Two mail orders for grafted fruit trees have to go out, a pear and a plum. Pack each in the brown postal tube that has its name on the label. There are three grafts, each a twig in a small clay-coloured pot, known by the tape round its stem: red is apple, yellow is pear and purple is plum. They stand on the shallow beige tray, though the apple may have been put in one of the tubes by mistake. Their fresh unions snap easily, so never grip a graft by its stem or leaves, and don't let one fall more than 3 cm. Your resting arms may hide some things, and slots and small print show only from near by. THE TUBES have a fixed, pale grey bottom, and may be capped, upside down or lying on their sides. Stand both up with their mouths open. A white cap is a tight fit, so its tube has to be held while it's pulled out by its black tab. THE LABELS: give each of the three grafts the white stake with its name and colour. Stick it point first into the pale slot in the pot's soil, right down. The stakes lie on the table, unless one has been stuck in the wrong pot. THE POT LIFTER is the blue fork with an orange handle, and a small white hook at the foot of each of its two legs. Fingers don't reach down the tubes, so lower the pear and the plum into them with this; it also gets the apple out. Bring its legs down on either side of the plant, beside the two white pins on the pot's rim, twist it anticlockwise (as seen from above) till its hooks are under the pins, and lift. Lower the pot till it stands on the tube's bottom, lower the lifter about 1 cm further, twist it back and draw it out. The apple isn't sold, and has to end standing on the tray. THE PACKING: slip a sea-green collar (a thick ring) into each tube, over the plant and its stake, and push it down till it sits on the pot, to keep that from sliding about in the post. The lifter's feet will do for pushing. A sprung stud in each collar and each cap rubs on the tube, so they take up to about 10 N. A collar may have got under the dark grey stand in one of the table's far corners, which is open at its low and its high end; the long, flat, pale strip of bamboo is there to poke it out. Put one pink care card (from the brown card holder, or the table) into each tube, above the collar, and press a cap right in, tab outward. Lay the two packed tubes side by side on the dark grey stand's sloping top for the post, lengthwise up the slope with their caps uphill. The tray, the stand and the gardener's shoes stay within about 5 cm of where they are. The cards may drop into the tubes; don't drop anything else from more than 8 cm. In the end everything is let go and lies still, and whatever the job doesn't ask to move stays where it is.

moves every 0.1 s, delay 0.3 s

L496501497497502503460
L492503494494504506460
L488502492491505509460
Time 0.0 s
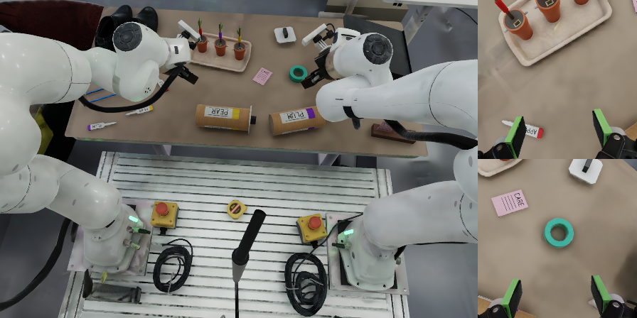C566 R565709419484586548579482559081e607597297 L460714424521588543580510440080e404599309

L486502491490506511463
L484504489489507513472
L484504489489507513481
L484505489489507513489
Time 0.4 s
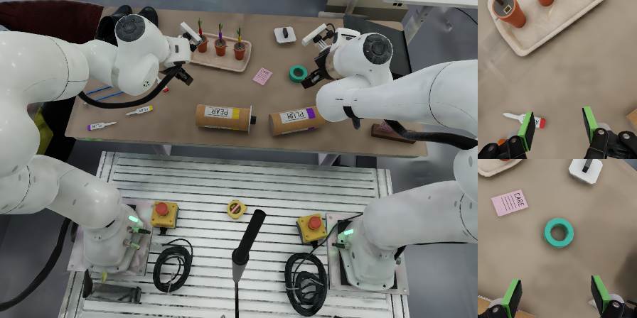C566 R565709419484586548579482559081e607597297 L456716420513594532574512434051e404599309

L485505490489508512500
L484505490489507512500
L484504490488507513500
L484504490488507513500
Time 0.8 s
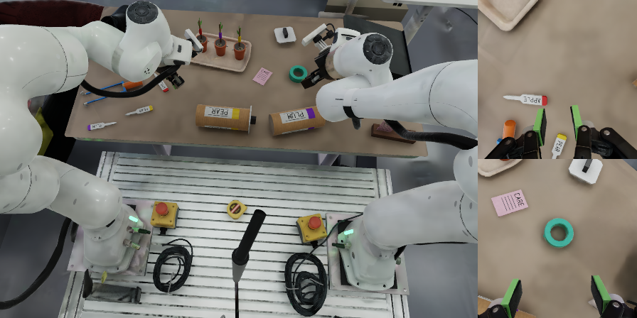C566 R565709419484586548579482559081e607597297 L449718415497599516563514424032e405599311

L485504491489507513500
L484504490489508512500
L484504489489508513500
L484504490488507513500
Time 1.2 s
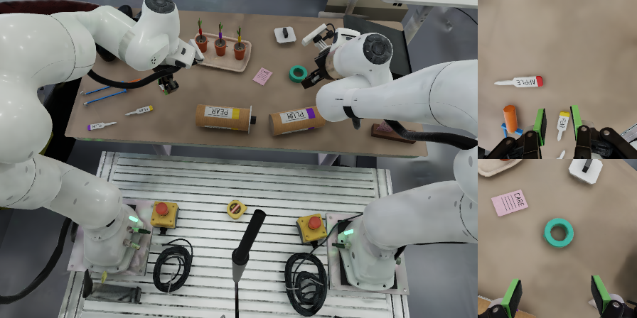C566 R565709419484586548579482559081e607597297 L442720411480598501552512416031e408599316

L486504492490506512500
L492502496493504507500
L493500496495504506500
L492500495495504506500
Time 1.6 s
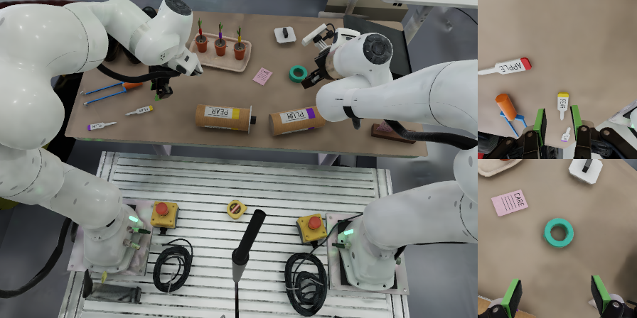C566 R565709419484586548579482559081e607597297 L435723406461592489541507409031e410600322

L493502495495503506500
L496502497495503505500
L497500499497502503500
L497500499498502503500
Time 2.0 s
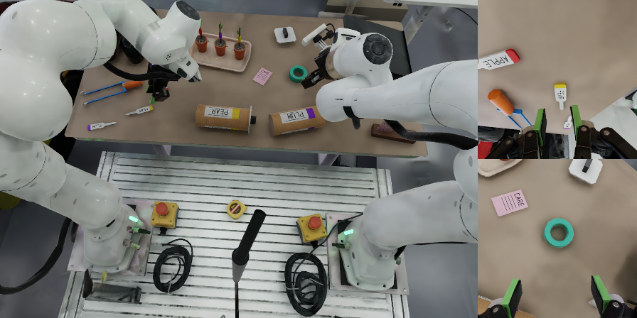C566 R565709419484586548579482559081e607597297 L432724404453587485536504407031e412600325

L495501497497502504500
L494502496495503505500
L498501498497502503500
hold
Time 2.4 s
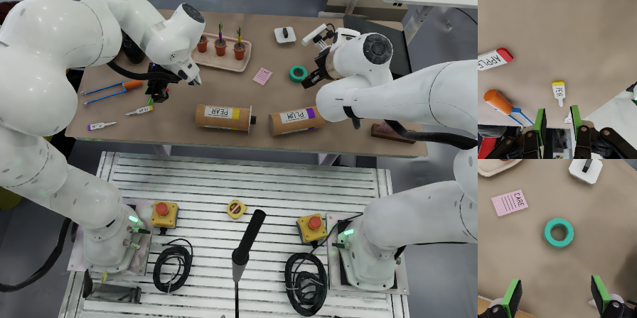C566 R565709419484586548579482559081e607597297 L430724403448584483533501406031e414601328

hold
hold
hold
hold
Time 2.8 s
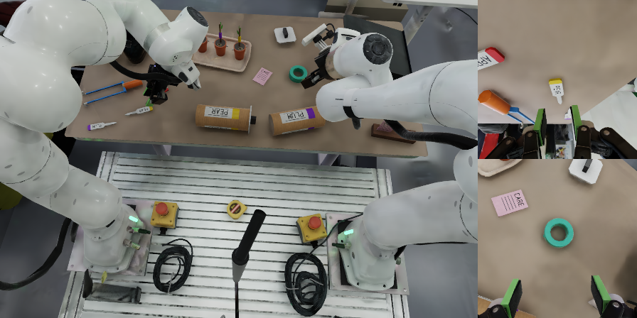C566 R565709419484586548579482559081e607597297 L429724402446582481532499405031e414602329

L499502500
L498505500
L498507500
L498509501
L498508501
L498508501
L498507501
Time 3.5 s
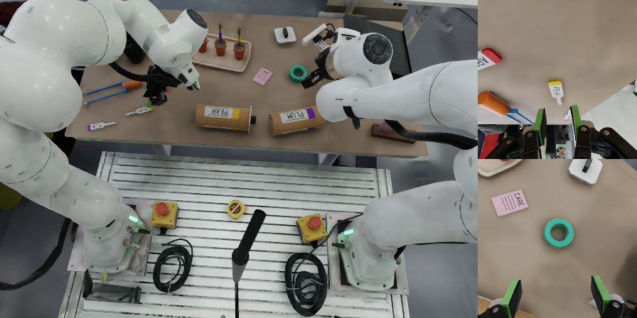C566 R565709419484586548579482559081e607597297 L429726402446582482531500405031e415602330

L498508501
L497508501
L497508501
L498507501
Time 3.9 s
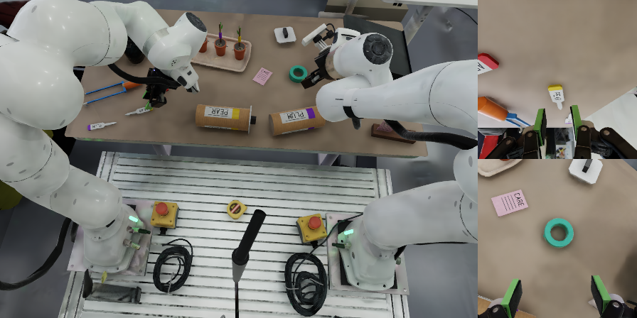C566 R565709419484586548579482559081e607597297 L428728402446582482531500405031e415602331

L498507501
L498508500
L497509500
L498508501
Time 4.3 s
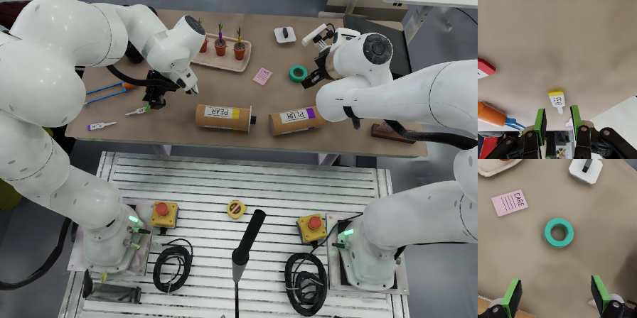C566 R565709419484586548579482559081e607597297 L427731401446582482531500405031e415602332

L498507501
L498507501
L498507500
L499506501
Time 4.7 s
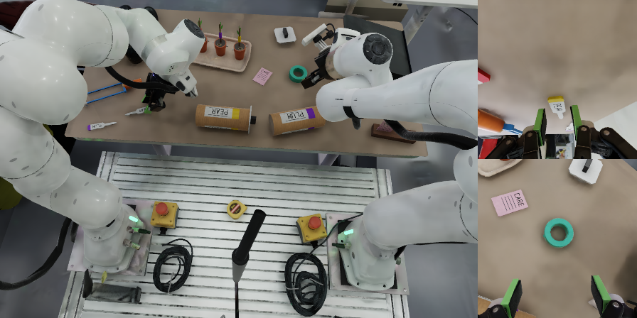C566 R565709419484586548579482559081e607597297 L426734401446582482531500405031e415603333

L500505501
L500505502
L500505501
L500505501
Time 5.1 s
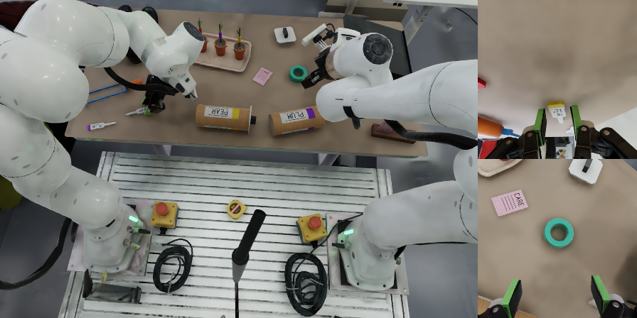C566 R565709419484586548579482559081e607597297 L426736401446582482531500405031e416603334

L500500500
hold
hold
hold
L500500500
L500499500
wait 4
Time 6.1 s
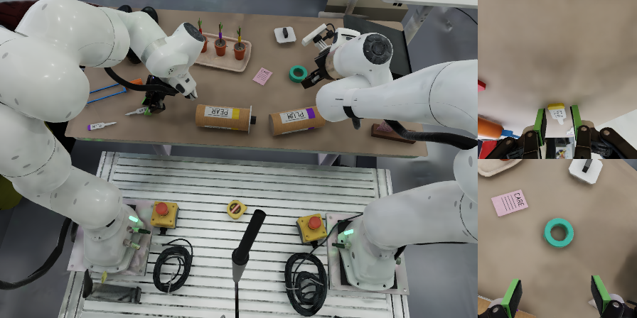C566 R565709419484586548579482559081e607597297 L426736401446582482531500405031e416603334

hold
L500500500500500500468
L500499500500500500468
L500499500500500500472
L500500500500500500480
L500500500500500500481
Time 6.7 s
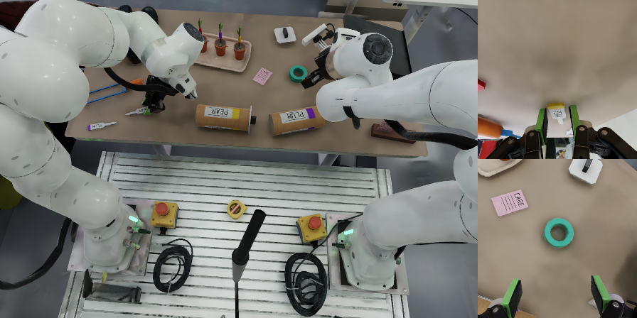C566 R565709419484586548579482559081e607597297 L425736401446582482532500405020e416603334

L500500500500500500481
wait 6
L502493501502498499490
L504486502504497498490
L507479505508494496490
L509479504510492495490
L514482507513490494490
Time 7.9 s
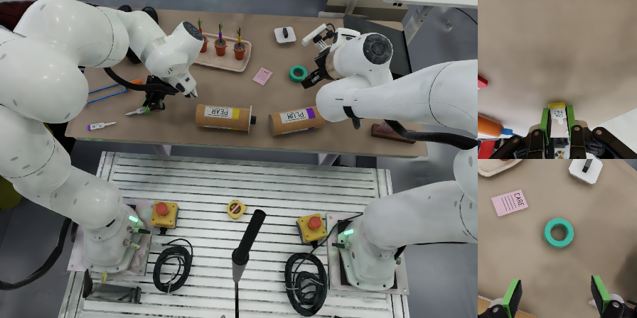C566 R565709419484586548579482559081e607597297 L427733402448583483534502406019e415602331

L516484509514490494490
L520484513514490494490
L523483514514489493490
L526483516514489493490
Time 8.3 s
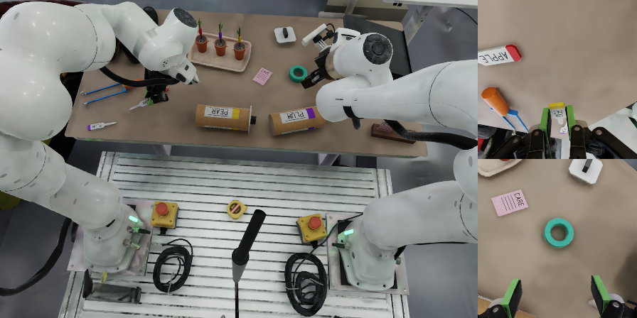C566 R565709419484586548579482559081e607597297 L432725405457590491547514413019e411600323

L526483517514490494490
L517490510508494497490
L517491511508494497490
L521488516510491495490
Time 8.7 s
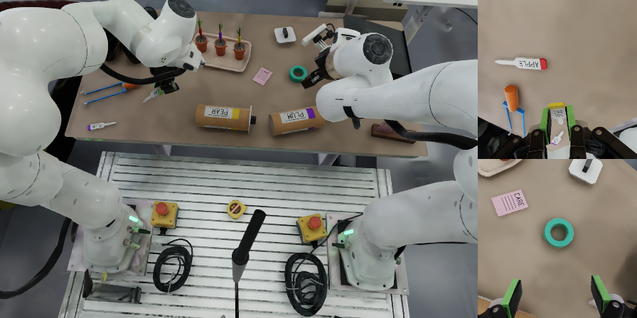C566 R565709419484586548579482559081e607597297 L442718411468595504562524425019e410599318

L521488515509494496490
L519489513508494497490
L522489517511492495490
L522489517510494496490
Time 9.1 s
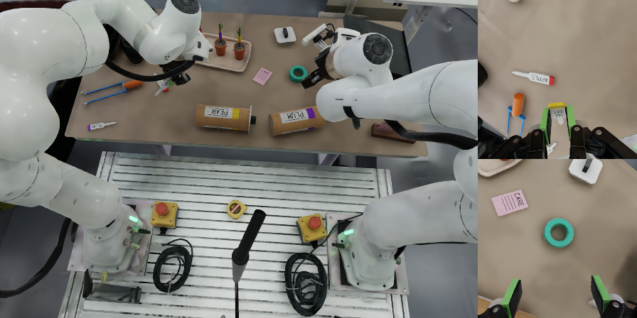C566 R565709419484586548579482559081e607597297 L450713417473595513570528435019e410599317

L521492515509493497490
L524491519510491496490
L523490519510494496490
L522491517509494496490
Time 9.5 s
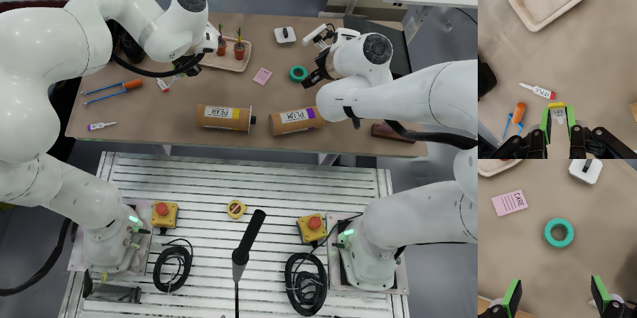C566 R565709419484586548579482559081e607597297 L459709422478595522579531447019e411599317

L525490519511492495490
L523492518509493497490
L523494518509493497490
L524492521511491495490
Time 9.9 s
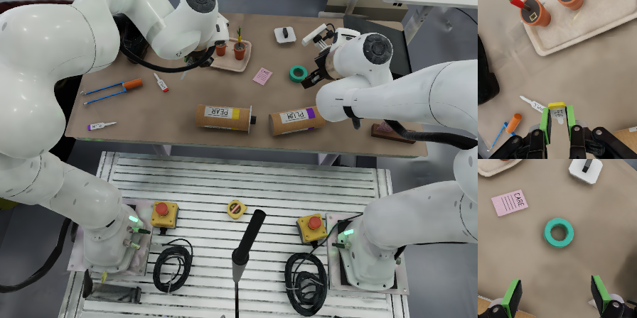C566 R565709419484586548579482559081e607597297 L469704430482592534586531460019e413600320

L523492518510493496490
L522495516510493497490
L525494520511491495490
L522495517510494496490
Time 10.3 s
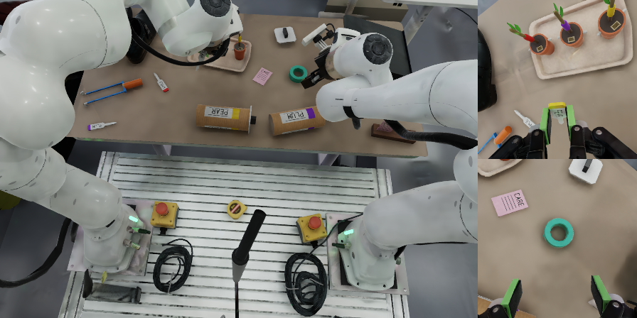C566 R565709419484586548579482559081e607597297 L479701436484588544592530474019e416601325

L522497516510493496490
L523495519512490495490
L520496515509494497490
L518501514509493497490
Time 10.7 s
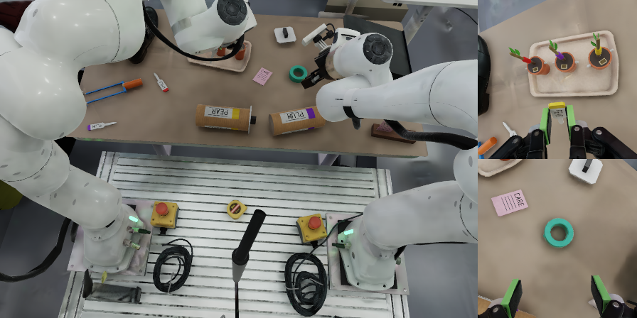C566 R565709419484586548579482559081e607597297 L487700442485584553596526486019e419602329

L517498517512491494490
L518498514510494496490
L516503510508494497490
L512500512510492496490
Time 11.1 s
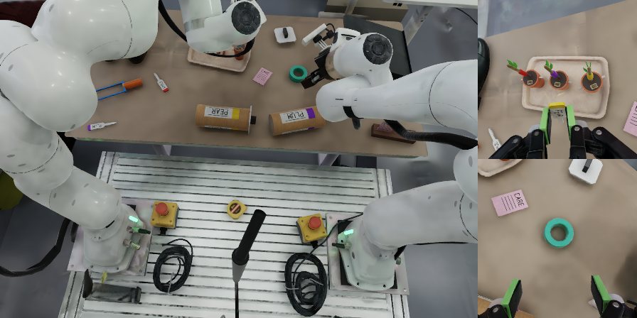C566 R565709419484586548579482559081e607597297 L496698449484575564598518503019e422605335

L514500512510493497490
L513504508508494497490
L508502509508495497490
L507502507508496497490
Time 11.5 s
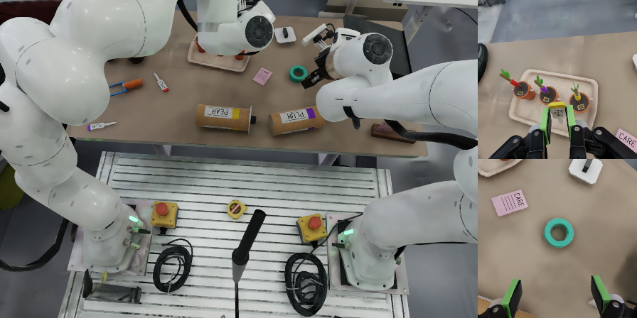C566 R565709419484586548579482559081e607597297 L502699452482568571598512514019e426607339

L508503505506496498490
L505501505504497498490
L503501505504497498490
L505502504505496498490
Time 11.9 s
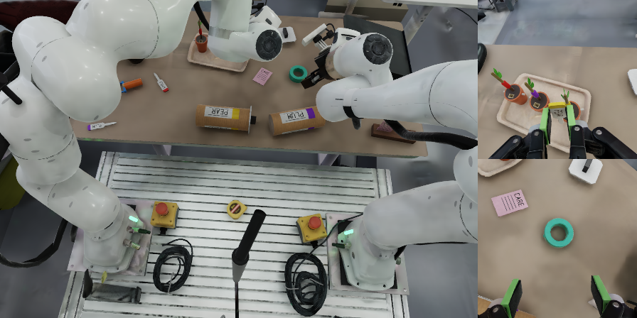C566 R565709419484586548579482559081e607597297 L505700454480563575598506520019e430610342

L507503504506496498490
L506502503505497499490
L502501502
L499499502
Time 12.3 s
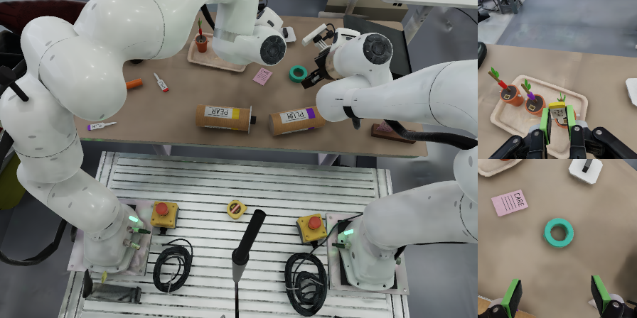C566 R565709419484586548579482559081e607597297 L507701456478559578596501526019e432611344

hold
hold
hold
hold
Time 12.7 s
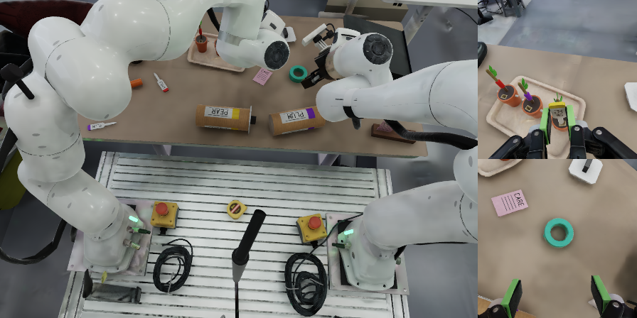C566 R565709419484586548579482559081e607597297 L507701456477557579596500527019e433612344

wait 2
L500502500
L500504500
L500506500
L500506500500499499490
L500506500
L500505501
L500506501
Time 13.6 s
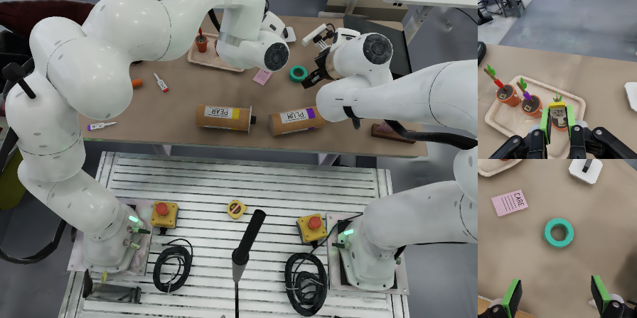C566 R565709419484586548579482559081e607597297 L507703456477557579596500528019e434612345

L500507501
L500508500
L500508500
L500506500
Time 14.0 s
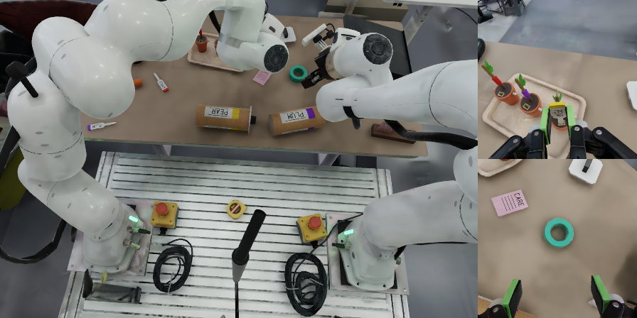C566 R565709419484586548579482559081e607597297 L507705457477557579596499528019e434613346

L500506500
L500507500
L500508500
L500505500
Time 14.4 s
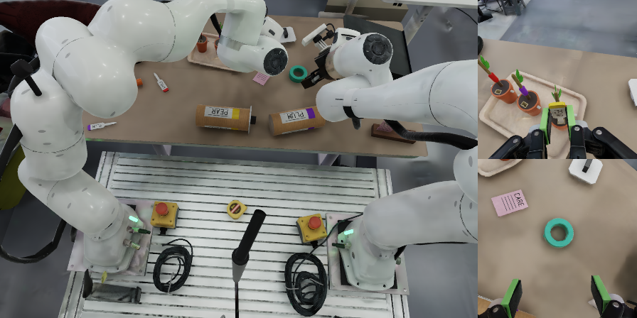C566 R565709419484586548579482559081e607597297 L507708457477557579596499528019e435614347

L500504500
L500505500
L500507500
L500508500
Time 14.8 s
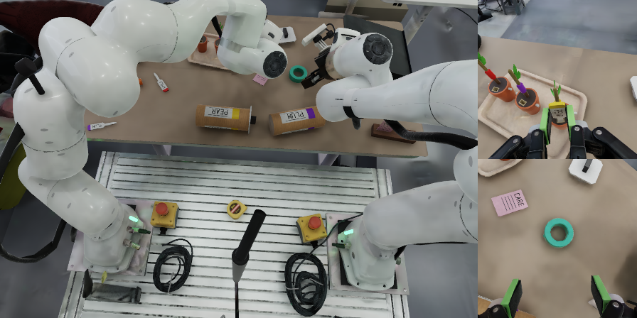C566 R565709419484586548579482559081e607597297 L507710457477557579596499528019e436615348

L500508499
L500508499
L500500500
L500500500500500500490
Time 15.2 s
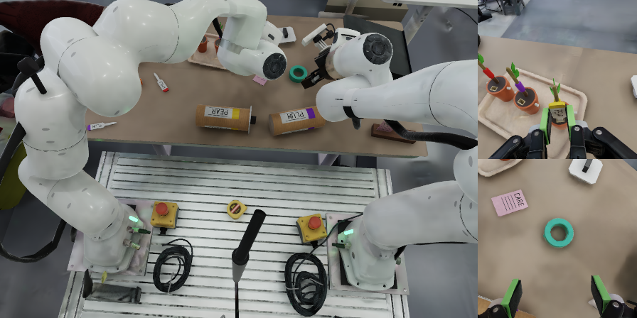C566 R565709419484586548579482559081e607597297 L507712457477557579596499528019e436615348

hold
hold
hold
hold
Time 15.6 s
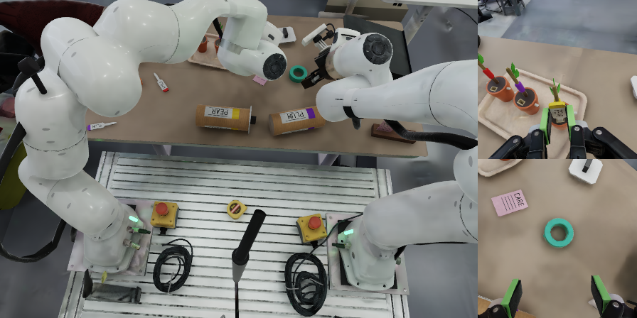C566 R565709419484586548579482559081e607597297 L507712457477557579596499528019e436615348

L500500500500500500519
L500500500500500500519
L500500500500500500519
L500500500500500500512
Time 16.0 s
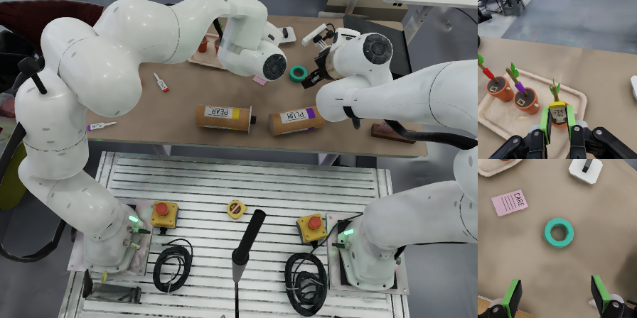C566 R565709419484586548579482559081e607597297 L507712457477557579596499528019e436615348

hold
hold
hold
hold
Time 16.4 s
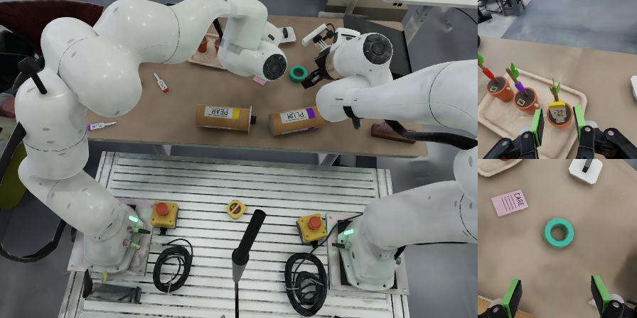C566 R565709419484586548579482559081e607597297 L507712457477556579596499528038e436615348

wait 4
L501493495
L502486490
L495483482499499500500
L487486479499498500500
L476497478498497500500
L471503479497496499500
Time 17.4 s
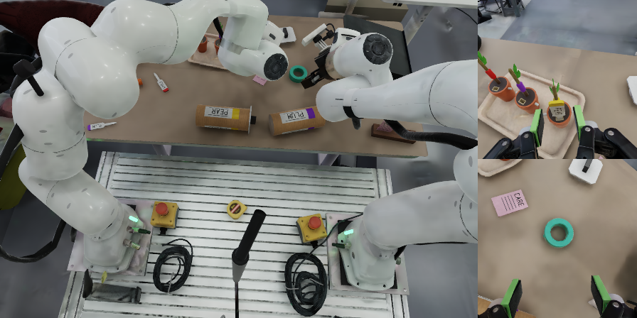C566 R565709419484586548579482559081e607597297 L507708455478556579596499528038e435614346

L474505484497496499500
L476505487498497499500
L473508486498497499500
L467511482497496498500
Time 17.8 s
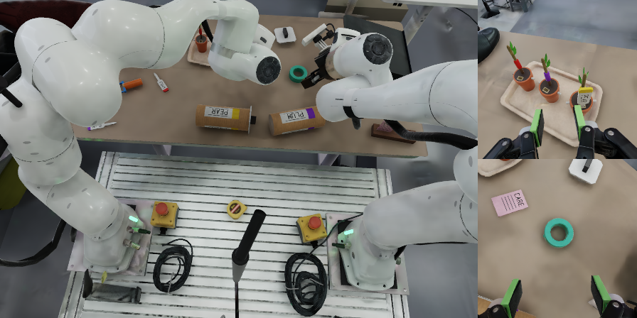C566 R565709419484586548579482559081e607597297 L497707446474559576594499533038e429608339

L479505489498498498500
L480504489498498499500
L476508487498497500500
L466511482498496499500
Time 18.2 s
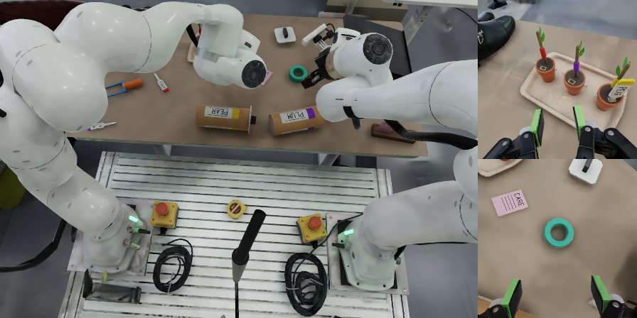C566 R565709419484586548579482559081e607597297 L487710442471561574593499537038e425605335

L480504489
L481505490498498499500
L476507488498496499500
L466511483497495499500
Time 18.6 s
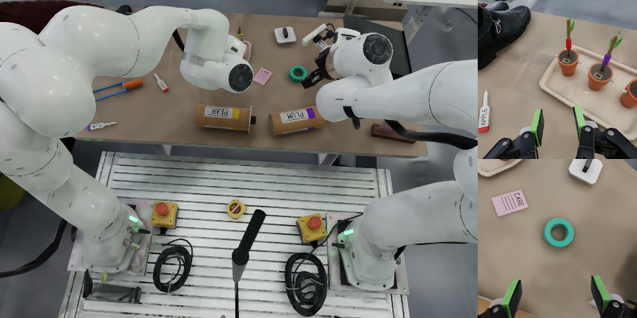C566 R565709419484586548579482559081e607597297 L475713436469563571591499541038e421603330

L480504488
L481505489499498499500
L476508487498497499500
L466511483497496499500
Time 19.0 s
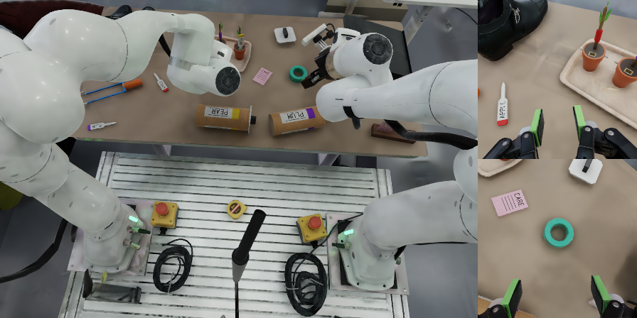C566 R565709419484586548579482559081e607597297 L465716432466565567589499546038e417601326

L480504490
L482504490499498499500
L481506489498498499500
L475507487498497499500
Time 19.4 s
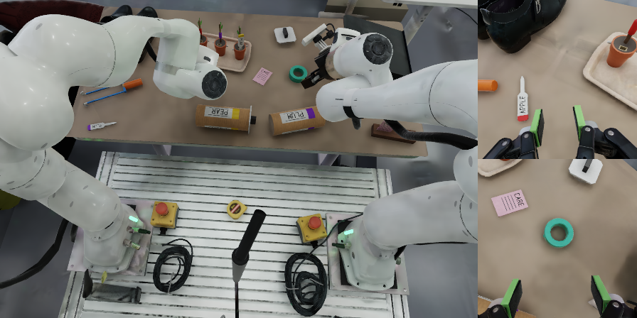C566 R565709419484586548579482559081e607597297 L456719428464567564587499550038e414600323

L481504491
L490502495
L493503496499499500500
L492502496
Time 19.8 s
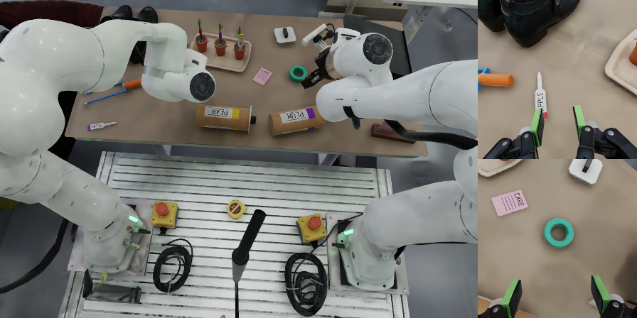C566 R565709419484586548579482559081e607597297 L447722424462569561585500553038e412599320

L490502495
L492501495499499499500
L493501497
L493502497
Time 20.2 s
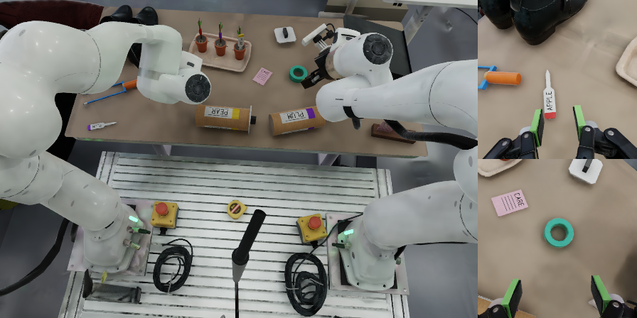C566 R565709419484586548579482559081e607597297 L444723422461570560584500554038e410599318

L493502496
L494500497500499500500
L496500499
hold
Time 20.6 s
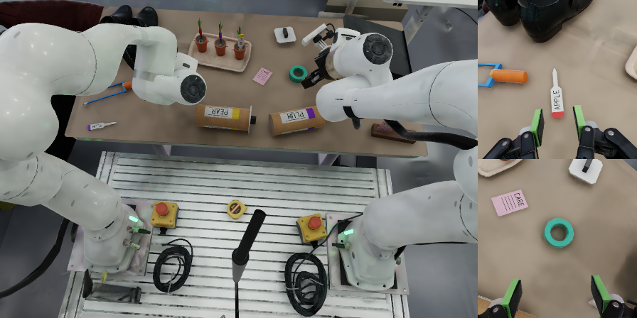C566 R565709419484586548579482559081e607597297 L441724421461570559584500555038e410599317

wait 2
L499503501500500500494
L499506502500500500494
L499507503
L500506503
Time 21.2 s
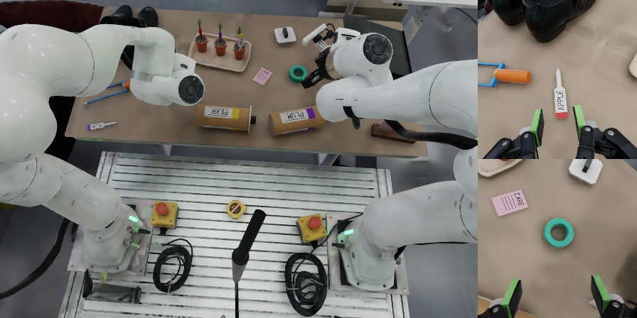C566 R565709419484586548579482559081e607597297 L440724421461571559583500556037e409599317

L500506503
L499507503
L499507503
L499506503
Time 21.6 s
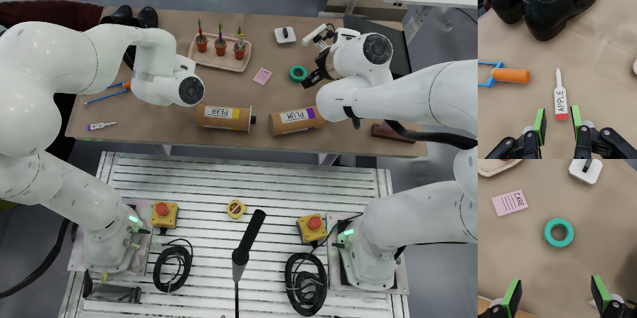C566 R565709419484586548579482559081e607597297 L440727422460570559583500556032e410599319

L499506503
L499507504
L499507504
L499506503
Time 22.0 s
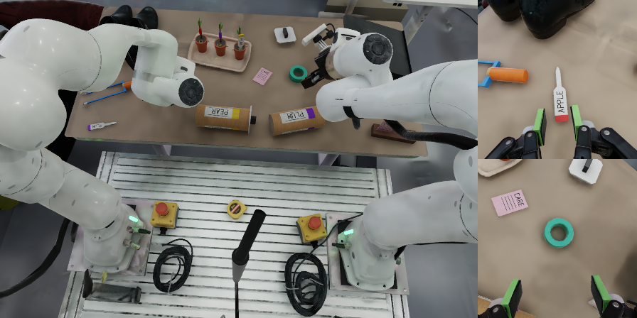C566 R565709419484586548579482559081e607597297 L439729422460570559583500556032e411600322

L499506503
L499507503
L499506503
L499506503
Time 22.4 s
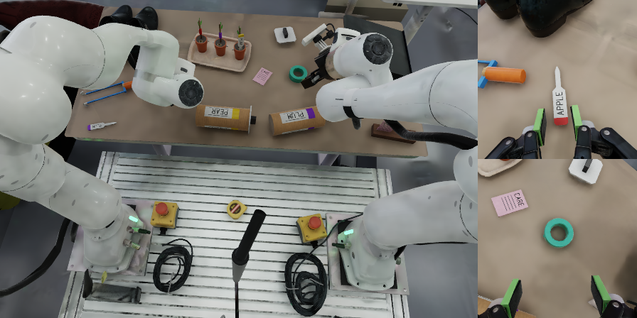C566 R565709419484586548579482559081e607597297 L439731423460570559583500556032e412600324

L499506503
L499506503
L500505502
L500503501
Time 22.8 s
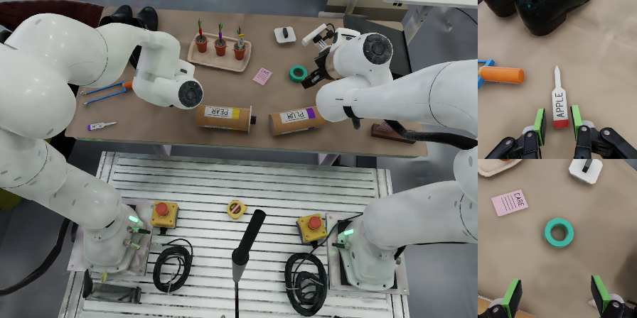C566 R565709419484586548579482559081e607597297 L438734424460570559583500556032e413601326

L500504500
L500505500
L501504501
L500500500
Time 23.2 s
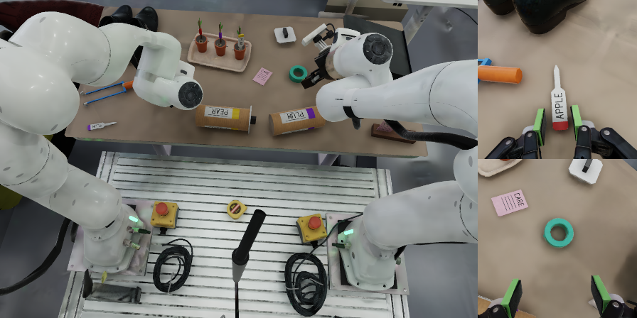C566 R565709419484586548579482559081e607597297 L438735425460570559583500556032e414601328

hold
hold
hold
L500499499
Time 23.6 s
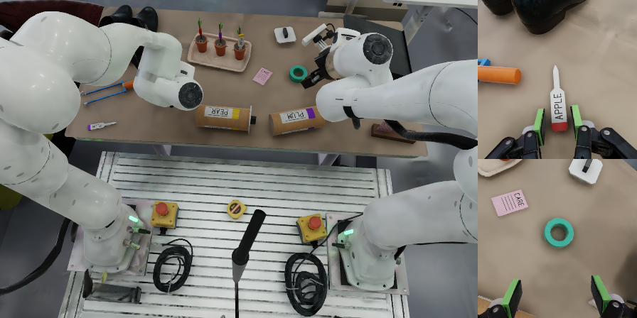C566 R565709419484586548579482559081e607597297 L438735425461570559583500556032e414601329

L500498500
L500498500
hold
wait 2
L500500500500500500468
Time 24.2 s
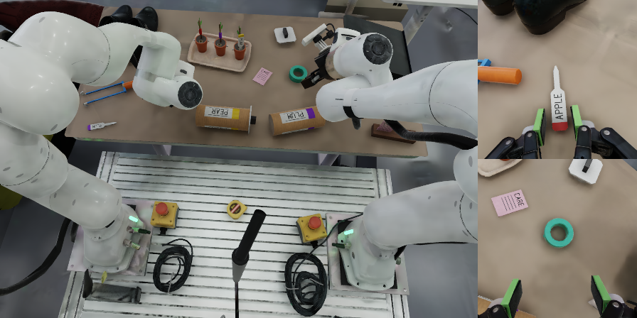C566 R565709419484586548579482559081e607597297 L438735425461570559583500556032e414601328

L500500500501500500468
L500500500501500500471
L500500500500500500480
L500500500500500501481
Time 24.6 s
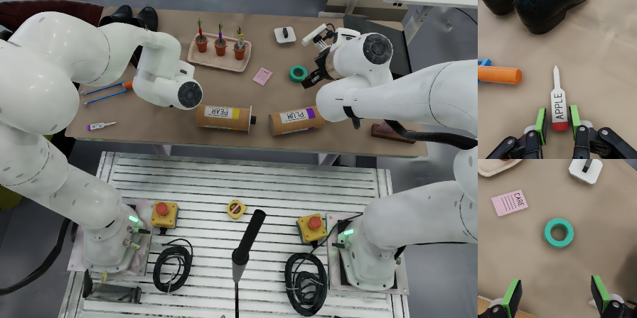C566 R565709419484586548579482559081e607597297 L438735425461571559583500556024e414601328

L500500500500500501481
L500500500500500500481
hold
hold
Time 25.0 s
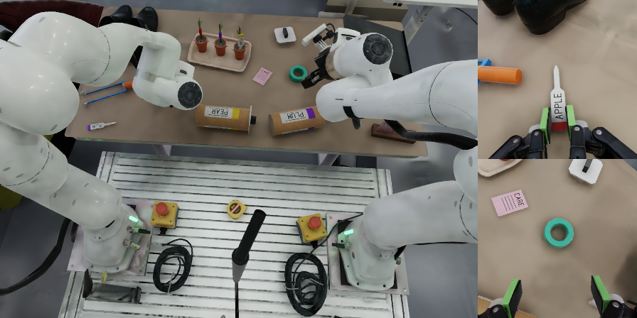C566 R565709419484586548579482559081e607597297 L438735425461570559583500556019e414601328

hold
hold
hold
hold
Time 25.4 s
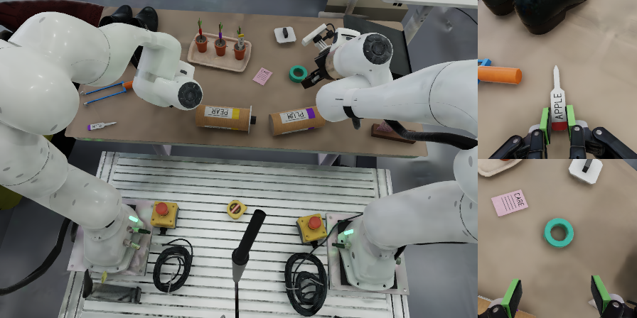C566 R565709419484586548579482559081e607597297 L438735425461570559583500556019e414601328

L501493500501498498490
L502487499502496496490
L503481498503492492490
L504482495503490490490
L506484496503488488490
L506485497504487487490
L507484498504487487490
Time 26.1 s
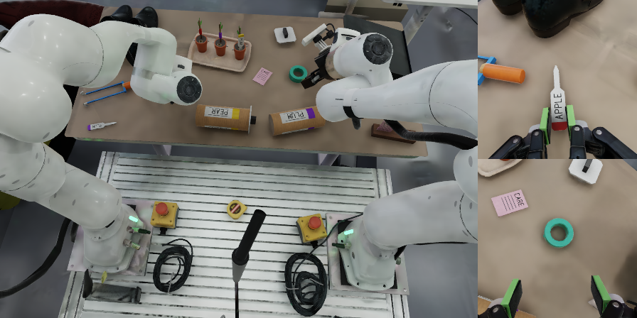C566 R565709419484586548579482559081e607597297 L439730425462572558578491562019e412600323

L508483499504487487490
L509483501504487487490
L509483502504487487490
L509482504504487487490
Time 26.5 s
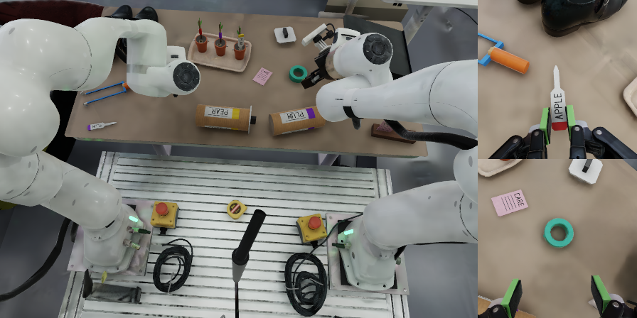C566 R565709419484586548579482559081e607597297 L442722424466577554558472576019e409599317

L510481504504487487490
L510481506504487487490
L511483506504487487490
L511482507504487486490
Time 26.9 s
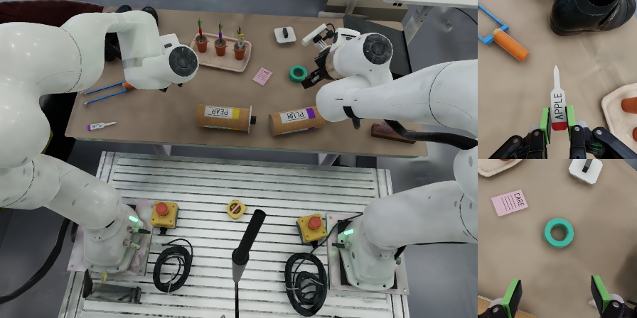C566 R565709419484586548579482559081e607597297 L445715425471580553536458583019e406599313

L511482508504487486490
L510482509504487487490
L511483510504487487490
L512483511504487487490
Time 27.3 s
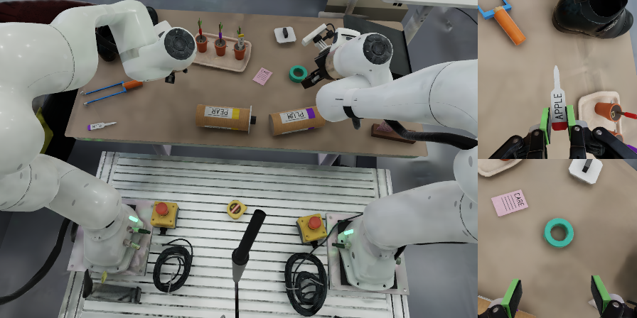C566 R565709419484586548579482559081e607597297 L450707428478583552509449585019e405599311

L512484511504487487490e508500497
L510485512504487487490e518501493
L511487513504487487490
L510487513504487487490
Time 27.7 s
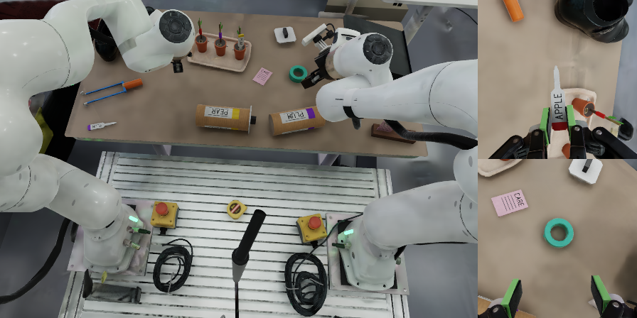C566 R565709419484586548579482559081e607597297 L454700433484584552482445582019e407599309

L511487513504487487490
L511489514505487487490e536506490
L510492514505487487490e536508493
L510494515504487487490
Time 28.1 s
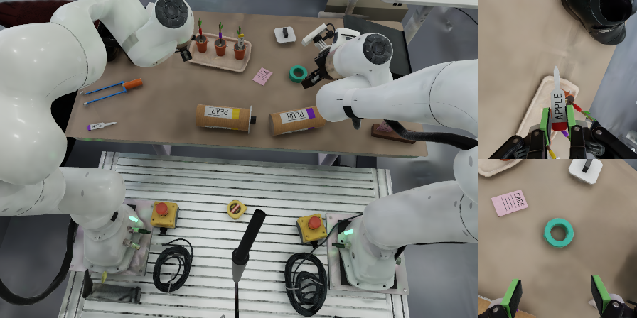C566 R565709419484586548579482559081e607597297 L459695438490583554456448573019e416600306

L510494515504487487490
L509496517504487487490e531510501
L508499516504487488490
L508501515504487488490
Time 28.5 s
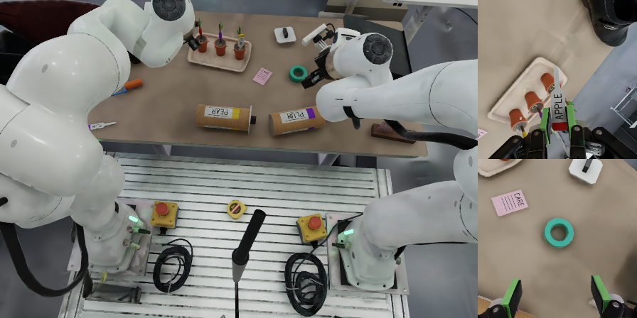C566 R565709419484586548579482559081e607597297 L463691445496582558433455559019e428602304

L509501516504487487490
L507506517504486486490
L507508517504487487490
L506511517504487487490
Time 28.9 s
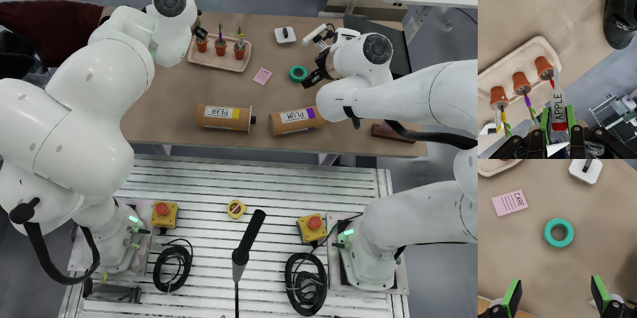C566 R565709419484586548579482559081e607597297 L466691451500579561415468542019e439606306

L505512517504487488490e527517511
L504509510503492493490e522515506
L504508508502495495490
L504508507502494493490
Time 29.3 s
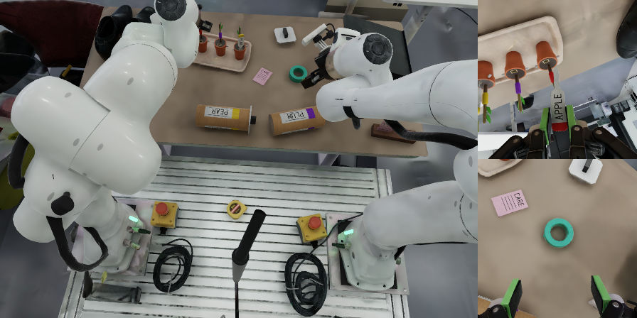C566 R565709419484586548579482559081e607597297 L468695458503575566404484522019e448611309

L500510509502494493490e511509510
L502508507502495495490e515512505
L504504503501498498490
L503505503500498498490
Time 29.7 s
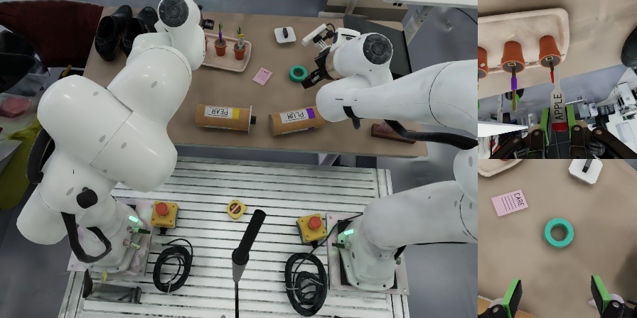C566 R565709419484586548579482559081e607597297 L469698461503573568401492513019e453615312

L500505505500497496490
L502507505501497496490e514513502
L503507504502496496490e519517499
L504506502501498498490
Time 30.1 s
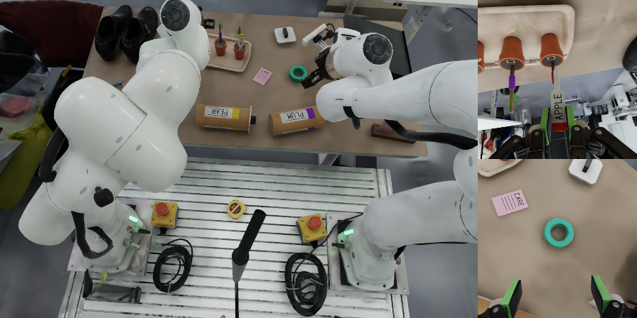C566 R565709419484586548579482559081e607597297 L469699463503572569400496509019e458618313

L503504501
L499499502e501501501
Le503503499
L502502499
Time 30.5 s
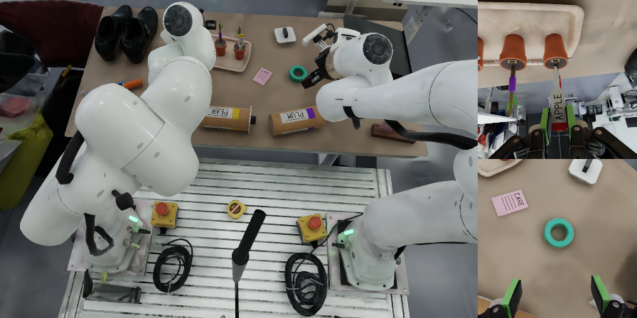C566 R565709419484586548579482559081e607597297 L470701464503571570400500505019e462622313

L502502499
hold
hold
hold
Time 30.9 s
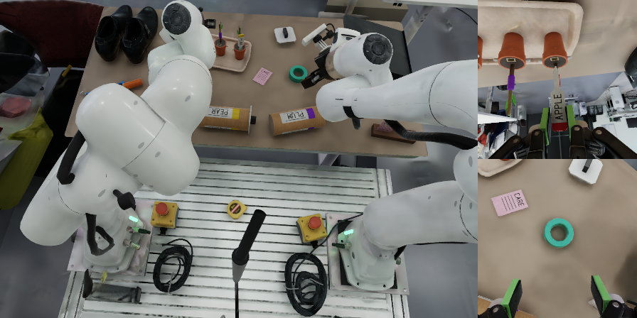C566 R565709419484586548579482559081e607597297 L470701464504571570400499506019e462622313

L500502500
L500504501
L500506501499501499490
L500505502e508508501
L500504502e511511498
L501505501
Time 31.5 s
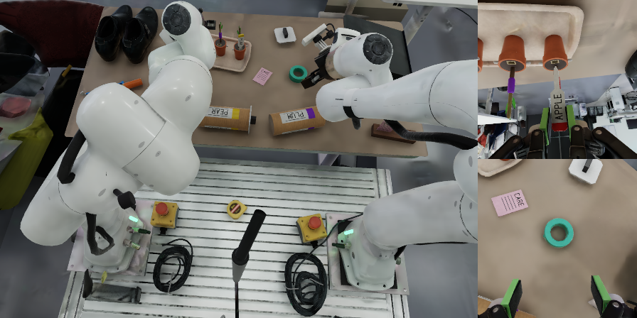C566 R565709419484586548579482559081e607597297 L470703464504572570400500506019e462623313

L501506500
L499505501
L499507501e505506502
L501508500e508508500
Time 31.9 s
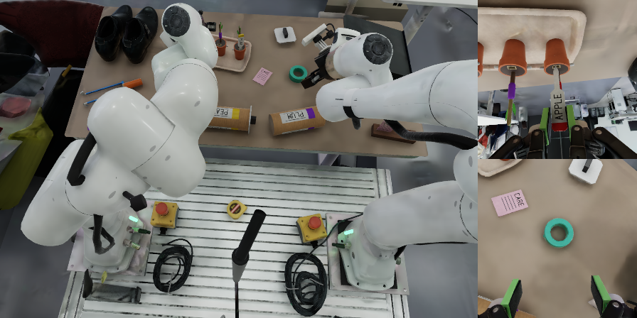C566 R565709419484586548579482559081e607597297 L470705464505572569400501506019e465626313

L501507500
L500507501
L499506502
L500507501
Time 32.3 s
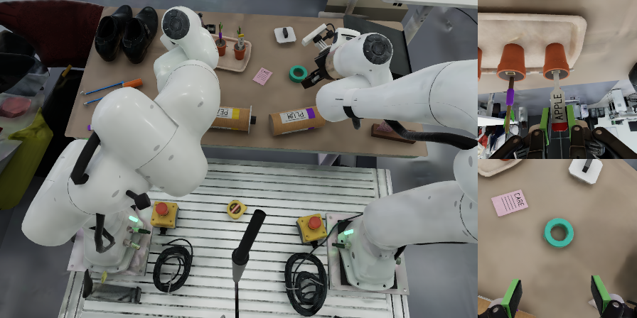C566 R565709419484586548579482559081e607597297 L470708464505572569400501507019e466627314

L501504500
L500504501
L500505501e504505501
L500506501e505506502
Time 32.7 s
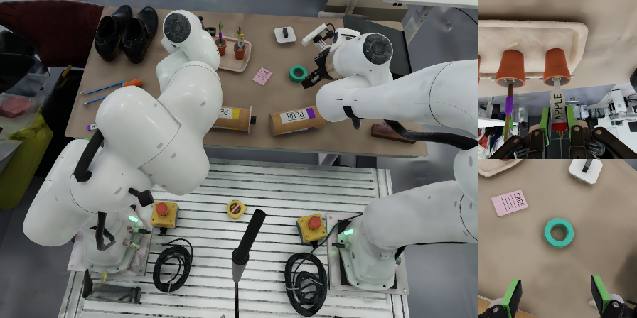C566 R565709419484586548579482559081e607597297 L470711464505572569400501506019e467628315

L500506501
L500508500
L500500500
L500500500500500500490
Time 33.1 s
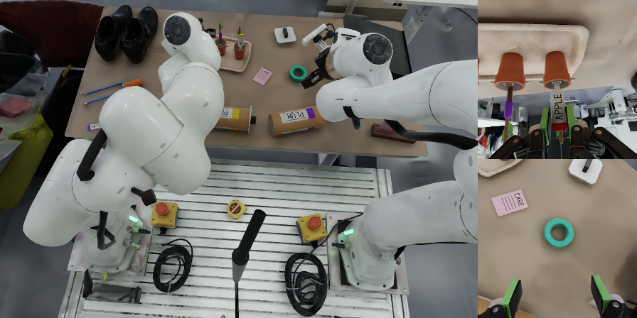C566 R565709419484586548579482559081e607597297 L470712464505572570400501506019e467629316

hold
hold
hold
hold
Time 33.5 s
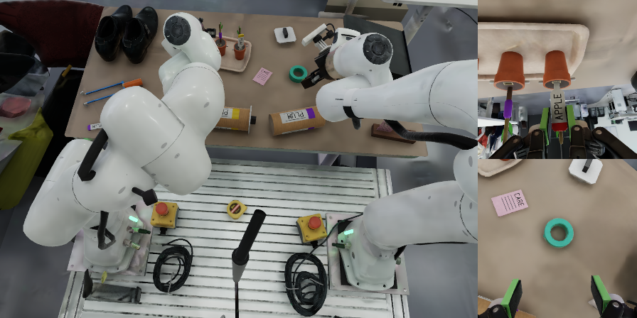C566 R565709419484586548579482559081e607597297 L470712465505571570400501506019e468629316

R503502500498498497460 L500500500500500500519
R505504500495496493460 L500500500500500500519
R508506502492495490460 L500492495500500500519
R509506504491494488465 L499484491500500500512
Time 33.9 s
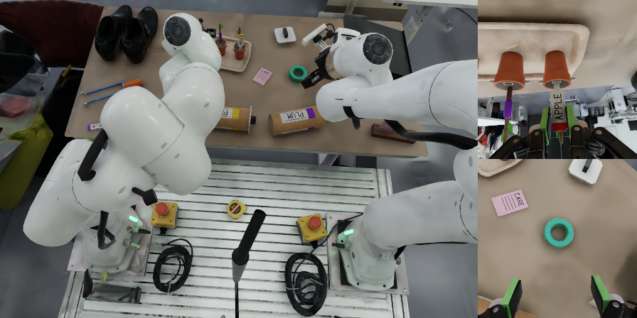C566 R565710419484587547578482560077e607597297 L470712465505571570400501506019e467629315

R510507503491493487474 L496473485500503500500
R510507503491493487484 L493470482500506500500
R506504501494496492493 L493479488499505500500
R506504502495496493500 L490482487499507500500
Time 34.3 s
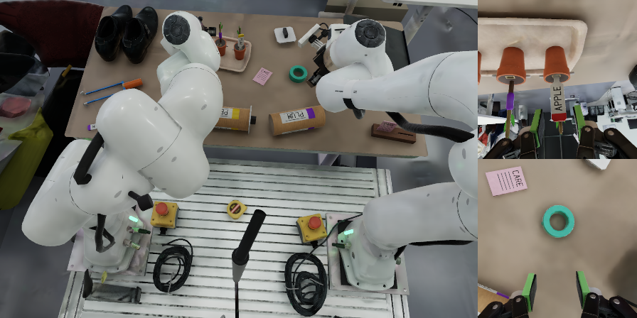C566 R569713419495594534569479569039e606597300 L470706462506571570400500508038e465626312

R508505501494495491500 L486480484500510501500
R508505501493496491500 L485479482500510499500
R506504504494496492500 L481485479500511498500
R507505501494495491500 L479488479501512500500
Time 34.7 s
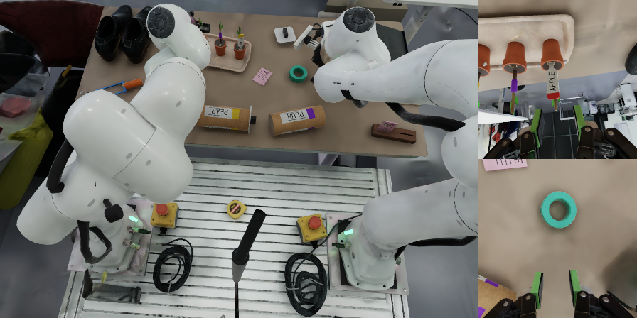C566 R572715419504597525561478576032e604598305 L465697457513571569402499519038e455617307

R507505501494495491500 L478490476500512499500e474487478
R506504502494495491500 L477494477500512499500
R508504502493495491500 L477497476501512499500
R508504502493495491500 L474500474501512499500
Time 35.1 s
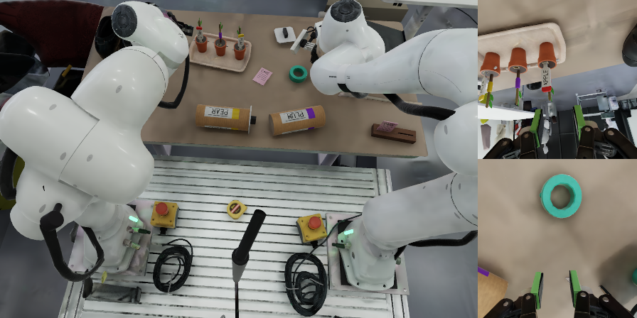C566 R575717419513598517554478581032e603598309 L458693450523571567405500532038e443609303

R506504503494496492500 L475502474501511499500
R506504502495496492500 L475503475501510499500
R506504501495496492500 L475506475501510499500
R503501501497498495500 L486502485500506499500
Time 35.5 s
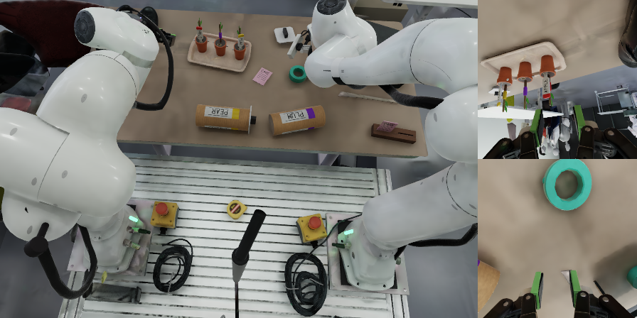C566 R578719420524597509545481587032e602600315 L447693441534571562412500548038e437607295

R503501502497498496500 L486503485500506500500
R504501500496497495500 L482506482501508501500
R505503501495496493500 L473510474501510499500e490498492
R502502502497498496500 L484505484500506499500e492498495
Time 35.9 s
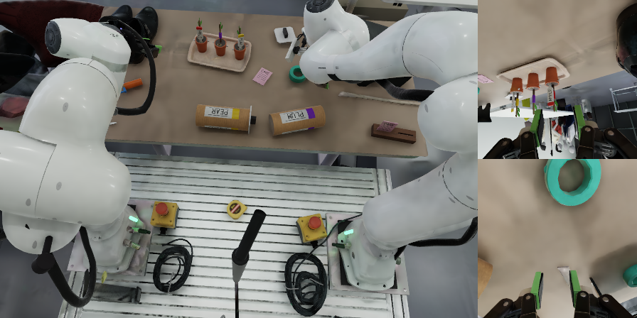C566 R580720420532595504539483591032e600601321 L438696433541570558419500558038e435607290

R503502501498498496500 L487504486500505499500
R504501500497498495500 L484507483500507500500
R505502501496497494500 L473512475500509499500
R502502502497498496500 L482505485500506499500
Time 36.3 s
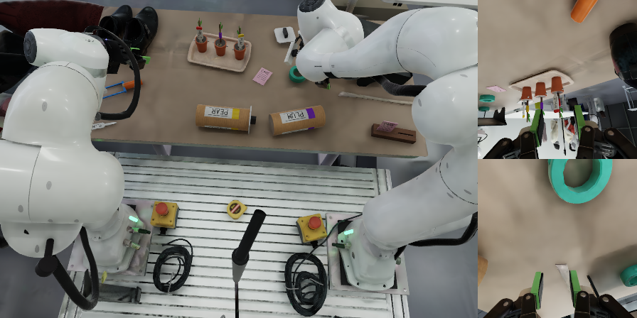C566 R581722420538593501534486593032e599602324 L430699426547570554425500566038e432606289

R503501501497498496500 L486505487501505499500
R504501500497497495500 L482509483501507500500
R504502501496497494500 L473513475500509499500
R503502502497498496500 L483506486500506499500
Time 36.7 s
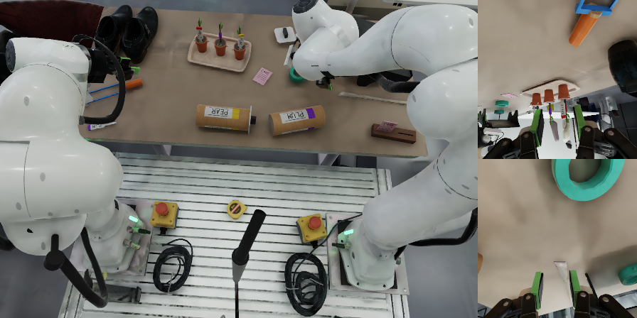C566 R583723420544590497530488595032e598604327 L421704419552570549431500573038e431605290

R503501501497498496500 L486505488500505499500
R503501501497497495500 L483508483501507500500
R504503501496497494500 L473513475500508499500
R502502502497498496500 L482507486500505499500
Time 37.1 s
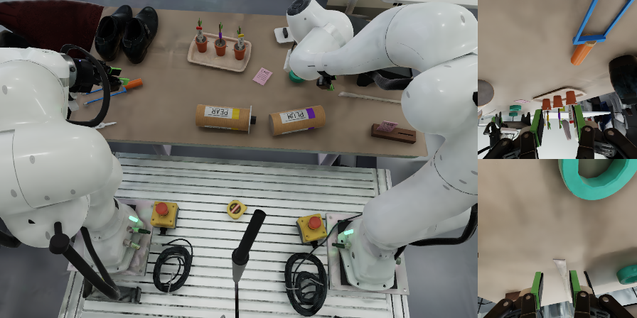C566 R585723420549587495526491596032e597605331 L413708412557570544439500579038e428603294

R503501502497498496500 L485506488500506500500
R504500501497497495500 L482507483501507500500
R504503500496497494500 L473512475500508499500
R502502501497498497500 L482506486500506499500
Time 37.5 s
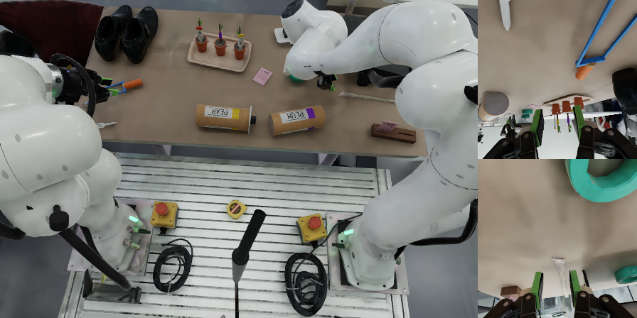C566 R586724421555583492522495597032e596607334 L405712406560570539446500584038e423602299

R503501502498498497500 L485505488500506500500
R504500501497498496500 L481507483500507500500
R505502501496497494500 L473511474500509499500
R501502502498498496500 L482505486500506499500
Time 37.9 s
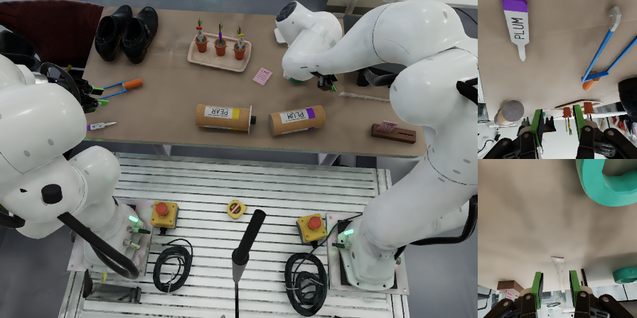C566 R587726421559580491518498598032e595608336 L397717399564569534453500589038e418600304

L484503488500506499500
R501498499 L485504485500507500500
R501498499 L479506482500506499500
L483504487500505499500
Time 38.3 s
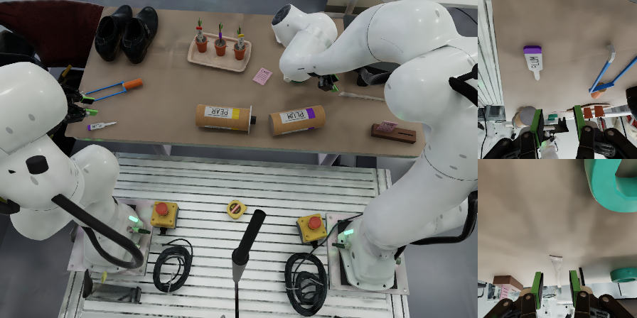C566 R588726421564576490515500599032e594610339 L389720392567569527463500593038e411599310

L492501493500503500500
L493500493500503500500
L492501493500503500500
L491501492500503499500
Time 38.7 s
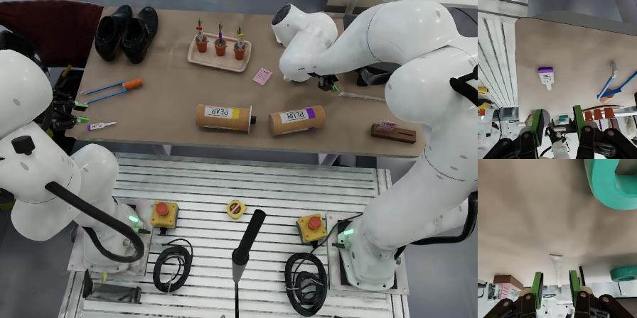C566 R588726421564576490515500599032e594610338 L383723387569569522470500595038e406599313

L492500494
L494499494500502500500
L494499495
L494499495500502500500
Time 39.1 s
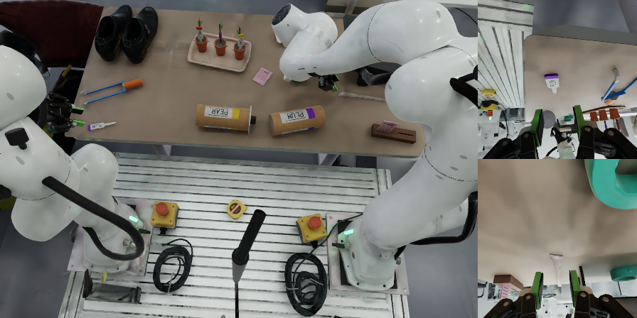C566 R588726421564576490515500599032e594610338 L380724384570568519474500596038e403599315

L494500495500502499500
L496499497
L498498500
hold
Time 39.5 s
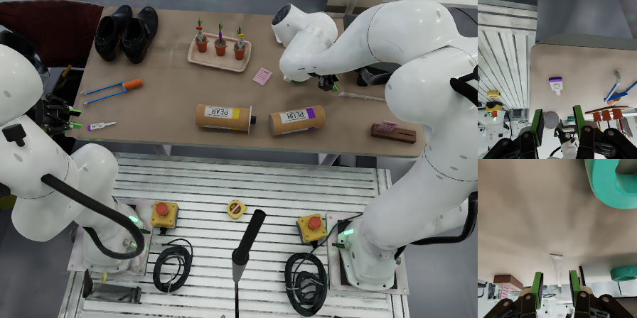C566 R588726421564576490515500599032e594610338 L378725382571569517476500597038e402599315

hold
hold
hold
hold
hold
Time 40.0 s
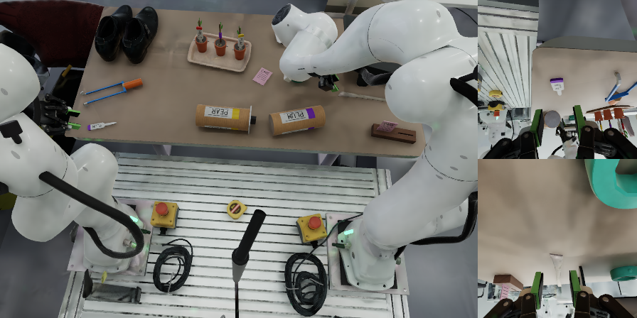C566 R588726421564576490515500599032e594610338 L377724382571568517477500597038e401599316

hold
R502502500
R505503500
R507504500
R507505500
R506505500
R506505500
R506504500
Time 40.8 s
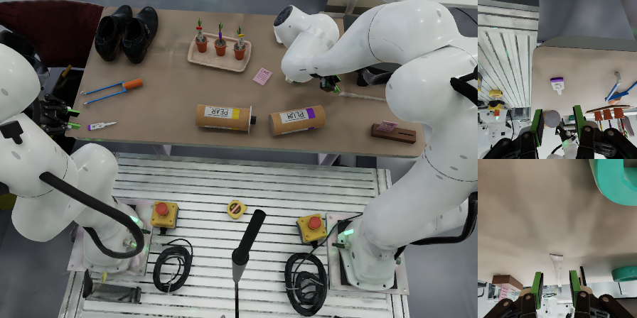C566 R590727420564576490516500599032e594610338 L377724382571568517477500597038e401599316

R506504500
R506504500
R506505500
R506505500
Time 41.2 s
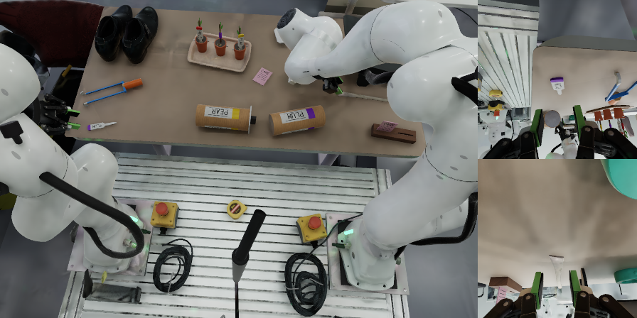C566 R593729420564576490516500599032e595609338 L377724382571568517477500597038e401599316

R505504500
R506504501
R506504500
R506505500
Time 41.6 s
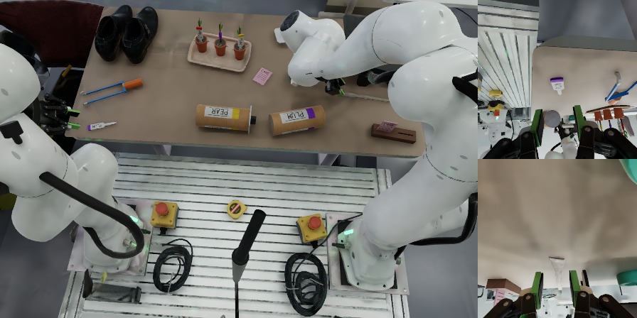C566 R595730419564576490515500599032e595609338 L377724382571568517477500597038e401599316

R506505500
R506504501
R506504500
R506504500
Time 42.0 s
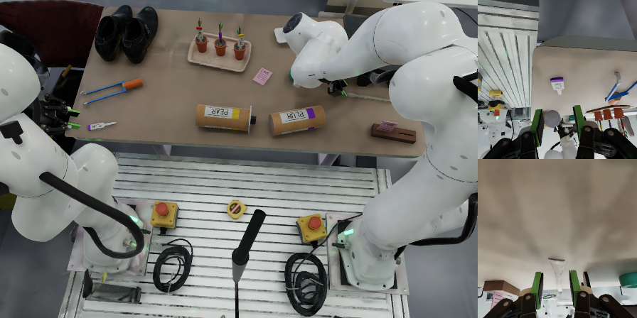C566 R597732419564576490515500599032e596609338 L377724382571568517477500597038e401599316

R506505500
R506505500
R506505500
R503504500
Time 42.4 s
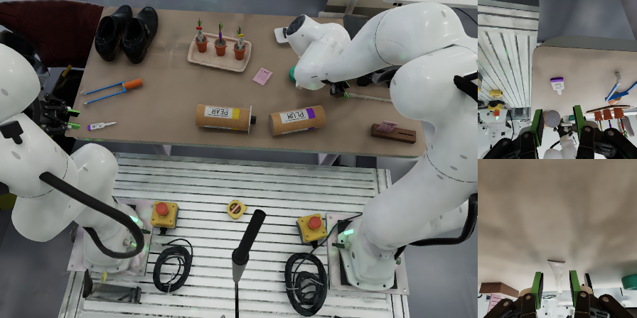C566 R600733419564576490515500599032e596609338 L377724382571568517477500597038e401599316

R502504501
R500504501
R500505501
R500506501
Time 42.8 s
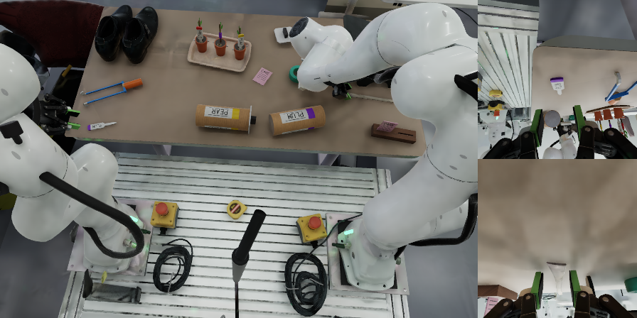C566 R602735418564576490515500599032e597609339 L377724382571568517477500597038e401599316

R500505502
R500500500
hold
hold
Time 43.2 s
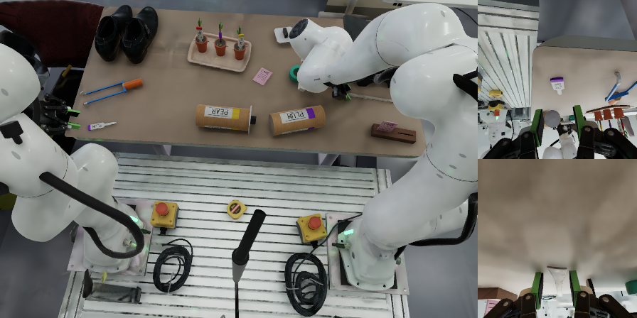C566 R602736418564576490515500599032e597609339 L377724382571568517477500597038e401599316

hold
R500500500
R500499500
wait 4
R500500500500500500468
R500500501500500500468
R500500501500500500472
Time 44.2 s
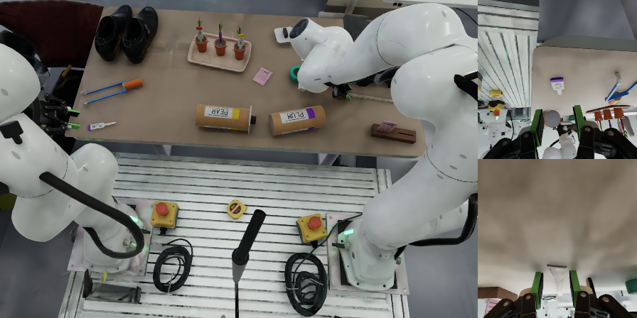C566 R602735418564576490515500599032e597609338 L377724382571568517477500597038e401599316

R500500501500500500481
R496495501500500500482
R492490501500500500482
R482483501
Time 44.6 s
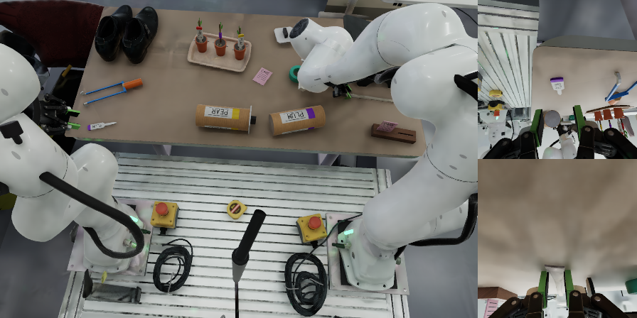C566 R602735418564576490515500599018e597609338 L377724382571568517477500597038e401599316

R476480500
R472478495
R473477488
R478475475
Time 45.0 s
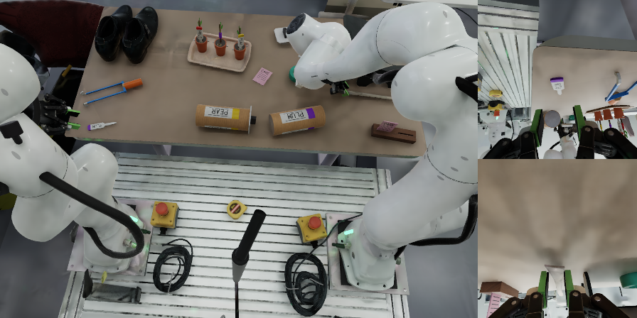C566 R596730419564577491515500599018e596608336 L377724382571568517477500597038e401599316

R481474466
R487478463
R490482466
R491484468
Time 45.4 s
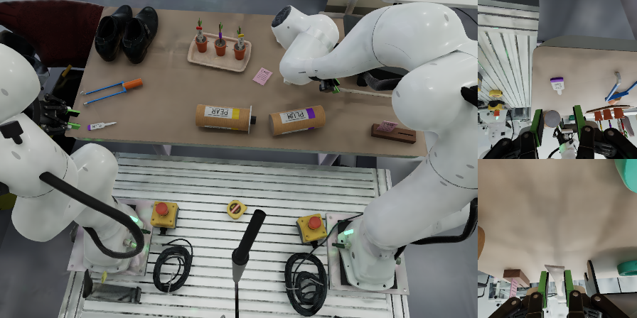C566 R587721413564576490515500599018e595606332 L377724382571568517477500597038e401599316

R495490481
R491490480
R489490477499500500490
R483485468
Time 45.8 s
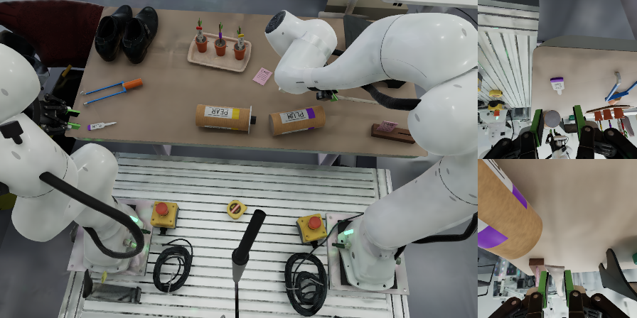C566 R581713400564576491515500599018e596601320 L377724382571568517477500597038e401599316

R490488479
R488492484500498501490
R482494484500496503490
R474489477500495504490
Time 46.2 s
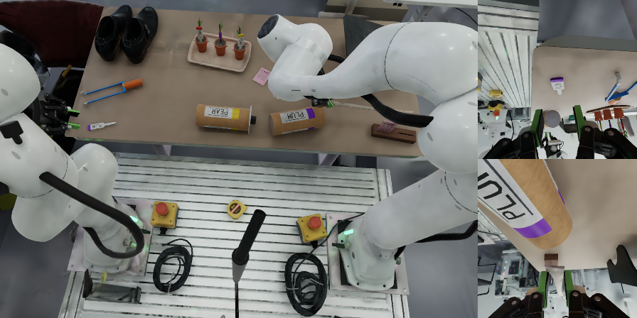C566 R575708391564577491514500599018e597600313 L377724382571568517477500597038e401599316

R471489483500493505490
R469494494499492506490
R470497499499492506490
R471498506499492505490
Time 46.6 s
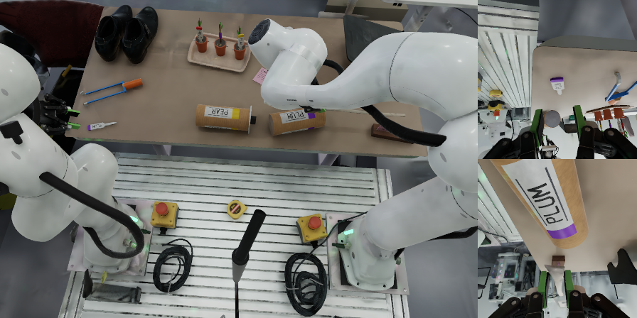C566 R566705384560580495507501600018e597599308 L377724382571568517477500597038e401599316

R471499514499492506490
R471500519499493506490
R475500522499494505490
R477499526499494504490
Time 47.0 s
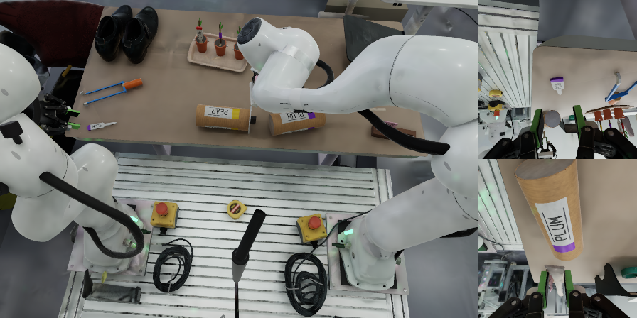C566 R555704386553585501495502600018e597599308 L377724382571568517477500597038e401599316

R478499530499493504490
R480499532499494504490
R483499532500495504490
R484498533500495503490
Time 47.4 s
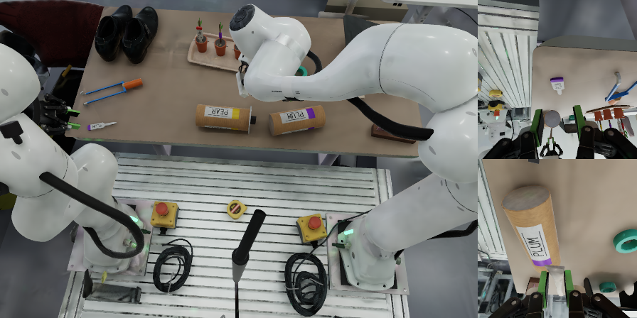C566 R543704398545589505484503599018e593601315 L377724382571568517477500597038e401599316

R490499521500497501490
R491498520500498501490
R492497521500497502490
R490497526500497502490
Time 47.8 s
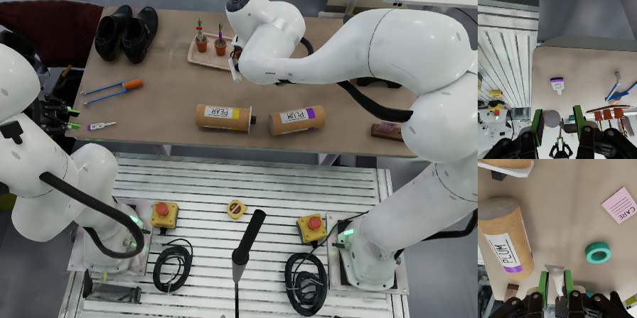C566 R538704409540591508478502598018e591603322 L377724382571568517477500597038e401599316

R493500521499498501490
R495500511
R497497508500499500490
R498498509500498500490
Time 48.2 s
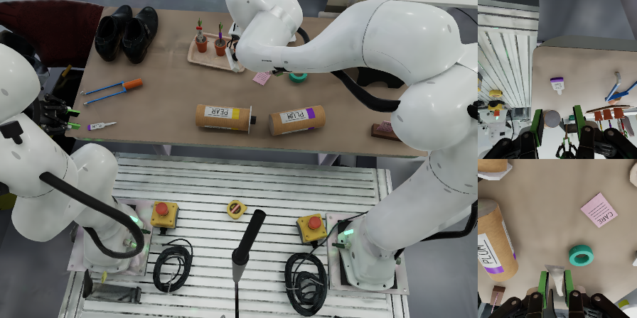C566 R535703418538592509474501597018e589605327 L377724382571568517477500597038e401599316

R497499510
R497500509500499501490
R497499507
R498499507
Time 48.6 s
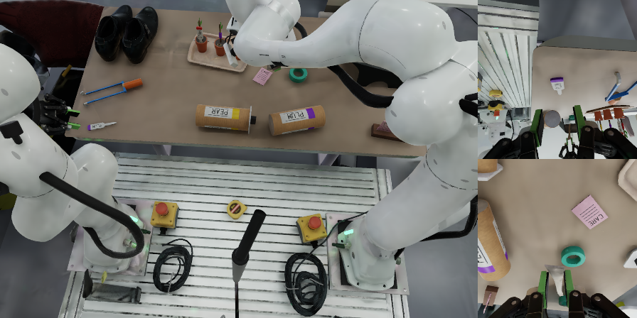C566 R534702422537593509472501596018e588607330 L377724382571568517477500597038e401599316

R498500507
R498500507500499500490
R499499503
hold
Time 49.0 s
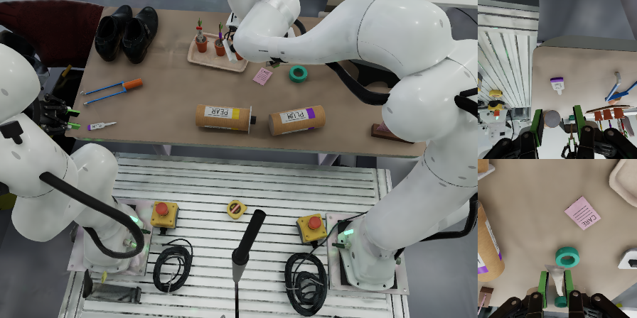C566 R533702425535593510472501596018e587608332 L377724382571568517477500597038e401599316

hold
hold
R511500503
R522500507499501501490
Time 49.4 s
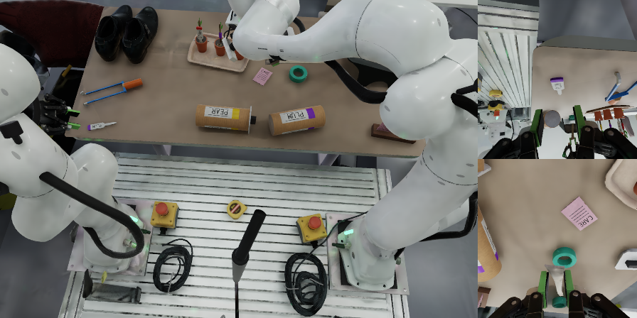C566 R533702426535593510471501596018e588608332 L377724382571568517477500597038e401599316

R532500511
R533500511
R532501509
R532501509499500502490
R532501511
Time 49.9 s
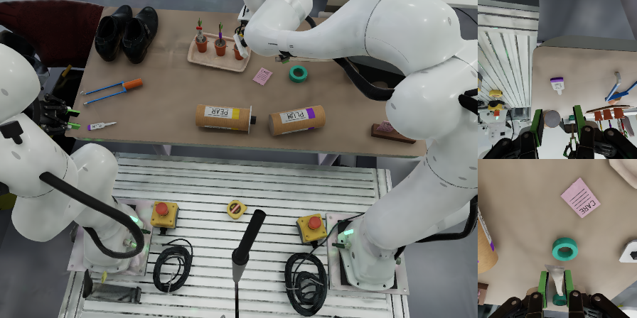C566 R544702430535593509472501596018e591607331 L377724382571568517477500597038e401599316

R532501511499501502490
R530501509
R529501509
R525500508500500501490
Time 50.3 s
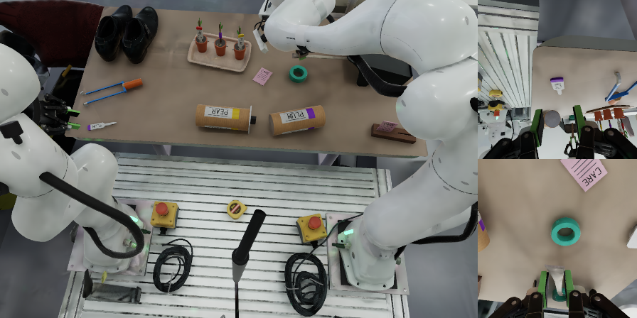C566 R558702434533594508473502596018e595605329 L377724382571568517477500597038e401599316

R519501506
R516501505499500502490
R516501505
R514500505499500503490
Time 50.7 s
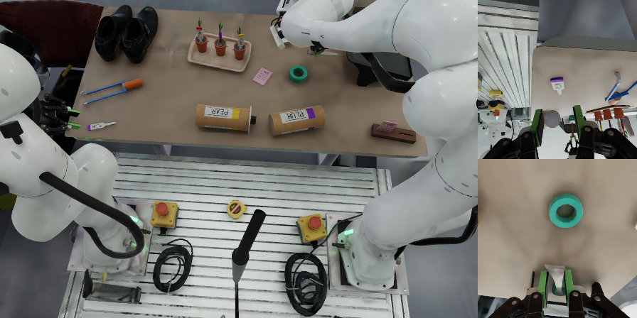C566 R568702437532594508473501596018e597604328 L377724382571568517477500597038e401599316

R510499503499500504490
R507499502498500506490
R507498502498500506490
R505499502498500506490
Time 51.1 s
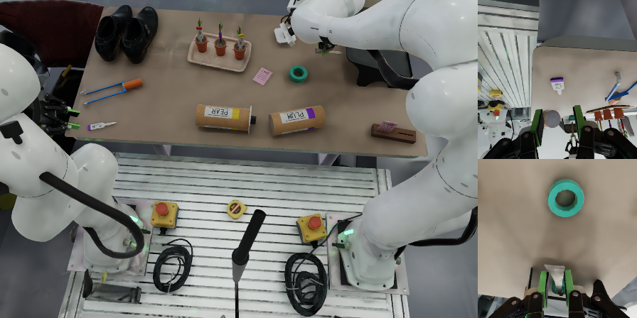C566 R574702438530595507473502596018e599604328 L377724382571568517477500597038e401599316

R504499501498500505490
R496500501499500503490
R489500501
R482500501
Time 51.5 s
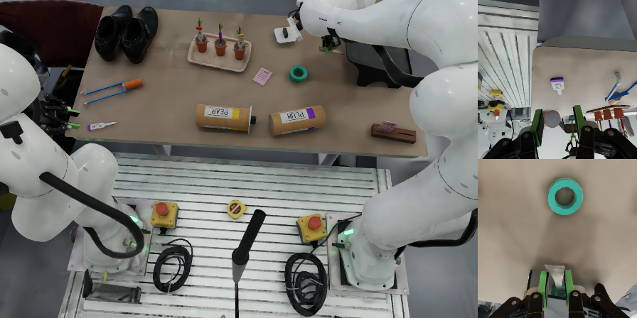C566 R576702439522597504473502596018e600603327 L377724382571568517477500597038e401599316

R483500502
R485500502
R483500501
R480500501
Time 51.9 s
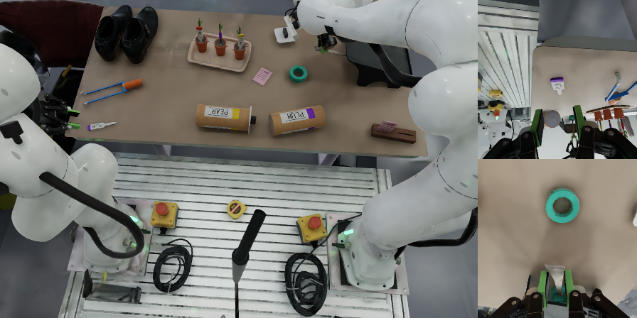C566 R571702440520598504473501596018e599604328 L377724382571568517477500597038e401599316

R479500502
R477500502499500500490
R475500502
R473499502
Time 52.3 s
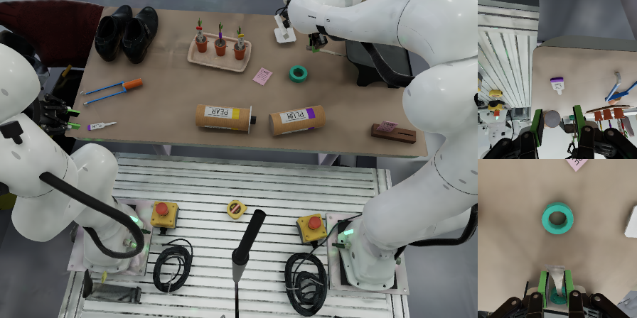C566 R565702440520598504473501596018e598605331 L377724382571568517477500597038e401599316

R473500502
R473500502
R473500502
R472500502
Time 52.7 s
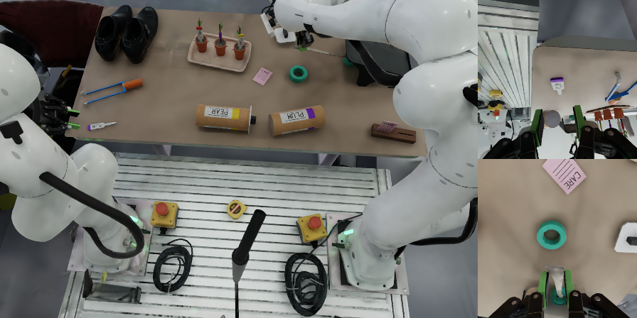C566 R553702441519598504472502596018e594608335 L377724382571568517477500597038e401599316

R473500503
R473500503
R472499503
R474499502
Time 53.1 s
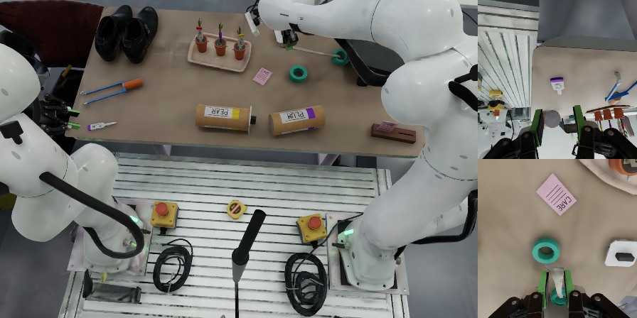C566 R541702442519598504472502596018e590611339 L377724382571568517477500597038e401599316

R476499502500501500490
R479500502
R479500502
R480499501
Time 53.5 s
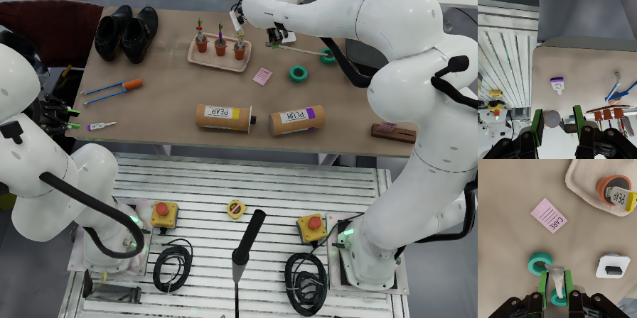C566 R531702444519598504473502596018e586615344 L377724382571568517477500597038e401599316

R480498502
R488489501
R495482501
R501477500
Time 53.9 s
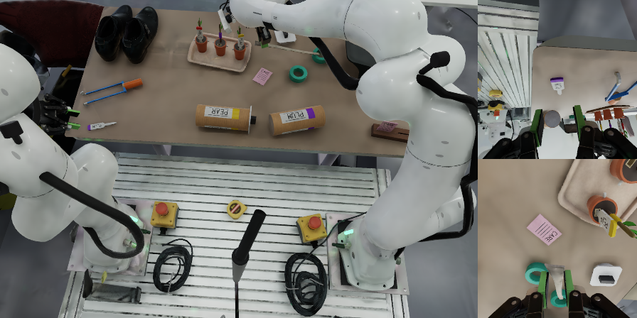C566 R523702444519598504473501596018e583618346 L377724382571568517477500597038e401599316

R500479499
R499490499
R499498499
R500502499
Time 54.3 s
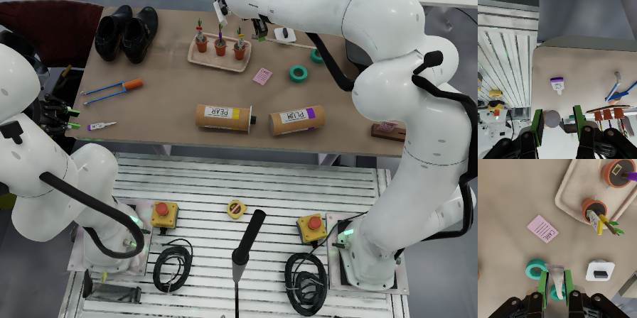C566 R521695445519598504473501596018e581620347 L377724382571568517477500597038e401599316

hold
hold
hold
hold
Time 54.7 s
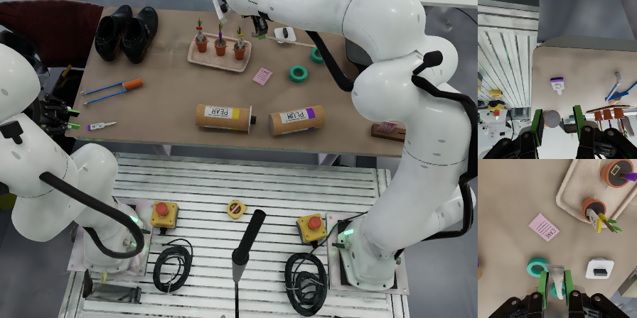C566 R521693445519598504473502596018e581619346 L377724382571568517477500597038e401599316

R505488498500502499490
R511476496500503496490
R522464492500506493490
R527462489501508491490
R531475488501508491490
R532485487501507491490
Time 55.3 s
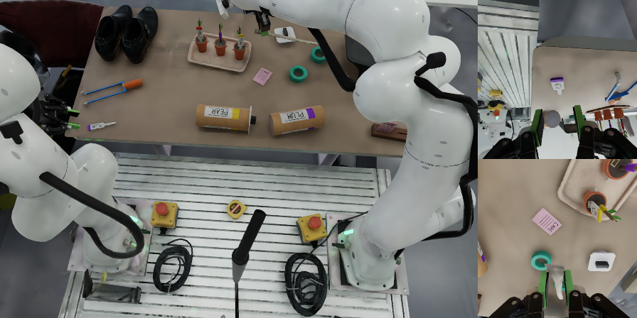C566 R526685443524597503478503597018e582618345 L377724382571568517477500597038e401599316

R530493488501506492490
R530500488501506493490
R532505487501506493490
R534511488501506493490
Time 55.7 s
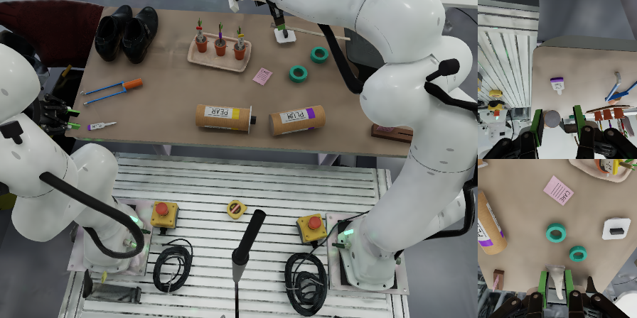C566 R538677437536593500489504599018e584614340 L377724382571568517477500597038e401599316

R531516490502505494490
R528518490501504495490
R529522490501504495490
R517513495501503497490
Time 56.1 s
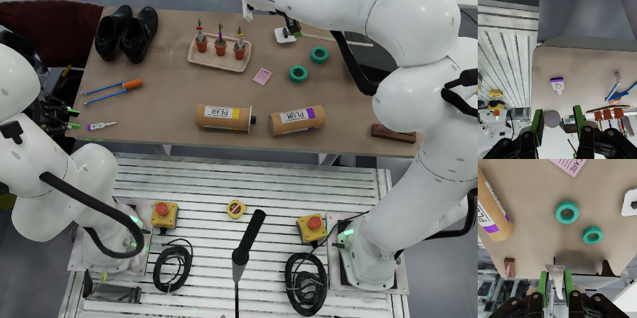C566 R551680432544590497498504600018e587610335 L377724382571568517477500597038e401599316

R516514496501502497490
R519518494501503496490
R527528492501504495490
R517518496502502498490
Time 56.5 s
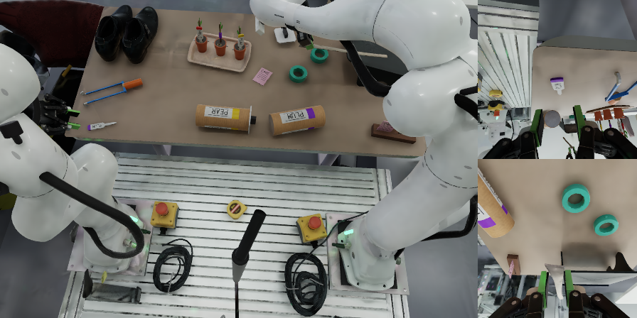C566 R558686429548588495502504600018e590607332 L377724382571568517477500597038e401599316

R514515496501502498490
R517519495501503497490
R524531494500503496490
R515521499
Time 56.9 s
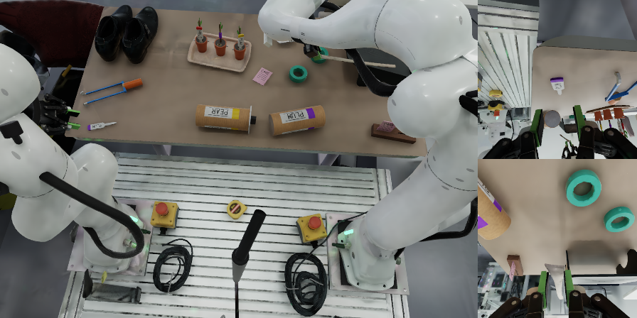C566 R566695425552585494507503600018e592606331 L377724382571568517477500597038e401599316

R513517498501502498490
R515521498502503497490
R522532496501503496490
R513523499
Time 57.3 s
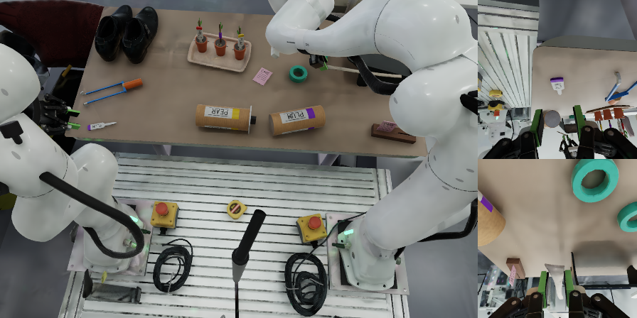C566 R573704423555583492511503599018e592606332 L377724382571568517477500597038e401599316

R512518499501501498490
R514520498501502497490
R520531497500502497490
R522531499501502498490
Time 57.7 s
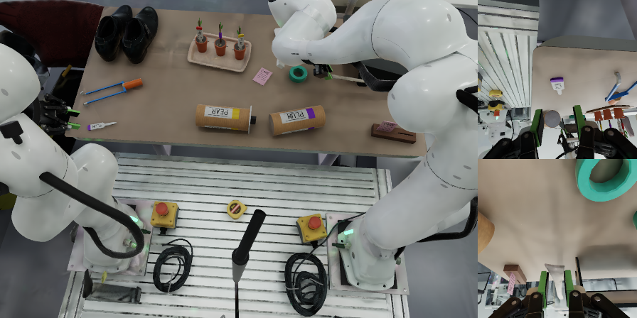C566 R579713422558581490514502599018e593607333 L377724382571568517477500597038e401599316

R523524499
R518516498501500499490
R516513498
R515510499
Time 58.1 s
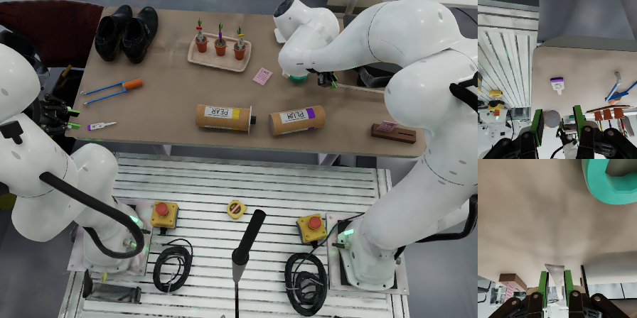C566 R589725420560579488517501598018e593608336 L377724382571568517477500597038e401599316

R517511499
R511506500
R507504500
R506504499
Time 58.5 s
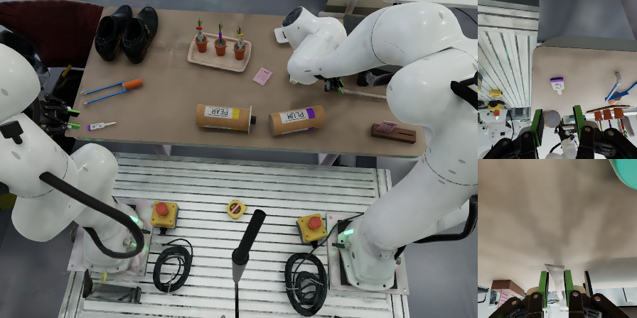C566 R595731419560579488517501598018e594608336 L377724382571568517477500597038e401599316

R508507499
R507506500
R505504501
R504505501
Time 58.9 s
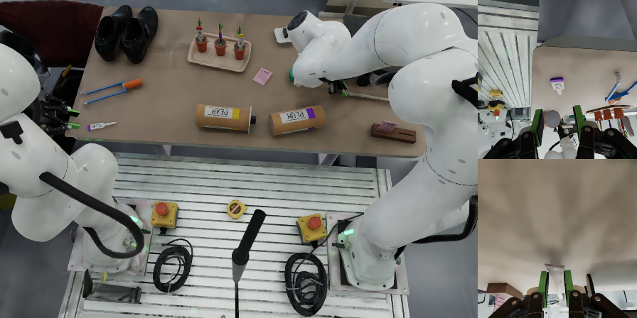C566 R598733418560579489517501599018e595608336 L377724382571568517477500597038e401599316

R504507501
R503507501
R502504501
hold
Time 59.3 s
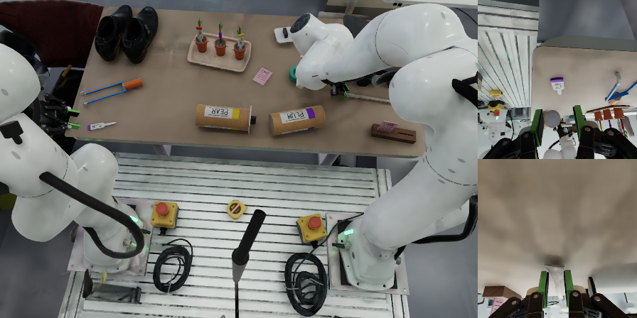C566 R599734418560579489517501599018e595608337 L377724382571568517477500597038e401599316

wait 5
L502503500500500500494
L503505501500500500494
L504507501
L503507502
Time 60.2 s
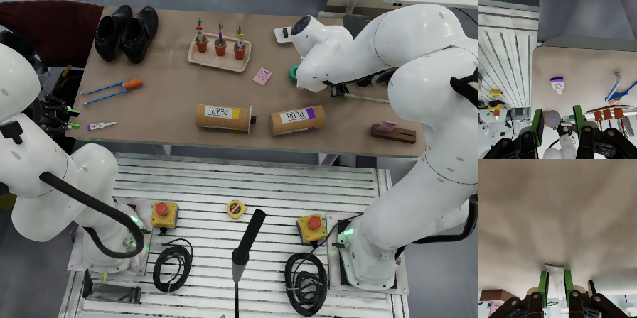C566 R600735418561579489517501599018e595609337 L378724382571568517477500597036e401599316

L503507502
L503507502500501500500
L503506502
L503506502
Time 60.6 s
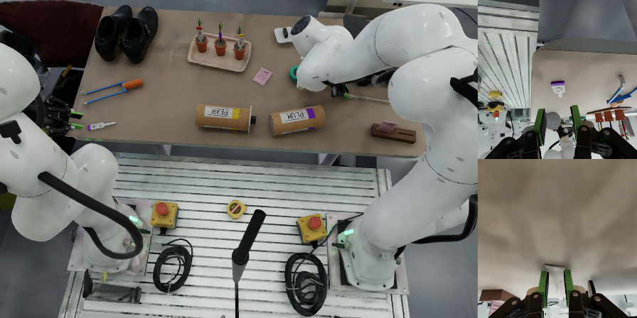C566 R600735418561579489517501599018e595609337 L379726382571568517477500597032e401599316

L503507502
L503508501
L502507501
L502506502
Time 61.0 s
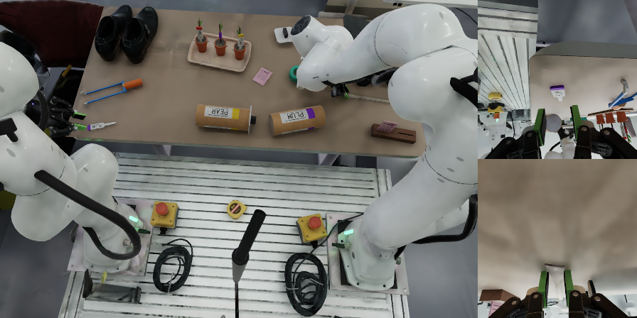C566 R600735418561579489517501599018e595609337 L380729383571568516477500597032e400599317

L503506502
L504508502
L503507501
L502507501
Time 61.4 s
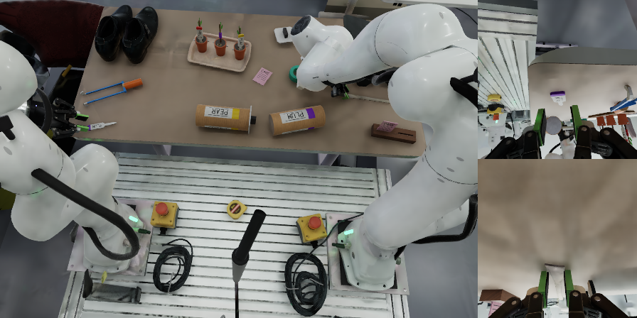C566 R600735418561579489517501599018e595609337 L382731383571568516478500597032e399599319

L502507501
L502507501
L501506501
L500504501
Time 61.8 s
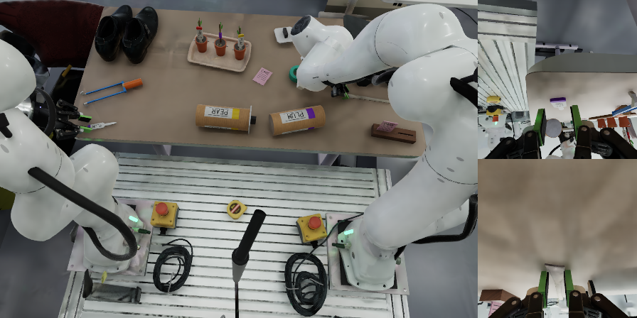C566 R600735418561579489517501599018e595609337 L383734383571568516477500597032e398599320

L500504501
L500504501
L500504501
L500504501
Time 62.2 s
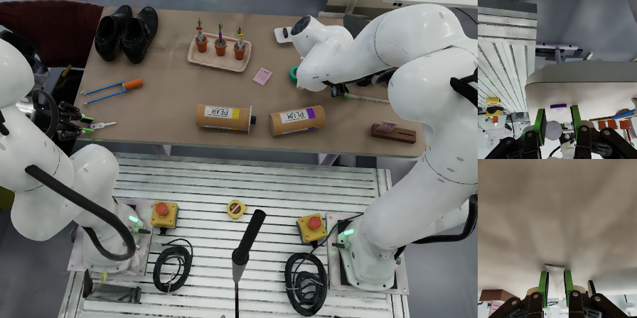C566 R600735418561579489517501599018e595609337 L383735383571568516477500597032e396600321

L500503501
L500500500
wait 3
R500500500500500499514 L500500500500500500468
R500500500500500499514 L500500500500500500468
R500500499500501500514 L500500500500500500471
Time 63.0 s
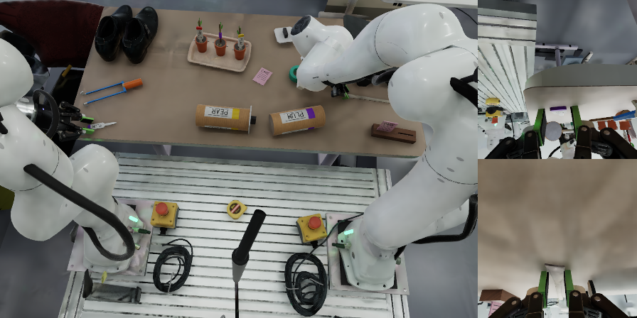C566 R600735418561579489517501599018e595609337 L383736383571568517477500597032e396600321

R499499500500501500506 L500501500500500500480
L500501500500500500481
L500501500500500500481
L500501500500500500481
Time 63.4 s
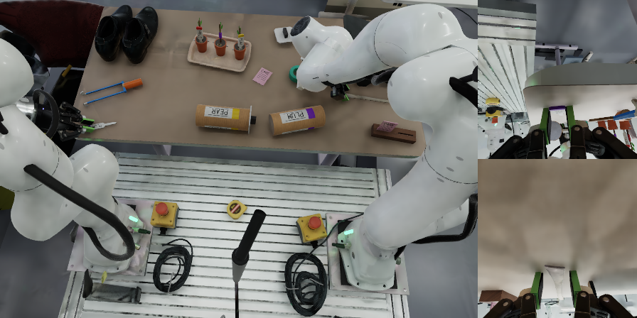C566 R600736418561579489518500598032e595609338 L383736383571568517477500597019e396600321

hold
hold
hold
hold
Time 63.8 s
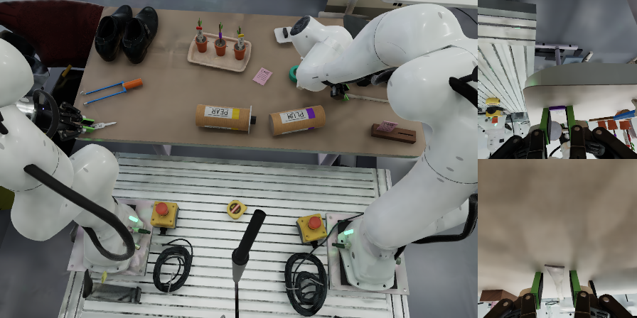C566 R600735418561578489518500598032e595609337 L383736383571568517477500597019e396600321

R498496500
R495492500
R492490500 L502493501500502502490
R492491500 L503486502499505504490
R492493501 L508479505498509507490
R492492501 L511478507498511508490
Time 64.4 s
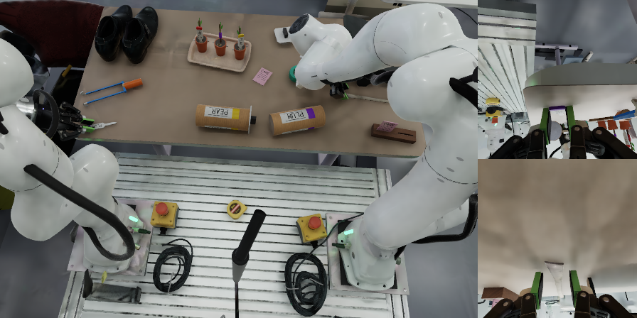C566 R598733418561578489518500598032e595609337 L383735383571569516478500598019e398600320

R491493501 L514481511498513509490
R492494500 L516482512498515510490
R493496500 L519482514499515511490
R494496501 L520482516500515512490
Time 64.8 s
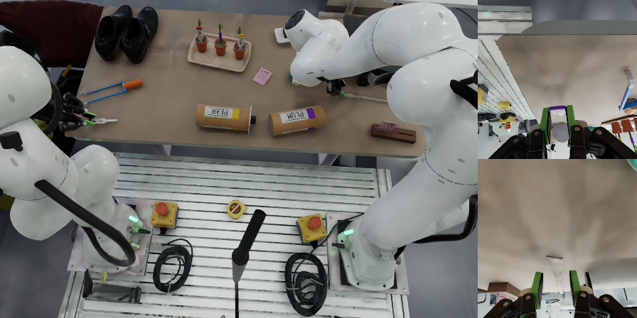C566 R595730419561578489518500598032e594609336 L387729386565576506491499600019e405599316

R493496501 L522483516500515512490
R493496501 L523484518500515511490
R493496501 L524484520502514510490
R494496501 L523484520503513510490
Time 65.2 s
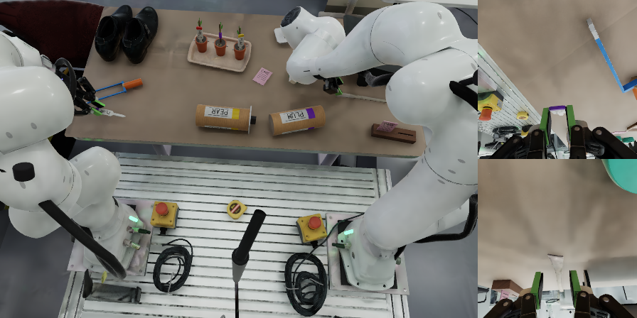C566 R592729419561578489518500598032e594609336 L395722392551585493514499599019e414599310

R496498500 L516490512501508507490
R496498500 L516491513501508507490
R495498501 L518490516503511508490
R495497501 L520489517503510507490
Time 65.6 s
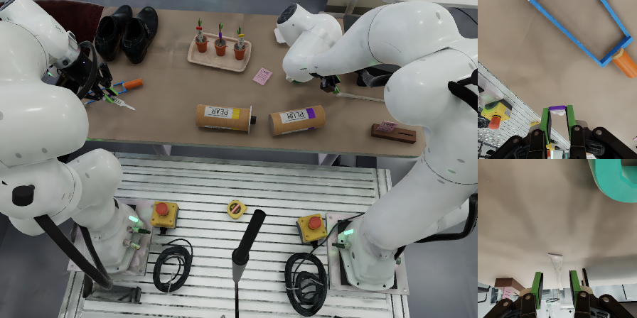C566 R589727420561578489518500598032e593609336 L406715400535593488535499594019e419600307

R495497500 L520489515502509507490e499500497
R495497500 L517490517503511507490
R496497501 L520490518503509506490
R498499500 L521491516503508506490
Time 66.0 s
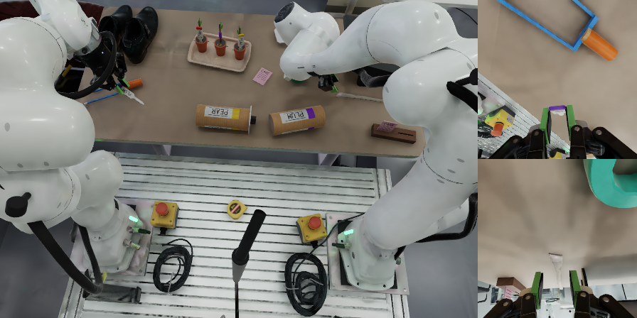C566 R588726420561578489518500598032e592609337 L413712405524596487548499588019e421600306

L519491518504511507490
L522490519504510507490
L522491518504509506490
L519492520505510506490
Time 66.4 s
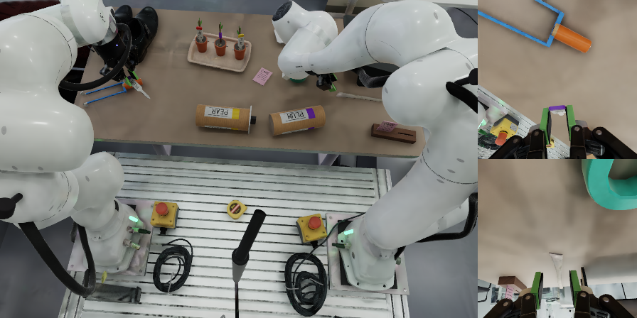C566 R586725420561578489518501598032e592609337 L422708412513599491562499578019e421600306

L522493519505509505490
L523492518505509505490
L520492520506511506490
L521493519505509506490
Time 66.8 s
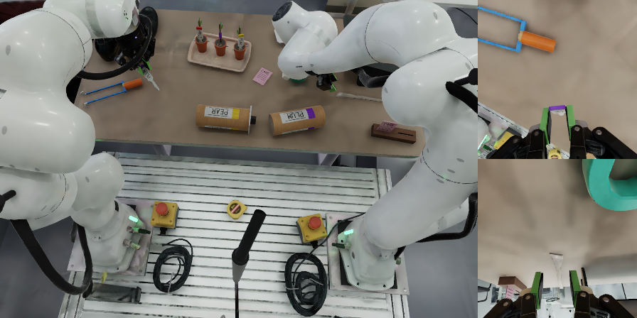C566 R586725420561578489518501598032e592609337 L433705420504600497572499569019e421600308

L522494518505509505490
L521494521506511505490
L521494519506509504490
L521494518506509504490
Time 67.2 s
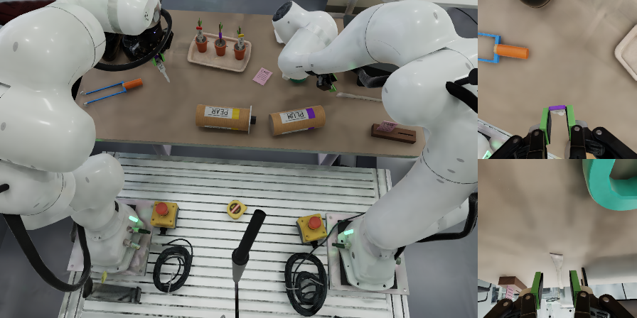C566 R586725420561578489518501598032e592609337 L441702426498600504581499559019e421600310

L521494521507511505490
L520495518506509504490
L520496518506509503490
L520495522508511504490
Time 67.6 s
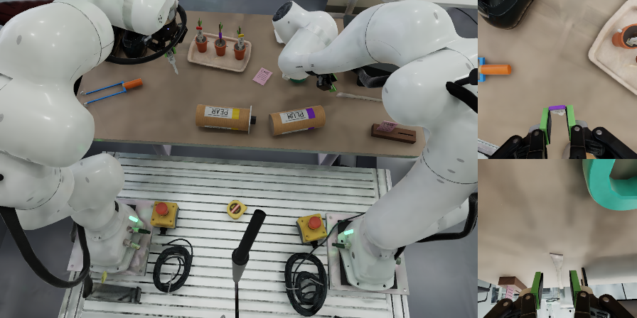C566 R586725420561578489518500598032e592609337 L450700433494599515589499545019e421600314

L519497517507508503490
L518498516507509503490
L519496521509513503490
L517498516507509502490
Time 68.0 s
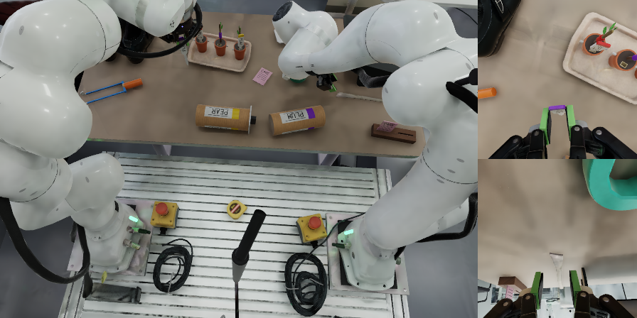C566 R586725420561578489518500598032e592609337 L462698441492596527595500530019e419600319

L515500515507508501490
L517498520509512502490
L526500522512515501490
L521503520511514501490
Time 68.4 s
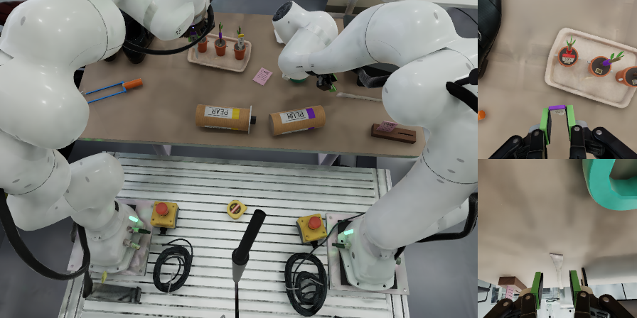C566 R586725420561578489518500598032e592609337 L468697446494593537599500516019e418601323

L510501514507508500490
L509503510506507500490
L510501511508509500490
L511502511508509499490
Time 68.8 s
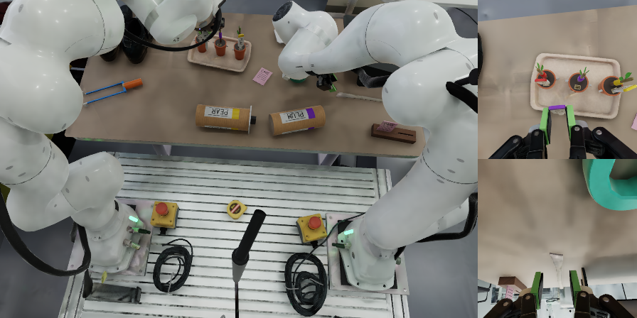C566 R586725420561578489518500598032e592609337 L478698453503586550600499496019e415602329

L506506510506507499490
L506502509506507500490
L507502507506506500490
L504502507505505499490
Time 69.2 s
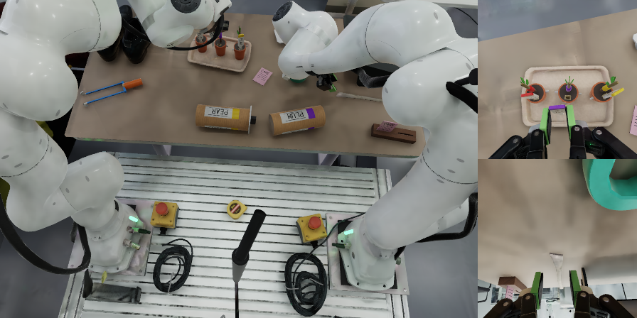C566 R586725420561578489518500598032e592609337 L482699456510581558599499484019e411603335

L501501506503503499490
L502502505503503499490
L503502506504504500490
L504503506505505499490
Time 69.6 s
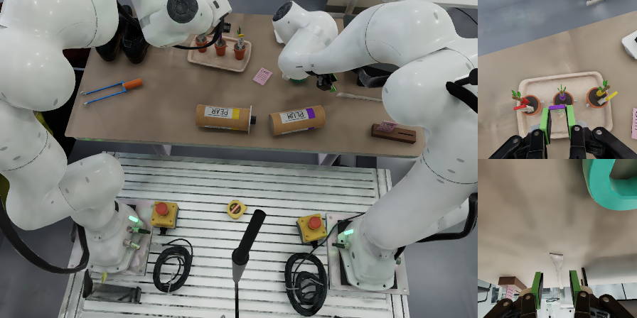C566 R586725420561578489518500598032e592609337 L485700458517577562597499475019e409604339

L501502506503503500490
L498500504
L499498502
L498499501
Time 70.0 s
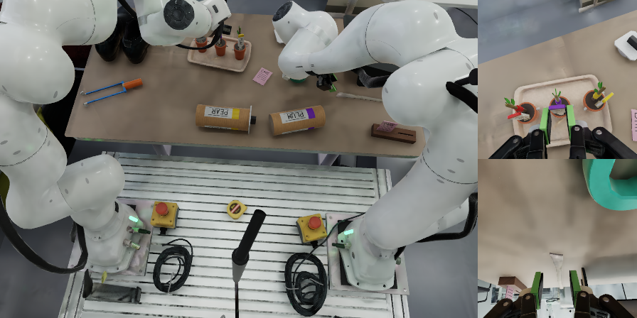C566 R586725420561578489518500598032e592609337 L487701460522573564595499468019e408605342

L497499502
L497499502
hold
hold
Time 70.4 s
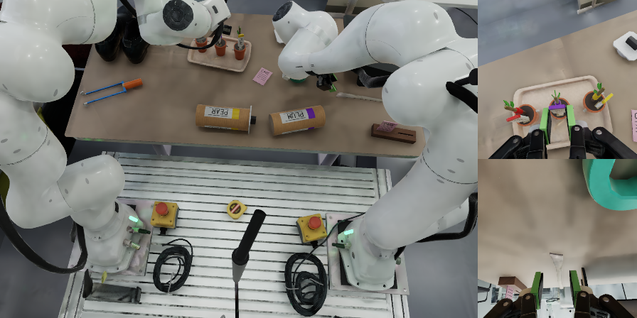C566 R586725420561578489518500598032e592609337 L487701460522573565595500468019e407606343

hold
L500502500
L500504500501500499490
L500507500
L501507501502501499490
L501507502
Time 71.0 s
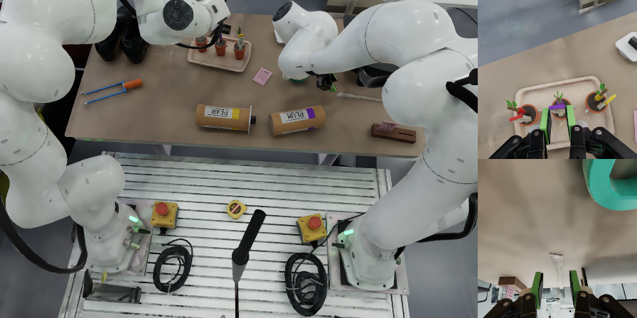C566 R586725420561578489518500598032e592609337 L487701460521573565595500469019e407606343

L502506501
L501507501
L500507501
L500507501
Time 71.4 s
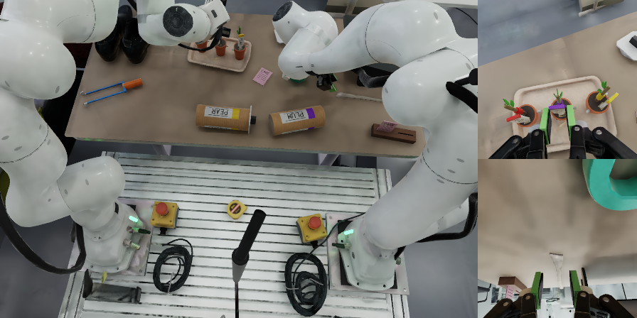C566 R586725420561578489518500598032e592609337 L487703460522572566595500468019e407606345

L501508501
L501507501
L501507501
L500507501
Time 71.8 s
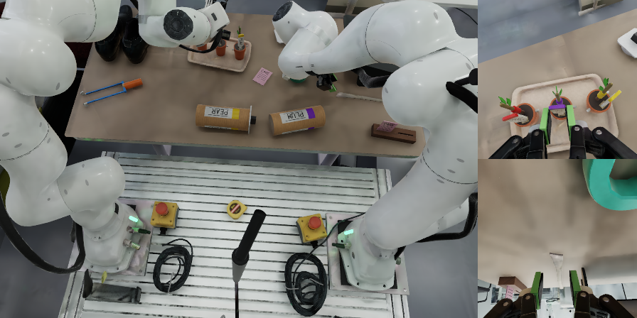C566 R586725420561578489518500598032e592609337 L486706460522572566595500468019e407607347

L500508501
L501506501
L501505501
L501506501
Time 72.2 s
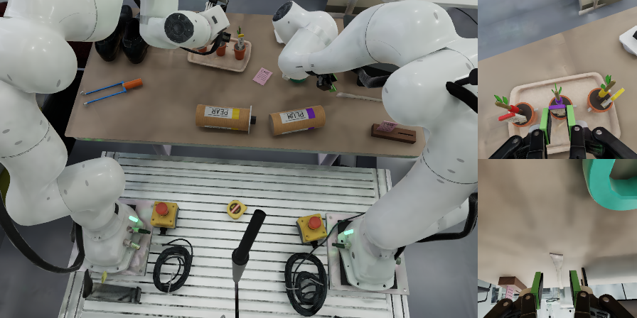C566 R586725420561578489518500598032e592609337 L486709460522572566595500468019e406608348

L500508501
L501508501
L500509500
L500500500
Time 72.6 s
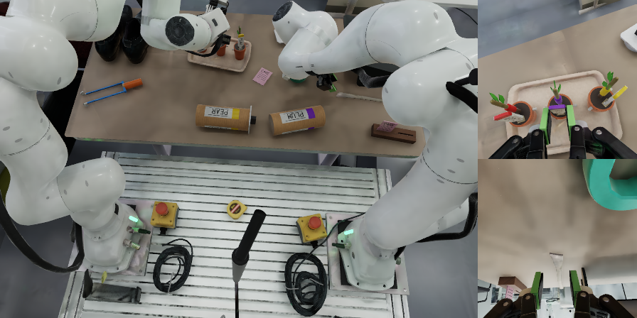C566 R586725420561578489518500598032e592609337 L487711460522571566595500468019e406609350

L500500500500500500490
hold
hold
hold
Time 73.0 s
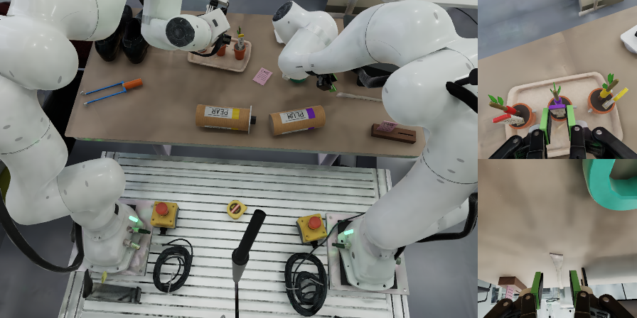C566 R586725420561578489518500598032e592609337 L487711461522571567595500468019e406609350

hold
R500499498499499505540 L500500500500500500519
R501498495499498509540 L500500500500500500519
R502496491500497514540 L498493495500500500519
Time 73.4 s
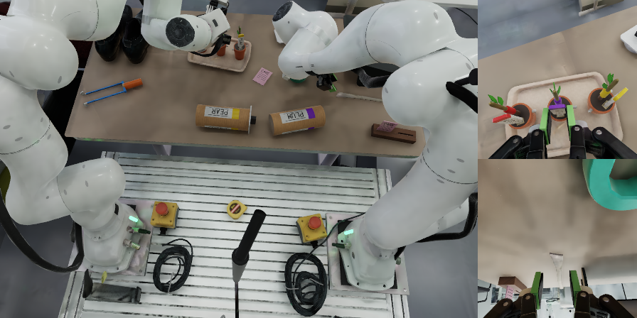C566 R586725420561578489518500598032e593608335 L487711461522571567595500468019e406609350

R502496488500497516536 L497485491500500500512
R501497487499497518527 L493481482497502502500
R503496488498497519518 L491484476495503504500
R501497488499496519509 L489493474492504506500
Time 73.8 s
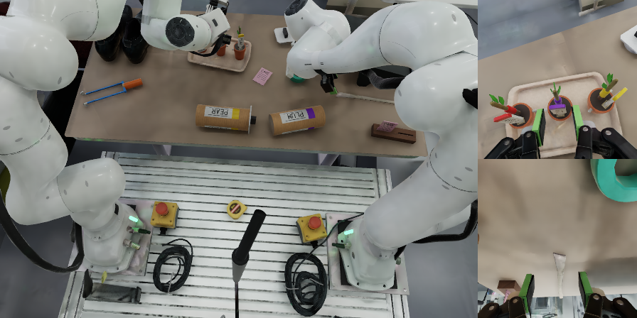C566 R586724417547588491514503599063e597605329 L486708460522571567595500468038e407608346

R500498492499498511500 L491499480494503505500
R500499492499498511500 L494502482493503505500
R498500497499498507500 L492502483494503504500
R501499498500499505500 L494500488496502503500
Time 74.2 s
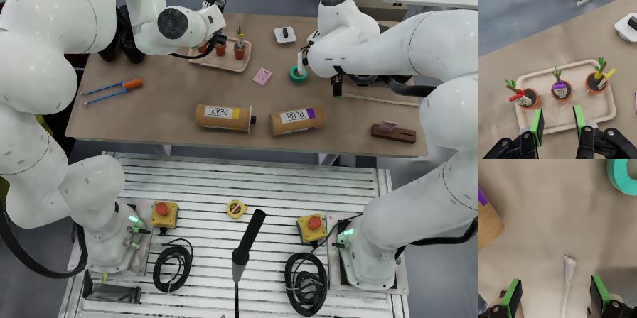C566 R588722413525596492508506599081e602600319 L483704451520577561593505464038e412603334

R500498494500499507500 L491504484494503505500
R497499495500499507500 L495504488495504504500
R503497493499498511500 L487506479490505507500
R500498494499498508500 L490503483494504506500
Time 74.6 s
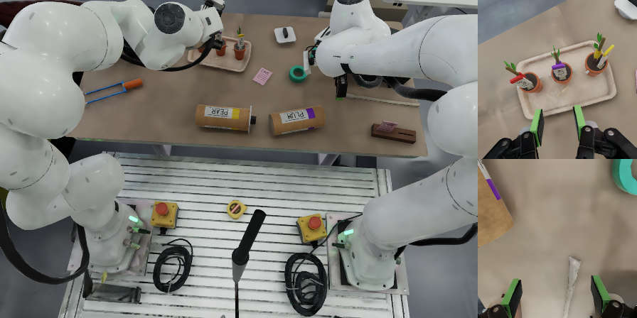C566 R587722412518598492506507600081e604599315 L480705446517581556592507461038e416601325

R499498493499498513500 L486505478490505507500
R501496490499497516500 L482508476489507509500
R500497492499498512500 L485507482490504507500
R502497492500498512500 L488502485492504507500
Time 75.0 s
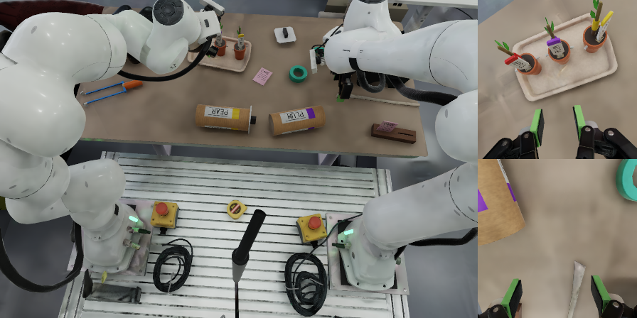C566 R587721409503600492502508600081e606598311 L475707439512588545587512453038e418600318

R497497490499497515500 L482508481489507509500
R501495489499497519500 L472510478485508512500
R503494490499496516500 L474506481486508512500
R498496491499496515500 L474507483486508512500
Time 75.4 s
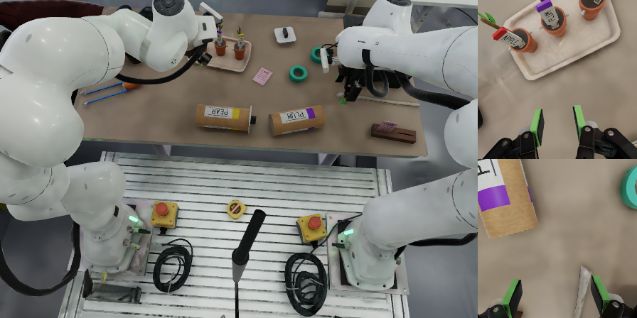C566 R587720406482598491497508600081e609598307 L466711430502595530581516444038e418600315

R498497491499497514500 L472508487486508511500
R500496491499498514500 L470509490485508511500
R499495491499498513500 L469509493486508512500
R499496492499497513500 L469508495486508512500
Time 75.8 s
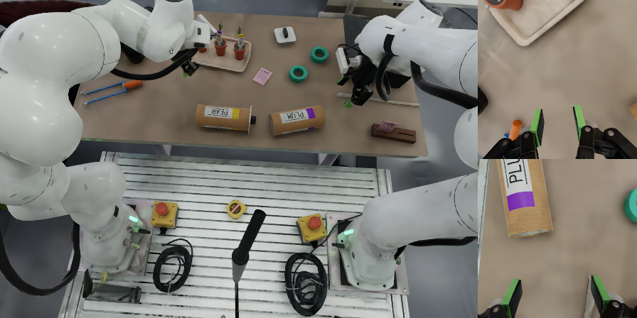C566 R588718402461592490490507599081e611598304 L455714423487598512571518432038e417600317

R500496493499497512500 L468508497486508512500
R500496493499498513500 L467508500486507512500
R501496494499498513500 L466508502486507512500
R501496493499497513500 L466508504486508512500
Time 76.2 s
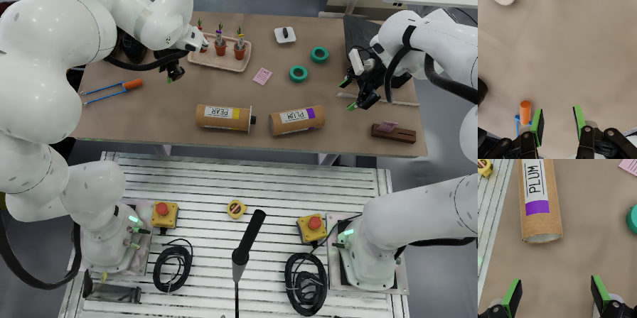C566 R588716398446583488486505599081e613598304 L441717420470595495559515421038e414601327

R500496494499497511500 L467507507487508511500
R499497497499498507500 L479504506492505507500
R500497498499499506500 L484504506494503505500
R500497497499499506500 L483502504494504506500
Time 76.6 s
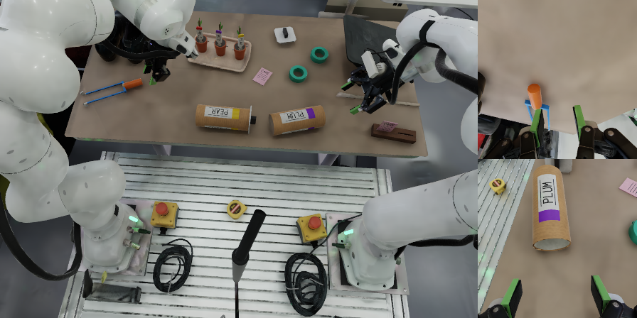C566 R588714395433573486482502598081e615598306 L426721422452586482547508412038e410604339

R501498497500499507500 L482504505493504506500
R501499498500499505500 L486505506494503504500
R499499500499499503500 L493501504497502502500
L495499503497502502500e504503504
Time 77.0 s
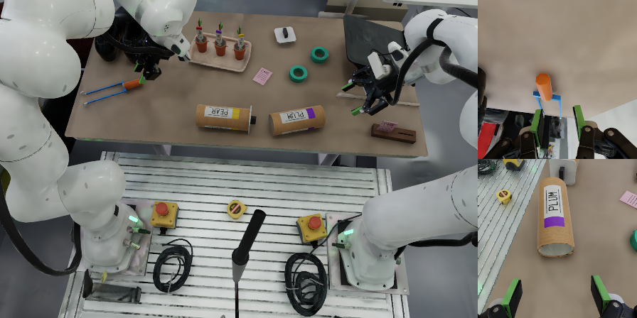C566 R588714394427567485481501598081e615598309 L419722424444580478543505410038e408607346

L495501502497502502500e504503505
L493502502497501503500
L493503503498501502500
L493502503497501502500
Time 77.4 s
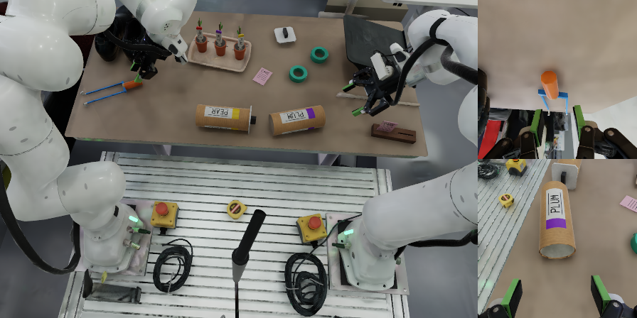C566 R588714394426565484480501598081e615598310 L416722425441577476540502408038e408609350

L493502503497502502500
L495501503498501502500
L499501502
hold
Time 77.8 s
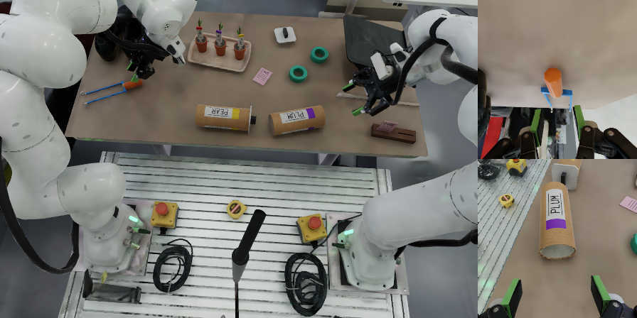C566 R588713394425565484480501598081e615598310 L413723426438574474538500408038e408611352

hold
hold
hold
hold
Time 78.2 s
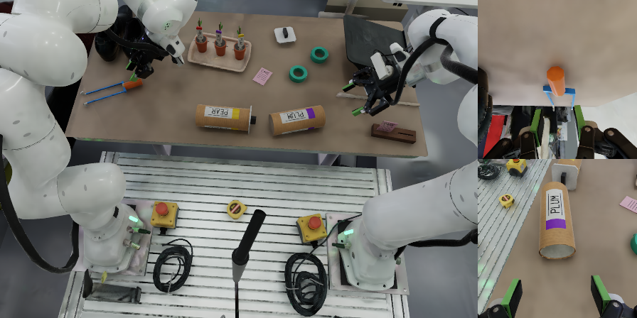C566 R588713394425565484480501598081e615599310 L412723427437573474538500408038e408611353

R495504499
R489508498
R483514496
R480517496
R479518495501499500500
R478519496
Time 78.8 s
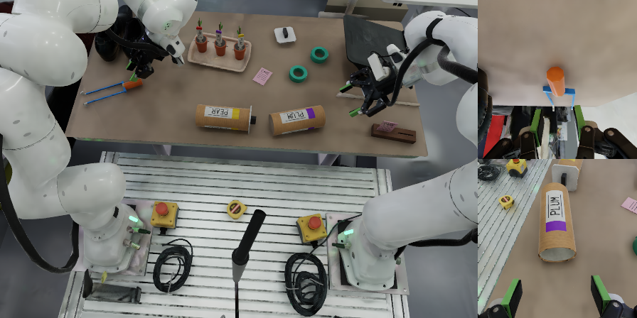C566 R584716393425564484480501598081e614599312 L413723427437573474538500408038e408611353

R478520496
R480518496
R488511496
R491508497
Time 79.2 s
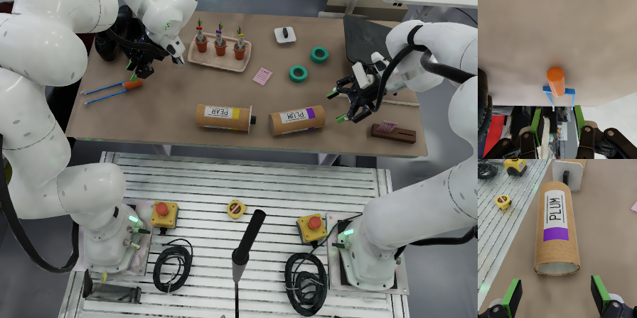C566 R576722392425564483478501598081e612599314 L413723427437573474538500408038e408611353

R492508498
R490510497
R491509498
R495504499
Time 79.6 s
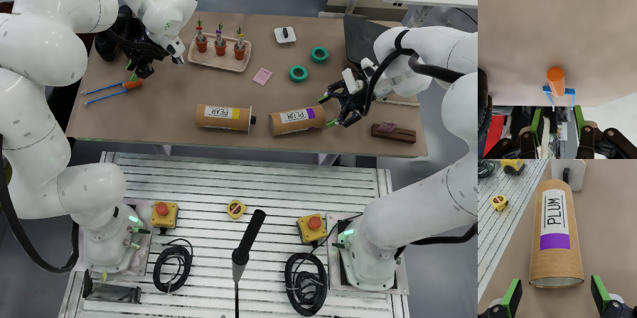C566 R570727390425564483479500598081e610600317 L413723427437573474538500408038e408611353

R496504499
R496505498
R495507498
R494506498
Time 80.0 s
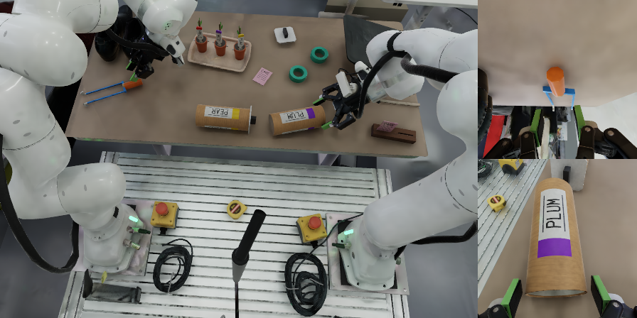C566 R568729390425564483479501598081e609600319 L413723427437573474538500408038e408611353

R495505499
R498503499
hold
hold
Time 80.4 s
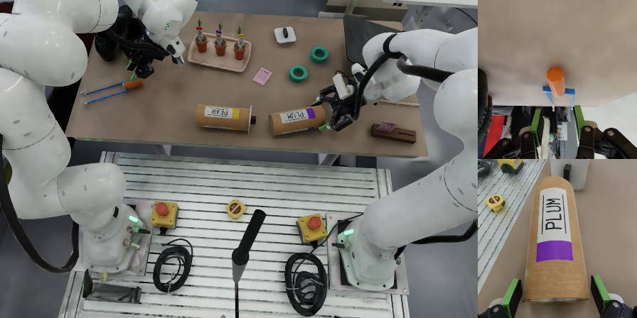C566 R565731390425564483478501598081e609600320 L413723427437573474538500408038e408611353

hold
R500500500500500499460
R500500499500500499460
R500500499500500499460
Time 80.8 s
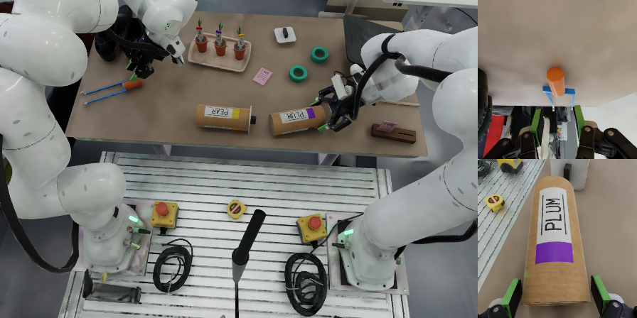C566 R565732390425564483478501598081e608600320 L413723427437573474538500408038e408611353

R501500499500500500460
R501500500500500500460
R500500500500500500460
hold
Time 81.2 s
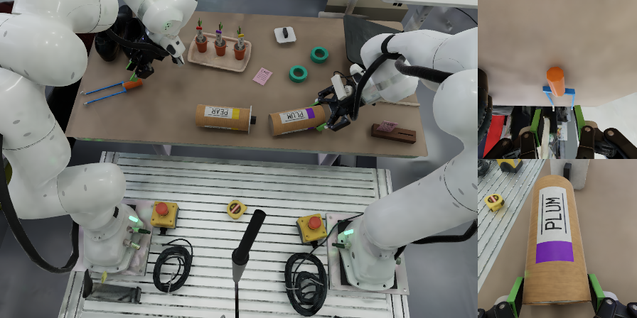C566 R565732390426565483479500598073e608600320 L413723427437573474538500408038e408611353

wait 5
R500490500501500497490
R499481501501500495490
R497470500502501490490
R496470499503501487490
R495472499504501483490
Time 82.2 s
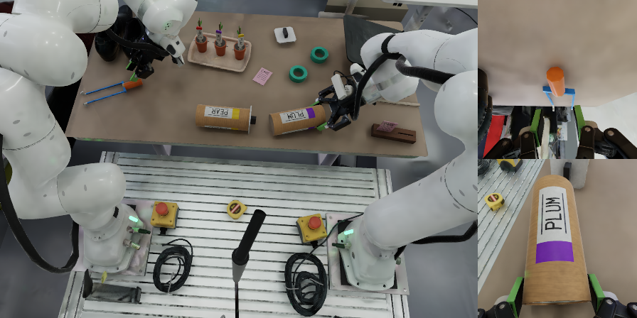C566 R566730390427567484479501598073e609600317 L413723427437573474538500408038e408611353

R493473500503501481490
R493475501503501480490
R492475502504501480490
R492476502504501481490
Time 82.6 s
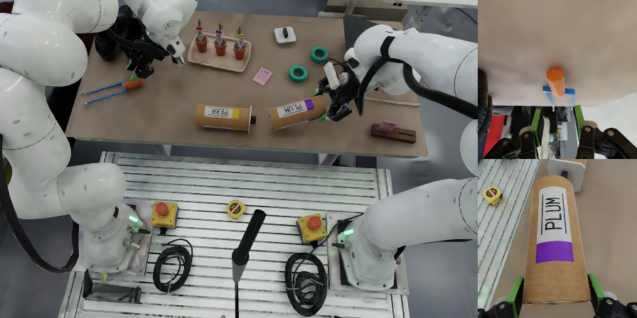C566 R564718390442580487480501598073e612597300 L413723427437573474538500408038e408611353

R492476502504501481490
R491477502503501481490
R491478503503501480490
R491480503503501480490
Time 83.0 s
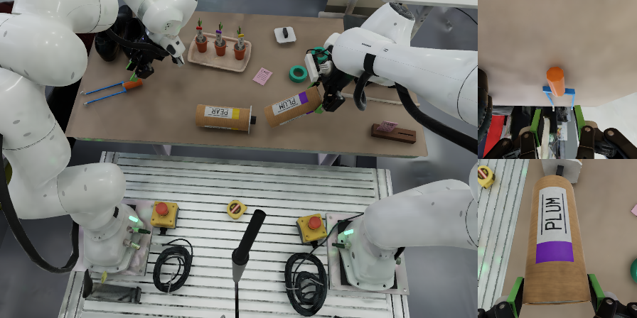C566 R561707391467594492482502598073e611598290 L413723427437573474538500408038e408611353

R491482504504502480490
R491485504504502481490
R490486504503501481490
R490489504503501481490
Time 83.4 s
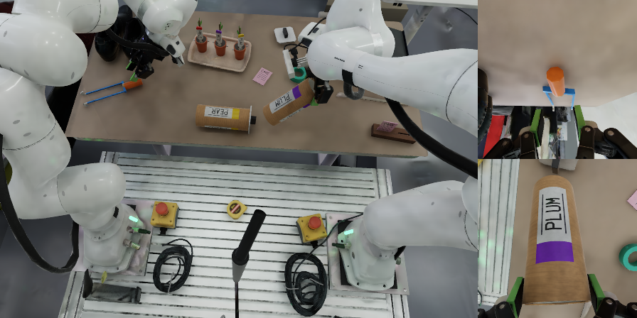C566 R557699392494600497484502599073e607598289 L413723427437573474538500408038e408611353

R491491505503501480490
R491495504504501480490
R492497503504502481490
R493501503504502481490
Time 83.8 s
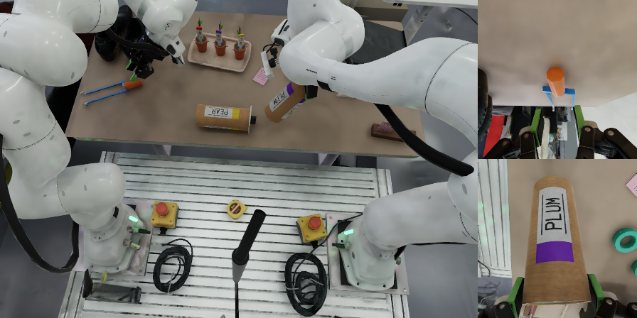C566 R553694394522598501486502599073e602598295 L413723427437573474538500408038e408611353

R494503503503501481490
R493508503503501483490
R495510503503501486490
R498506501502500492490
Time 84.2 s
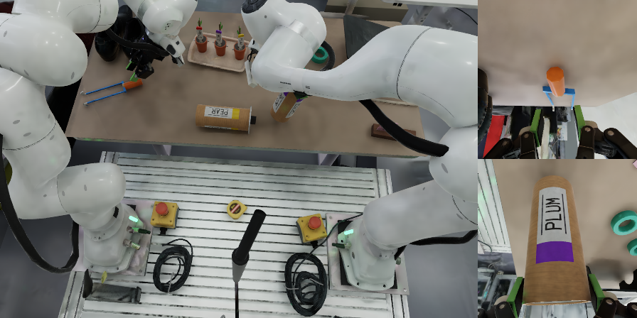C566 R551693395548587505488501599073e596599307 L413723427437573474538500408038e408611353

R499505500501500496490
R500504500500500498490
R500508500500500497490
R498509500
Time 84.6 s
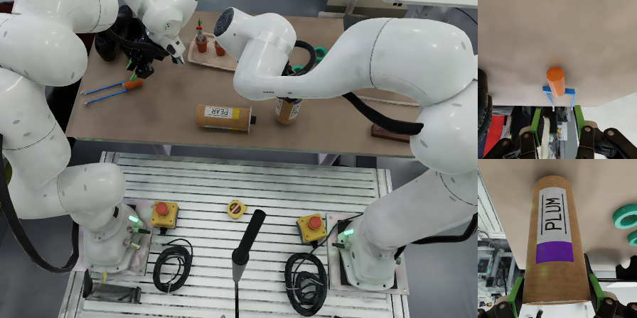C566 R549697396562578507489500599073e591602318 L413723427437573474538500408038e408611353

R499506500
R499505500
R500507500
R500506500
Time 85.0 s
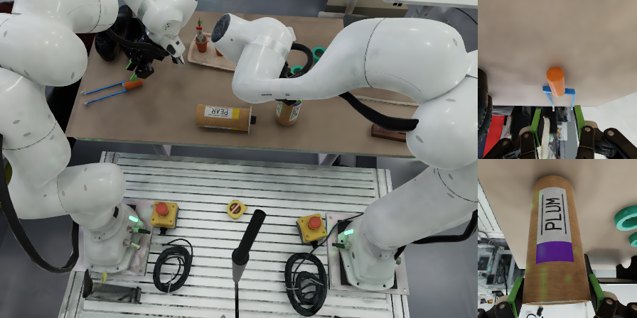C566 R549700396564576507489500599073e590602320 L413723427437573474538500408038e408611353

R500503500
R499503500
R499503500
R499503500
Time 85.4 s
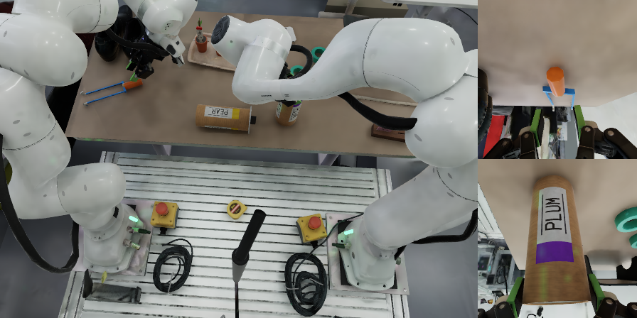C566 R549701396564576507489500599073e590603320 L413723427437573474538500408038e408611353

R500503500
R500503500
R500503500
R500503500
R500502500500500500514
R500500500500500500508
R494493499500500500508
R488486498
R481478496
R478476495
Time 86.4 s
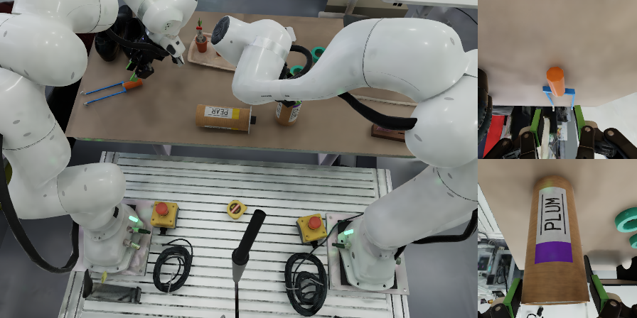C566 R549701396564576507489500599081e590603320 L413723427437573474538500408038e408611353

R479479496499505500500
R480483496499508500500
R484492497499512501500
R486497496499515502500
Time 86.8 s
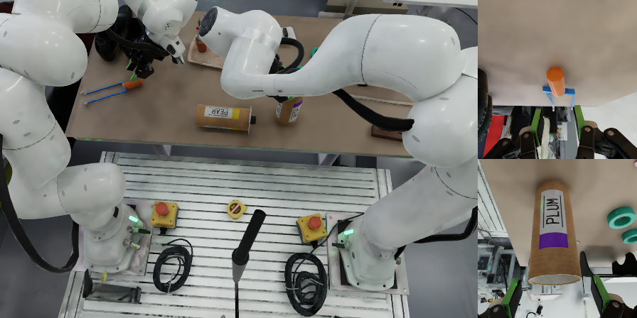C566 R540692395564577506491499600081e588604323 L413723427437573474538500408038e408611353

R489501496499518503500
R489502497499519503500
R488503496499519502500
R488503496499519502500
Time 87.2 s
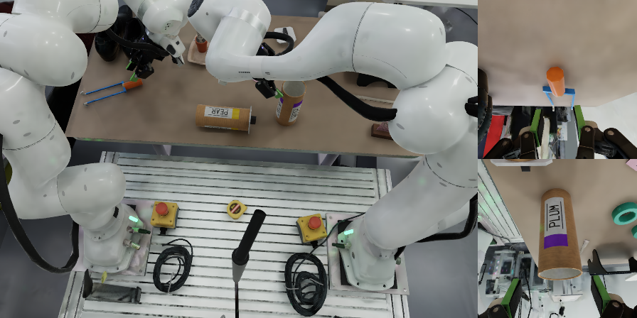C566 R535691394562578493512499599081e585608330 L413723427437573474538500408038e408611353

R488502496500519502500
R488502497500519503500
R488502496501518503500
R487502496501519503500
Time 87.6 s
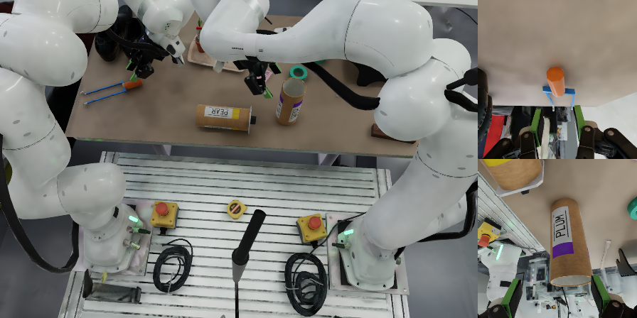C566 R531692393556580479536500593081e583611335 L413723427437573474538500408038e408611353

R488503496501519502500
R487503497500519503500
R487503497501518503500
R487502497501519502500
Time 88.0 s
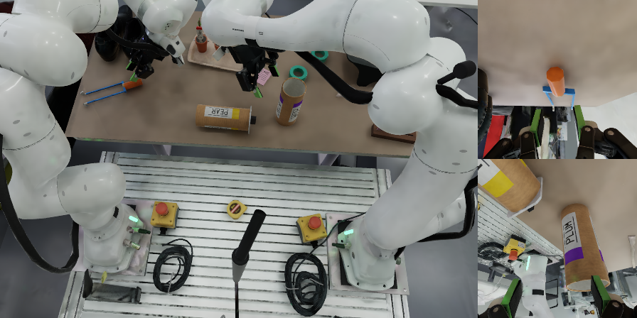C566 R526694392543583465563499577081e582614339 L413723427437573474538500408038e408611353

R488502496502519502500
R488503496502519502500
R489503496502519502500
R488502495502518502500
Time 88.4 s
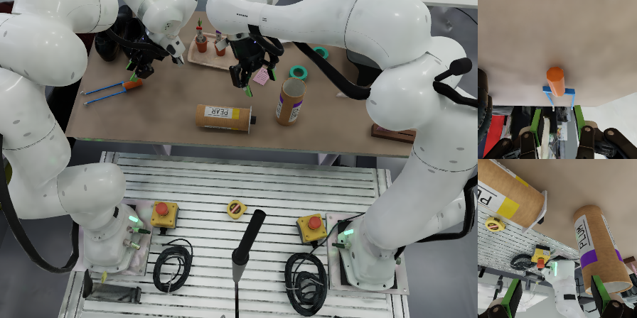C566 R520695391530585457582500557081e583614340 L413723427437573474538500408038e408611353

R488503497502518502500
R489503496502519502500
R489503496502519501500
R488503497503519501500
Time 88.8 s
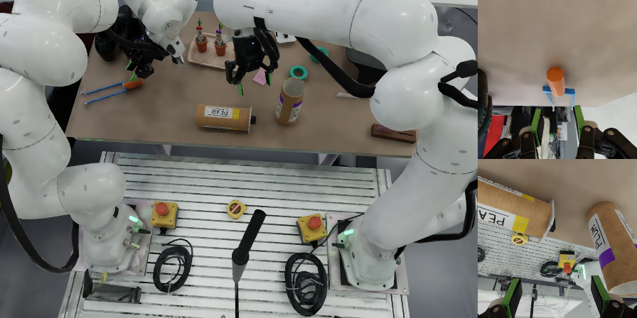C566 R516697391516587454595500532081e585612339 L413723427437573474538500408038e408611353

R488503496503518501500
R488504496503519501500
R490504496502519501500
R489504497503518501500
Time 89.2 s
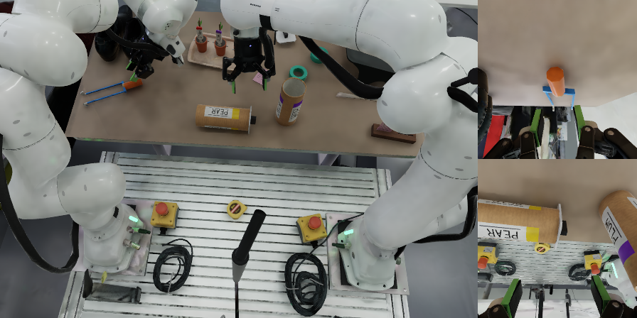C566 R511698391504589455600500508081e587610336 L413723427437573474538500408038e408611353

R490504497503518500500
R489504497503519500500
R489504496502519500500
R490505497502519500500
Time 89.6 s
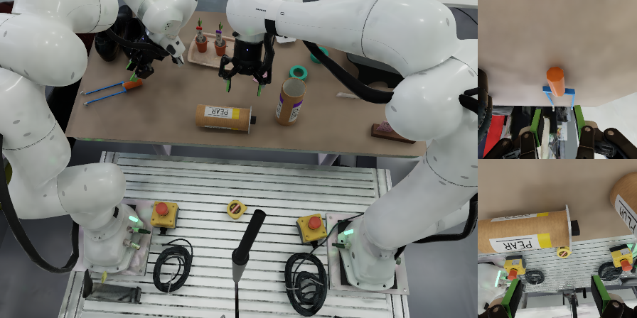C566 R506700390490591460597500477081e589607331 L413723427437573474538500408038e408611353

R490505497503518499500
R490505497503518499500
R490505497503519499500
R491506498502519499500
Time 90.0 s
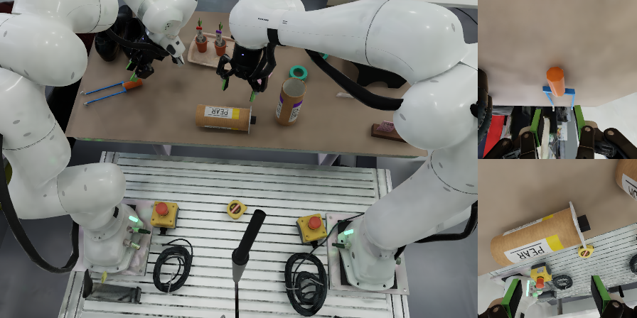C566 R502702390481593467587500450081e590605326 L413723427437573474538500408038e408611353

R491506498502519498500
R491506498502518498500
R492507498503518498500
R493507498502519498500
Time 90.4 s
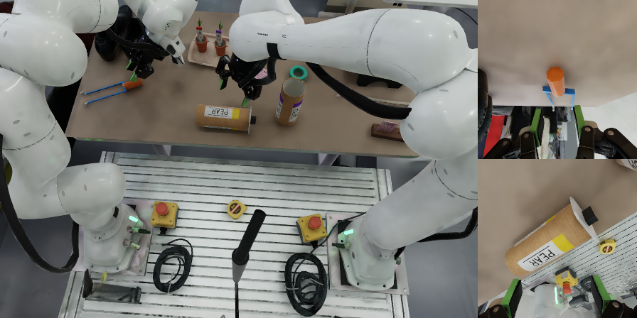C566 R498704389476594476569499428081e591603322 L413723427437573474538500408038e408611353

R493508498502519498500
R493508499502518498500
R494509499502518497500
R494509498502519497500
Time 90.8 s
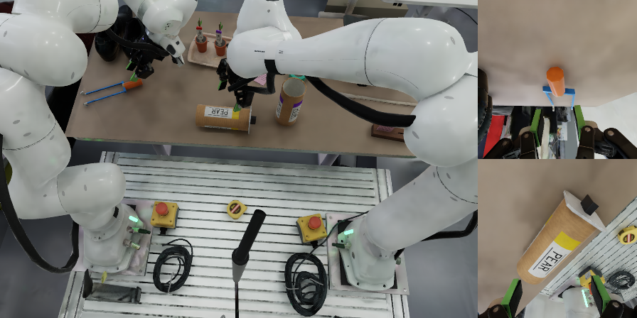C566 R495707389474595484550500413081e591602320 L413723427437573474538500408038e408611353

R494509499501519497500
R495509499501517498500
R497506500501510498500
R498505500501508499500
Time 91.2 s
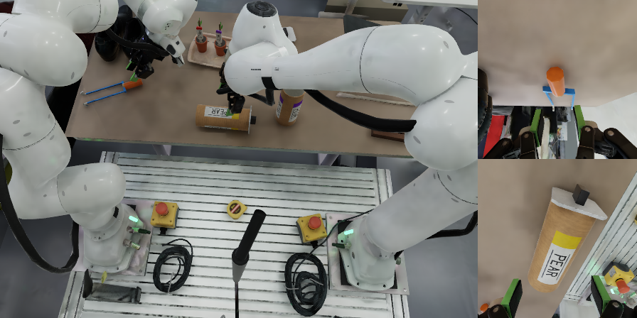C566 R492711389475597495520500402081e590602319 L413723427437573474538500408038e408611353

R497505499500510499500
R497507499500511498500
R498505499500507498500
R498504501501506499500
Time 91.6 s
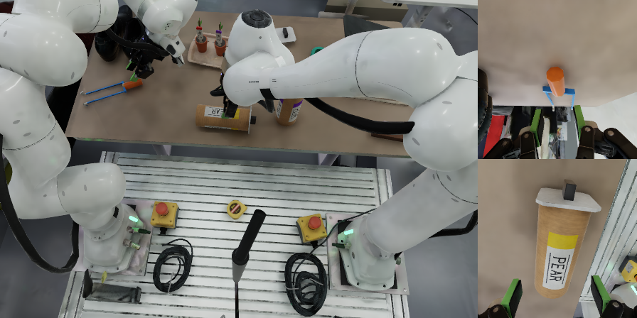C566 R492713389476597498507500400081e589603319 L413723427437573474538500408038e408611353

R497505502500509499500
R498505500500506499500
R498502499
R500498501
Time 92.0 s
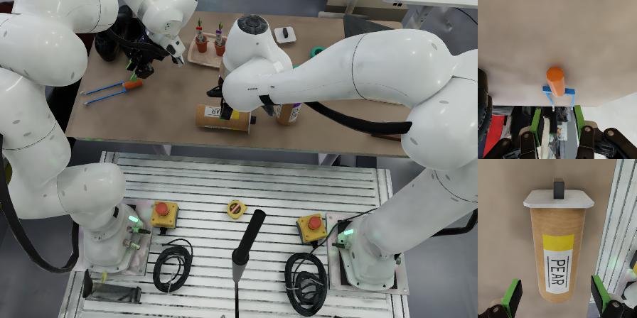C566 R491715389478597501494500400081e589603320 L413723427437573474538500408038e408611353

hold
hold
hold
R496505499
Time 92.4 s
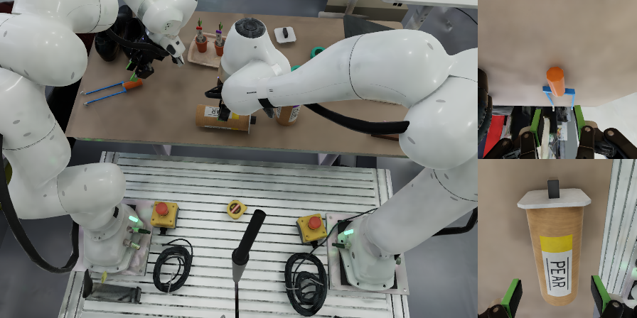C566 R491717389478598502491500400081e587604321 L413723427437573474538500408038e408611353

R493512499
R489521500
R489524502
R492515502
R495511502
R496510501
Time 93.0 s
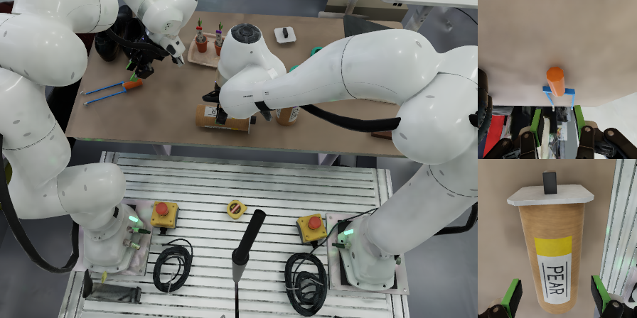C566 R487724389478598501491499400081e585605324 L413723427437573474538500408038e408611353

R495515500
R495513501
R498506502
R498504501
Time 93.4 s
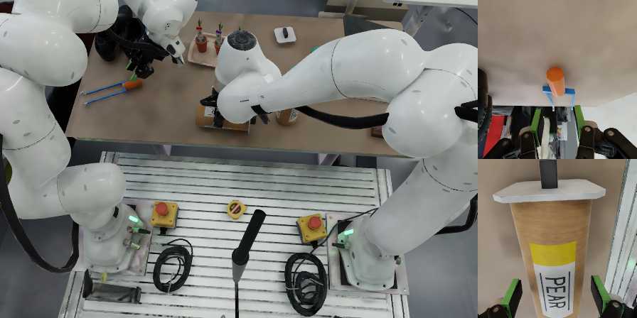C566 R486728389478598501491499400081e583607327 L413723427437573474538500408038e408611353

R497506501
R497508501
R498508502
R498507501
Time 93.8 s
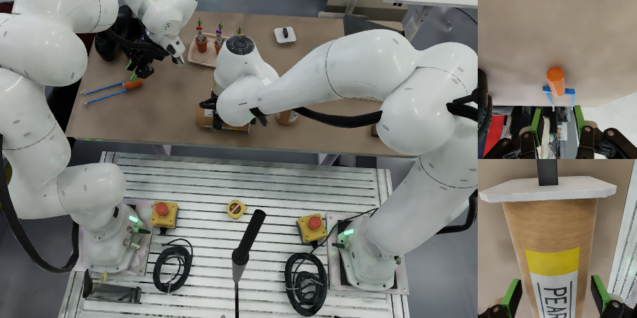C566 R485731389479598502491500400081e582608328 L413723427437573474538500408038e408611353

R498504500
R498502501
hold
hold
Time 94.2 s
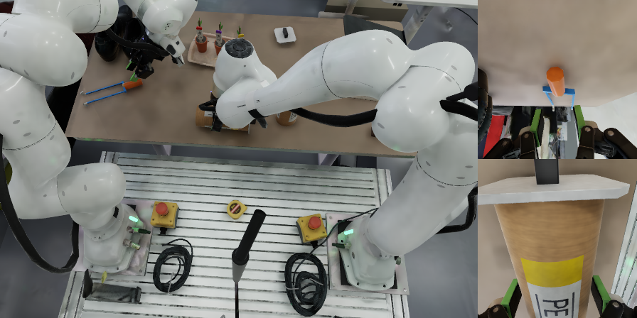C566 R485733389479598502491500400081e581609330 L413723427437573474538500408038e408611353

hold
hold
R500501500501500500460
R500500500501500500460
R500500500500500500460
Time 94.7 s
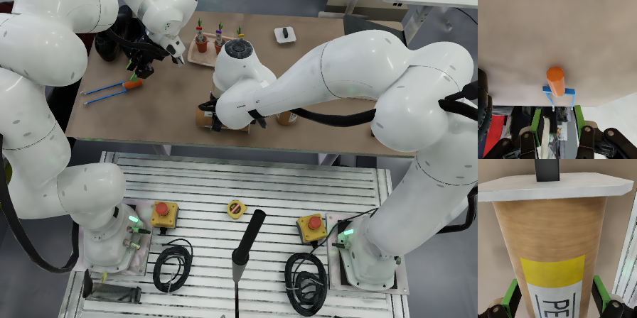C566 R484733389478598502491500400081e580609330 L413723427437573474538500408038e408611353

R501500500500500500460
R501500500500500500460
R501500500500500500460
hold
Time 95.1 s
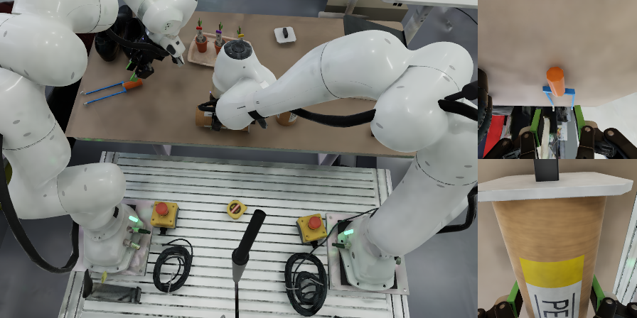C566 R484733389478598502491500400073e580609330 L413723427437573474538500408038e408611353

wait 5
R500493500501499497490
R500486500502498495490
R500481502504496491490
R499481503505495488490
R500487505506494484490
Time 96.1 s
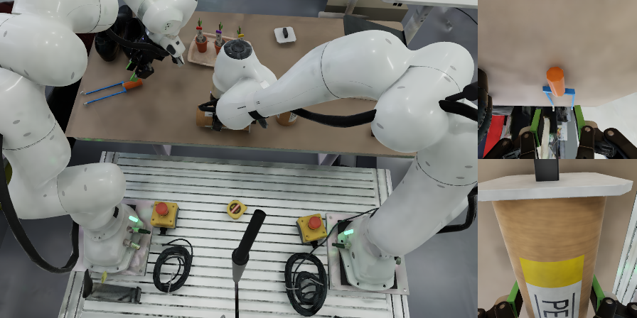C566 R485732389482598503493502400073e580609329 L413723427437573474538500408038e408611353

R499489506507493483490
R499489507508493483490
R500488507508493483490
R500485506508493483490
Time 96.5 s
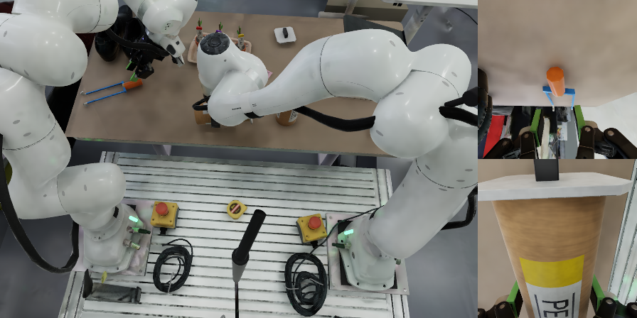C566 R486726390502600509504509400073e577610328 L413723427437573474538500408038e408611353

R499485506508493483490
R499486507508493483490e477512494
R500486506508493483490e476513493
R499485506508492483490
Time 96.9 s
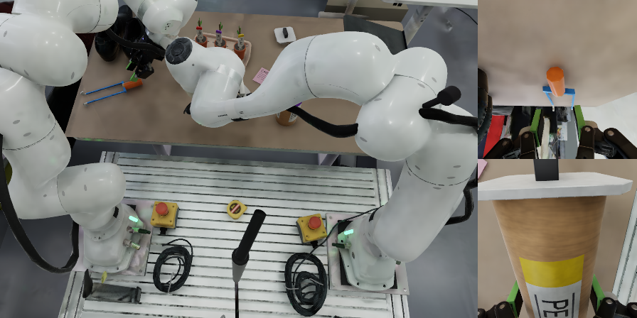C566 R487721391521596519517515403073e571613328 L413723427437573474538500408038e408611353

R500485506508492483490
R500487508508493483490
R499488506509493483490
R498488505509492483490
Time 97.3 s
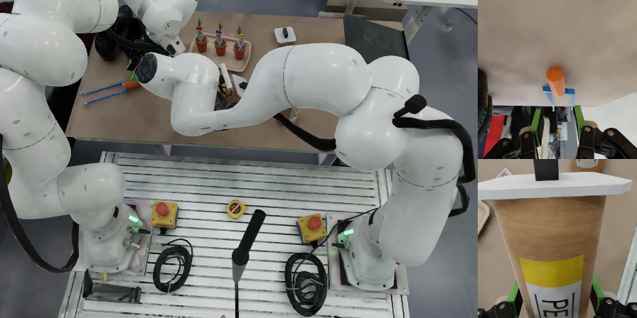C566 R488716393543584533535518408073e562619326 L413723427437573474538500408038e408611353

R499489505508492483490
R500492506508493484490
R499494506508493484490
R498496505508492483490
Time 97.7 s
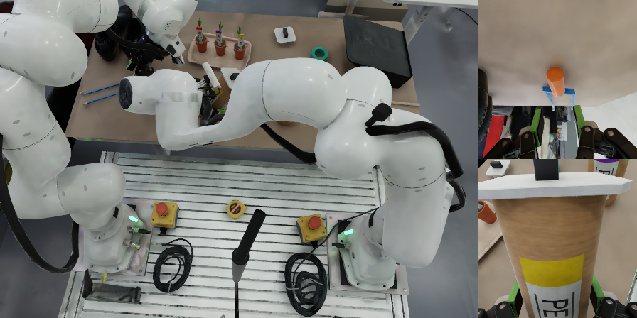C566 R488713395556569545548517414073e555624324 L413723427437573474538500408038e408611353

R498497504509492483490
R498501504509493484490
R499504504508493484490
R498507504507493486490
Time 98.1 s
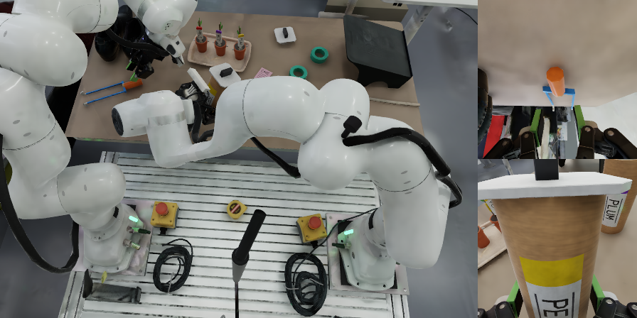C566 R489711396565549557561510422073e547631322 L413723427437573474538500408038e408611353

R498509503507494488490
R499505501504497494490
R499504501503499497490
R498503502502499499490
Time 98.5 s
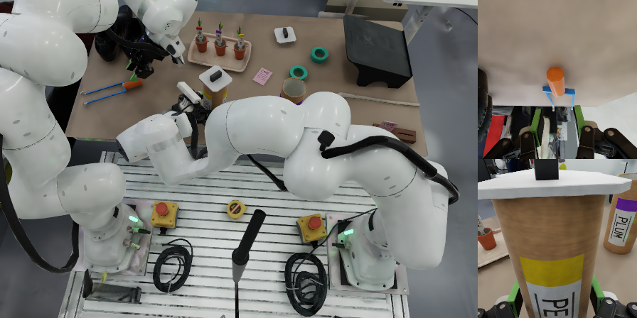C566 R489715397567527569571501430073e541638320 L413723427437573474538500408038e408611353

R498506501502499498490
R497506500502499498490
R497503500
R498503501
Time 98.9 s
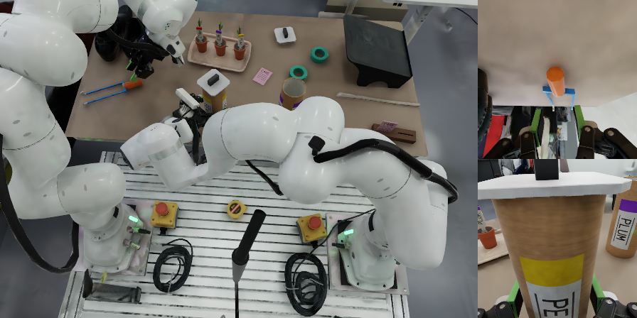C566 R489718398567523570572500431073e540641319 L413723427437573474538500408038e408611353

R498505501
R498503501
R497500501e498501495
R498497501e499499495
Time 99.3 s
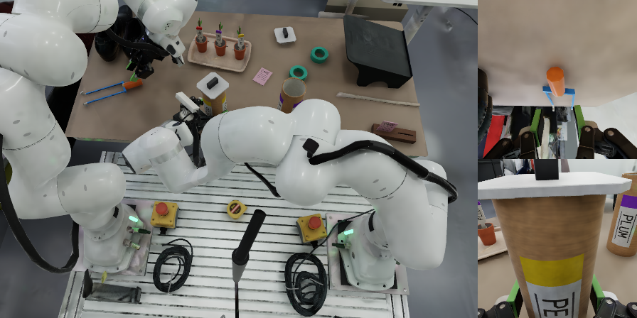C566 R489721397567521571573499431073e539643319 L413723427437573474538500408038e408611353

R498498500
R498498499
R499498500
R499498500
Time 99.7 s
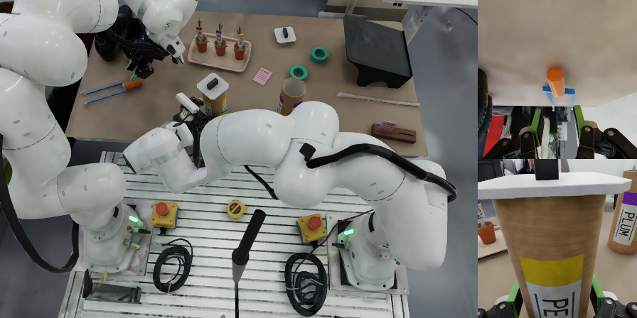C566 R489721398567521571573499431073e538644318 L413723427437573474538500408038e408611353

hold
hold
hold
hold
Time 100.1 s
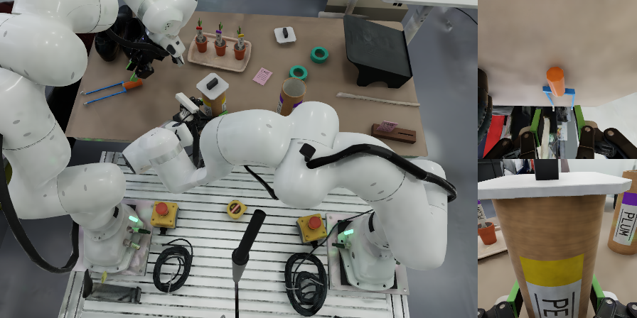C566 R489721398567521571573500431073e538644318 L413723427437573474538500408038e408611353

hold
L504489498501499498514
L508477497502498496514
L515461493504496493511
L518457490505495492500
L525459487506495491500
L529461486506495491500
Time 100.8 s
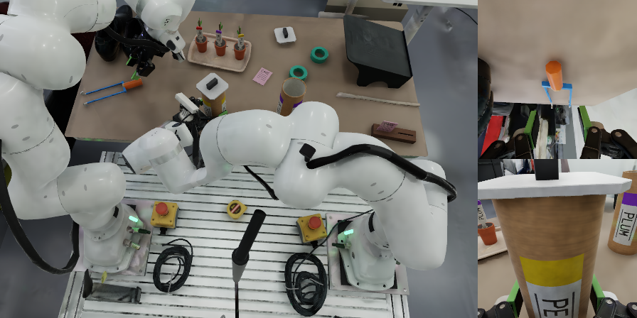C566 R489721398567521571573500431073e538644318 L416715426442577475541501409052e409608347

L536466484506494490500
L538470482506493490500
L536479483505494491500
L533485485505496493500
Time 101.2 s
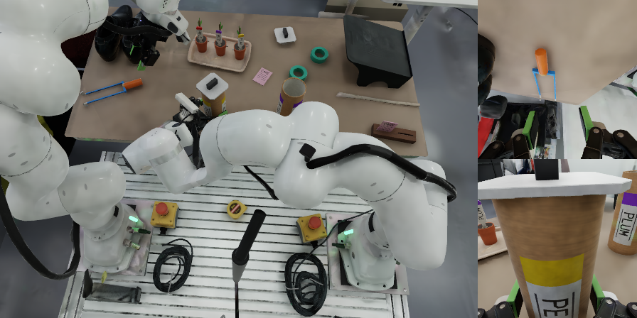C566 R489721398567521571573500431073e538644318 L428699421454586478548504413052e412602332

L530489487505496493500
L531490486504496493500
L532490486504496493500
L532492486504496494500
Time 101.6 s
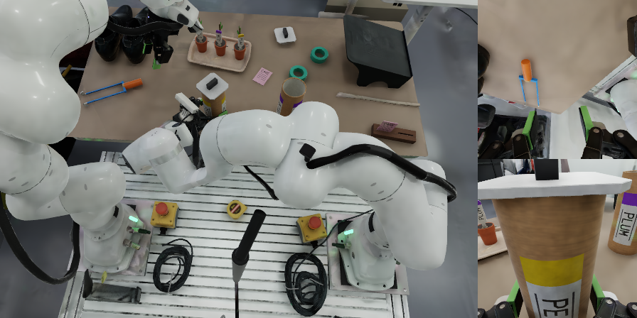C566 R489721398567521571573500431073e538644318 L441691414466592482555504417052e415600321

L532493486505495494500
L532493486505495493500
L533492486505496493500
L532492486504496493500
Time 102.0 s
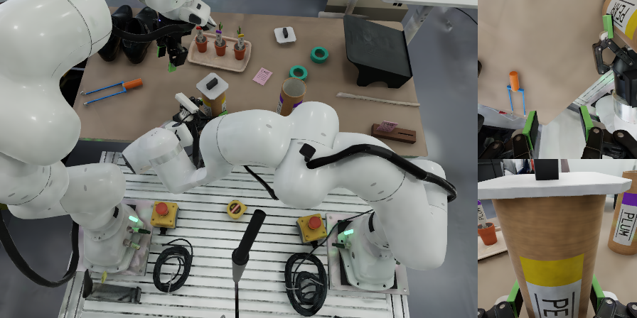C566 R489721398567521571573500431073e538644318 L452688409475596485560504420052e417600314

L533492486504496493500
L532492486505496493500
L530491487505496494500
L526491488504497495500e496501487
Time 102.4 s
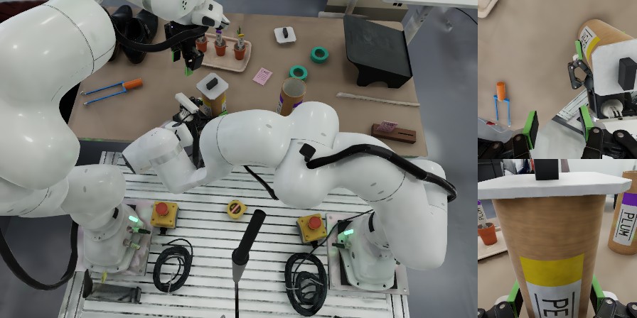C566 R489721398567521571573500431073e538644318 L466684404485598490565502424052e418600306

L522492491503497495500e495500492
L517494493502497495500
L510497496501499497500
L508497495501499498500
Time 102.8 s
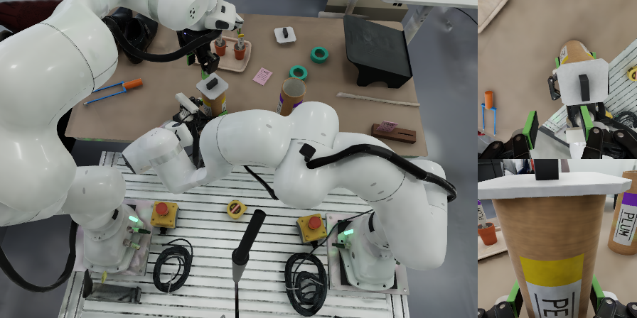C566 R489721398567521571573500431073e538644318 L477681398493600496569502427052e418600300

L509496496
L509495496501499498500
L508495496501499498500
L508496496501499498500
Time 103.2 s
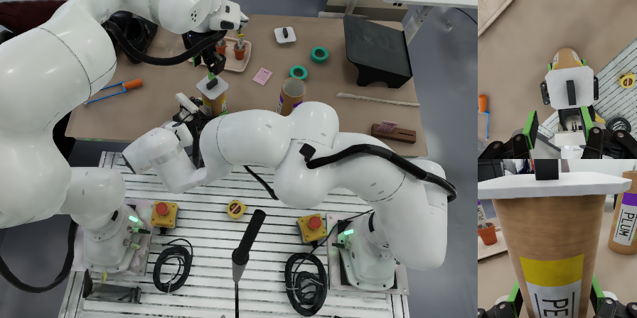C566 R489721398567521571573500431073e538644318 L482679396497600498571500429052e417600298

L508497496501499498500
L508497496501499498500
L505498497
L503499498
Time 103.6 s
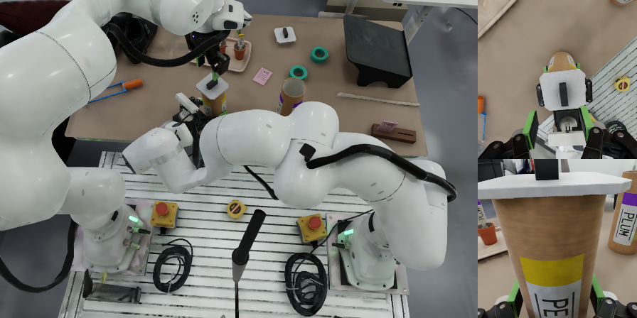C566 R489721398567521571573500431073e538644318 L484678395499600499572500430052e417601297

L502500499
L501499499
hold
hold
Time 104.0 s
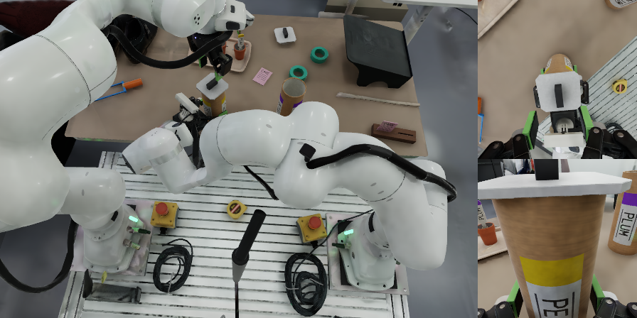C566 R489721398567521571573500431073e538644318 L486677395500600500572500431052e417601296

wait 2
R500501500 L500505499500500500484
R500502500 L499511499500500500484
R500503500 L500519500501501500487
R499503500 L500521500
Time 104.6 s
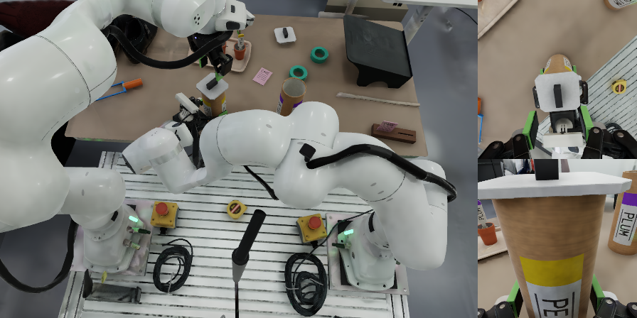C566 R489721398567521571573500431072e538644318 L486677394500600500572499431049e417601296

R499502500 L500514500
R500502500 L500511501
L501509501
L501513500
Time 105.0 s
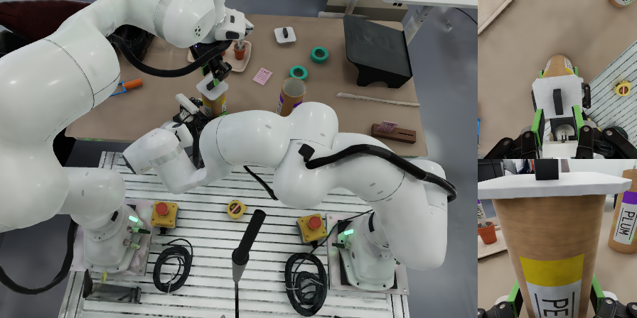C566 R489722398567521571573500431072e538644318 L485685394500600500572500430036e417601296

R500501500 L501510501
L501505501
L501505501
L501507500
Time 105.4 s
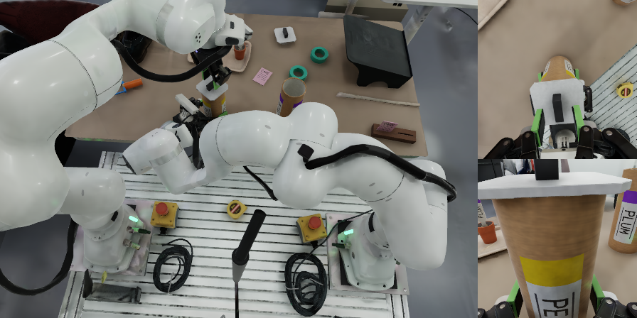C566 R489722398567521571573500431072e537644318 L485688394500600500572500430036e417601296

L501509500
L501508501
L501505501
L500502501
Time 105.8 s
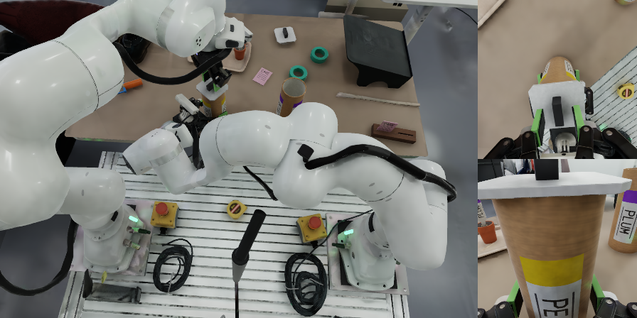C566 R489722398567521571573500431072e537644318 L485690394500600500571500430036e417601297

hold
hold
L500500500500500500464
L500500500500500500464
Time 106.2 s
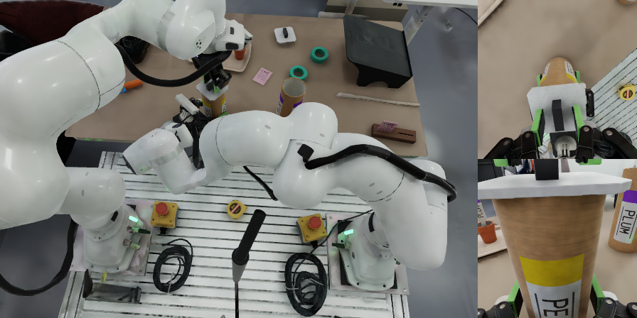C566 R489722398567521571573500431072e537644318 L485692394501600500571500430036e417601297

L500500500500500500467
L500500500500500500476
L500500500500500500485
L500500500500500500487
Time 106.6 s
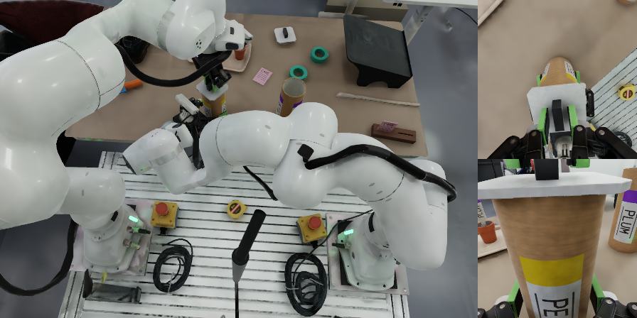C566 R489722398567521571573500431072e537644318 L485692394501600500571500430015e417601297

L500500500500500500487
L500500500500500500487
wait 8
L500497500
L500495500
L500490500
L500487500
L499482500500499500490
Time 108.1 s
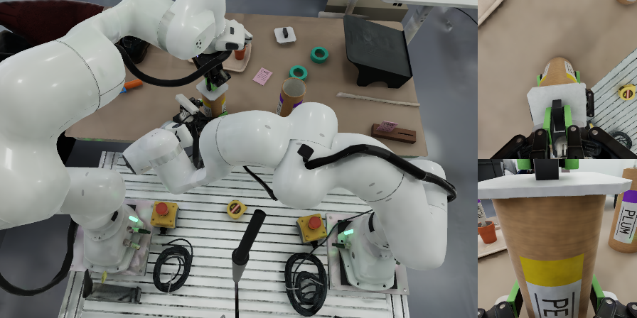C566 R489722398567521571573500431072e537644318 L485691394501600500571500430012e418601297

L497480499
L489474499499495500490
L482469499499493500490
L471464499499490500490
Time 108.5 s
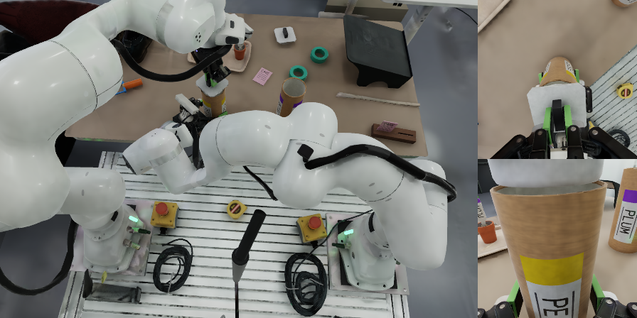C566 R489722398567521571573500431073e537644318 L485685394501600501572500431012e417601295

L465463497500489500490
L462474497500490500490
L465484497500491500490
L469492498499492500490
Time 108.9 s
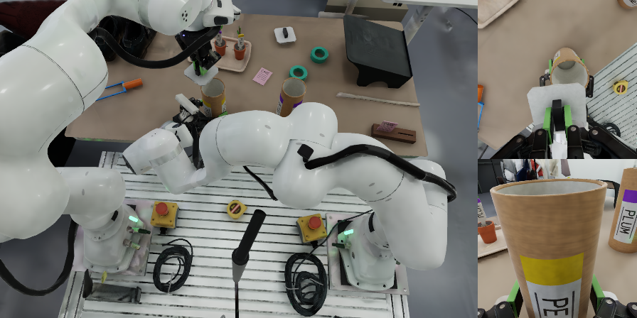C566 R489722398567521571573500431073e537644318 L476673395500600501579500439012e417602290

L467499499500492500490
L465506498500493500490
L468512498500493500490e494503489
L474519500500494500490e494502492
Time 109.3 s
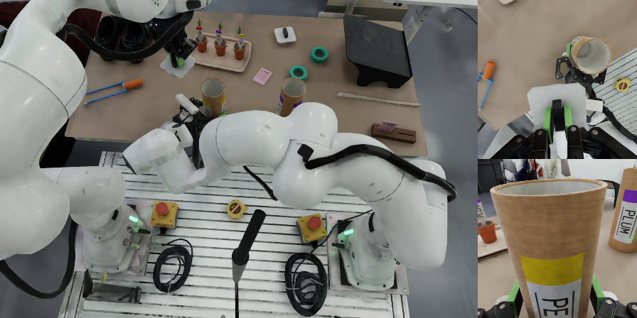C566 R489722398567521571573500431073e537644318 L462666395500600501587500450012e416604283

L477525500500494500490
L477530499501494500490
L480530499501495500490
L486531499500497500490
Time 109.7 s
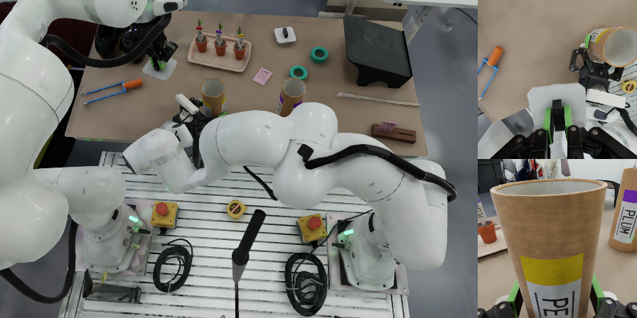C566 R489722398567521571573500431073e537644318 L449674395500600500592499460012e415605279

L488535500500497500490
L492523501
L494523501501498500490
L495526500500497500490
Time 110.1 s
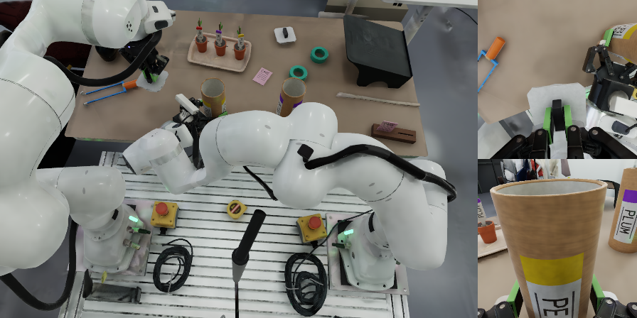C566 R489722398567521571573500431073e537644318 L443685394500600500594500465012e415606278

L492538500500496500490
L495525501
L497523501
L497527500500498500490
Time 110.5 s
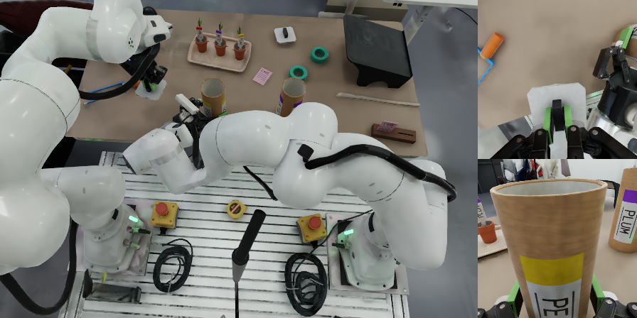C566 R489722398567521571573500431073e537644318 L439698394500600500595500469012e416606279

L495540500
L497526502500498499490
L498522501
L498524501500498500490
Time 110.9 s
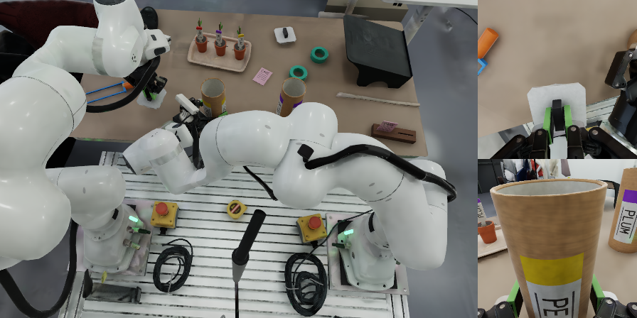C566 R489722398567521571573500431073e537644318 L437710394500600500596500472012e416604282

L498532500
L499522502
L500514501
L500513500500499500490
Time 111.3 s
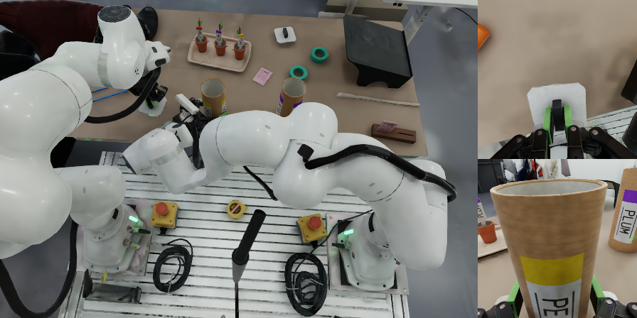C566 R489722398567521571573500431073e537644318 L436720394500600500596500474012e416603287

L500516500
L500513501
L500509501
L500507500
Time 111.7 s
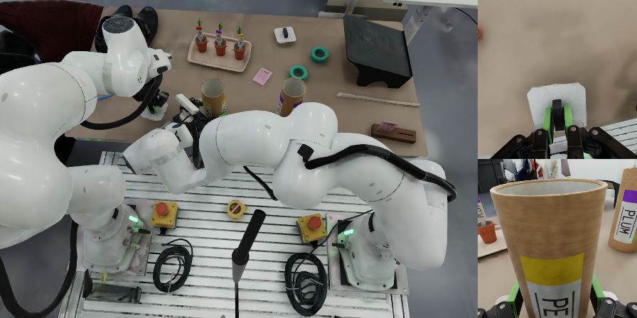C566 R489722398567521571573500431072e537644318 L435726394500600500597500474012e417601292

L500507500
L501508500
L501509501
L501507501
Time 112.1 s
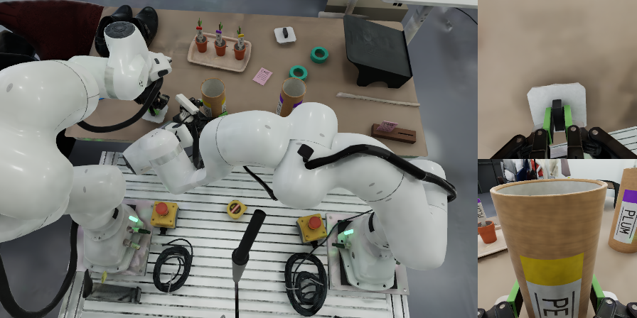C566 R489722398567521571573500431072e537644318 L435728395500600500597500474012e417601295

L500503500
hold
hold
hold
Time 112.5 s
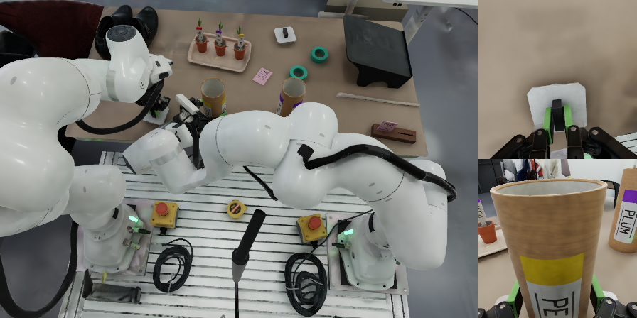C566 R489722398567521571573500431072e537644318 L435731395501600500597499474012e417600297

R500500500500500500514 L501500500500499500525
R500500500500500500509 L501500500500499500525
R500500500500500500508 L501500500500500500525
L500500500500500500517
L500500500500500500509
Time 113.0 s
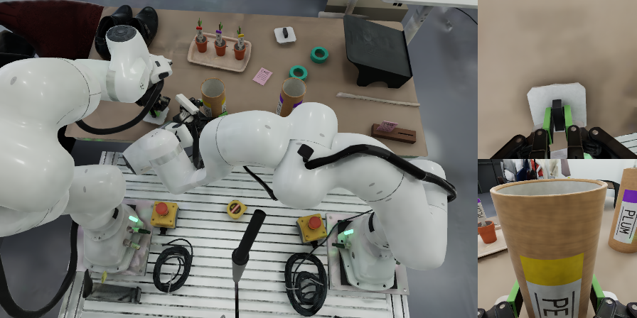C566 R489722398567521571573500431078e537644318 L435731395501600500597500475021e417600297

hold
hold
hold
hold
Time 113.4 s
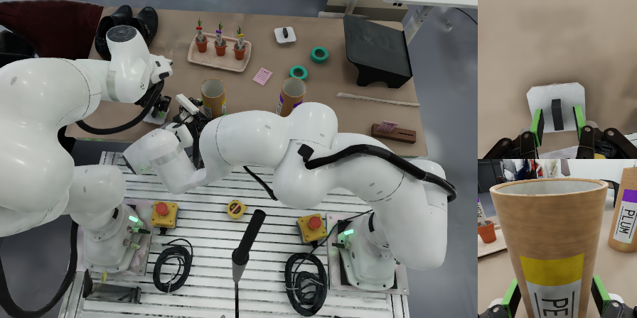C566 R489722398567521571573500431081e537645318 L435731395501600500597500475038e417601296

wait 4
R494499494 L500492500
R489497487 L500484500
R482494478 L498478502498502502500
R489496484e495507492 L498487501498503502500e497500496
R487495484 L497489504497503502500
R493498493e497505497 L498495503e494498504
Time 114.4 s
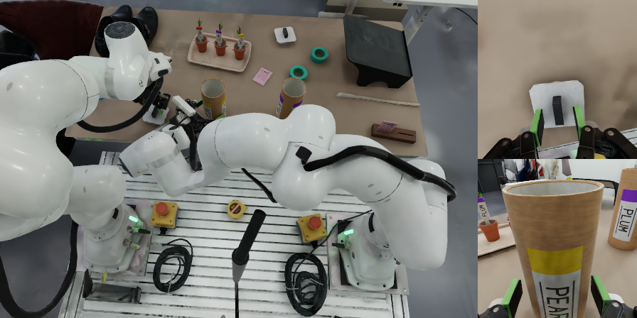C566 R484721393567521571573500432081e536646316 L435726395500600500597500474038e416601294

R495498495e498504497 L500495502e493499502
Re500500500 Le490498502
R502501501e501498500 Le489498502
Re501498500 Le490499502
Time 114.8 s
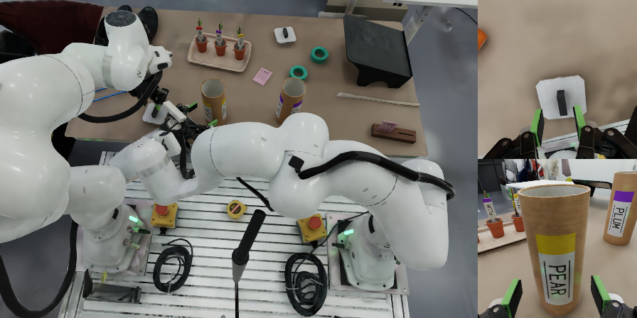C566 R480720389567521571573500432081e535649314 L434722396498600498596502471038e415601294

Re501498499 Le490499502
Re501498500 Le489499502
Re501498500 Le488499502
Re501498500 Le488499502
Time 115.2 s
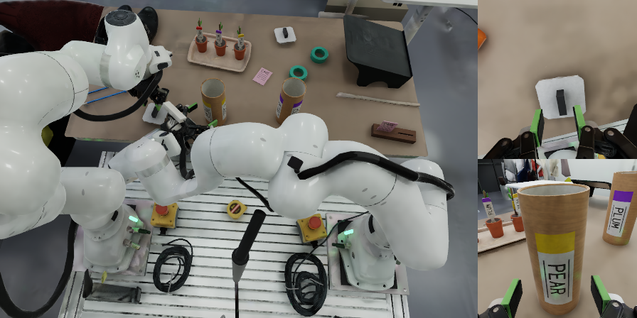C566 R481720390567521571573500431081e534649314 L435723396498600498596502471038e412600295

Re501498500 Le488499502
Re501498500 Le488499502
Re501499500 Le488499502
Re501499500 Le488499502
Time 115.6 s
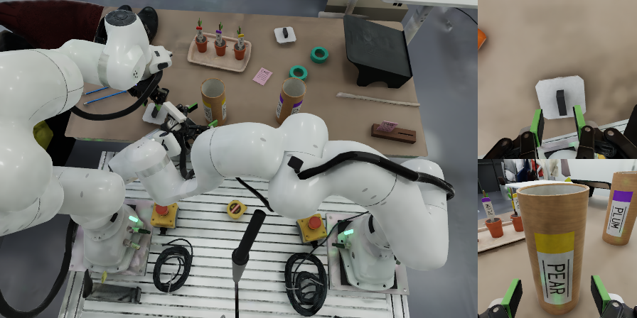C566 R481720390567521571573500431081e534649314 L435723396498600498596502471038e408600296

Re501499500 Le487499502
Re501499500 Le488500502
Re501499500 Le488500502
Re501499500 Le488500502
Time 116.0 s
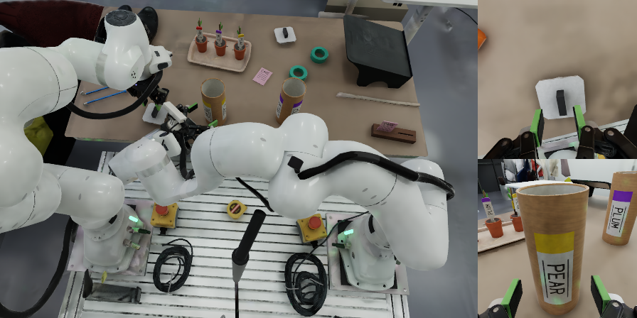C566 R481720390567521571573500431081e534649314 L435723396498600498596502471038e405599297

Re501499500 Le487500502
R492493490 L496498504498504502500
R492493490e498503495 L496498504498504502500e494499510
R493495492e498503496 L498498503e493499508
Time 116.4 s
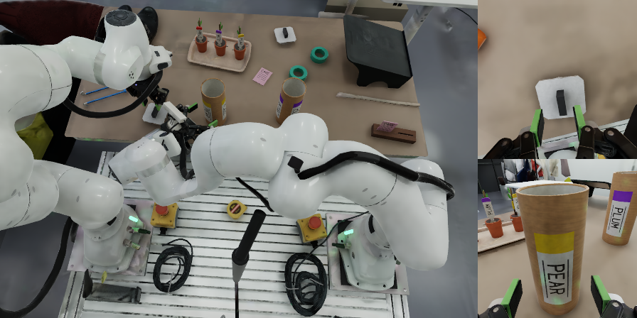C566 R481720390567521571573500431081e534649314 L435723396498600498596502471038e402599299

R500502501e499502500 Le489500504
R500503504e500501501 Le488500503
R498500501e500500500 Le488501503
R498500499e500500499 Le489501503
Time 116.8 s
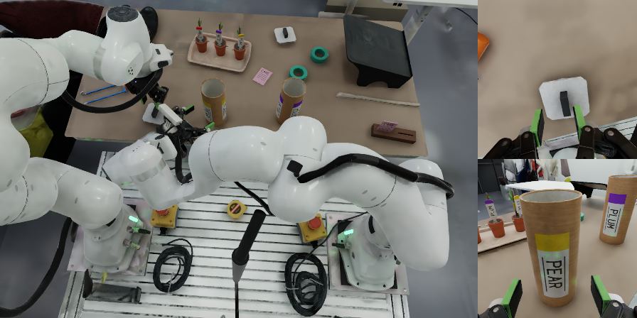C566 R479718387568521571572500431081e534649313 L434722397496600496595503468038e400599301

Re500500500 Le489501503
Re500500500 Le489501504
Re500500500 Le489501504
Re500499500 Le489501504
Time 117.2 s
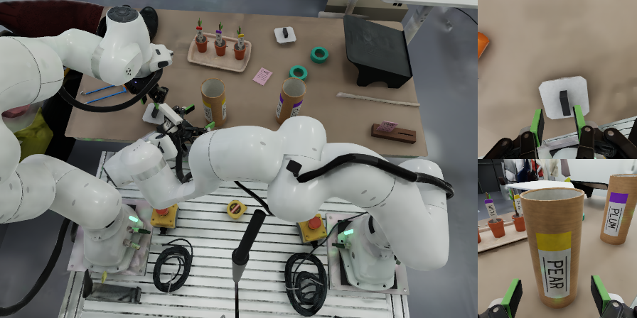C566 R479718387567521571573500431081e534650313 L434722397496600496595503468038e397599302

Re500499500 Le489501504
hold
hold
hold
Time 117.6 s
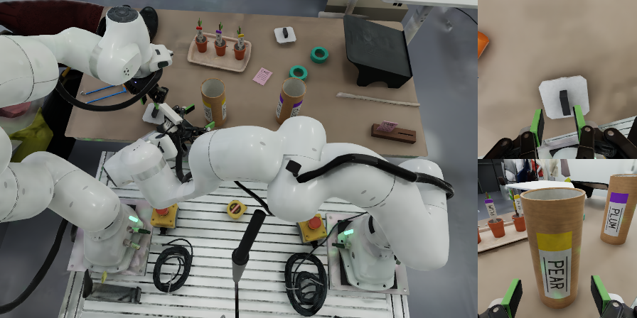C566 R479718387567521571573500431081e534650313 L434722397496600496595503468038e394599303

hold
R502499499500495500500
R504498499499490500500
R507493497497485502500
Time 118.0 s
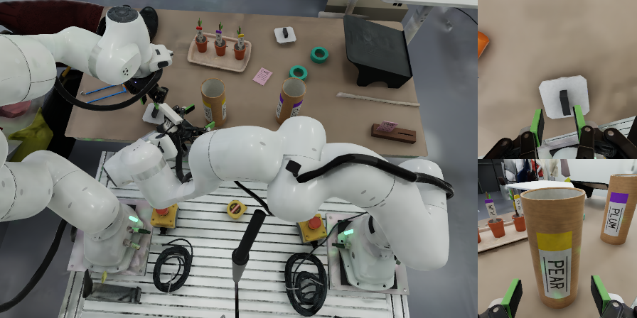C566 R479718387567521571573500431081e535648313 L434722397496600496595503468038e393600304

R509489497496484503500
R509483498493484504500
R508481498492485505500
R507474498489486506500 L497499504498503502500
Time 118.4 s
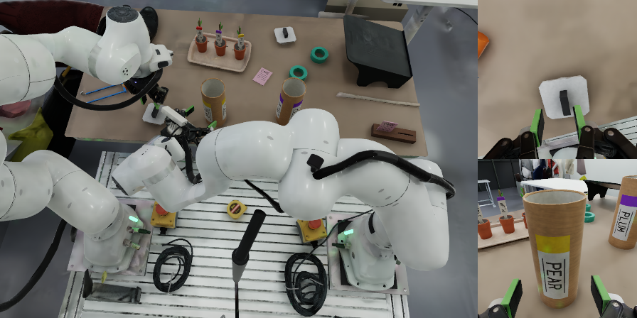C566 R480716386553525581584499445081e542636312 L434722397496600496595503468038e392600304

R508470497487486505500 L493499508495506503500
R512469497486487504500 L490497515493509505500
R515469497485488504500 L489497519492511506500
R510483498491493503500 L494497512495507504500
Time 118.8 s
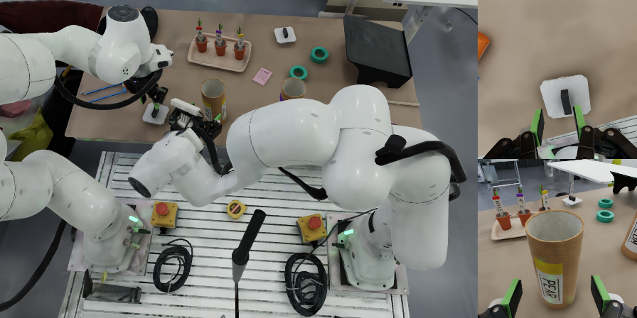C566 R481707385536538585592499461081e556618311 L433722398494600495594504465038e393600305

R511483498491493502500 L492496512494507504500
R512482497489491501500 L489495513493511505500
R512478498490492503500 L490495514494508505500
R520476502490492502500 L493496515494508505500
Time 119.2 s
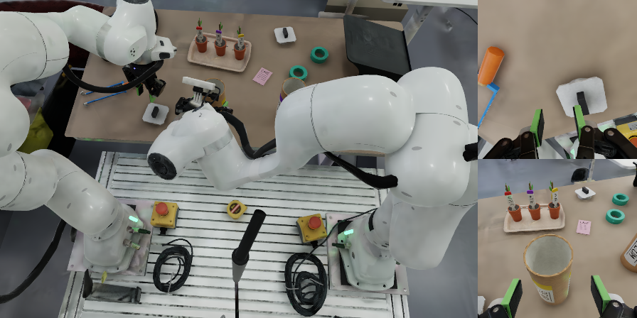C566 R485696384521554582597498475081e578604308 L429720403485598487588507452038e399599315

R520487502489491500500 L490496513493510505500
R517488505491493501500 L491495513494507504500
R523489508494493501500 L495497512495506503500
R525499507493492499500 L494498509495507503500
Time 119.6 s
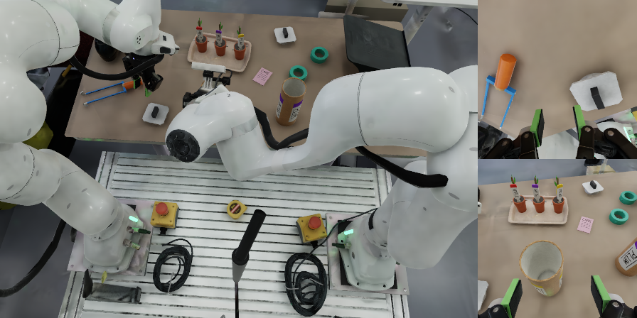C566 R491687384510567574599498488081e591600305 L424718409475595481579509440038e404599321

R526497512493493500500 L492497510495506504500
R528494514494493500500 L494499510496506504500
R527502512495492498500 L495500508496506503500
R532504517494492499500 L495499509496506503500
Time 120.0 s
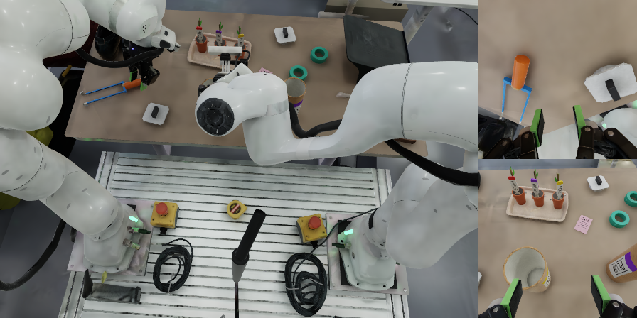C566 R500683388504572569600498497081e602598302 L422717413469592478574509433038e407600326

R522500511496495500500 L497499507497504502500
R520501507496495499500 L497500506497504502500
R522502510496494498500 L496501505496505502500
R533501518495493499500 L495501508496505503500
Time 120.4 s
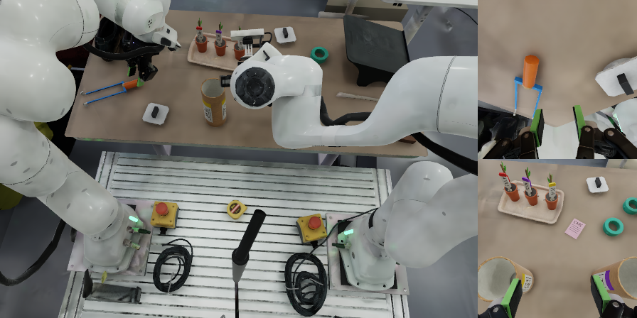C566 R511682394498577564600497507081e613597300 L420716417462589476568509427038e411602331

R522500511497495500500 L498502506497503502500
R519502507496495500500 L498501504497503501500
R522502511495493499500 L498501504497504501500
R533501518494492499500e519504495 L496502507497505502500
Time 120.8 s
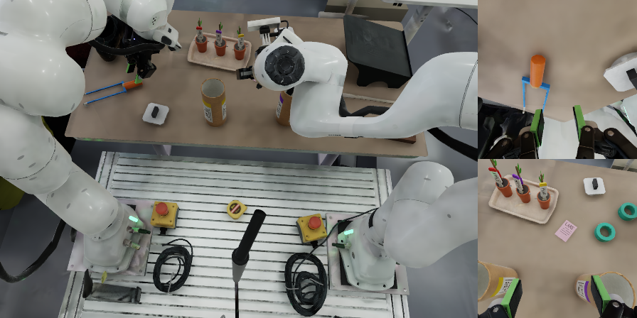C566 R522682399495580560599495515081e620598299 L418716419457587474563509423038e413603334

R521501509497495500500e512502494 L498503505498503502500
R517502507497495499500 L499503503498503501500
R522502511496493499500 L499502503497504501500
R534500519494493499500 L497504505496504502500
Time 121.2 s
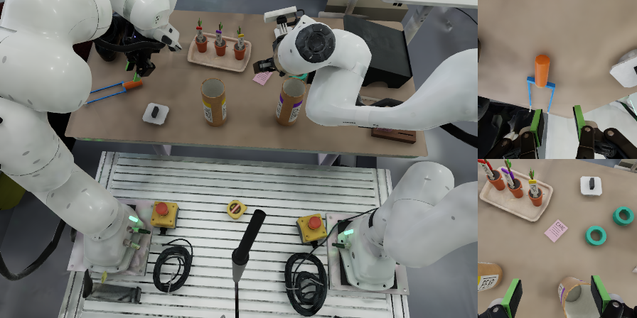C566 R533682405491584554597495524081e627599298 L417716421453584474559507419038e415604337

R520499509496495500500 L499503504498502502500
R516502506496495499500 L499503504498503501500
R521502511495493499500 L498503503498504501500
R534500519494492499500 L497504504497504502500
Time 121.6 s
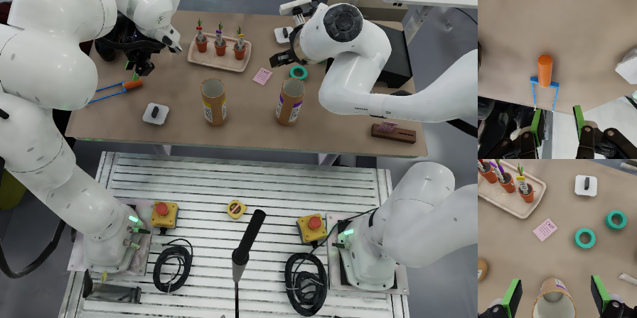C566 R543682410488587548594495533081e632601297 L416717423450582473555506417038e417605339

R520498510496495500500 L499504503498502501500
R516500507496496499500 L500504502498502501500
R521501511496494498500 L499504502497503501500
R533500519495492499500 L499506503497504502500
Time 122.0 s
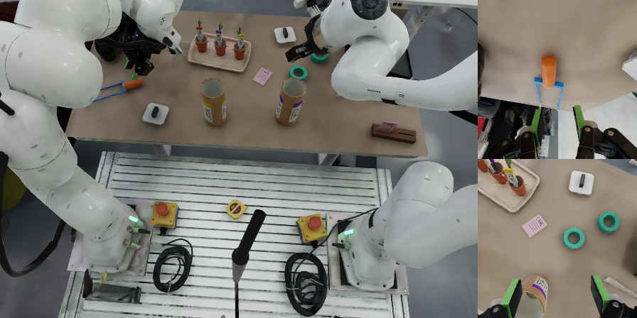C566 R553682415486590542591496541081e636602299 L415718424447580473551505414038e418606341

R519499510496495500500e504502501 L500505503498502501500
R516501508496495499500e501500502 L500504502498502501500
R521501512496493498500 L499504502498503501500
R533500519495493499500 L498506504497504502500
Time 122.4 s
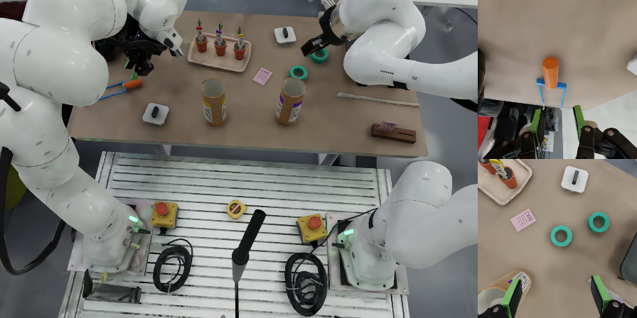C566 R562682420484592536588496548081e639603300 L414719425444578473548504412038e420607343

R520499510496495500500 L500506503498503501500
R515500507496495499500 L500505502498502500500
R516501509496495499500 L500504501498502500500
R524500514496495500500 L499505502498502501500
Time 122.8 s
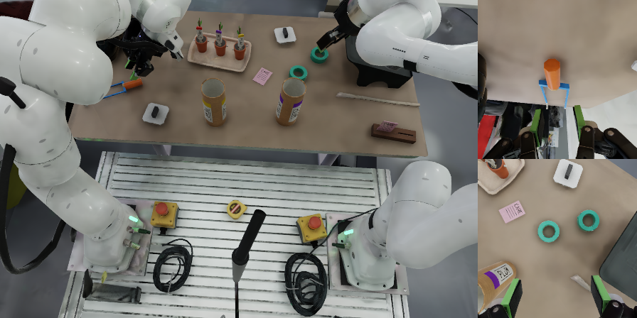C566 R574681426483594529583497556081e640604303 L413720426441576473544503410038e421608344

R517500510497495500500 L499506502498502501500
R506501504498497499500e495498504 L501504501
R506501504498498499500e493498503 L501503501499502500500
R507501504 L500503501
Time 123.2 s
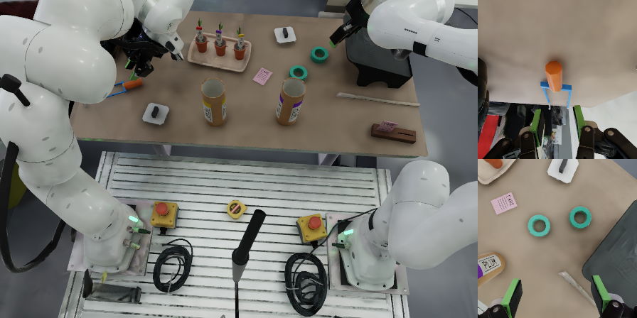C566 R581681430483596524578499562081e641604305 L413721426439575473542502409038e422609346

R509500504498498500500 L500505501499502501500
R507500503 L500505501
R504500502498498500500 L501505501498501500500
R505501503 L501504501
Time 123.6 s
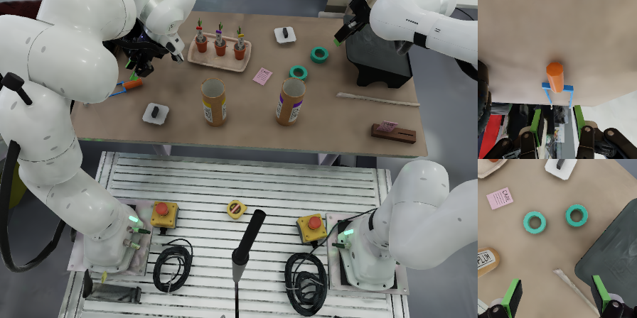C566 R585682432484596522577499564081e639604307 L413722426438574474540501408038e423610346

R505501503498499500500 L500504501499501500500
R504501503 L500504500
L501503500
L501503500
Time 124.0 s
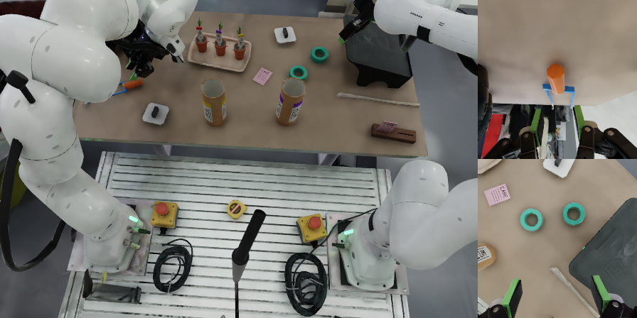C566 R587681433483597520576500566081e639604308 L413722427437573474539501408038e423610347

R499501498 L501503500
L501503500
L501503500
hold
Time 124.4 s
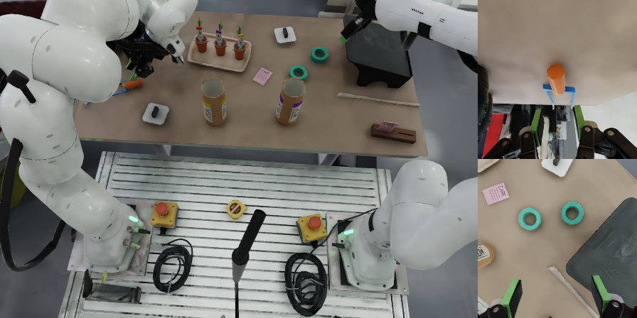C566 R588681433483597519575500566081e639604308 L413723427437573474539501408038e424610347

hold
hold
hold
hold
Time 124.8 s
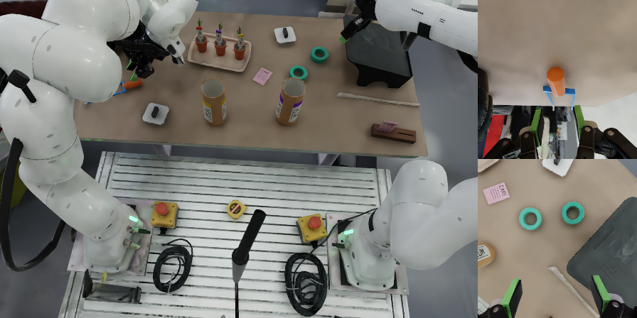C566 R587682433483597519575501566081e639604308 L413723427437573474538501408038e424611348

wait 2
L499504499
L497509499499501500500
L495515498
L495517498
L497510498
L497508499
L496507499
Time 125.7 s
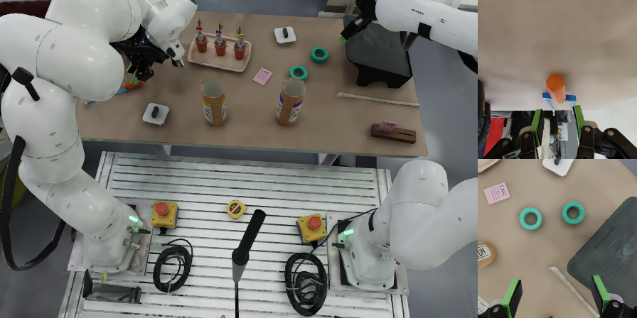C566 R587682433483597519575501566081e639604308 L411728426437573474538499407038e424611349

L495509498
L496508499
L498503500
L498504500
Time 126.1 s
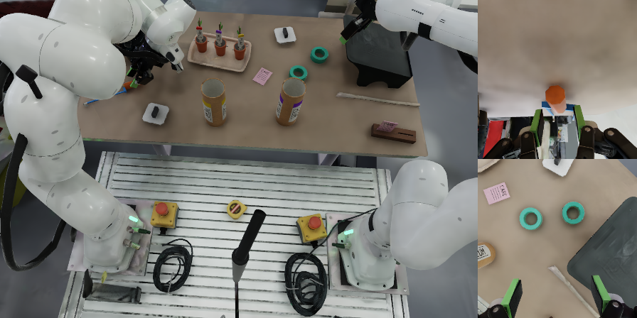C566 R587682433483597519575501566081e639604308 L410732426437573473538499407038e425612350

L497505499
L496507499
L496505499
L498502500
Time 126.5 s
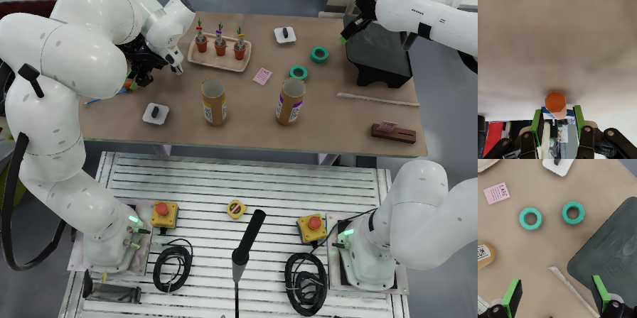C566 R587682433483597519575501566081e639604308 L410734425437573474538499407038e425613351

hold
hold
hold
L499499500501500500462
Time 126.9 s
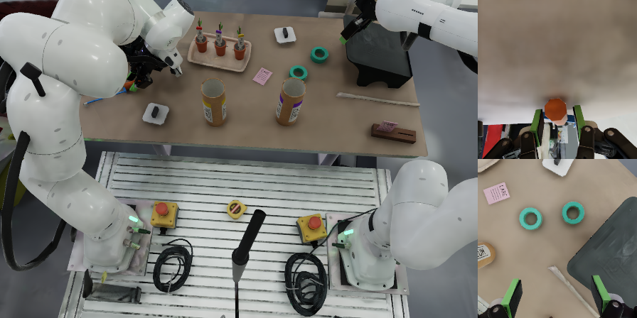C566 R588682433483597519575501566081e639604308 L409735425437573474538499407038e425613351

L499499500500500500462
L499499499500500500465
L500499500500500500474
L506490499502499499477
L512480497503499497477
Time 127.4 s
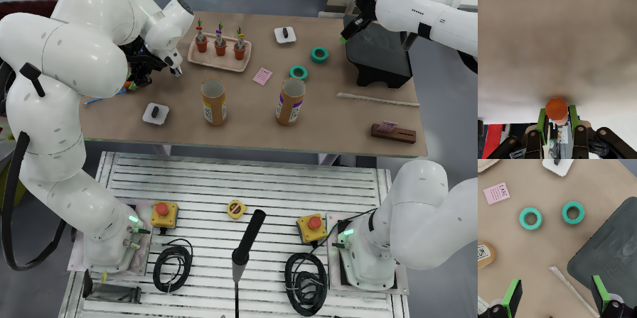C566 R588682433483597519575501566081e639604308 L409735425437573474538499407023e425612350

L523469494506497494477
L531467492508495492490
L539468493510494491490
L542469494510494490490
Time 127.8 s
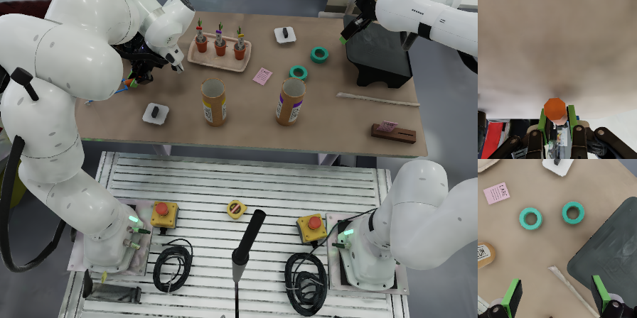C566 R588682433483597519575501566081e639604308 L414728425441577477540503408022e422609346

L543468496510494489490
L541466498510494489490
L541465501511494490490
L542465502511494490490
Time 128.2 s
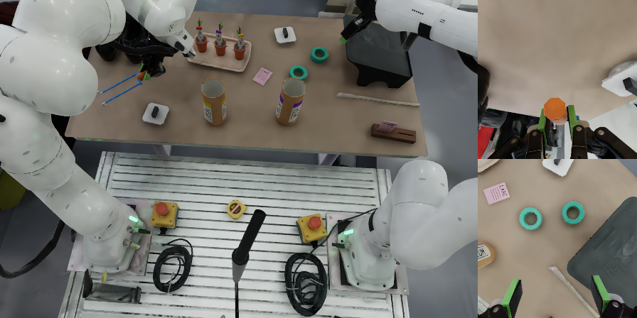C566 R588682433483597519575501566081e639604308 L431714422455588484548509413022e416603334

L541465504510494490490
L539464506510494490490
L539463509510495490490
L540463509510495490490
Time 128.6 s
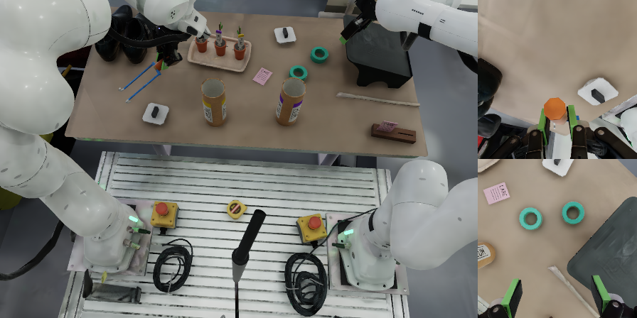C566 R588682433483597519575501566081e639604308 L448699423470595495557514419022e411601326

L539464511510494490490
L539464512511494490490
L539464514511494489490
L538464516512493489490
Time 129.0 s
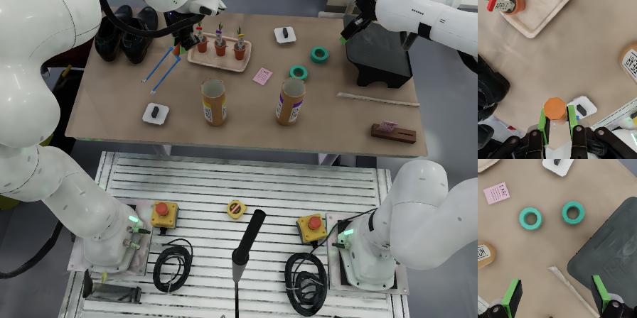C566 R588682433483597519575501566081e639604308 L464684426484598508566516426022e409600322

L536466519512493489490
L537468520512494489490
L535470523512494488490
L533473526513493488490
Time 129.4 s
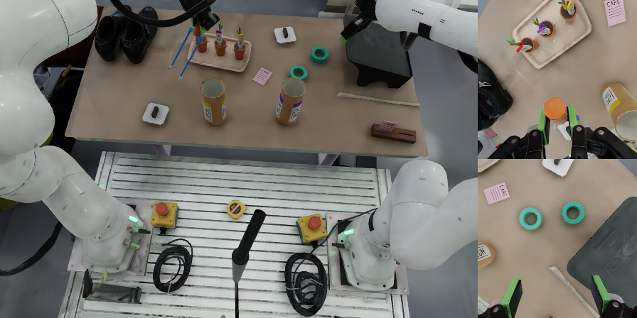C566 R588682433483597519575501566081e639604308 L480669432499597524575516436022e408599320

L529480526512493489490
L525485525512494490490
L515491518508496493490
L514494520509495492490
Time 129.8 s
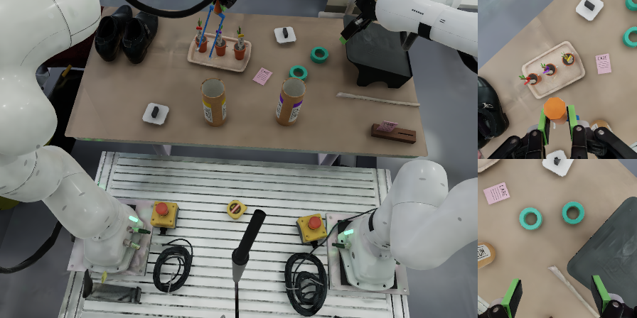C566 R588682433483597519575501566081e639604308 L494657441513590541583512446022e410599321

L514495523510494491490
L512498520508496493490
L507504515506497495490
L505500515506497494490
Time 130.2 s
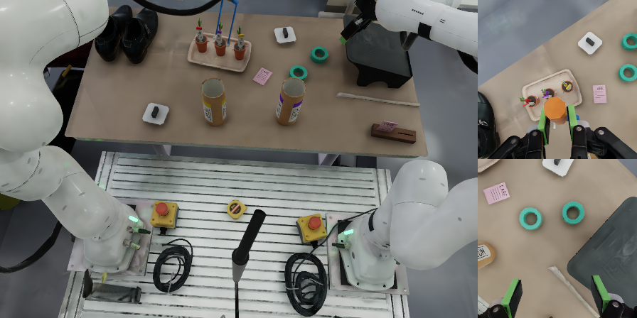C566 R588682433483597519575501566081e639604308 L501653450521582554588508454022e412600322

L506502516507497494490
L505505514505497496490
L502501508503498498490
L501501506502498498490
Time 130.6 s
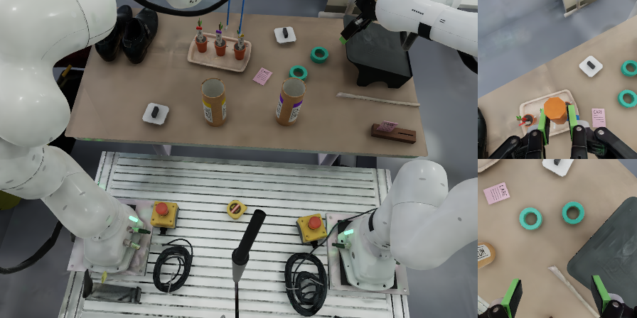C566 R588682433483597519575501566081e639604308 L504655455525576560590504458022e413600324

L500501507503498497490
L501503508504499497490
L502504508503499498490
L501502508503498498490
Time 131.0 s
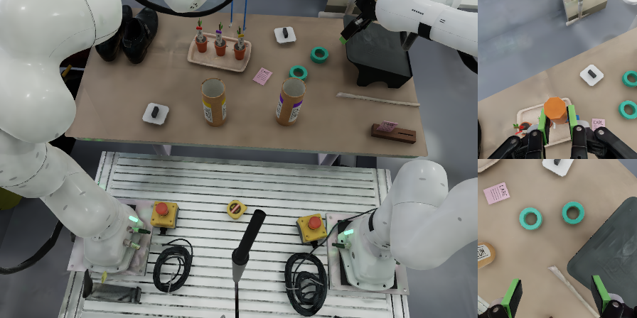C566 R588682433483597519575501566081e639604308 L505655458526573564592502460022e414601326

L501501507502498498490
L501500505
L500500502
hold
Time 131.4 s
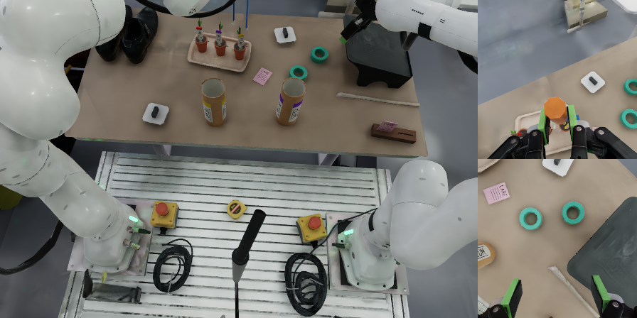C566 R588682433483597519575501566081e639604308 L506657460527569568593500463022e415601327

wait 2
L500502501
L500505501
L500511501
L500514500
L499520500
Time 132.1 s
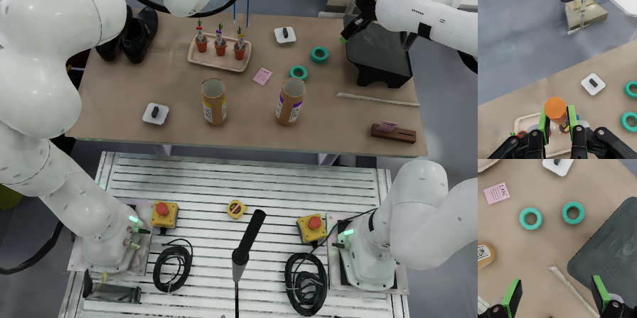C566 R588682433483597519575501566081e639604308 L506657461527569567593500463022e416601328

L499525501
L499517501
L500514501
L499512500
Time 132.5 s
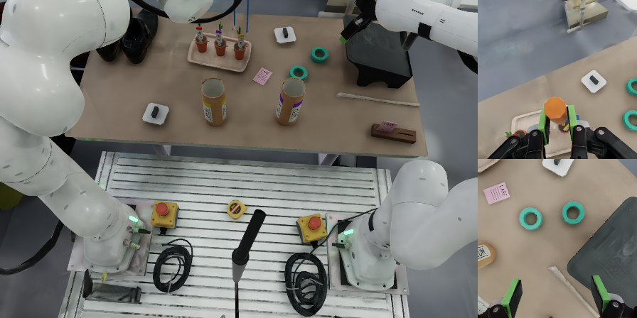C566 R588682433483597519575501566081e639604308 L506664460527569567593500463022e416602329

L499517500
L500514502
L500506502
L500505501
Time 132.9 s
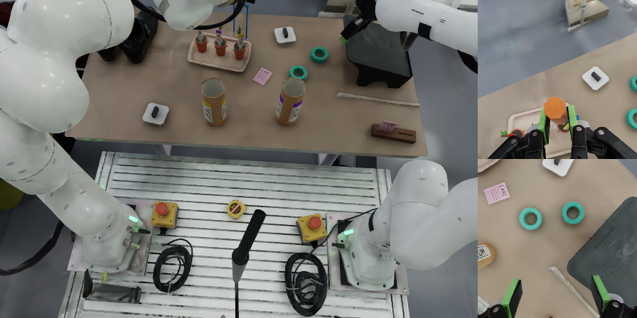C566 R588682433483597519575501566081e639604308 L506672460527569567593500463022e418602331

L499506500
L499509500
L499508501
L500507501
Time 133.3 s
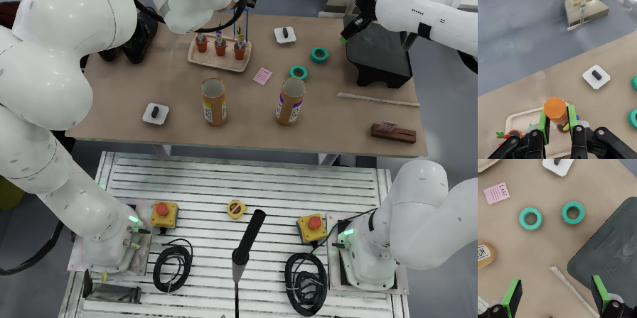C566 R588682433483597519575501566081e639604308 L506675461527569567593500463022e419603332

L500506501
L500504501
hold
hold
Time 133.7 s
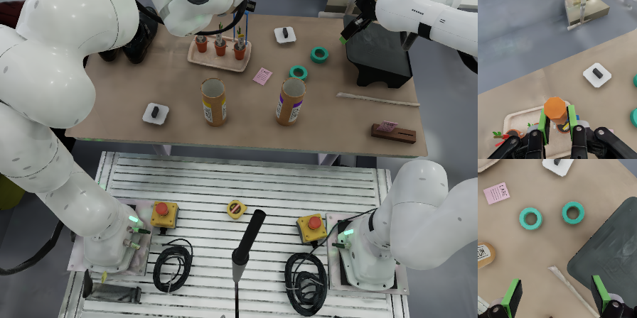C566 R588682433483597519575501566081e639604308 L506677461527569567593500463022e419603333

hold
L500502500
L500505500501500501490
L500507500
L500507500
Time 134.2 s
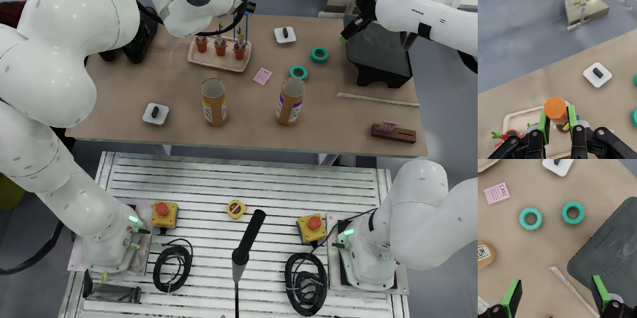C566 R588682433483597519575501566081e639604308 L506678461527569568593500463022e419604333

L500506500
L500506500
L501507500
L500506500
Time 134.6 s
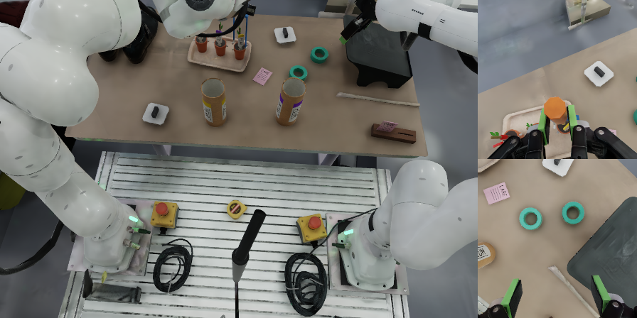C566 R588682433483597519575501566081e639604308 L506681461527568568593501463022e420604334

L500506500
L500506500
L500507500
L500507500500499500490
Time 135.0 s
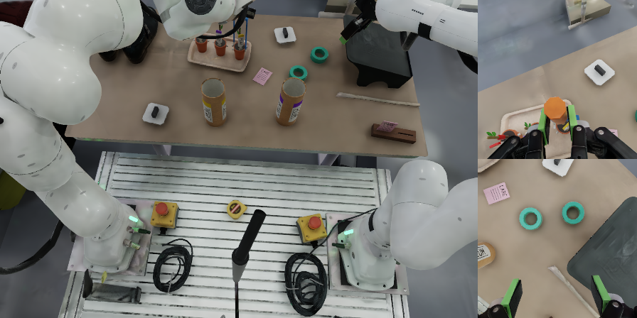C566 R588682433483597519575501566081e639604308 L506683461527568568593501463022e421604335

L500507500
L501504500500498500490
L500502501500494500490
L500500501500489500490
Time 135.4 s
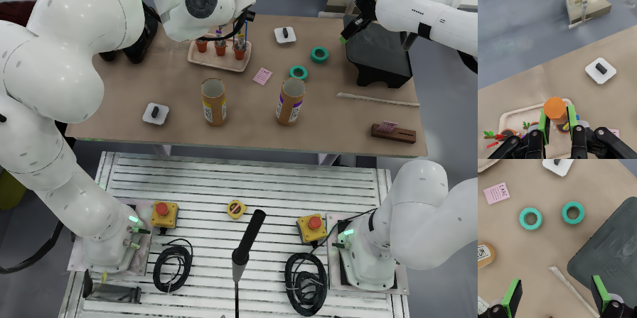C566 R588682433483597519575501566081e639604308 L506686461526568568593501463022e421605336

L501500500500487501490
L501500500500486501490
L499500502501486500490
L500499502501486500490
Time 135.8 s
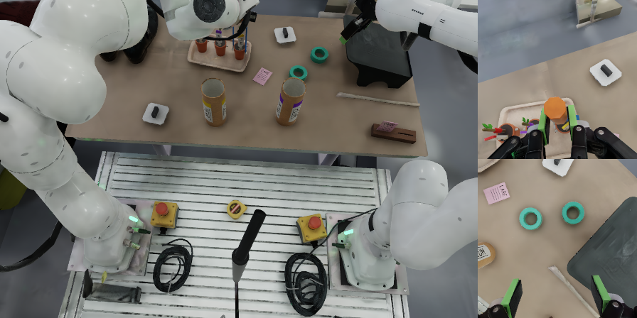C566 R588682433483597519575501566081e639604308 L506687460518569571597500475022e423605336

L501500501500486501490
L500500501500486501490
L501499500500486500490
L500500500500486500490
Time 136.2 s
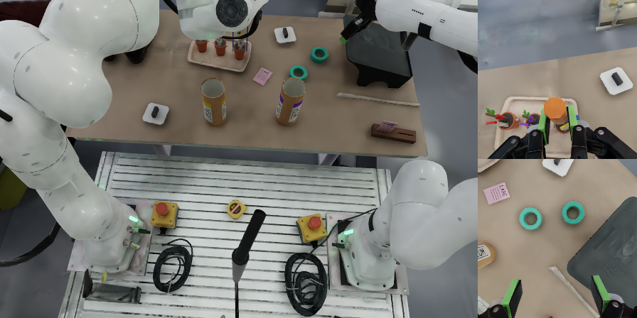C566 R588682433483597519575501566081e639604308 L505687461505568573600500493022e426606336

L500500500500486501490
L501500500500486501490
L501500500499486500490
L501499500499487500490
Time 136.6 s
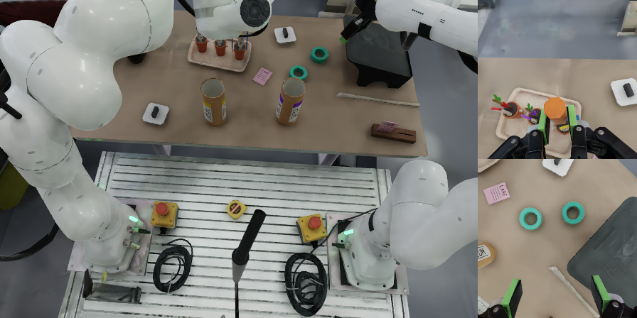C566 R588682433483597519575501566081e639604308 L505687461488568572599501516022e431608337

L501499500499492500490
L501499499500496501490
L499497499
L499494500500500500490
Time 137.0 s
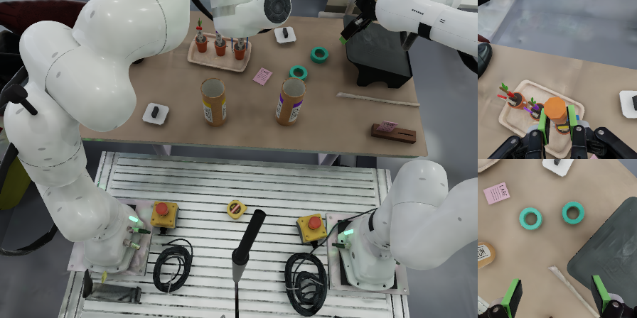C566 R588682433483597519575501566081e639604308 L506687461476568569595501532022e435610338

L500494500
L499494499
L499495499499501500490
L499494499
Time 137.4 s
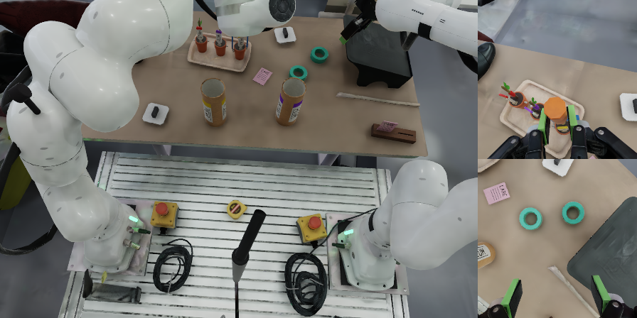C566 R588682433483597519575501566081e639604308 L506685461476568569595501532022e436610338

L499493499
L500493499500501500490
L500494499
L500493499499501500490
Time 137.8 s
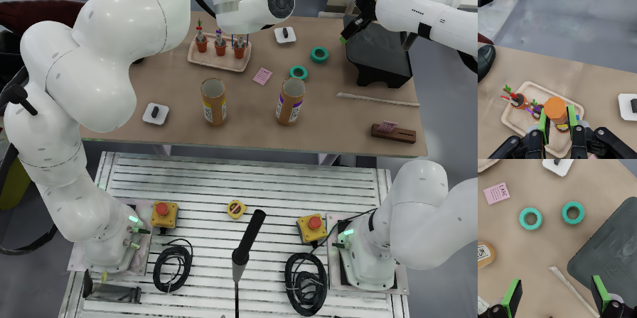C566 R588682433483597519575501566081e639604308 L506683461477568569595501531022e435610338

L499493499499502500490
L499495499
L499498499
hold
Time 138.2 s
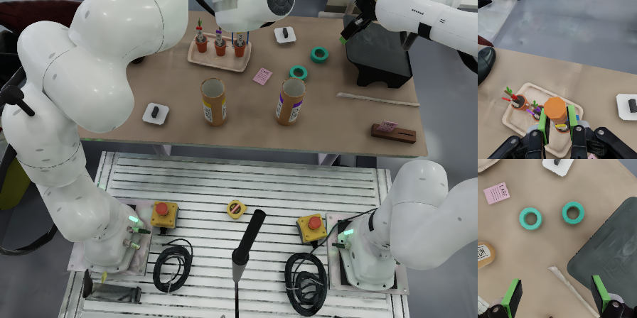C566 R588682433483597519575501566081e639604308 L506680461478568570595501530022e434609337

hold
hold
hold
hold
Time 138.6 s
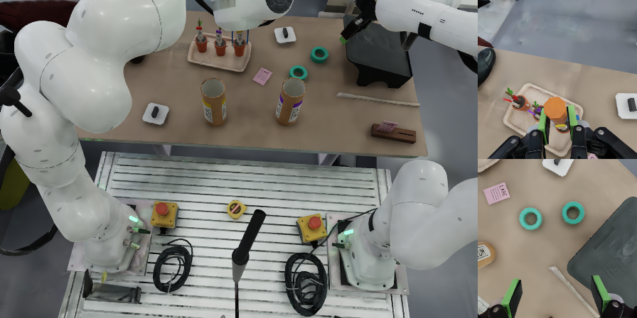C566 R588682433483597519575501566081e639604308 L505680461478569570596501529022e433609337

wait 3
L500494498
L500488497
L500479490
L500475484
L498471475
L496471471
L493472468
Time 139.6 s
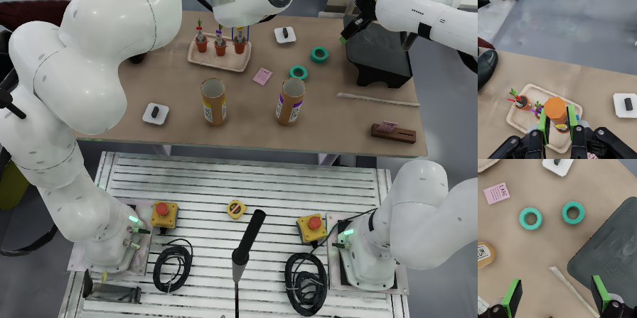C566 R587682433483597519575501566081e639604308 L506672458479569570596500529022e430607334

L493473467
L491474465
L490475465
L489477465
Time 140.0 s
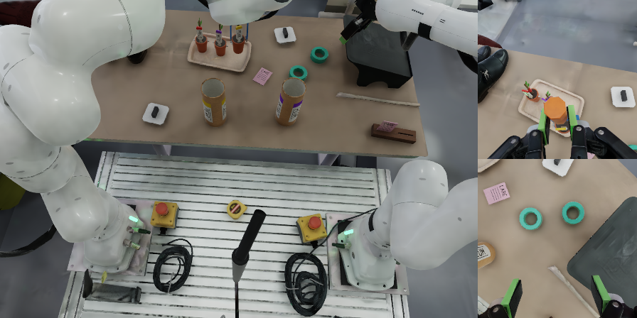C566 R588682433483597519575501566081e639604308 L503660446479569570596500529022e423603327

L489478465
L489480466
L489482468
L492488477
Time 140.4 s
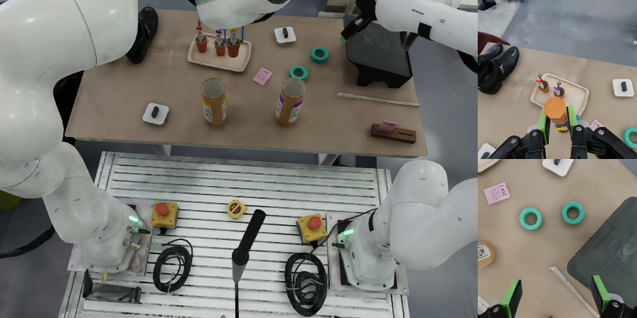C566 R588682433483597519575501566081e639604308 L499649432479569570596500529022e413600319

L492489477
L491489473
L491489475
L490490474
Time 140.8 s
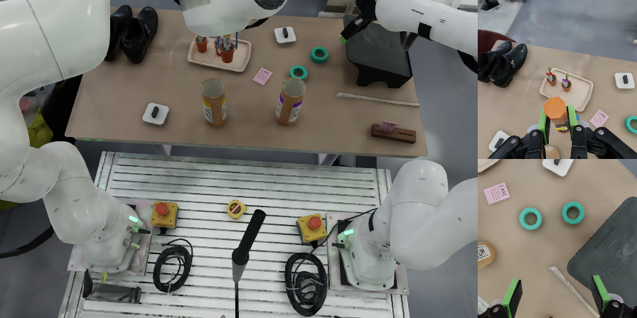C566 R588682433483597519575501566081e639604308 L495643422479569570596501529022e406599314

L490493474
L491493474
L491495476501499500490
L493501482
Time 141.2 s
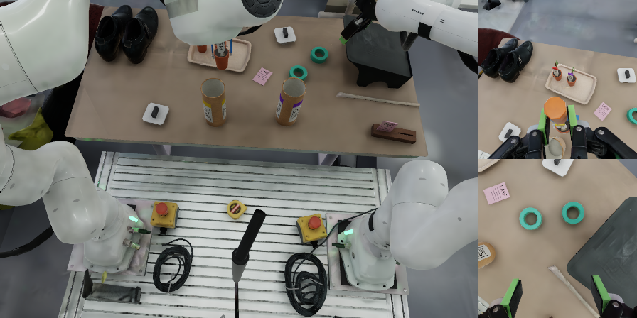C566 R588682433483597519575501566081e639604308 L491639412478569569596501529022e400599309

L495503482
L495500485
L496500491
L497502493
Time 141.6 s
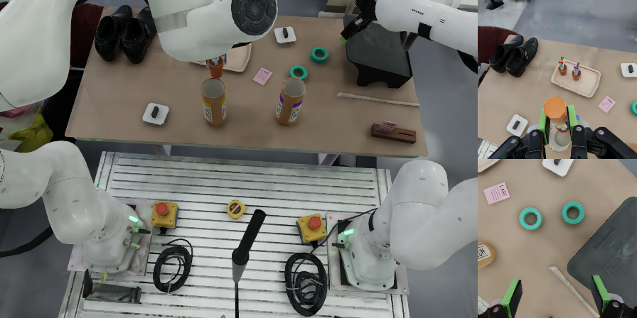C566 R588682433483597519575501566081e639604308 L488637401478568570596501529022e394599305

L498503493
L497503492
L497503493
L497503494
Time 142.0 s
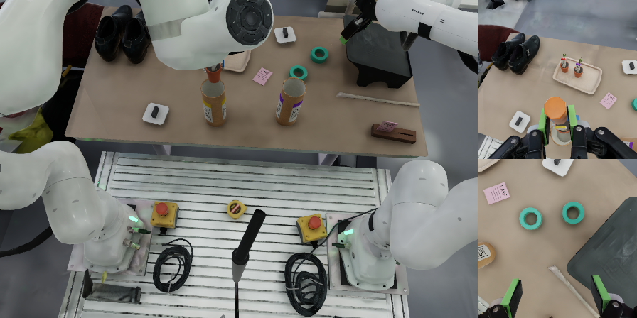C566 R588682433483597519575501566081e639604308 L486638398478568570596501529022e391600304

L497502493
L498502494
L499501497
hold
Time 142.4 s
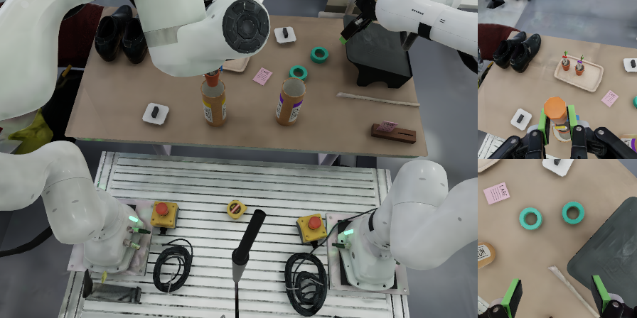C566 R588682433483597519575501566081e639604308 L485638396478568570596501529022e390600303

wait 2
L500503500
L501506500
L501512499
L502516500
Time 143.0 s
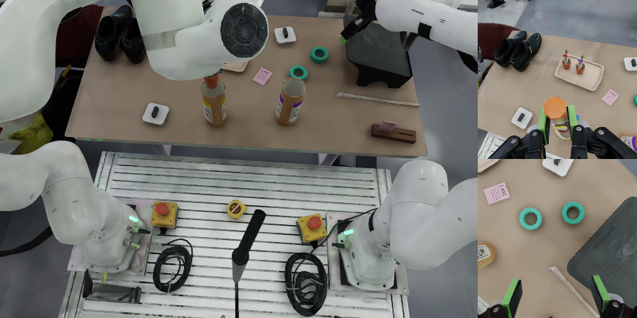C566 R588682433483597519575501566081e639604308 L485639395478568570596501530022e389600302

L501520500
L501522501
L500521502
L500520502
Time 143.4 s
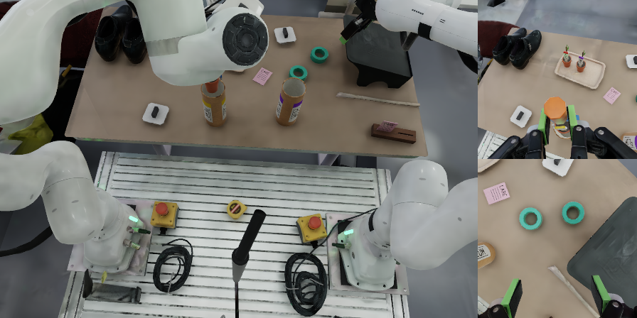C566 R588682433483597519575501566081e639604308 L485645394478568569595501530022e389600302

L500519502
L501519501
L501524502
L501528502
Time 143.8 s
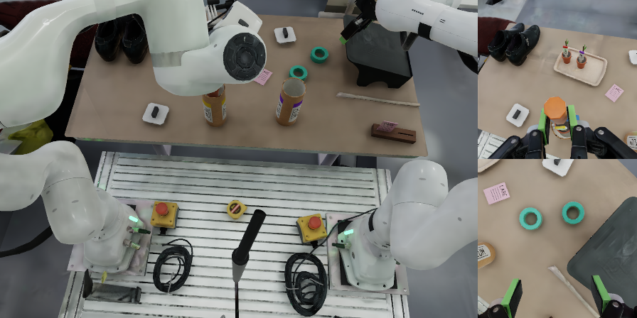C566 R588682433483597519575501566081e639604308 L485653394478568569595501530022e389600302

L500533502
L500533501
L500532502
L501531502
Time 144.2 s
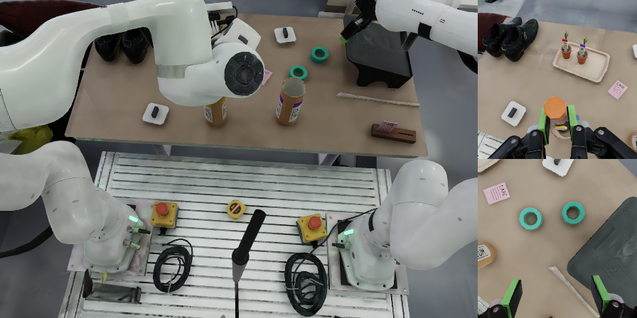C566 R588682433483597519575501566081e639604308 L485665394478568569595501530022e391600303

L501519502
L501516501
L500514501
L500517501
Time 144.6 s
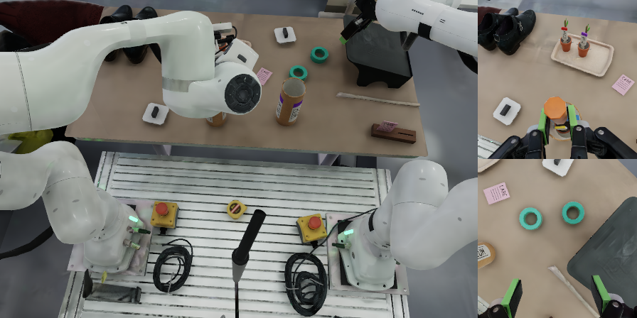C566 R588682433483597519575501566081e639604308 L485676394478568569595501530022e393600304

L501514502
L501509501
L500508501
L500507501
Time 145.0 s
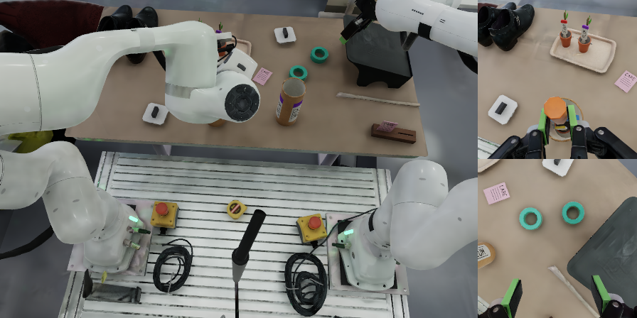C566 R588682433483597519575501566081e639604308 L485682394478568569595501530022e394599304

L500506501500501500490
L500507501
L500506501500505500490
L500503501500509500490
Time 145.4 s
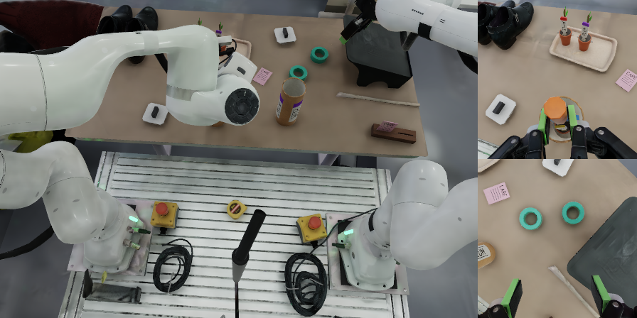C566 R588682433483597519575501566081e639604308 L485684394478568570595501530022e395599305

L499502500500513499490
L498501500500514499490
L499501501500515500490
L499501501500514500490
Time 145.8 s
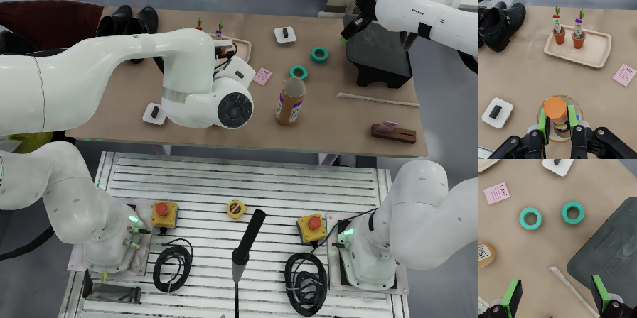C566 R588682433483597519575501566081e639604308 L486686394484568571598501521022e393600304

L499501501500514499490
L499501500500514500490
L499501500500515500490
L499501500500514500490
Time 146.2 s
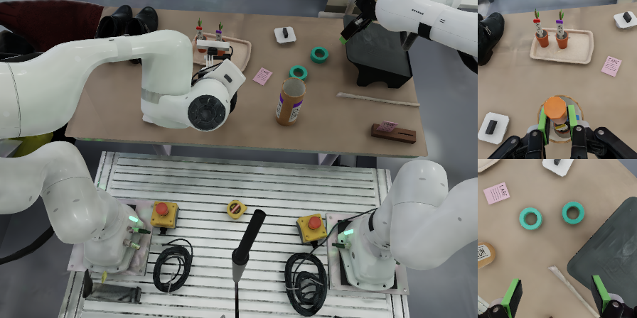C566 R588682433483597519575501566081e639604308 L486686394499568573600501501022e384602301

L499502500500514499490
L499501500500514499490
L500501500500515499490
L498501500500515500490
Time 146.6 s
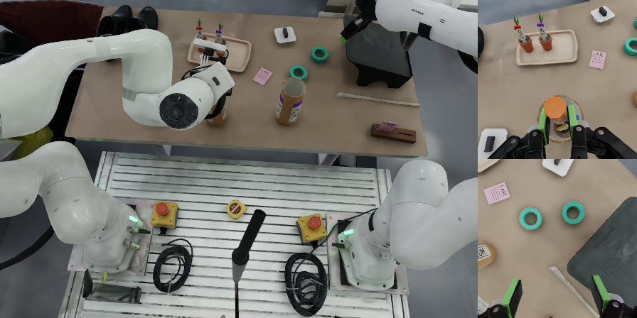C566 R588682433483597519575501566081e639604308 L486686394515568571598501478022e376604299

L498501500500514500490
L499501500500514500490
L500501500500514500490
L500501500499514499490
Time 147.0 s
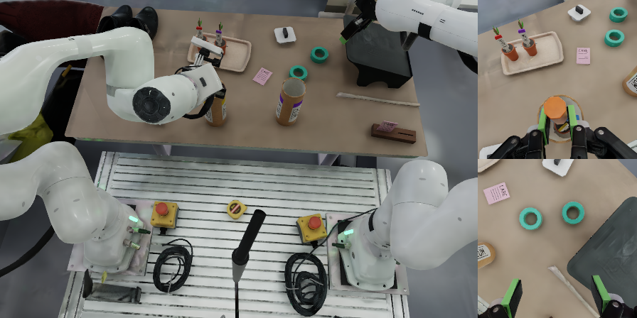C566 R587682433483597519575501566081e639604308 L486686394528568567592501460022e371606298

L500500499499512499490
L500501499499510500490
L500502498500505500490
hold
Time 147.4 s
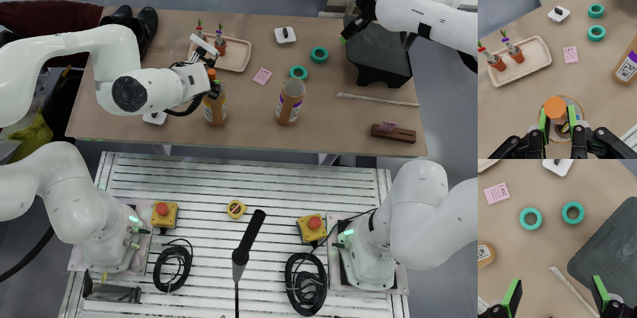C566 R587682433483597519575501566081e639604308 L486686395542568560581501442022e367608300

hold
hold
hold
hold
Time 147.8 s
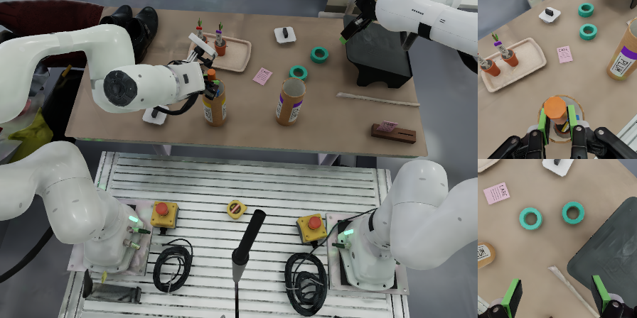C566 R587682433483597519575501566081e639604308 L486686394545568558579501438022e365609301

R494508501498503500500 L500495500
R489516502497508499500 L500490500
R482526505496513498500 L500483500
R479529506496515497500 L500481499499501501490
R487519504497509498500 L500488499
R488518504498509499500 L500483500
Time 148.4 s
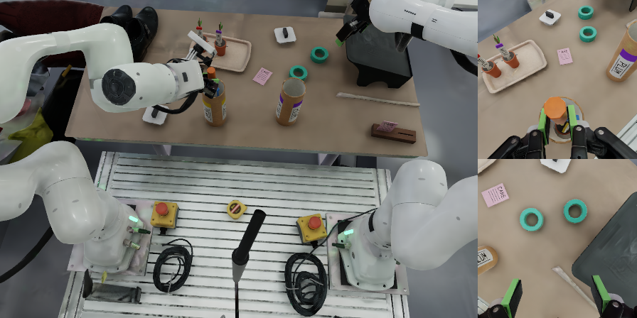C566 R584687433486598516582502557081e634603311 L485683394545568558579501438022e363611301

R485521504496513500500 L500474500
R488520504497509498500 L500477500
R486516505499507497500 L499478498
R490513503498509500500 L501476498
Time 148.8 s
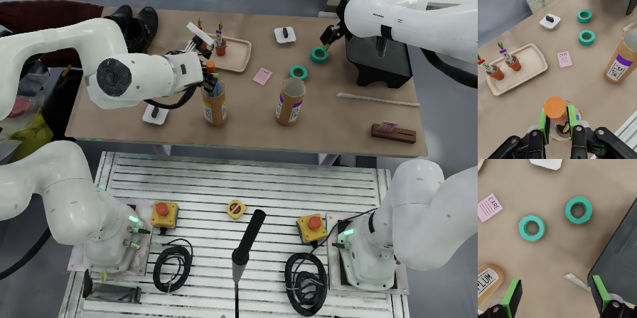C566 R578696434489599512591505542081e621601316 L486674395545568558578501438022e358614301

R493517502497509500500 L500469499
R489517504498508498500 L499470499
R487514504498508498500 L500470499
R491513503497507499500 L500468500
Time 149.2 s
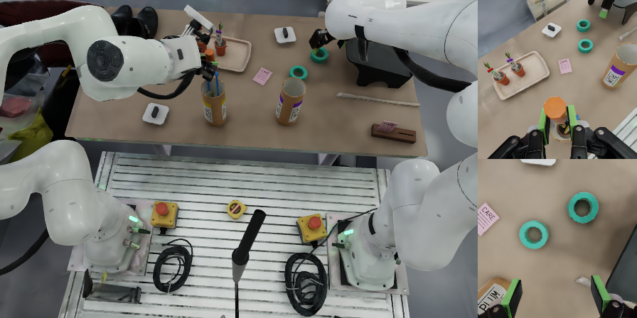C566 R573703436493599510595504531081e607600319 L485663395545568558578501438022e354617302

R492514503497507499500 L495470501
R491514503497507499500 L492471504
R492513502498506499500e482507506 L491474504
R493511502498505499500e486506506 L486480508
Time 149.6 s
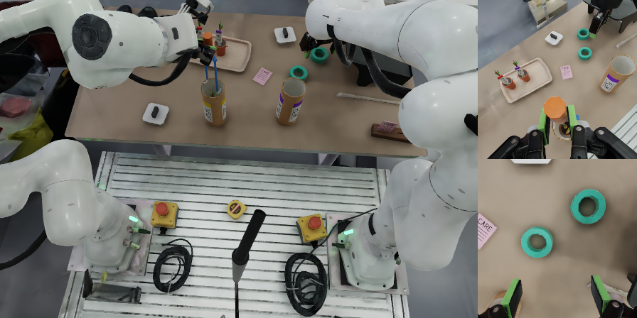C566 R569708437495600508598503522081e594602321 L485653395545568558578501438022e351619303

R494510502499506500500 L480486513
R496509502499505500500 L479487514
R494509501499504499500 L477495514
R495508502499504499500 L476503515
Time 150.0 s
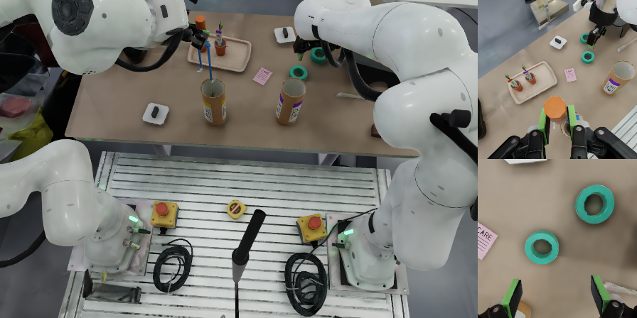C566 R565713438496600505599503512081e585605323 L479642400545568558579501438022e349621303

R496508502498504499500 L473504519
R496509502498504499500 L472505518
R495508502498504500500 L474508518
R495508502499504500500 L473511518
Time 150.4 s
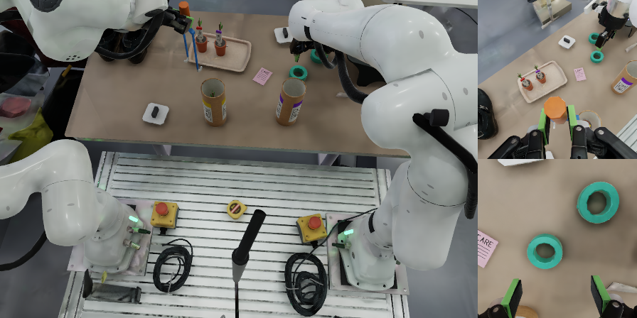C566 R563716438498600504600502507081e581607325 L469641407545569558579501438022e346624303

R496508502499503499500 L474509517
R497508502499503499500 L478508514
R497507501499503500500 L483506513
R498505501499503500500 L486505511
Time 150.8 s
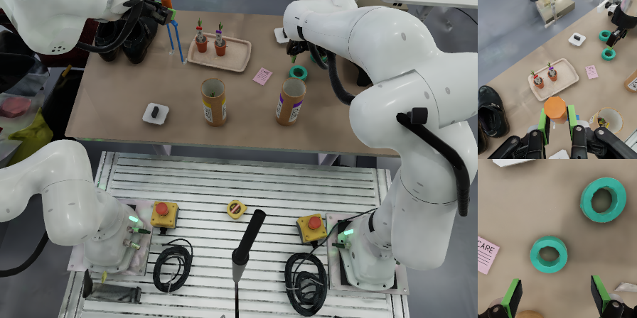C566 R561719438498600502600502502081e577609326 L459643414544569557579501438022e343628302

R499503501 L492503507
R498505501 L493503505
R499505501499502500500 L494502504
R499505501 L492503505
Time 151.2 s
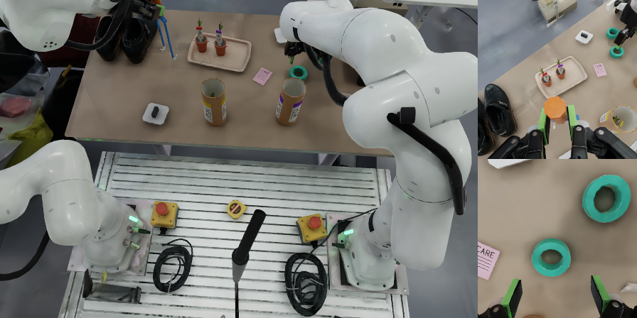C566 R560721439499600501600501498081e575611327 L452646420545569557578501438022e341630301

R499504501499502499500 L494502505
R498504501 L494502504
R498505501 L495502504
R499504501499501500500 L494502504
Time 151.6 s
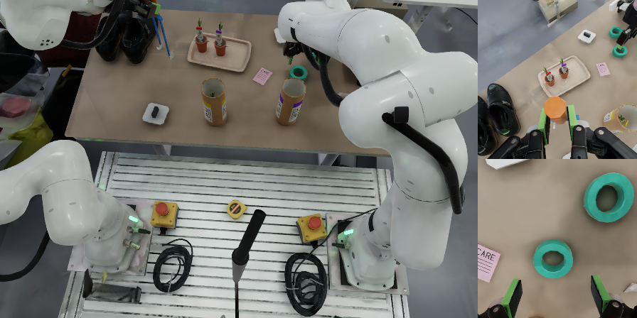C566 R559722439499600501600501496081e574612328 L449646421545569557578501438022e340631301

R500503501 L496502503
R500502501 L499501502
R500502500
R501503500
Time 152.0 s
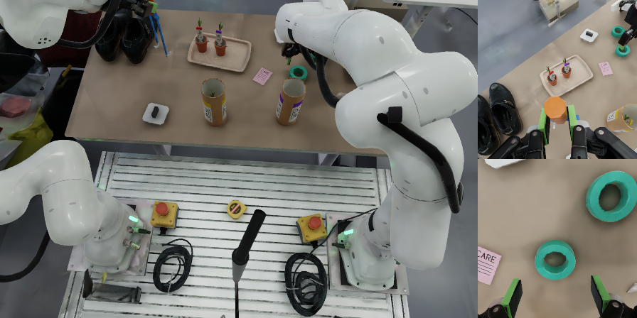C566 R558723439499600500600501495081e573612328 L447647423545569557578501438022e340631301

R501502500
hold
hold
hold
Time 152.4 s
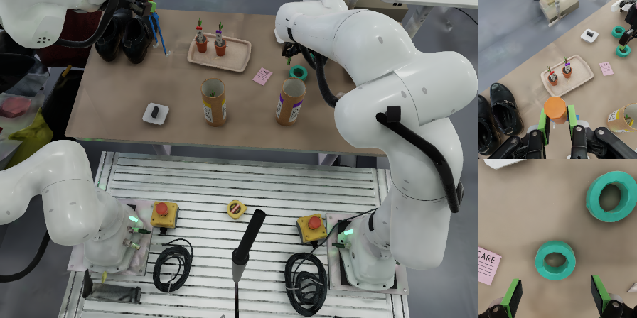C566 R558723439499600499600501495081e572613329 L447647423545569557578501438022e340631301

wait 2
R500505500
R499510499
R499516499
R499518499
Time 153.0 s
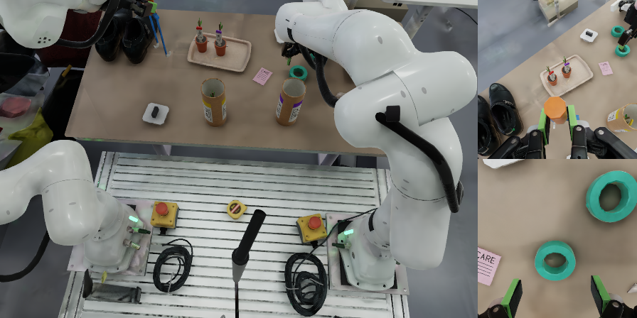C566 R558723439499600499600501495081e572613329 L447647423545569557578501438022e340631301

R500512500
R500509501
R499508500
R500510500
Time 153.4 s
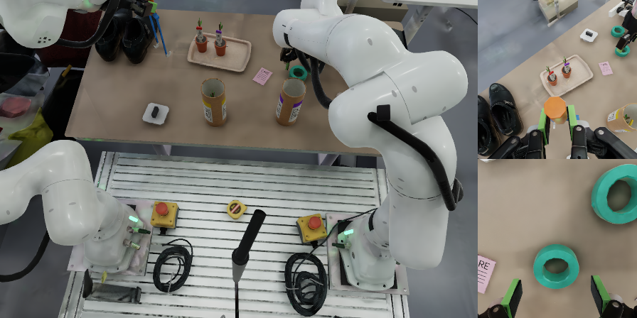C566 R558729438500600499600500495081e570615330 L447647423545569557578501438022e340631301

R500509500
R500504500
R500504500
R500506500
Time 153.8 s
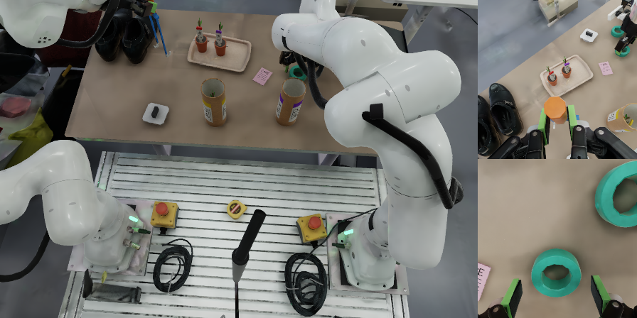C566 R558733438499600499600500495081e569616331 L447647423545569557578501438022e340631301

R500509500
R500506500
R501502500
hold
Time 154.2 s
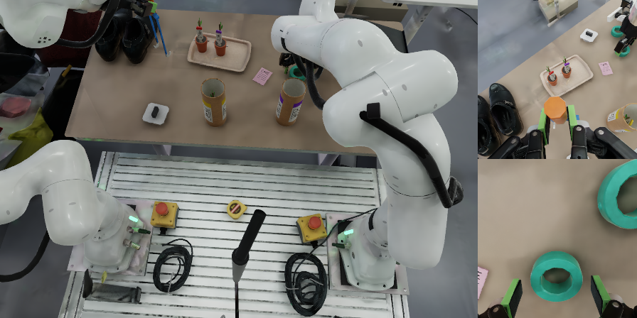C566 R558735438499600499600501495081e568617332 L447647423545569557578501438022e340631301

hold
hold
hold
hold
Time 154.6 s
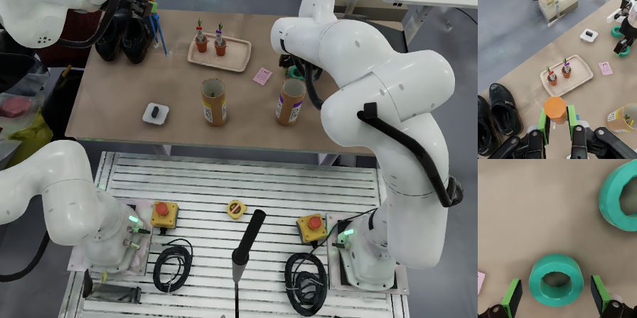C566 R558736439499600499600501495081e568617332 L447647423545569557578501438022e340631301

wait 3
R500500500500501500460
R500500500500501500460
R500500500500500500460
R500500500500500500460
R496488498500500500460
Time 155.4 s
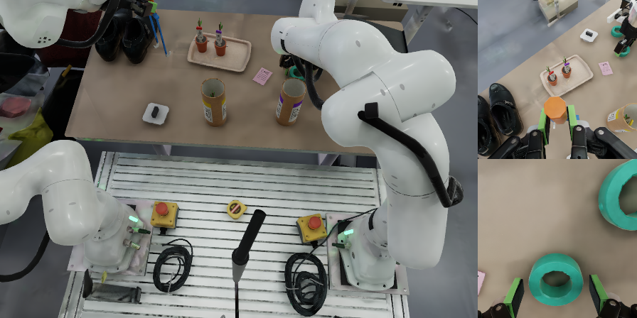C566 R558736438499600499600501494067e568617332 L447647423545569557578501438022e340631301

R493476496500501500460
R484461489500500500460
R480457485
R472458479
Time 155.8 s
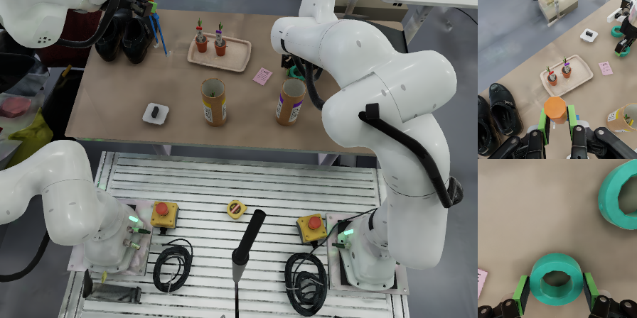C566 R556732438499600500600501494064e569615330 L447647423545569557578501438022e340631301

R469461477
R466463475
R465465475
R463467474
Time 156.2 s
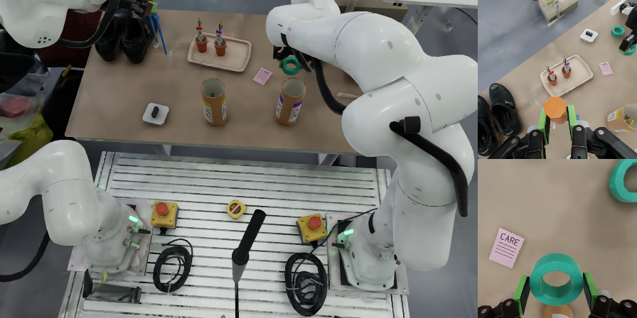C566 R547717432498600500600502494064e575609323 L447647423545569557578501438022e340631301

R462468473
R468474477e510495497
R474480481e507497499
R478483484
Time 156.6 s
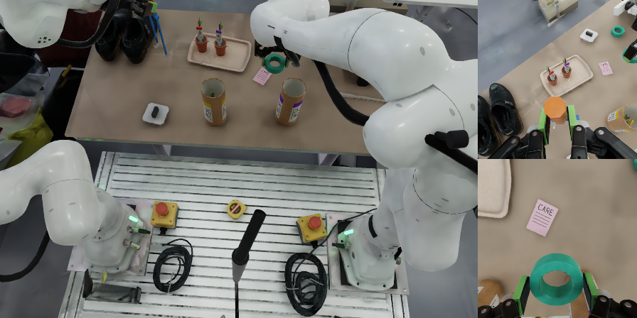C566 R528701421499600500600501495064e581605317 L447647423545569557578501438022e340631301

R484489489
R482488488
R480488487
R472484481
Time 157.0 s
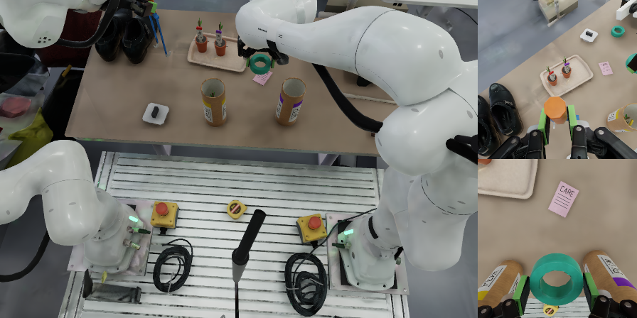C566 R518694414499600500600501495064e582604315 L447647423545569557578501438022e340631301

R481489487
R483492489
R479491487
R469487479
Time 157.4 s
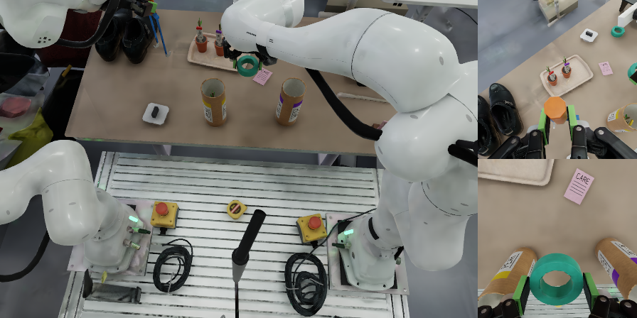C566 R508690408499600500600501495064e581604313 L447647423545569557578501438022e340631301

R480492487
R483497490
R482499489
R477498485
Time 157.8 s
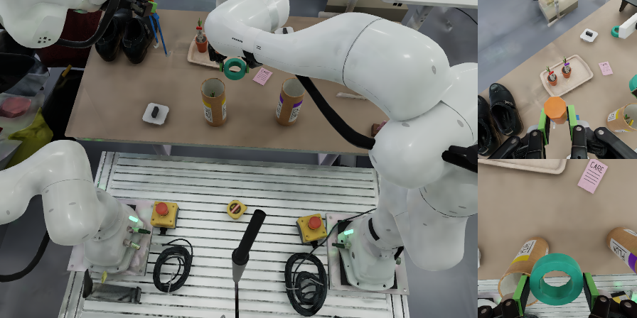C566 R500687403499600500600501495064e578605312 L447647423545569557578501438022e340631301

R482499488
R491498495
R493499496
R492501495
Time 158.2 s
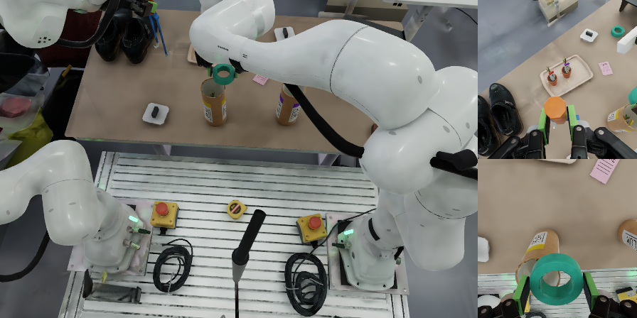C566 R492686398499600500600501494064e575606311 L447647423545569557578501438022e340631301

R491502495e496503503
R493501496e497502504
R494499498
R494500497
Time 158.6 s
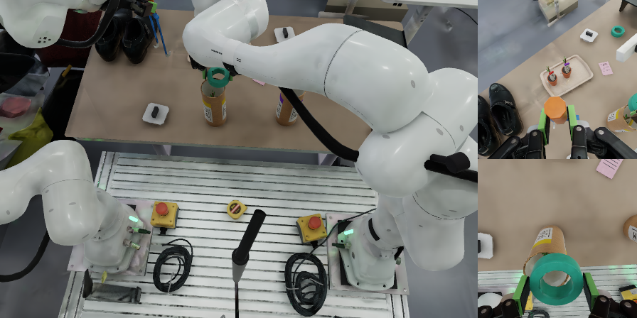C566 R489687396499600500600501494064e573607310 L447647423545569557578501438022e340631301

R493501496
R495501497
R497500499
R498499500
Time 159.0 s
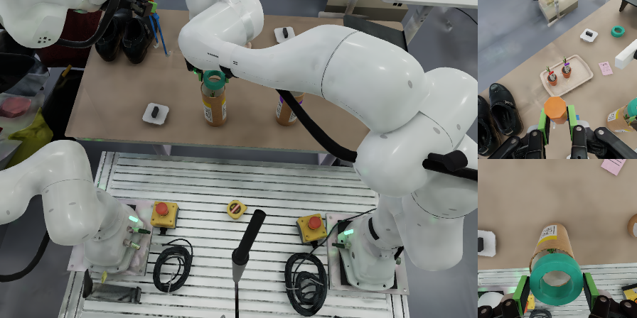C566 R486687394499600500600501494064e572607311 L447647423545569557578501438022e340631301

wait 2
R499501500
R499503499
R499506499501501499490
R499508499
R499506499
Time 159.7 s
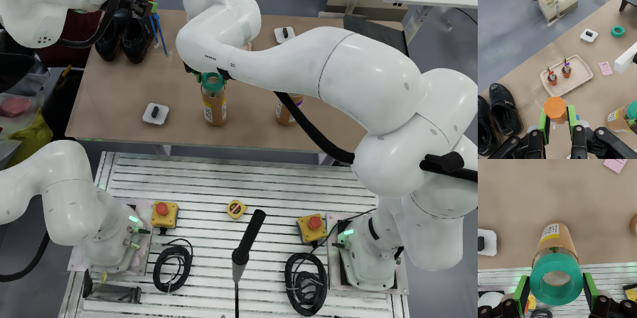C566 R485688393499600500600501494064e571608310 L447647423545569557578501438022e340631301

R500505499
R500505500
R500506500
R499506500
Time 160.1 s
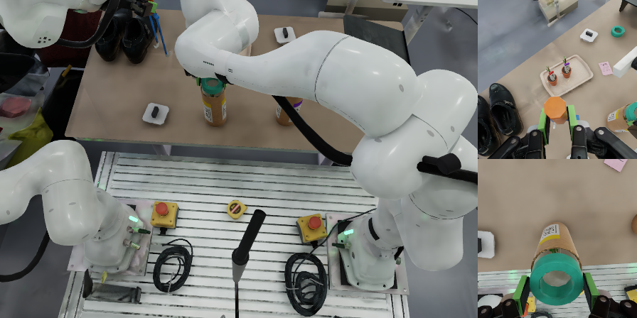C566 R485690393500600501600500493064e570608310 L447647423545569557578501438022e340631301

R499507500
R499507500
R500507500
R499506500
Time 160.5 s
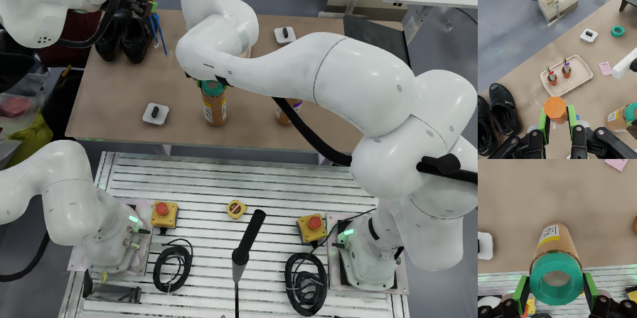C566 R485693393500600501600500493064e570608310 L447647423545569557578501438022e340631301

R499506500
R499507500
R500508500
R501508500
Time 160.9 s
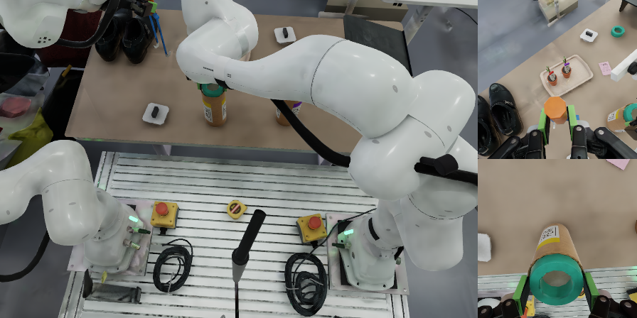C566 R485695393500600501600500493064e570608310 L447647423545569557578501438022e340631301

R501510500
R500500500
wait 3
R500500500500500500517 L509502510500502500490
R500500500500500500517 L518505520500504500490
R502494501500500500517 L526506528500506499490
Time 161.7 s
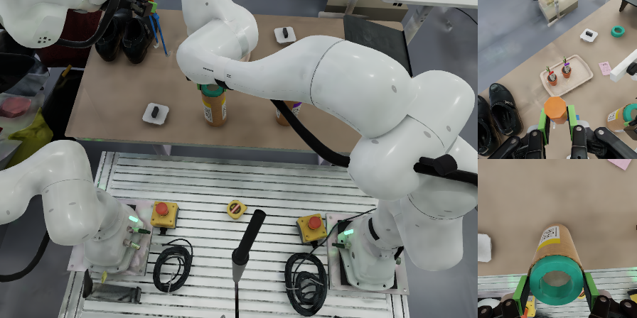C566 R485695393500600501600500493064e570608310 L447647423545569557578501438022e340631302

R504488501501500500511 L527506528500506499490
R505486501 L519504523500505500490
R515486502501498500500 L519505523500505500490
R524488505502497500500 L521504525500505500490
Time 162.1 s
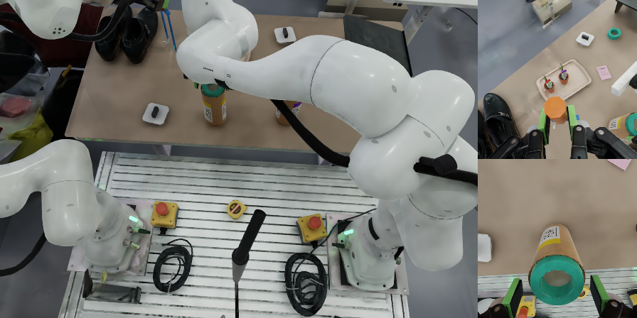C566 R485694393500600501600500494081e571608310 L456649432549569554574500432022e344626312

R521491503502498501500 L517504520500504499490
R523495503503497502500 L514503516500503500490
R528500506504496501500 L511502514501503500490
R536500507504496501500 L514504518500504500490
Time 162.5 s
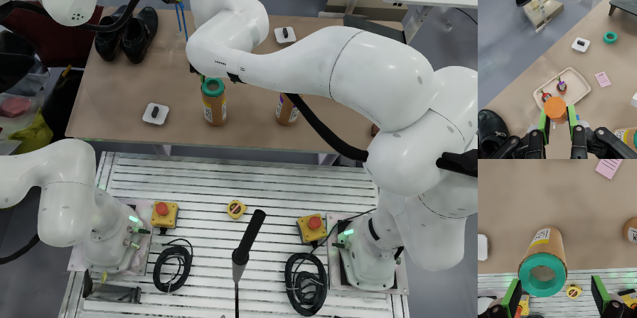C566 R491689395500600503600500496081e577605311 L464651439552569551569501428022e348622322

R538499507504496502500 L517504517500504499490
R536500507505496501500 L513503515500503499490
R535503506504496501500 L510502514501502500490
R523501504502498501500 L507502509
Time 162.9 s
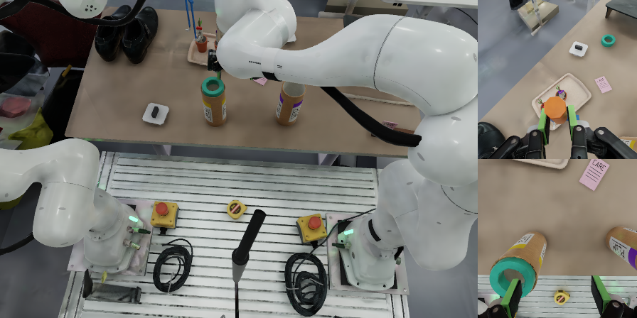C566 R505687397498600509600501502081e595601314 L471653446555569548565500424022e353620330

R523500505503497501500 L508501509500502500490
R527501505504496501500 L507502509
R536502506504496502500 L509504512500503499490
R527501504502497502500e530502497 L508502508
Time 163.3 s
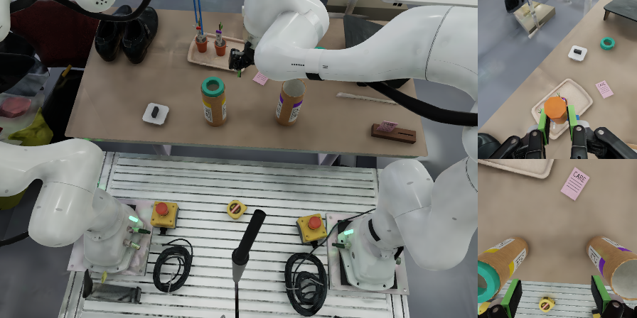C566 R517687400498599513600502507081e612600317 L474653450556569547563501423022e357620336

R523502504503497501500e522502493 L506501506
R524502505504496500500 L504501506500501500490
R535502507505496501500 L507502508
R527500504503497502500 L506502507
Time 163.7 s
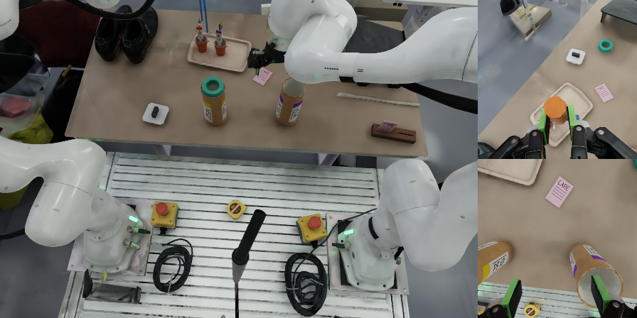C566 R529687402496598517599502511081e626602316 L477654453558568545561501421022e359620341

R523501503503497501500 L504501506500501500490
R525502505503496500500 L504501506
R535501507504495501500 L507502508500502500490
R526501503502496502500 L506502506
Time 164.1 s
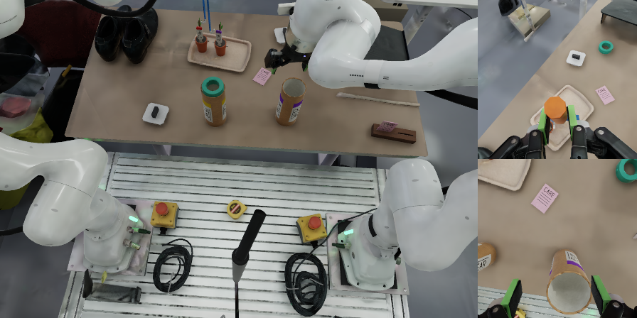C566 R540687404494597522599502516081e636604313 L479655455558568544560501420022e361620343

R523502503503497502500e519506486 L505502505
R525502506504496501500e516505484 L503502506500501500490
R536502508505495501500 L506502508500502500490
R525501502502496501500 L505501506
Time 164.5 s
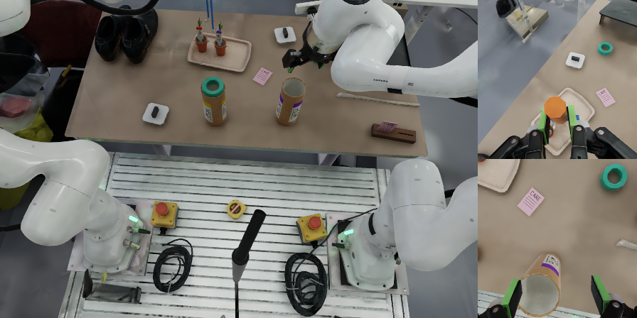C566 R552687406492596526598502521081e646607308 L482655458559568543559501419022e362621346

R521501503502497501500 L504501504
R525502506503496501500 L503502504500501500490
R536502508504496502500 L504502506
R525502502503497502500e518512483 L504502504
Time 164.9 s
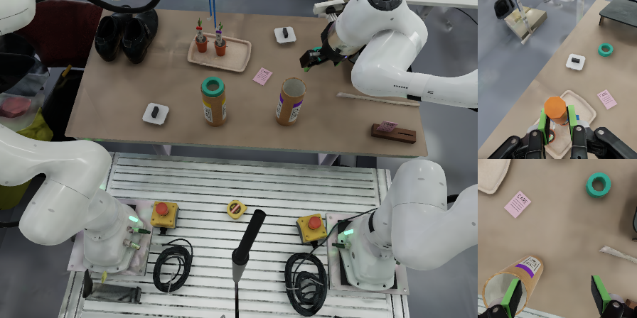C566 R564687408490595530597502526081e653611302 L484656460560568542557501418022e364621349

R520502503503497501500e511508485 L503501503499501500490
R519502505503496500500 L503502504
R526501506503496501500 L504502505500501500490
R521501502502496502500 L504501504
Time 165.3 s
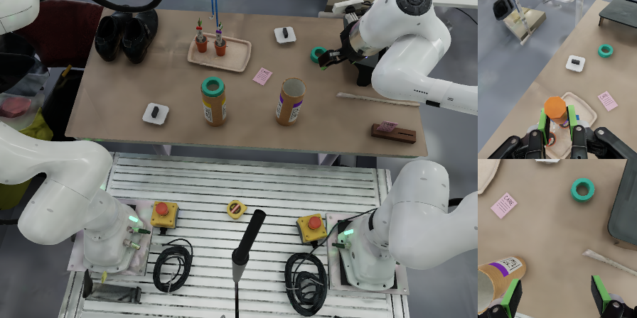C566 R575687410488593534595501530081e660616296 L485656461560568542556501417022e365621350

R509502500 L501501502
R507502501501499500500 L500501503500501500490
R507502502502498500500 L502501503
R509502502 L503501503e504499503
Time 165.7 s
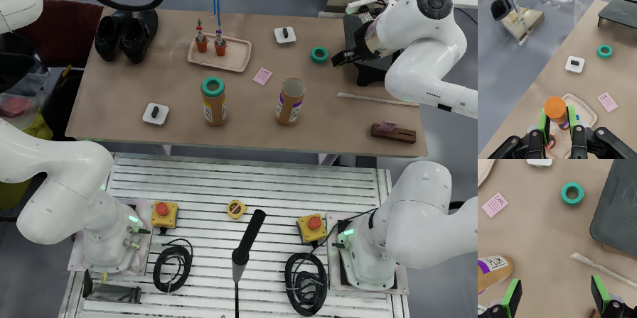C566 R585687412486592536594501534081e663618291 L487656463561568541555501417022e366622352

R507502500 L502501502
R505501500501499501500 L501501502
R505501500 L501501502
R506502500501498501500 L502502502
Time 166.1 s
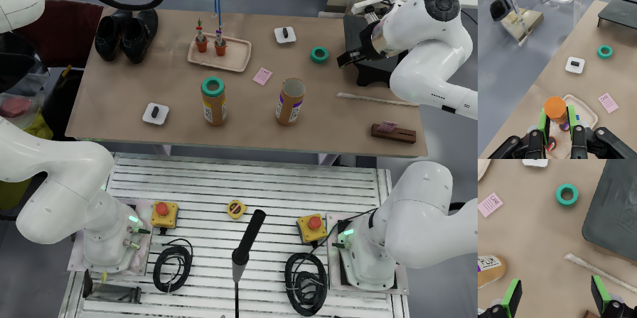C566 R588687413486591538594500535081e664620290 L487657464561568540555500416022e367622353

R505502500 L502501502500501500490
R501502500e499500496 L501500502
R499502499e497498498
R497502499
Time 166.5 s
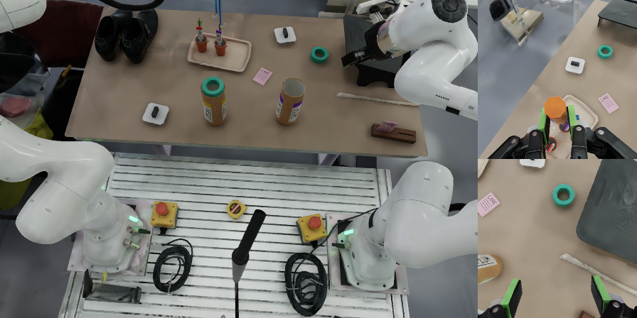C566 R591687414485591539593500536081e665621288 L488657464561568540554501416022e368622353

R498501499
R498501499
R498501499
R498501499
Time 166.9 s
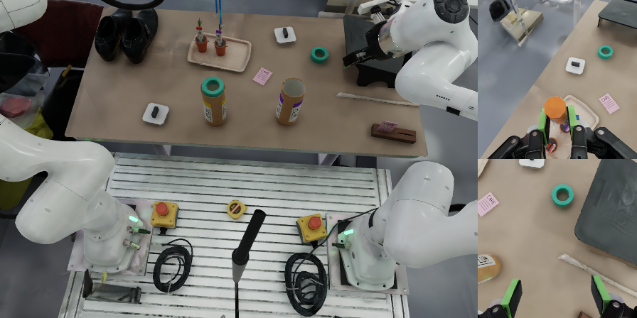C566 R591687414485591539593500536081e665621288 L488657465561568540554501416022e368622354

hold
hold
hold
L500503500
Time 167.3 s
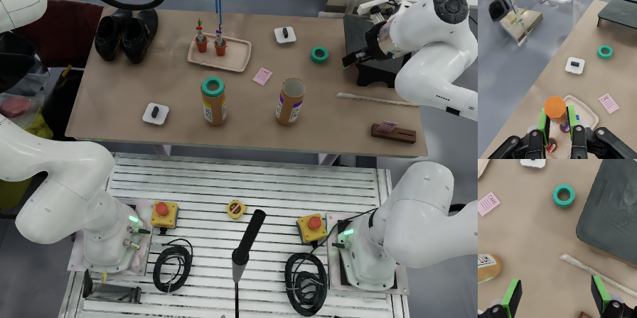C566 R591688413484591539593500536081e665621288 L488657464561568540554501416022e368622354

L500505500500501500490
L500511501
L501513501501501499490
L501521501
L501524500
L500516501
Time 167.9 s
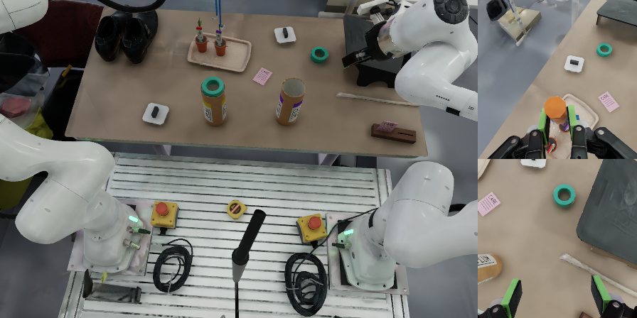C566 R591688413484591539593501536081e665621288 L488660464562569539553500415022e367623354

L500513501
L499513501
L500517501
L501513501
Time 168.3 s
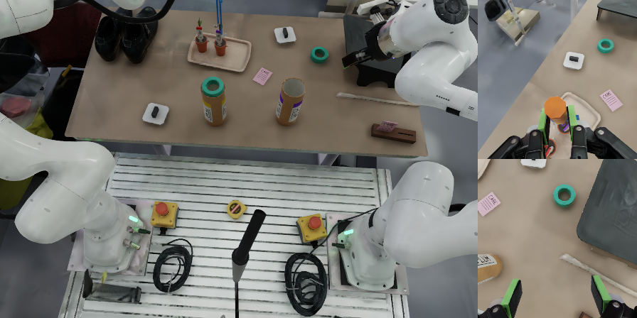C566 R591688413484591539593501536081e665621288 L488668464562568539552501415022e367624356

L501506501
L500505501
L500505501
L500508501
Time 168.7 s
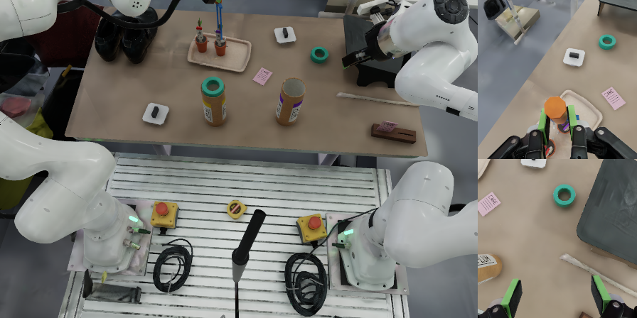C566 R591688413484591539593501536081e665621288 L488674464562568539552500415022e367625357

L500507501
L500507500
L500506501
L500503501
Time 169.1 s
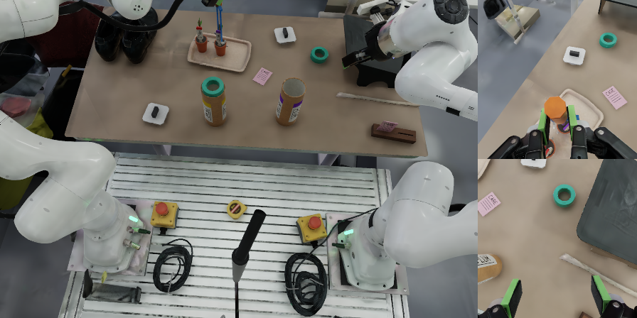C566 R591688413484591539593501536081e665621288 L488677464562568539552500415022e367625357

hold
hold
hold
L500502500
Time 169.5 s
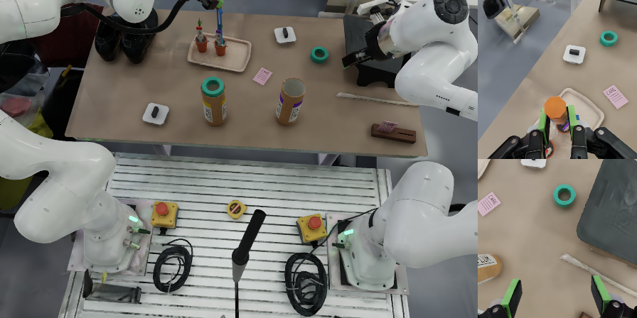C566 R591688413484591539593501536081e665621288 L488678464562568539552500415022e367626358

L500504500500498500490
L500507500
L500507500
L500506500
L500507501
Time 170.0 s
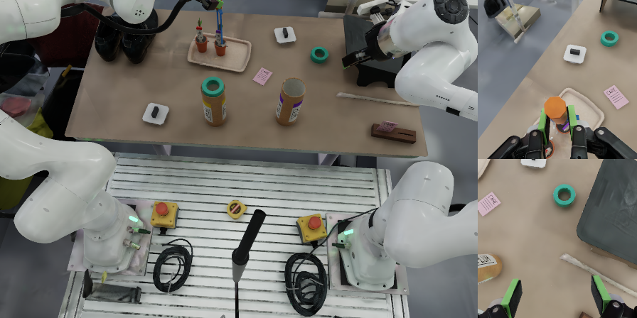C566 R591688413484591539593501536081e665621288 L488680464562568540554500416022e367625358

L500507501
L501507500
L500506500
L500507500
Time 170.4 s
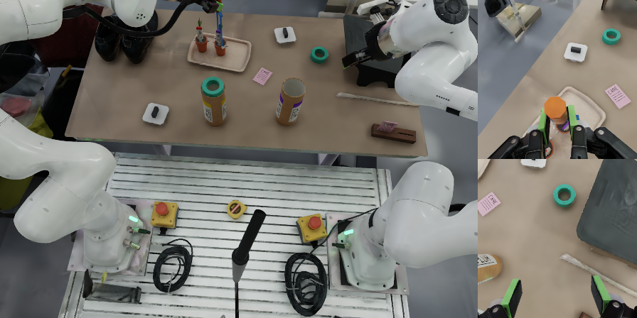C566 R591688413484591539593501536081e665621288 L488682464562568540554500416022e368625358

L500506501
L500506500500499500490
L500507500500498500490
L499505500
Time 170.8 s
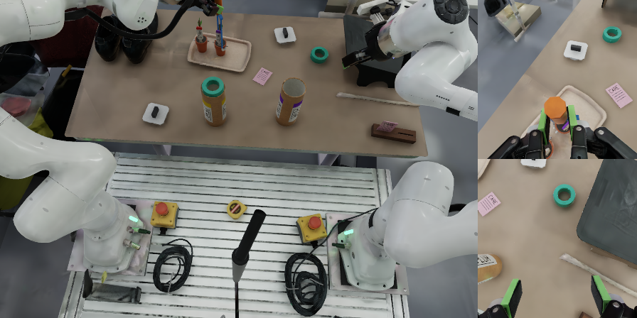C566 R591688413484591539593501536081e665621288 L488685464562568540554500416022e368625358

L500503500501494500490
L500501501500489500490
L501501500501486501490
L502499499501486501490
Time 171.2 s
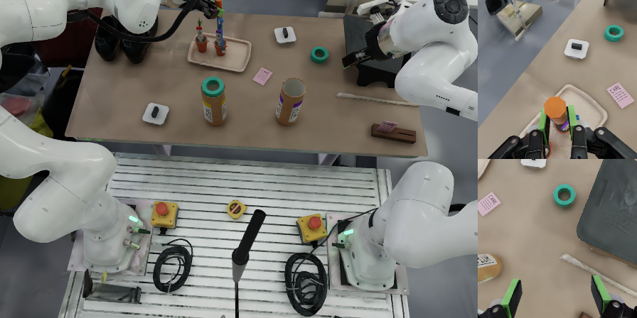C566 R591688413484591539593501536081e665621288 L488687465561568541557499418022e372622357

L499500501500486500490
L498501500500486500490
L500501501500486500490
L500500500501485500490
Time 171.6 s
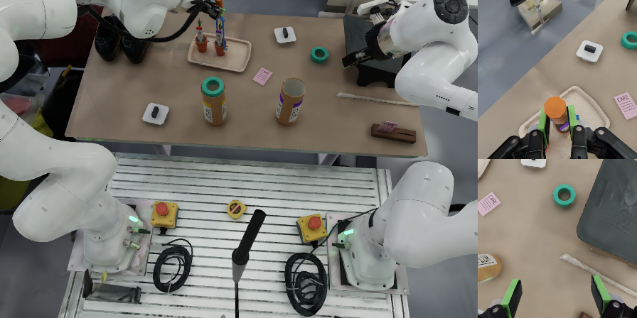C566 R591688413484591539593501536081e665621288 L488687464550568553572500431022e386612350

L500500500501486500490
L499500500501486500490
L499501501500486500490
L499500502500486500490
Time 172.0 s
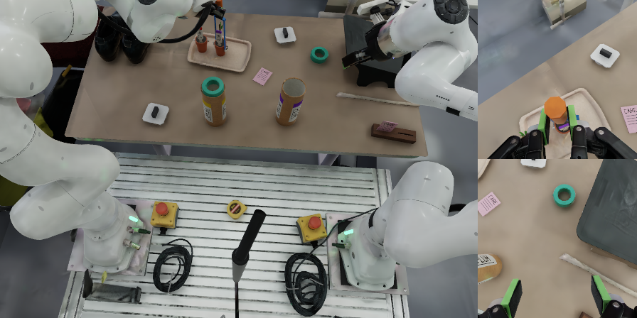C566 R591688413484591539593501536081e665621288 L488687464539568562585501447022e401606342

L499499503500486501490
L498499502501487501490
L499499500501492500490
L499498500501496500490
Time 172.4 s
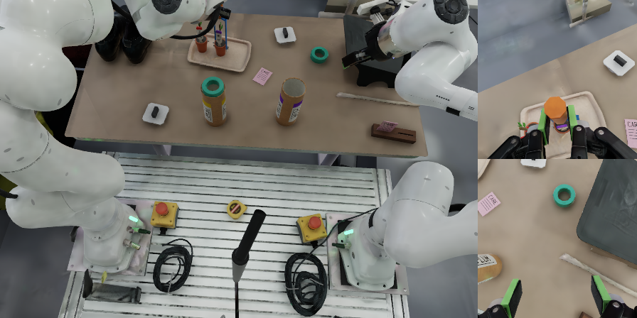C566 R591688413484591539593501536081e665621288 L489687465526568568593500464022e410604338

L497496501e494500501
L498493501500500500490e494499499
L499493501
L499496501
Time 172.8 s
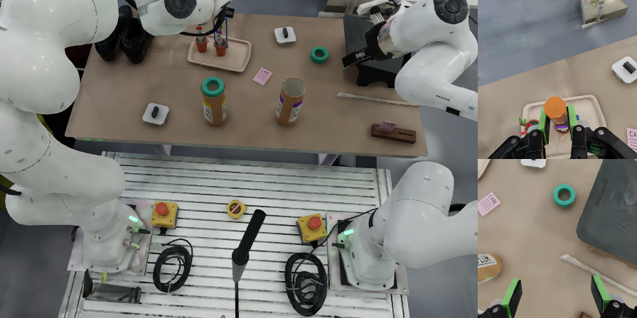C566 R591688413484591539593501536081e665621288 L489687464520568571596501472022e411604337

L501495499499501500490
L500493500
L498492500500501500490
L498493499
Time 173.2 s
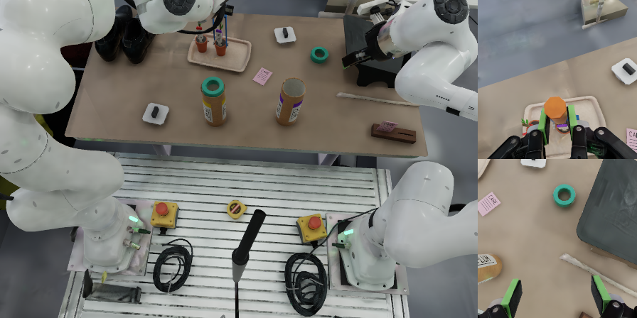C566 R591688413484591539593501536081e665621288 L488684465521568570596500471022e410603337

L499493499500501500490
L499493499
L500493500500501500490
L498495500
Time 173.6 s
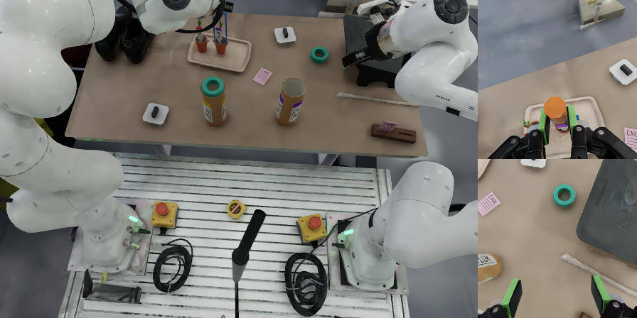C566 R591688413484591539593501536081e665621288 L488681465522568570595501470022e411603334

L499498500
hold
hold
hold
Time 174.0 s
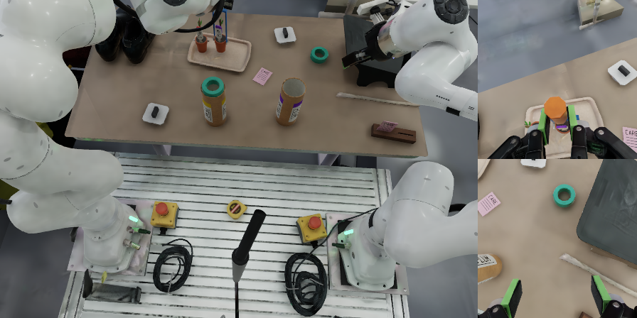C566 R591688413484591539593501536081e665621288 L488680465522568570595501469022e412602333

hold
L501494498500501500490
L503489496500502500490
L509484489500505500490
L514483483500508500490
L519483477500510500490
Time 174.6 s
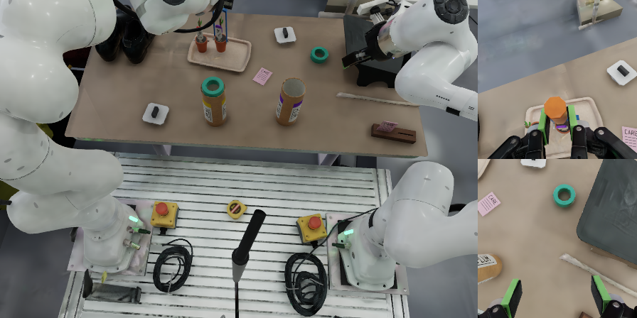C566 R591688413484591539593501536081e665621288 L489678464523568569595500468022e413602331

L520483475500511500490
L515488481499509500490
L514488482499509500490
L517486480499510500490e506500480
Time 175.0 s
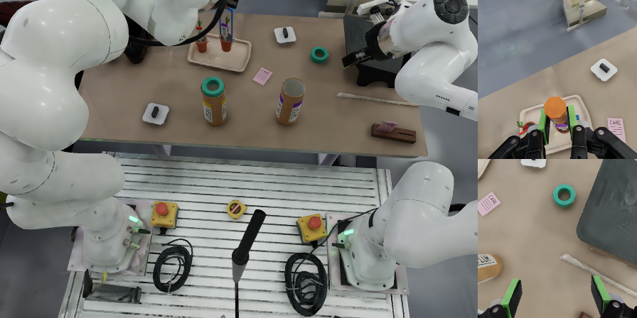C566 R591688413484591539593501536081e665621288 L497670456532567566589501455022e419601320

L518485479499509499490e508500479
L517486478499508500490
L517484481500509500490
L518486482500509500490
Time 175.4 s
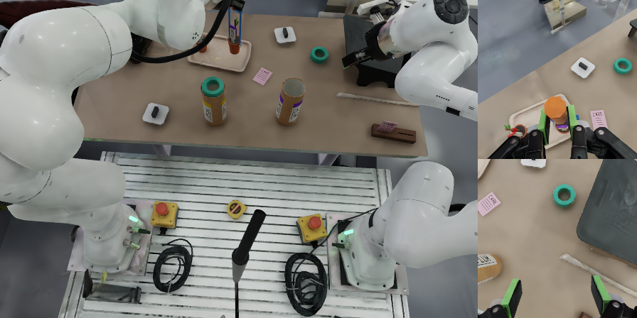C566 R591688413484591539593501536081e665621288 L502665449540568562584501445022e419600314

L519483477499510500490
L523481473499511500490
L526478471499512499490
L523480474500511499490
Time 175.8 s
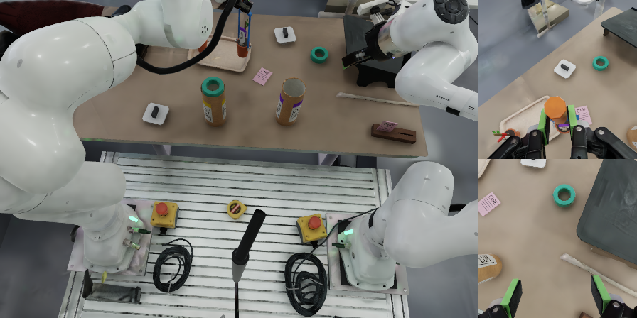C566 R591688413484591539593501536081e665621288 L510659440547568556575502434022e421601305

L516488482500509500490
L517487482499509499490
L519484478499510500490e509504487
L518484479500509500490e511505485
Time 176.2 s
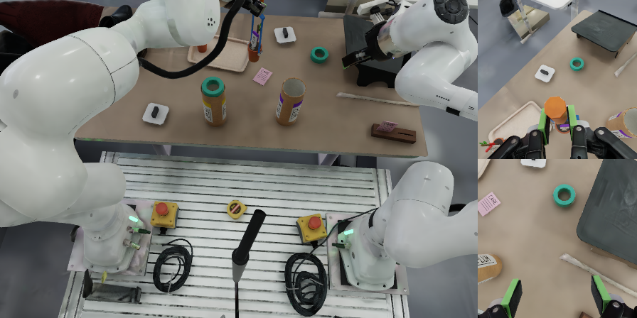C566 R591688413484591539593501536081e665621288 L519651429556568548564501423022e423602298

L517486480500509500490
L519487479500511499490
L519486481499510499490e507503494
L518486480499511499490e511505491
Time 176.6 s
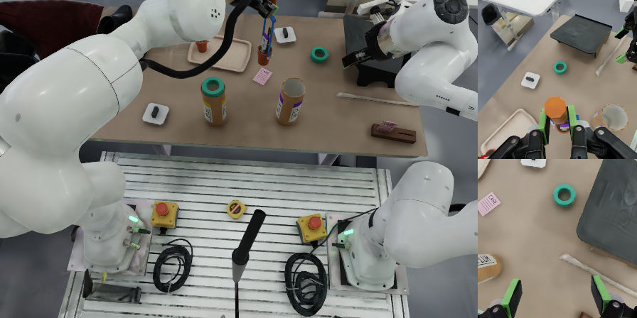C566 R591688413484591539593501536081e665621288 L525645421560568541555502417022e426603294

L520489477500513500490
L519488479500511499490
L517491481499511499490
L517494481499513500490e509503500
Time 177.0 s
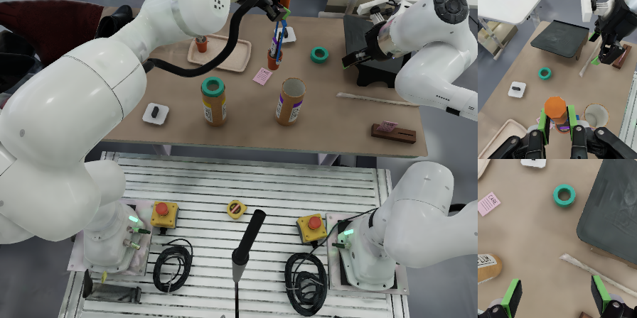C566 R591688413484591539593501536081e665621288 L534640411567568529539501408022e427604292

L516493482499512500490e514505498
L513496486500510500490
L512500487500509499490
L510500490499509498490e506502503
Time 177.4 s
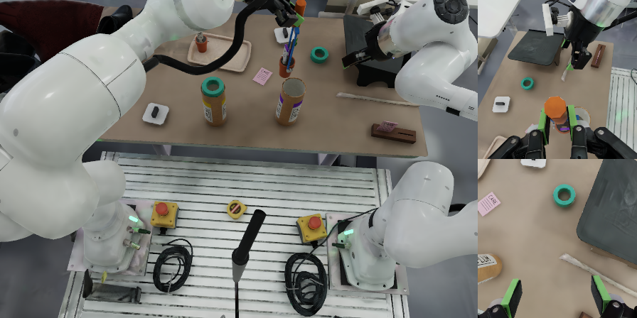C566 R591688413484591539593501536081e665621288 L540637403571568518524501403022e428604292

L507500492500508499490e513505499
L506499493500505500490
L506500494500504500490
L505500495500505499490
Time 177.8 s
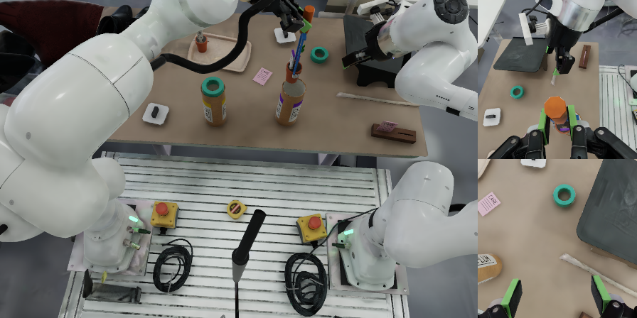C566 R591688413484591539593501536081e665621288 L543638399573568510513500401022e430605293

L504502495500506499490e509504501
L505501494500506500490e512505498
L505501495500504500490
L503499498
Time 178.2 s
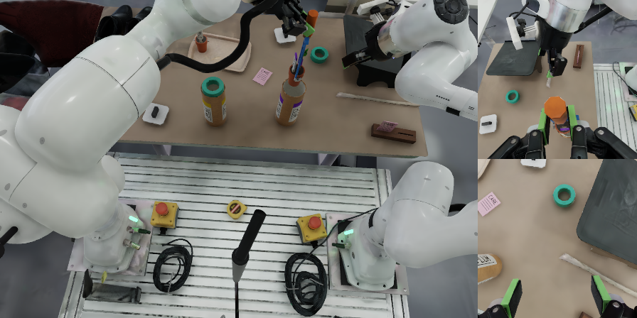C566 R591688413484591539593501536081e665621288 L545638396573568505506501400022e434606292

L500498499
L500498499
L501498498
L501498499
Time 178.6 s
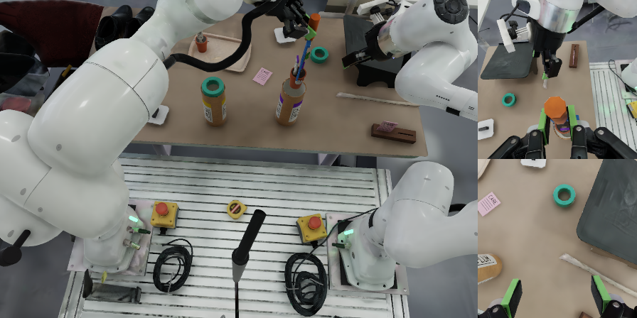C566 R591688413484591539593501536081e665621288 L546639396573568503503501400022e436607292

L500498499
hold
hold
hold
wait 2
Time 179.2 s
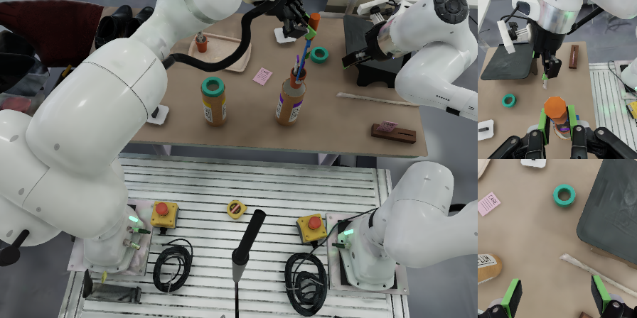C566 R591688413484591539593501536081e665621288 L546639395573568502502501400022e436607292

L500502500
L499505501
L499511501
L499516501
L500520500e510506494
L500522501e511507494
L500522501
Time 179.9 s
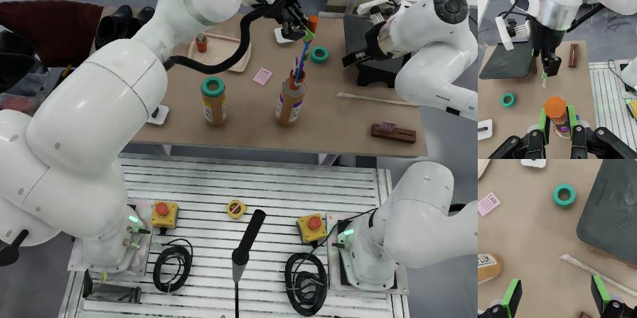C566 R591688413484591539593501536081e665621288 L546642395573568502502501400022e436607291

L501520500
L500518501
L501520501
L501525501
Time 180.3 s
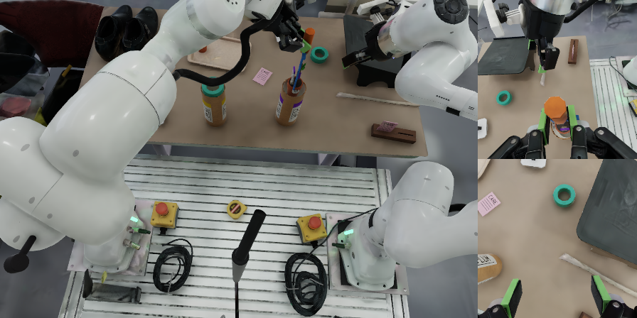C566 R591688413484591539593501536081e665621288 L545650395573568502502501400022e439609290

L501528501e508504500
L500532501e509504500
L500534502
L500534501
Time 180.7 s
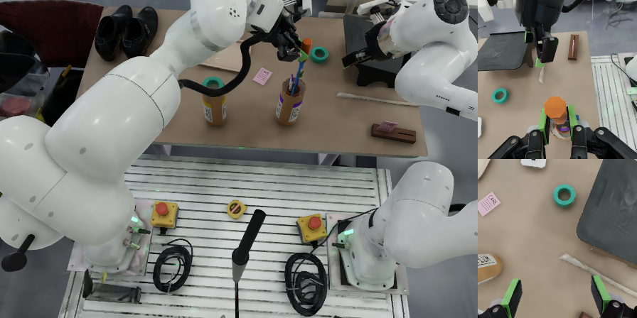C566 R591688413484591539593501536081e665621288 L546661395573568502502501400022e440609290

L501531502
L501519502
L501516502
L500515501
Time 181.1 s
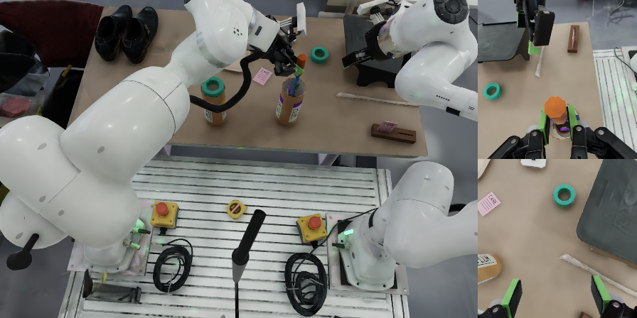C566 R591688413484591539593501536081e665621288 L545674395573568502502501400022e442610290

L500517501
L501513502
L501510501
L500509502
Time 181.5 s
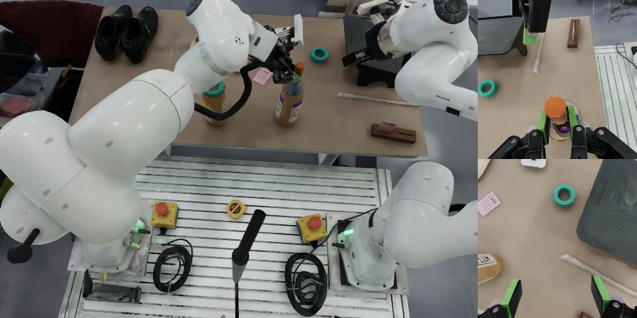C566 R591688413484591539593501536081e665621288 L545680395573568502502501400022e442610291

L500507501
L501506501499501500490
L500507501e499498508
L500505502500506500490
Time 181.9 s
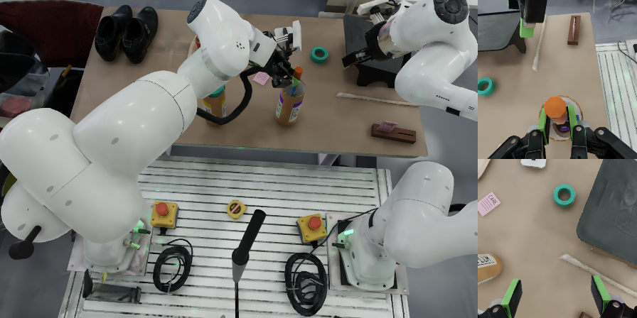C566 R591688413484591539593501536081e665621288 L545684395573568502502501400022e443610293

L500503502500510500490
L500502502499513500490
L499501502500514501490
L500500501500514501490
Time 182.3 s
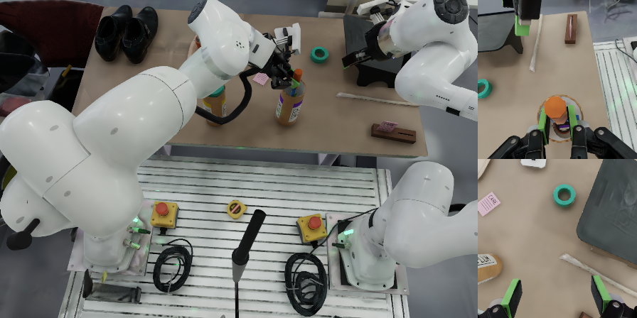C566 R591688413484591539593501536081e665621288 L546686395574568497495501400022e443609297

L501501501500514501490
L500501501499514500490
L499501501499514500490
L500501501500514501490
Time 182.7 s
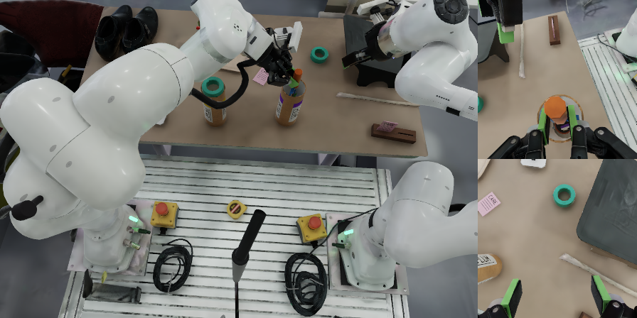C566 R591688413484591539593501536081e665621288 L546686395571568482475501403022e443608306

L500502501500514501490
L500502501499514501490e511509521
L499502501499514501490e512510522
L499501502500514501490
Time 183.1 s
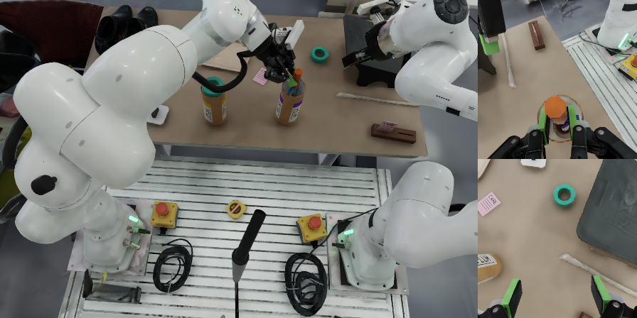C566 R591688413484591539593501536081e665621288 L546686395567567470458501409022e445610314

L500502502500515501490
L500503501499515502490
L499502502499514502490
L498501502500514501490
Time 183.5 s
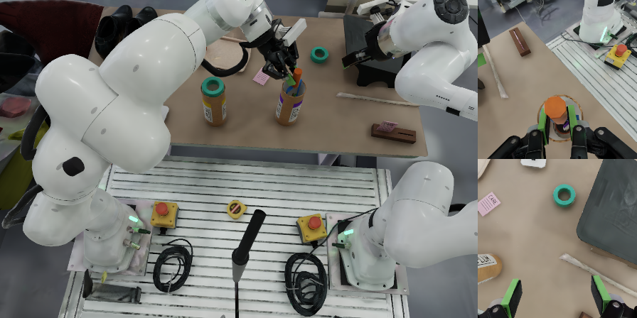C566 R591688413484591539593501536081e665621288 L545686395560567457440502420022e450613321

L499502501500514501490
L499503502499511501490
L499502502499509501490
L499501501499505501490
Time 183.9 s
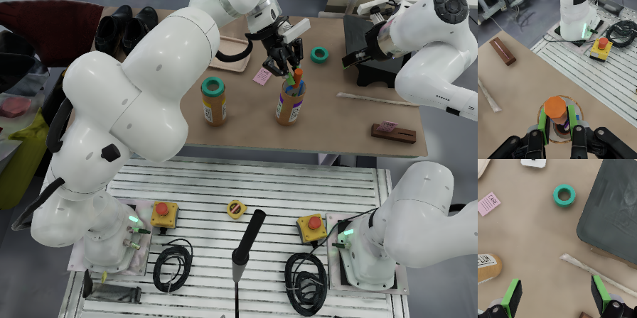C566 R591688413484591539593501536081e665621288 L546686395550568446425502434022e456619328

L499502501
L498502501e497499504
L498502500
L498501501
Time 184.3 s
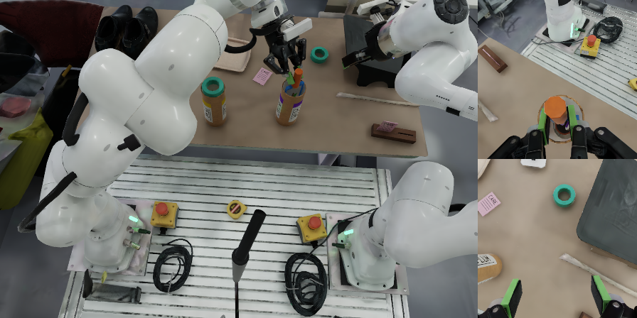C566 R591688413484591539593501536081e665621288 L546686395543568440419501442022e458624333

hold
hold
hold
hold
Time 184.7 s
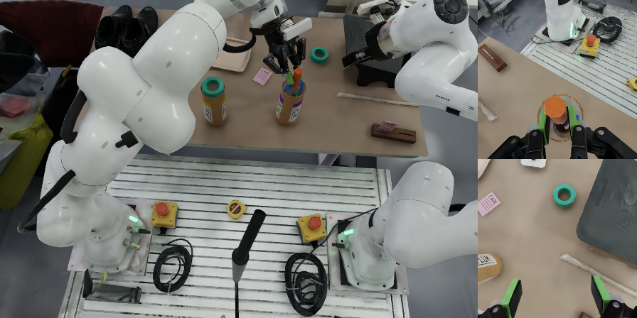C566 R591688413484591539593501536081e665621289 L545686395543568440419500442022e458623334

hold
R499497505498496499500 L500495500
R497493510497491498500 L500490500
R495493520494487497500 L500482500
R493495526493485496500 L500479500
R492503531492484495500 L500473500
R491508534493485495500 L500469500
R494509525495490497500 L499476500
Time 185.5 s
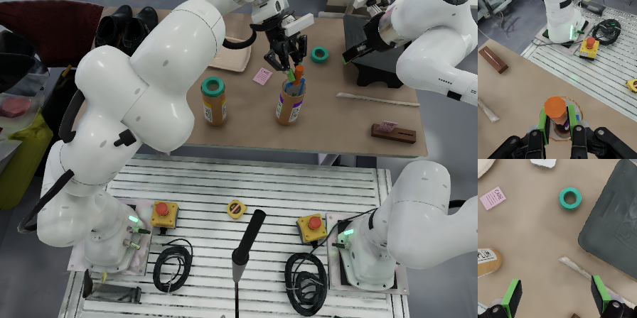C566 R590686420482594530586500552081e664620298 L546680395543568440419500442022e457622335

R494511523496491497500e481492528 L499475500
R496514524496489497500e479493529 L500472500
R494516528496490496500 L501466500
R491515527497491497500 L498466501e489496509
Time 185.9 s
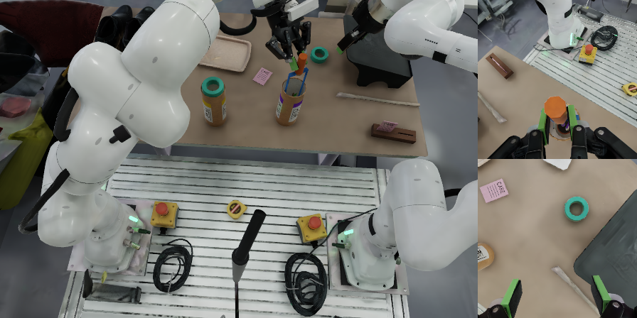C566 R587689430483597520575500566081e658617315 L545670395543568440419500442022e454621336

R495518523497491497500 L498468501500501500490e490498512
R498518522497492497500 L498468502
R496517521497493497500 L492469502500502500490
R495516520498492496500 L488471503500503500490
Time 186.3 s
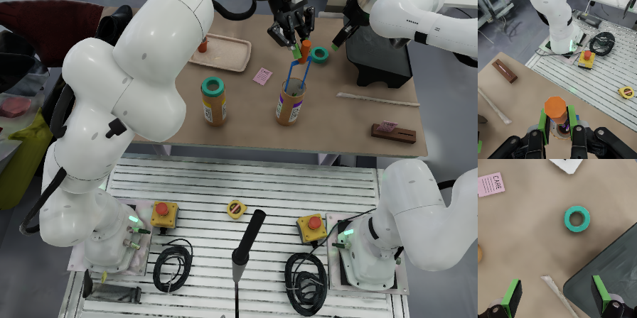C566 R585695439485598513566500575081e652616326 L545658395543568440418500442022e452620338

R497516517498493497500 L486474504
R498516516498494497500 L480478504500503500490
R498515515498494497500 L476483502499504499490
R497515515499494497500 L473484501499504499490
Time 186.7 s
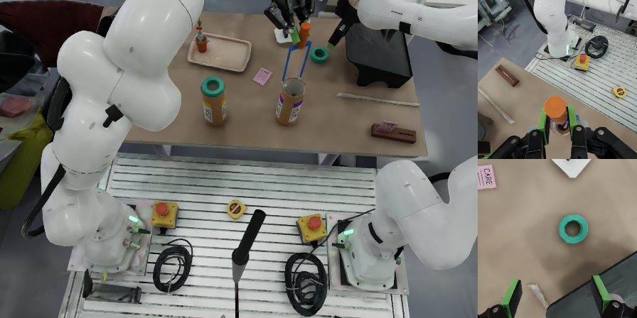C566 R583703448489599507556500583081e647620338 L540643397540569439417500445022e449621343

R497513512499495498500 L469485500500503500490
R500511510499496498500 L468490496500504500490
R500511509499496498500 L466493496500504500490
R499511509499495498500 L465495495500504499490
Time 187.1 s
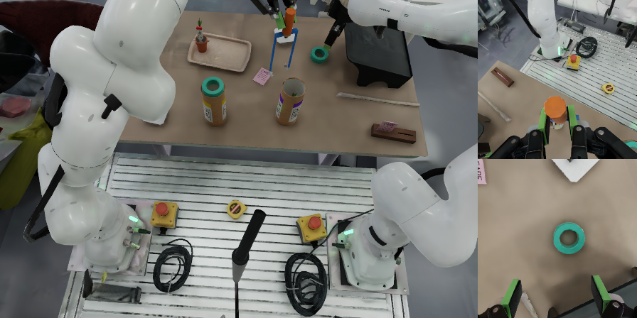C566 R582709453492600504549500587081e645624346 L529637398538568437414500449022e445619346

R499511508499496498500 L465498494501504500490e481483488
R500510508499496498500 L465499492500503500490e479483487
R499509508499496498500 L466503493500503499490
R499509507499496498500 L465506493500504499490
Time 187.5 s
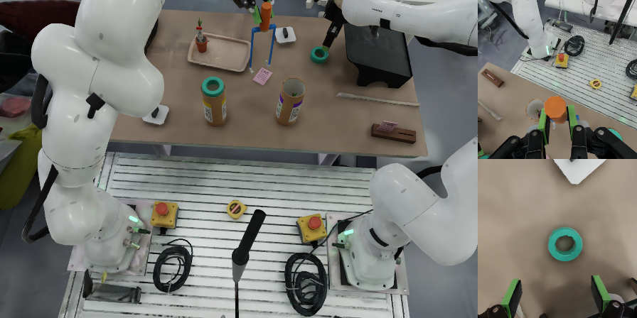C566 R582713456494600503544500590081e643627350 L516635397534568435411500453022e440616344

R500509507499496498500 L466509492500504500490
R500509506500497499500 L469510493500504500490
R499508505500497499500 L474512494500503499490
R500506505 L480514495500503500490
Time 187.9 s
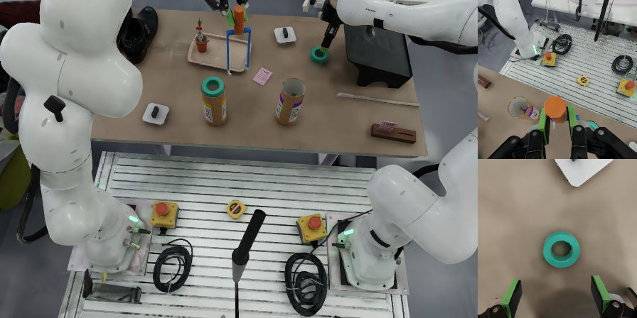C566 R581717458497600501539501592081e641630354 L502636395531568434409500458022e433610340

R500505504500498499500 L485510496
R501502503 L491506498
R501503502 L494506498500501499490
R501503503499499499500 L494508498
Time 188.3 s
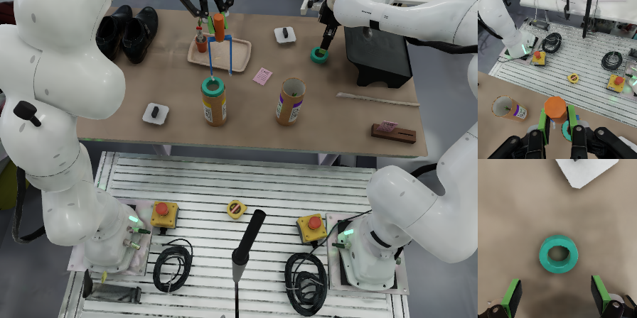C566 R581721460498600500535500593081e640632357 L490640394527568432407500462022e427606336

R500504503 L493509498500502500490
R499503503500498499500 L494506499
R500502502 L495505498
R501503502 L495505498500501499490
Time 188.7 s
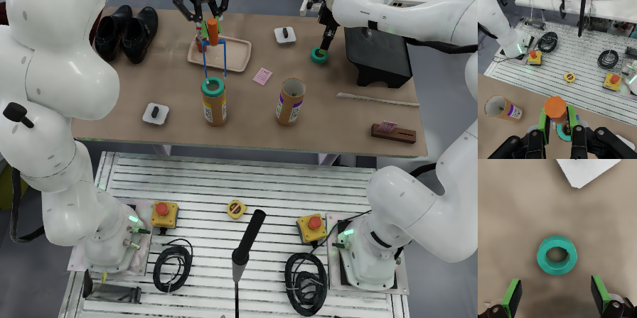C566 R581722461499600500534501594081e640633357 L488642393527568432407500463022e425606336

R501504502500499500500 L494506499
R500503503 L496505499
R500501502 L499503499
hold
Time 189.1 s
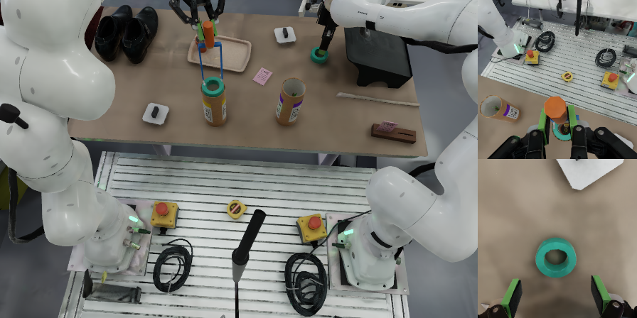C566 R581723461500600499533501594081e639634358 L485644393526568431406500465022e424605335

hold
hold
L502503501
L502504503
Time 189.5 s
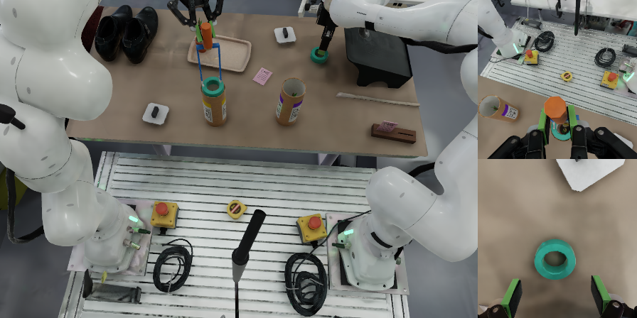C566 R581724462500600499532501595081e639634359 L485645393526568431406500465022e423605335

L502506504
L503507504
L502507503
L502508502
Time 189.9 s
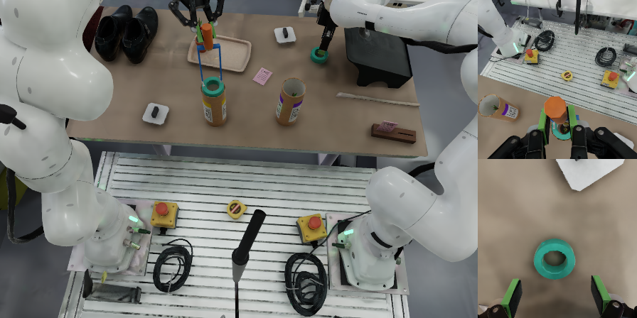C566 R581724462500600499532500595081e639634359 L485646393526568431406500465022e424605335

L501509501
L501510501
L501511501
L500510500
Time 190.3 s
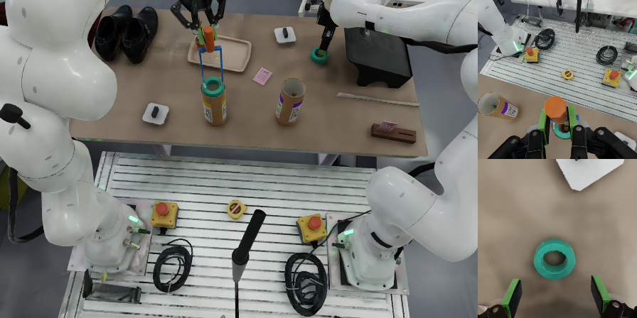C566 R581724462500600500532500595081e639634359 L486649394526568431406500465022e425605335

L500510500
L500510500
L500510500
L500510500
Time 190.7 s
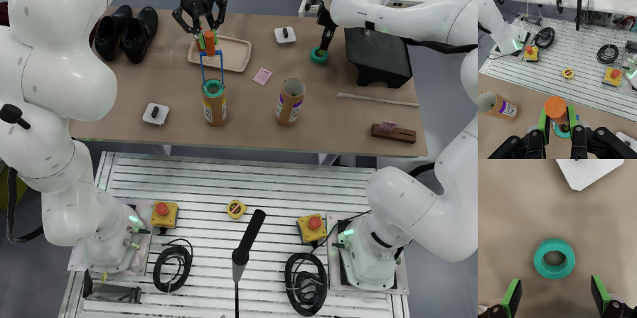C566 R581724462500600500532500595081e639634359 L486653394526568431406500465022e425605335

L500510500
L500510500
L500510500
L501510500
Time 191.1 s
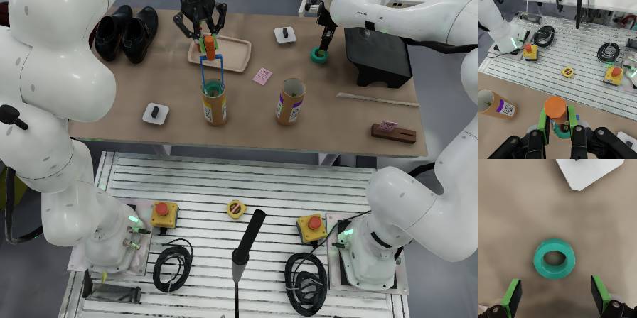C566 R581724462500600500532500595081e639634359 L486657394526568431406500465022e424605335

L500510500
L500510500
L500510500
L500510500
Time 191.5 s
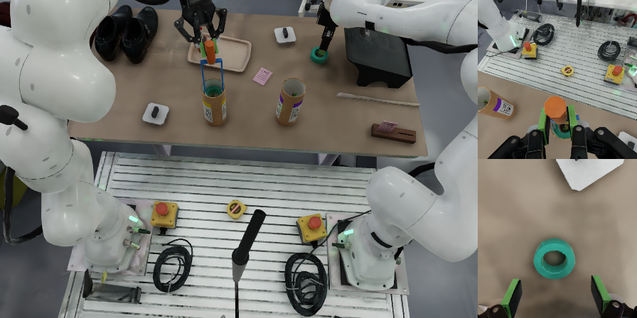C566 R581724462500600500532500595081e639634359 L486660394526568431406500465022e424605334

L501510500
L501510500
L500510501
L500511501
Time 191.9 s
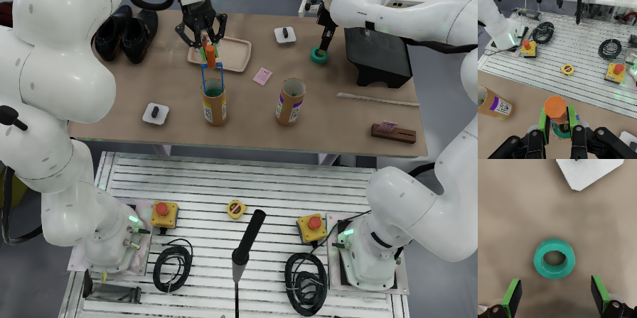C566 R581724462500600500532500595081e639634359 L486665394526568431406500465022e425605334

L500511501
L500511501
L500510501
L500510500
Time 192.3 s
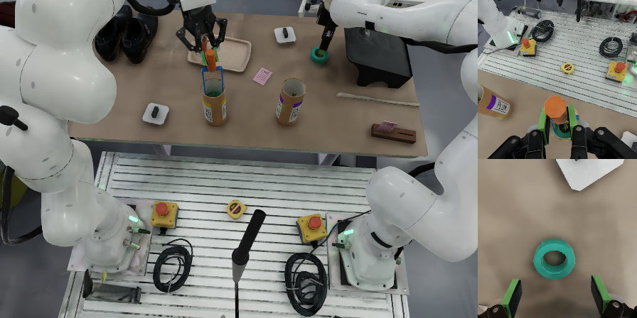C566 R581724462500600500532500595081e639634359 L486668394526568431406500465022e425605334

L501510500
L501511501
L501511501
L500510501
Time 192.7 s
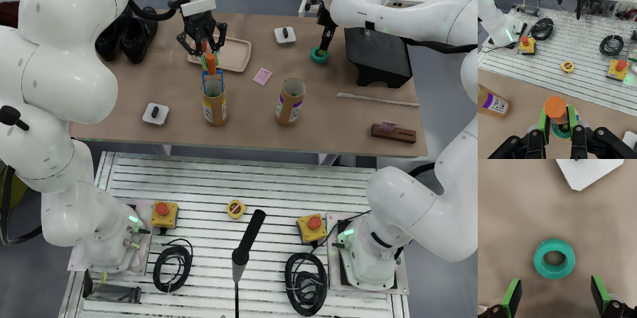C566 R581724462500600500532500595081e639634359 L486672394526568431406500465022e425605334

L500506501
L500509501
L500512501
L500513501
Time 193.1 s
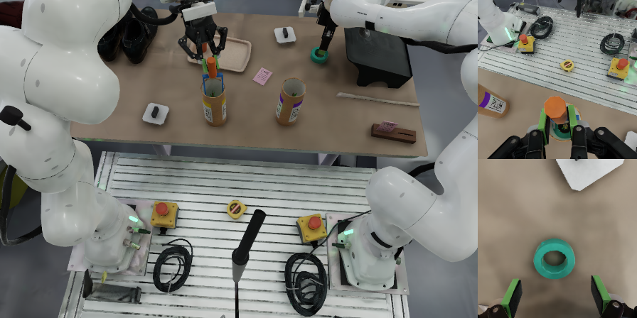C566 R581724462500600500532500595081e639634359 L486674394526568431406500465022e426605334

L500500500
L500500500500500500490
hold
hold
hold
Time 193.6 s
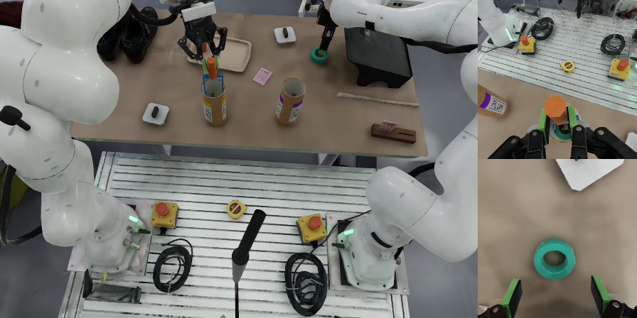C566 R581724462500600500532500595081e639634359 L486674394527567431406501465022e426605334

R500505500 L500490500
R499509499 L500479500
R498516499 L500466501
R498518500 L500463501
R498513501 L500475501
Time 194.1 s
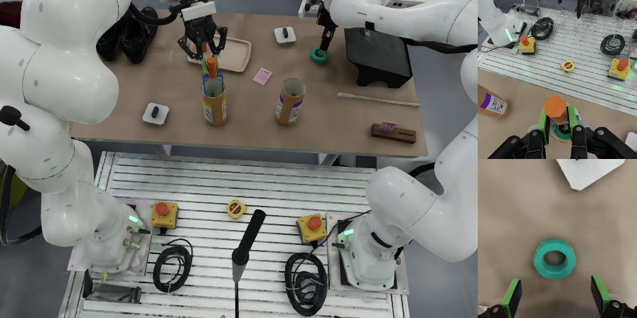C566 R581725461500600499532500595081e639635359 L486671394527567431406501465022e425605334

R498510502 L500480500
R499509501 L500481500
R499511501 L500478501
R499509501 L500482501
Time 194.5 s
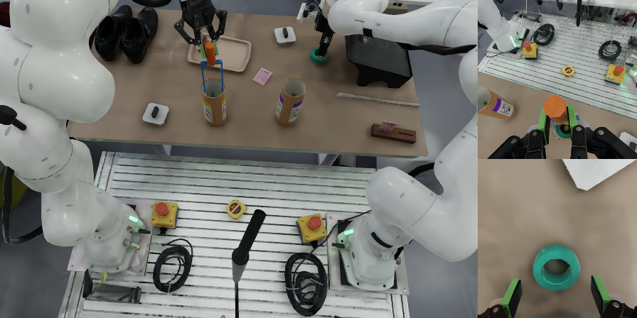C566 R580730461500600500532500595081e640637360 L486660394527567431406501465022e424605334

R499505501 L501491501
R499504501 L501492500499500500490
R499505501 L500491500
R499506501 L500490501
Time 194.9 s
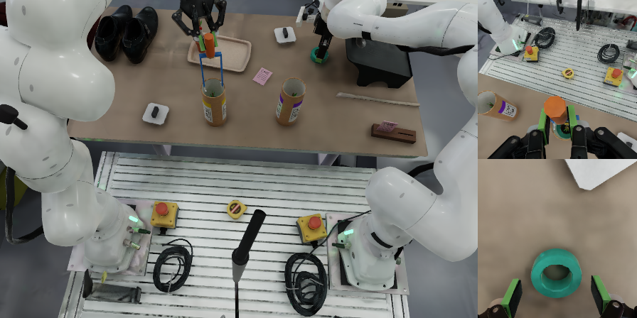C566 R580733461500600499532500595081e640638361 L486653394527567431406501465022e424605335

R499505501 L500492501
R499505501 L501492500
R499505501 L500492500
R499504501 L500493501
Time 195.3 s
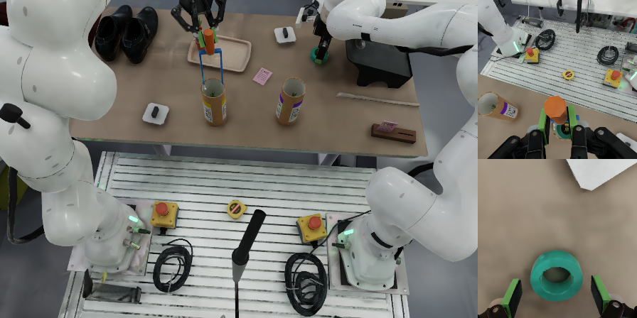C566 R580735461500600499532500595081e640638361 L486650394527567431406501465022e424605335

R499502501 L500497501
hold
hold
hold
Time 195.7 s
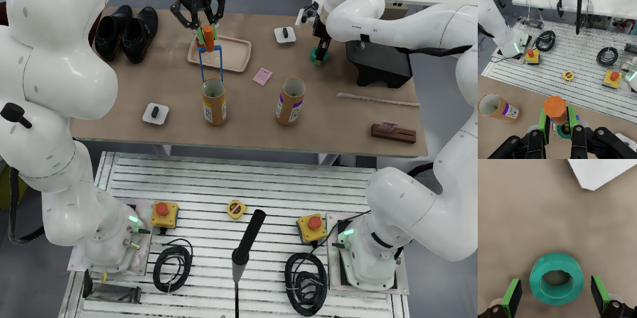C566 R580736461500600499532500595081e640639361 L486648394527567431406501465022e425605336

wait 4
R500501500500500500460
R500500500500500500460
R500500500500500500460
R500500500500500500460
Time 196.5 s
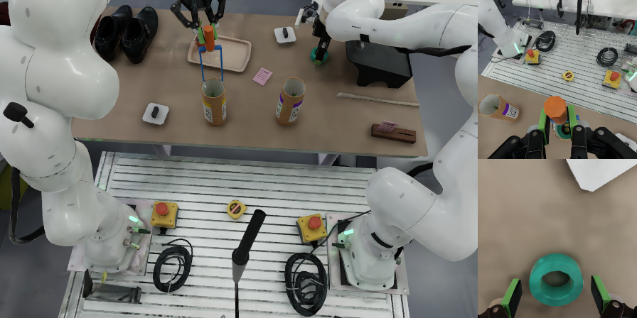C566 R580736461500600500532500595079e640639362 L486648394527567430406501465022e425606336

R499488496500497500460
R497476493500495500460
R495461484499491500460
R493457477499488500490
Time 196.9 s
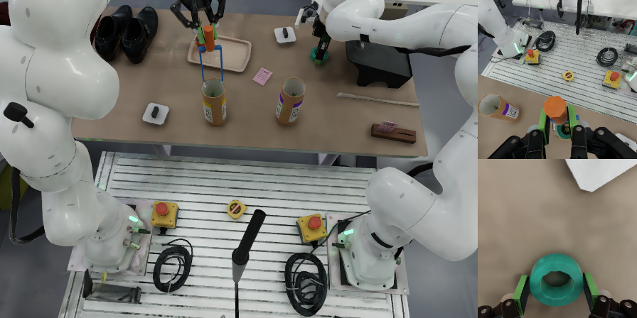C566 R580735461500600500531500595064e640637361 L486648394527567430406501465022e425606336

R489458469499485500490
R487460465500484500490
R484462460500485500490
R485463459500485500490
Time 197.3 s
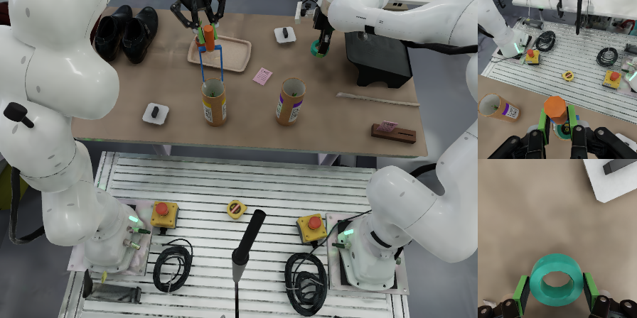C566 R576721456500600500517500599064e640632356 L486648394527567430406501465022e425606336

R484466456499485500490
R483467456499486500490
R485474461499488500490
R488480467500490499490
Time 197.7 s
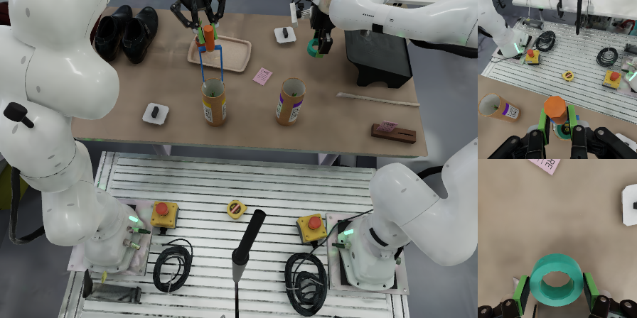C566 R567703439500600500492500600064e642623346 L486648394527567430406501465022e425606336

R490484471500491500490
R494490481500494500490
R494490479499494500490
R491489474499491500490
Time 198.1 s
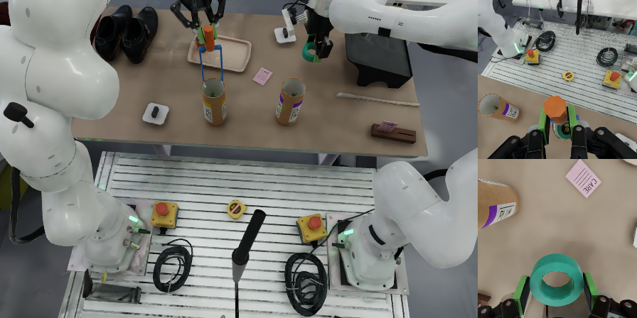C566 R561694426500600500476500597064e644619340 L486648394527567430406501465022e425606336

R486484466499489500490e503494488
R493490478500494499490e501493489
R494495480500493499490
R490494474500489500490
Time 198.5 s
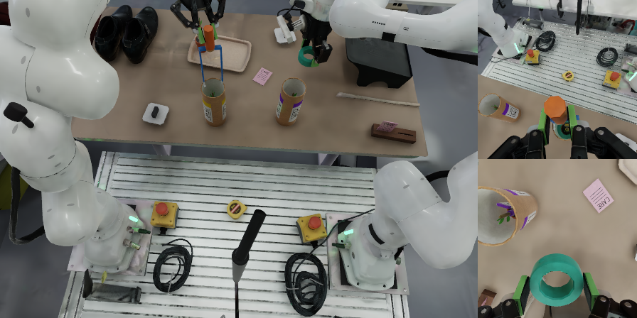C566 R556690418500600500466500594064e646618338 L486648394527567430406501465022e425606336

R487492468500488500490
R496495482500494500490
R497500487499494500490
R495501485499492500490
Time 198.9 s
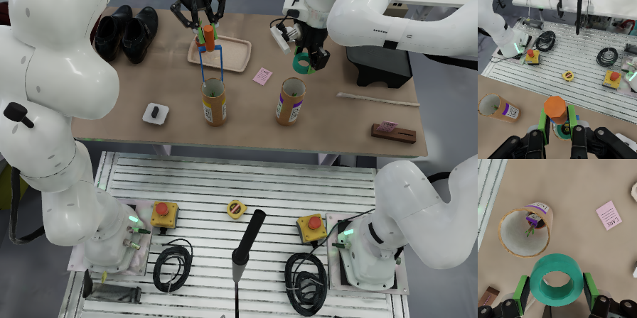C566 R551686408500600500454500589064e646617335 L486648394527567430406501465022e425606336

R493501481500492499490e501498497
R495501486500493499490e500497495
R498501491500495500490
R498502492500496500490
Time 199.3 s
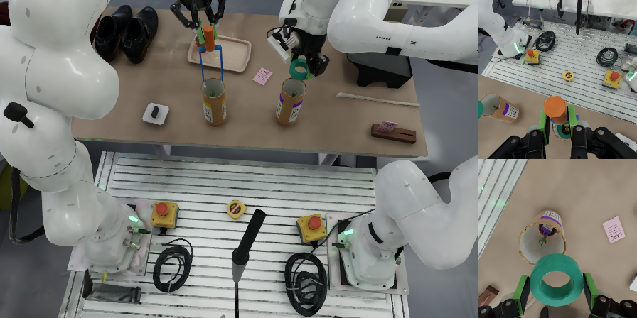C566 R548685401500600500444500583064e648618335 L486648394527567430406501465022e425606336

R498502491500496500490
R498503492500495500490
R498503494500495500490
R498504493500496500490
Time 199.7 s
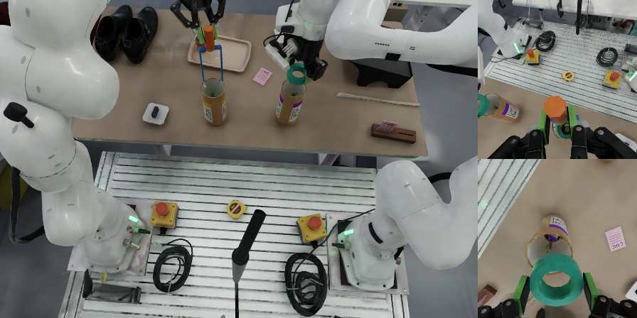C566 R547686399501600500439500579064e648617334 L486648394527567430406501465022e425606336

R498503494
R500501497
hold
hold
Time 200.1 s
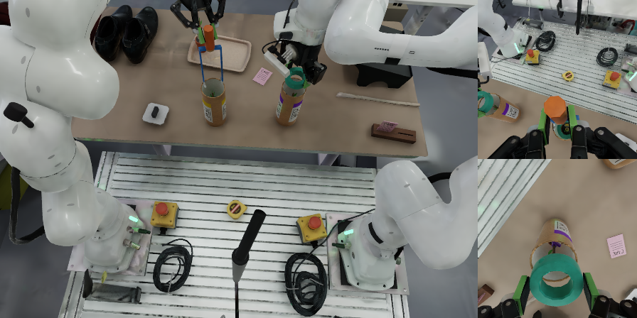C566 R545687396500600500434500575064e648618334 L486648394527567430406501465022e425606336

hold
hold
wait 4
R500502500
R500504499499499500490
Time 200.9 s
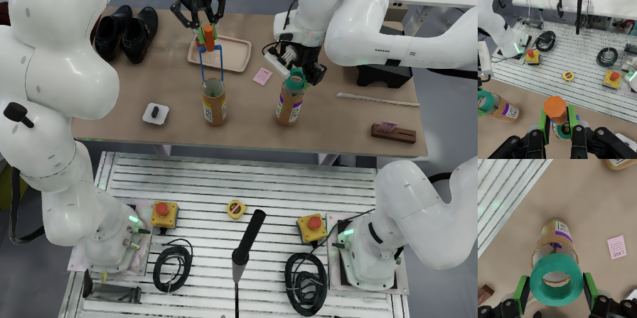C566 R546687396500600500434500575064e649618334 L486648394527567430406501465022e425606336

R499507499
R499508499
R498506500499500501490
R498506500
R499507501
R498507500
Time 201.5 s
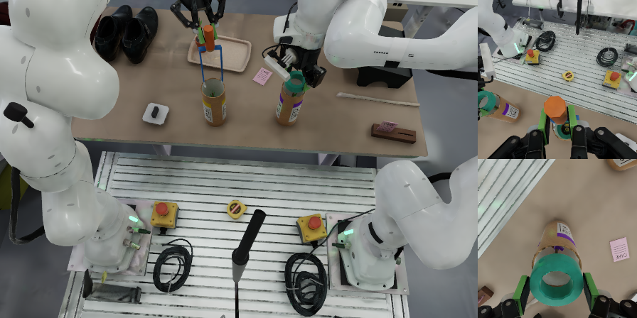C566 R546689395501600499434501575064e649618334 L486648394527567430406501465022e425606336

R498507500
R498507500
R499507500
R499507501
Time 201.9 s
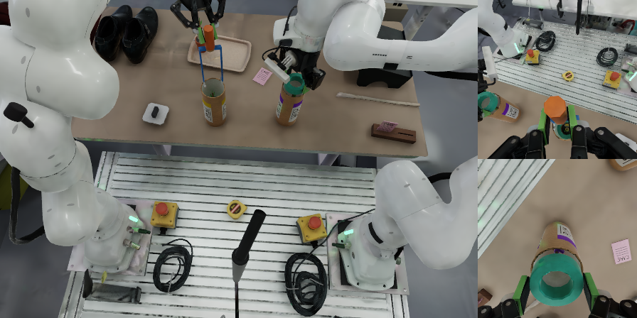C566 R546692395500600498434501575064e649619335 L486648394527567430406501465022e425606336

R499507501
R498507501
R498507500
R499507501
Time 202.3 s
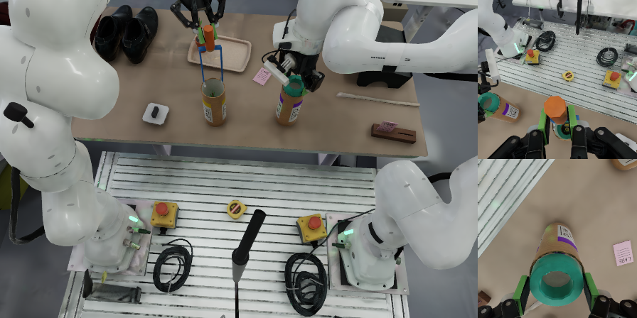C566 R546695395500600498434501575064e649619335 L486648394527567430406501465022e425606336

R499508500
R499510499
R500500500
hold
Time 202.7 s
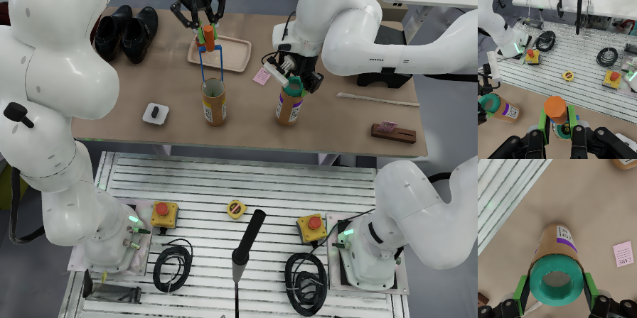C566 R546695395500600499434501575064e649619335 L486648394527567430406501465022e426606336

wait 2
R500500500500500500517 L495493508
R500500500500500500517 L489487517
R499491501500500500517 L484488522
R498482502501499500511 L485494521
R493473510502497498500 L487498518
R489472517504495497500 L486497518
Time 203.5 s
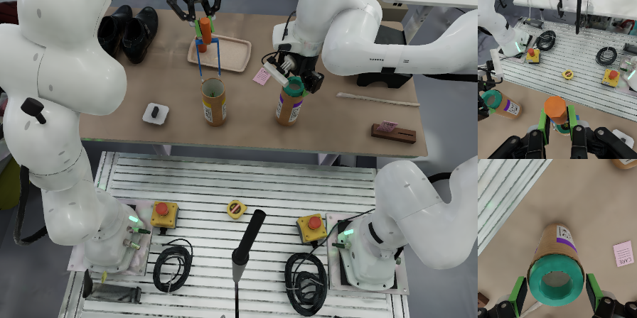C566 R546695396500600499434501575079e648619335 L482644400527567431407501464022e428608340

R482482526505494496500 L488499514
R480492530505494495500 L491501511
R483500528504495496500e466488505 L495502506
R482506527503496497500e469491505 L495501506
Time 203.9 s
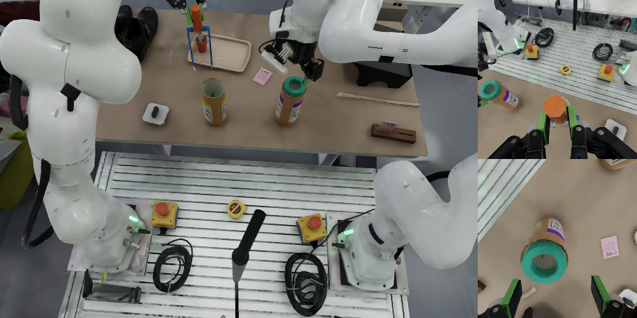C566 R543686401502600503430499571081e644617336 L477644406527567430407501464022e431612347

R483512526503496498500 L494501507
R481518529504495498500 L493502508
R482521527504495498500 L494503507
R485524524504496497500 L494502507
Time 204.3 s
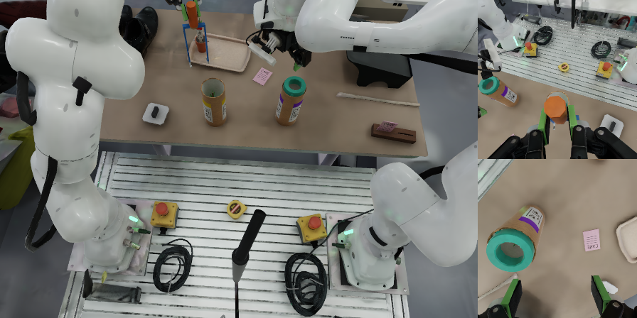C566 R536687413508599509425500566081e631613340 L475645410527567430406501465022e431615351

R485527523503496497500 L494501507
R490516515503498499500 L496500505
R492517513502498499500 L497501504
R493523513503497499500 L497501504
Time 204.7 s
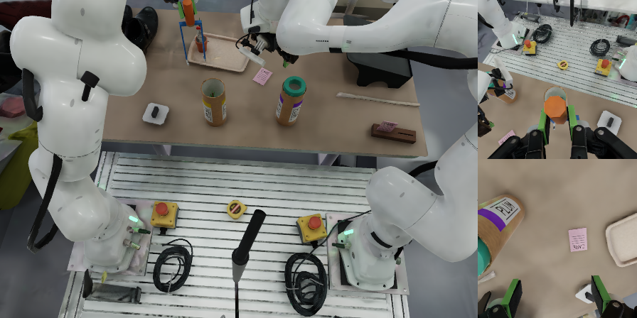C566 R530697423511598514420500560081e622614346 L472646413527567430406501465022e431617353

R489534516503497499500 L495502505
R491521511 L496501504
R495518510502499499500 L497501503
R495519508502498499500 L497501504
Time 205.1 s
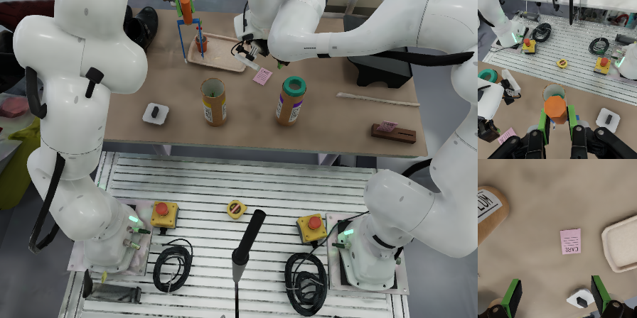C566 R527707427513598517418500558081e618617351 L471647415527567430406501465022e431618355

R493526507502497499500 L496501504
R495521508e500517516 L497501504
R498509507e504513512 L499500502
R497507504501499499500 L499500502
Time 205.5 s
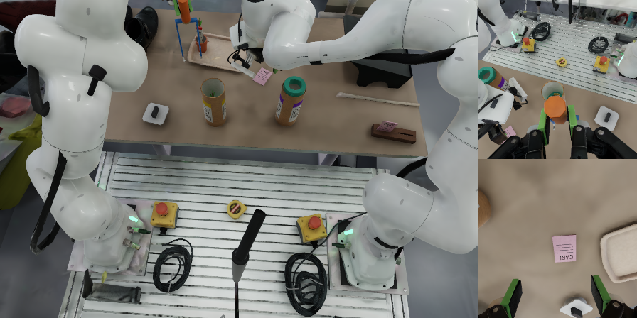C566 R525716430513597519417501555081e616622355 L469647416527567430406501465022e431619357

R498507503 L498501502
R497508502 L497501503
R498508504502500500500e504511509 L498501503
R498506504e507514510 L498500502
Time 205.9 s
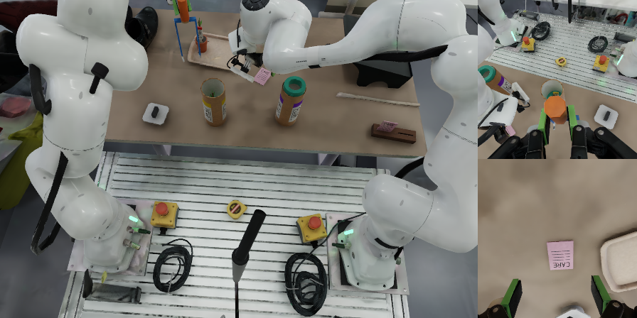C566 R524720432514597520416501554081e616627360 L469647417527567430406501465022e431620358

R499506502 L498500502
R500505502 L498500502
R499503502 L499500502
R498502502
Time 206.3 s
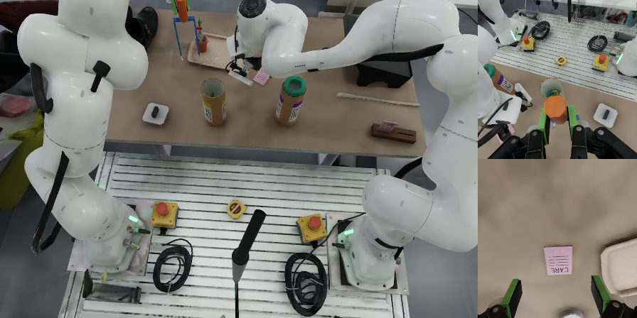C566 R524724432515597521416501554081e616630362 L468648418527567430406501465022e431621359

R498500502e503506504
R499499502e503505504
hold
hold
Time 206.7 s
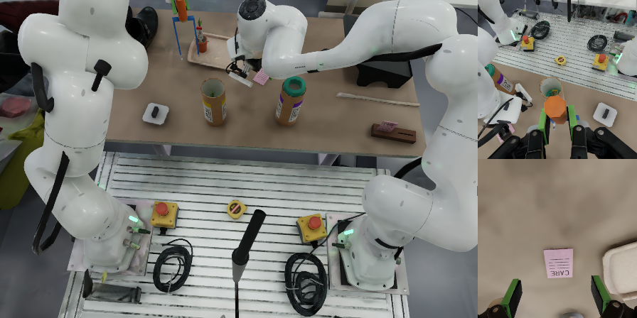C566 R524725433515597521416501554081e617631363 L467648418527567430406501465022e430621360

R499498501
hold
hold
hold
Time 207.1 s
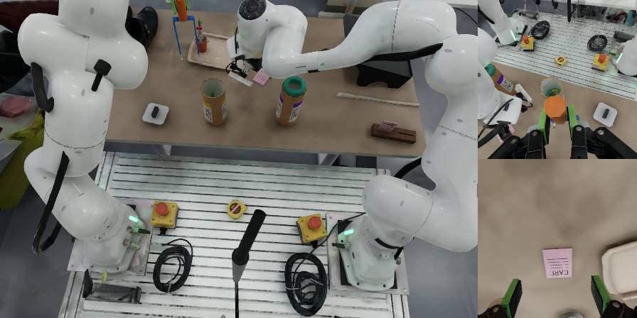C566 R524725433515597522416501554081e617632364 L467648419527567430406501465022e430621360

R500503500500499500479
R500506501500499500479
R500508502500499500483
R500508502500500500493e504512508
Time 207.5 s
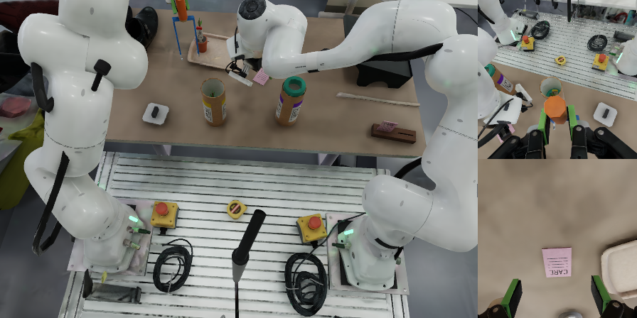C566 R524725433515597522416501554077e617632364 L467648419527567430406501465022e430621360

R499507502e504513508
R500507502
R501505502
R500505501
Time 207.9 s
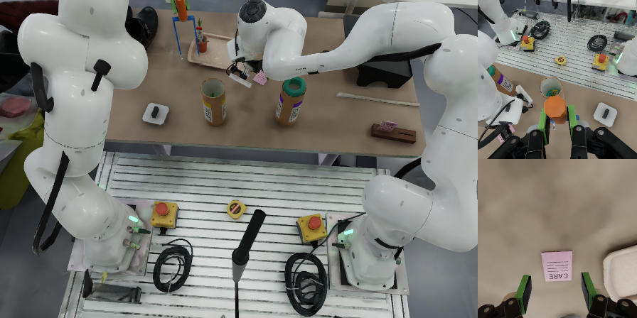C566 R524729433514597522416501554060e618634365 L467648419527567430406501465022e430621360

R499507501e503511506
R499509501e504514508
R501507502
R502505502
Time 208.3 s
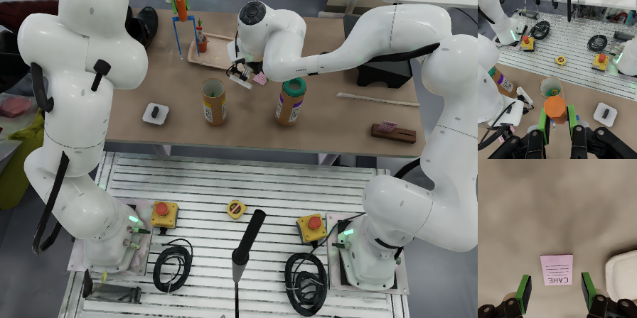C566 R524730434515597522416501554060e619637367 L467648419527567430406501465022e430621360

R501504501
R500507501
R500507501e504513506
R500507501e505515507
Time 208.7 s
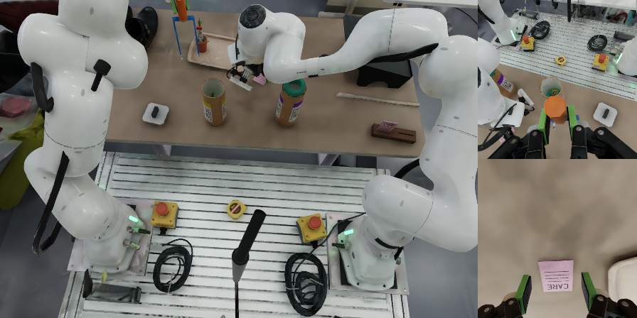C566 R524734434515597521416501554060e620641369 L467648419527567430406501465022e430621360

R501507501
R501505502
R499502501
R499503500
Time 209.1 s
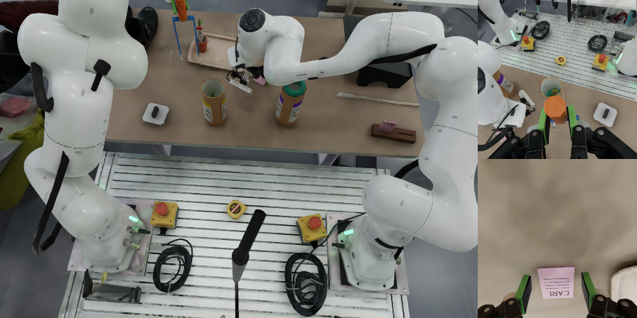C566 R524737435514597521416501554060e621644371 L467648418527567430406501465022e430621360

R499504501e503510504
R500504501e504512505
R500500500
R500500500
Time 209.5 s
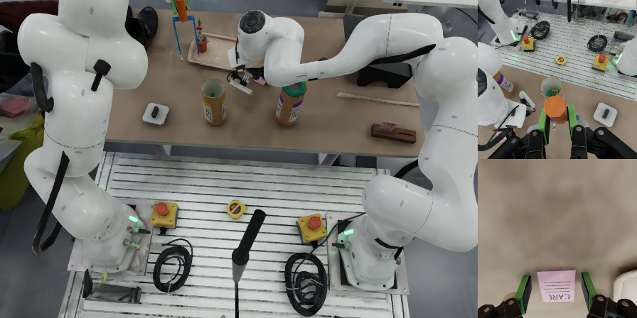C566 R524738435514596522415500553060e621646371 L467648419527567430406501465022e430621360

hold
hold
R500498500
R500497500
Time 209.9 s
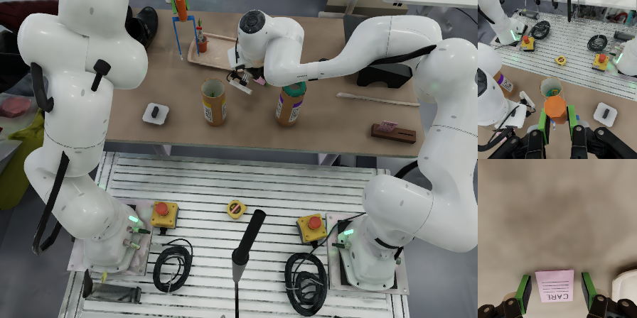C566 R524738435514597522416500554060e622648372 L467648419527567430406501465022e430621360

R500497500
R501498500
hold
hold
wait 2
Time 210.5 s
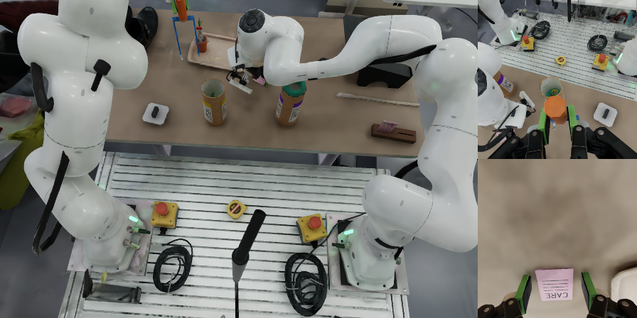C566 R524737435514597522416501554060e622648372 L467648419527567430406501465022e430621360

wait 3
R500500500500500500460
R500499500501500500460
R500499500501500500460
R500500500500500500460
R499490499498500502460
R498480498497501503460
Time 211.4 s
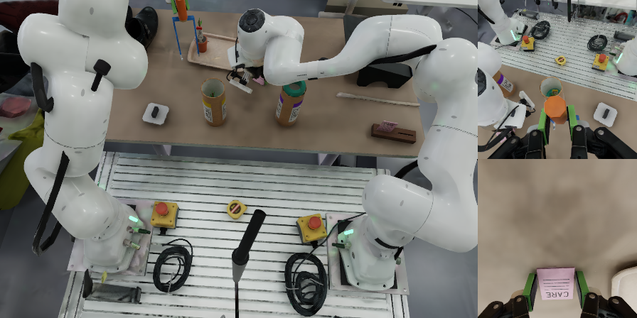C566 R524737435515596522416501554045e622647372 L467648419527567430406501465022e430621360

R496464495493502506460
R495458492491502508490e511499498
R492453490488503511490e512501498
R491454487486503512490
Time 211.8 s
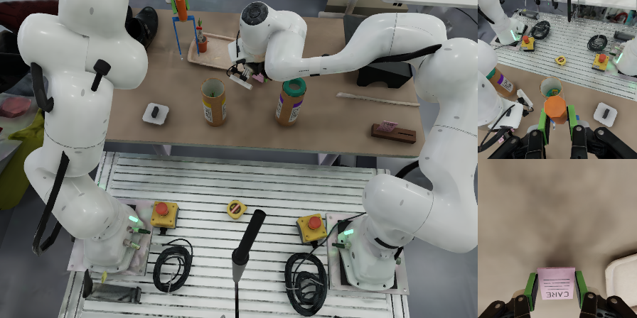C566 R523729434510598517417499555045e624647371 L467648419527567430406501465022e430621360

R487456484485503512490
R486456483486503512490
R485461482486504512490
R486464481485504512490
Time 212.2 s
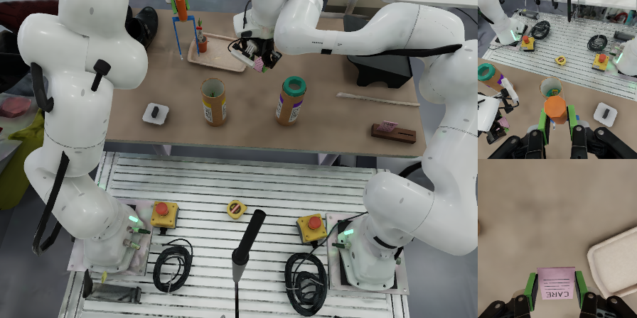C566 R520712430495600502419495559045e628646370 L468648419527567430406501465022e430621360

R484467480485503512490e502502500
R482468479486503512490e502501500
R481471479486504512490
R483474479486504512490
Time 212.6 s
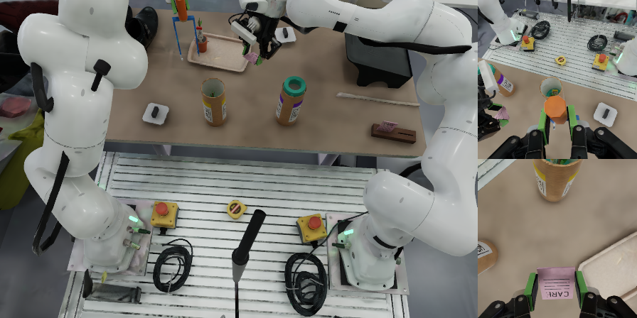C566 R513696423476596483424492565045e630649370 L468648419527567430406501465022e430621360

R482479480486504513490
R482481479486504513490
R482483477486504512490
R484485479486504512490e512515501
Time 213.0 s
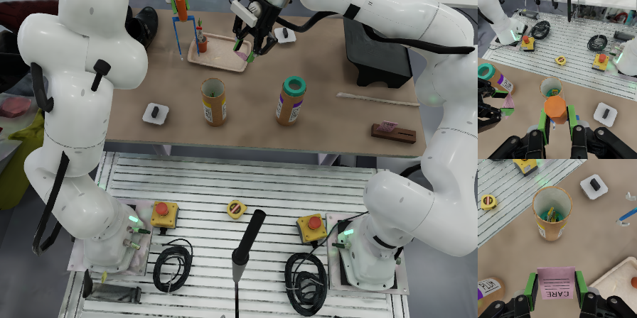C566 R504683414455582465430492571045e632653371 L468648419527567430406501465022e430621360

R484490481486504513490e513516500
R486493482487504512490
R492498488492502508490
R492500490492503507490
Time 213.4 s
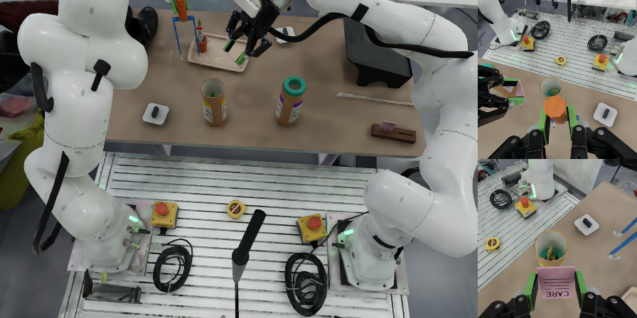C566 R497676405439564453435494576045e636660372 L468648419527567430406501465022e430621360

R490499491491503508490e508509499
R491500490491503508490e509506498
R495504493493502507490
R496501494494502506490
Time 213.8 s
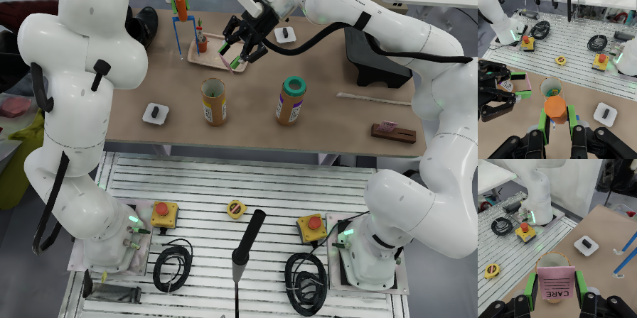C566 R493675401431552449438496579045e639666372 L468648419527567430406501465022e430621360

R494503494493502507490e506506498
R495504495494502506490e506499498
R497503496495502505490
R497503495494502505490
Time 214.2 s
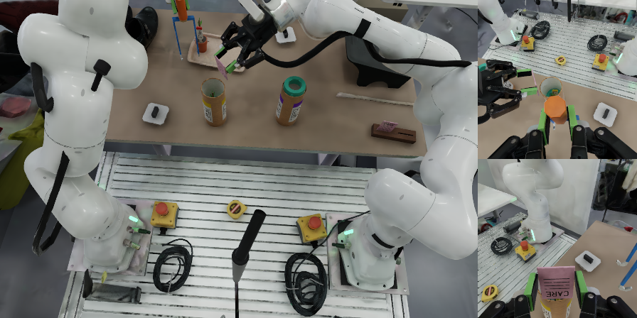C566 R491676398425538446441498581045e642670372 L468648419527567430406501465022e430621360

R496505496494502505490
R497504498497501503490e502497499
Re501486498
hold
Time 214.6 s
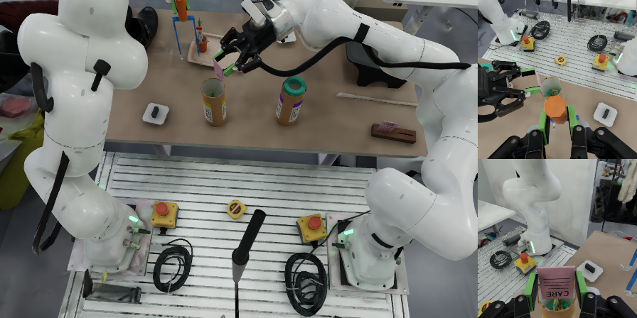C566 R489677397421528445443500582045e644672371 L468648419527567430406501465022e430621360

hold
R500502500
hold
hold
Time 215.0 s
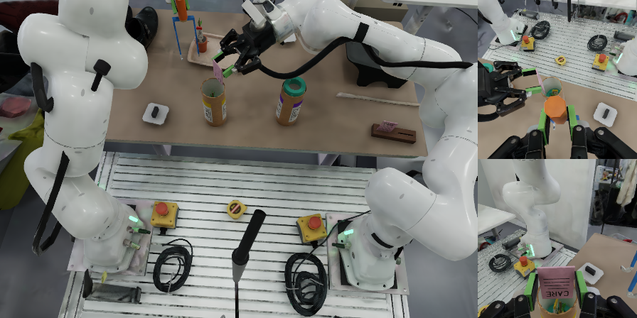C566 R489677396420526446444500583045e644670371 L468648419527567430406501465022e430621360

hold
hold
hold
hold
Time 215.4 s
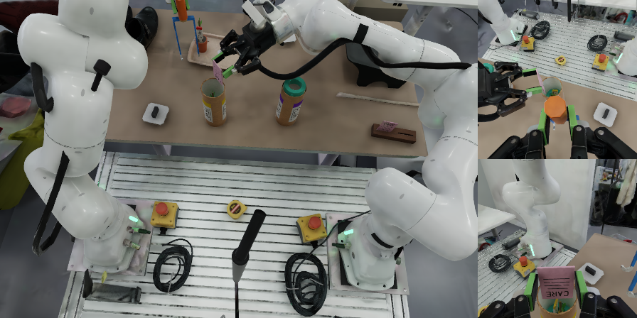C566 R489677396420526446444500583045e644671371 L468648419527567430406501465022e430621360

hold
R499504498
R498507497501499500490
R497511497
R497513498e499492499
R499516499e500491499
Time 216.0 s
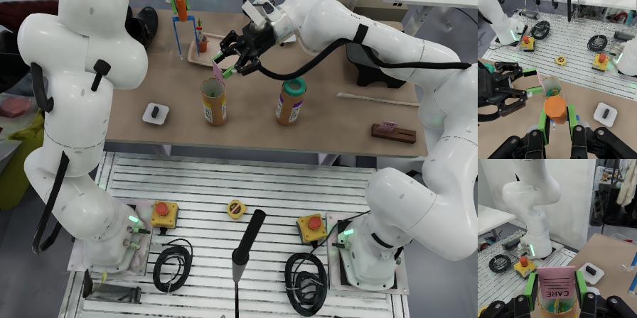C566 R489679396420526445443500582045e644671371 L467648419527567430406501465022e430621360

R500516500501500501490
R502509501
R501509501e501496499
R501509501e500492499
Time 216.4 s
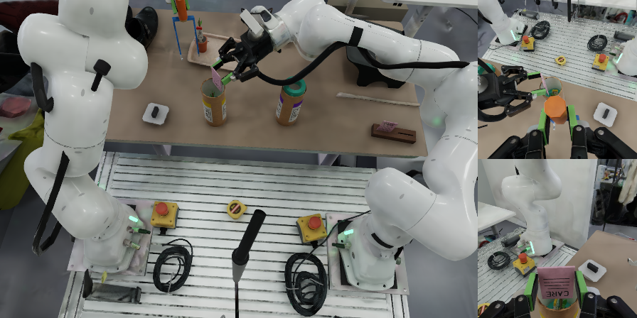C566 R488684395421527445443499582045e644670371 L468648419527567430406501465022e430621360

R501508501
R501506500
R501508500
R500508501
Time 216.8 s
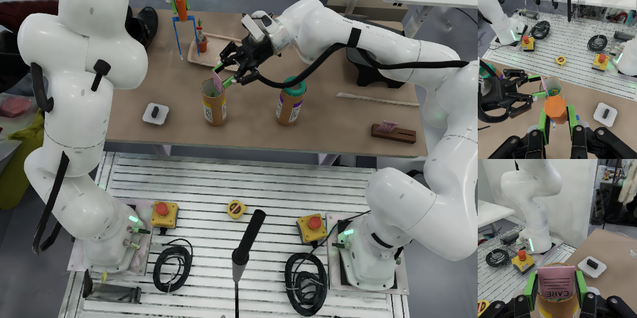C566 R489688396420526445443499582045e644669370 L467648419527567430406501465022e430621360

R500507501e499495500
R500504501e499493499
hold
hold
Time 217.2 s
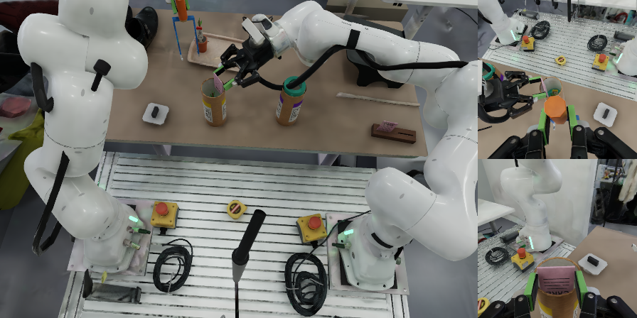C566 R489691396420526445443499582045e644669370 L468648419527567430406501465022e430621360

hold
hold
R500500500500500500523
R500500500500500500523
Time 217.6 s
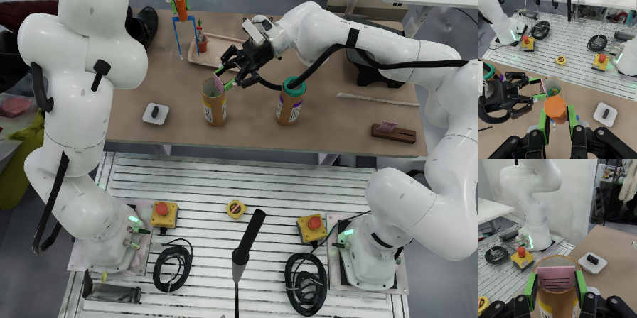C566 R489691396420526445443499582045e644667370 L468648419527567430406501465022e430621360

R500500500500500500523
R500500500500500500516
R500500500500500500507
hold
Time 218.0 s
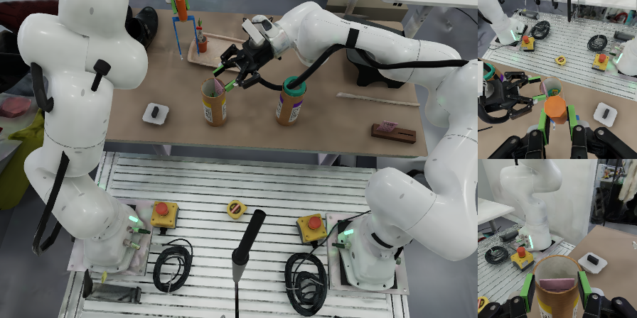C566 R489691396420526445443499582056e644667370 L468648419527567430406501465022e430621360

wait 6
R502492501500501499500
R504484501
R516481504502505497500 L512499497499497500490
R527485505502508496500 L524498494499494500490
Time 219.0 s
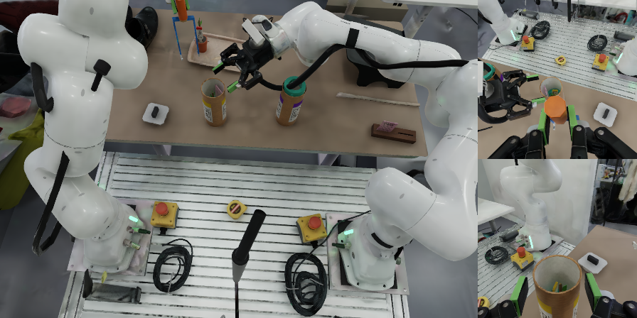C566 R489691396420526446443499582068e646666369 L468648419527567430406501465022e430621359

R537492507503511495500 L534496491500492500490
R538496505502511495500 L533495491500492500490
R534500507502511495500 L530495492500492499490
R532500506502510495500 L530496493500492499490e497487481
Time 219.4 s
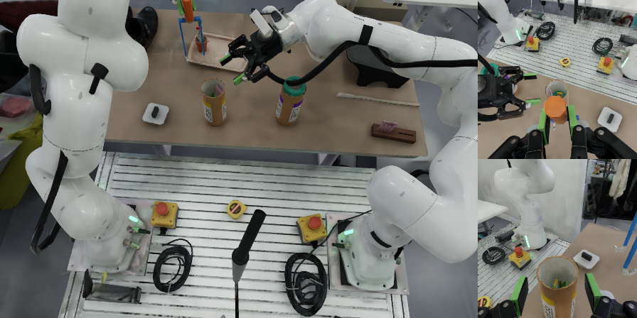C566 R496684398417530453450499587068e651661365 L474647417530566431408500460022e431619357

R534501507502511495500 L532495492500492499490
R536501507502511494500 L533493491500492500490
R524501503502507496500 L520497494500495500490
R523501504501507496500 L521497495500494500490
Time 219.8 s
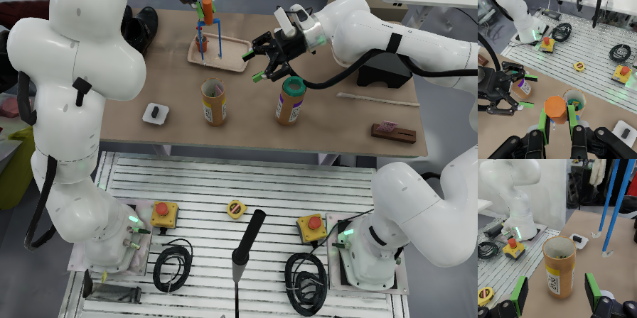C566 R512684402413538469466500594068e664654352 L488645412538567436414501449022e432614348

R525501507500509496500 L525495494499493500490
R537502509501512494500 L535492491500492499490
R527501502501507496500 L523496494500495500490
R522502502501507496500 L520496496500494500490
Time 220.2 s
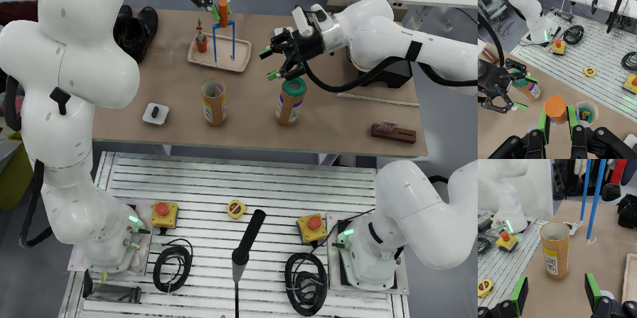C566 R521684404412542479476500597068e670649342 L496644410543567439418500443022e431611343

R523502507500508495500 L524494494499493500490
R535502510501511493500 L536492490500492499490
R539501506500511494500 L537495490500491499490
R534502505500511495500 L534496492500491500490
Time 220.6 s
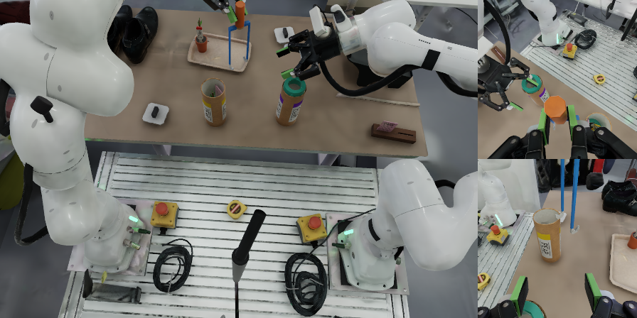C566 R534684407413548492491500600068e675644328 L508642407549567444424500435022e429608338

R530502507500510495500 L531496491500491500490
R528502506500509494500 L533498491500491500490e490494491
R528502505499509494500 L534500492500489499490
R526502505499508495500 L531500492500490500490
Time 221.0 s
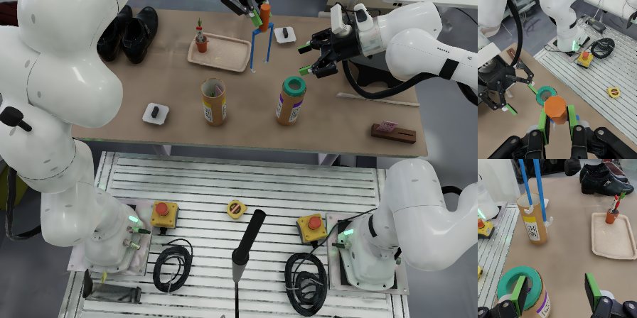C566 R548684410416554504505500600068e677639316 L520640403555567449432500427022e427605333

R523502504499507496500 L528503493500491500490
R519502503499506497500 L523504494500491500490
R516502502499505497500 L519505495500492500490
R513502502499504497500 L514503495500494500490
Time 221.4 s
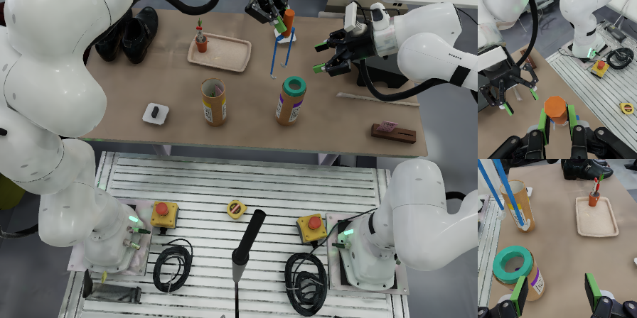C566 R560684412421560514518500598068e676634305 L535641398562567458443500418022e423603329

R509502501500502498500 L509501497500496500490
R507502501499502498500 L508502498500496500490
R508502501499502498500e495492492 L507502498500496500490
R509502501499503498500 L507503499500496500490
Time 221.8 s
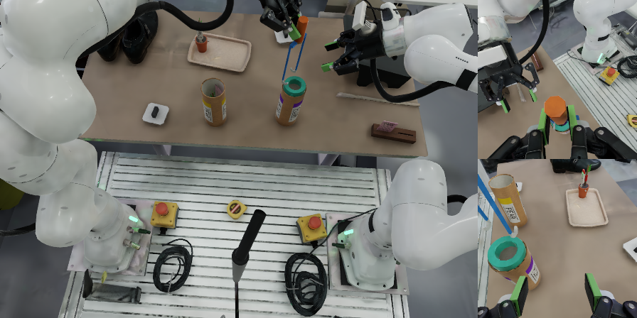C566 R565684413424562518524500597068e676632300 L541643396565567464451501413022e421602328

R508501500 L507503498500497499490
R507501500500502499500 L506502498500497499490
R507501501500502499500 L506502498500496500490
R506502500 L505501499500497500490
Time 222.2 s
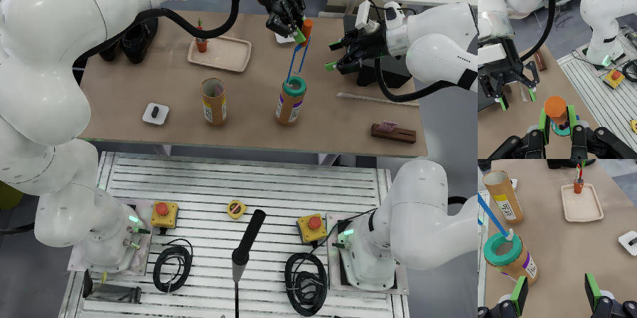C566 R568684414426564521527500596068e674631298 L544644395567567467455501411022e420602327

R503502500 L503499499
R501502500
L500498501
hold
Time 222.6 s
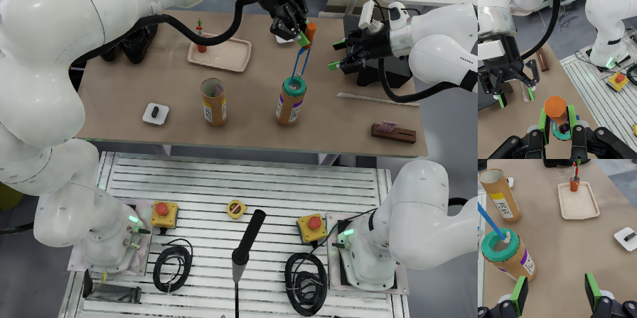C566 R570684414426564522529500596068e674630296 L545646394568567469458501409022e419602326

hold
hold
hold
hold
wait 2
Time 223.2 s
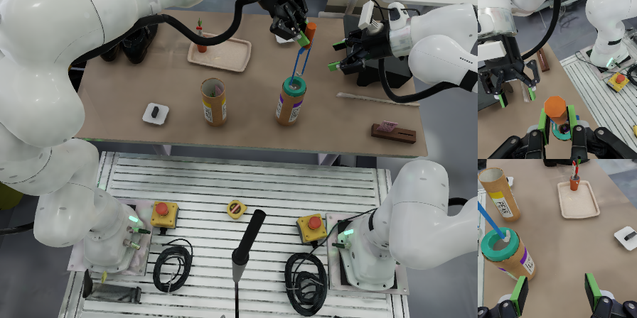C566 R570684414427564522529500596068e674630296 L545645395568566469458501409022e419602326

L501502501
L501504502
L501507503
L501508502
L500510501
L500510501
L500511501
L500511501
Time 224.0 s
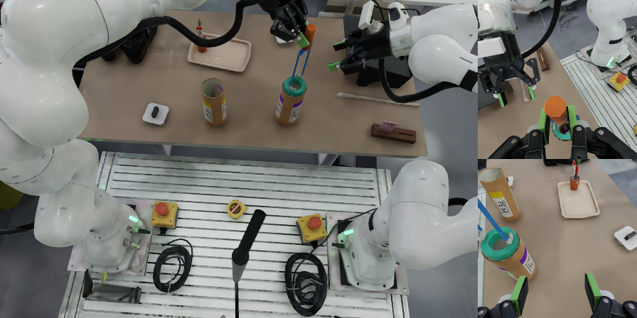C566 R570684414427564522529500596068e674630296 L546648395568567469458501409022e420602327

L501508501
L501507501
L501508501
L500508501
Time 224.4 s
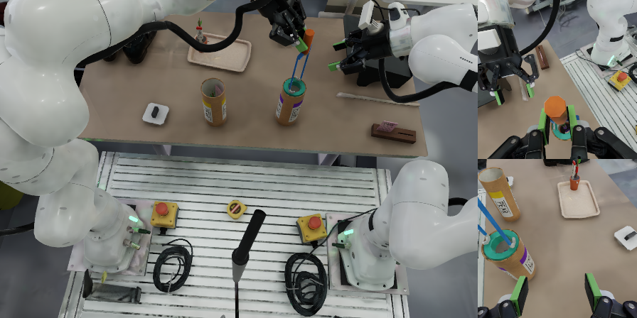C566 R570684414427564522529500596068e674630296 L546651395568566469458501409022e421602327

L500508501
L500509500
L500508500
L500508501
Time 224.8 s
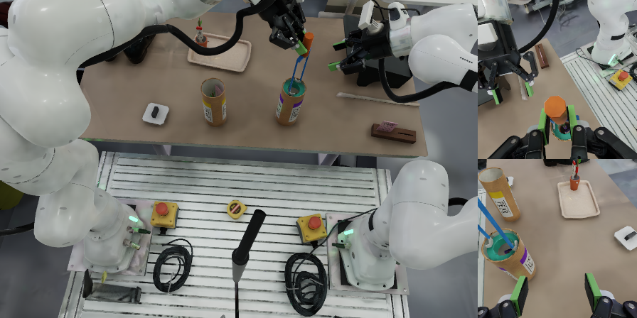C566 R570684414427564522529500596068e674630296 L546654395568566469458501409022e421602327

L500508501
L500507501
L501508501
L500508501
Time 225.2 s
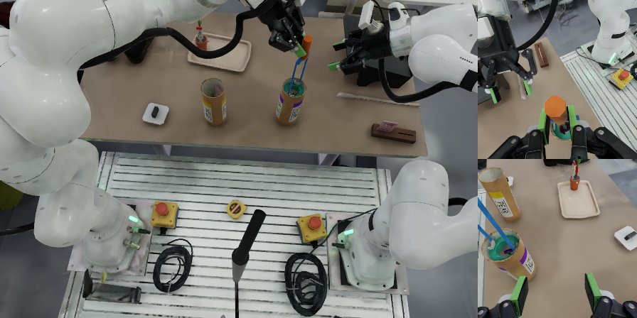C566 R570684414427564522529500596068e674630296 L546657395568566469458501409022e421602327

L500508501
L500508501
L500508500
L500508500
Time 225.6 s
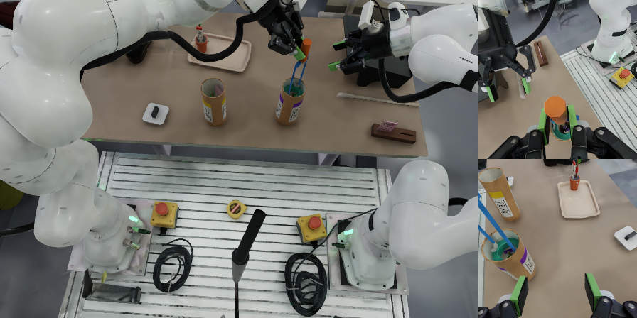C566 R570684414427564522529500596068e674630296 L546660395568566469458501409022e422602327

L501508501
L501509501
L500512501
L500512501
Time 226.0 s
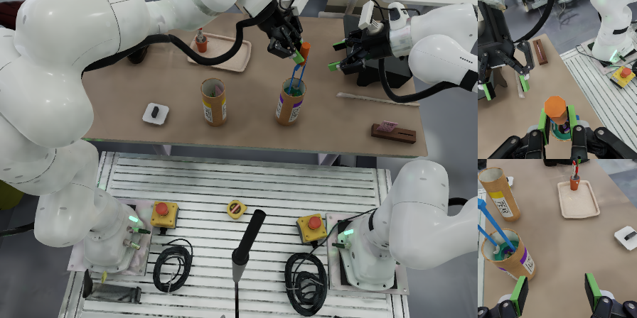C566 R570684414427564522529500596068e674630296 L546662395568566469458501409022e422602327

L500506501
L500507501
L500509500
L500508500
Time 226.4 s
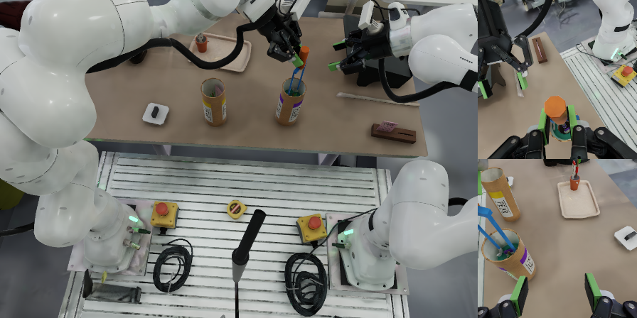C566 R570684414427564522529500596068e674630296 L546665395568566469458501409022e423602327

L500508501
L500508501
L500508501
L501508501
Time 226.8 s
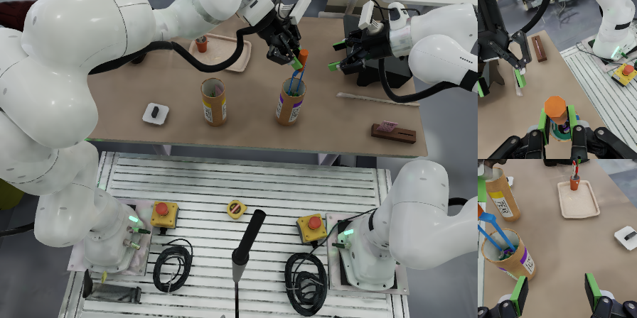C566 R570684414427564522529500596068e674630296 L546668395568566469458501409022e424603327

L500508501
L500508500
L500508501
L500508500
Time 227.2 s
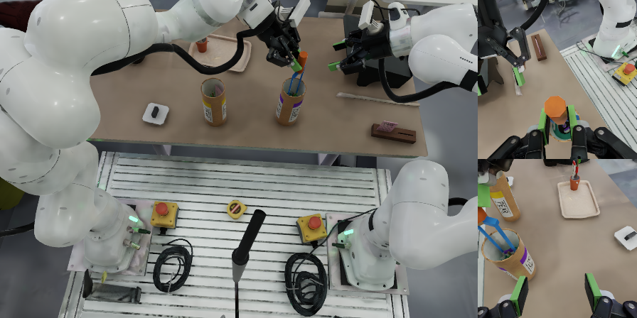C566 R570684414427564522529500596068e674630296 L546671395568566469458500409022e424603327

L500508501
L500508501
L500508501
L500508500
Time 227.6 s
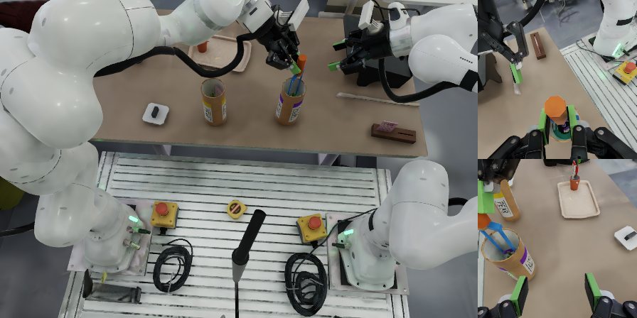C566 R570684414427564522529500596068e674630296 L546674395568566469458500409022e425603327

L500508500
L500511501
L500512501
L499515501
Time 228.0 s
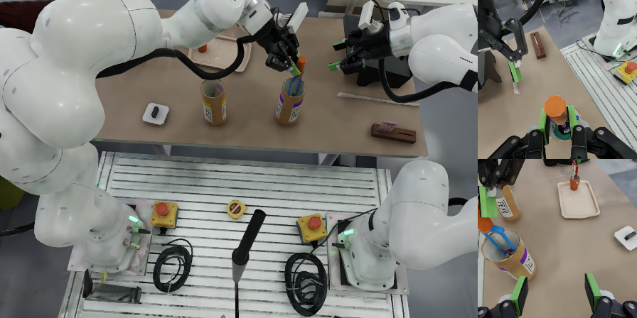C566 R570684414427564522529500596068e674630296 L546674395568566469458501409022e426603327

L498517501
L500500500500500500490
hold
hold
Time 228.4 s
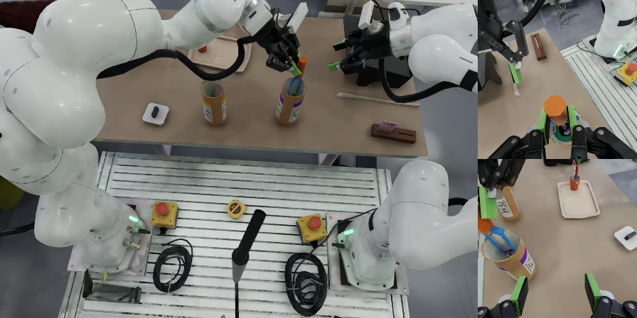C566 R570684414427564522529500596068e674630296 L546674395570565469458501409022e426603327

hold
hold
R509504495499500496460 L500488500
R517507490498500492460 L500475500500500499490
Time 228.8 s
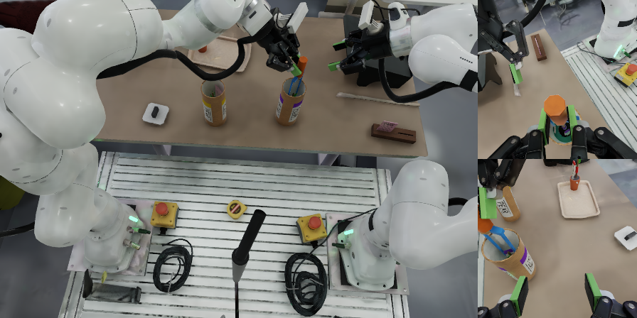C566 R570684414427564522529500596068e674630296 L546674395569565469458501409022e426603327

R526509486497500489460 L499463499
R526508485497499489470 L497464499
R522509487498499490479 L498471499
R523509487498499490489 L496470500499500501490
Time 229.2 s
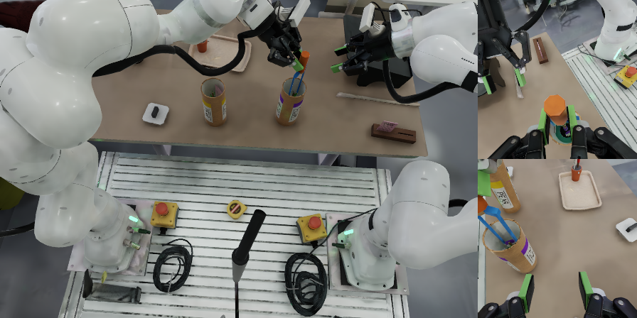C566 R575686412431570520528500596050e672628293 L547668396570564469459501409022e424603327

R526511484498499488500 L493469501499499503490
R525510485498499489500 L492470502499499503490
R524509486498499489500 L485475504500497507490
R525510485497499489500 L478480506500496511490
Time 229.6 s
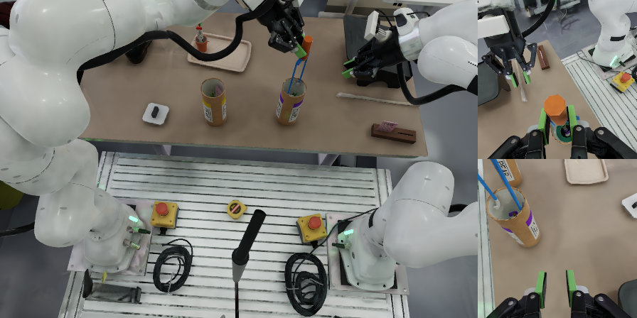C566 R584690406442580515526501597024e669625286 L546655396570565469459500409022e420602327

R520507489498500491500 L480483504500497509490
R518505491499500493500 L476490504499497509490
R517507490499499492500 L471501508499495512490
R517508490499499492500 L470498507500496512490
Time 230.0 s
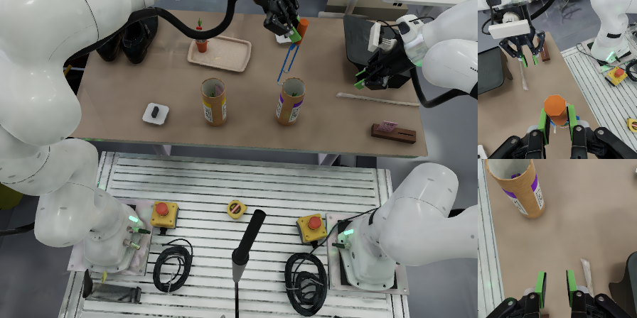C566 R594694400454588511524501597024e665623281 L539644398564572472463497407022e417601327

R516505491499500493500 L468498505500497511490
R515506491499500494500 L468507506500496511490
R516506491499500493500 L465509506500495512490
R514506492500499494500e491495491 L465508505499496510490
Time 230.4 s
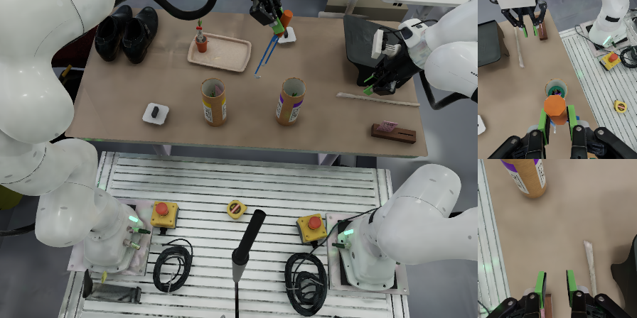C566 R600697396463592508523501597024e663621277 L528643401554581476470491405022e414601327

R512505493499499494500 L465512505499497510490
R512505494499500495500 L466514506499497510490
R507503496500500497500 L479509502500498506490
R507502496500500497500 L479509501500498505490
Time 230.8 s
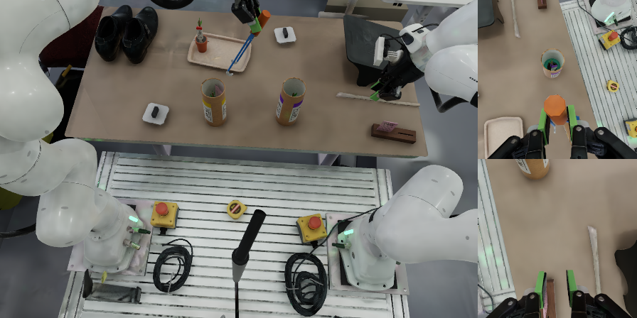C566 R606699392471596506522501598024e660620274 L512647405540589479479487403022e410601327

R508503494500500496500 L474514503500497507490
R511504493500500495500 L466518505500497509490
R508503495500500497500 L479510502500498506490
R507503495500500497500 L480511501500498505490
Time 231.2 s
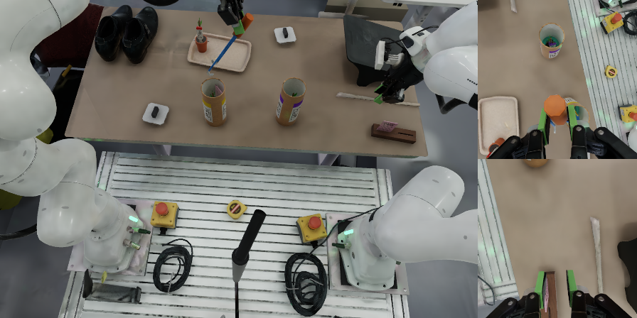C566 R609700391475597505522501598024e658619273 L504651407533593481483485402022e408600327

R508502495500500496500 L475516503500497507490
R510503494499500495500 L466520504499497508490e495499496
R507503496 L479512502499499505490e498499496
R505502497 L482512501500499505490
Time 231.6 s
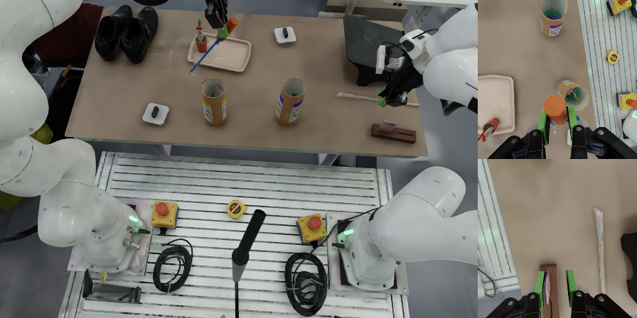C566 R612701389479598504521501598024e657619271 L493656410524596482489485402022e405600326

R506502498501500498500 L477517503500498507490
R507503497500500497500 L468522504500497508490
R504502497 L479513502500498504490
R503501497500500498500 L482513502500498504490
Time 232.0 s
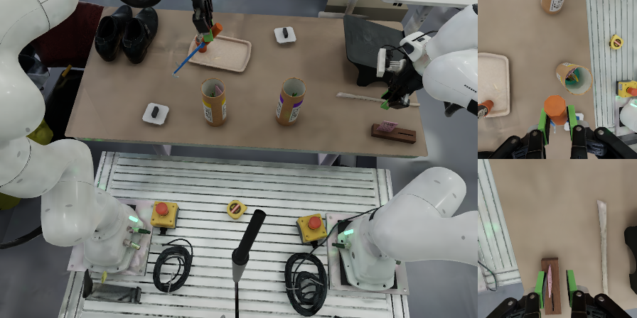C566 R615702387483598503521501598024e656619270 L482664412514598483495484401022e403600325

R505501497500500497500 L478517503500498506490
R507502496500500497500 L469524504499498508490
R505502498 L481515502500498505490
R504502498500500498500 L482514502500498505490
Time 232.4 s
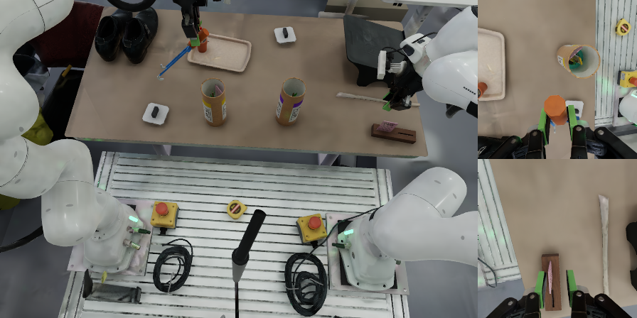C566 R616703386486599502520501598024e656618270 L472670414506598484500484401022e401600325

R505502497 L478518503500498506490
R506502496500500497500 L470524504500498507490
R505502498 L481516503500498504490
R504502497 L483515502500498505490
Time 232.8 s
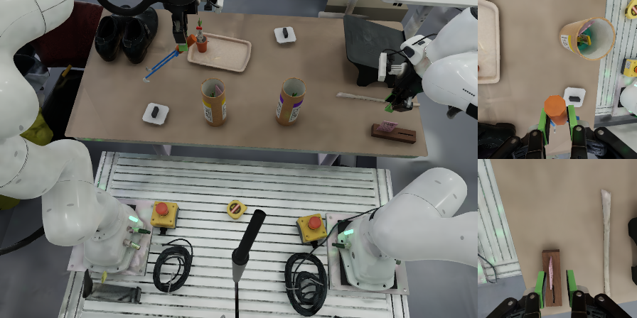C566 R617703386487599502520501598024e655618269 L464676415499599484504484401022e401600325

R505502497500500498500 L478518502500498506490
R506502497500500497500 L470526504500498508490
R504501497 L482517503500498504490
R504502497500500498500 L483516503500498505490
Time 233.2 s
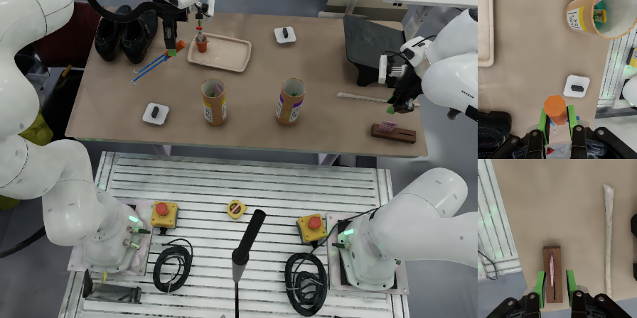C566 R619704384490599501520501598024e654618268 L453684417489598484509485402022e401600325

R506502497500500497500 L479519503500498507490
R506502497 L471527504499497509490
R504501498 L484518503500498504490
R504502497500501498500 L484516503500498505490
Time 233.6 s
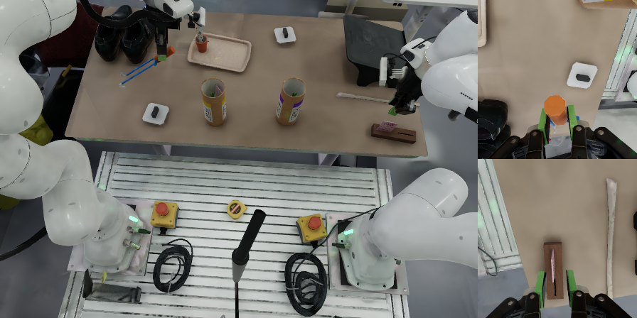C566 R621705384492600500519501598024e654618268 L445691419483597484513486402022e401600326

R504502497 L479519503500498507490
R505502497500500497500 L471527503499497509490
R504501498 L484519503500498505490
R504501497 L484517503500498505490
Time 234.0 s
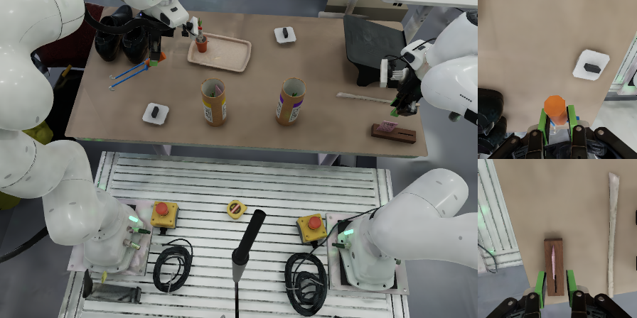C566 R622705383494600500519501598024e653618267 L435700420473595483519488403022e405601328

R505502497500500498500 L479520503500497507490
R506503497500500497500 L472528504500497510490
R504502498 L485519503500498506490
R504501498 L486517502500498507490
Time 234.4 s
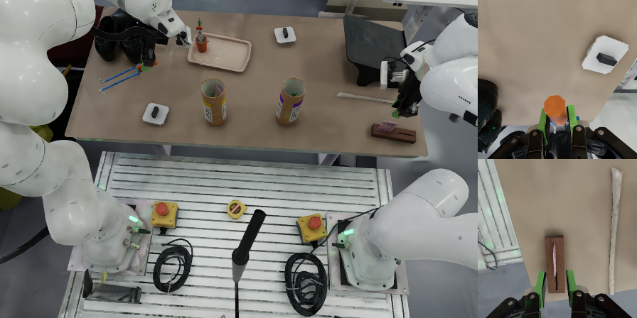C566 R624706382496600500519501598024e653618267 L426708422464592481525490404022e410601330

R505501497500500498500 L481521503500496509490
R506502496500500497500 L474529504499496512490
R504502497 L481529504500497510490
R502501499 L486522503500497508490e517510516
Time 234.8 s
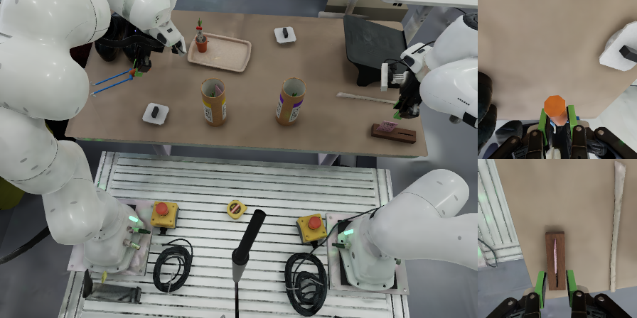C566 R625706381498600499519501598024e652618266 L418716423454587480530494405022e418604334

L489517502500497506490e511509513
L491512502500498504490
L496510502500499503490
L498510501
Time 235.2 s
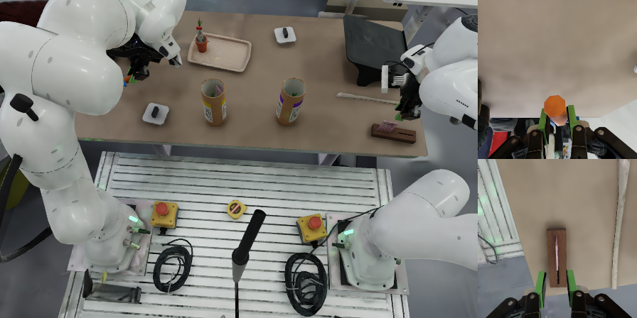C566 R626707380500600499519501598024e652618266 L411727424444580478535498406022e427608340

L498510500500499502490
L498509501
L499507500
L500507500
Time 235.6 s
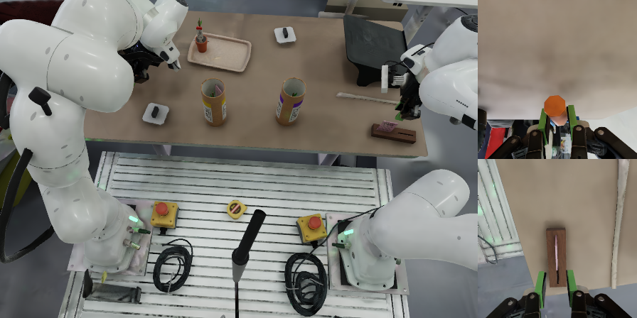C566 R626707381500600499519501598024e652618266 L410730425442578477536500407022e430610342

L500508499
L501509500
L500506500
L500502500
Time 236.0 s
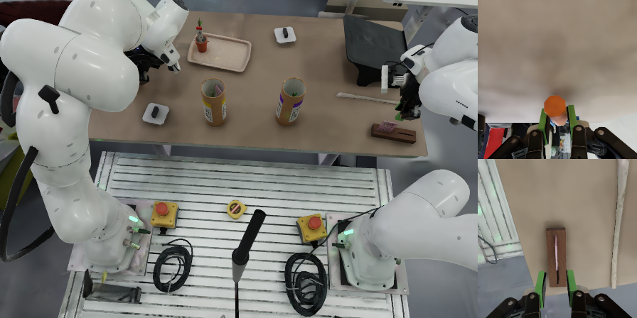C566 R626707380500600499519501598024e652618265 L409733425441578477537500407022e432611344

hold
hold
hold
hold
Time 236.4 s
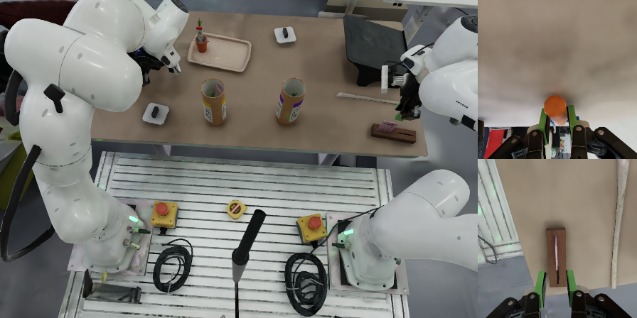C566 R626707380500600499519501598024e652618265 L409735425441578477537500407022e432612344

R500506500 L500500499499500500516
R500511500 L500500499499500500516
R500519500 L502494501500500501516
R500521501 L504488503500500501509
R500515501 L504489501
R500512502 L502491500
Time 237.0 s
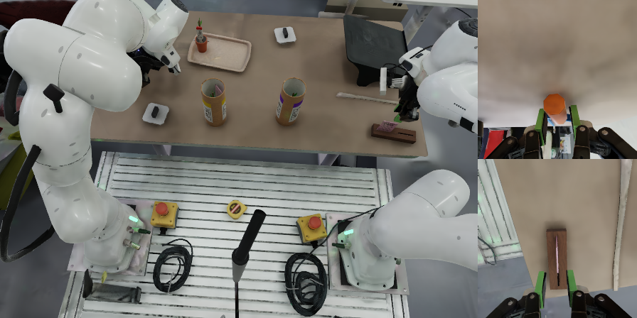C566 R626710380500600499519501598024e652617266 L409734425442578477537500407037e432612344

R501511502 L501493501
R500514501 L502491501
R499510501 L502492501
R500507501 L501494500
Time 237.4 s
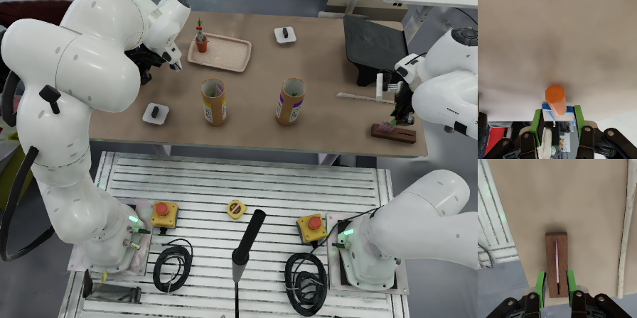C566 R626716380500600499519501598024e651616268 L411730426441578477537500407038e432611344

R501507501 L501493501
R500508501 L502491501
R499508501 L502491501
R500506501 L501494500
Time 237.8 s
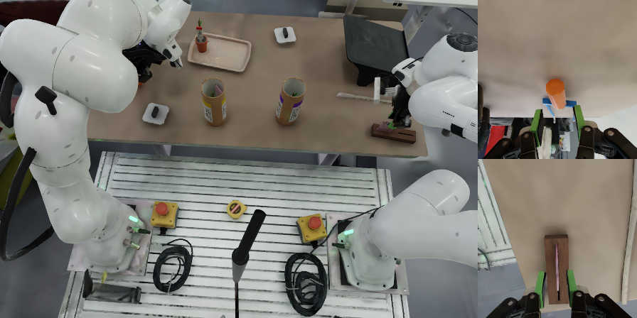C566 R626719380500600499519500598024e651615269 L412728426441578476537500407038e431610343

R500503501 L500497500
hold
hold
hold
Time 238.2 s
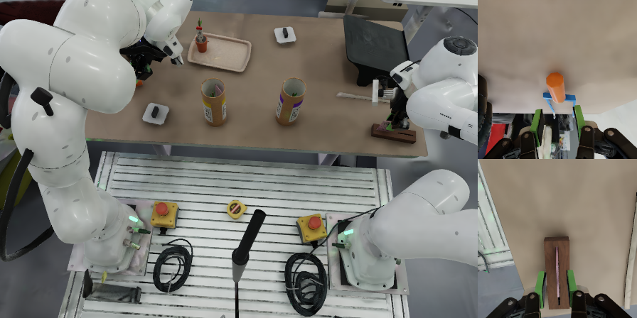C566 R626722380500600499519500598024e650614270 L413725426441578476537500407038e430610342

R500500501500501500476 L503498495502496498490
R501500501500501500476 L507497490505492496490
R501500501500500500479 L511496484507489493493
R500500501500500500489 L512496482509487493500
R499491500 L514497481509485492500
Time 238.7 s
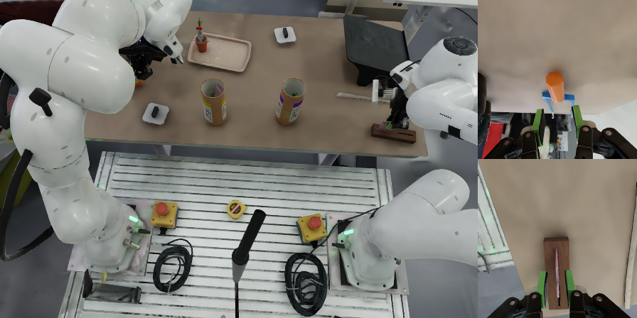C566 R626722380500600500520500598011e651614270 L414725425444579476542502409028e427608340

R499482500 L515496480509485492500
R491472500 L515495480510485492500
R484469500500499500498 L515496480510485492500
R475472501499498500498 L512497484508488494500
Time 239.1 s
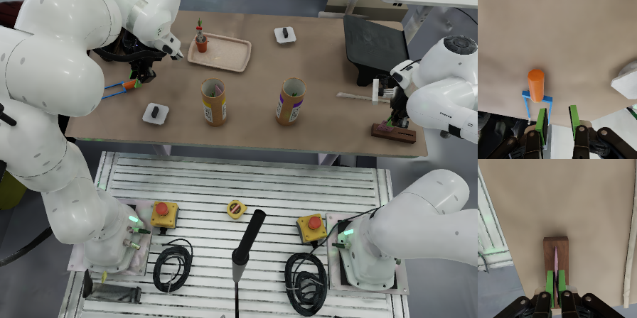C566 R626720381501600500520500598002e651615270 L418723418457587476558506419028e418604335

R472476501499498500498 L509497487507490495500
R473480501 L508498490506491497500
R472481501500498499498 L508498490505492496500
R471481502 L506498491505493496500
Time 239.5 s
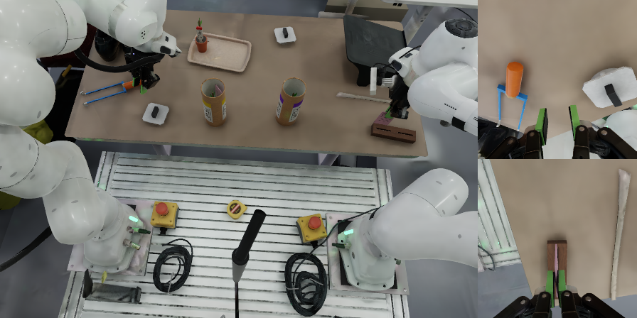C566 R617708382500600500517500599002e652616270 L424721410472594479575508434028e401600327

R468480502499498500498 L506497492505493497500
R480487501 L504498494504496498500
R481487501 L503499496503496498500
R477484501500499500498 L505499495504495498500
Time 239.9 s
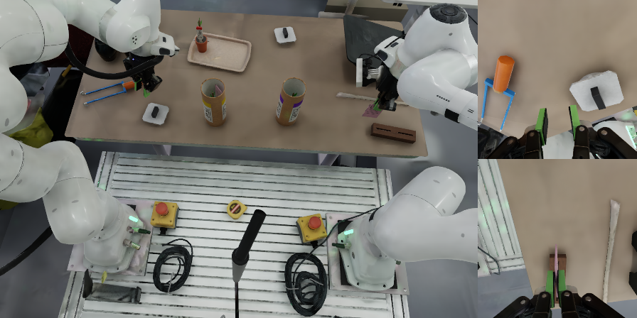C566 R605700384501600500514500599002e652614274 L427720406480596483582507443028e394600322

R467479502 L506498492504494497500
R479486501 L504498494503496498500
R482487502499499500498 L502498496503496498500
R477484501499498500498 L504498496503495498500
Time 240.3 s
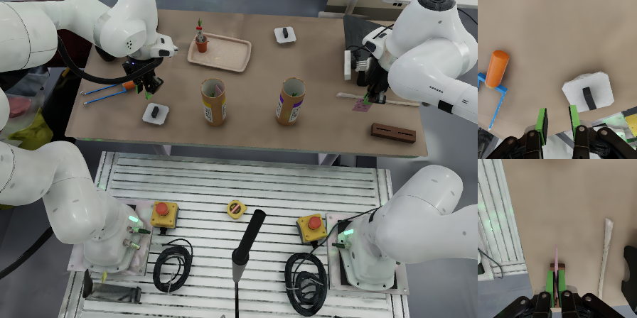C566 R594694385500600500512500599002e651612279 L429719404484598486586507449028e388601319

R467479502499497500498 L505498494504495497500
R478487501 L502499496503497498500
R481488502e486492505 L503499497503497499500
R478485501500499500498e485492505 L504498496503496499500
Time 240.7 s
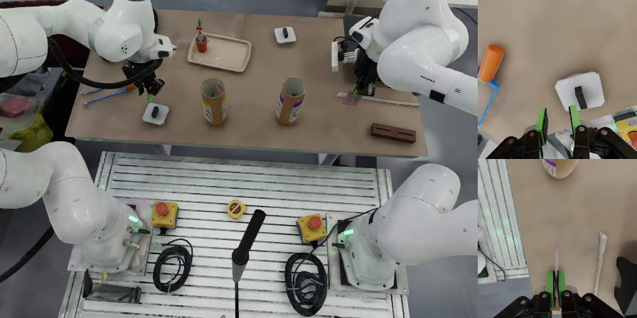C566 R584688387501600500509500600002e648609284 L430718402488599488589505455028e384601316

R467480502500498499498 L504498495504495498500
R478488501 L501499496503496498500
R480489501499499500498 L501499496502497498500
R477487502500498501498 L504498496503496498500
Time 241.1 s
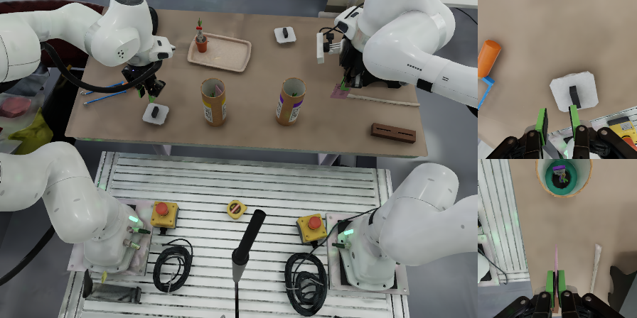C566 R574682389501600500507500600002e642605288 L431718400491599491592505460028e381602313

R466483502500497500498 L505497495503495498500
R477490502 L502499496502497499500
R480494501499498500498 L501499497502497499500
R480496501 L503499497503497498500
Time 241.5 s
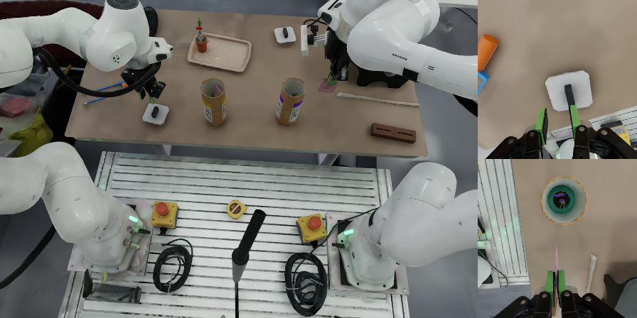C566 R564677390501600500504499600002e637603293 L433717398495600494594503465028e377603309

R474495501500498500498 L503498496503497498500
R479497502500498499498 L501499497503497499500
R489498501 L501499499
R493499501 L502499499502498499500
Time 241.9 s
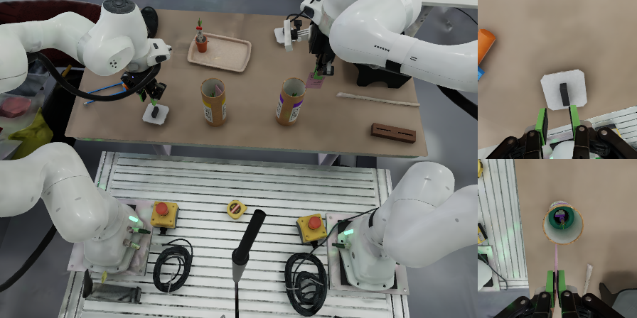C566 R555675391501600500502500600002e632601297 L433717396497600496595501469028e375604307

R492501500499499501498 L501498498502497499500
R489502500 L501498498502497499500
R491501501 L501499498
R493500501500499500498 L502500499501499499500
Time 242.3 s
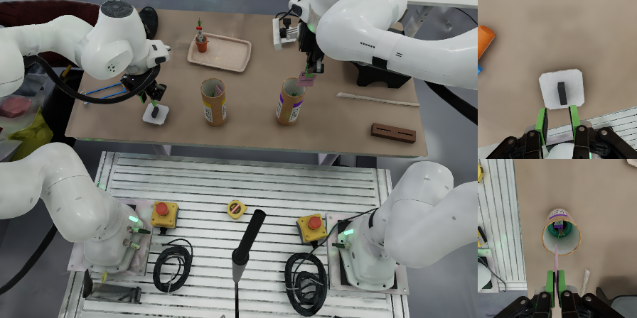C566 R551675392501600500500500600002e627600300 L434716396498600498596501472028e374605305

R493500500 L502499499501498499500
R493501500 L502499498502498499500
R495501500499499500498
R497500500
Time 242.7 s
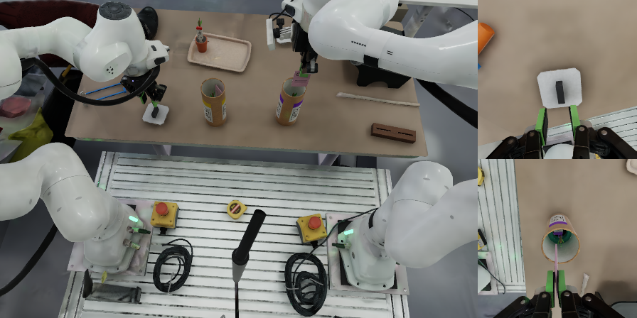C566 R547676393501600500498500600002e625599301 L435716395499600499597500474028e373605303

hold
hold
R501499498
R501499498
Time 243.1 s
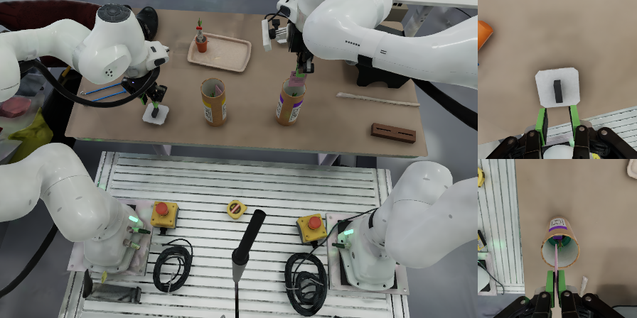C566 R546676393501600500498500600002e624599302 L435716394500600500597500475028e372606302

hold
hold
hold
hold
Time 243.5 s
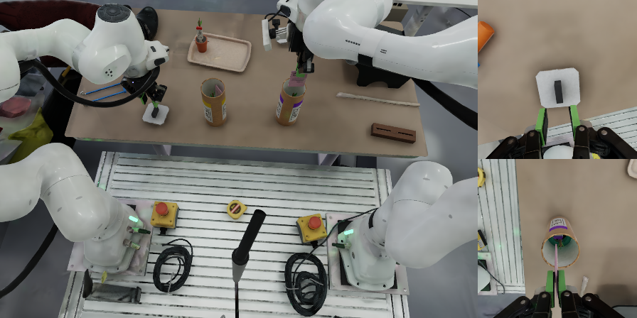C566 R546676393501600499498501600002e624599302 L435716394500600500597500475028e372606302

R500504499
R500509498
R500515497
R500519497501500501498
R500521497
R501520498
R500513499
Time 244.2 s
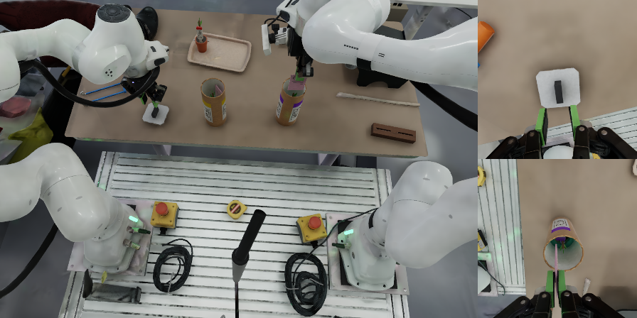C566 R546680392501600499497501600002e624599302 L435716394500600500597500475028e372606302

R500510500
R500510501
R500512501
R500510501
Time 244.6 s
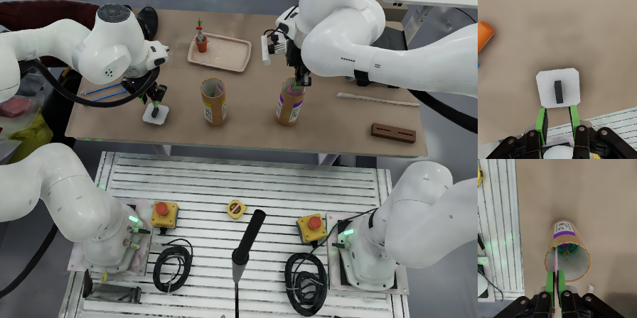C566 R546687390501600499497501600002e624599302 L435716394500600500597500475028e372606302

R500505501
R501505501
R501507501
R500509501
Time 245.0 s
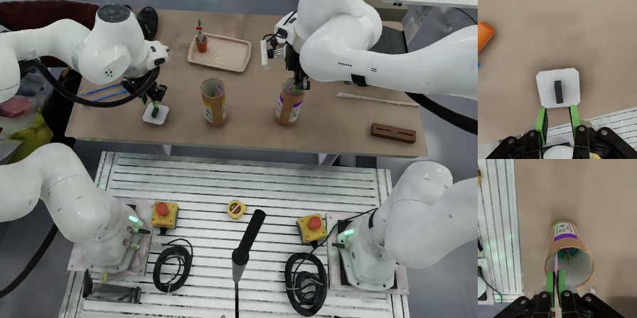C566 R546690390501600499497501600002e624599302 L435716394500600500597500475028e372606302

R500507501
R500504502
R500502501
hold
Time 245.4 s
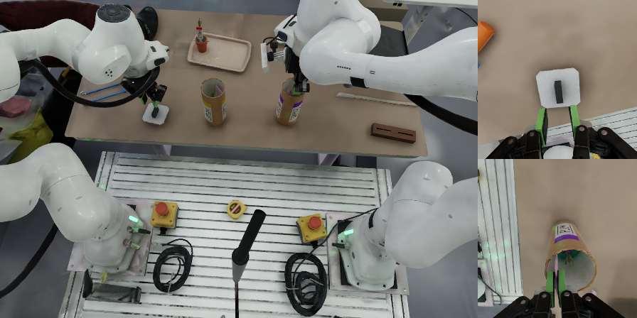C566 R546693390501600499497501600002e624599303 L435716394500600500597500475028e372606302

hold
hold
hold
hold
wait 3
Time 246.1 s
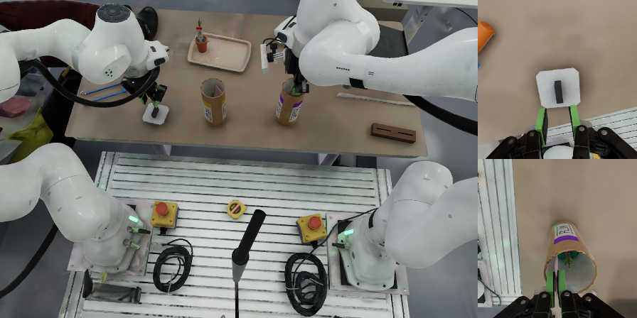C566 R546693390501600499497501600002e623599303 L435716394500600500597500475028e372606302

R500500501500500500526
R500500500500500500526
R500500500500500500523
R500499500500500500514
R501499500500500500505
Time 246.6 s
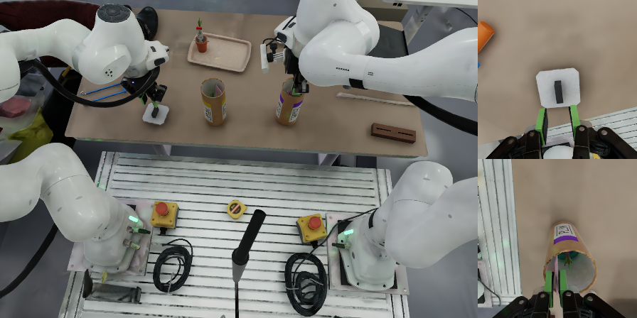C566 R546693390501600500497500600014e623599303 L435716394500600500597500475028e372606302

hold
hold
hold
hold
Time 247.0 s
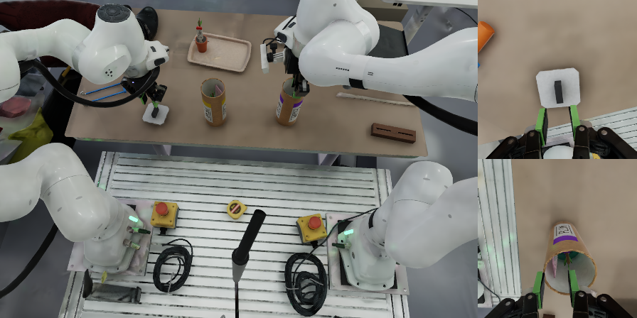C566 R546693390501600500497500600028e623599303 L435716394500600500597500475028e372606302

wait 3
R500493502
R500486504499501500500
R500484513499505500500
R499488521499509500500
R498498532500512500500
R497502535500513500500
R498503531500511500500
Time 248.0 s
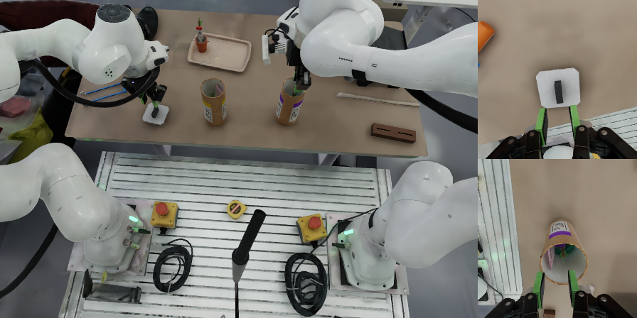C566 R547687395501600499504501600028e621599304 L435716394500600500597500475028e372606302

R498502531500511500500
R498501533500513501500
R498502537500513501500
R498502537500513500500
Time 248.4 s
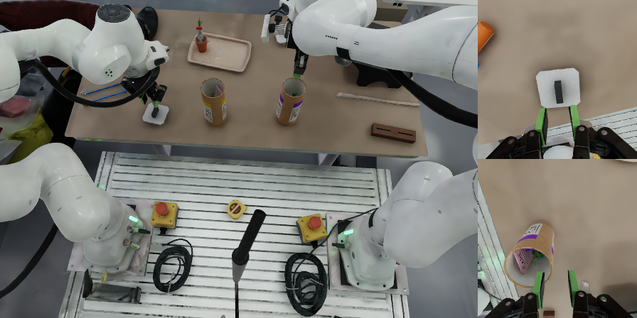C566 R547688408501600499521500598028e611598310 L435716394500600500597500475028e372606302

R497501537500513500500
R497500537499512500500
R498500522499507500500
R498500522500508500500
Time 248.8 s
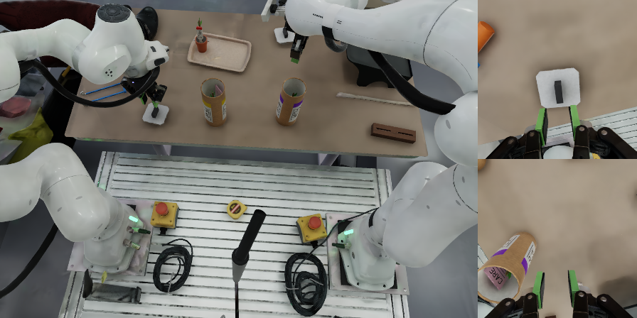C566 R547689423500600500540500592028e602600316 L435716394500600500597500475028e372606302

R498500527500511501500
R500501540500513500500
R498504539499513499500
R495502536500513500500
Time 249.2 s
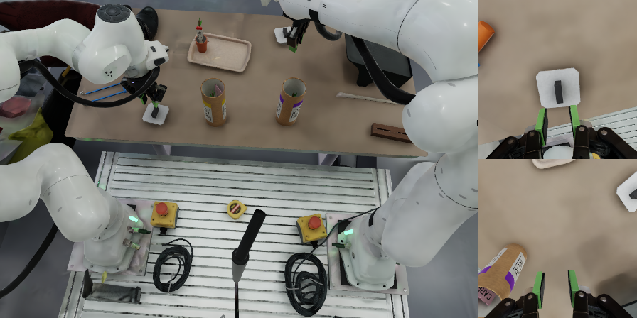C566 R547689431500600500550500586028e594603322 L435716394500600500597500475028e372606302

R498500535500512501500
R500503536500513500500
R498507536499514500500
R496507533500512500500
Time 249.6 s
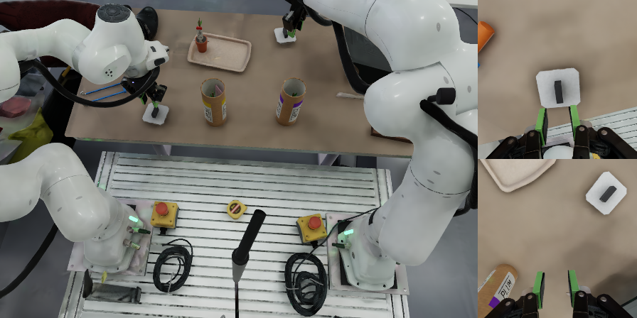C566 R548690447500600500566500575028e583610333 L435716394500600500597500475028e372606302

R498509532500512500500
R498510531500514500500
R497512528499512500500
R497517528500512500500
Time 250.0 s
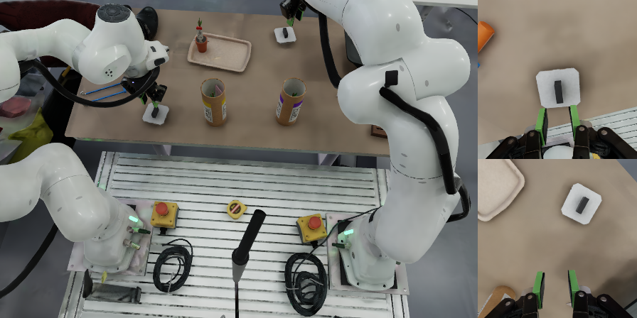C566 R549693462500600500580500559028e577621346 L435716394500600500597500475028e372606302

R496519527500514500500e501531528
R497518523500512500500
R499520520500511500500
R498519515500510500500
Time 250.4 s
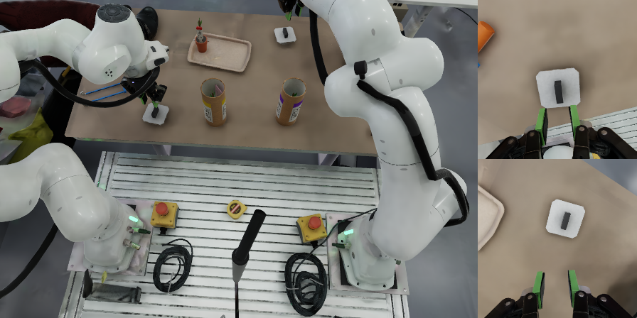C566 R549700473500600499591500542028e576632356 L435716394500600500597500475028e372606302

R496519513500509500500
R498517512500507500500
R498507507500503501500
R497505503500503500500
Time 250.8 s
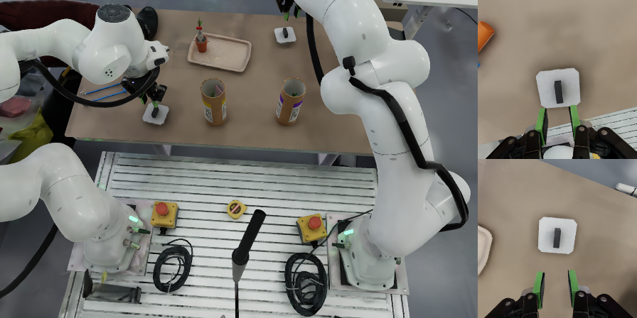C566 R549709480500600499596500528028e577642363 L435716394500600500597500475028e372606302

R497506503500503500500
R498510505500503500500
R499510505501503500500
R498506504501503500500
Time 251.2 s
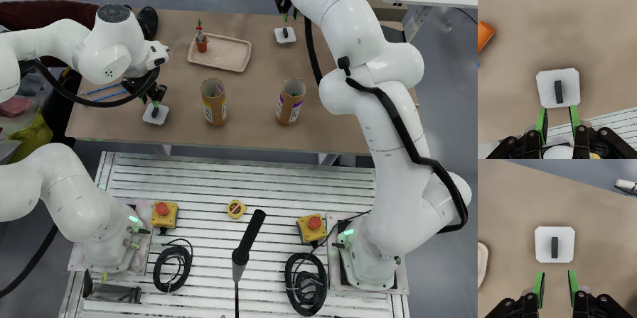C566 R549712482500600499597500523028e577647366 L435716394500600500597500475028e372606302

R497506503500503500500
R498507503
R499507504500502501500
R498503502
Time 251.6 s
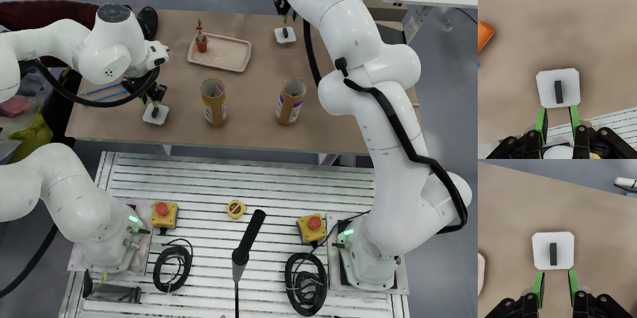C566 R549715483500600499598500519028e578650367 L435716394500600500597500475028e372606302

R497500500
R498500500
hold
hold
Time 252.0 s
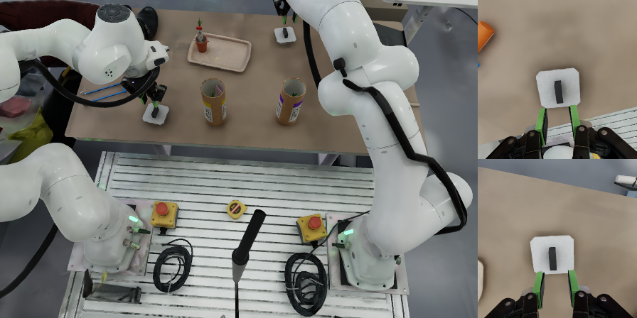C566 R549717484500600499598501517028e578652368 L435716394500600500597500475028e372606302

R498501500
R498501500
hold
hold
hold
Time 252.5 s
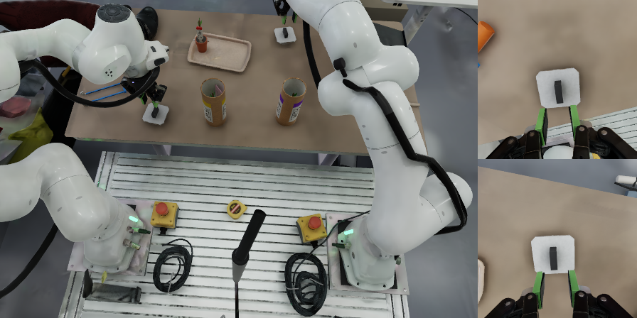C566 R549717484500600499598501518028e578652368 L435716394500600500597500475028e372606302

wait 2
R499505499
R499511499
R499519498
R499520498
R499513498
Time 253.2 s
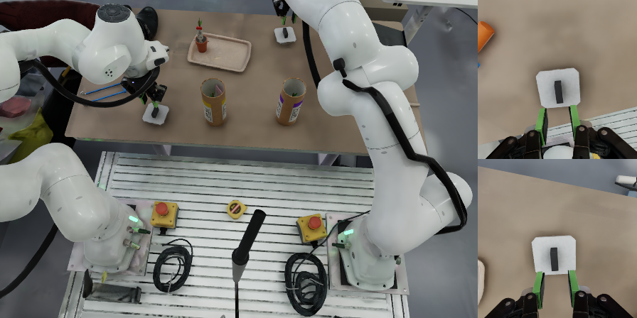C566 R549719484500600499599501517028e577651368 L435716394500600500597500475028e372606302

R500509499
R500508499
R500512500
R499511500
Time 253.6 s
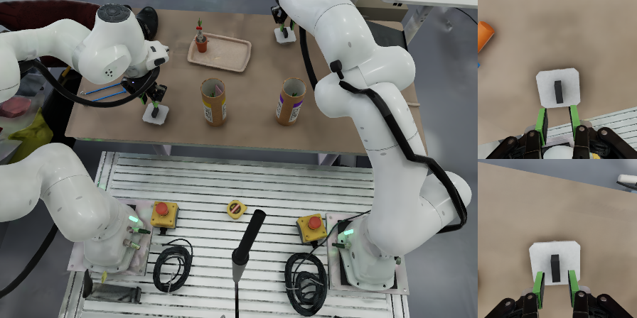C566 R548725484500600499599500517028e576651367 L435716394500600500597500475028e372606302

R499506500
R500504500
R499505499
R499508499
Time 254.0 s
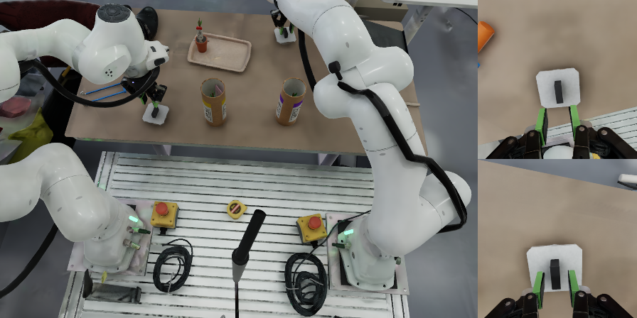C566 R549729484500600499599500517028e575652367 L435716394500600500597500475028e372606302

R499509500
R500505500
hold
hold
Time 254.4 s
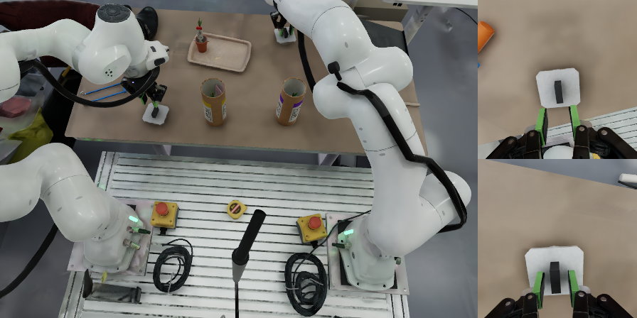C566 R548731483500600499599500517028e575652367 L435716394500600500597500475028e372606302

hold
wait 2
R499500500500499500472
R500500500500499500472
R500500500500500499476
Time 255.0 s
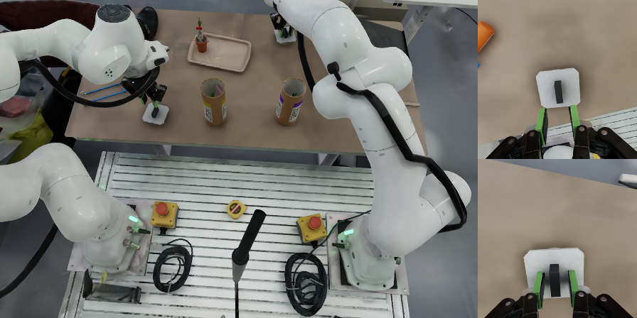C566 R549732483500600499598500517028e575652367 L435716394500600500597500475028e372606302

R501500500500500499485
R500500500500500499488
R500500500500500500488
R500500500500500500488
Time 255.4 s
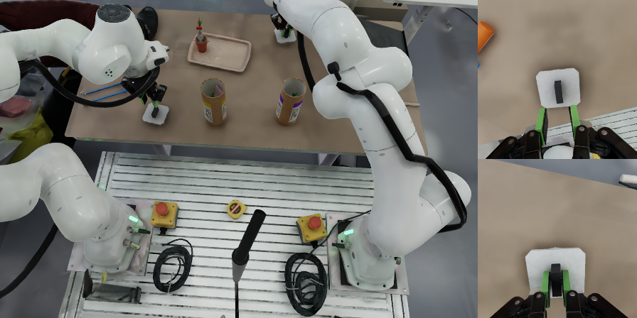C566 R548732483500600499598500518012e575652367 L435716394500600500597500475028e372606302

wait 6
R500488497
R500477493500501500490
R500463483500502500490
R500460475500503500490
R501463466500503499490
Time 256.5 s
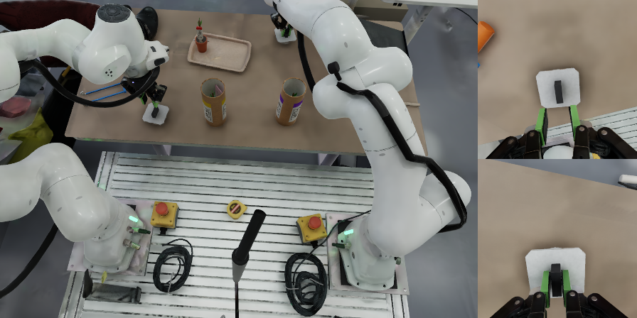C566 R548728483500600499598500517012e574648365 L435716394500600500597500475028e372606302

R502465462500503499490
R502468458500503500490
R502468457501503500490
R502471456501503500490
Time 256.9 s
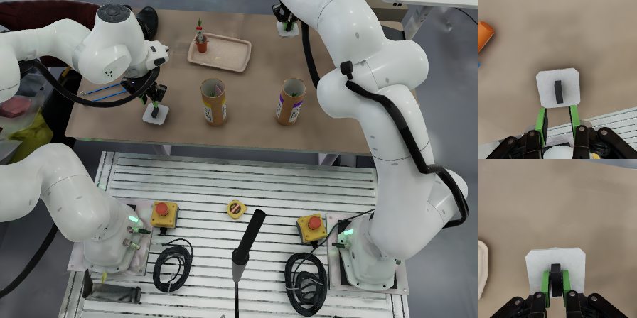C566 R548712471500600499599500513012e574633354 L435716394500600500597500475028e372606302

R501473454501503500490
R501478459
R503482465500502500490
R502485470
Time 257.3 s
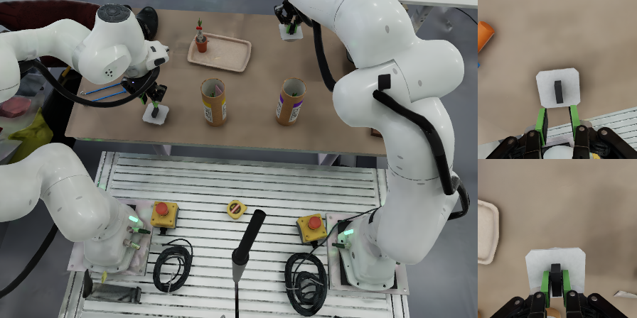C566 R547699453500600499600500508012e577616339 L435716394500600500597500475028e372606302

R501485470500502499490
R501484466
R501485466501502500490e533483479
R502487467
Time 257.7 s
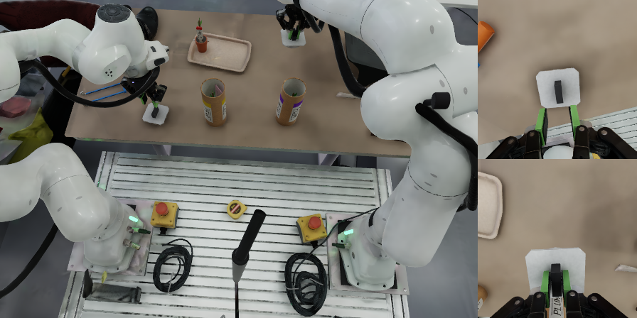C566 R547691440500600499600500506012e586607328 L435716394500600500597500475028e372606302

R502488467501502500490
R501489467
R501490465500502500490
R501491465500503500490
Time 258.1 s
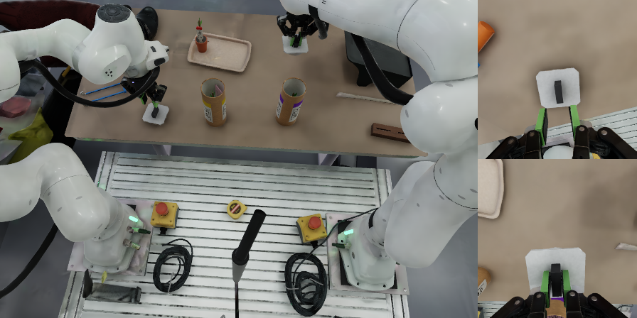C566 R546685426500600500600500503012e597601319 L435716394500600500597500475028e372606302

R501492465
R501496467500502500490
R501499471500503500490
R501501476
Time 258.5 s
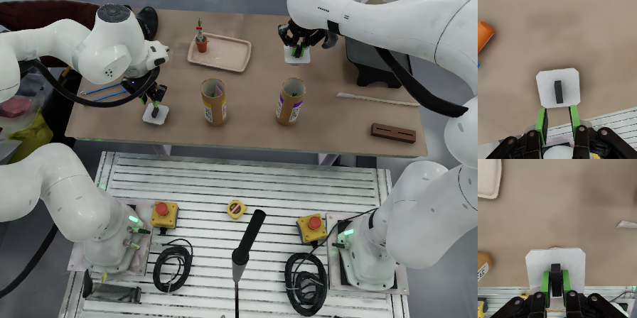C566 R546681412500600499600500500012e609599312 L435716394500600500597500475028e372606302

R500500481501501500490
R500500488
R501501491501501500490
R500502492
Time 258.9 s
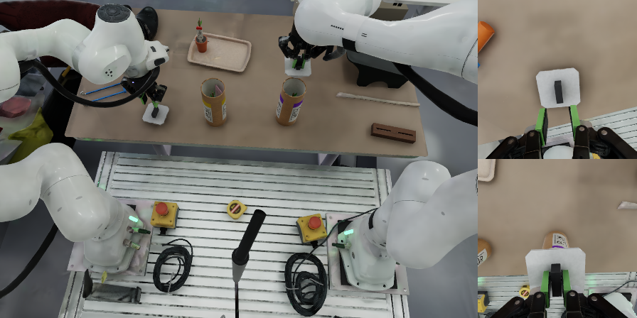C566 R546681402500600499600500497012e617598308 L435716394500600500597500475028e372606302

R500503490500501500490
R500502491
R501502493
R500501492501501500490
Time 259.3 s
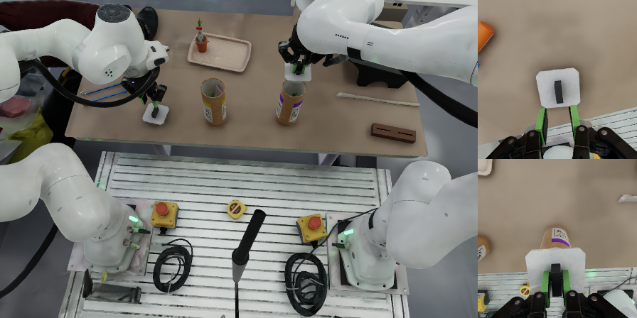C566 R545681399500600499600500495012e619598306 L435716394500600500597500475028e372606302

R501502492
R500501495
hold
hold
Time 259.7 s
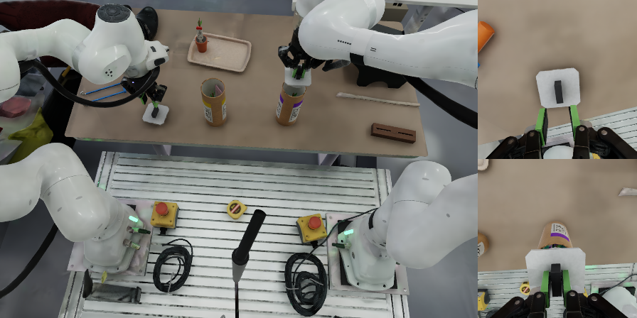C566 R545682396500600499600500494012e621599305 L435716394500600500597500475028e372606302

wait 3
R500502499
R500504499499500500490
R500507499
R499508499498500501490
R498510499
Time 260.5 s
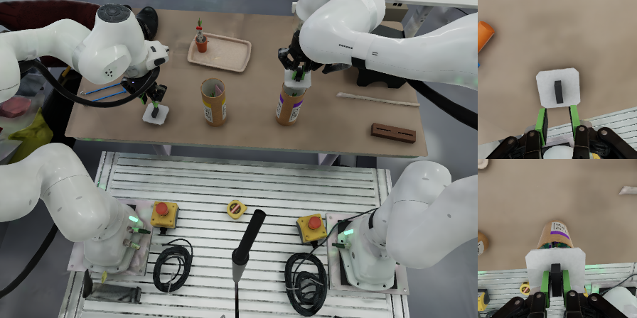C566 R546683395500600499600500494012e622599304 L435716394500600500597500475028e372606302

R498510499
R498510500
R499510500
R499509500
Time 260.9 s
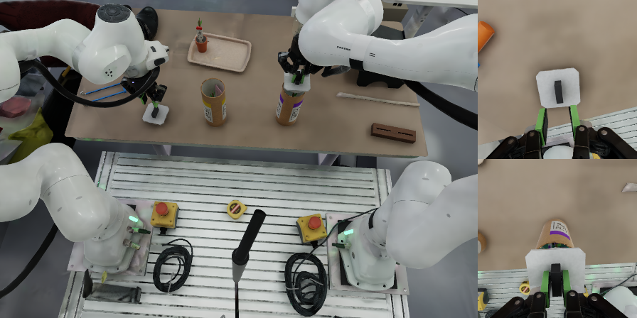C566 R545686395500600498600500494012e621599305 L435716394500600500597500475028e372606302

R499509500
R499509500
R500511501
R500511501
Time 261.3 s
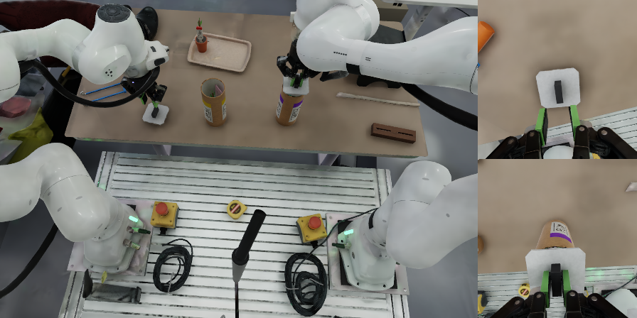C566 R545690394500600498600500494012e621599305 L435716394500600500597500475028e372606302

R499511501
R500507500
R500510500
R500513500
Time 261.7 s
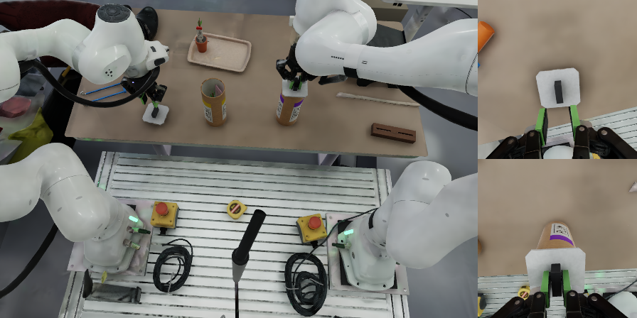C566 R545692395499600498600500494012e620598306 L435716394500600500597500475028e372606302

R500514500
R500500500
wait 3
R500500500500500500540 L500505500
R500500500500500500540 L500510501
R499491500500500500540 L500513502
R499483500501500500540 L500512503
R492478496504500500540 L500510502
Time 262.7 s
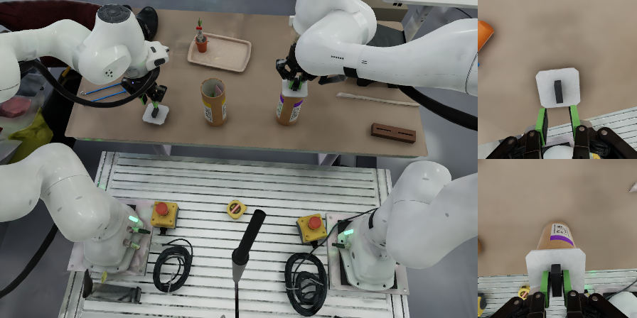C566 R545692395499600498600501494023e620599305 L435717394500600500597500475028e373605303

R487481491507500500540 L500510502
R478492484511500499531 L500510502
R473500482513500500522 L501510502
R479504486510500500513 L501507501
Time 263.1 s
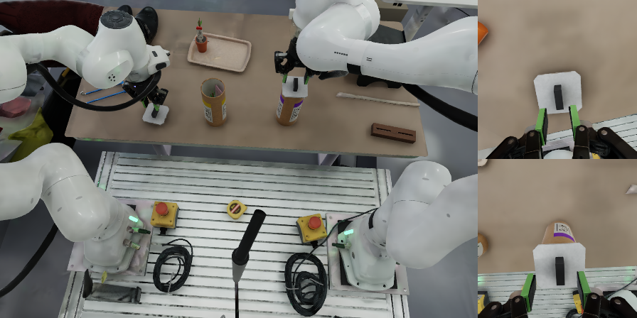C566 R543686394499600501600501494055e621599304 L435721394500600500597500475028e374604304

R481503486510501500500 L500506501
R478502486511501500500 L500505501
R471504478513500500500 L500506502
R473506478512500500500 L501507502
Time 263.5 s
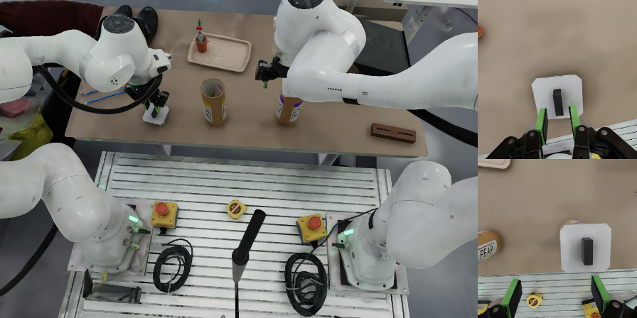C566 R533686388501599516600500494081e622599301 L435724394500600500597500475028e376604306

R474503482512500501500 L500507502
R472503480512500501500 L500507501
R471504479512501500500 L500507501
R472503481512501500500 L500507501
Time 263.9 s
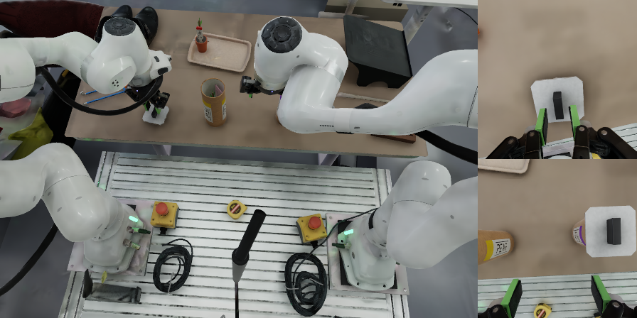C566 R522687381502595532600500494081e620598299 L435726395500600500597500475028e377603307

R472503481512500500500 L500507501
R471503482513500500500 L500507502
R471505482514500500500 L500507502
R473504484513501500500 L500506502
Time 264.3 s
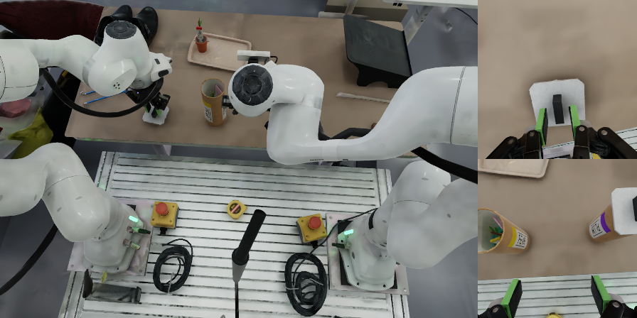C566 R511689373503588547600500494081e614598298 L435728394500600500597500475028e379603309

R473507486514501500500 L501504501
R471508488516500500500
R476508491512500500500
R479511497512500501500
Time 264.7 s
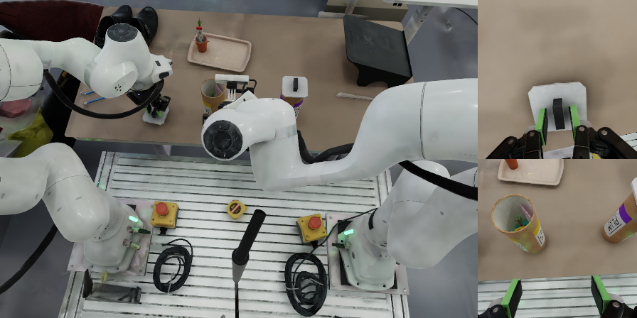C566 R498692366504577564600500494081e603598299 L435731395500600500597500475028e380602310

R479511504516500501500
R483513500512500500500
R487515503509501500500
R491505512509500501500
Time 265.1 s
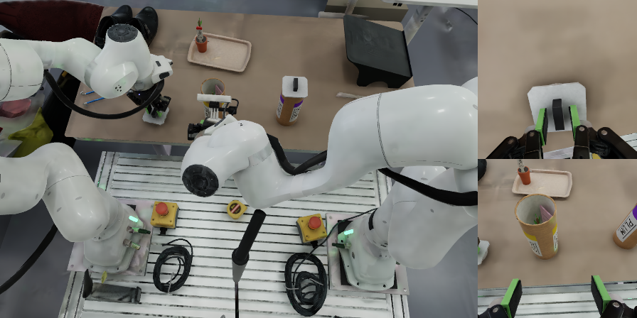C566 R490695364504565576600500494081e594599301 L435731395500600500597500475028e380602310

R493512510510499501500
R493514504507500501500
R494504505505500501500 Le495502501
R496503505504500500500 Le495502501
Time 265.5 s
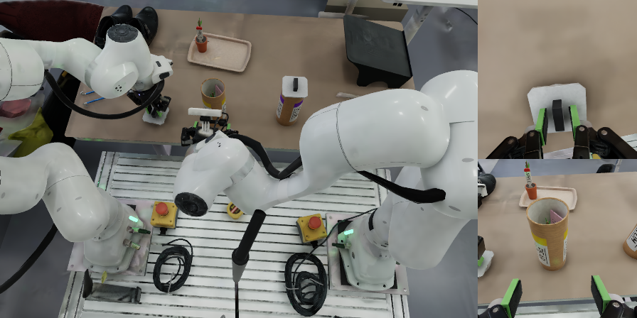C566 R486701367506554584600499494081e583602304 L435731395500600500597500475028e380602310

R498506505504499500500
R497505505504499501500 L499499499
R497503504503500501500
R498503504503500500500
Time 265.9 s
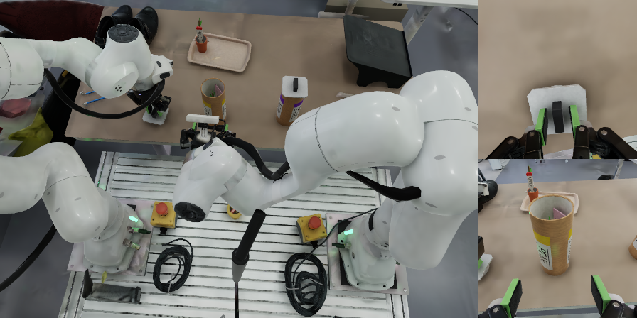C566 R484705369506548588600499494081e578604306 L435731395500600500597501475028e380602311

R497504504503500500500
R497502502
hold
R498497499
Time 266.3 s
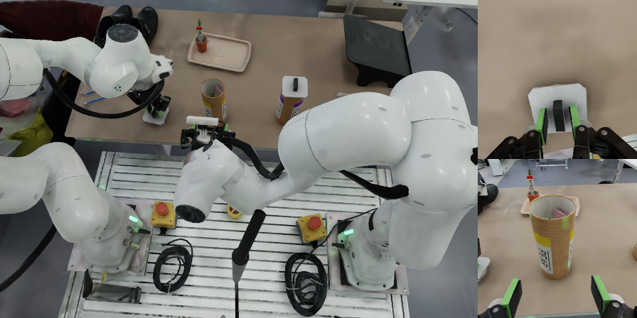C566 R484708372506543590600499494081e575605307 L435731395500600500597501475028e379603311

hold
hold
hold
hold
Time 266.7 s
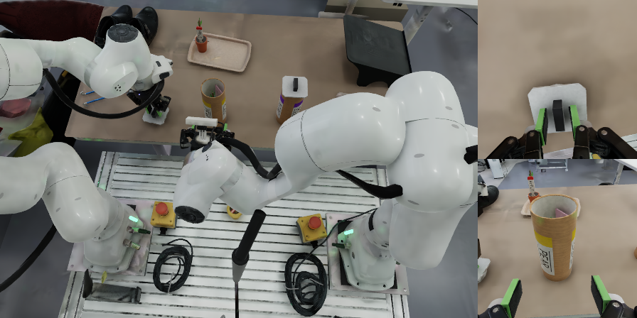C566 R483708372506543590600499494081e574606307 L435731395500600500597500475028e379603311

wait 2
L500500500500500499472
L500500500500500499472
L500500500500500499475
L501500500500500500484
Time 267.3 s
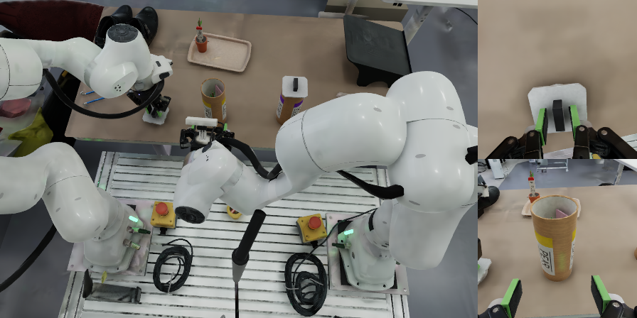C566 R483707372506543590600500494081e574606307 L435731395500600500597500475026e379603311

L501500500500500500487
L501500500500500500487
L500500500500500500487
hold
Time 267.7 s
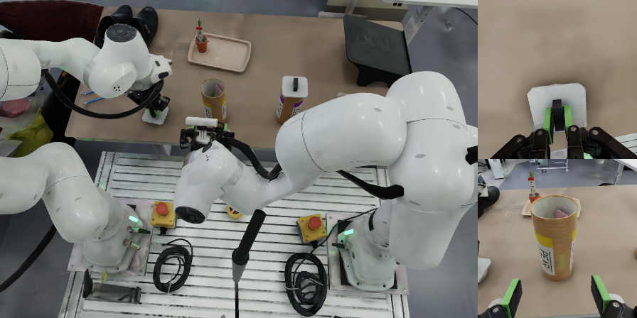C566 R483707372506543590600500494081e574606307 L435731395500600500597500475012e378603311

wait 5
L501486500
L503473500500499500490
L507455499
L509450499499498500490
L517447499499497501490
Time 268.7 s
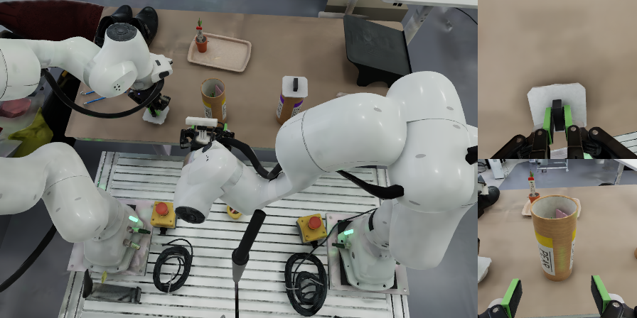C566 R483707372506543590600500494081e574606307 L436726395501600501597499475012e377604309

L521447499499497501490
L528449498500497501490
L530451499499496500490
L535457499499496500490e517493506
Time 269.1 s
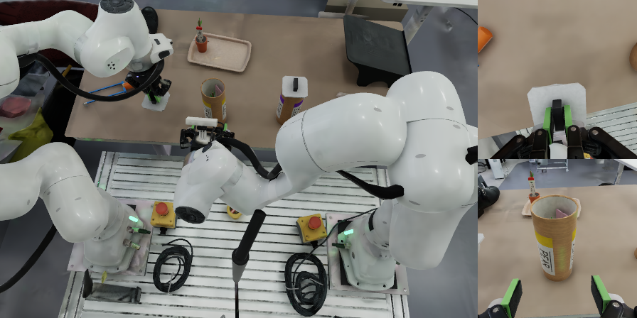C566 R483707372506543590600500494081e574606307 L443705395500600501598500478012e372606304

L539460500499496501490e524490510
L538472500500497501490
L533479500499497501490
L529484500499497500490
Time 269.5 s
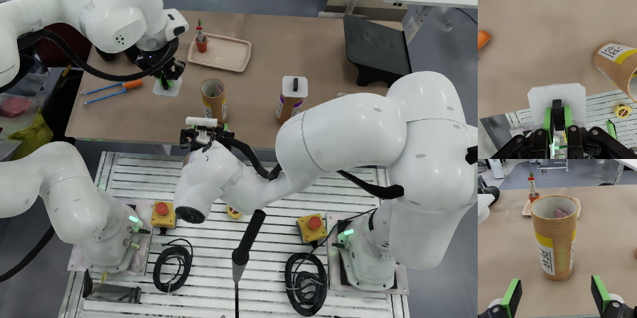C566 R483707372506543590600500494081e574606307 L457687394501600501599499483012e376604305

L518489501
L520494500500497500490
L520499500500496500490
L525499500
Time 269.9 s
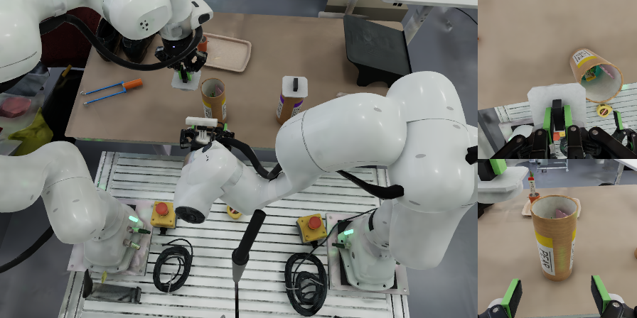C566 R483707372506543590600500494081e574606307 L470680394500600500599500486012e384601309

L521499501500498501490
L510497501
L507499501
L507502499500498500490
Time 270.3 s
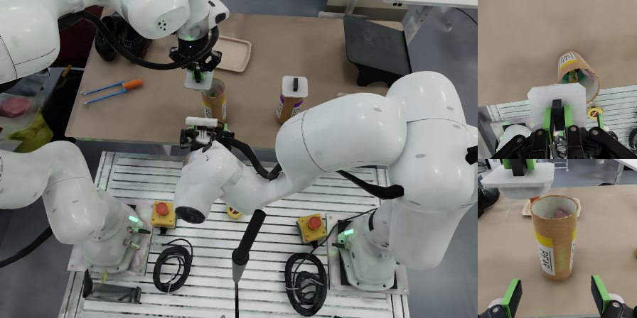C566 R483707372506543590600500494081e574606307 L477680393500600501599500490012e389600311

L509503500
L508502501
L506500501500499500490
L506501500
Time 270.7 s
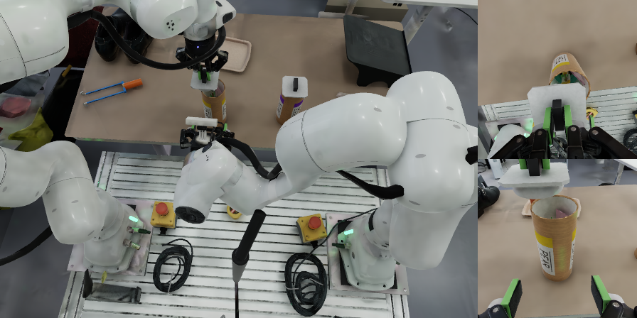C566 R483707372506543590600500494081e574606307 L482681393500600500600500492012e392599313

L507501500500498500490
L505501500
L502499501
hold
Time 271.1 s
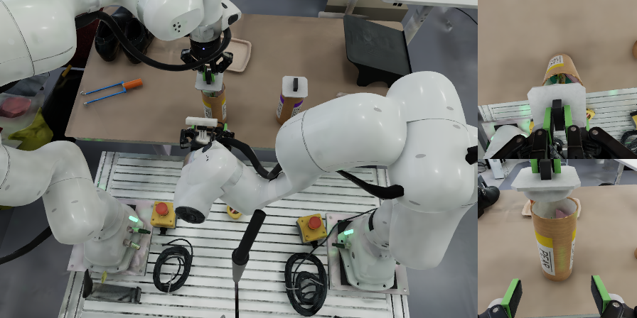C566 R483707372506543590600500494081e574606307 L484682393500600500600500493012e394599314

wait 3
L500501500
L500504501
L500507501
L501509502
L501509502499500500490
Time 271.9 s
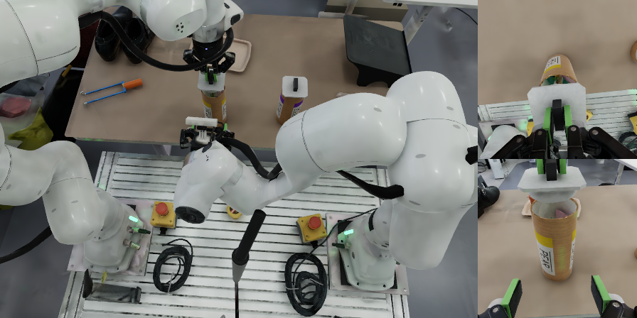C566 R483707372506543590600500494081e574606307 L485683393500600500600500494012e396599314

L501509502
L501509502
L501509501
L500510500
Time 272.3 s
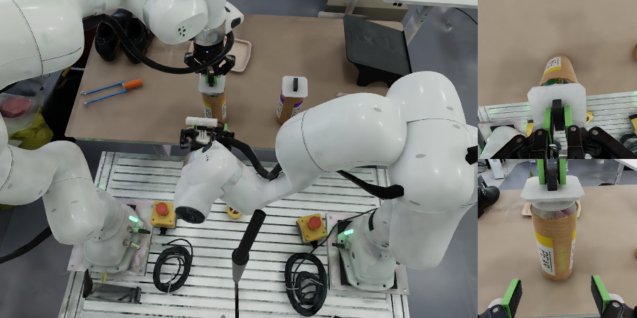C566 R483707372506543590600500494081e574606307 L485686394500600499600500494012e397599315

L500510500
L500510500
L500511500
L500512501
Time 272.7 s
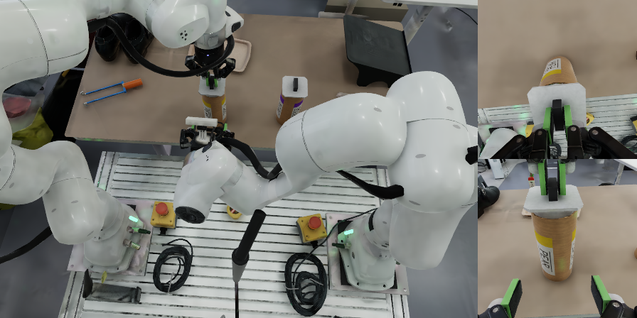C566 R483707372506543590600500494081e574606307 L485689394500600499600500494012e398599316

L500510500
L499509500
L499512500
L499515500
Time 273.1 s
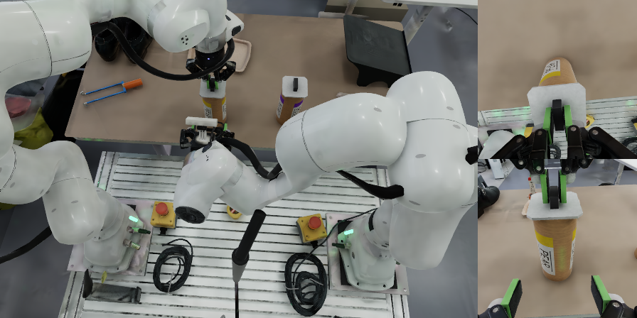C566 R483707372506543590600500494081e574606307 L486692394500600499600500494012e398599316

L499516500
L500500500
hold
hold
hold
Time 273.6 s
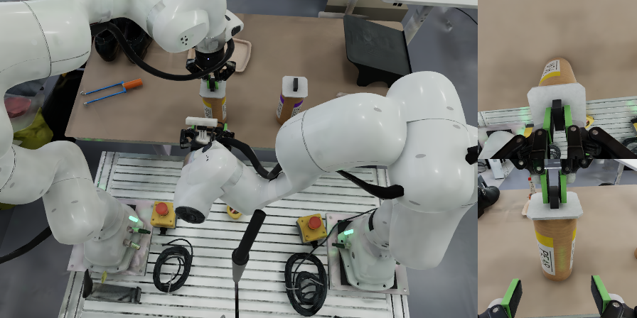C566 R483707372506543590600500494081e574606307 L486692394501600500600499494012e398599316

hold
hold
R501503506 L500500500500500500516
R501506513 L500500500500500500516
R501509521 L499491501500500500515
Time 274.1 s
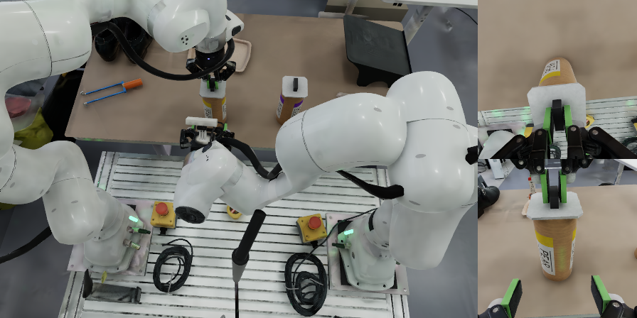C566 R483707372506543590600500494081e574606307 L486692394500600499600500494012e398599316

R500511524 L499482502500500499508
R499511525 L493475509
R498512526 L487477515
R498511524 L481486524
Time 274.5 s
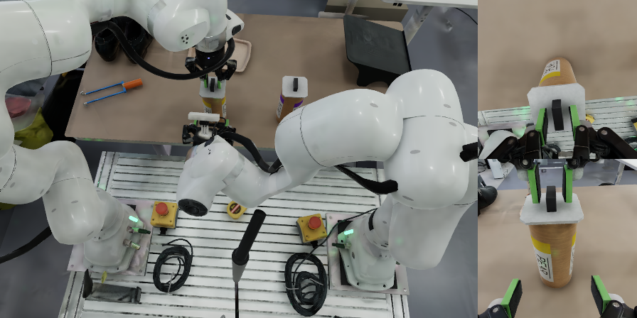C566 R485710378506543590600500494081e573606309 L486690395500600499600500494028e398599316

R499510522 L479493527
R499508516 L481498525
R499507515 L482498524
R498507513 L484498522
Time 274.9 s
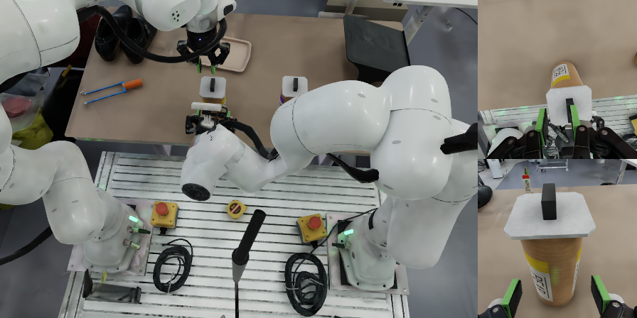C566 R485714388506543590600499494081e570608312 L480682402501600499600499494028e397599316

R498506513 L484499521
R498505510 L487500516
R498503506 L493499509
R499503505 L494499508
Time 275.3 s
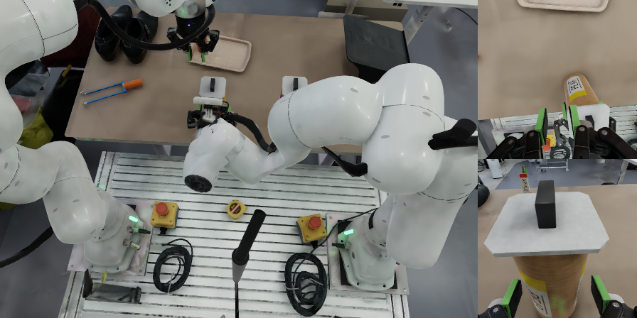C566 R486717394506543590600500494081e569610315 L473682413501600499600499494028e399599319

R499503505 L495499508
R499503506 L494499509
R498502505 L495500507
R498502504 L496500506
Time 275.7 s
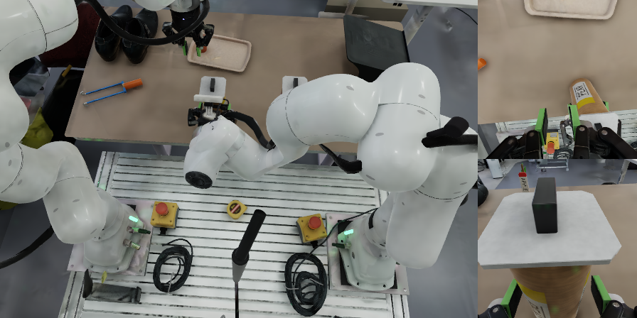C566 R486718396506543590600500494081e568611316 L470682417501600499600499494028e400599320

R499502504 L496499506
R499502504 L495499507
R499502504 L496499505
R498501502 L498500502
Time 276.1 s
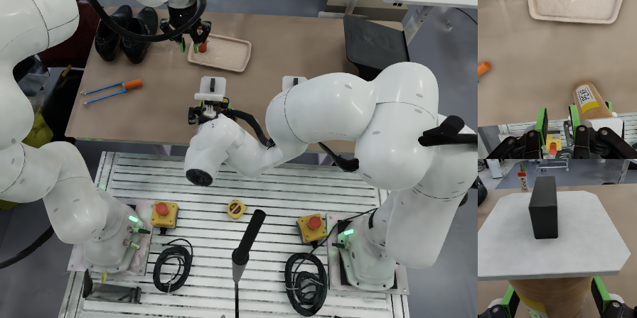C566 R486719398506543590600500494081e567611316 L468682419501600499600499494028e401599321

R498501501
hold
hold
hold
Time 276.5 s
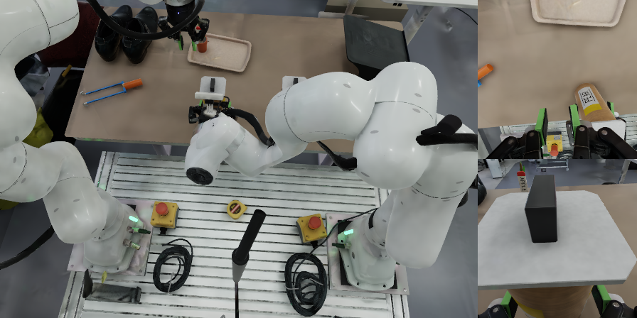C566 R486719399506543590600500494081e567611317 L467682420501600499600499494028e401599321

R499500500500499501460
R500500500500499501460
R501500500500500500460
R502500500500500500460
R503487501499499499460
R504474501498497498460
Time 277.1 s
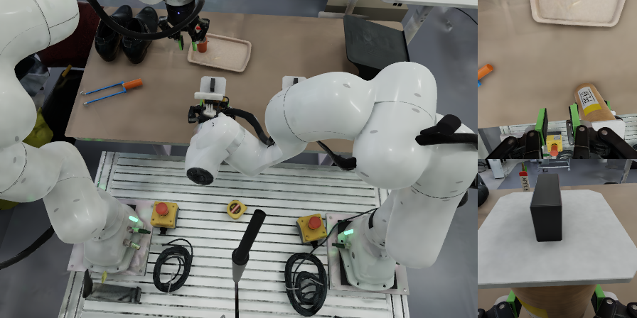C566 R485720399505543590600500495073e568611317 L467682420501600499600499494028e401599321

R508456503495494496490
R512451503493491494490
R519450506491489492490
R522451507490488491490
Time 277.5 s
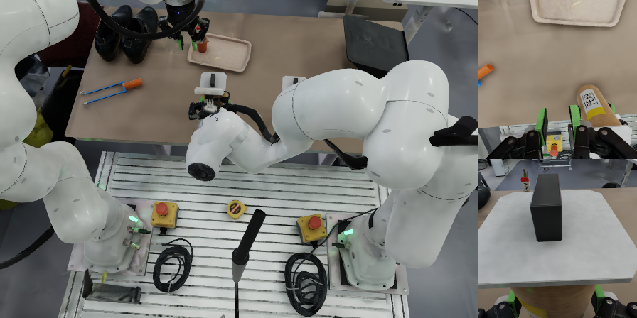C566 R486713399503545589600498498073e573608315 L467682420501600499600499494028e401599321

R525455508489487490490
R526458508489486490490
R530465508489487491490
R532468509489487491490
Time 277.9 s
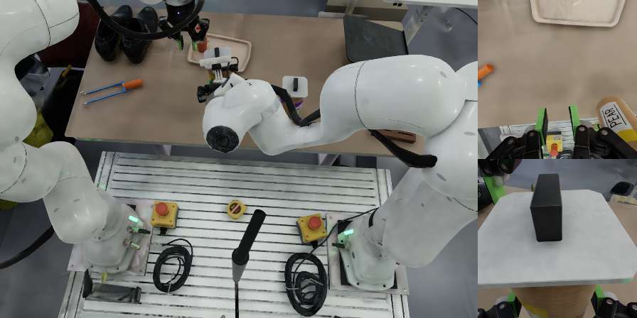C566 R495690402494558582597486517073e594600308 L467682420501600499600499494028e401599321

R535473510490486490490
R536476511489486490490
R535483510490488492490
R531487509490489492490
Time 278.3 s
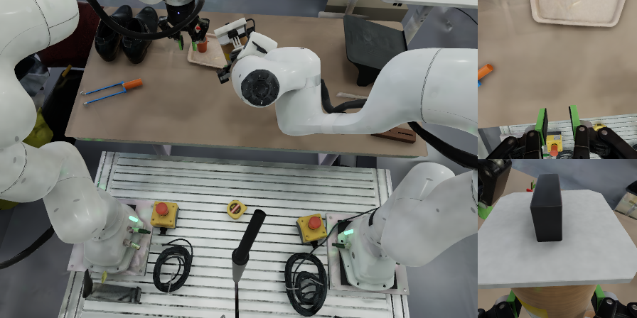C566 R508676406489570570589477538073e611598302 L467682420501600499600499494028e401599321

R524492506493491494490e515502496
R525492507493491494490e513502497
R529492510493490493490
R528494510493491494490
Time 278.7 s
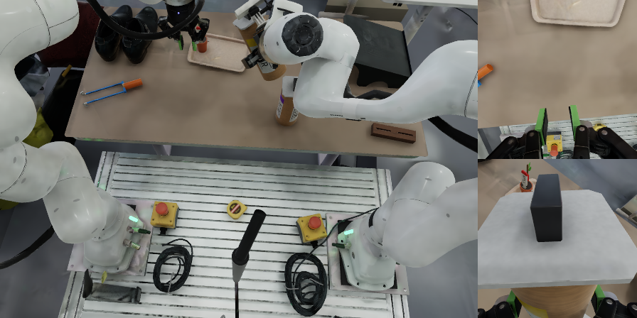C566 R522671409487581558580474555073e621598299 L467682420501600499600499494028e401599321

R527494509493491495490
R528498508493491493490
R529498510493492494490
R528497511493491494490
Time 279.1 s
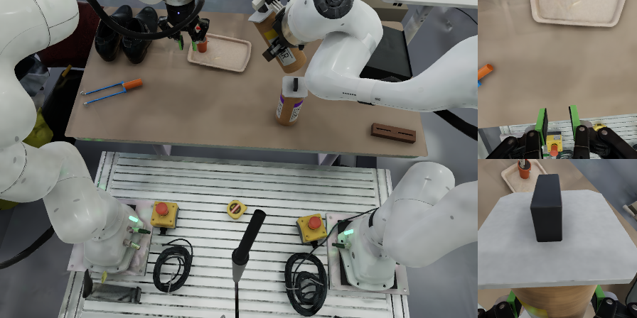C566 R534669413487587548569473567073e626599299 L467682420501600499600499494028e401599321

R529501510492490494490
R531501510493491494490
R530501511493491494490
R529504509493491493490
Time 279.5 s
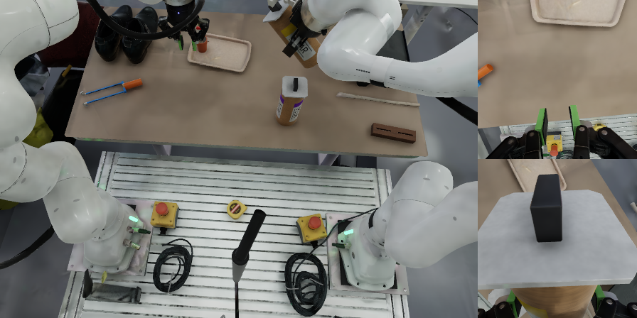C566 R547670416490593537557475578073e630600300 L467682420501600499600499494028e401599321

R529504511493492494490
R529505512494491494490
R530506511493491494490e490498506
R531506512493492494490e487497507
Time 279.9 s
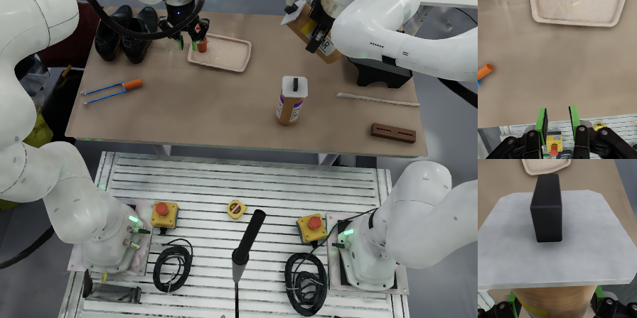C566 R561672420495596526545479587073e630600303 L467682420501600499600499494028e401599321

R530507513493491494490
R530509512493491493490
R530509512493491494490
R529509512493491494490
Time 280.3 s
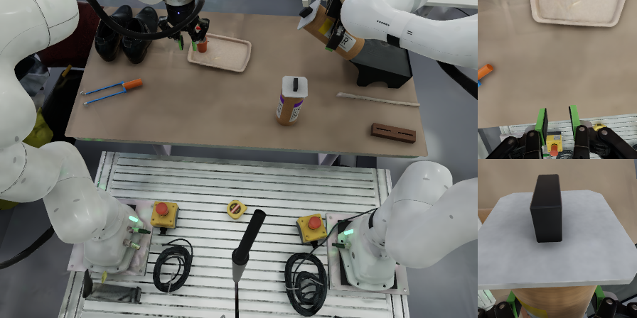C566 R574675424501599516531484594073e627600306 L467682420501600499600499494028e401599321

R529510511493492494490
R530510512494492494490
R528511512495493495490
R529512512496494496490
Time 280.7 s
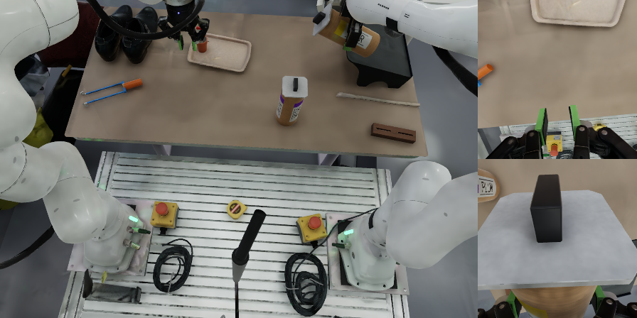C566 R585679427507599507519492598073e623600310 L467682420501600499600499494028e401599321

R530513512496495496490
R530513513497497497490
R529514513498498498490
R530515513
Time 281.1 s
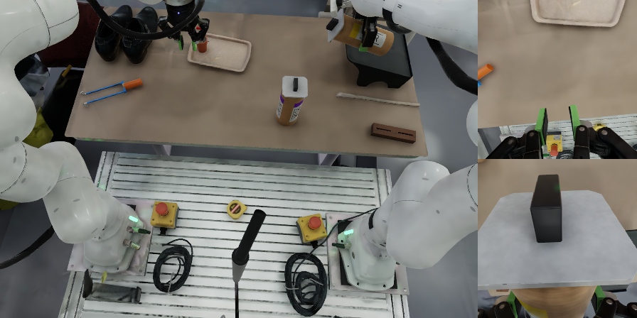C566 R600686431514599500508499600073e616600315 L467682420501600499600499494028e401599321

R518509508
R518510508
R521513510500499500490
R532519513
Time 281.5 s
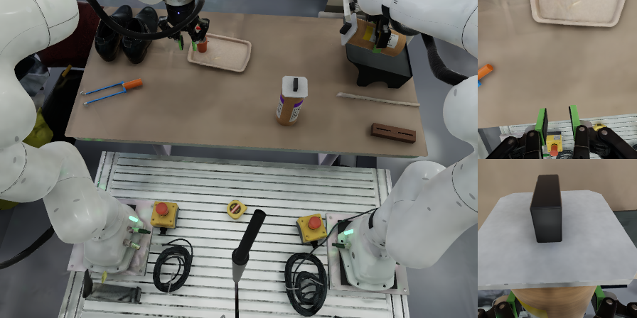C566 R612691435516599498507501600073e610600319 L467682420501600499600499494028e401599321

R520513509
R515511508
R517511508
R524514510
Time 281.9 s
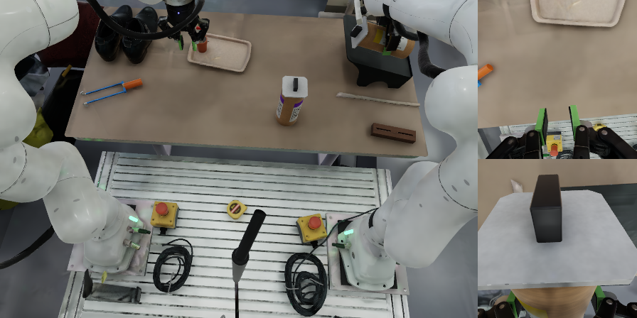C566 R621697438516599498506501600073e605601323 L467682420501600499600499494028e401599321

R516511509
R506504506e498502506
R507504504e501502505
R508504504
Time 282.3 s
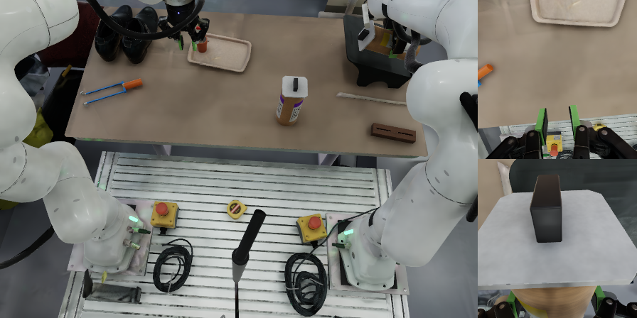C566 R628702440516599498506501600073e600603326 L467682420501600499600499494028e401599321

R509505504
R505505505
R505504504
R505502504
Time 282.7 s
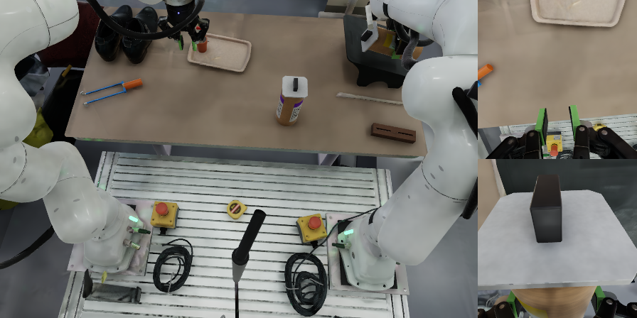C566 R631704441516599498506501600073e600604328 L467682420501600499600499494028e401599321

R506503504
R505503504
R503501503
R500499502
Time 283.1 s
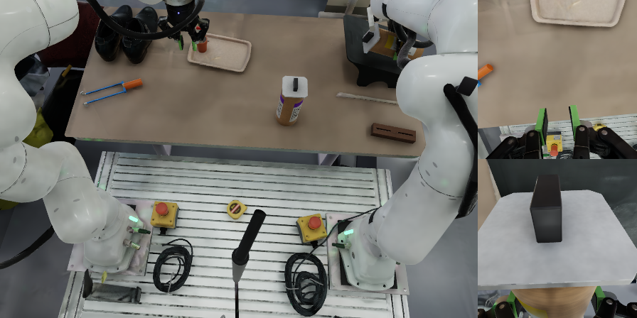C566 R634706442516599498506501600073e598605331 L467682420501600499600499494028e401599321

R499498502
hold
hold
hold
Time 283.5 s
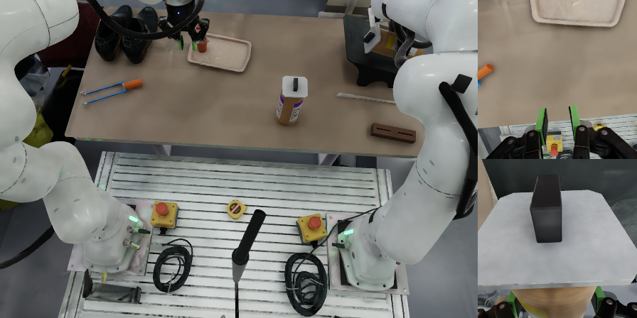C566 R634707442516599498506501600073e598605331 L467682420501600499600499494028e401599321

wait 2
R500502500
R500504500
R500507500
R500508500
R500506501
R501505501
R501506501
R501506500
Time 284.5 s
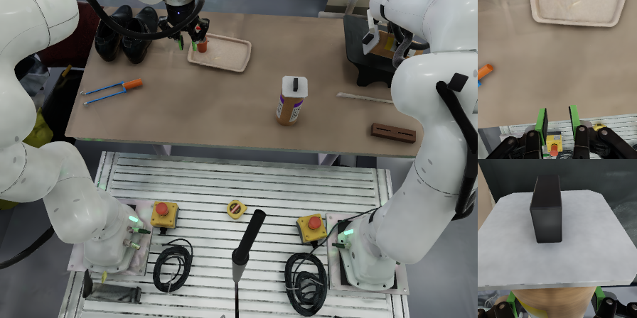C566 R634709442516599498506501600073e597606332 L467682420501600499600499494028e401599321

R500507500
R500507501
R500506501
R500507501
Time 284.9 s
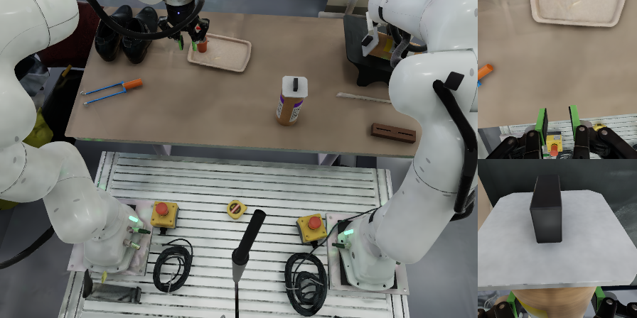C566 R634711442516599498506501600073e596606333 L467682420501600499600499494028e401599321

R500507500
R501507500
R500500500
R500500500
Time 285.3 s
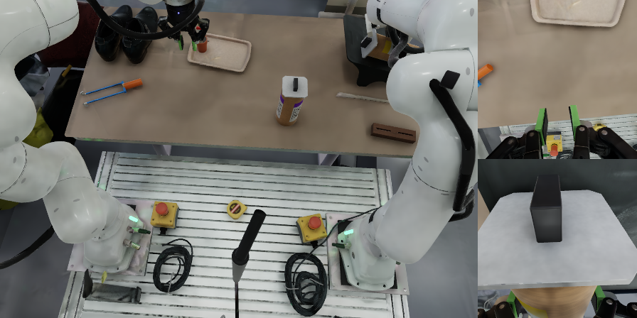C566 R634713442516599498506501600073e596607334 L467682420501600499600499494028e401599321

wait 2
R500500500500500500514
R500500500500500500508
R500500500500500500508
hold
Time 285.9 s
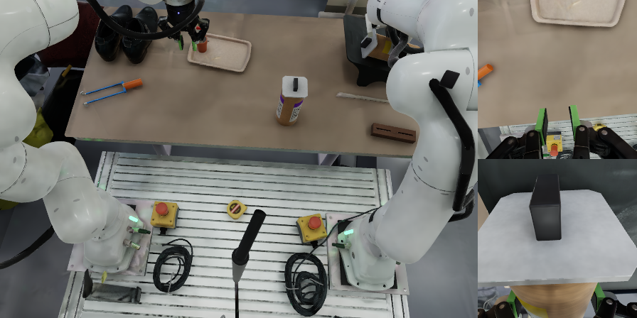C566 R634713442516599498506501600073e596607334 L467682420501600499600499494028e401599321

hold
hold
hold
hold
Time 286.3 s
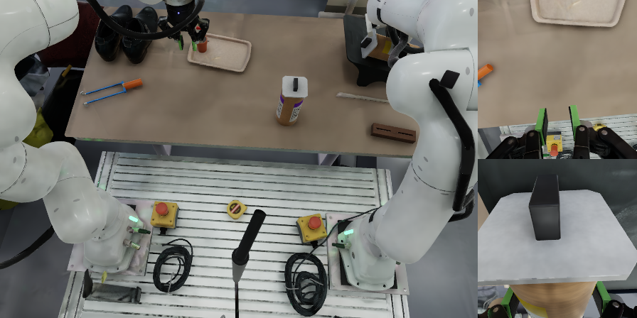C566 R634712442516599498506501600081e596607333 L467682420501600499600499494028e401599321

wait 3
R498490500
R497480500
R494467499
R494463498499499501500
R492465497497496502500
R490468497495494503500
R486475495493491506500
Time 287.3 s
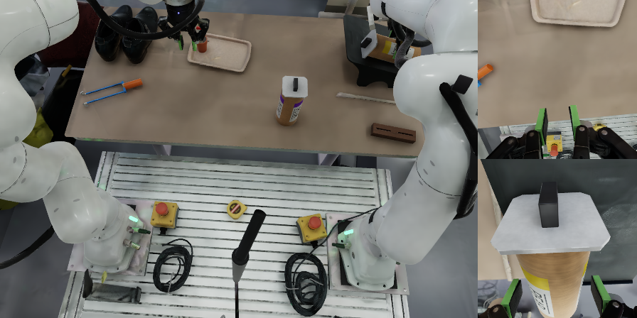C566 R633704443515599499505501600081e598605331 L467682420501600499600499494028e401599321

R481479494492488508500
R479485492492487509500
R475486492491486509500
R471488490491486509500
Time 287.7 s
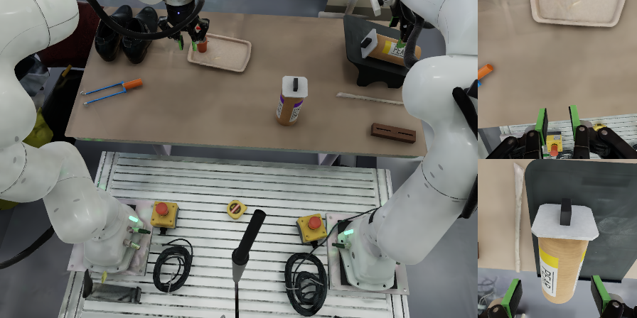C566 R627692441509599493494508599081e600604329 L467682420501600499600499494028e401599321

R471489490491486509500
R468491488491486509500
R468492488491487509500
R480495493494492505500
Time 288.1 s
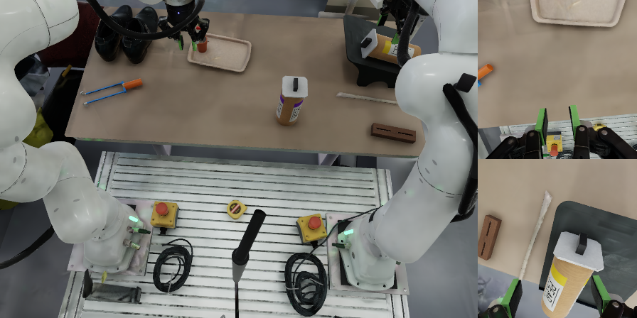C566 R614687437497598480468518593081e598606333 L467682420501600499600499494028e401599321

R479496493495492505500
R474497489494489507500
R475496491494492505500
R477498493494492504500
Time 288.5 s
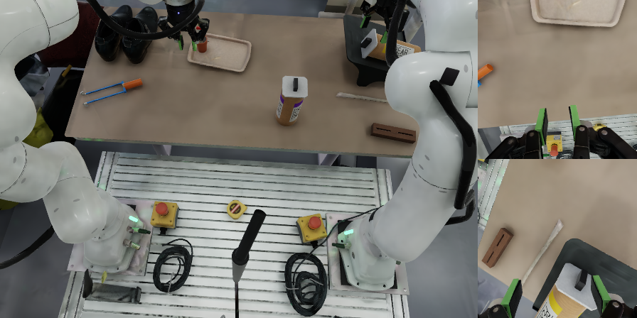C566 R604685434491595471454522586081e595608336 L467682420501600499600499494028e401599321

R473499490493490507500e498506510
R476498491494491506500e500505508
R476499493495491506500
R473500490493490507500
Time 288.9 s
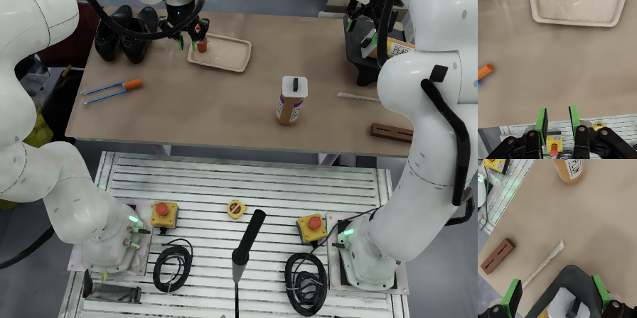C566 R591684429487591460438524575081e593610339 L467682420501600499600499494028e401599321

R474500491494492505500
R476502493494491505500
R474502490493489507500
R478501491494492505500
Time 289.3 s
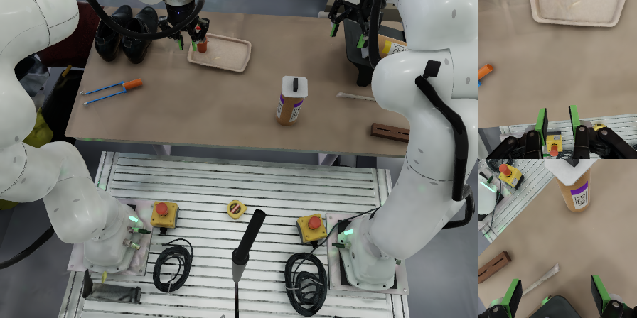C566 R580685426485586451427524564081e591613342 L467682420501600499600499494028e401599321

R476505493494491505500
R473504490493489508500
R480503493494492506500
R480507495494491505500
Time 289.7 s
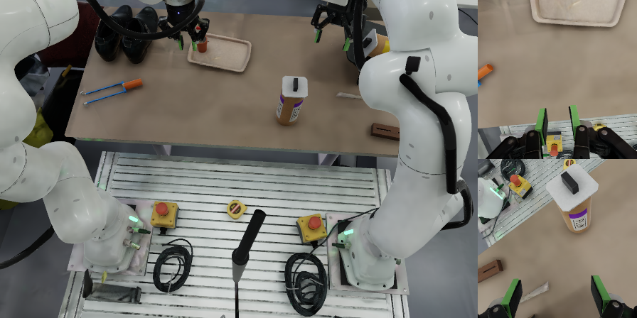C566 R571686422485581443418522552081e588617346 L467682420501600499600499494028e401599321

R476505491493488508500
R482504494495491505500e500512513
R484508496495492504500e501514514
R488505495494491507500
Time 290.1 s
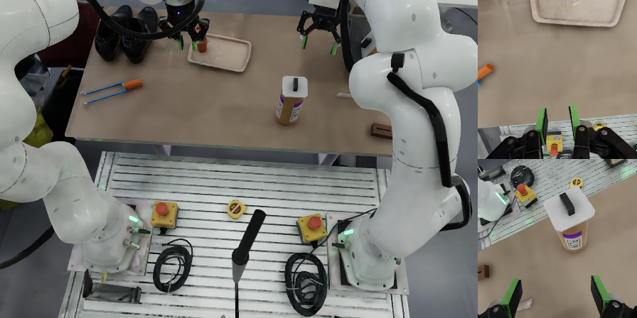C566 R561689419485573434409516538081e585621351 L467682420501600499600499494028e401599321

R487506495494492505500
R487510497495492503500
R491505497496493505500
R493502498496494504500
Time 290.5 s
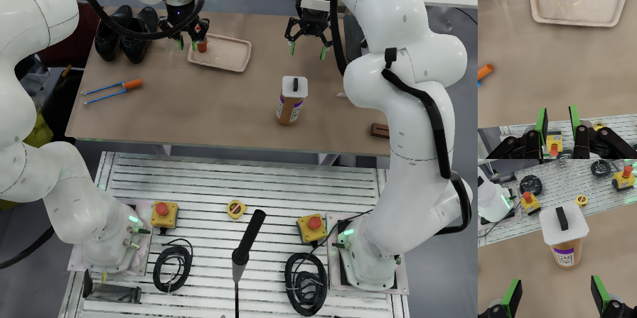C566 R553692416489567426403510524081e584627356 L467682420501600499600499494028e401599321

R494504499497495503500e506510510
R496502500498497502500e508507509
R499502501499498502500
R498502500498497502500
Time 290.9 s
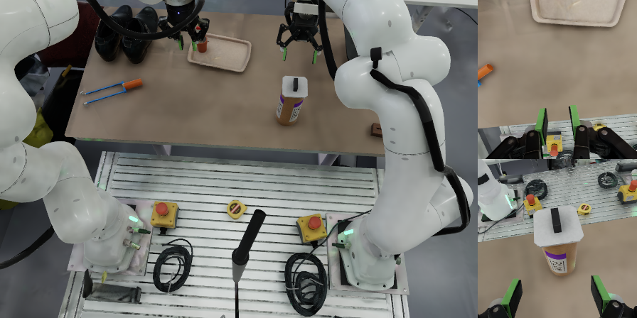C566 R548696414493561421401505513081e583634360 L467682420501600499600499494028e401599321

R495504498497495502500
R495505499497495502500
R500501501499498501500
R501498501e508500504
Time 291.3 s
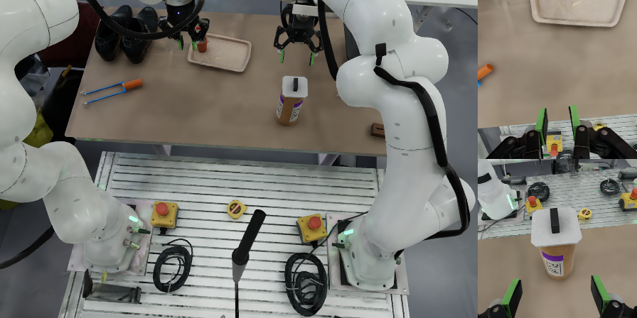C566 R547697414494559420400502509081e584636362 L467682420501600499600499494028e401599321

R501497501e509498502
R501498501
hold
hold
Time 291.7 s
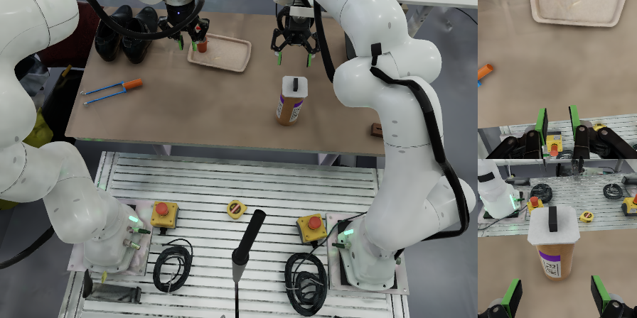C566 R546698414496558419400501506081e584639364 L467682420501600499600499494028e401599321

hold
R502500501
hold
hold
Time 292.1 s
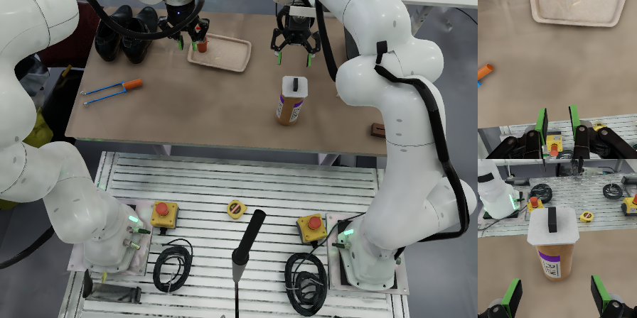C566 R546698414496558418400501506081e585639365 L467682420501600499600499494028e401599321

hold
hold
hold
hold
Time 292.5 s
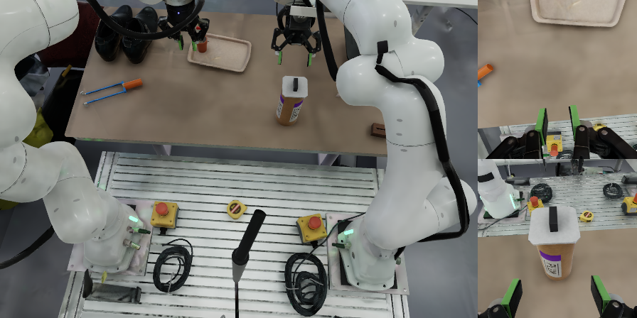C566 R546698414496558419400501506081e585638364 L467682420501600499600499494028e401599321

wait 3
R500503494
R500507489
R500512481
R500515479
R500517477e510478487
R500517477e512480488
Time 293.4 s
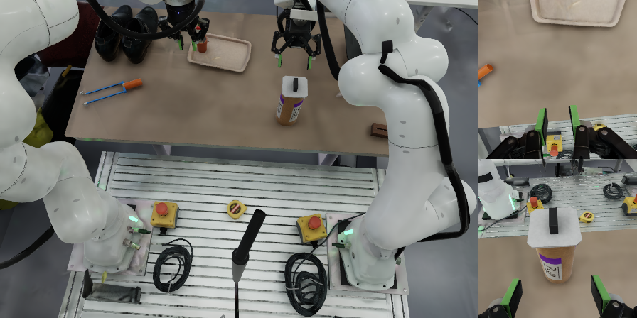C566 R546700410496558418400501506081e586634362 L467682420501600499600499494028e401599321

R501516477
R501514479
R499510486
R499508489
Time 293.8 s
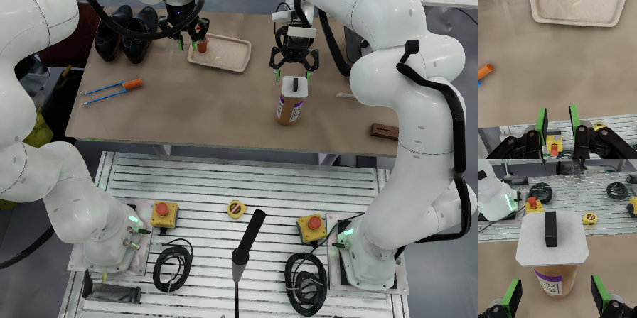C566 R546706402496558418400501506081e587627357 L467682420501600499600499494028e401599321

R501507491e510495499
R501508489e511495499
R501506492
R501503496
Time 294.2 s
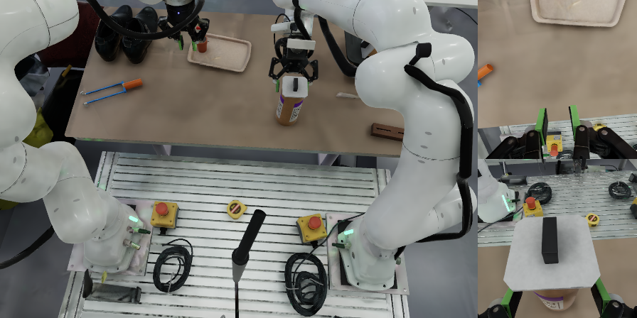C566 R545710395496558418400501506081e589622353 L467682420501600499600499494028e401599321

R499503496
R499504495
R500504494e507499501
R500504494e509499502
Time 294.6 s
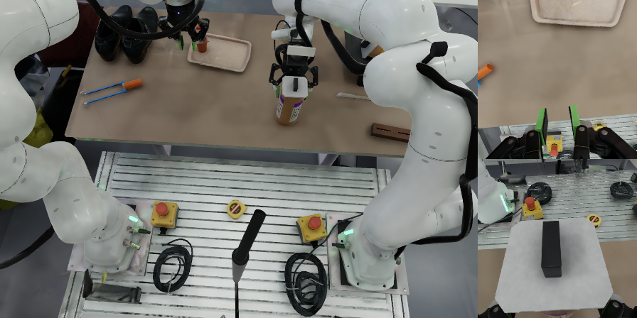C566 R545712393496558419400501506081e591621352 L467682420501600499600499494028e401599321

R501503497
R501502499
hold
hold
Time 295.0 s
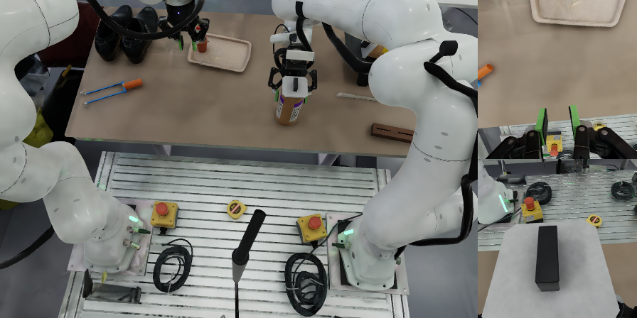C566 R545714390495558419400501506081e593620352 L467682420501600499600499494028e401599321

hold
hold
R500500501499500501460
R500500500499500501460
R500499500499500500460
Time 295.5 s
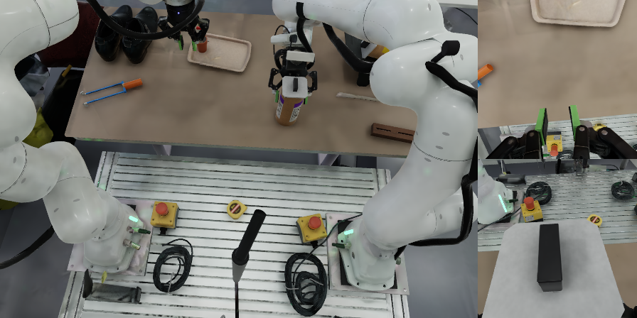C566 R545714390496558419400501506081e593620352 L467682420501600499600499494028e401599321

R500499500500500500460
R500488505501501499460
R501476510502503498460e509496498
R504461520505506495490e512493496
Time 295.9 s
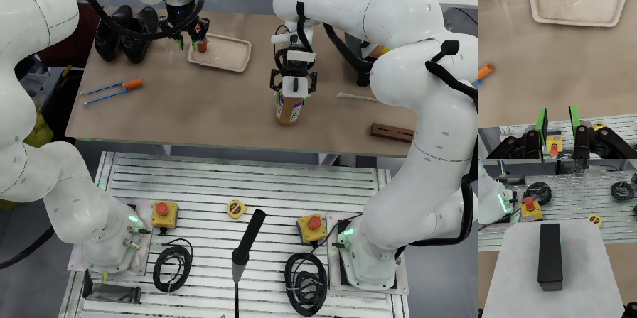C566 R545714390495558418400500506073e594620352 L467682420501600499600499494028e401599321

R507457526507508493490
R511458533508510492490
R512460535508512491490
R518462538509513490490
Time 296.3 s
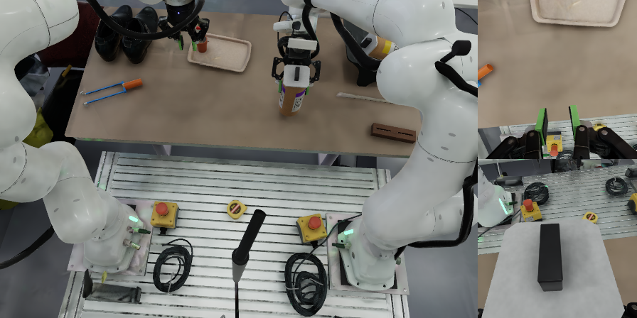C566 R547701398493563423401506515073e596618351 L467682420501600499600499494028e401599321

R522462538509513490490
R525465537509512490490
R528469537509513490490
R527477531508511491490
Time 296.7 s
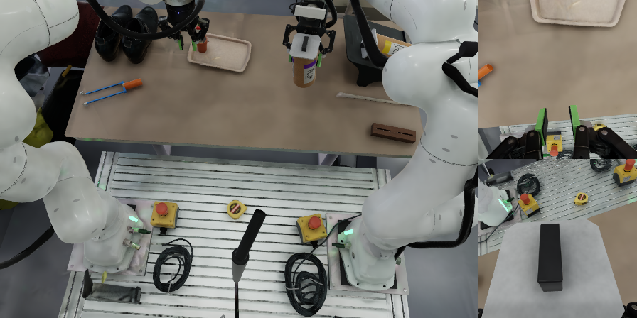C566 R554686413489574434408517534073e599617350 L467682420501600499600499494028e401599321

R524482525507509492490
R522485522506508493490
R513491514504505496490
R516491514504505496490
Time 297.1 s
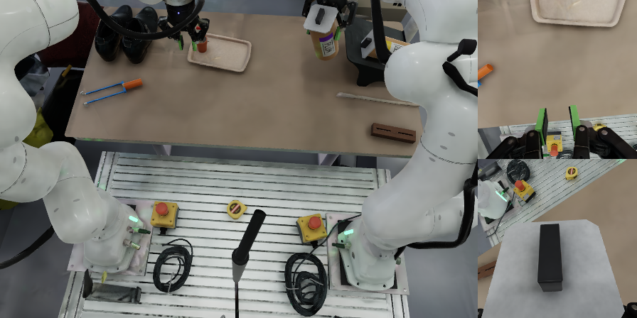C566 R566675426490583445418524551073e601618351 L467682420501600499600499494028e401599321

R520492518505508494490
R527488524507509493490
R527490523507509493490
R527494522507509492490
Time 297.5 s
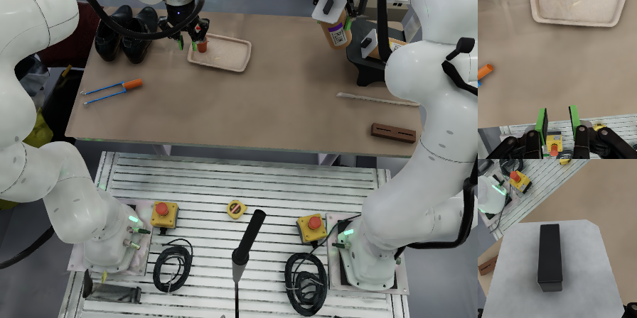C566 R574672433492587451425527561073e602619352 L467682420501600499600499494028e401599321

R526494521507508493490
R528497521507509494490
R528499522507509493490
R526501520507508493490
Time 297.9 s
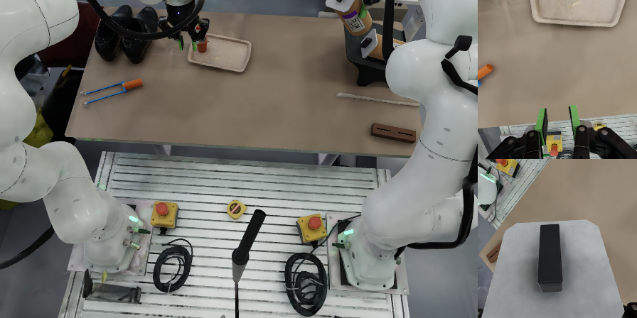C566 R586668441496592461437528573073e603620354 L467682420501600499600499494028e401599321

R526503518507509493490
R528506519508510493490
R527507517506508493490
R526510516506508493490
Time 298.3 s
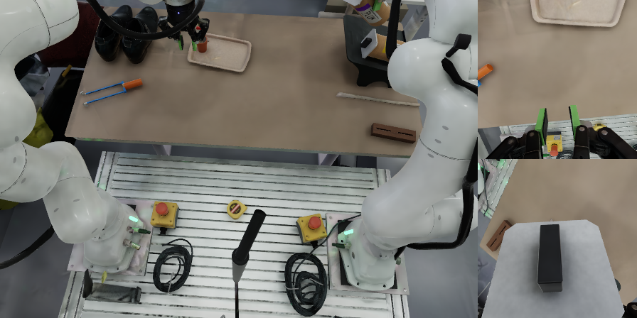C566 R597669449501595470450526583073e605620354 L467682420501600499600499494028e401599321

R525512517507510492490
R525513516508508493490
R522516513507508494490
R522519514508509493490
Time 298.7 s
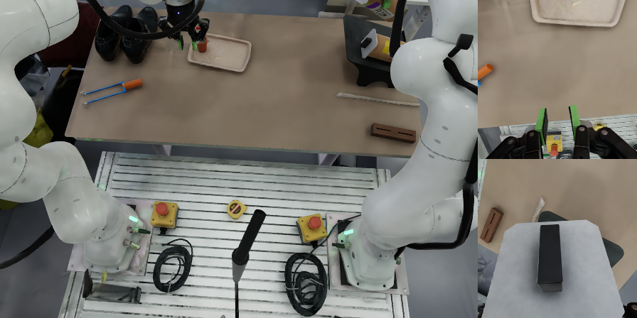C566 R609673456508597478465523591073e606619353 L467682420501600499600499494028e401599321

R522520513507508493490
R520523512507508493490
R517524511507509493490
R518527511507509493490
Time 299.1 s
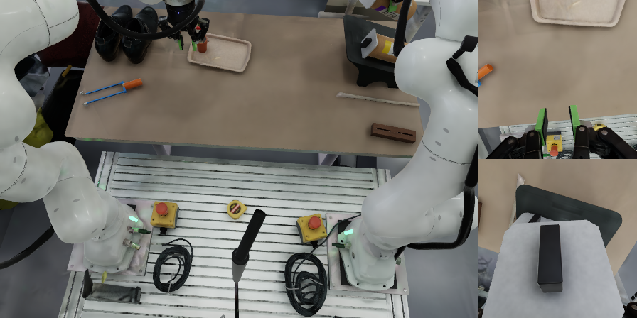C566 R619681462516598486479517596073e607617351 L467682420501600499600499494028e401599321

R515529509506508493490
R512525508506507494490
R509522507505506495490
R508518506504504496490
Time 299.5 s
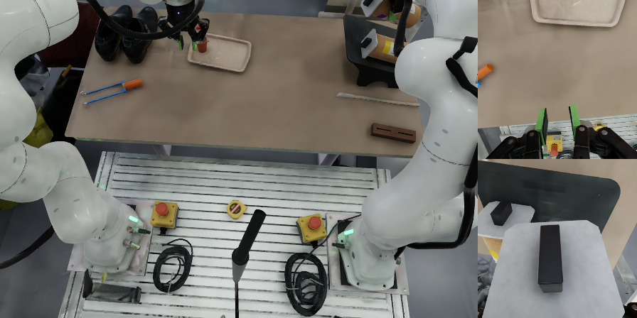C566 R626691466524597492493510599073e606617351 L467682420501600499600499494028e401599321

R505509503503502497490
R503507503503502498490
R502507502502502498490
R504509502502502498490
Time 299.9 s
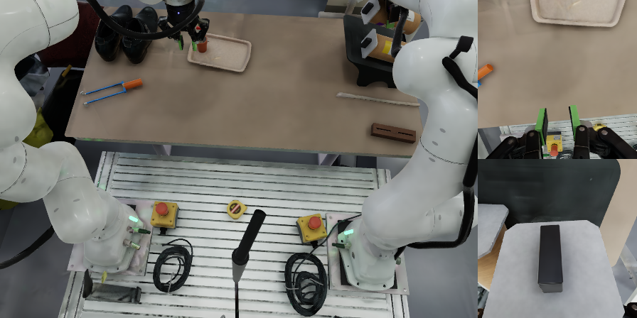C566 R629699468529596495500505600073e606618352 L467682420501600499600499494028e401599321

R503509502502502498490
R503506502502502498490
R503505502
R502506502501501499490
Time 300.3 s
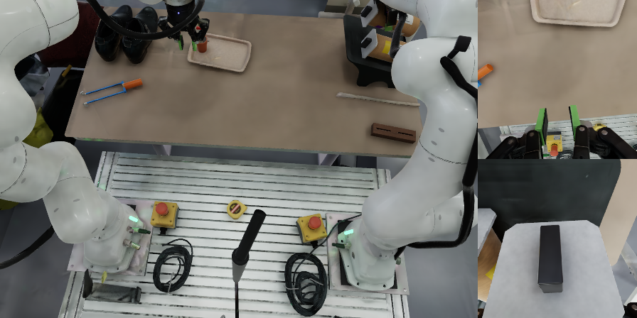C566 R630703468531595497503503600073e605618352 L467682420501600499600499494028e401599321

R502506502502502499490
R502503501
hold
hold
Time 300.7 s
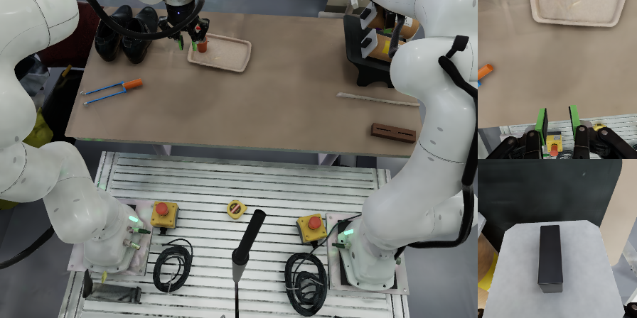C566 R630705469532595497505502600073e605618352 L467682420501600499600499494028e401599321

R500498500
hold
hold
hold
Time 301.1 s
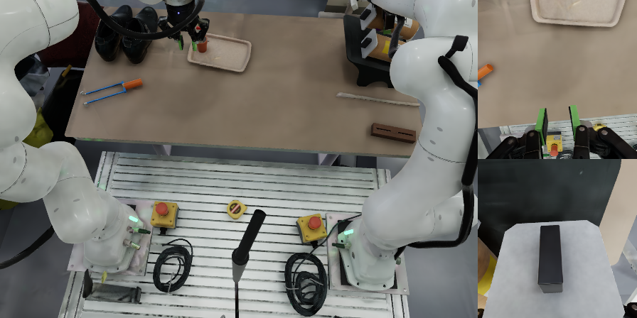C566 R631705469533594498506501600073e605618352 L467682420501600499600499494028e401599321

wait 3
R500502500
R500504500
R500506500
R500507501
R500505501
R500506501
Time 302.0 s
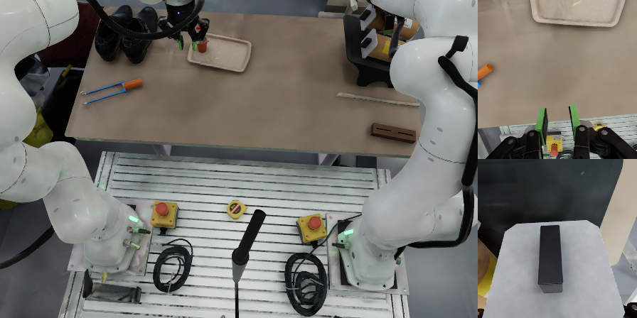C566 R631706469533594498506500600073e605618352 L467682420501600499600499494028e401599321

R500506500
R500506501
R501506501
R501506501
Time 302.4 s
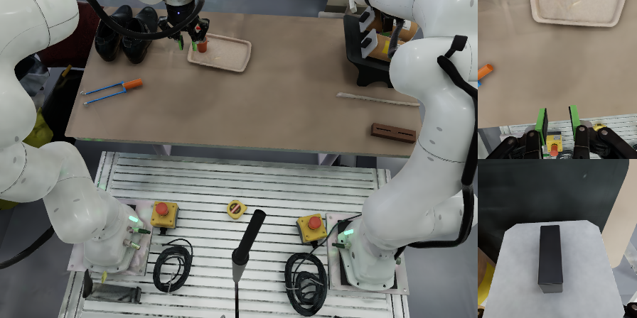C566 R631709469533594498506500600073e605619353 L467682420501600499600499494028e401599321

R500505501
R500506501
R499509501
R499509501
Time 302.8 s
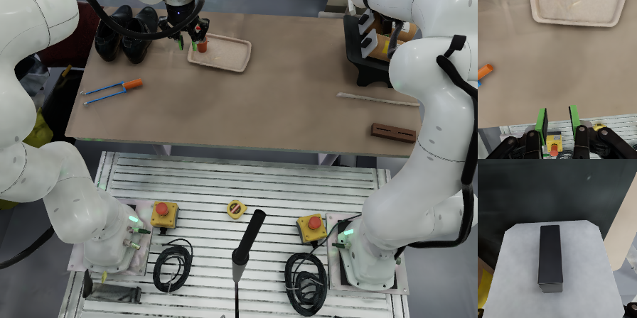C566 R631710469533594498506500600073e605619353 L467682420501600499600499494028e401599321

R500500500
R500500500
hold
hold
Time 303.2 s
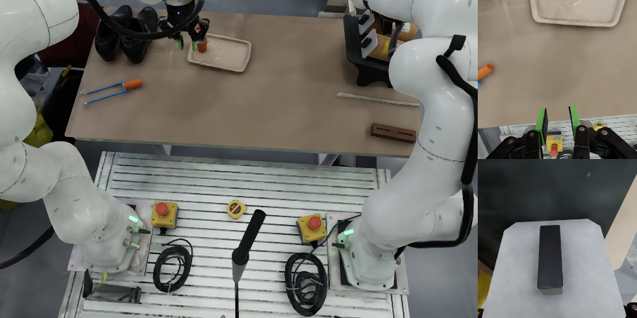C566 R632711469534594498506500600073e605619353 L467682420501600499600499494028e401599321

hold
R500501500500500500514
R500501500500500500508
R500501500500500500508
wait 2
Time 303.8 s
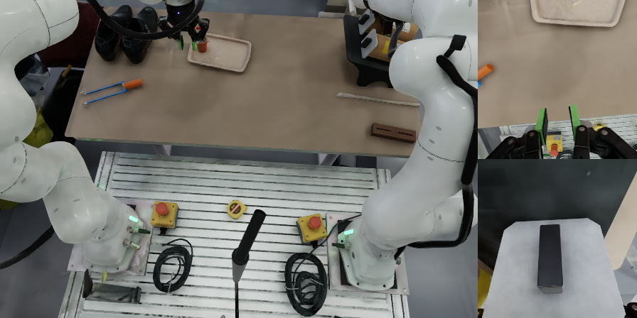C566 R632711469533594498506500600075e605619353 L467682420501600499600499494028e401599321

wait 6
R497493500
R494485500
R491474500
R490469498
R489468499
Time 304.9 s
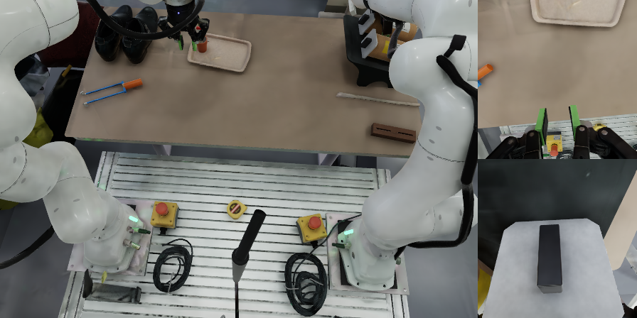C566 R631709469533594499505500600081e605619353 L467682420501600499600499494028e401599321

R489468499
R489468499
R490469498
R491474499
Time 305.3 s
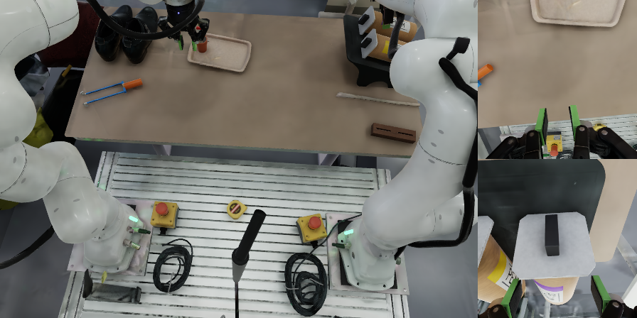C566 R627698469534594499506499600081e604617351 L467682420501600499600499494028e401599321

R493478499
R496488499
R499496499
hold
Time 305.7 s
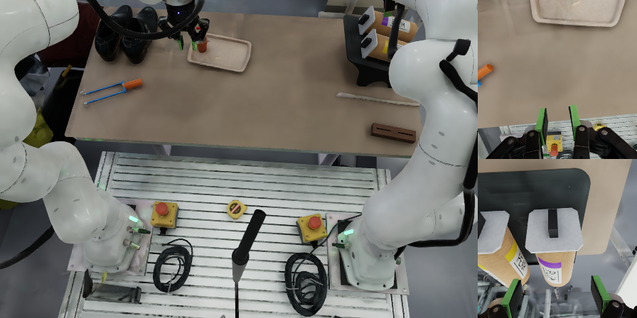C566 R623686469533594499506500600081e603617350 L467682420501600499600499494028e401599321

hold
R500498500
R500498500
hold
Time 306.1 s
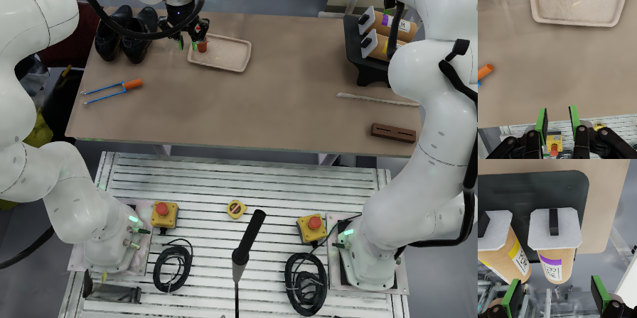C566 R622685469534594498506500600081e603617350 L467682420501600499600499494028e401599321

hold
hold
hold
hold
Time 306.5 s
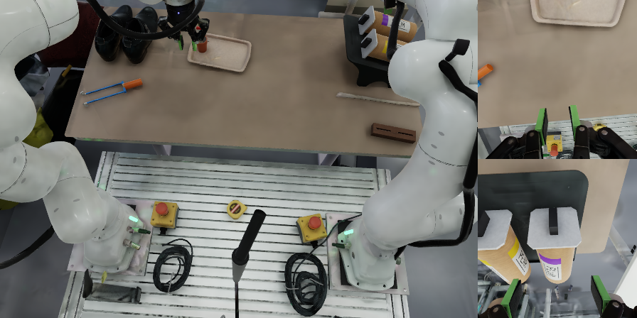C566 R622685469533594498506500600081e603617350 L467682420501600499600499494028e401599321

hold
hold
hold
hold
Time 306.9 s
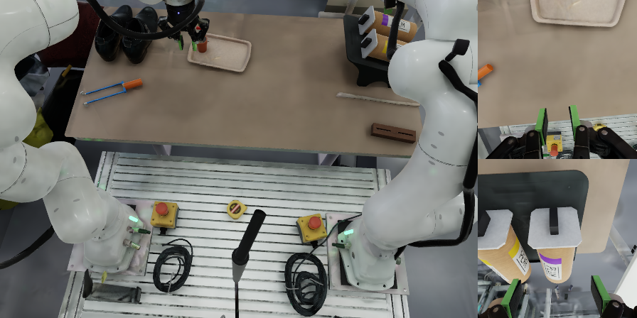C566 R622685469533594498506500600081e603617350 L467682420501600499600499494028e401599321

hold
hold
hold
hold
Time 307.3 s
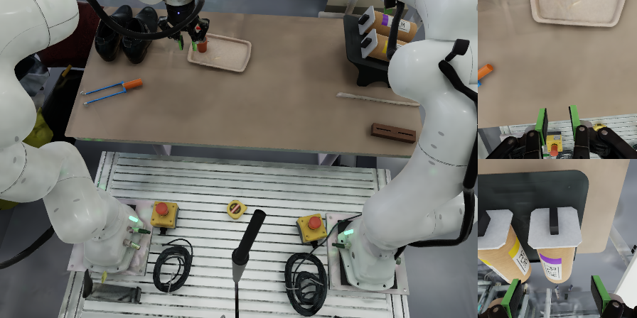C566 R622685469533594498506500600081e603617350 L467682420501600499600499494028e401599321

done
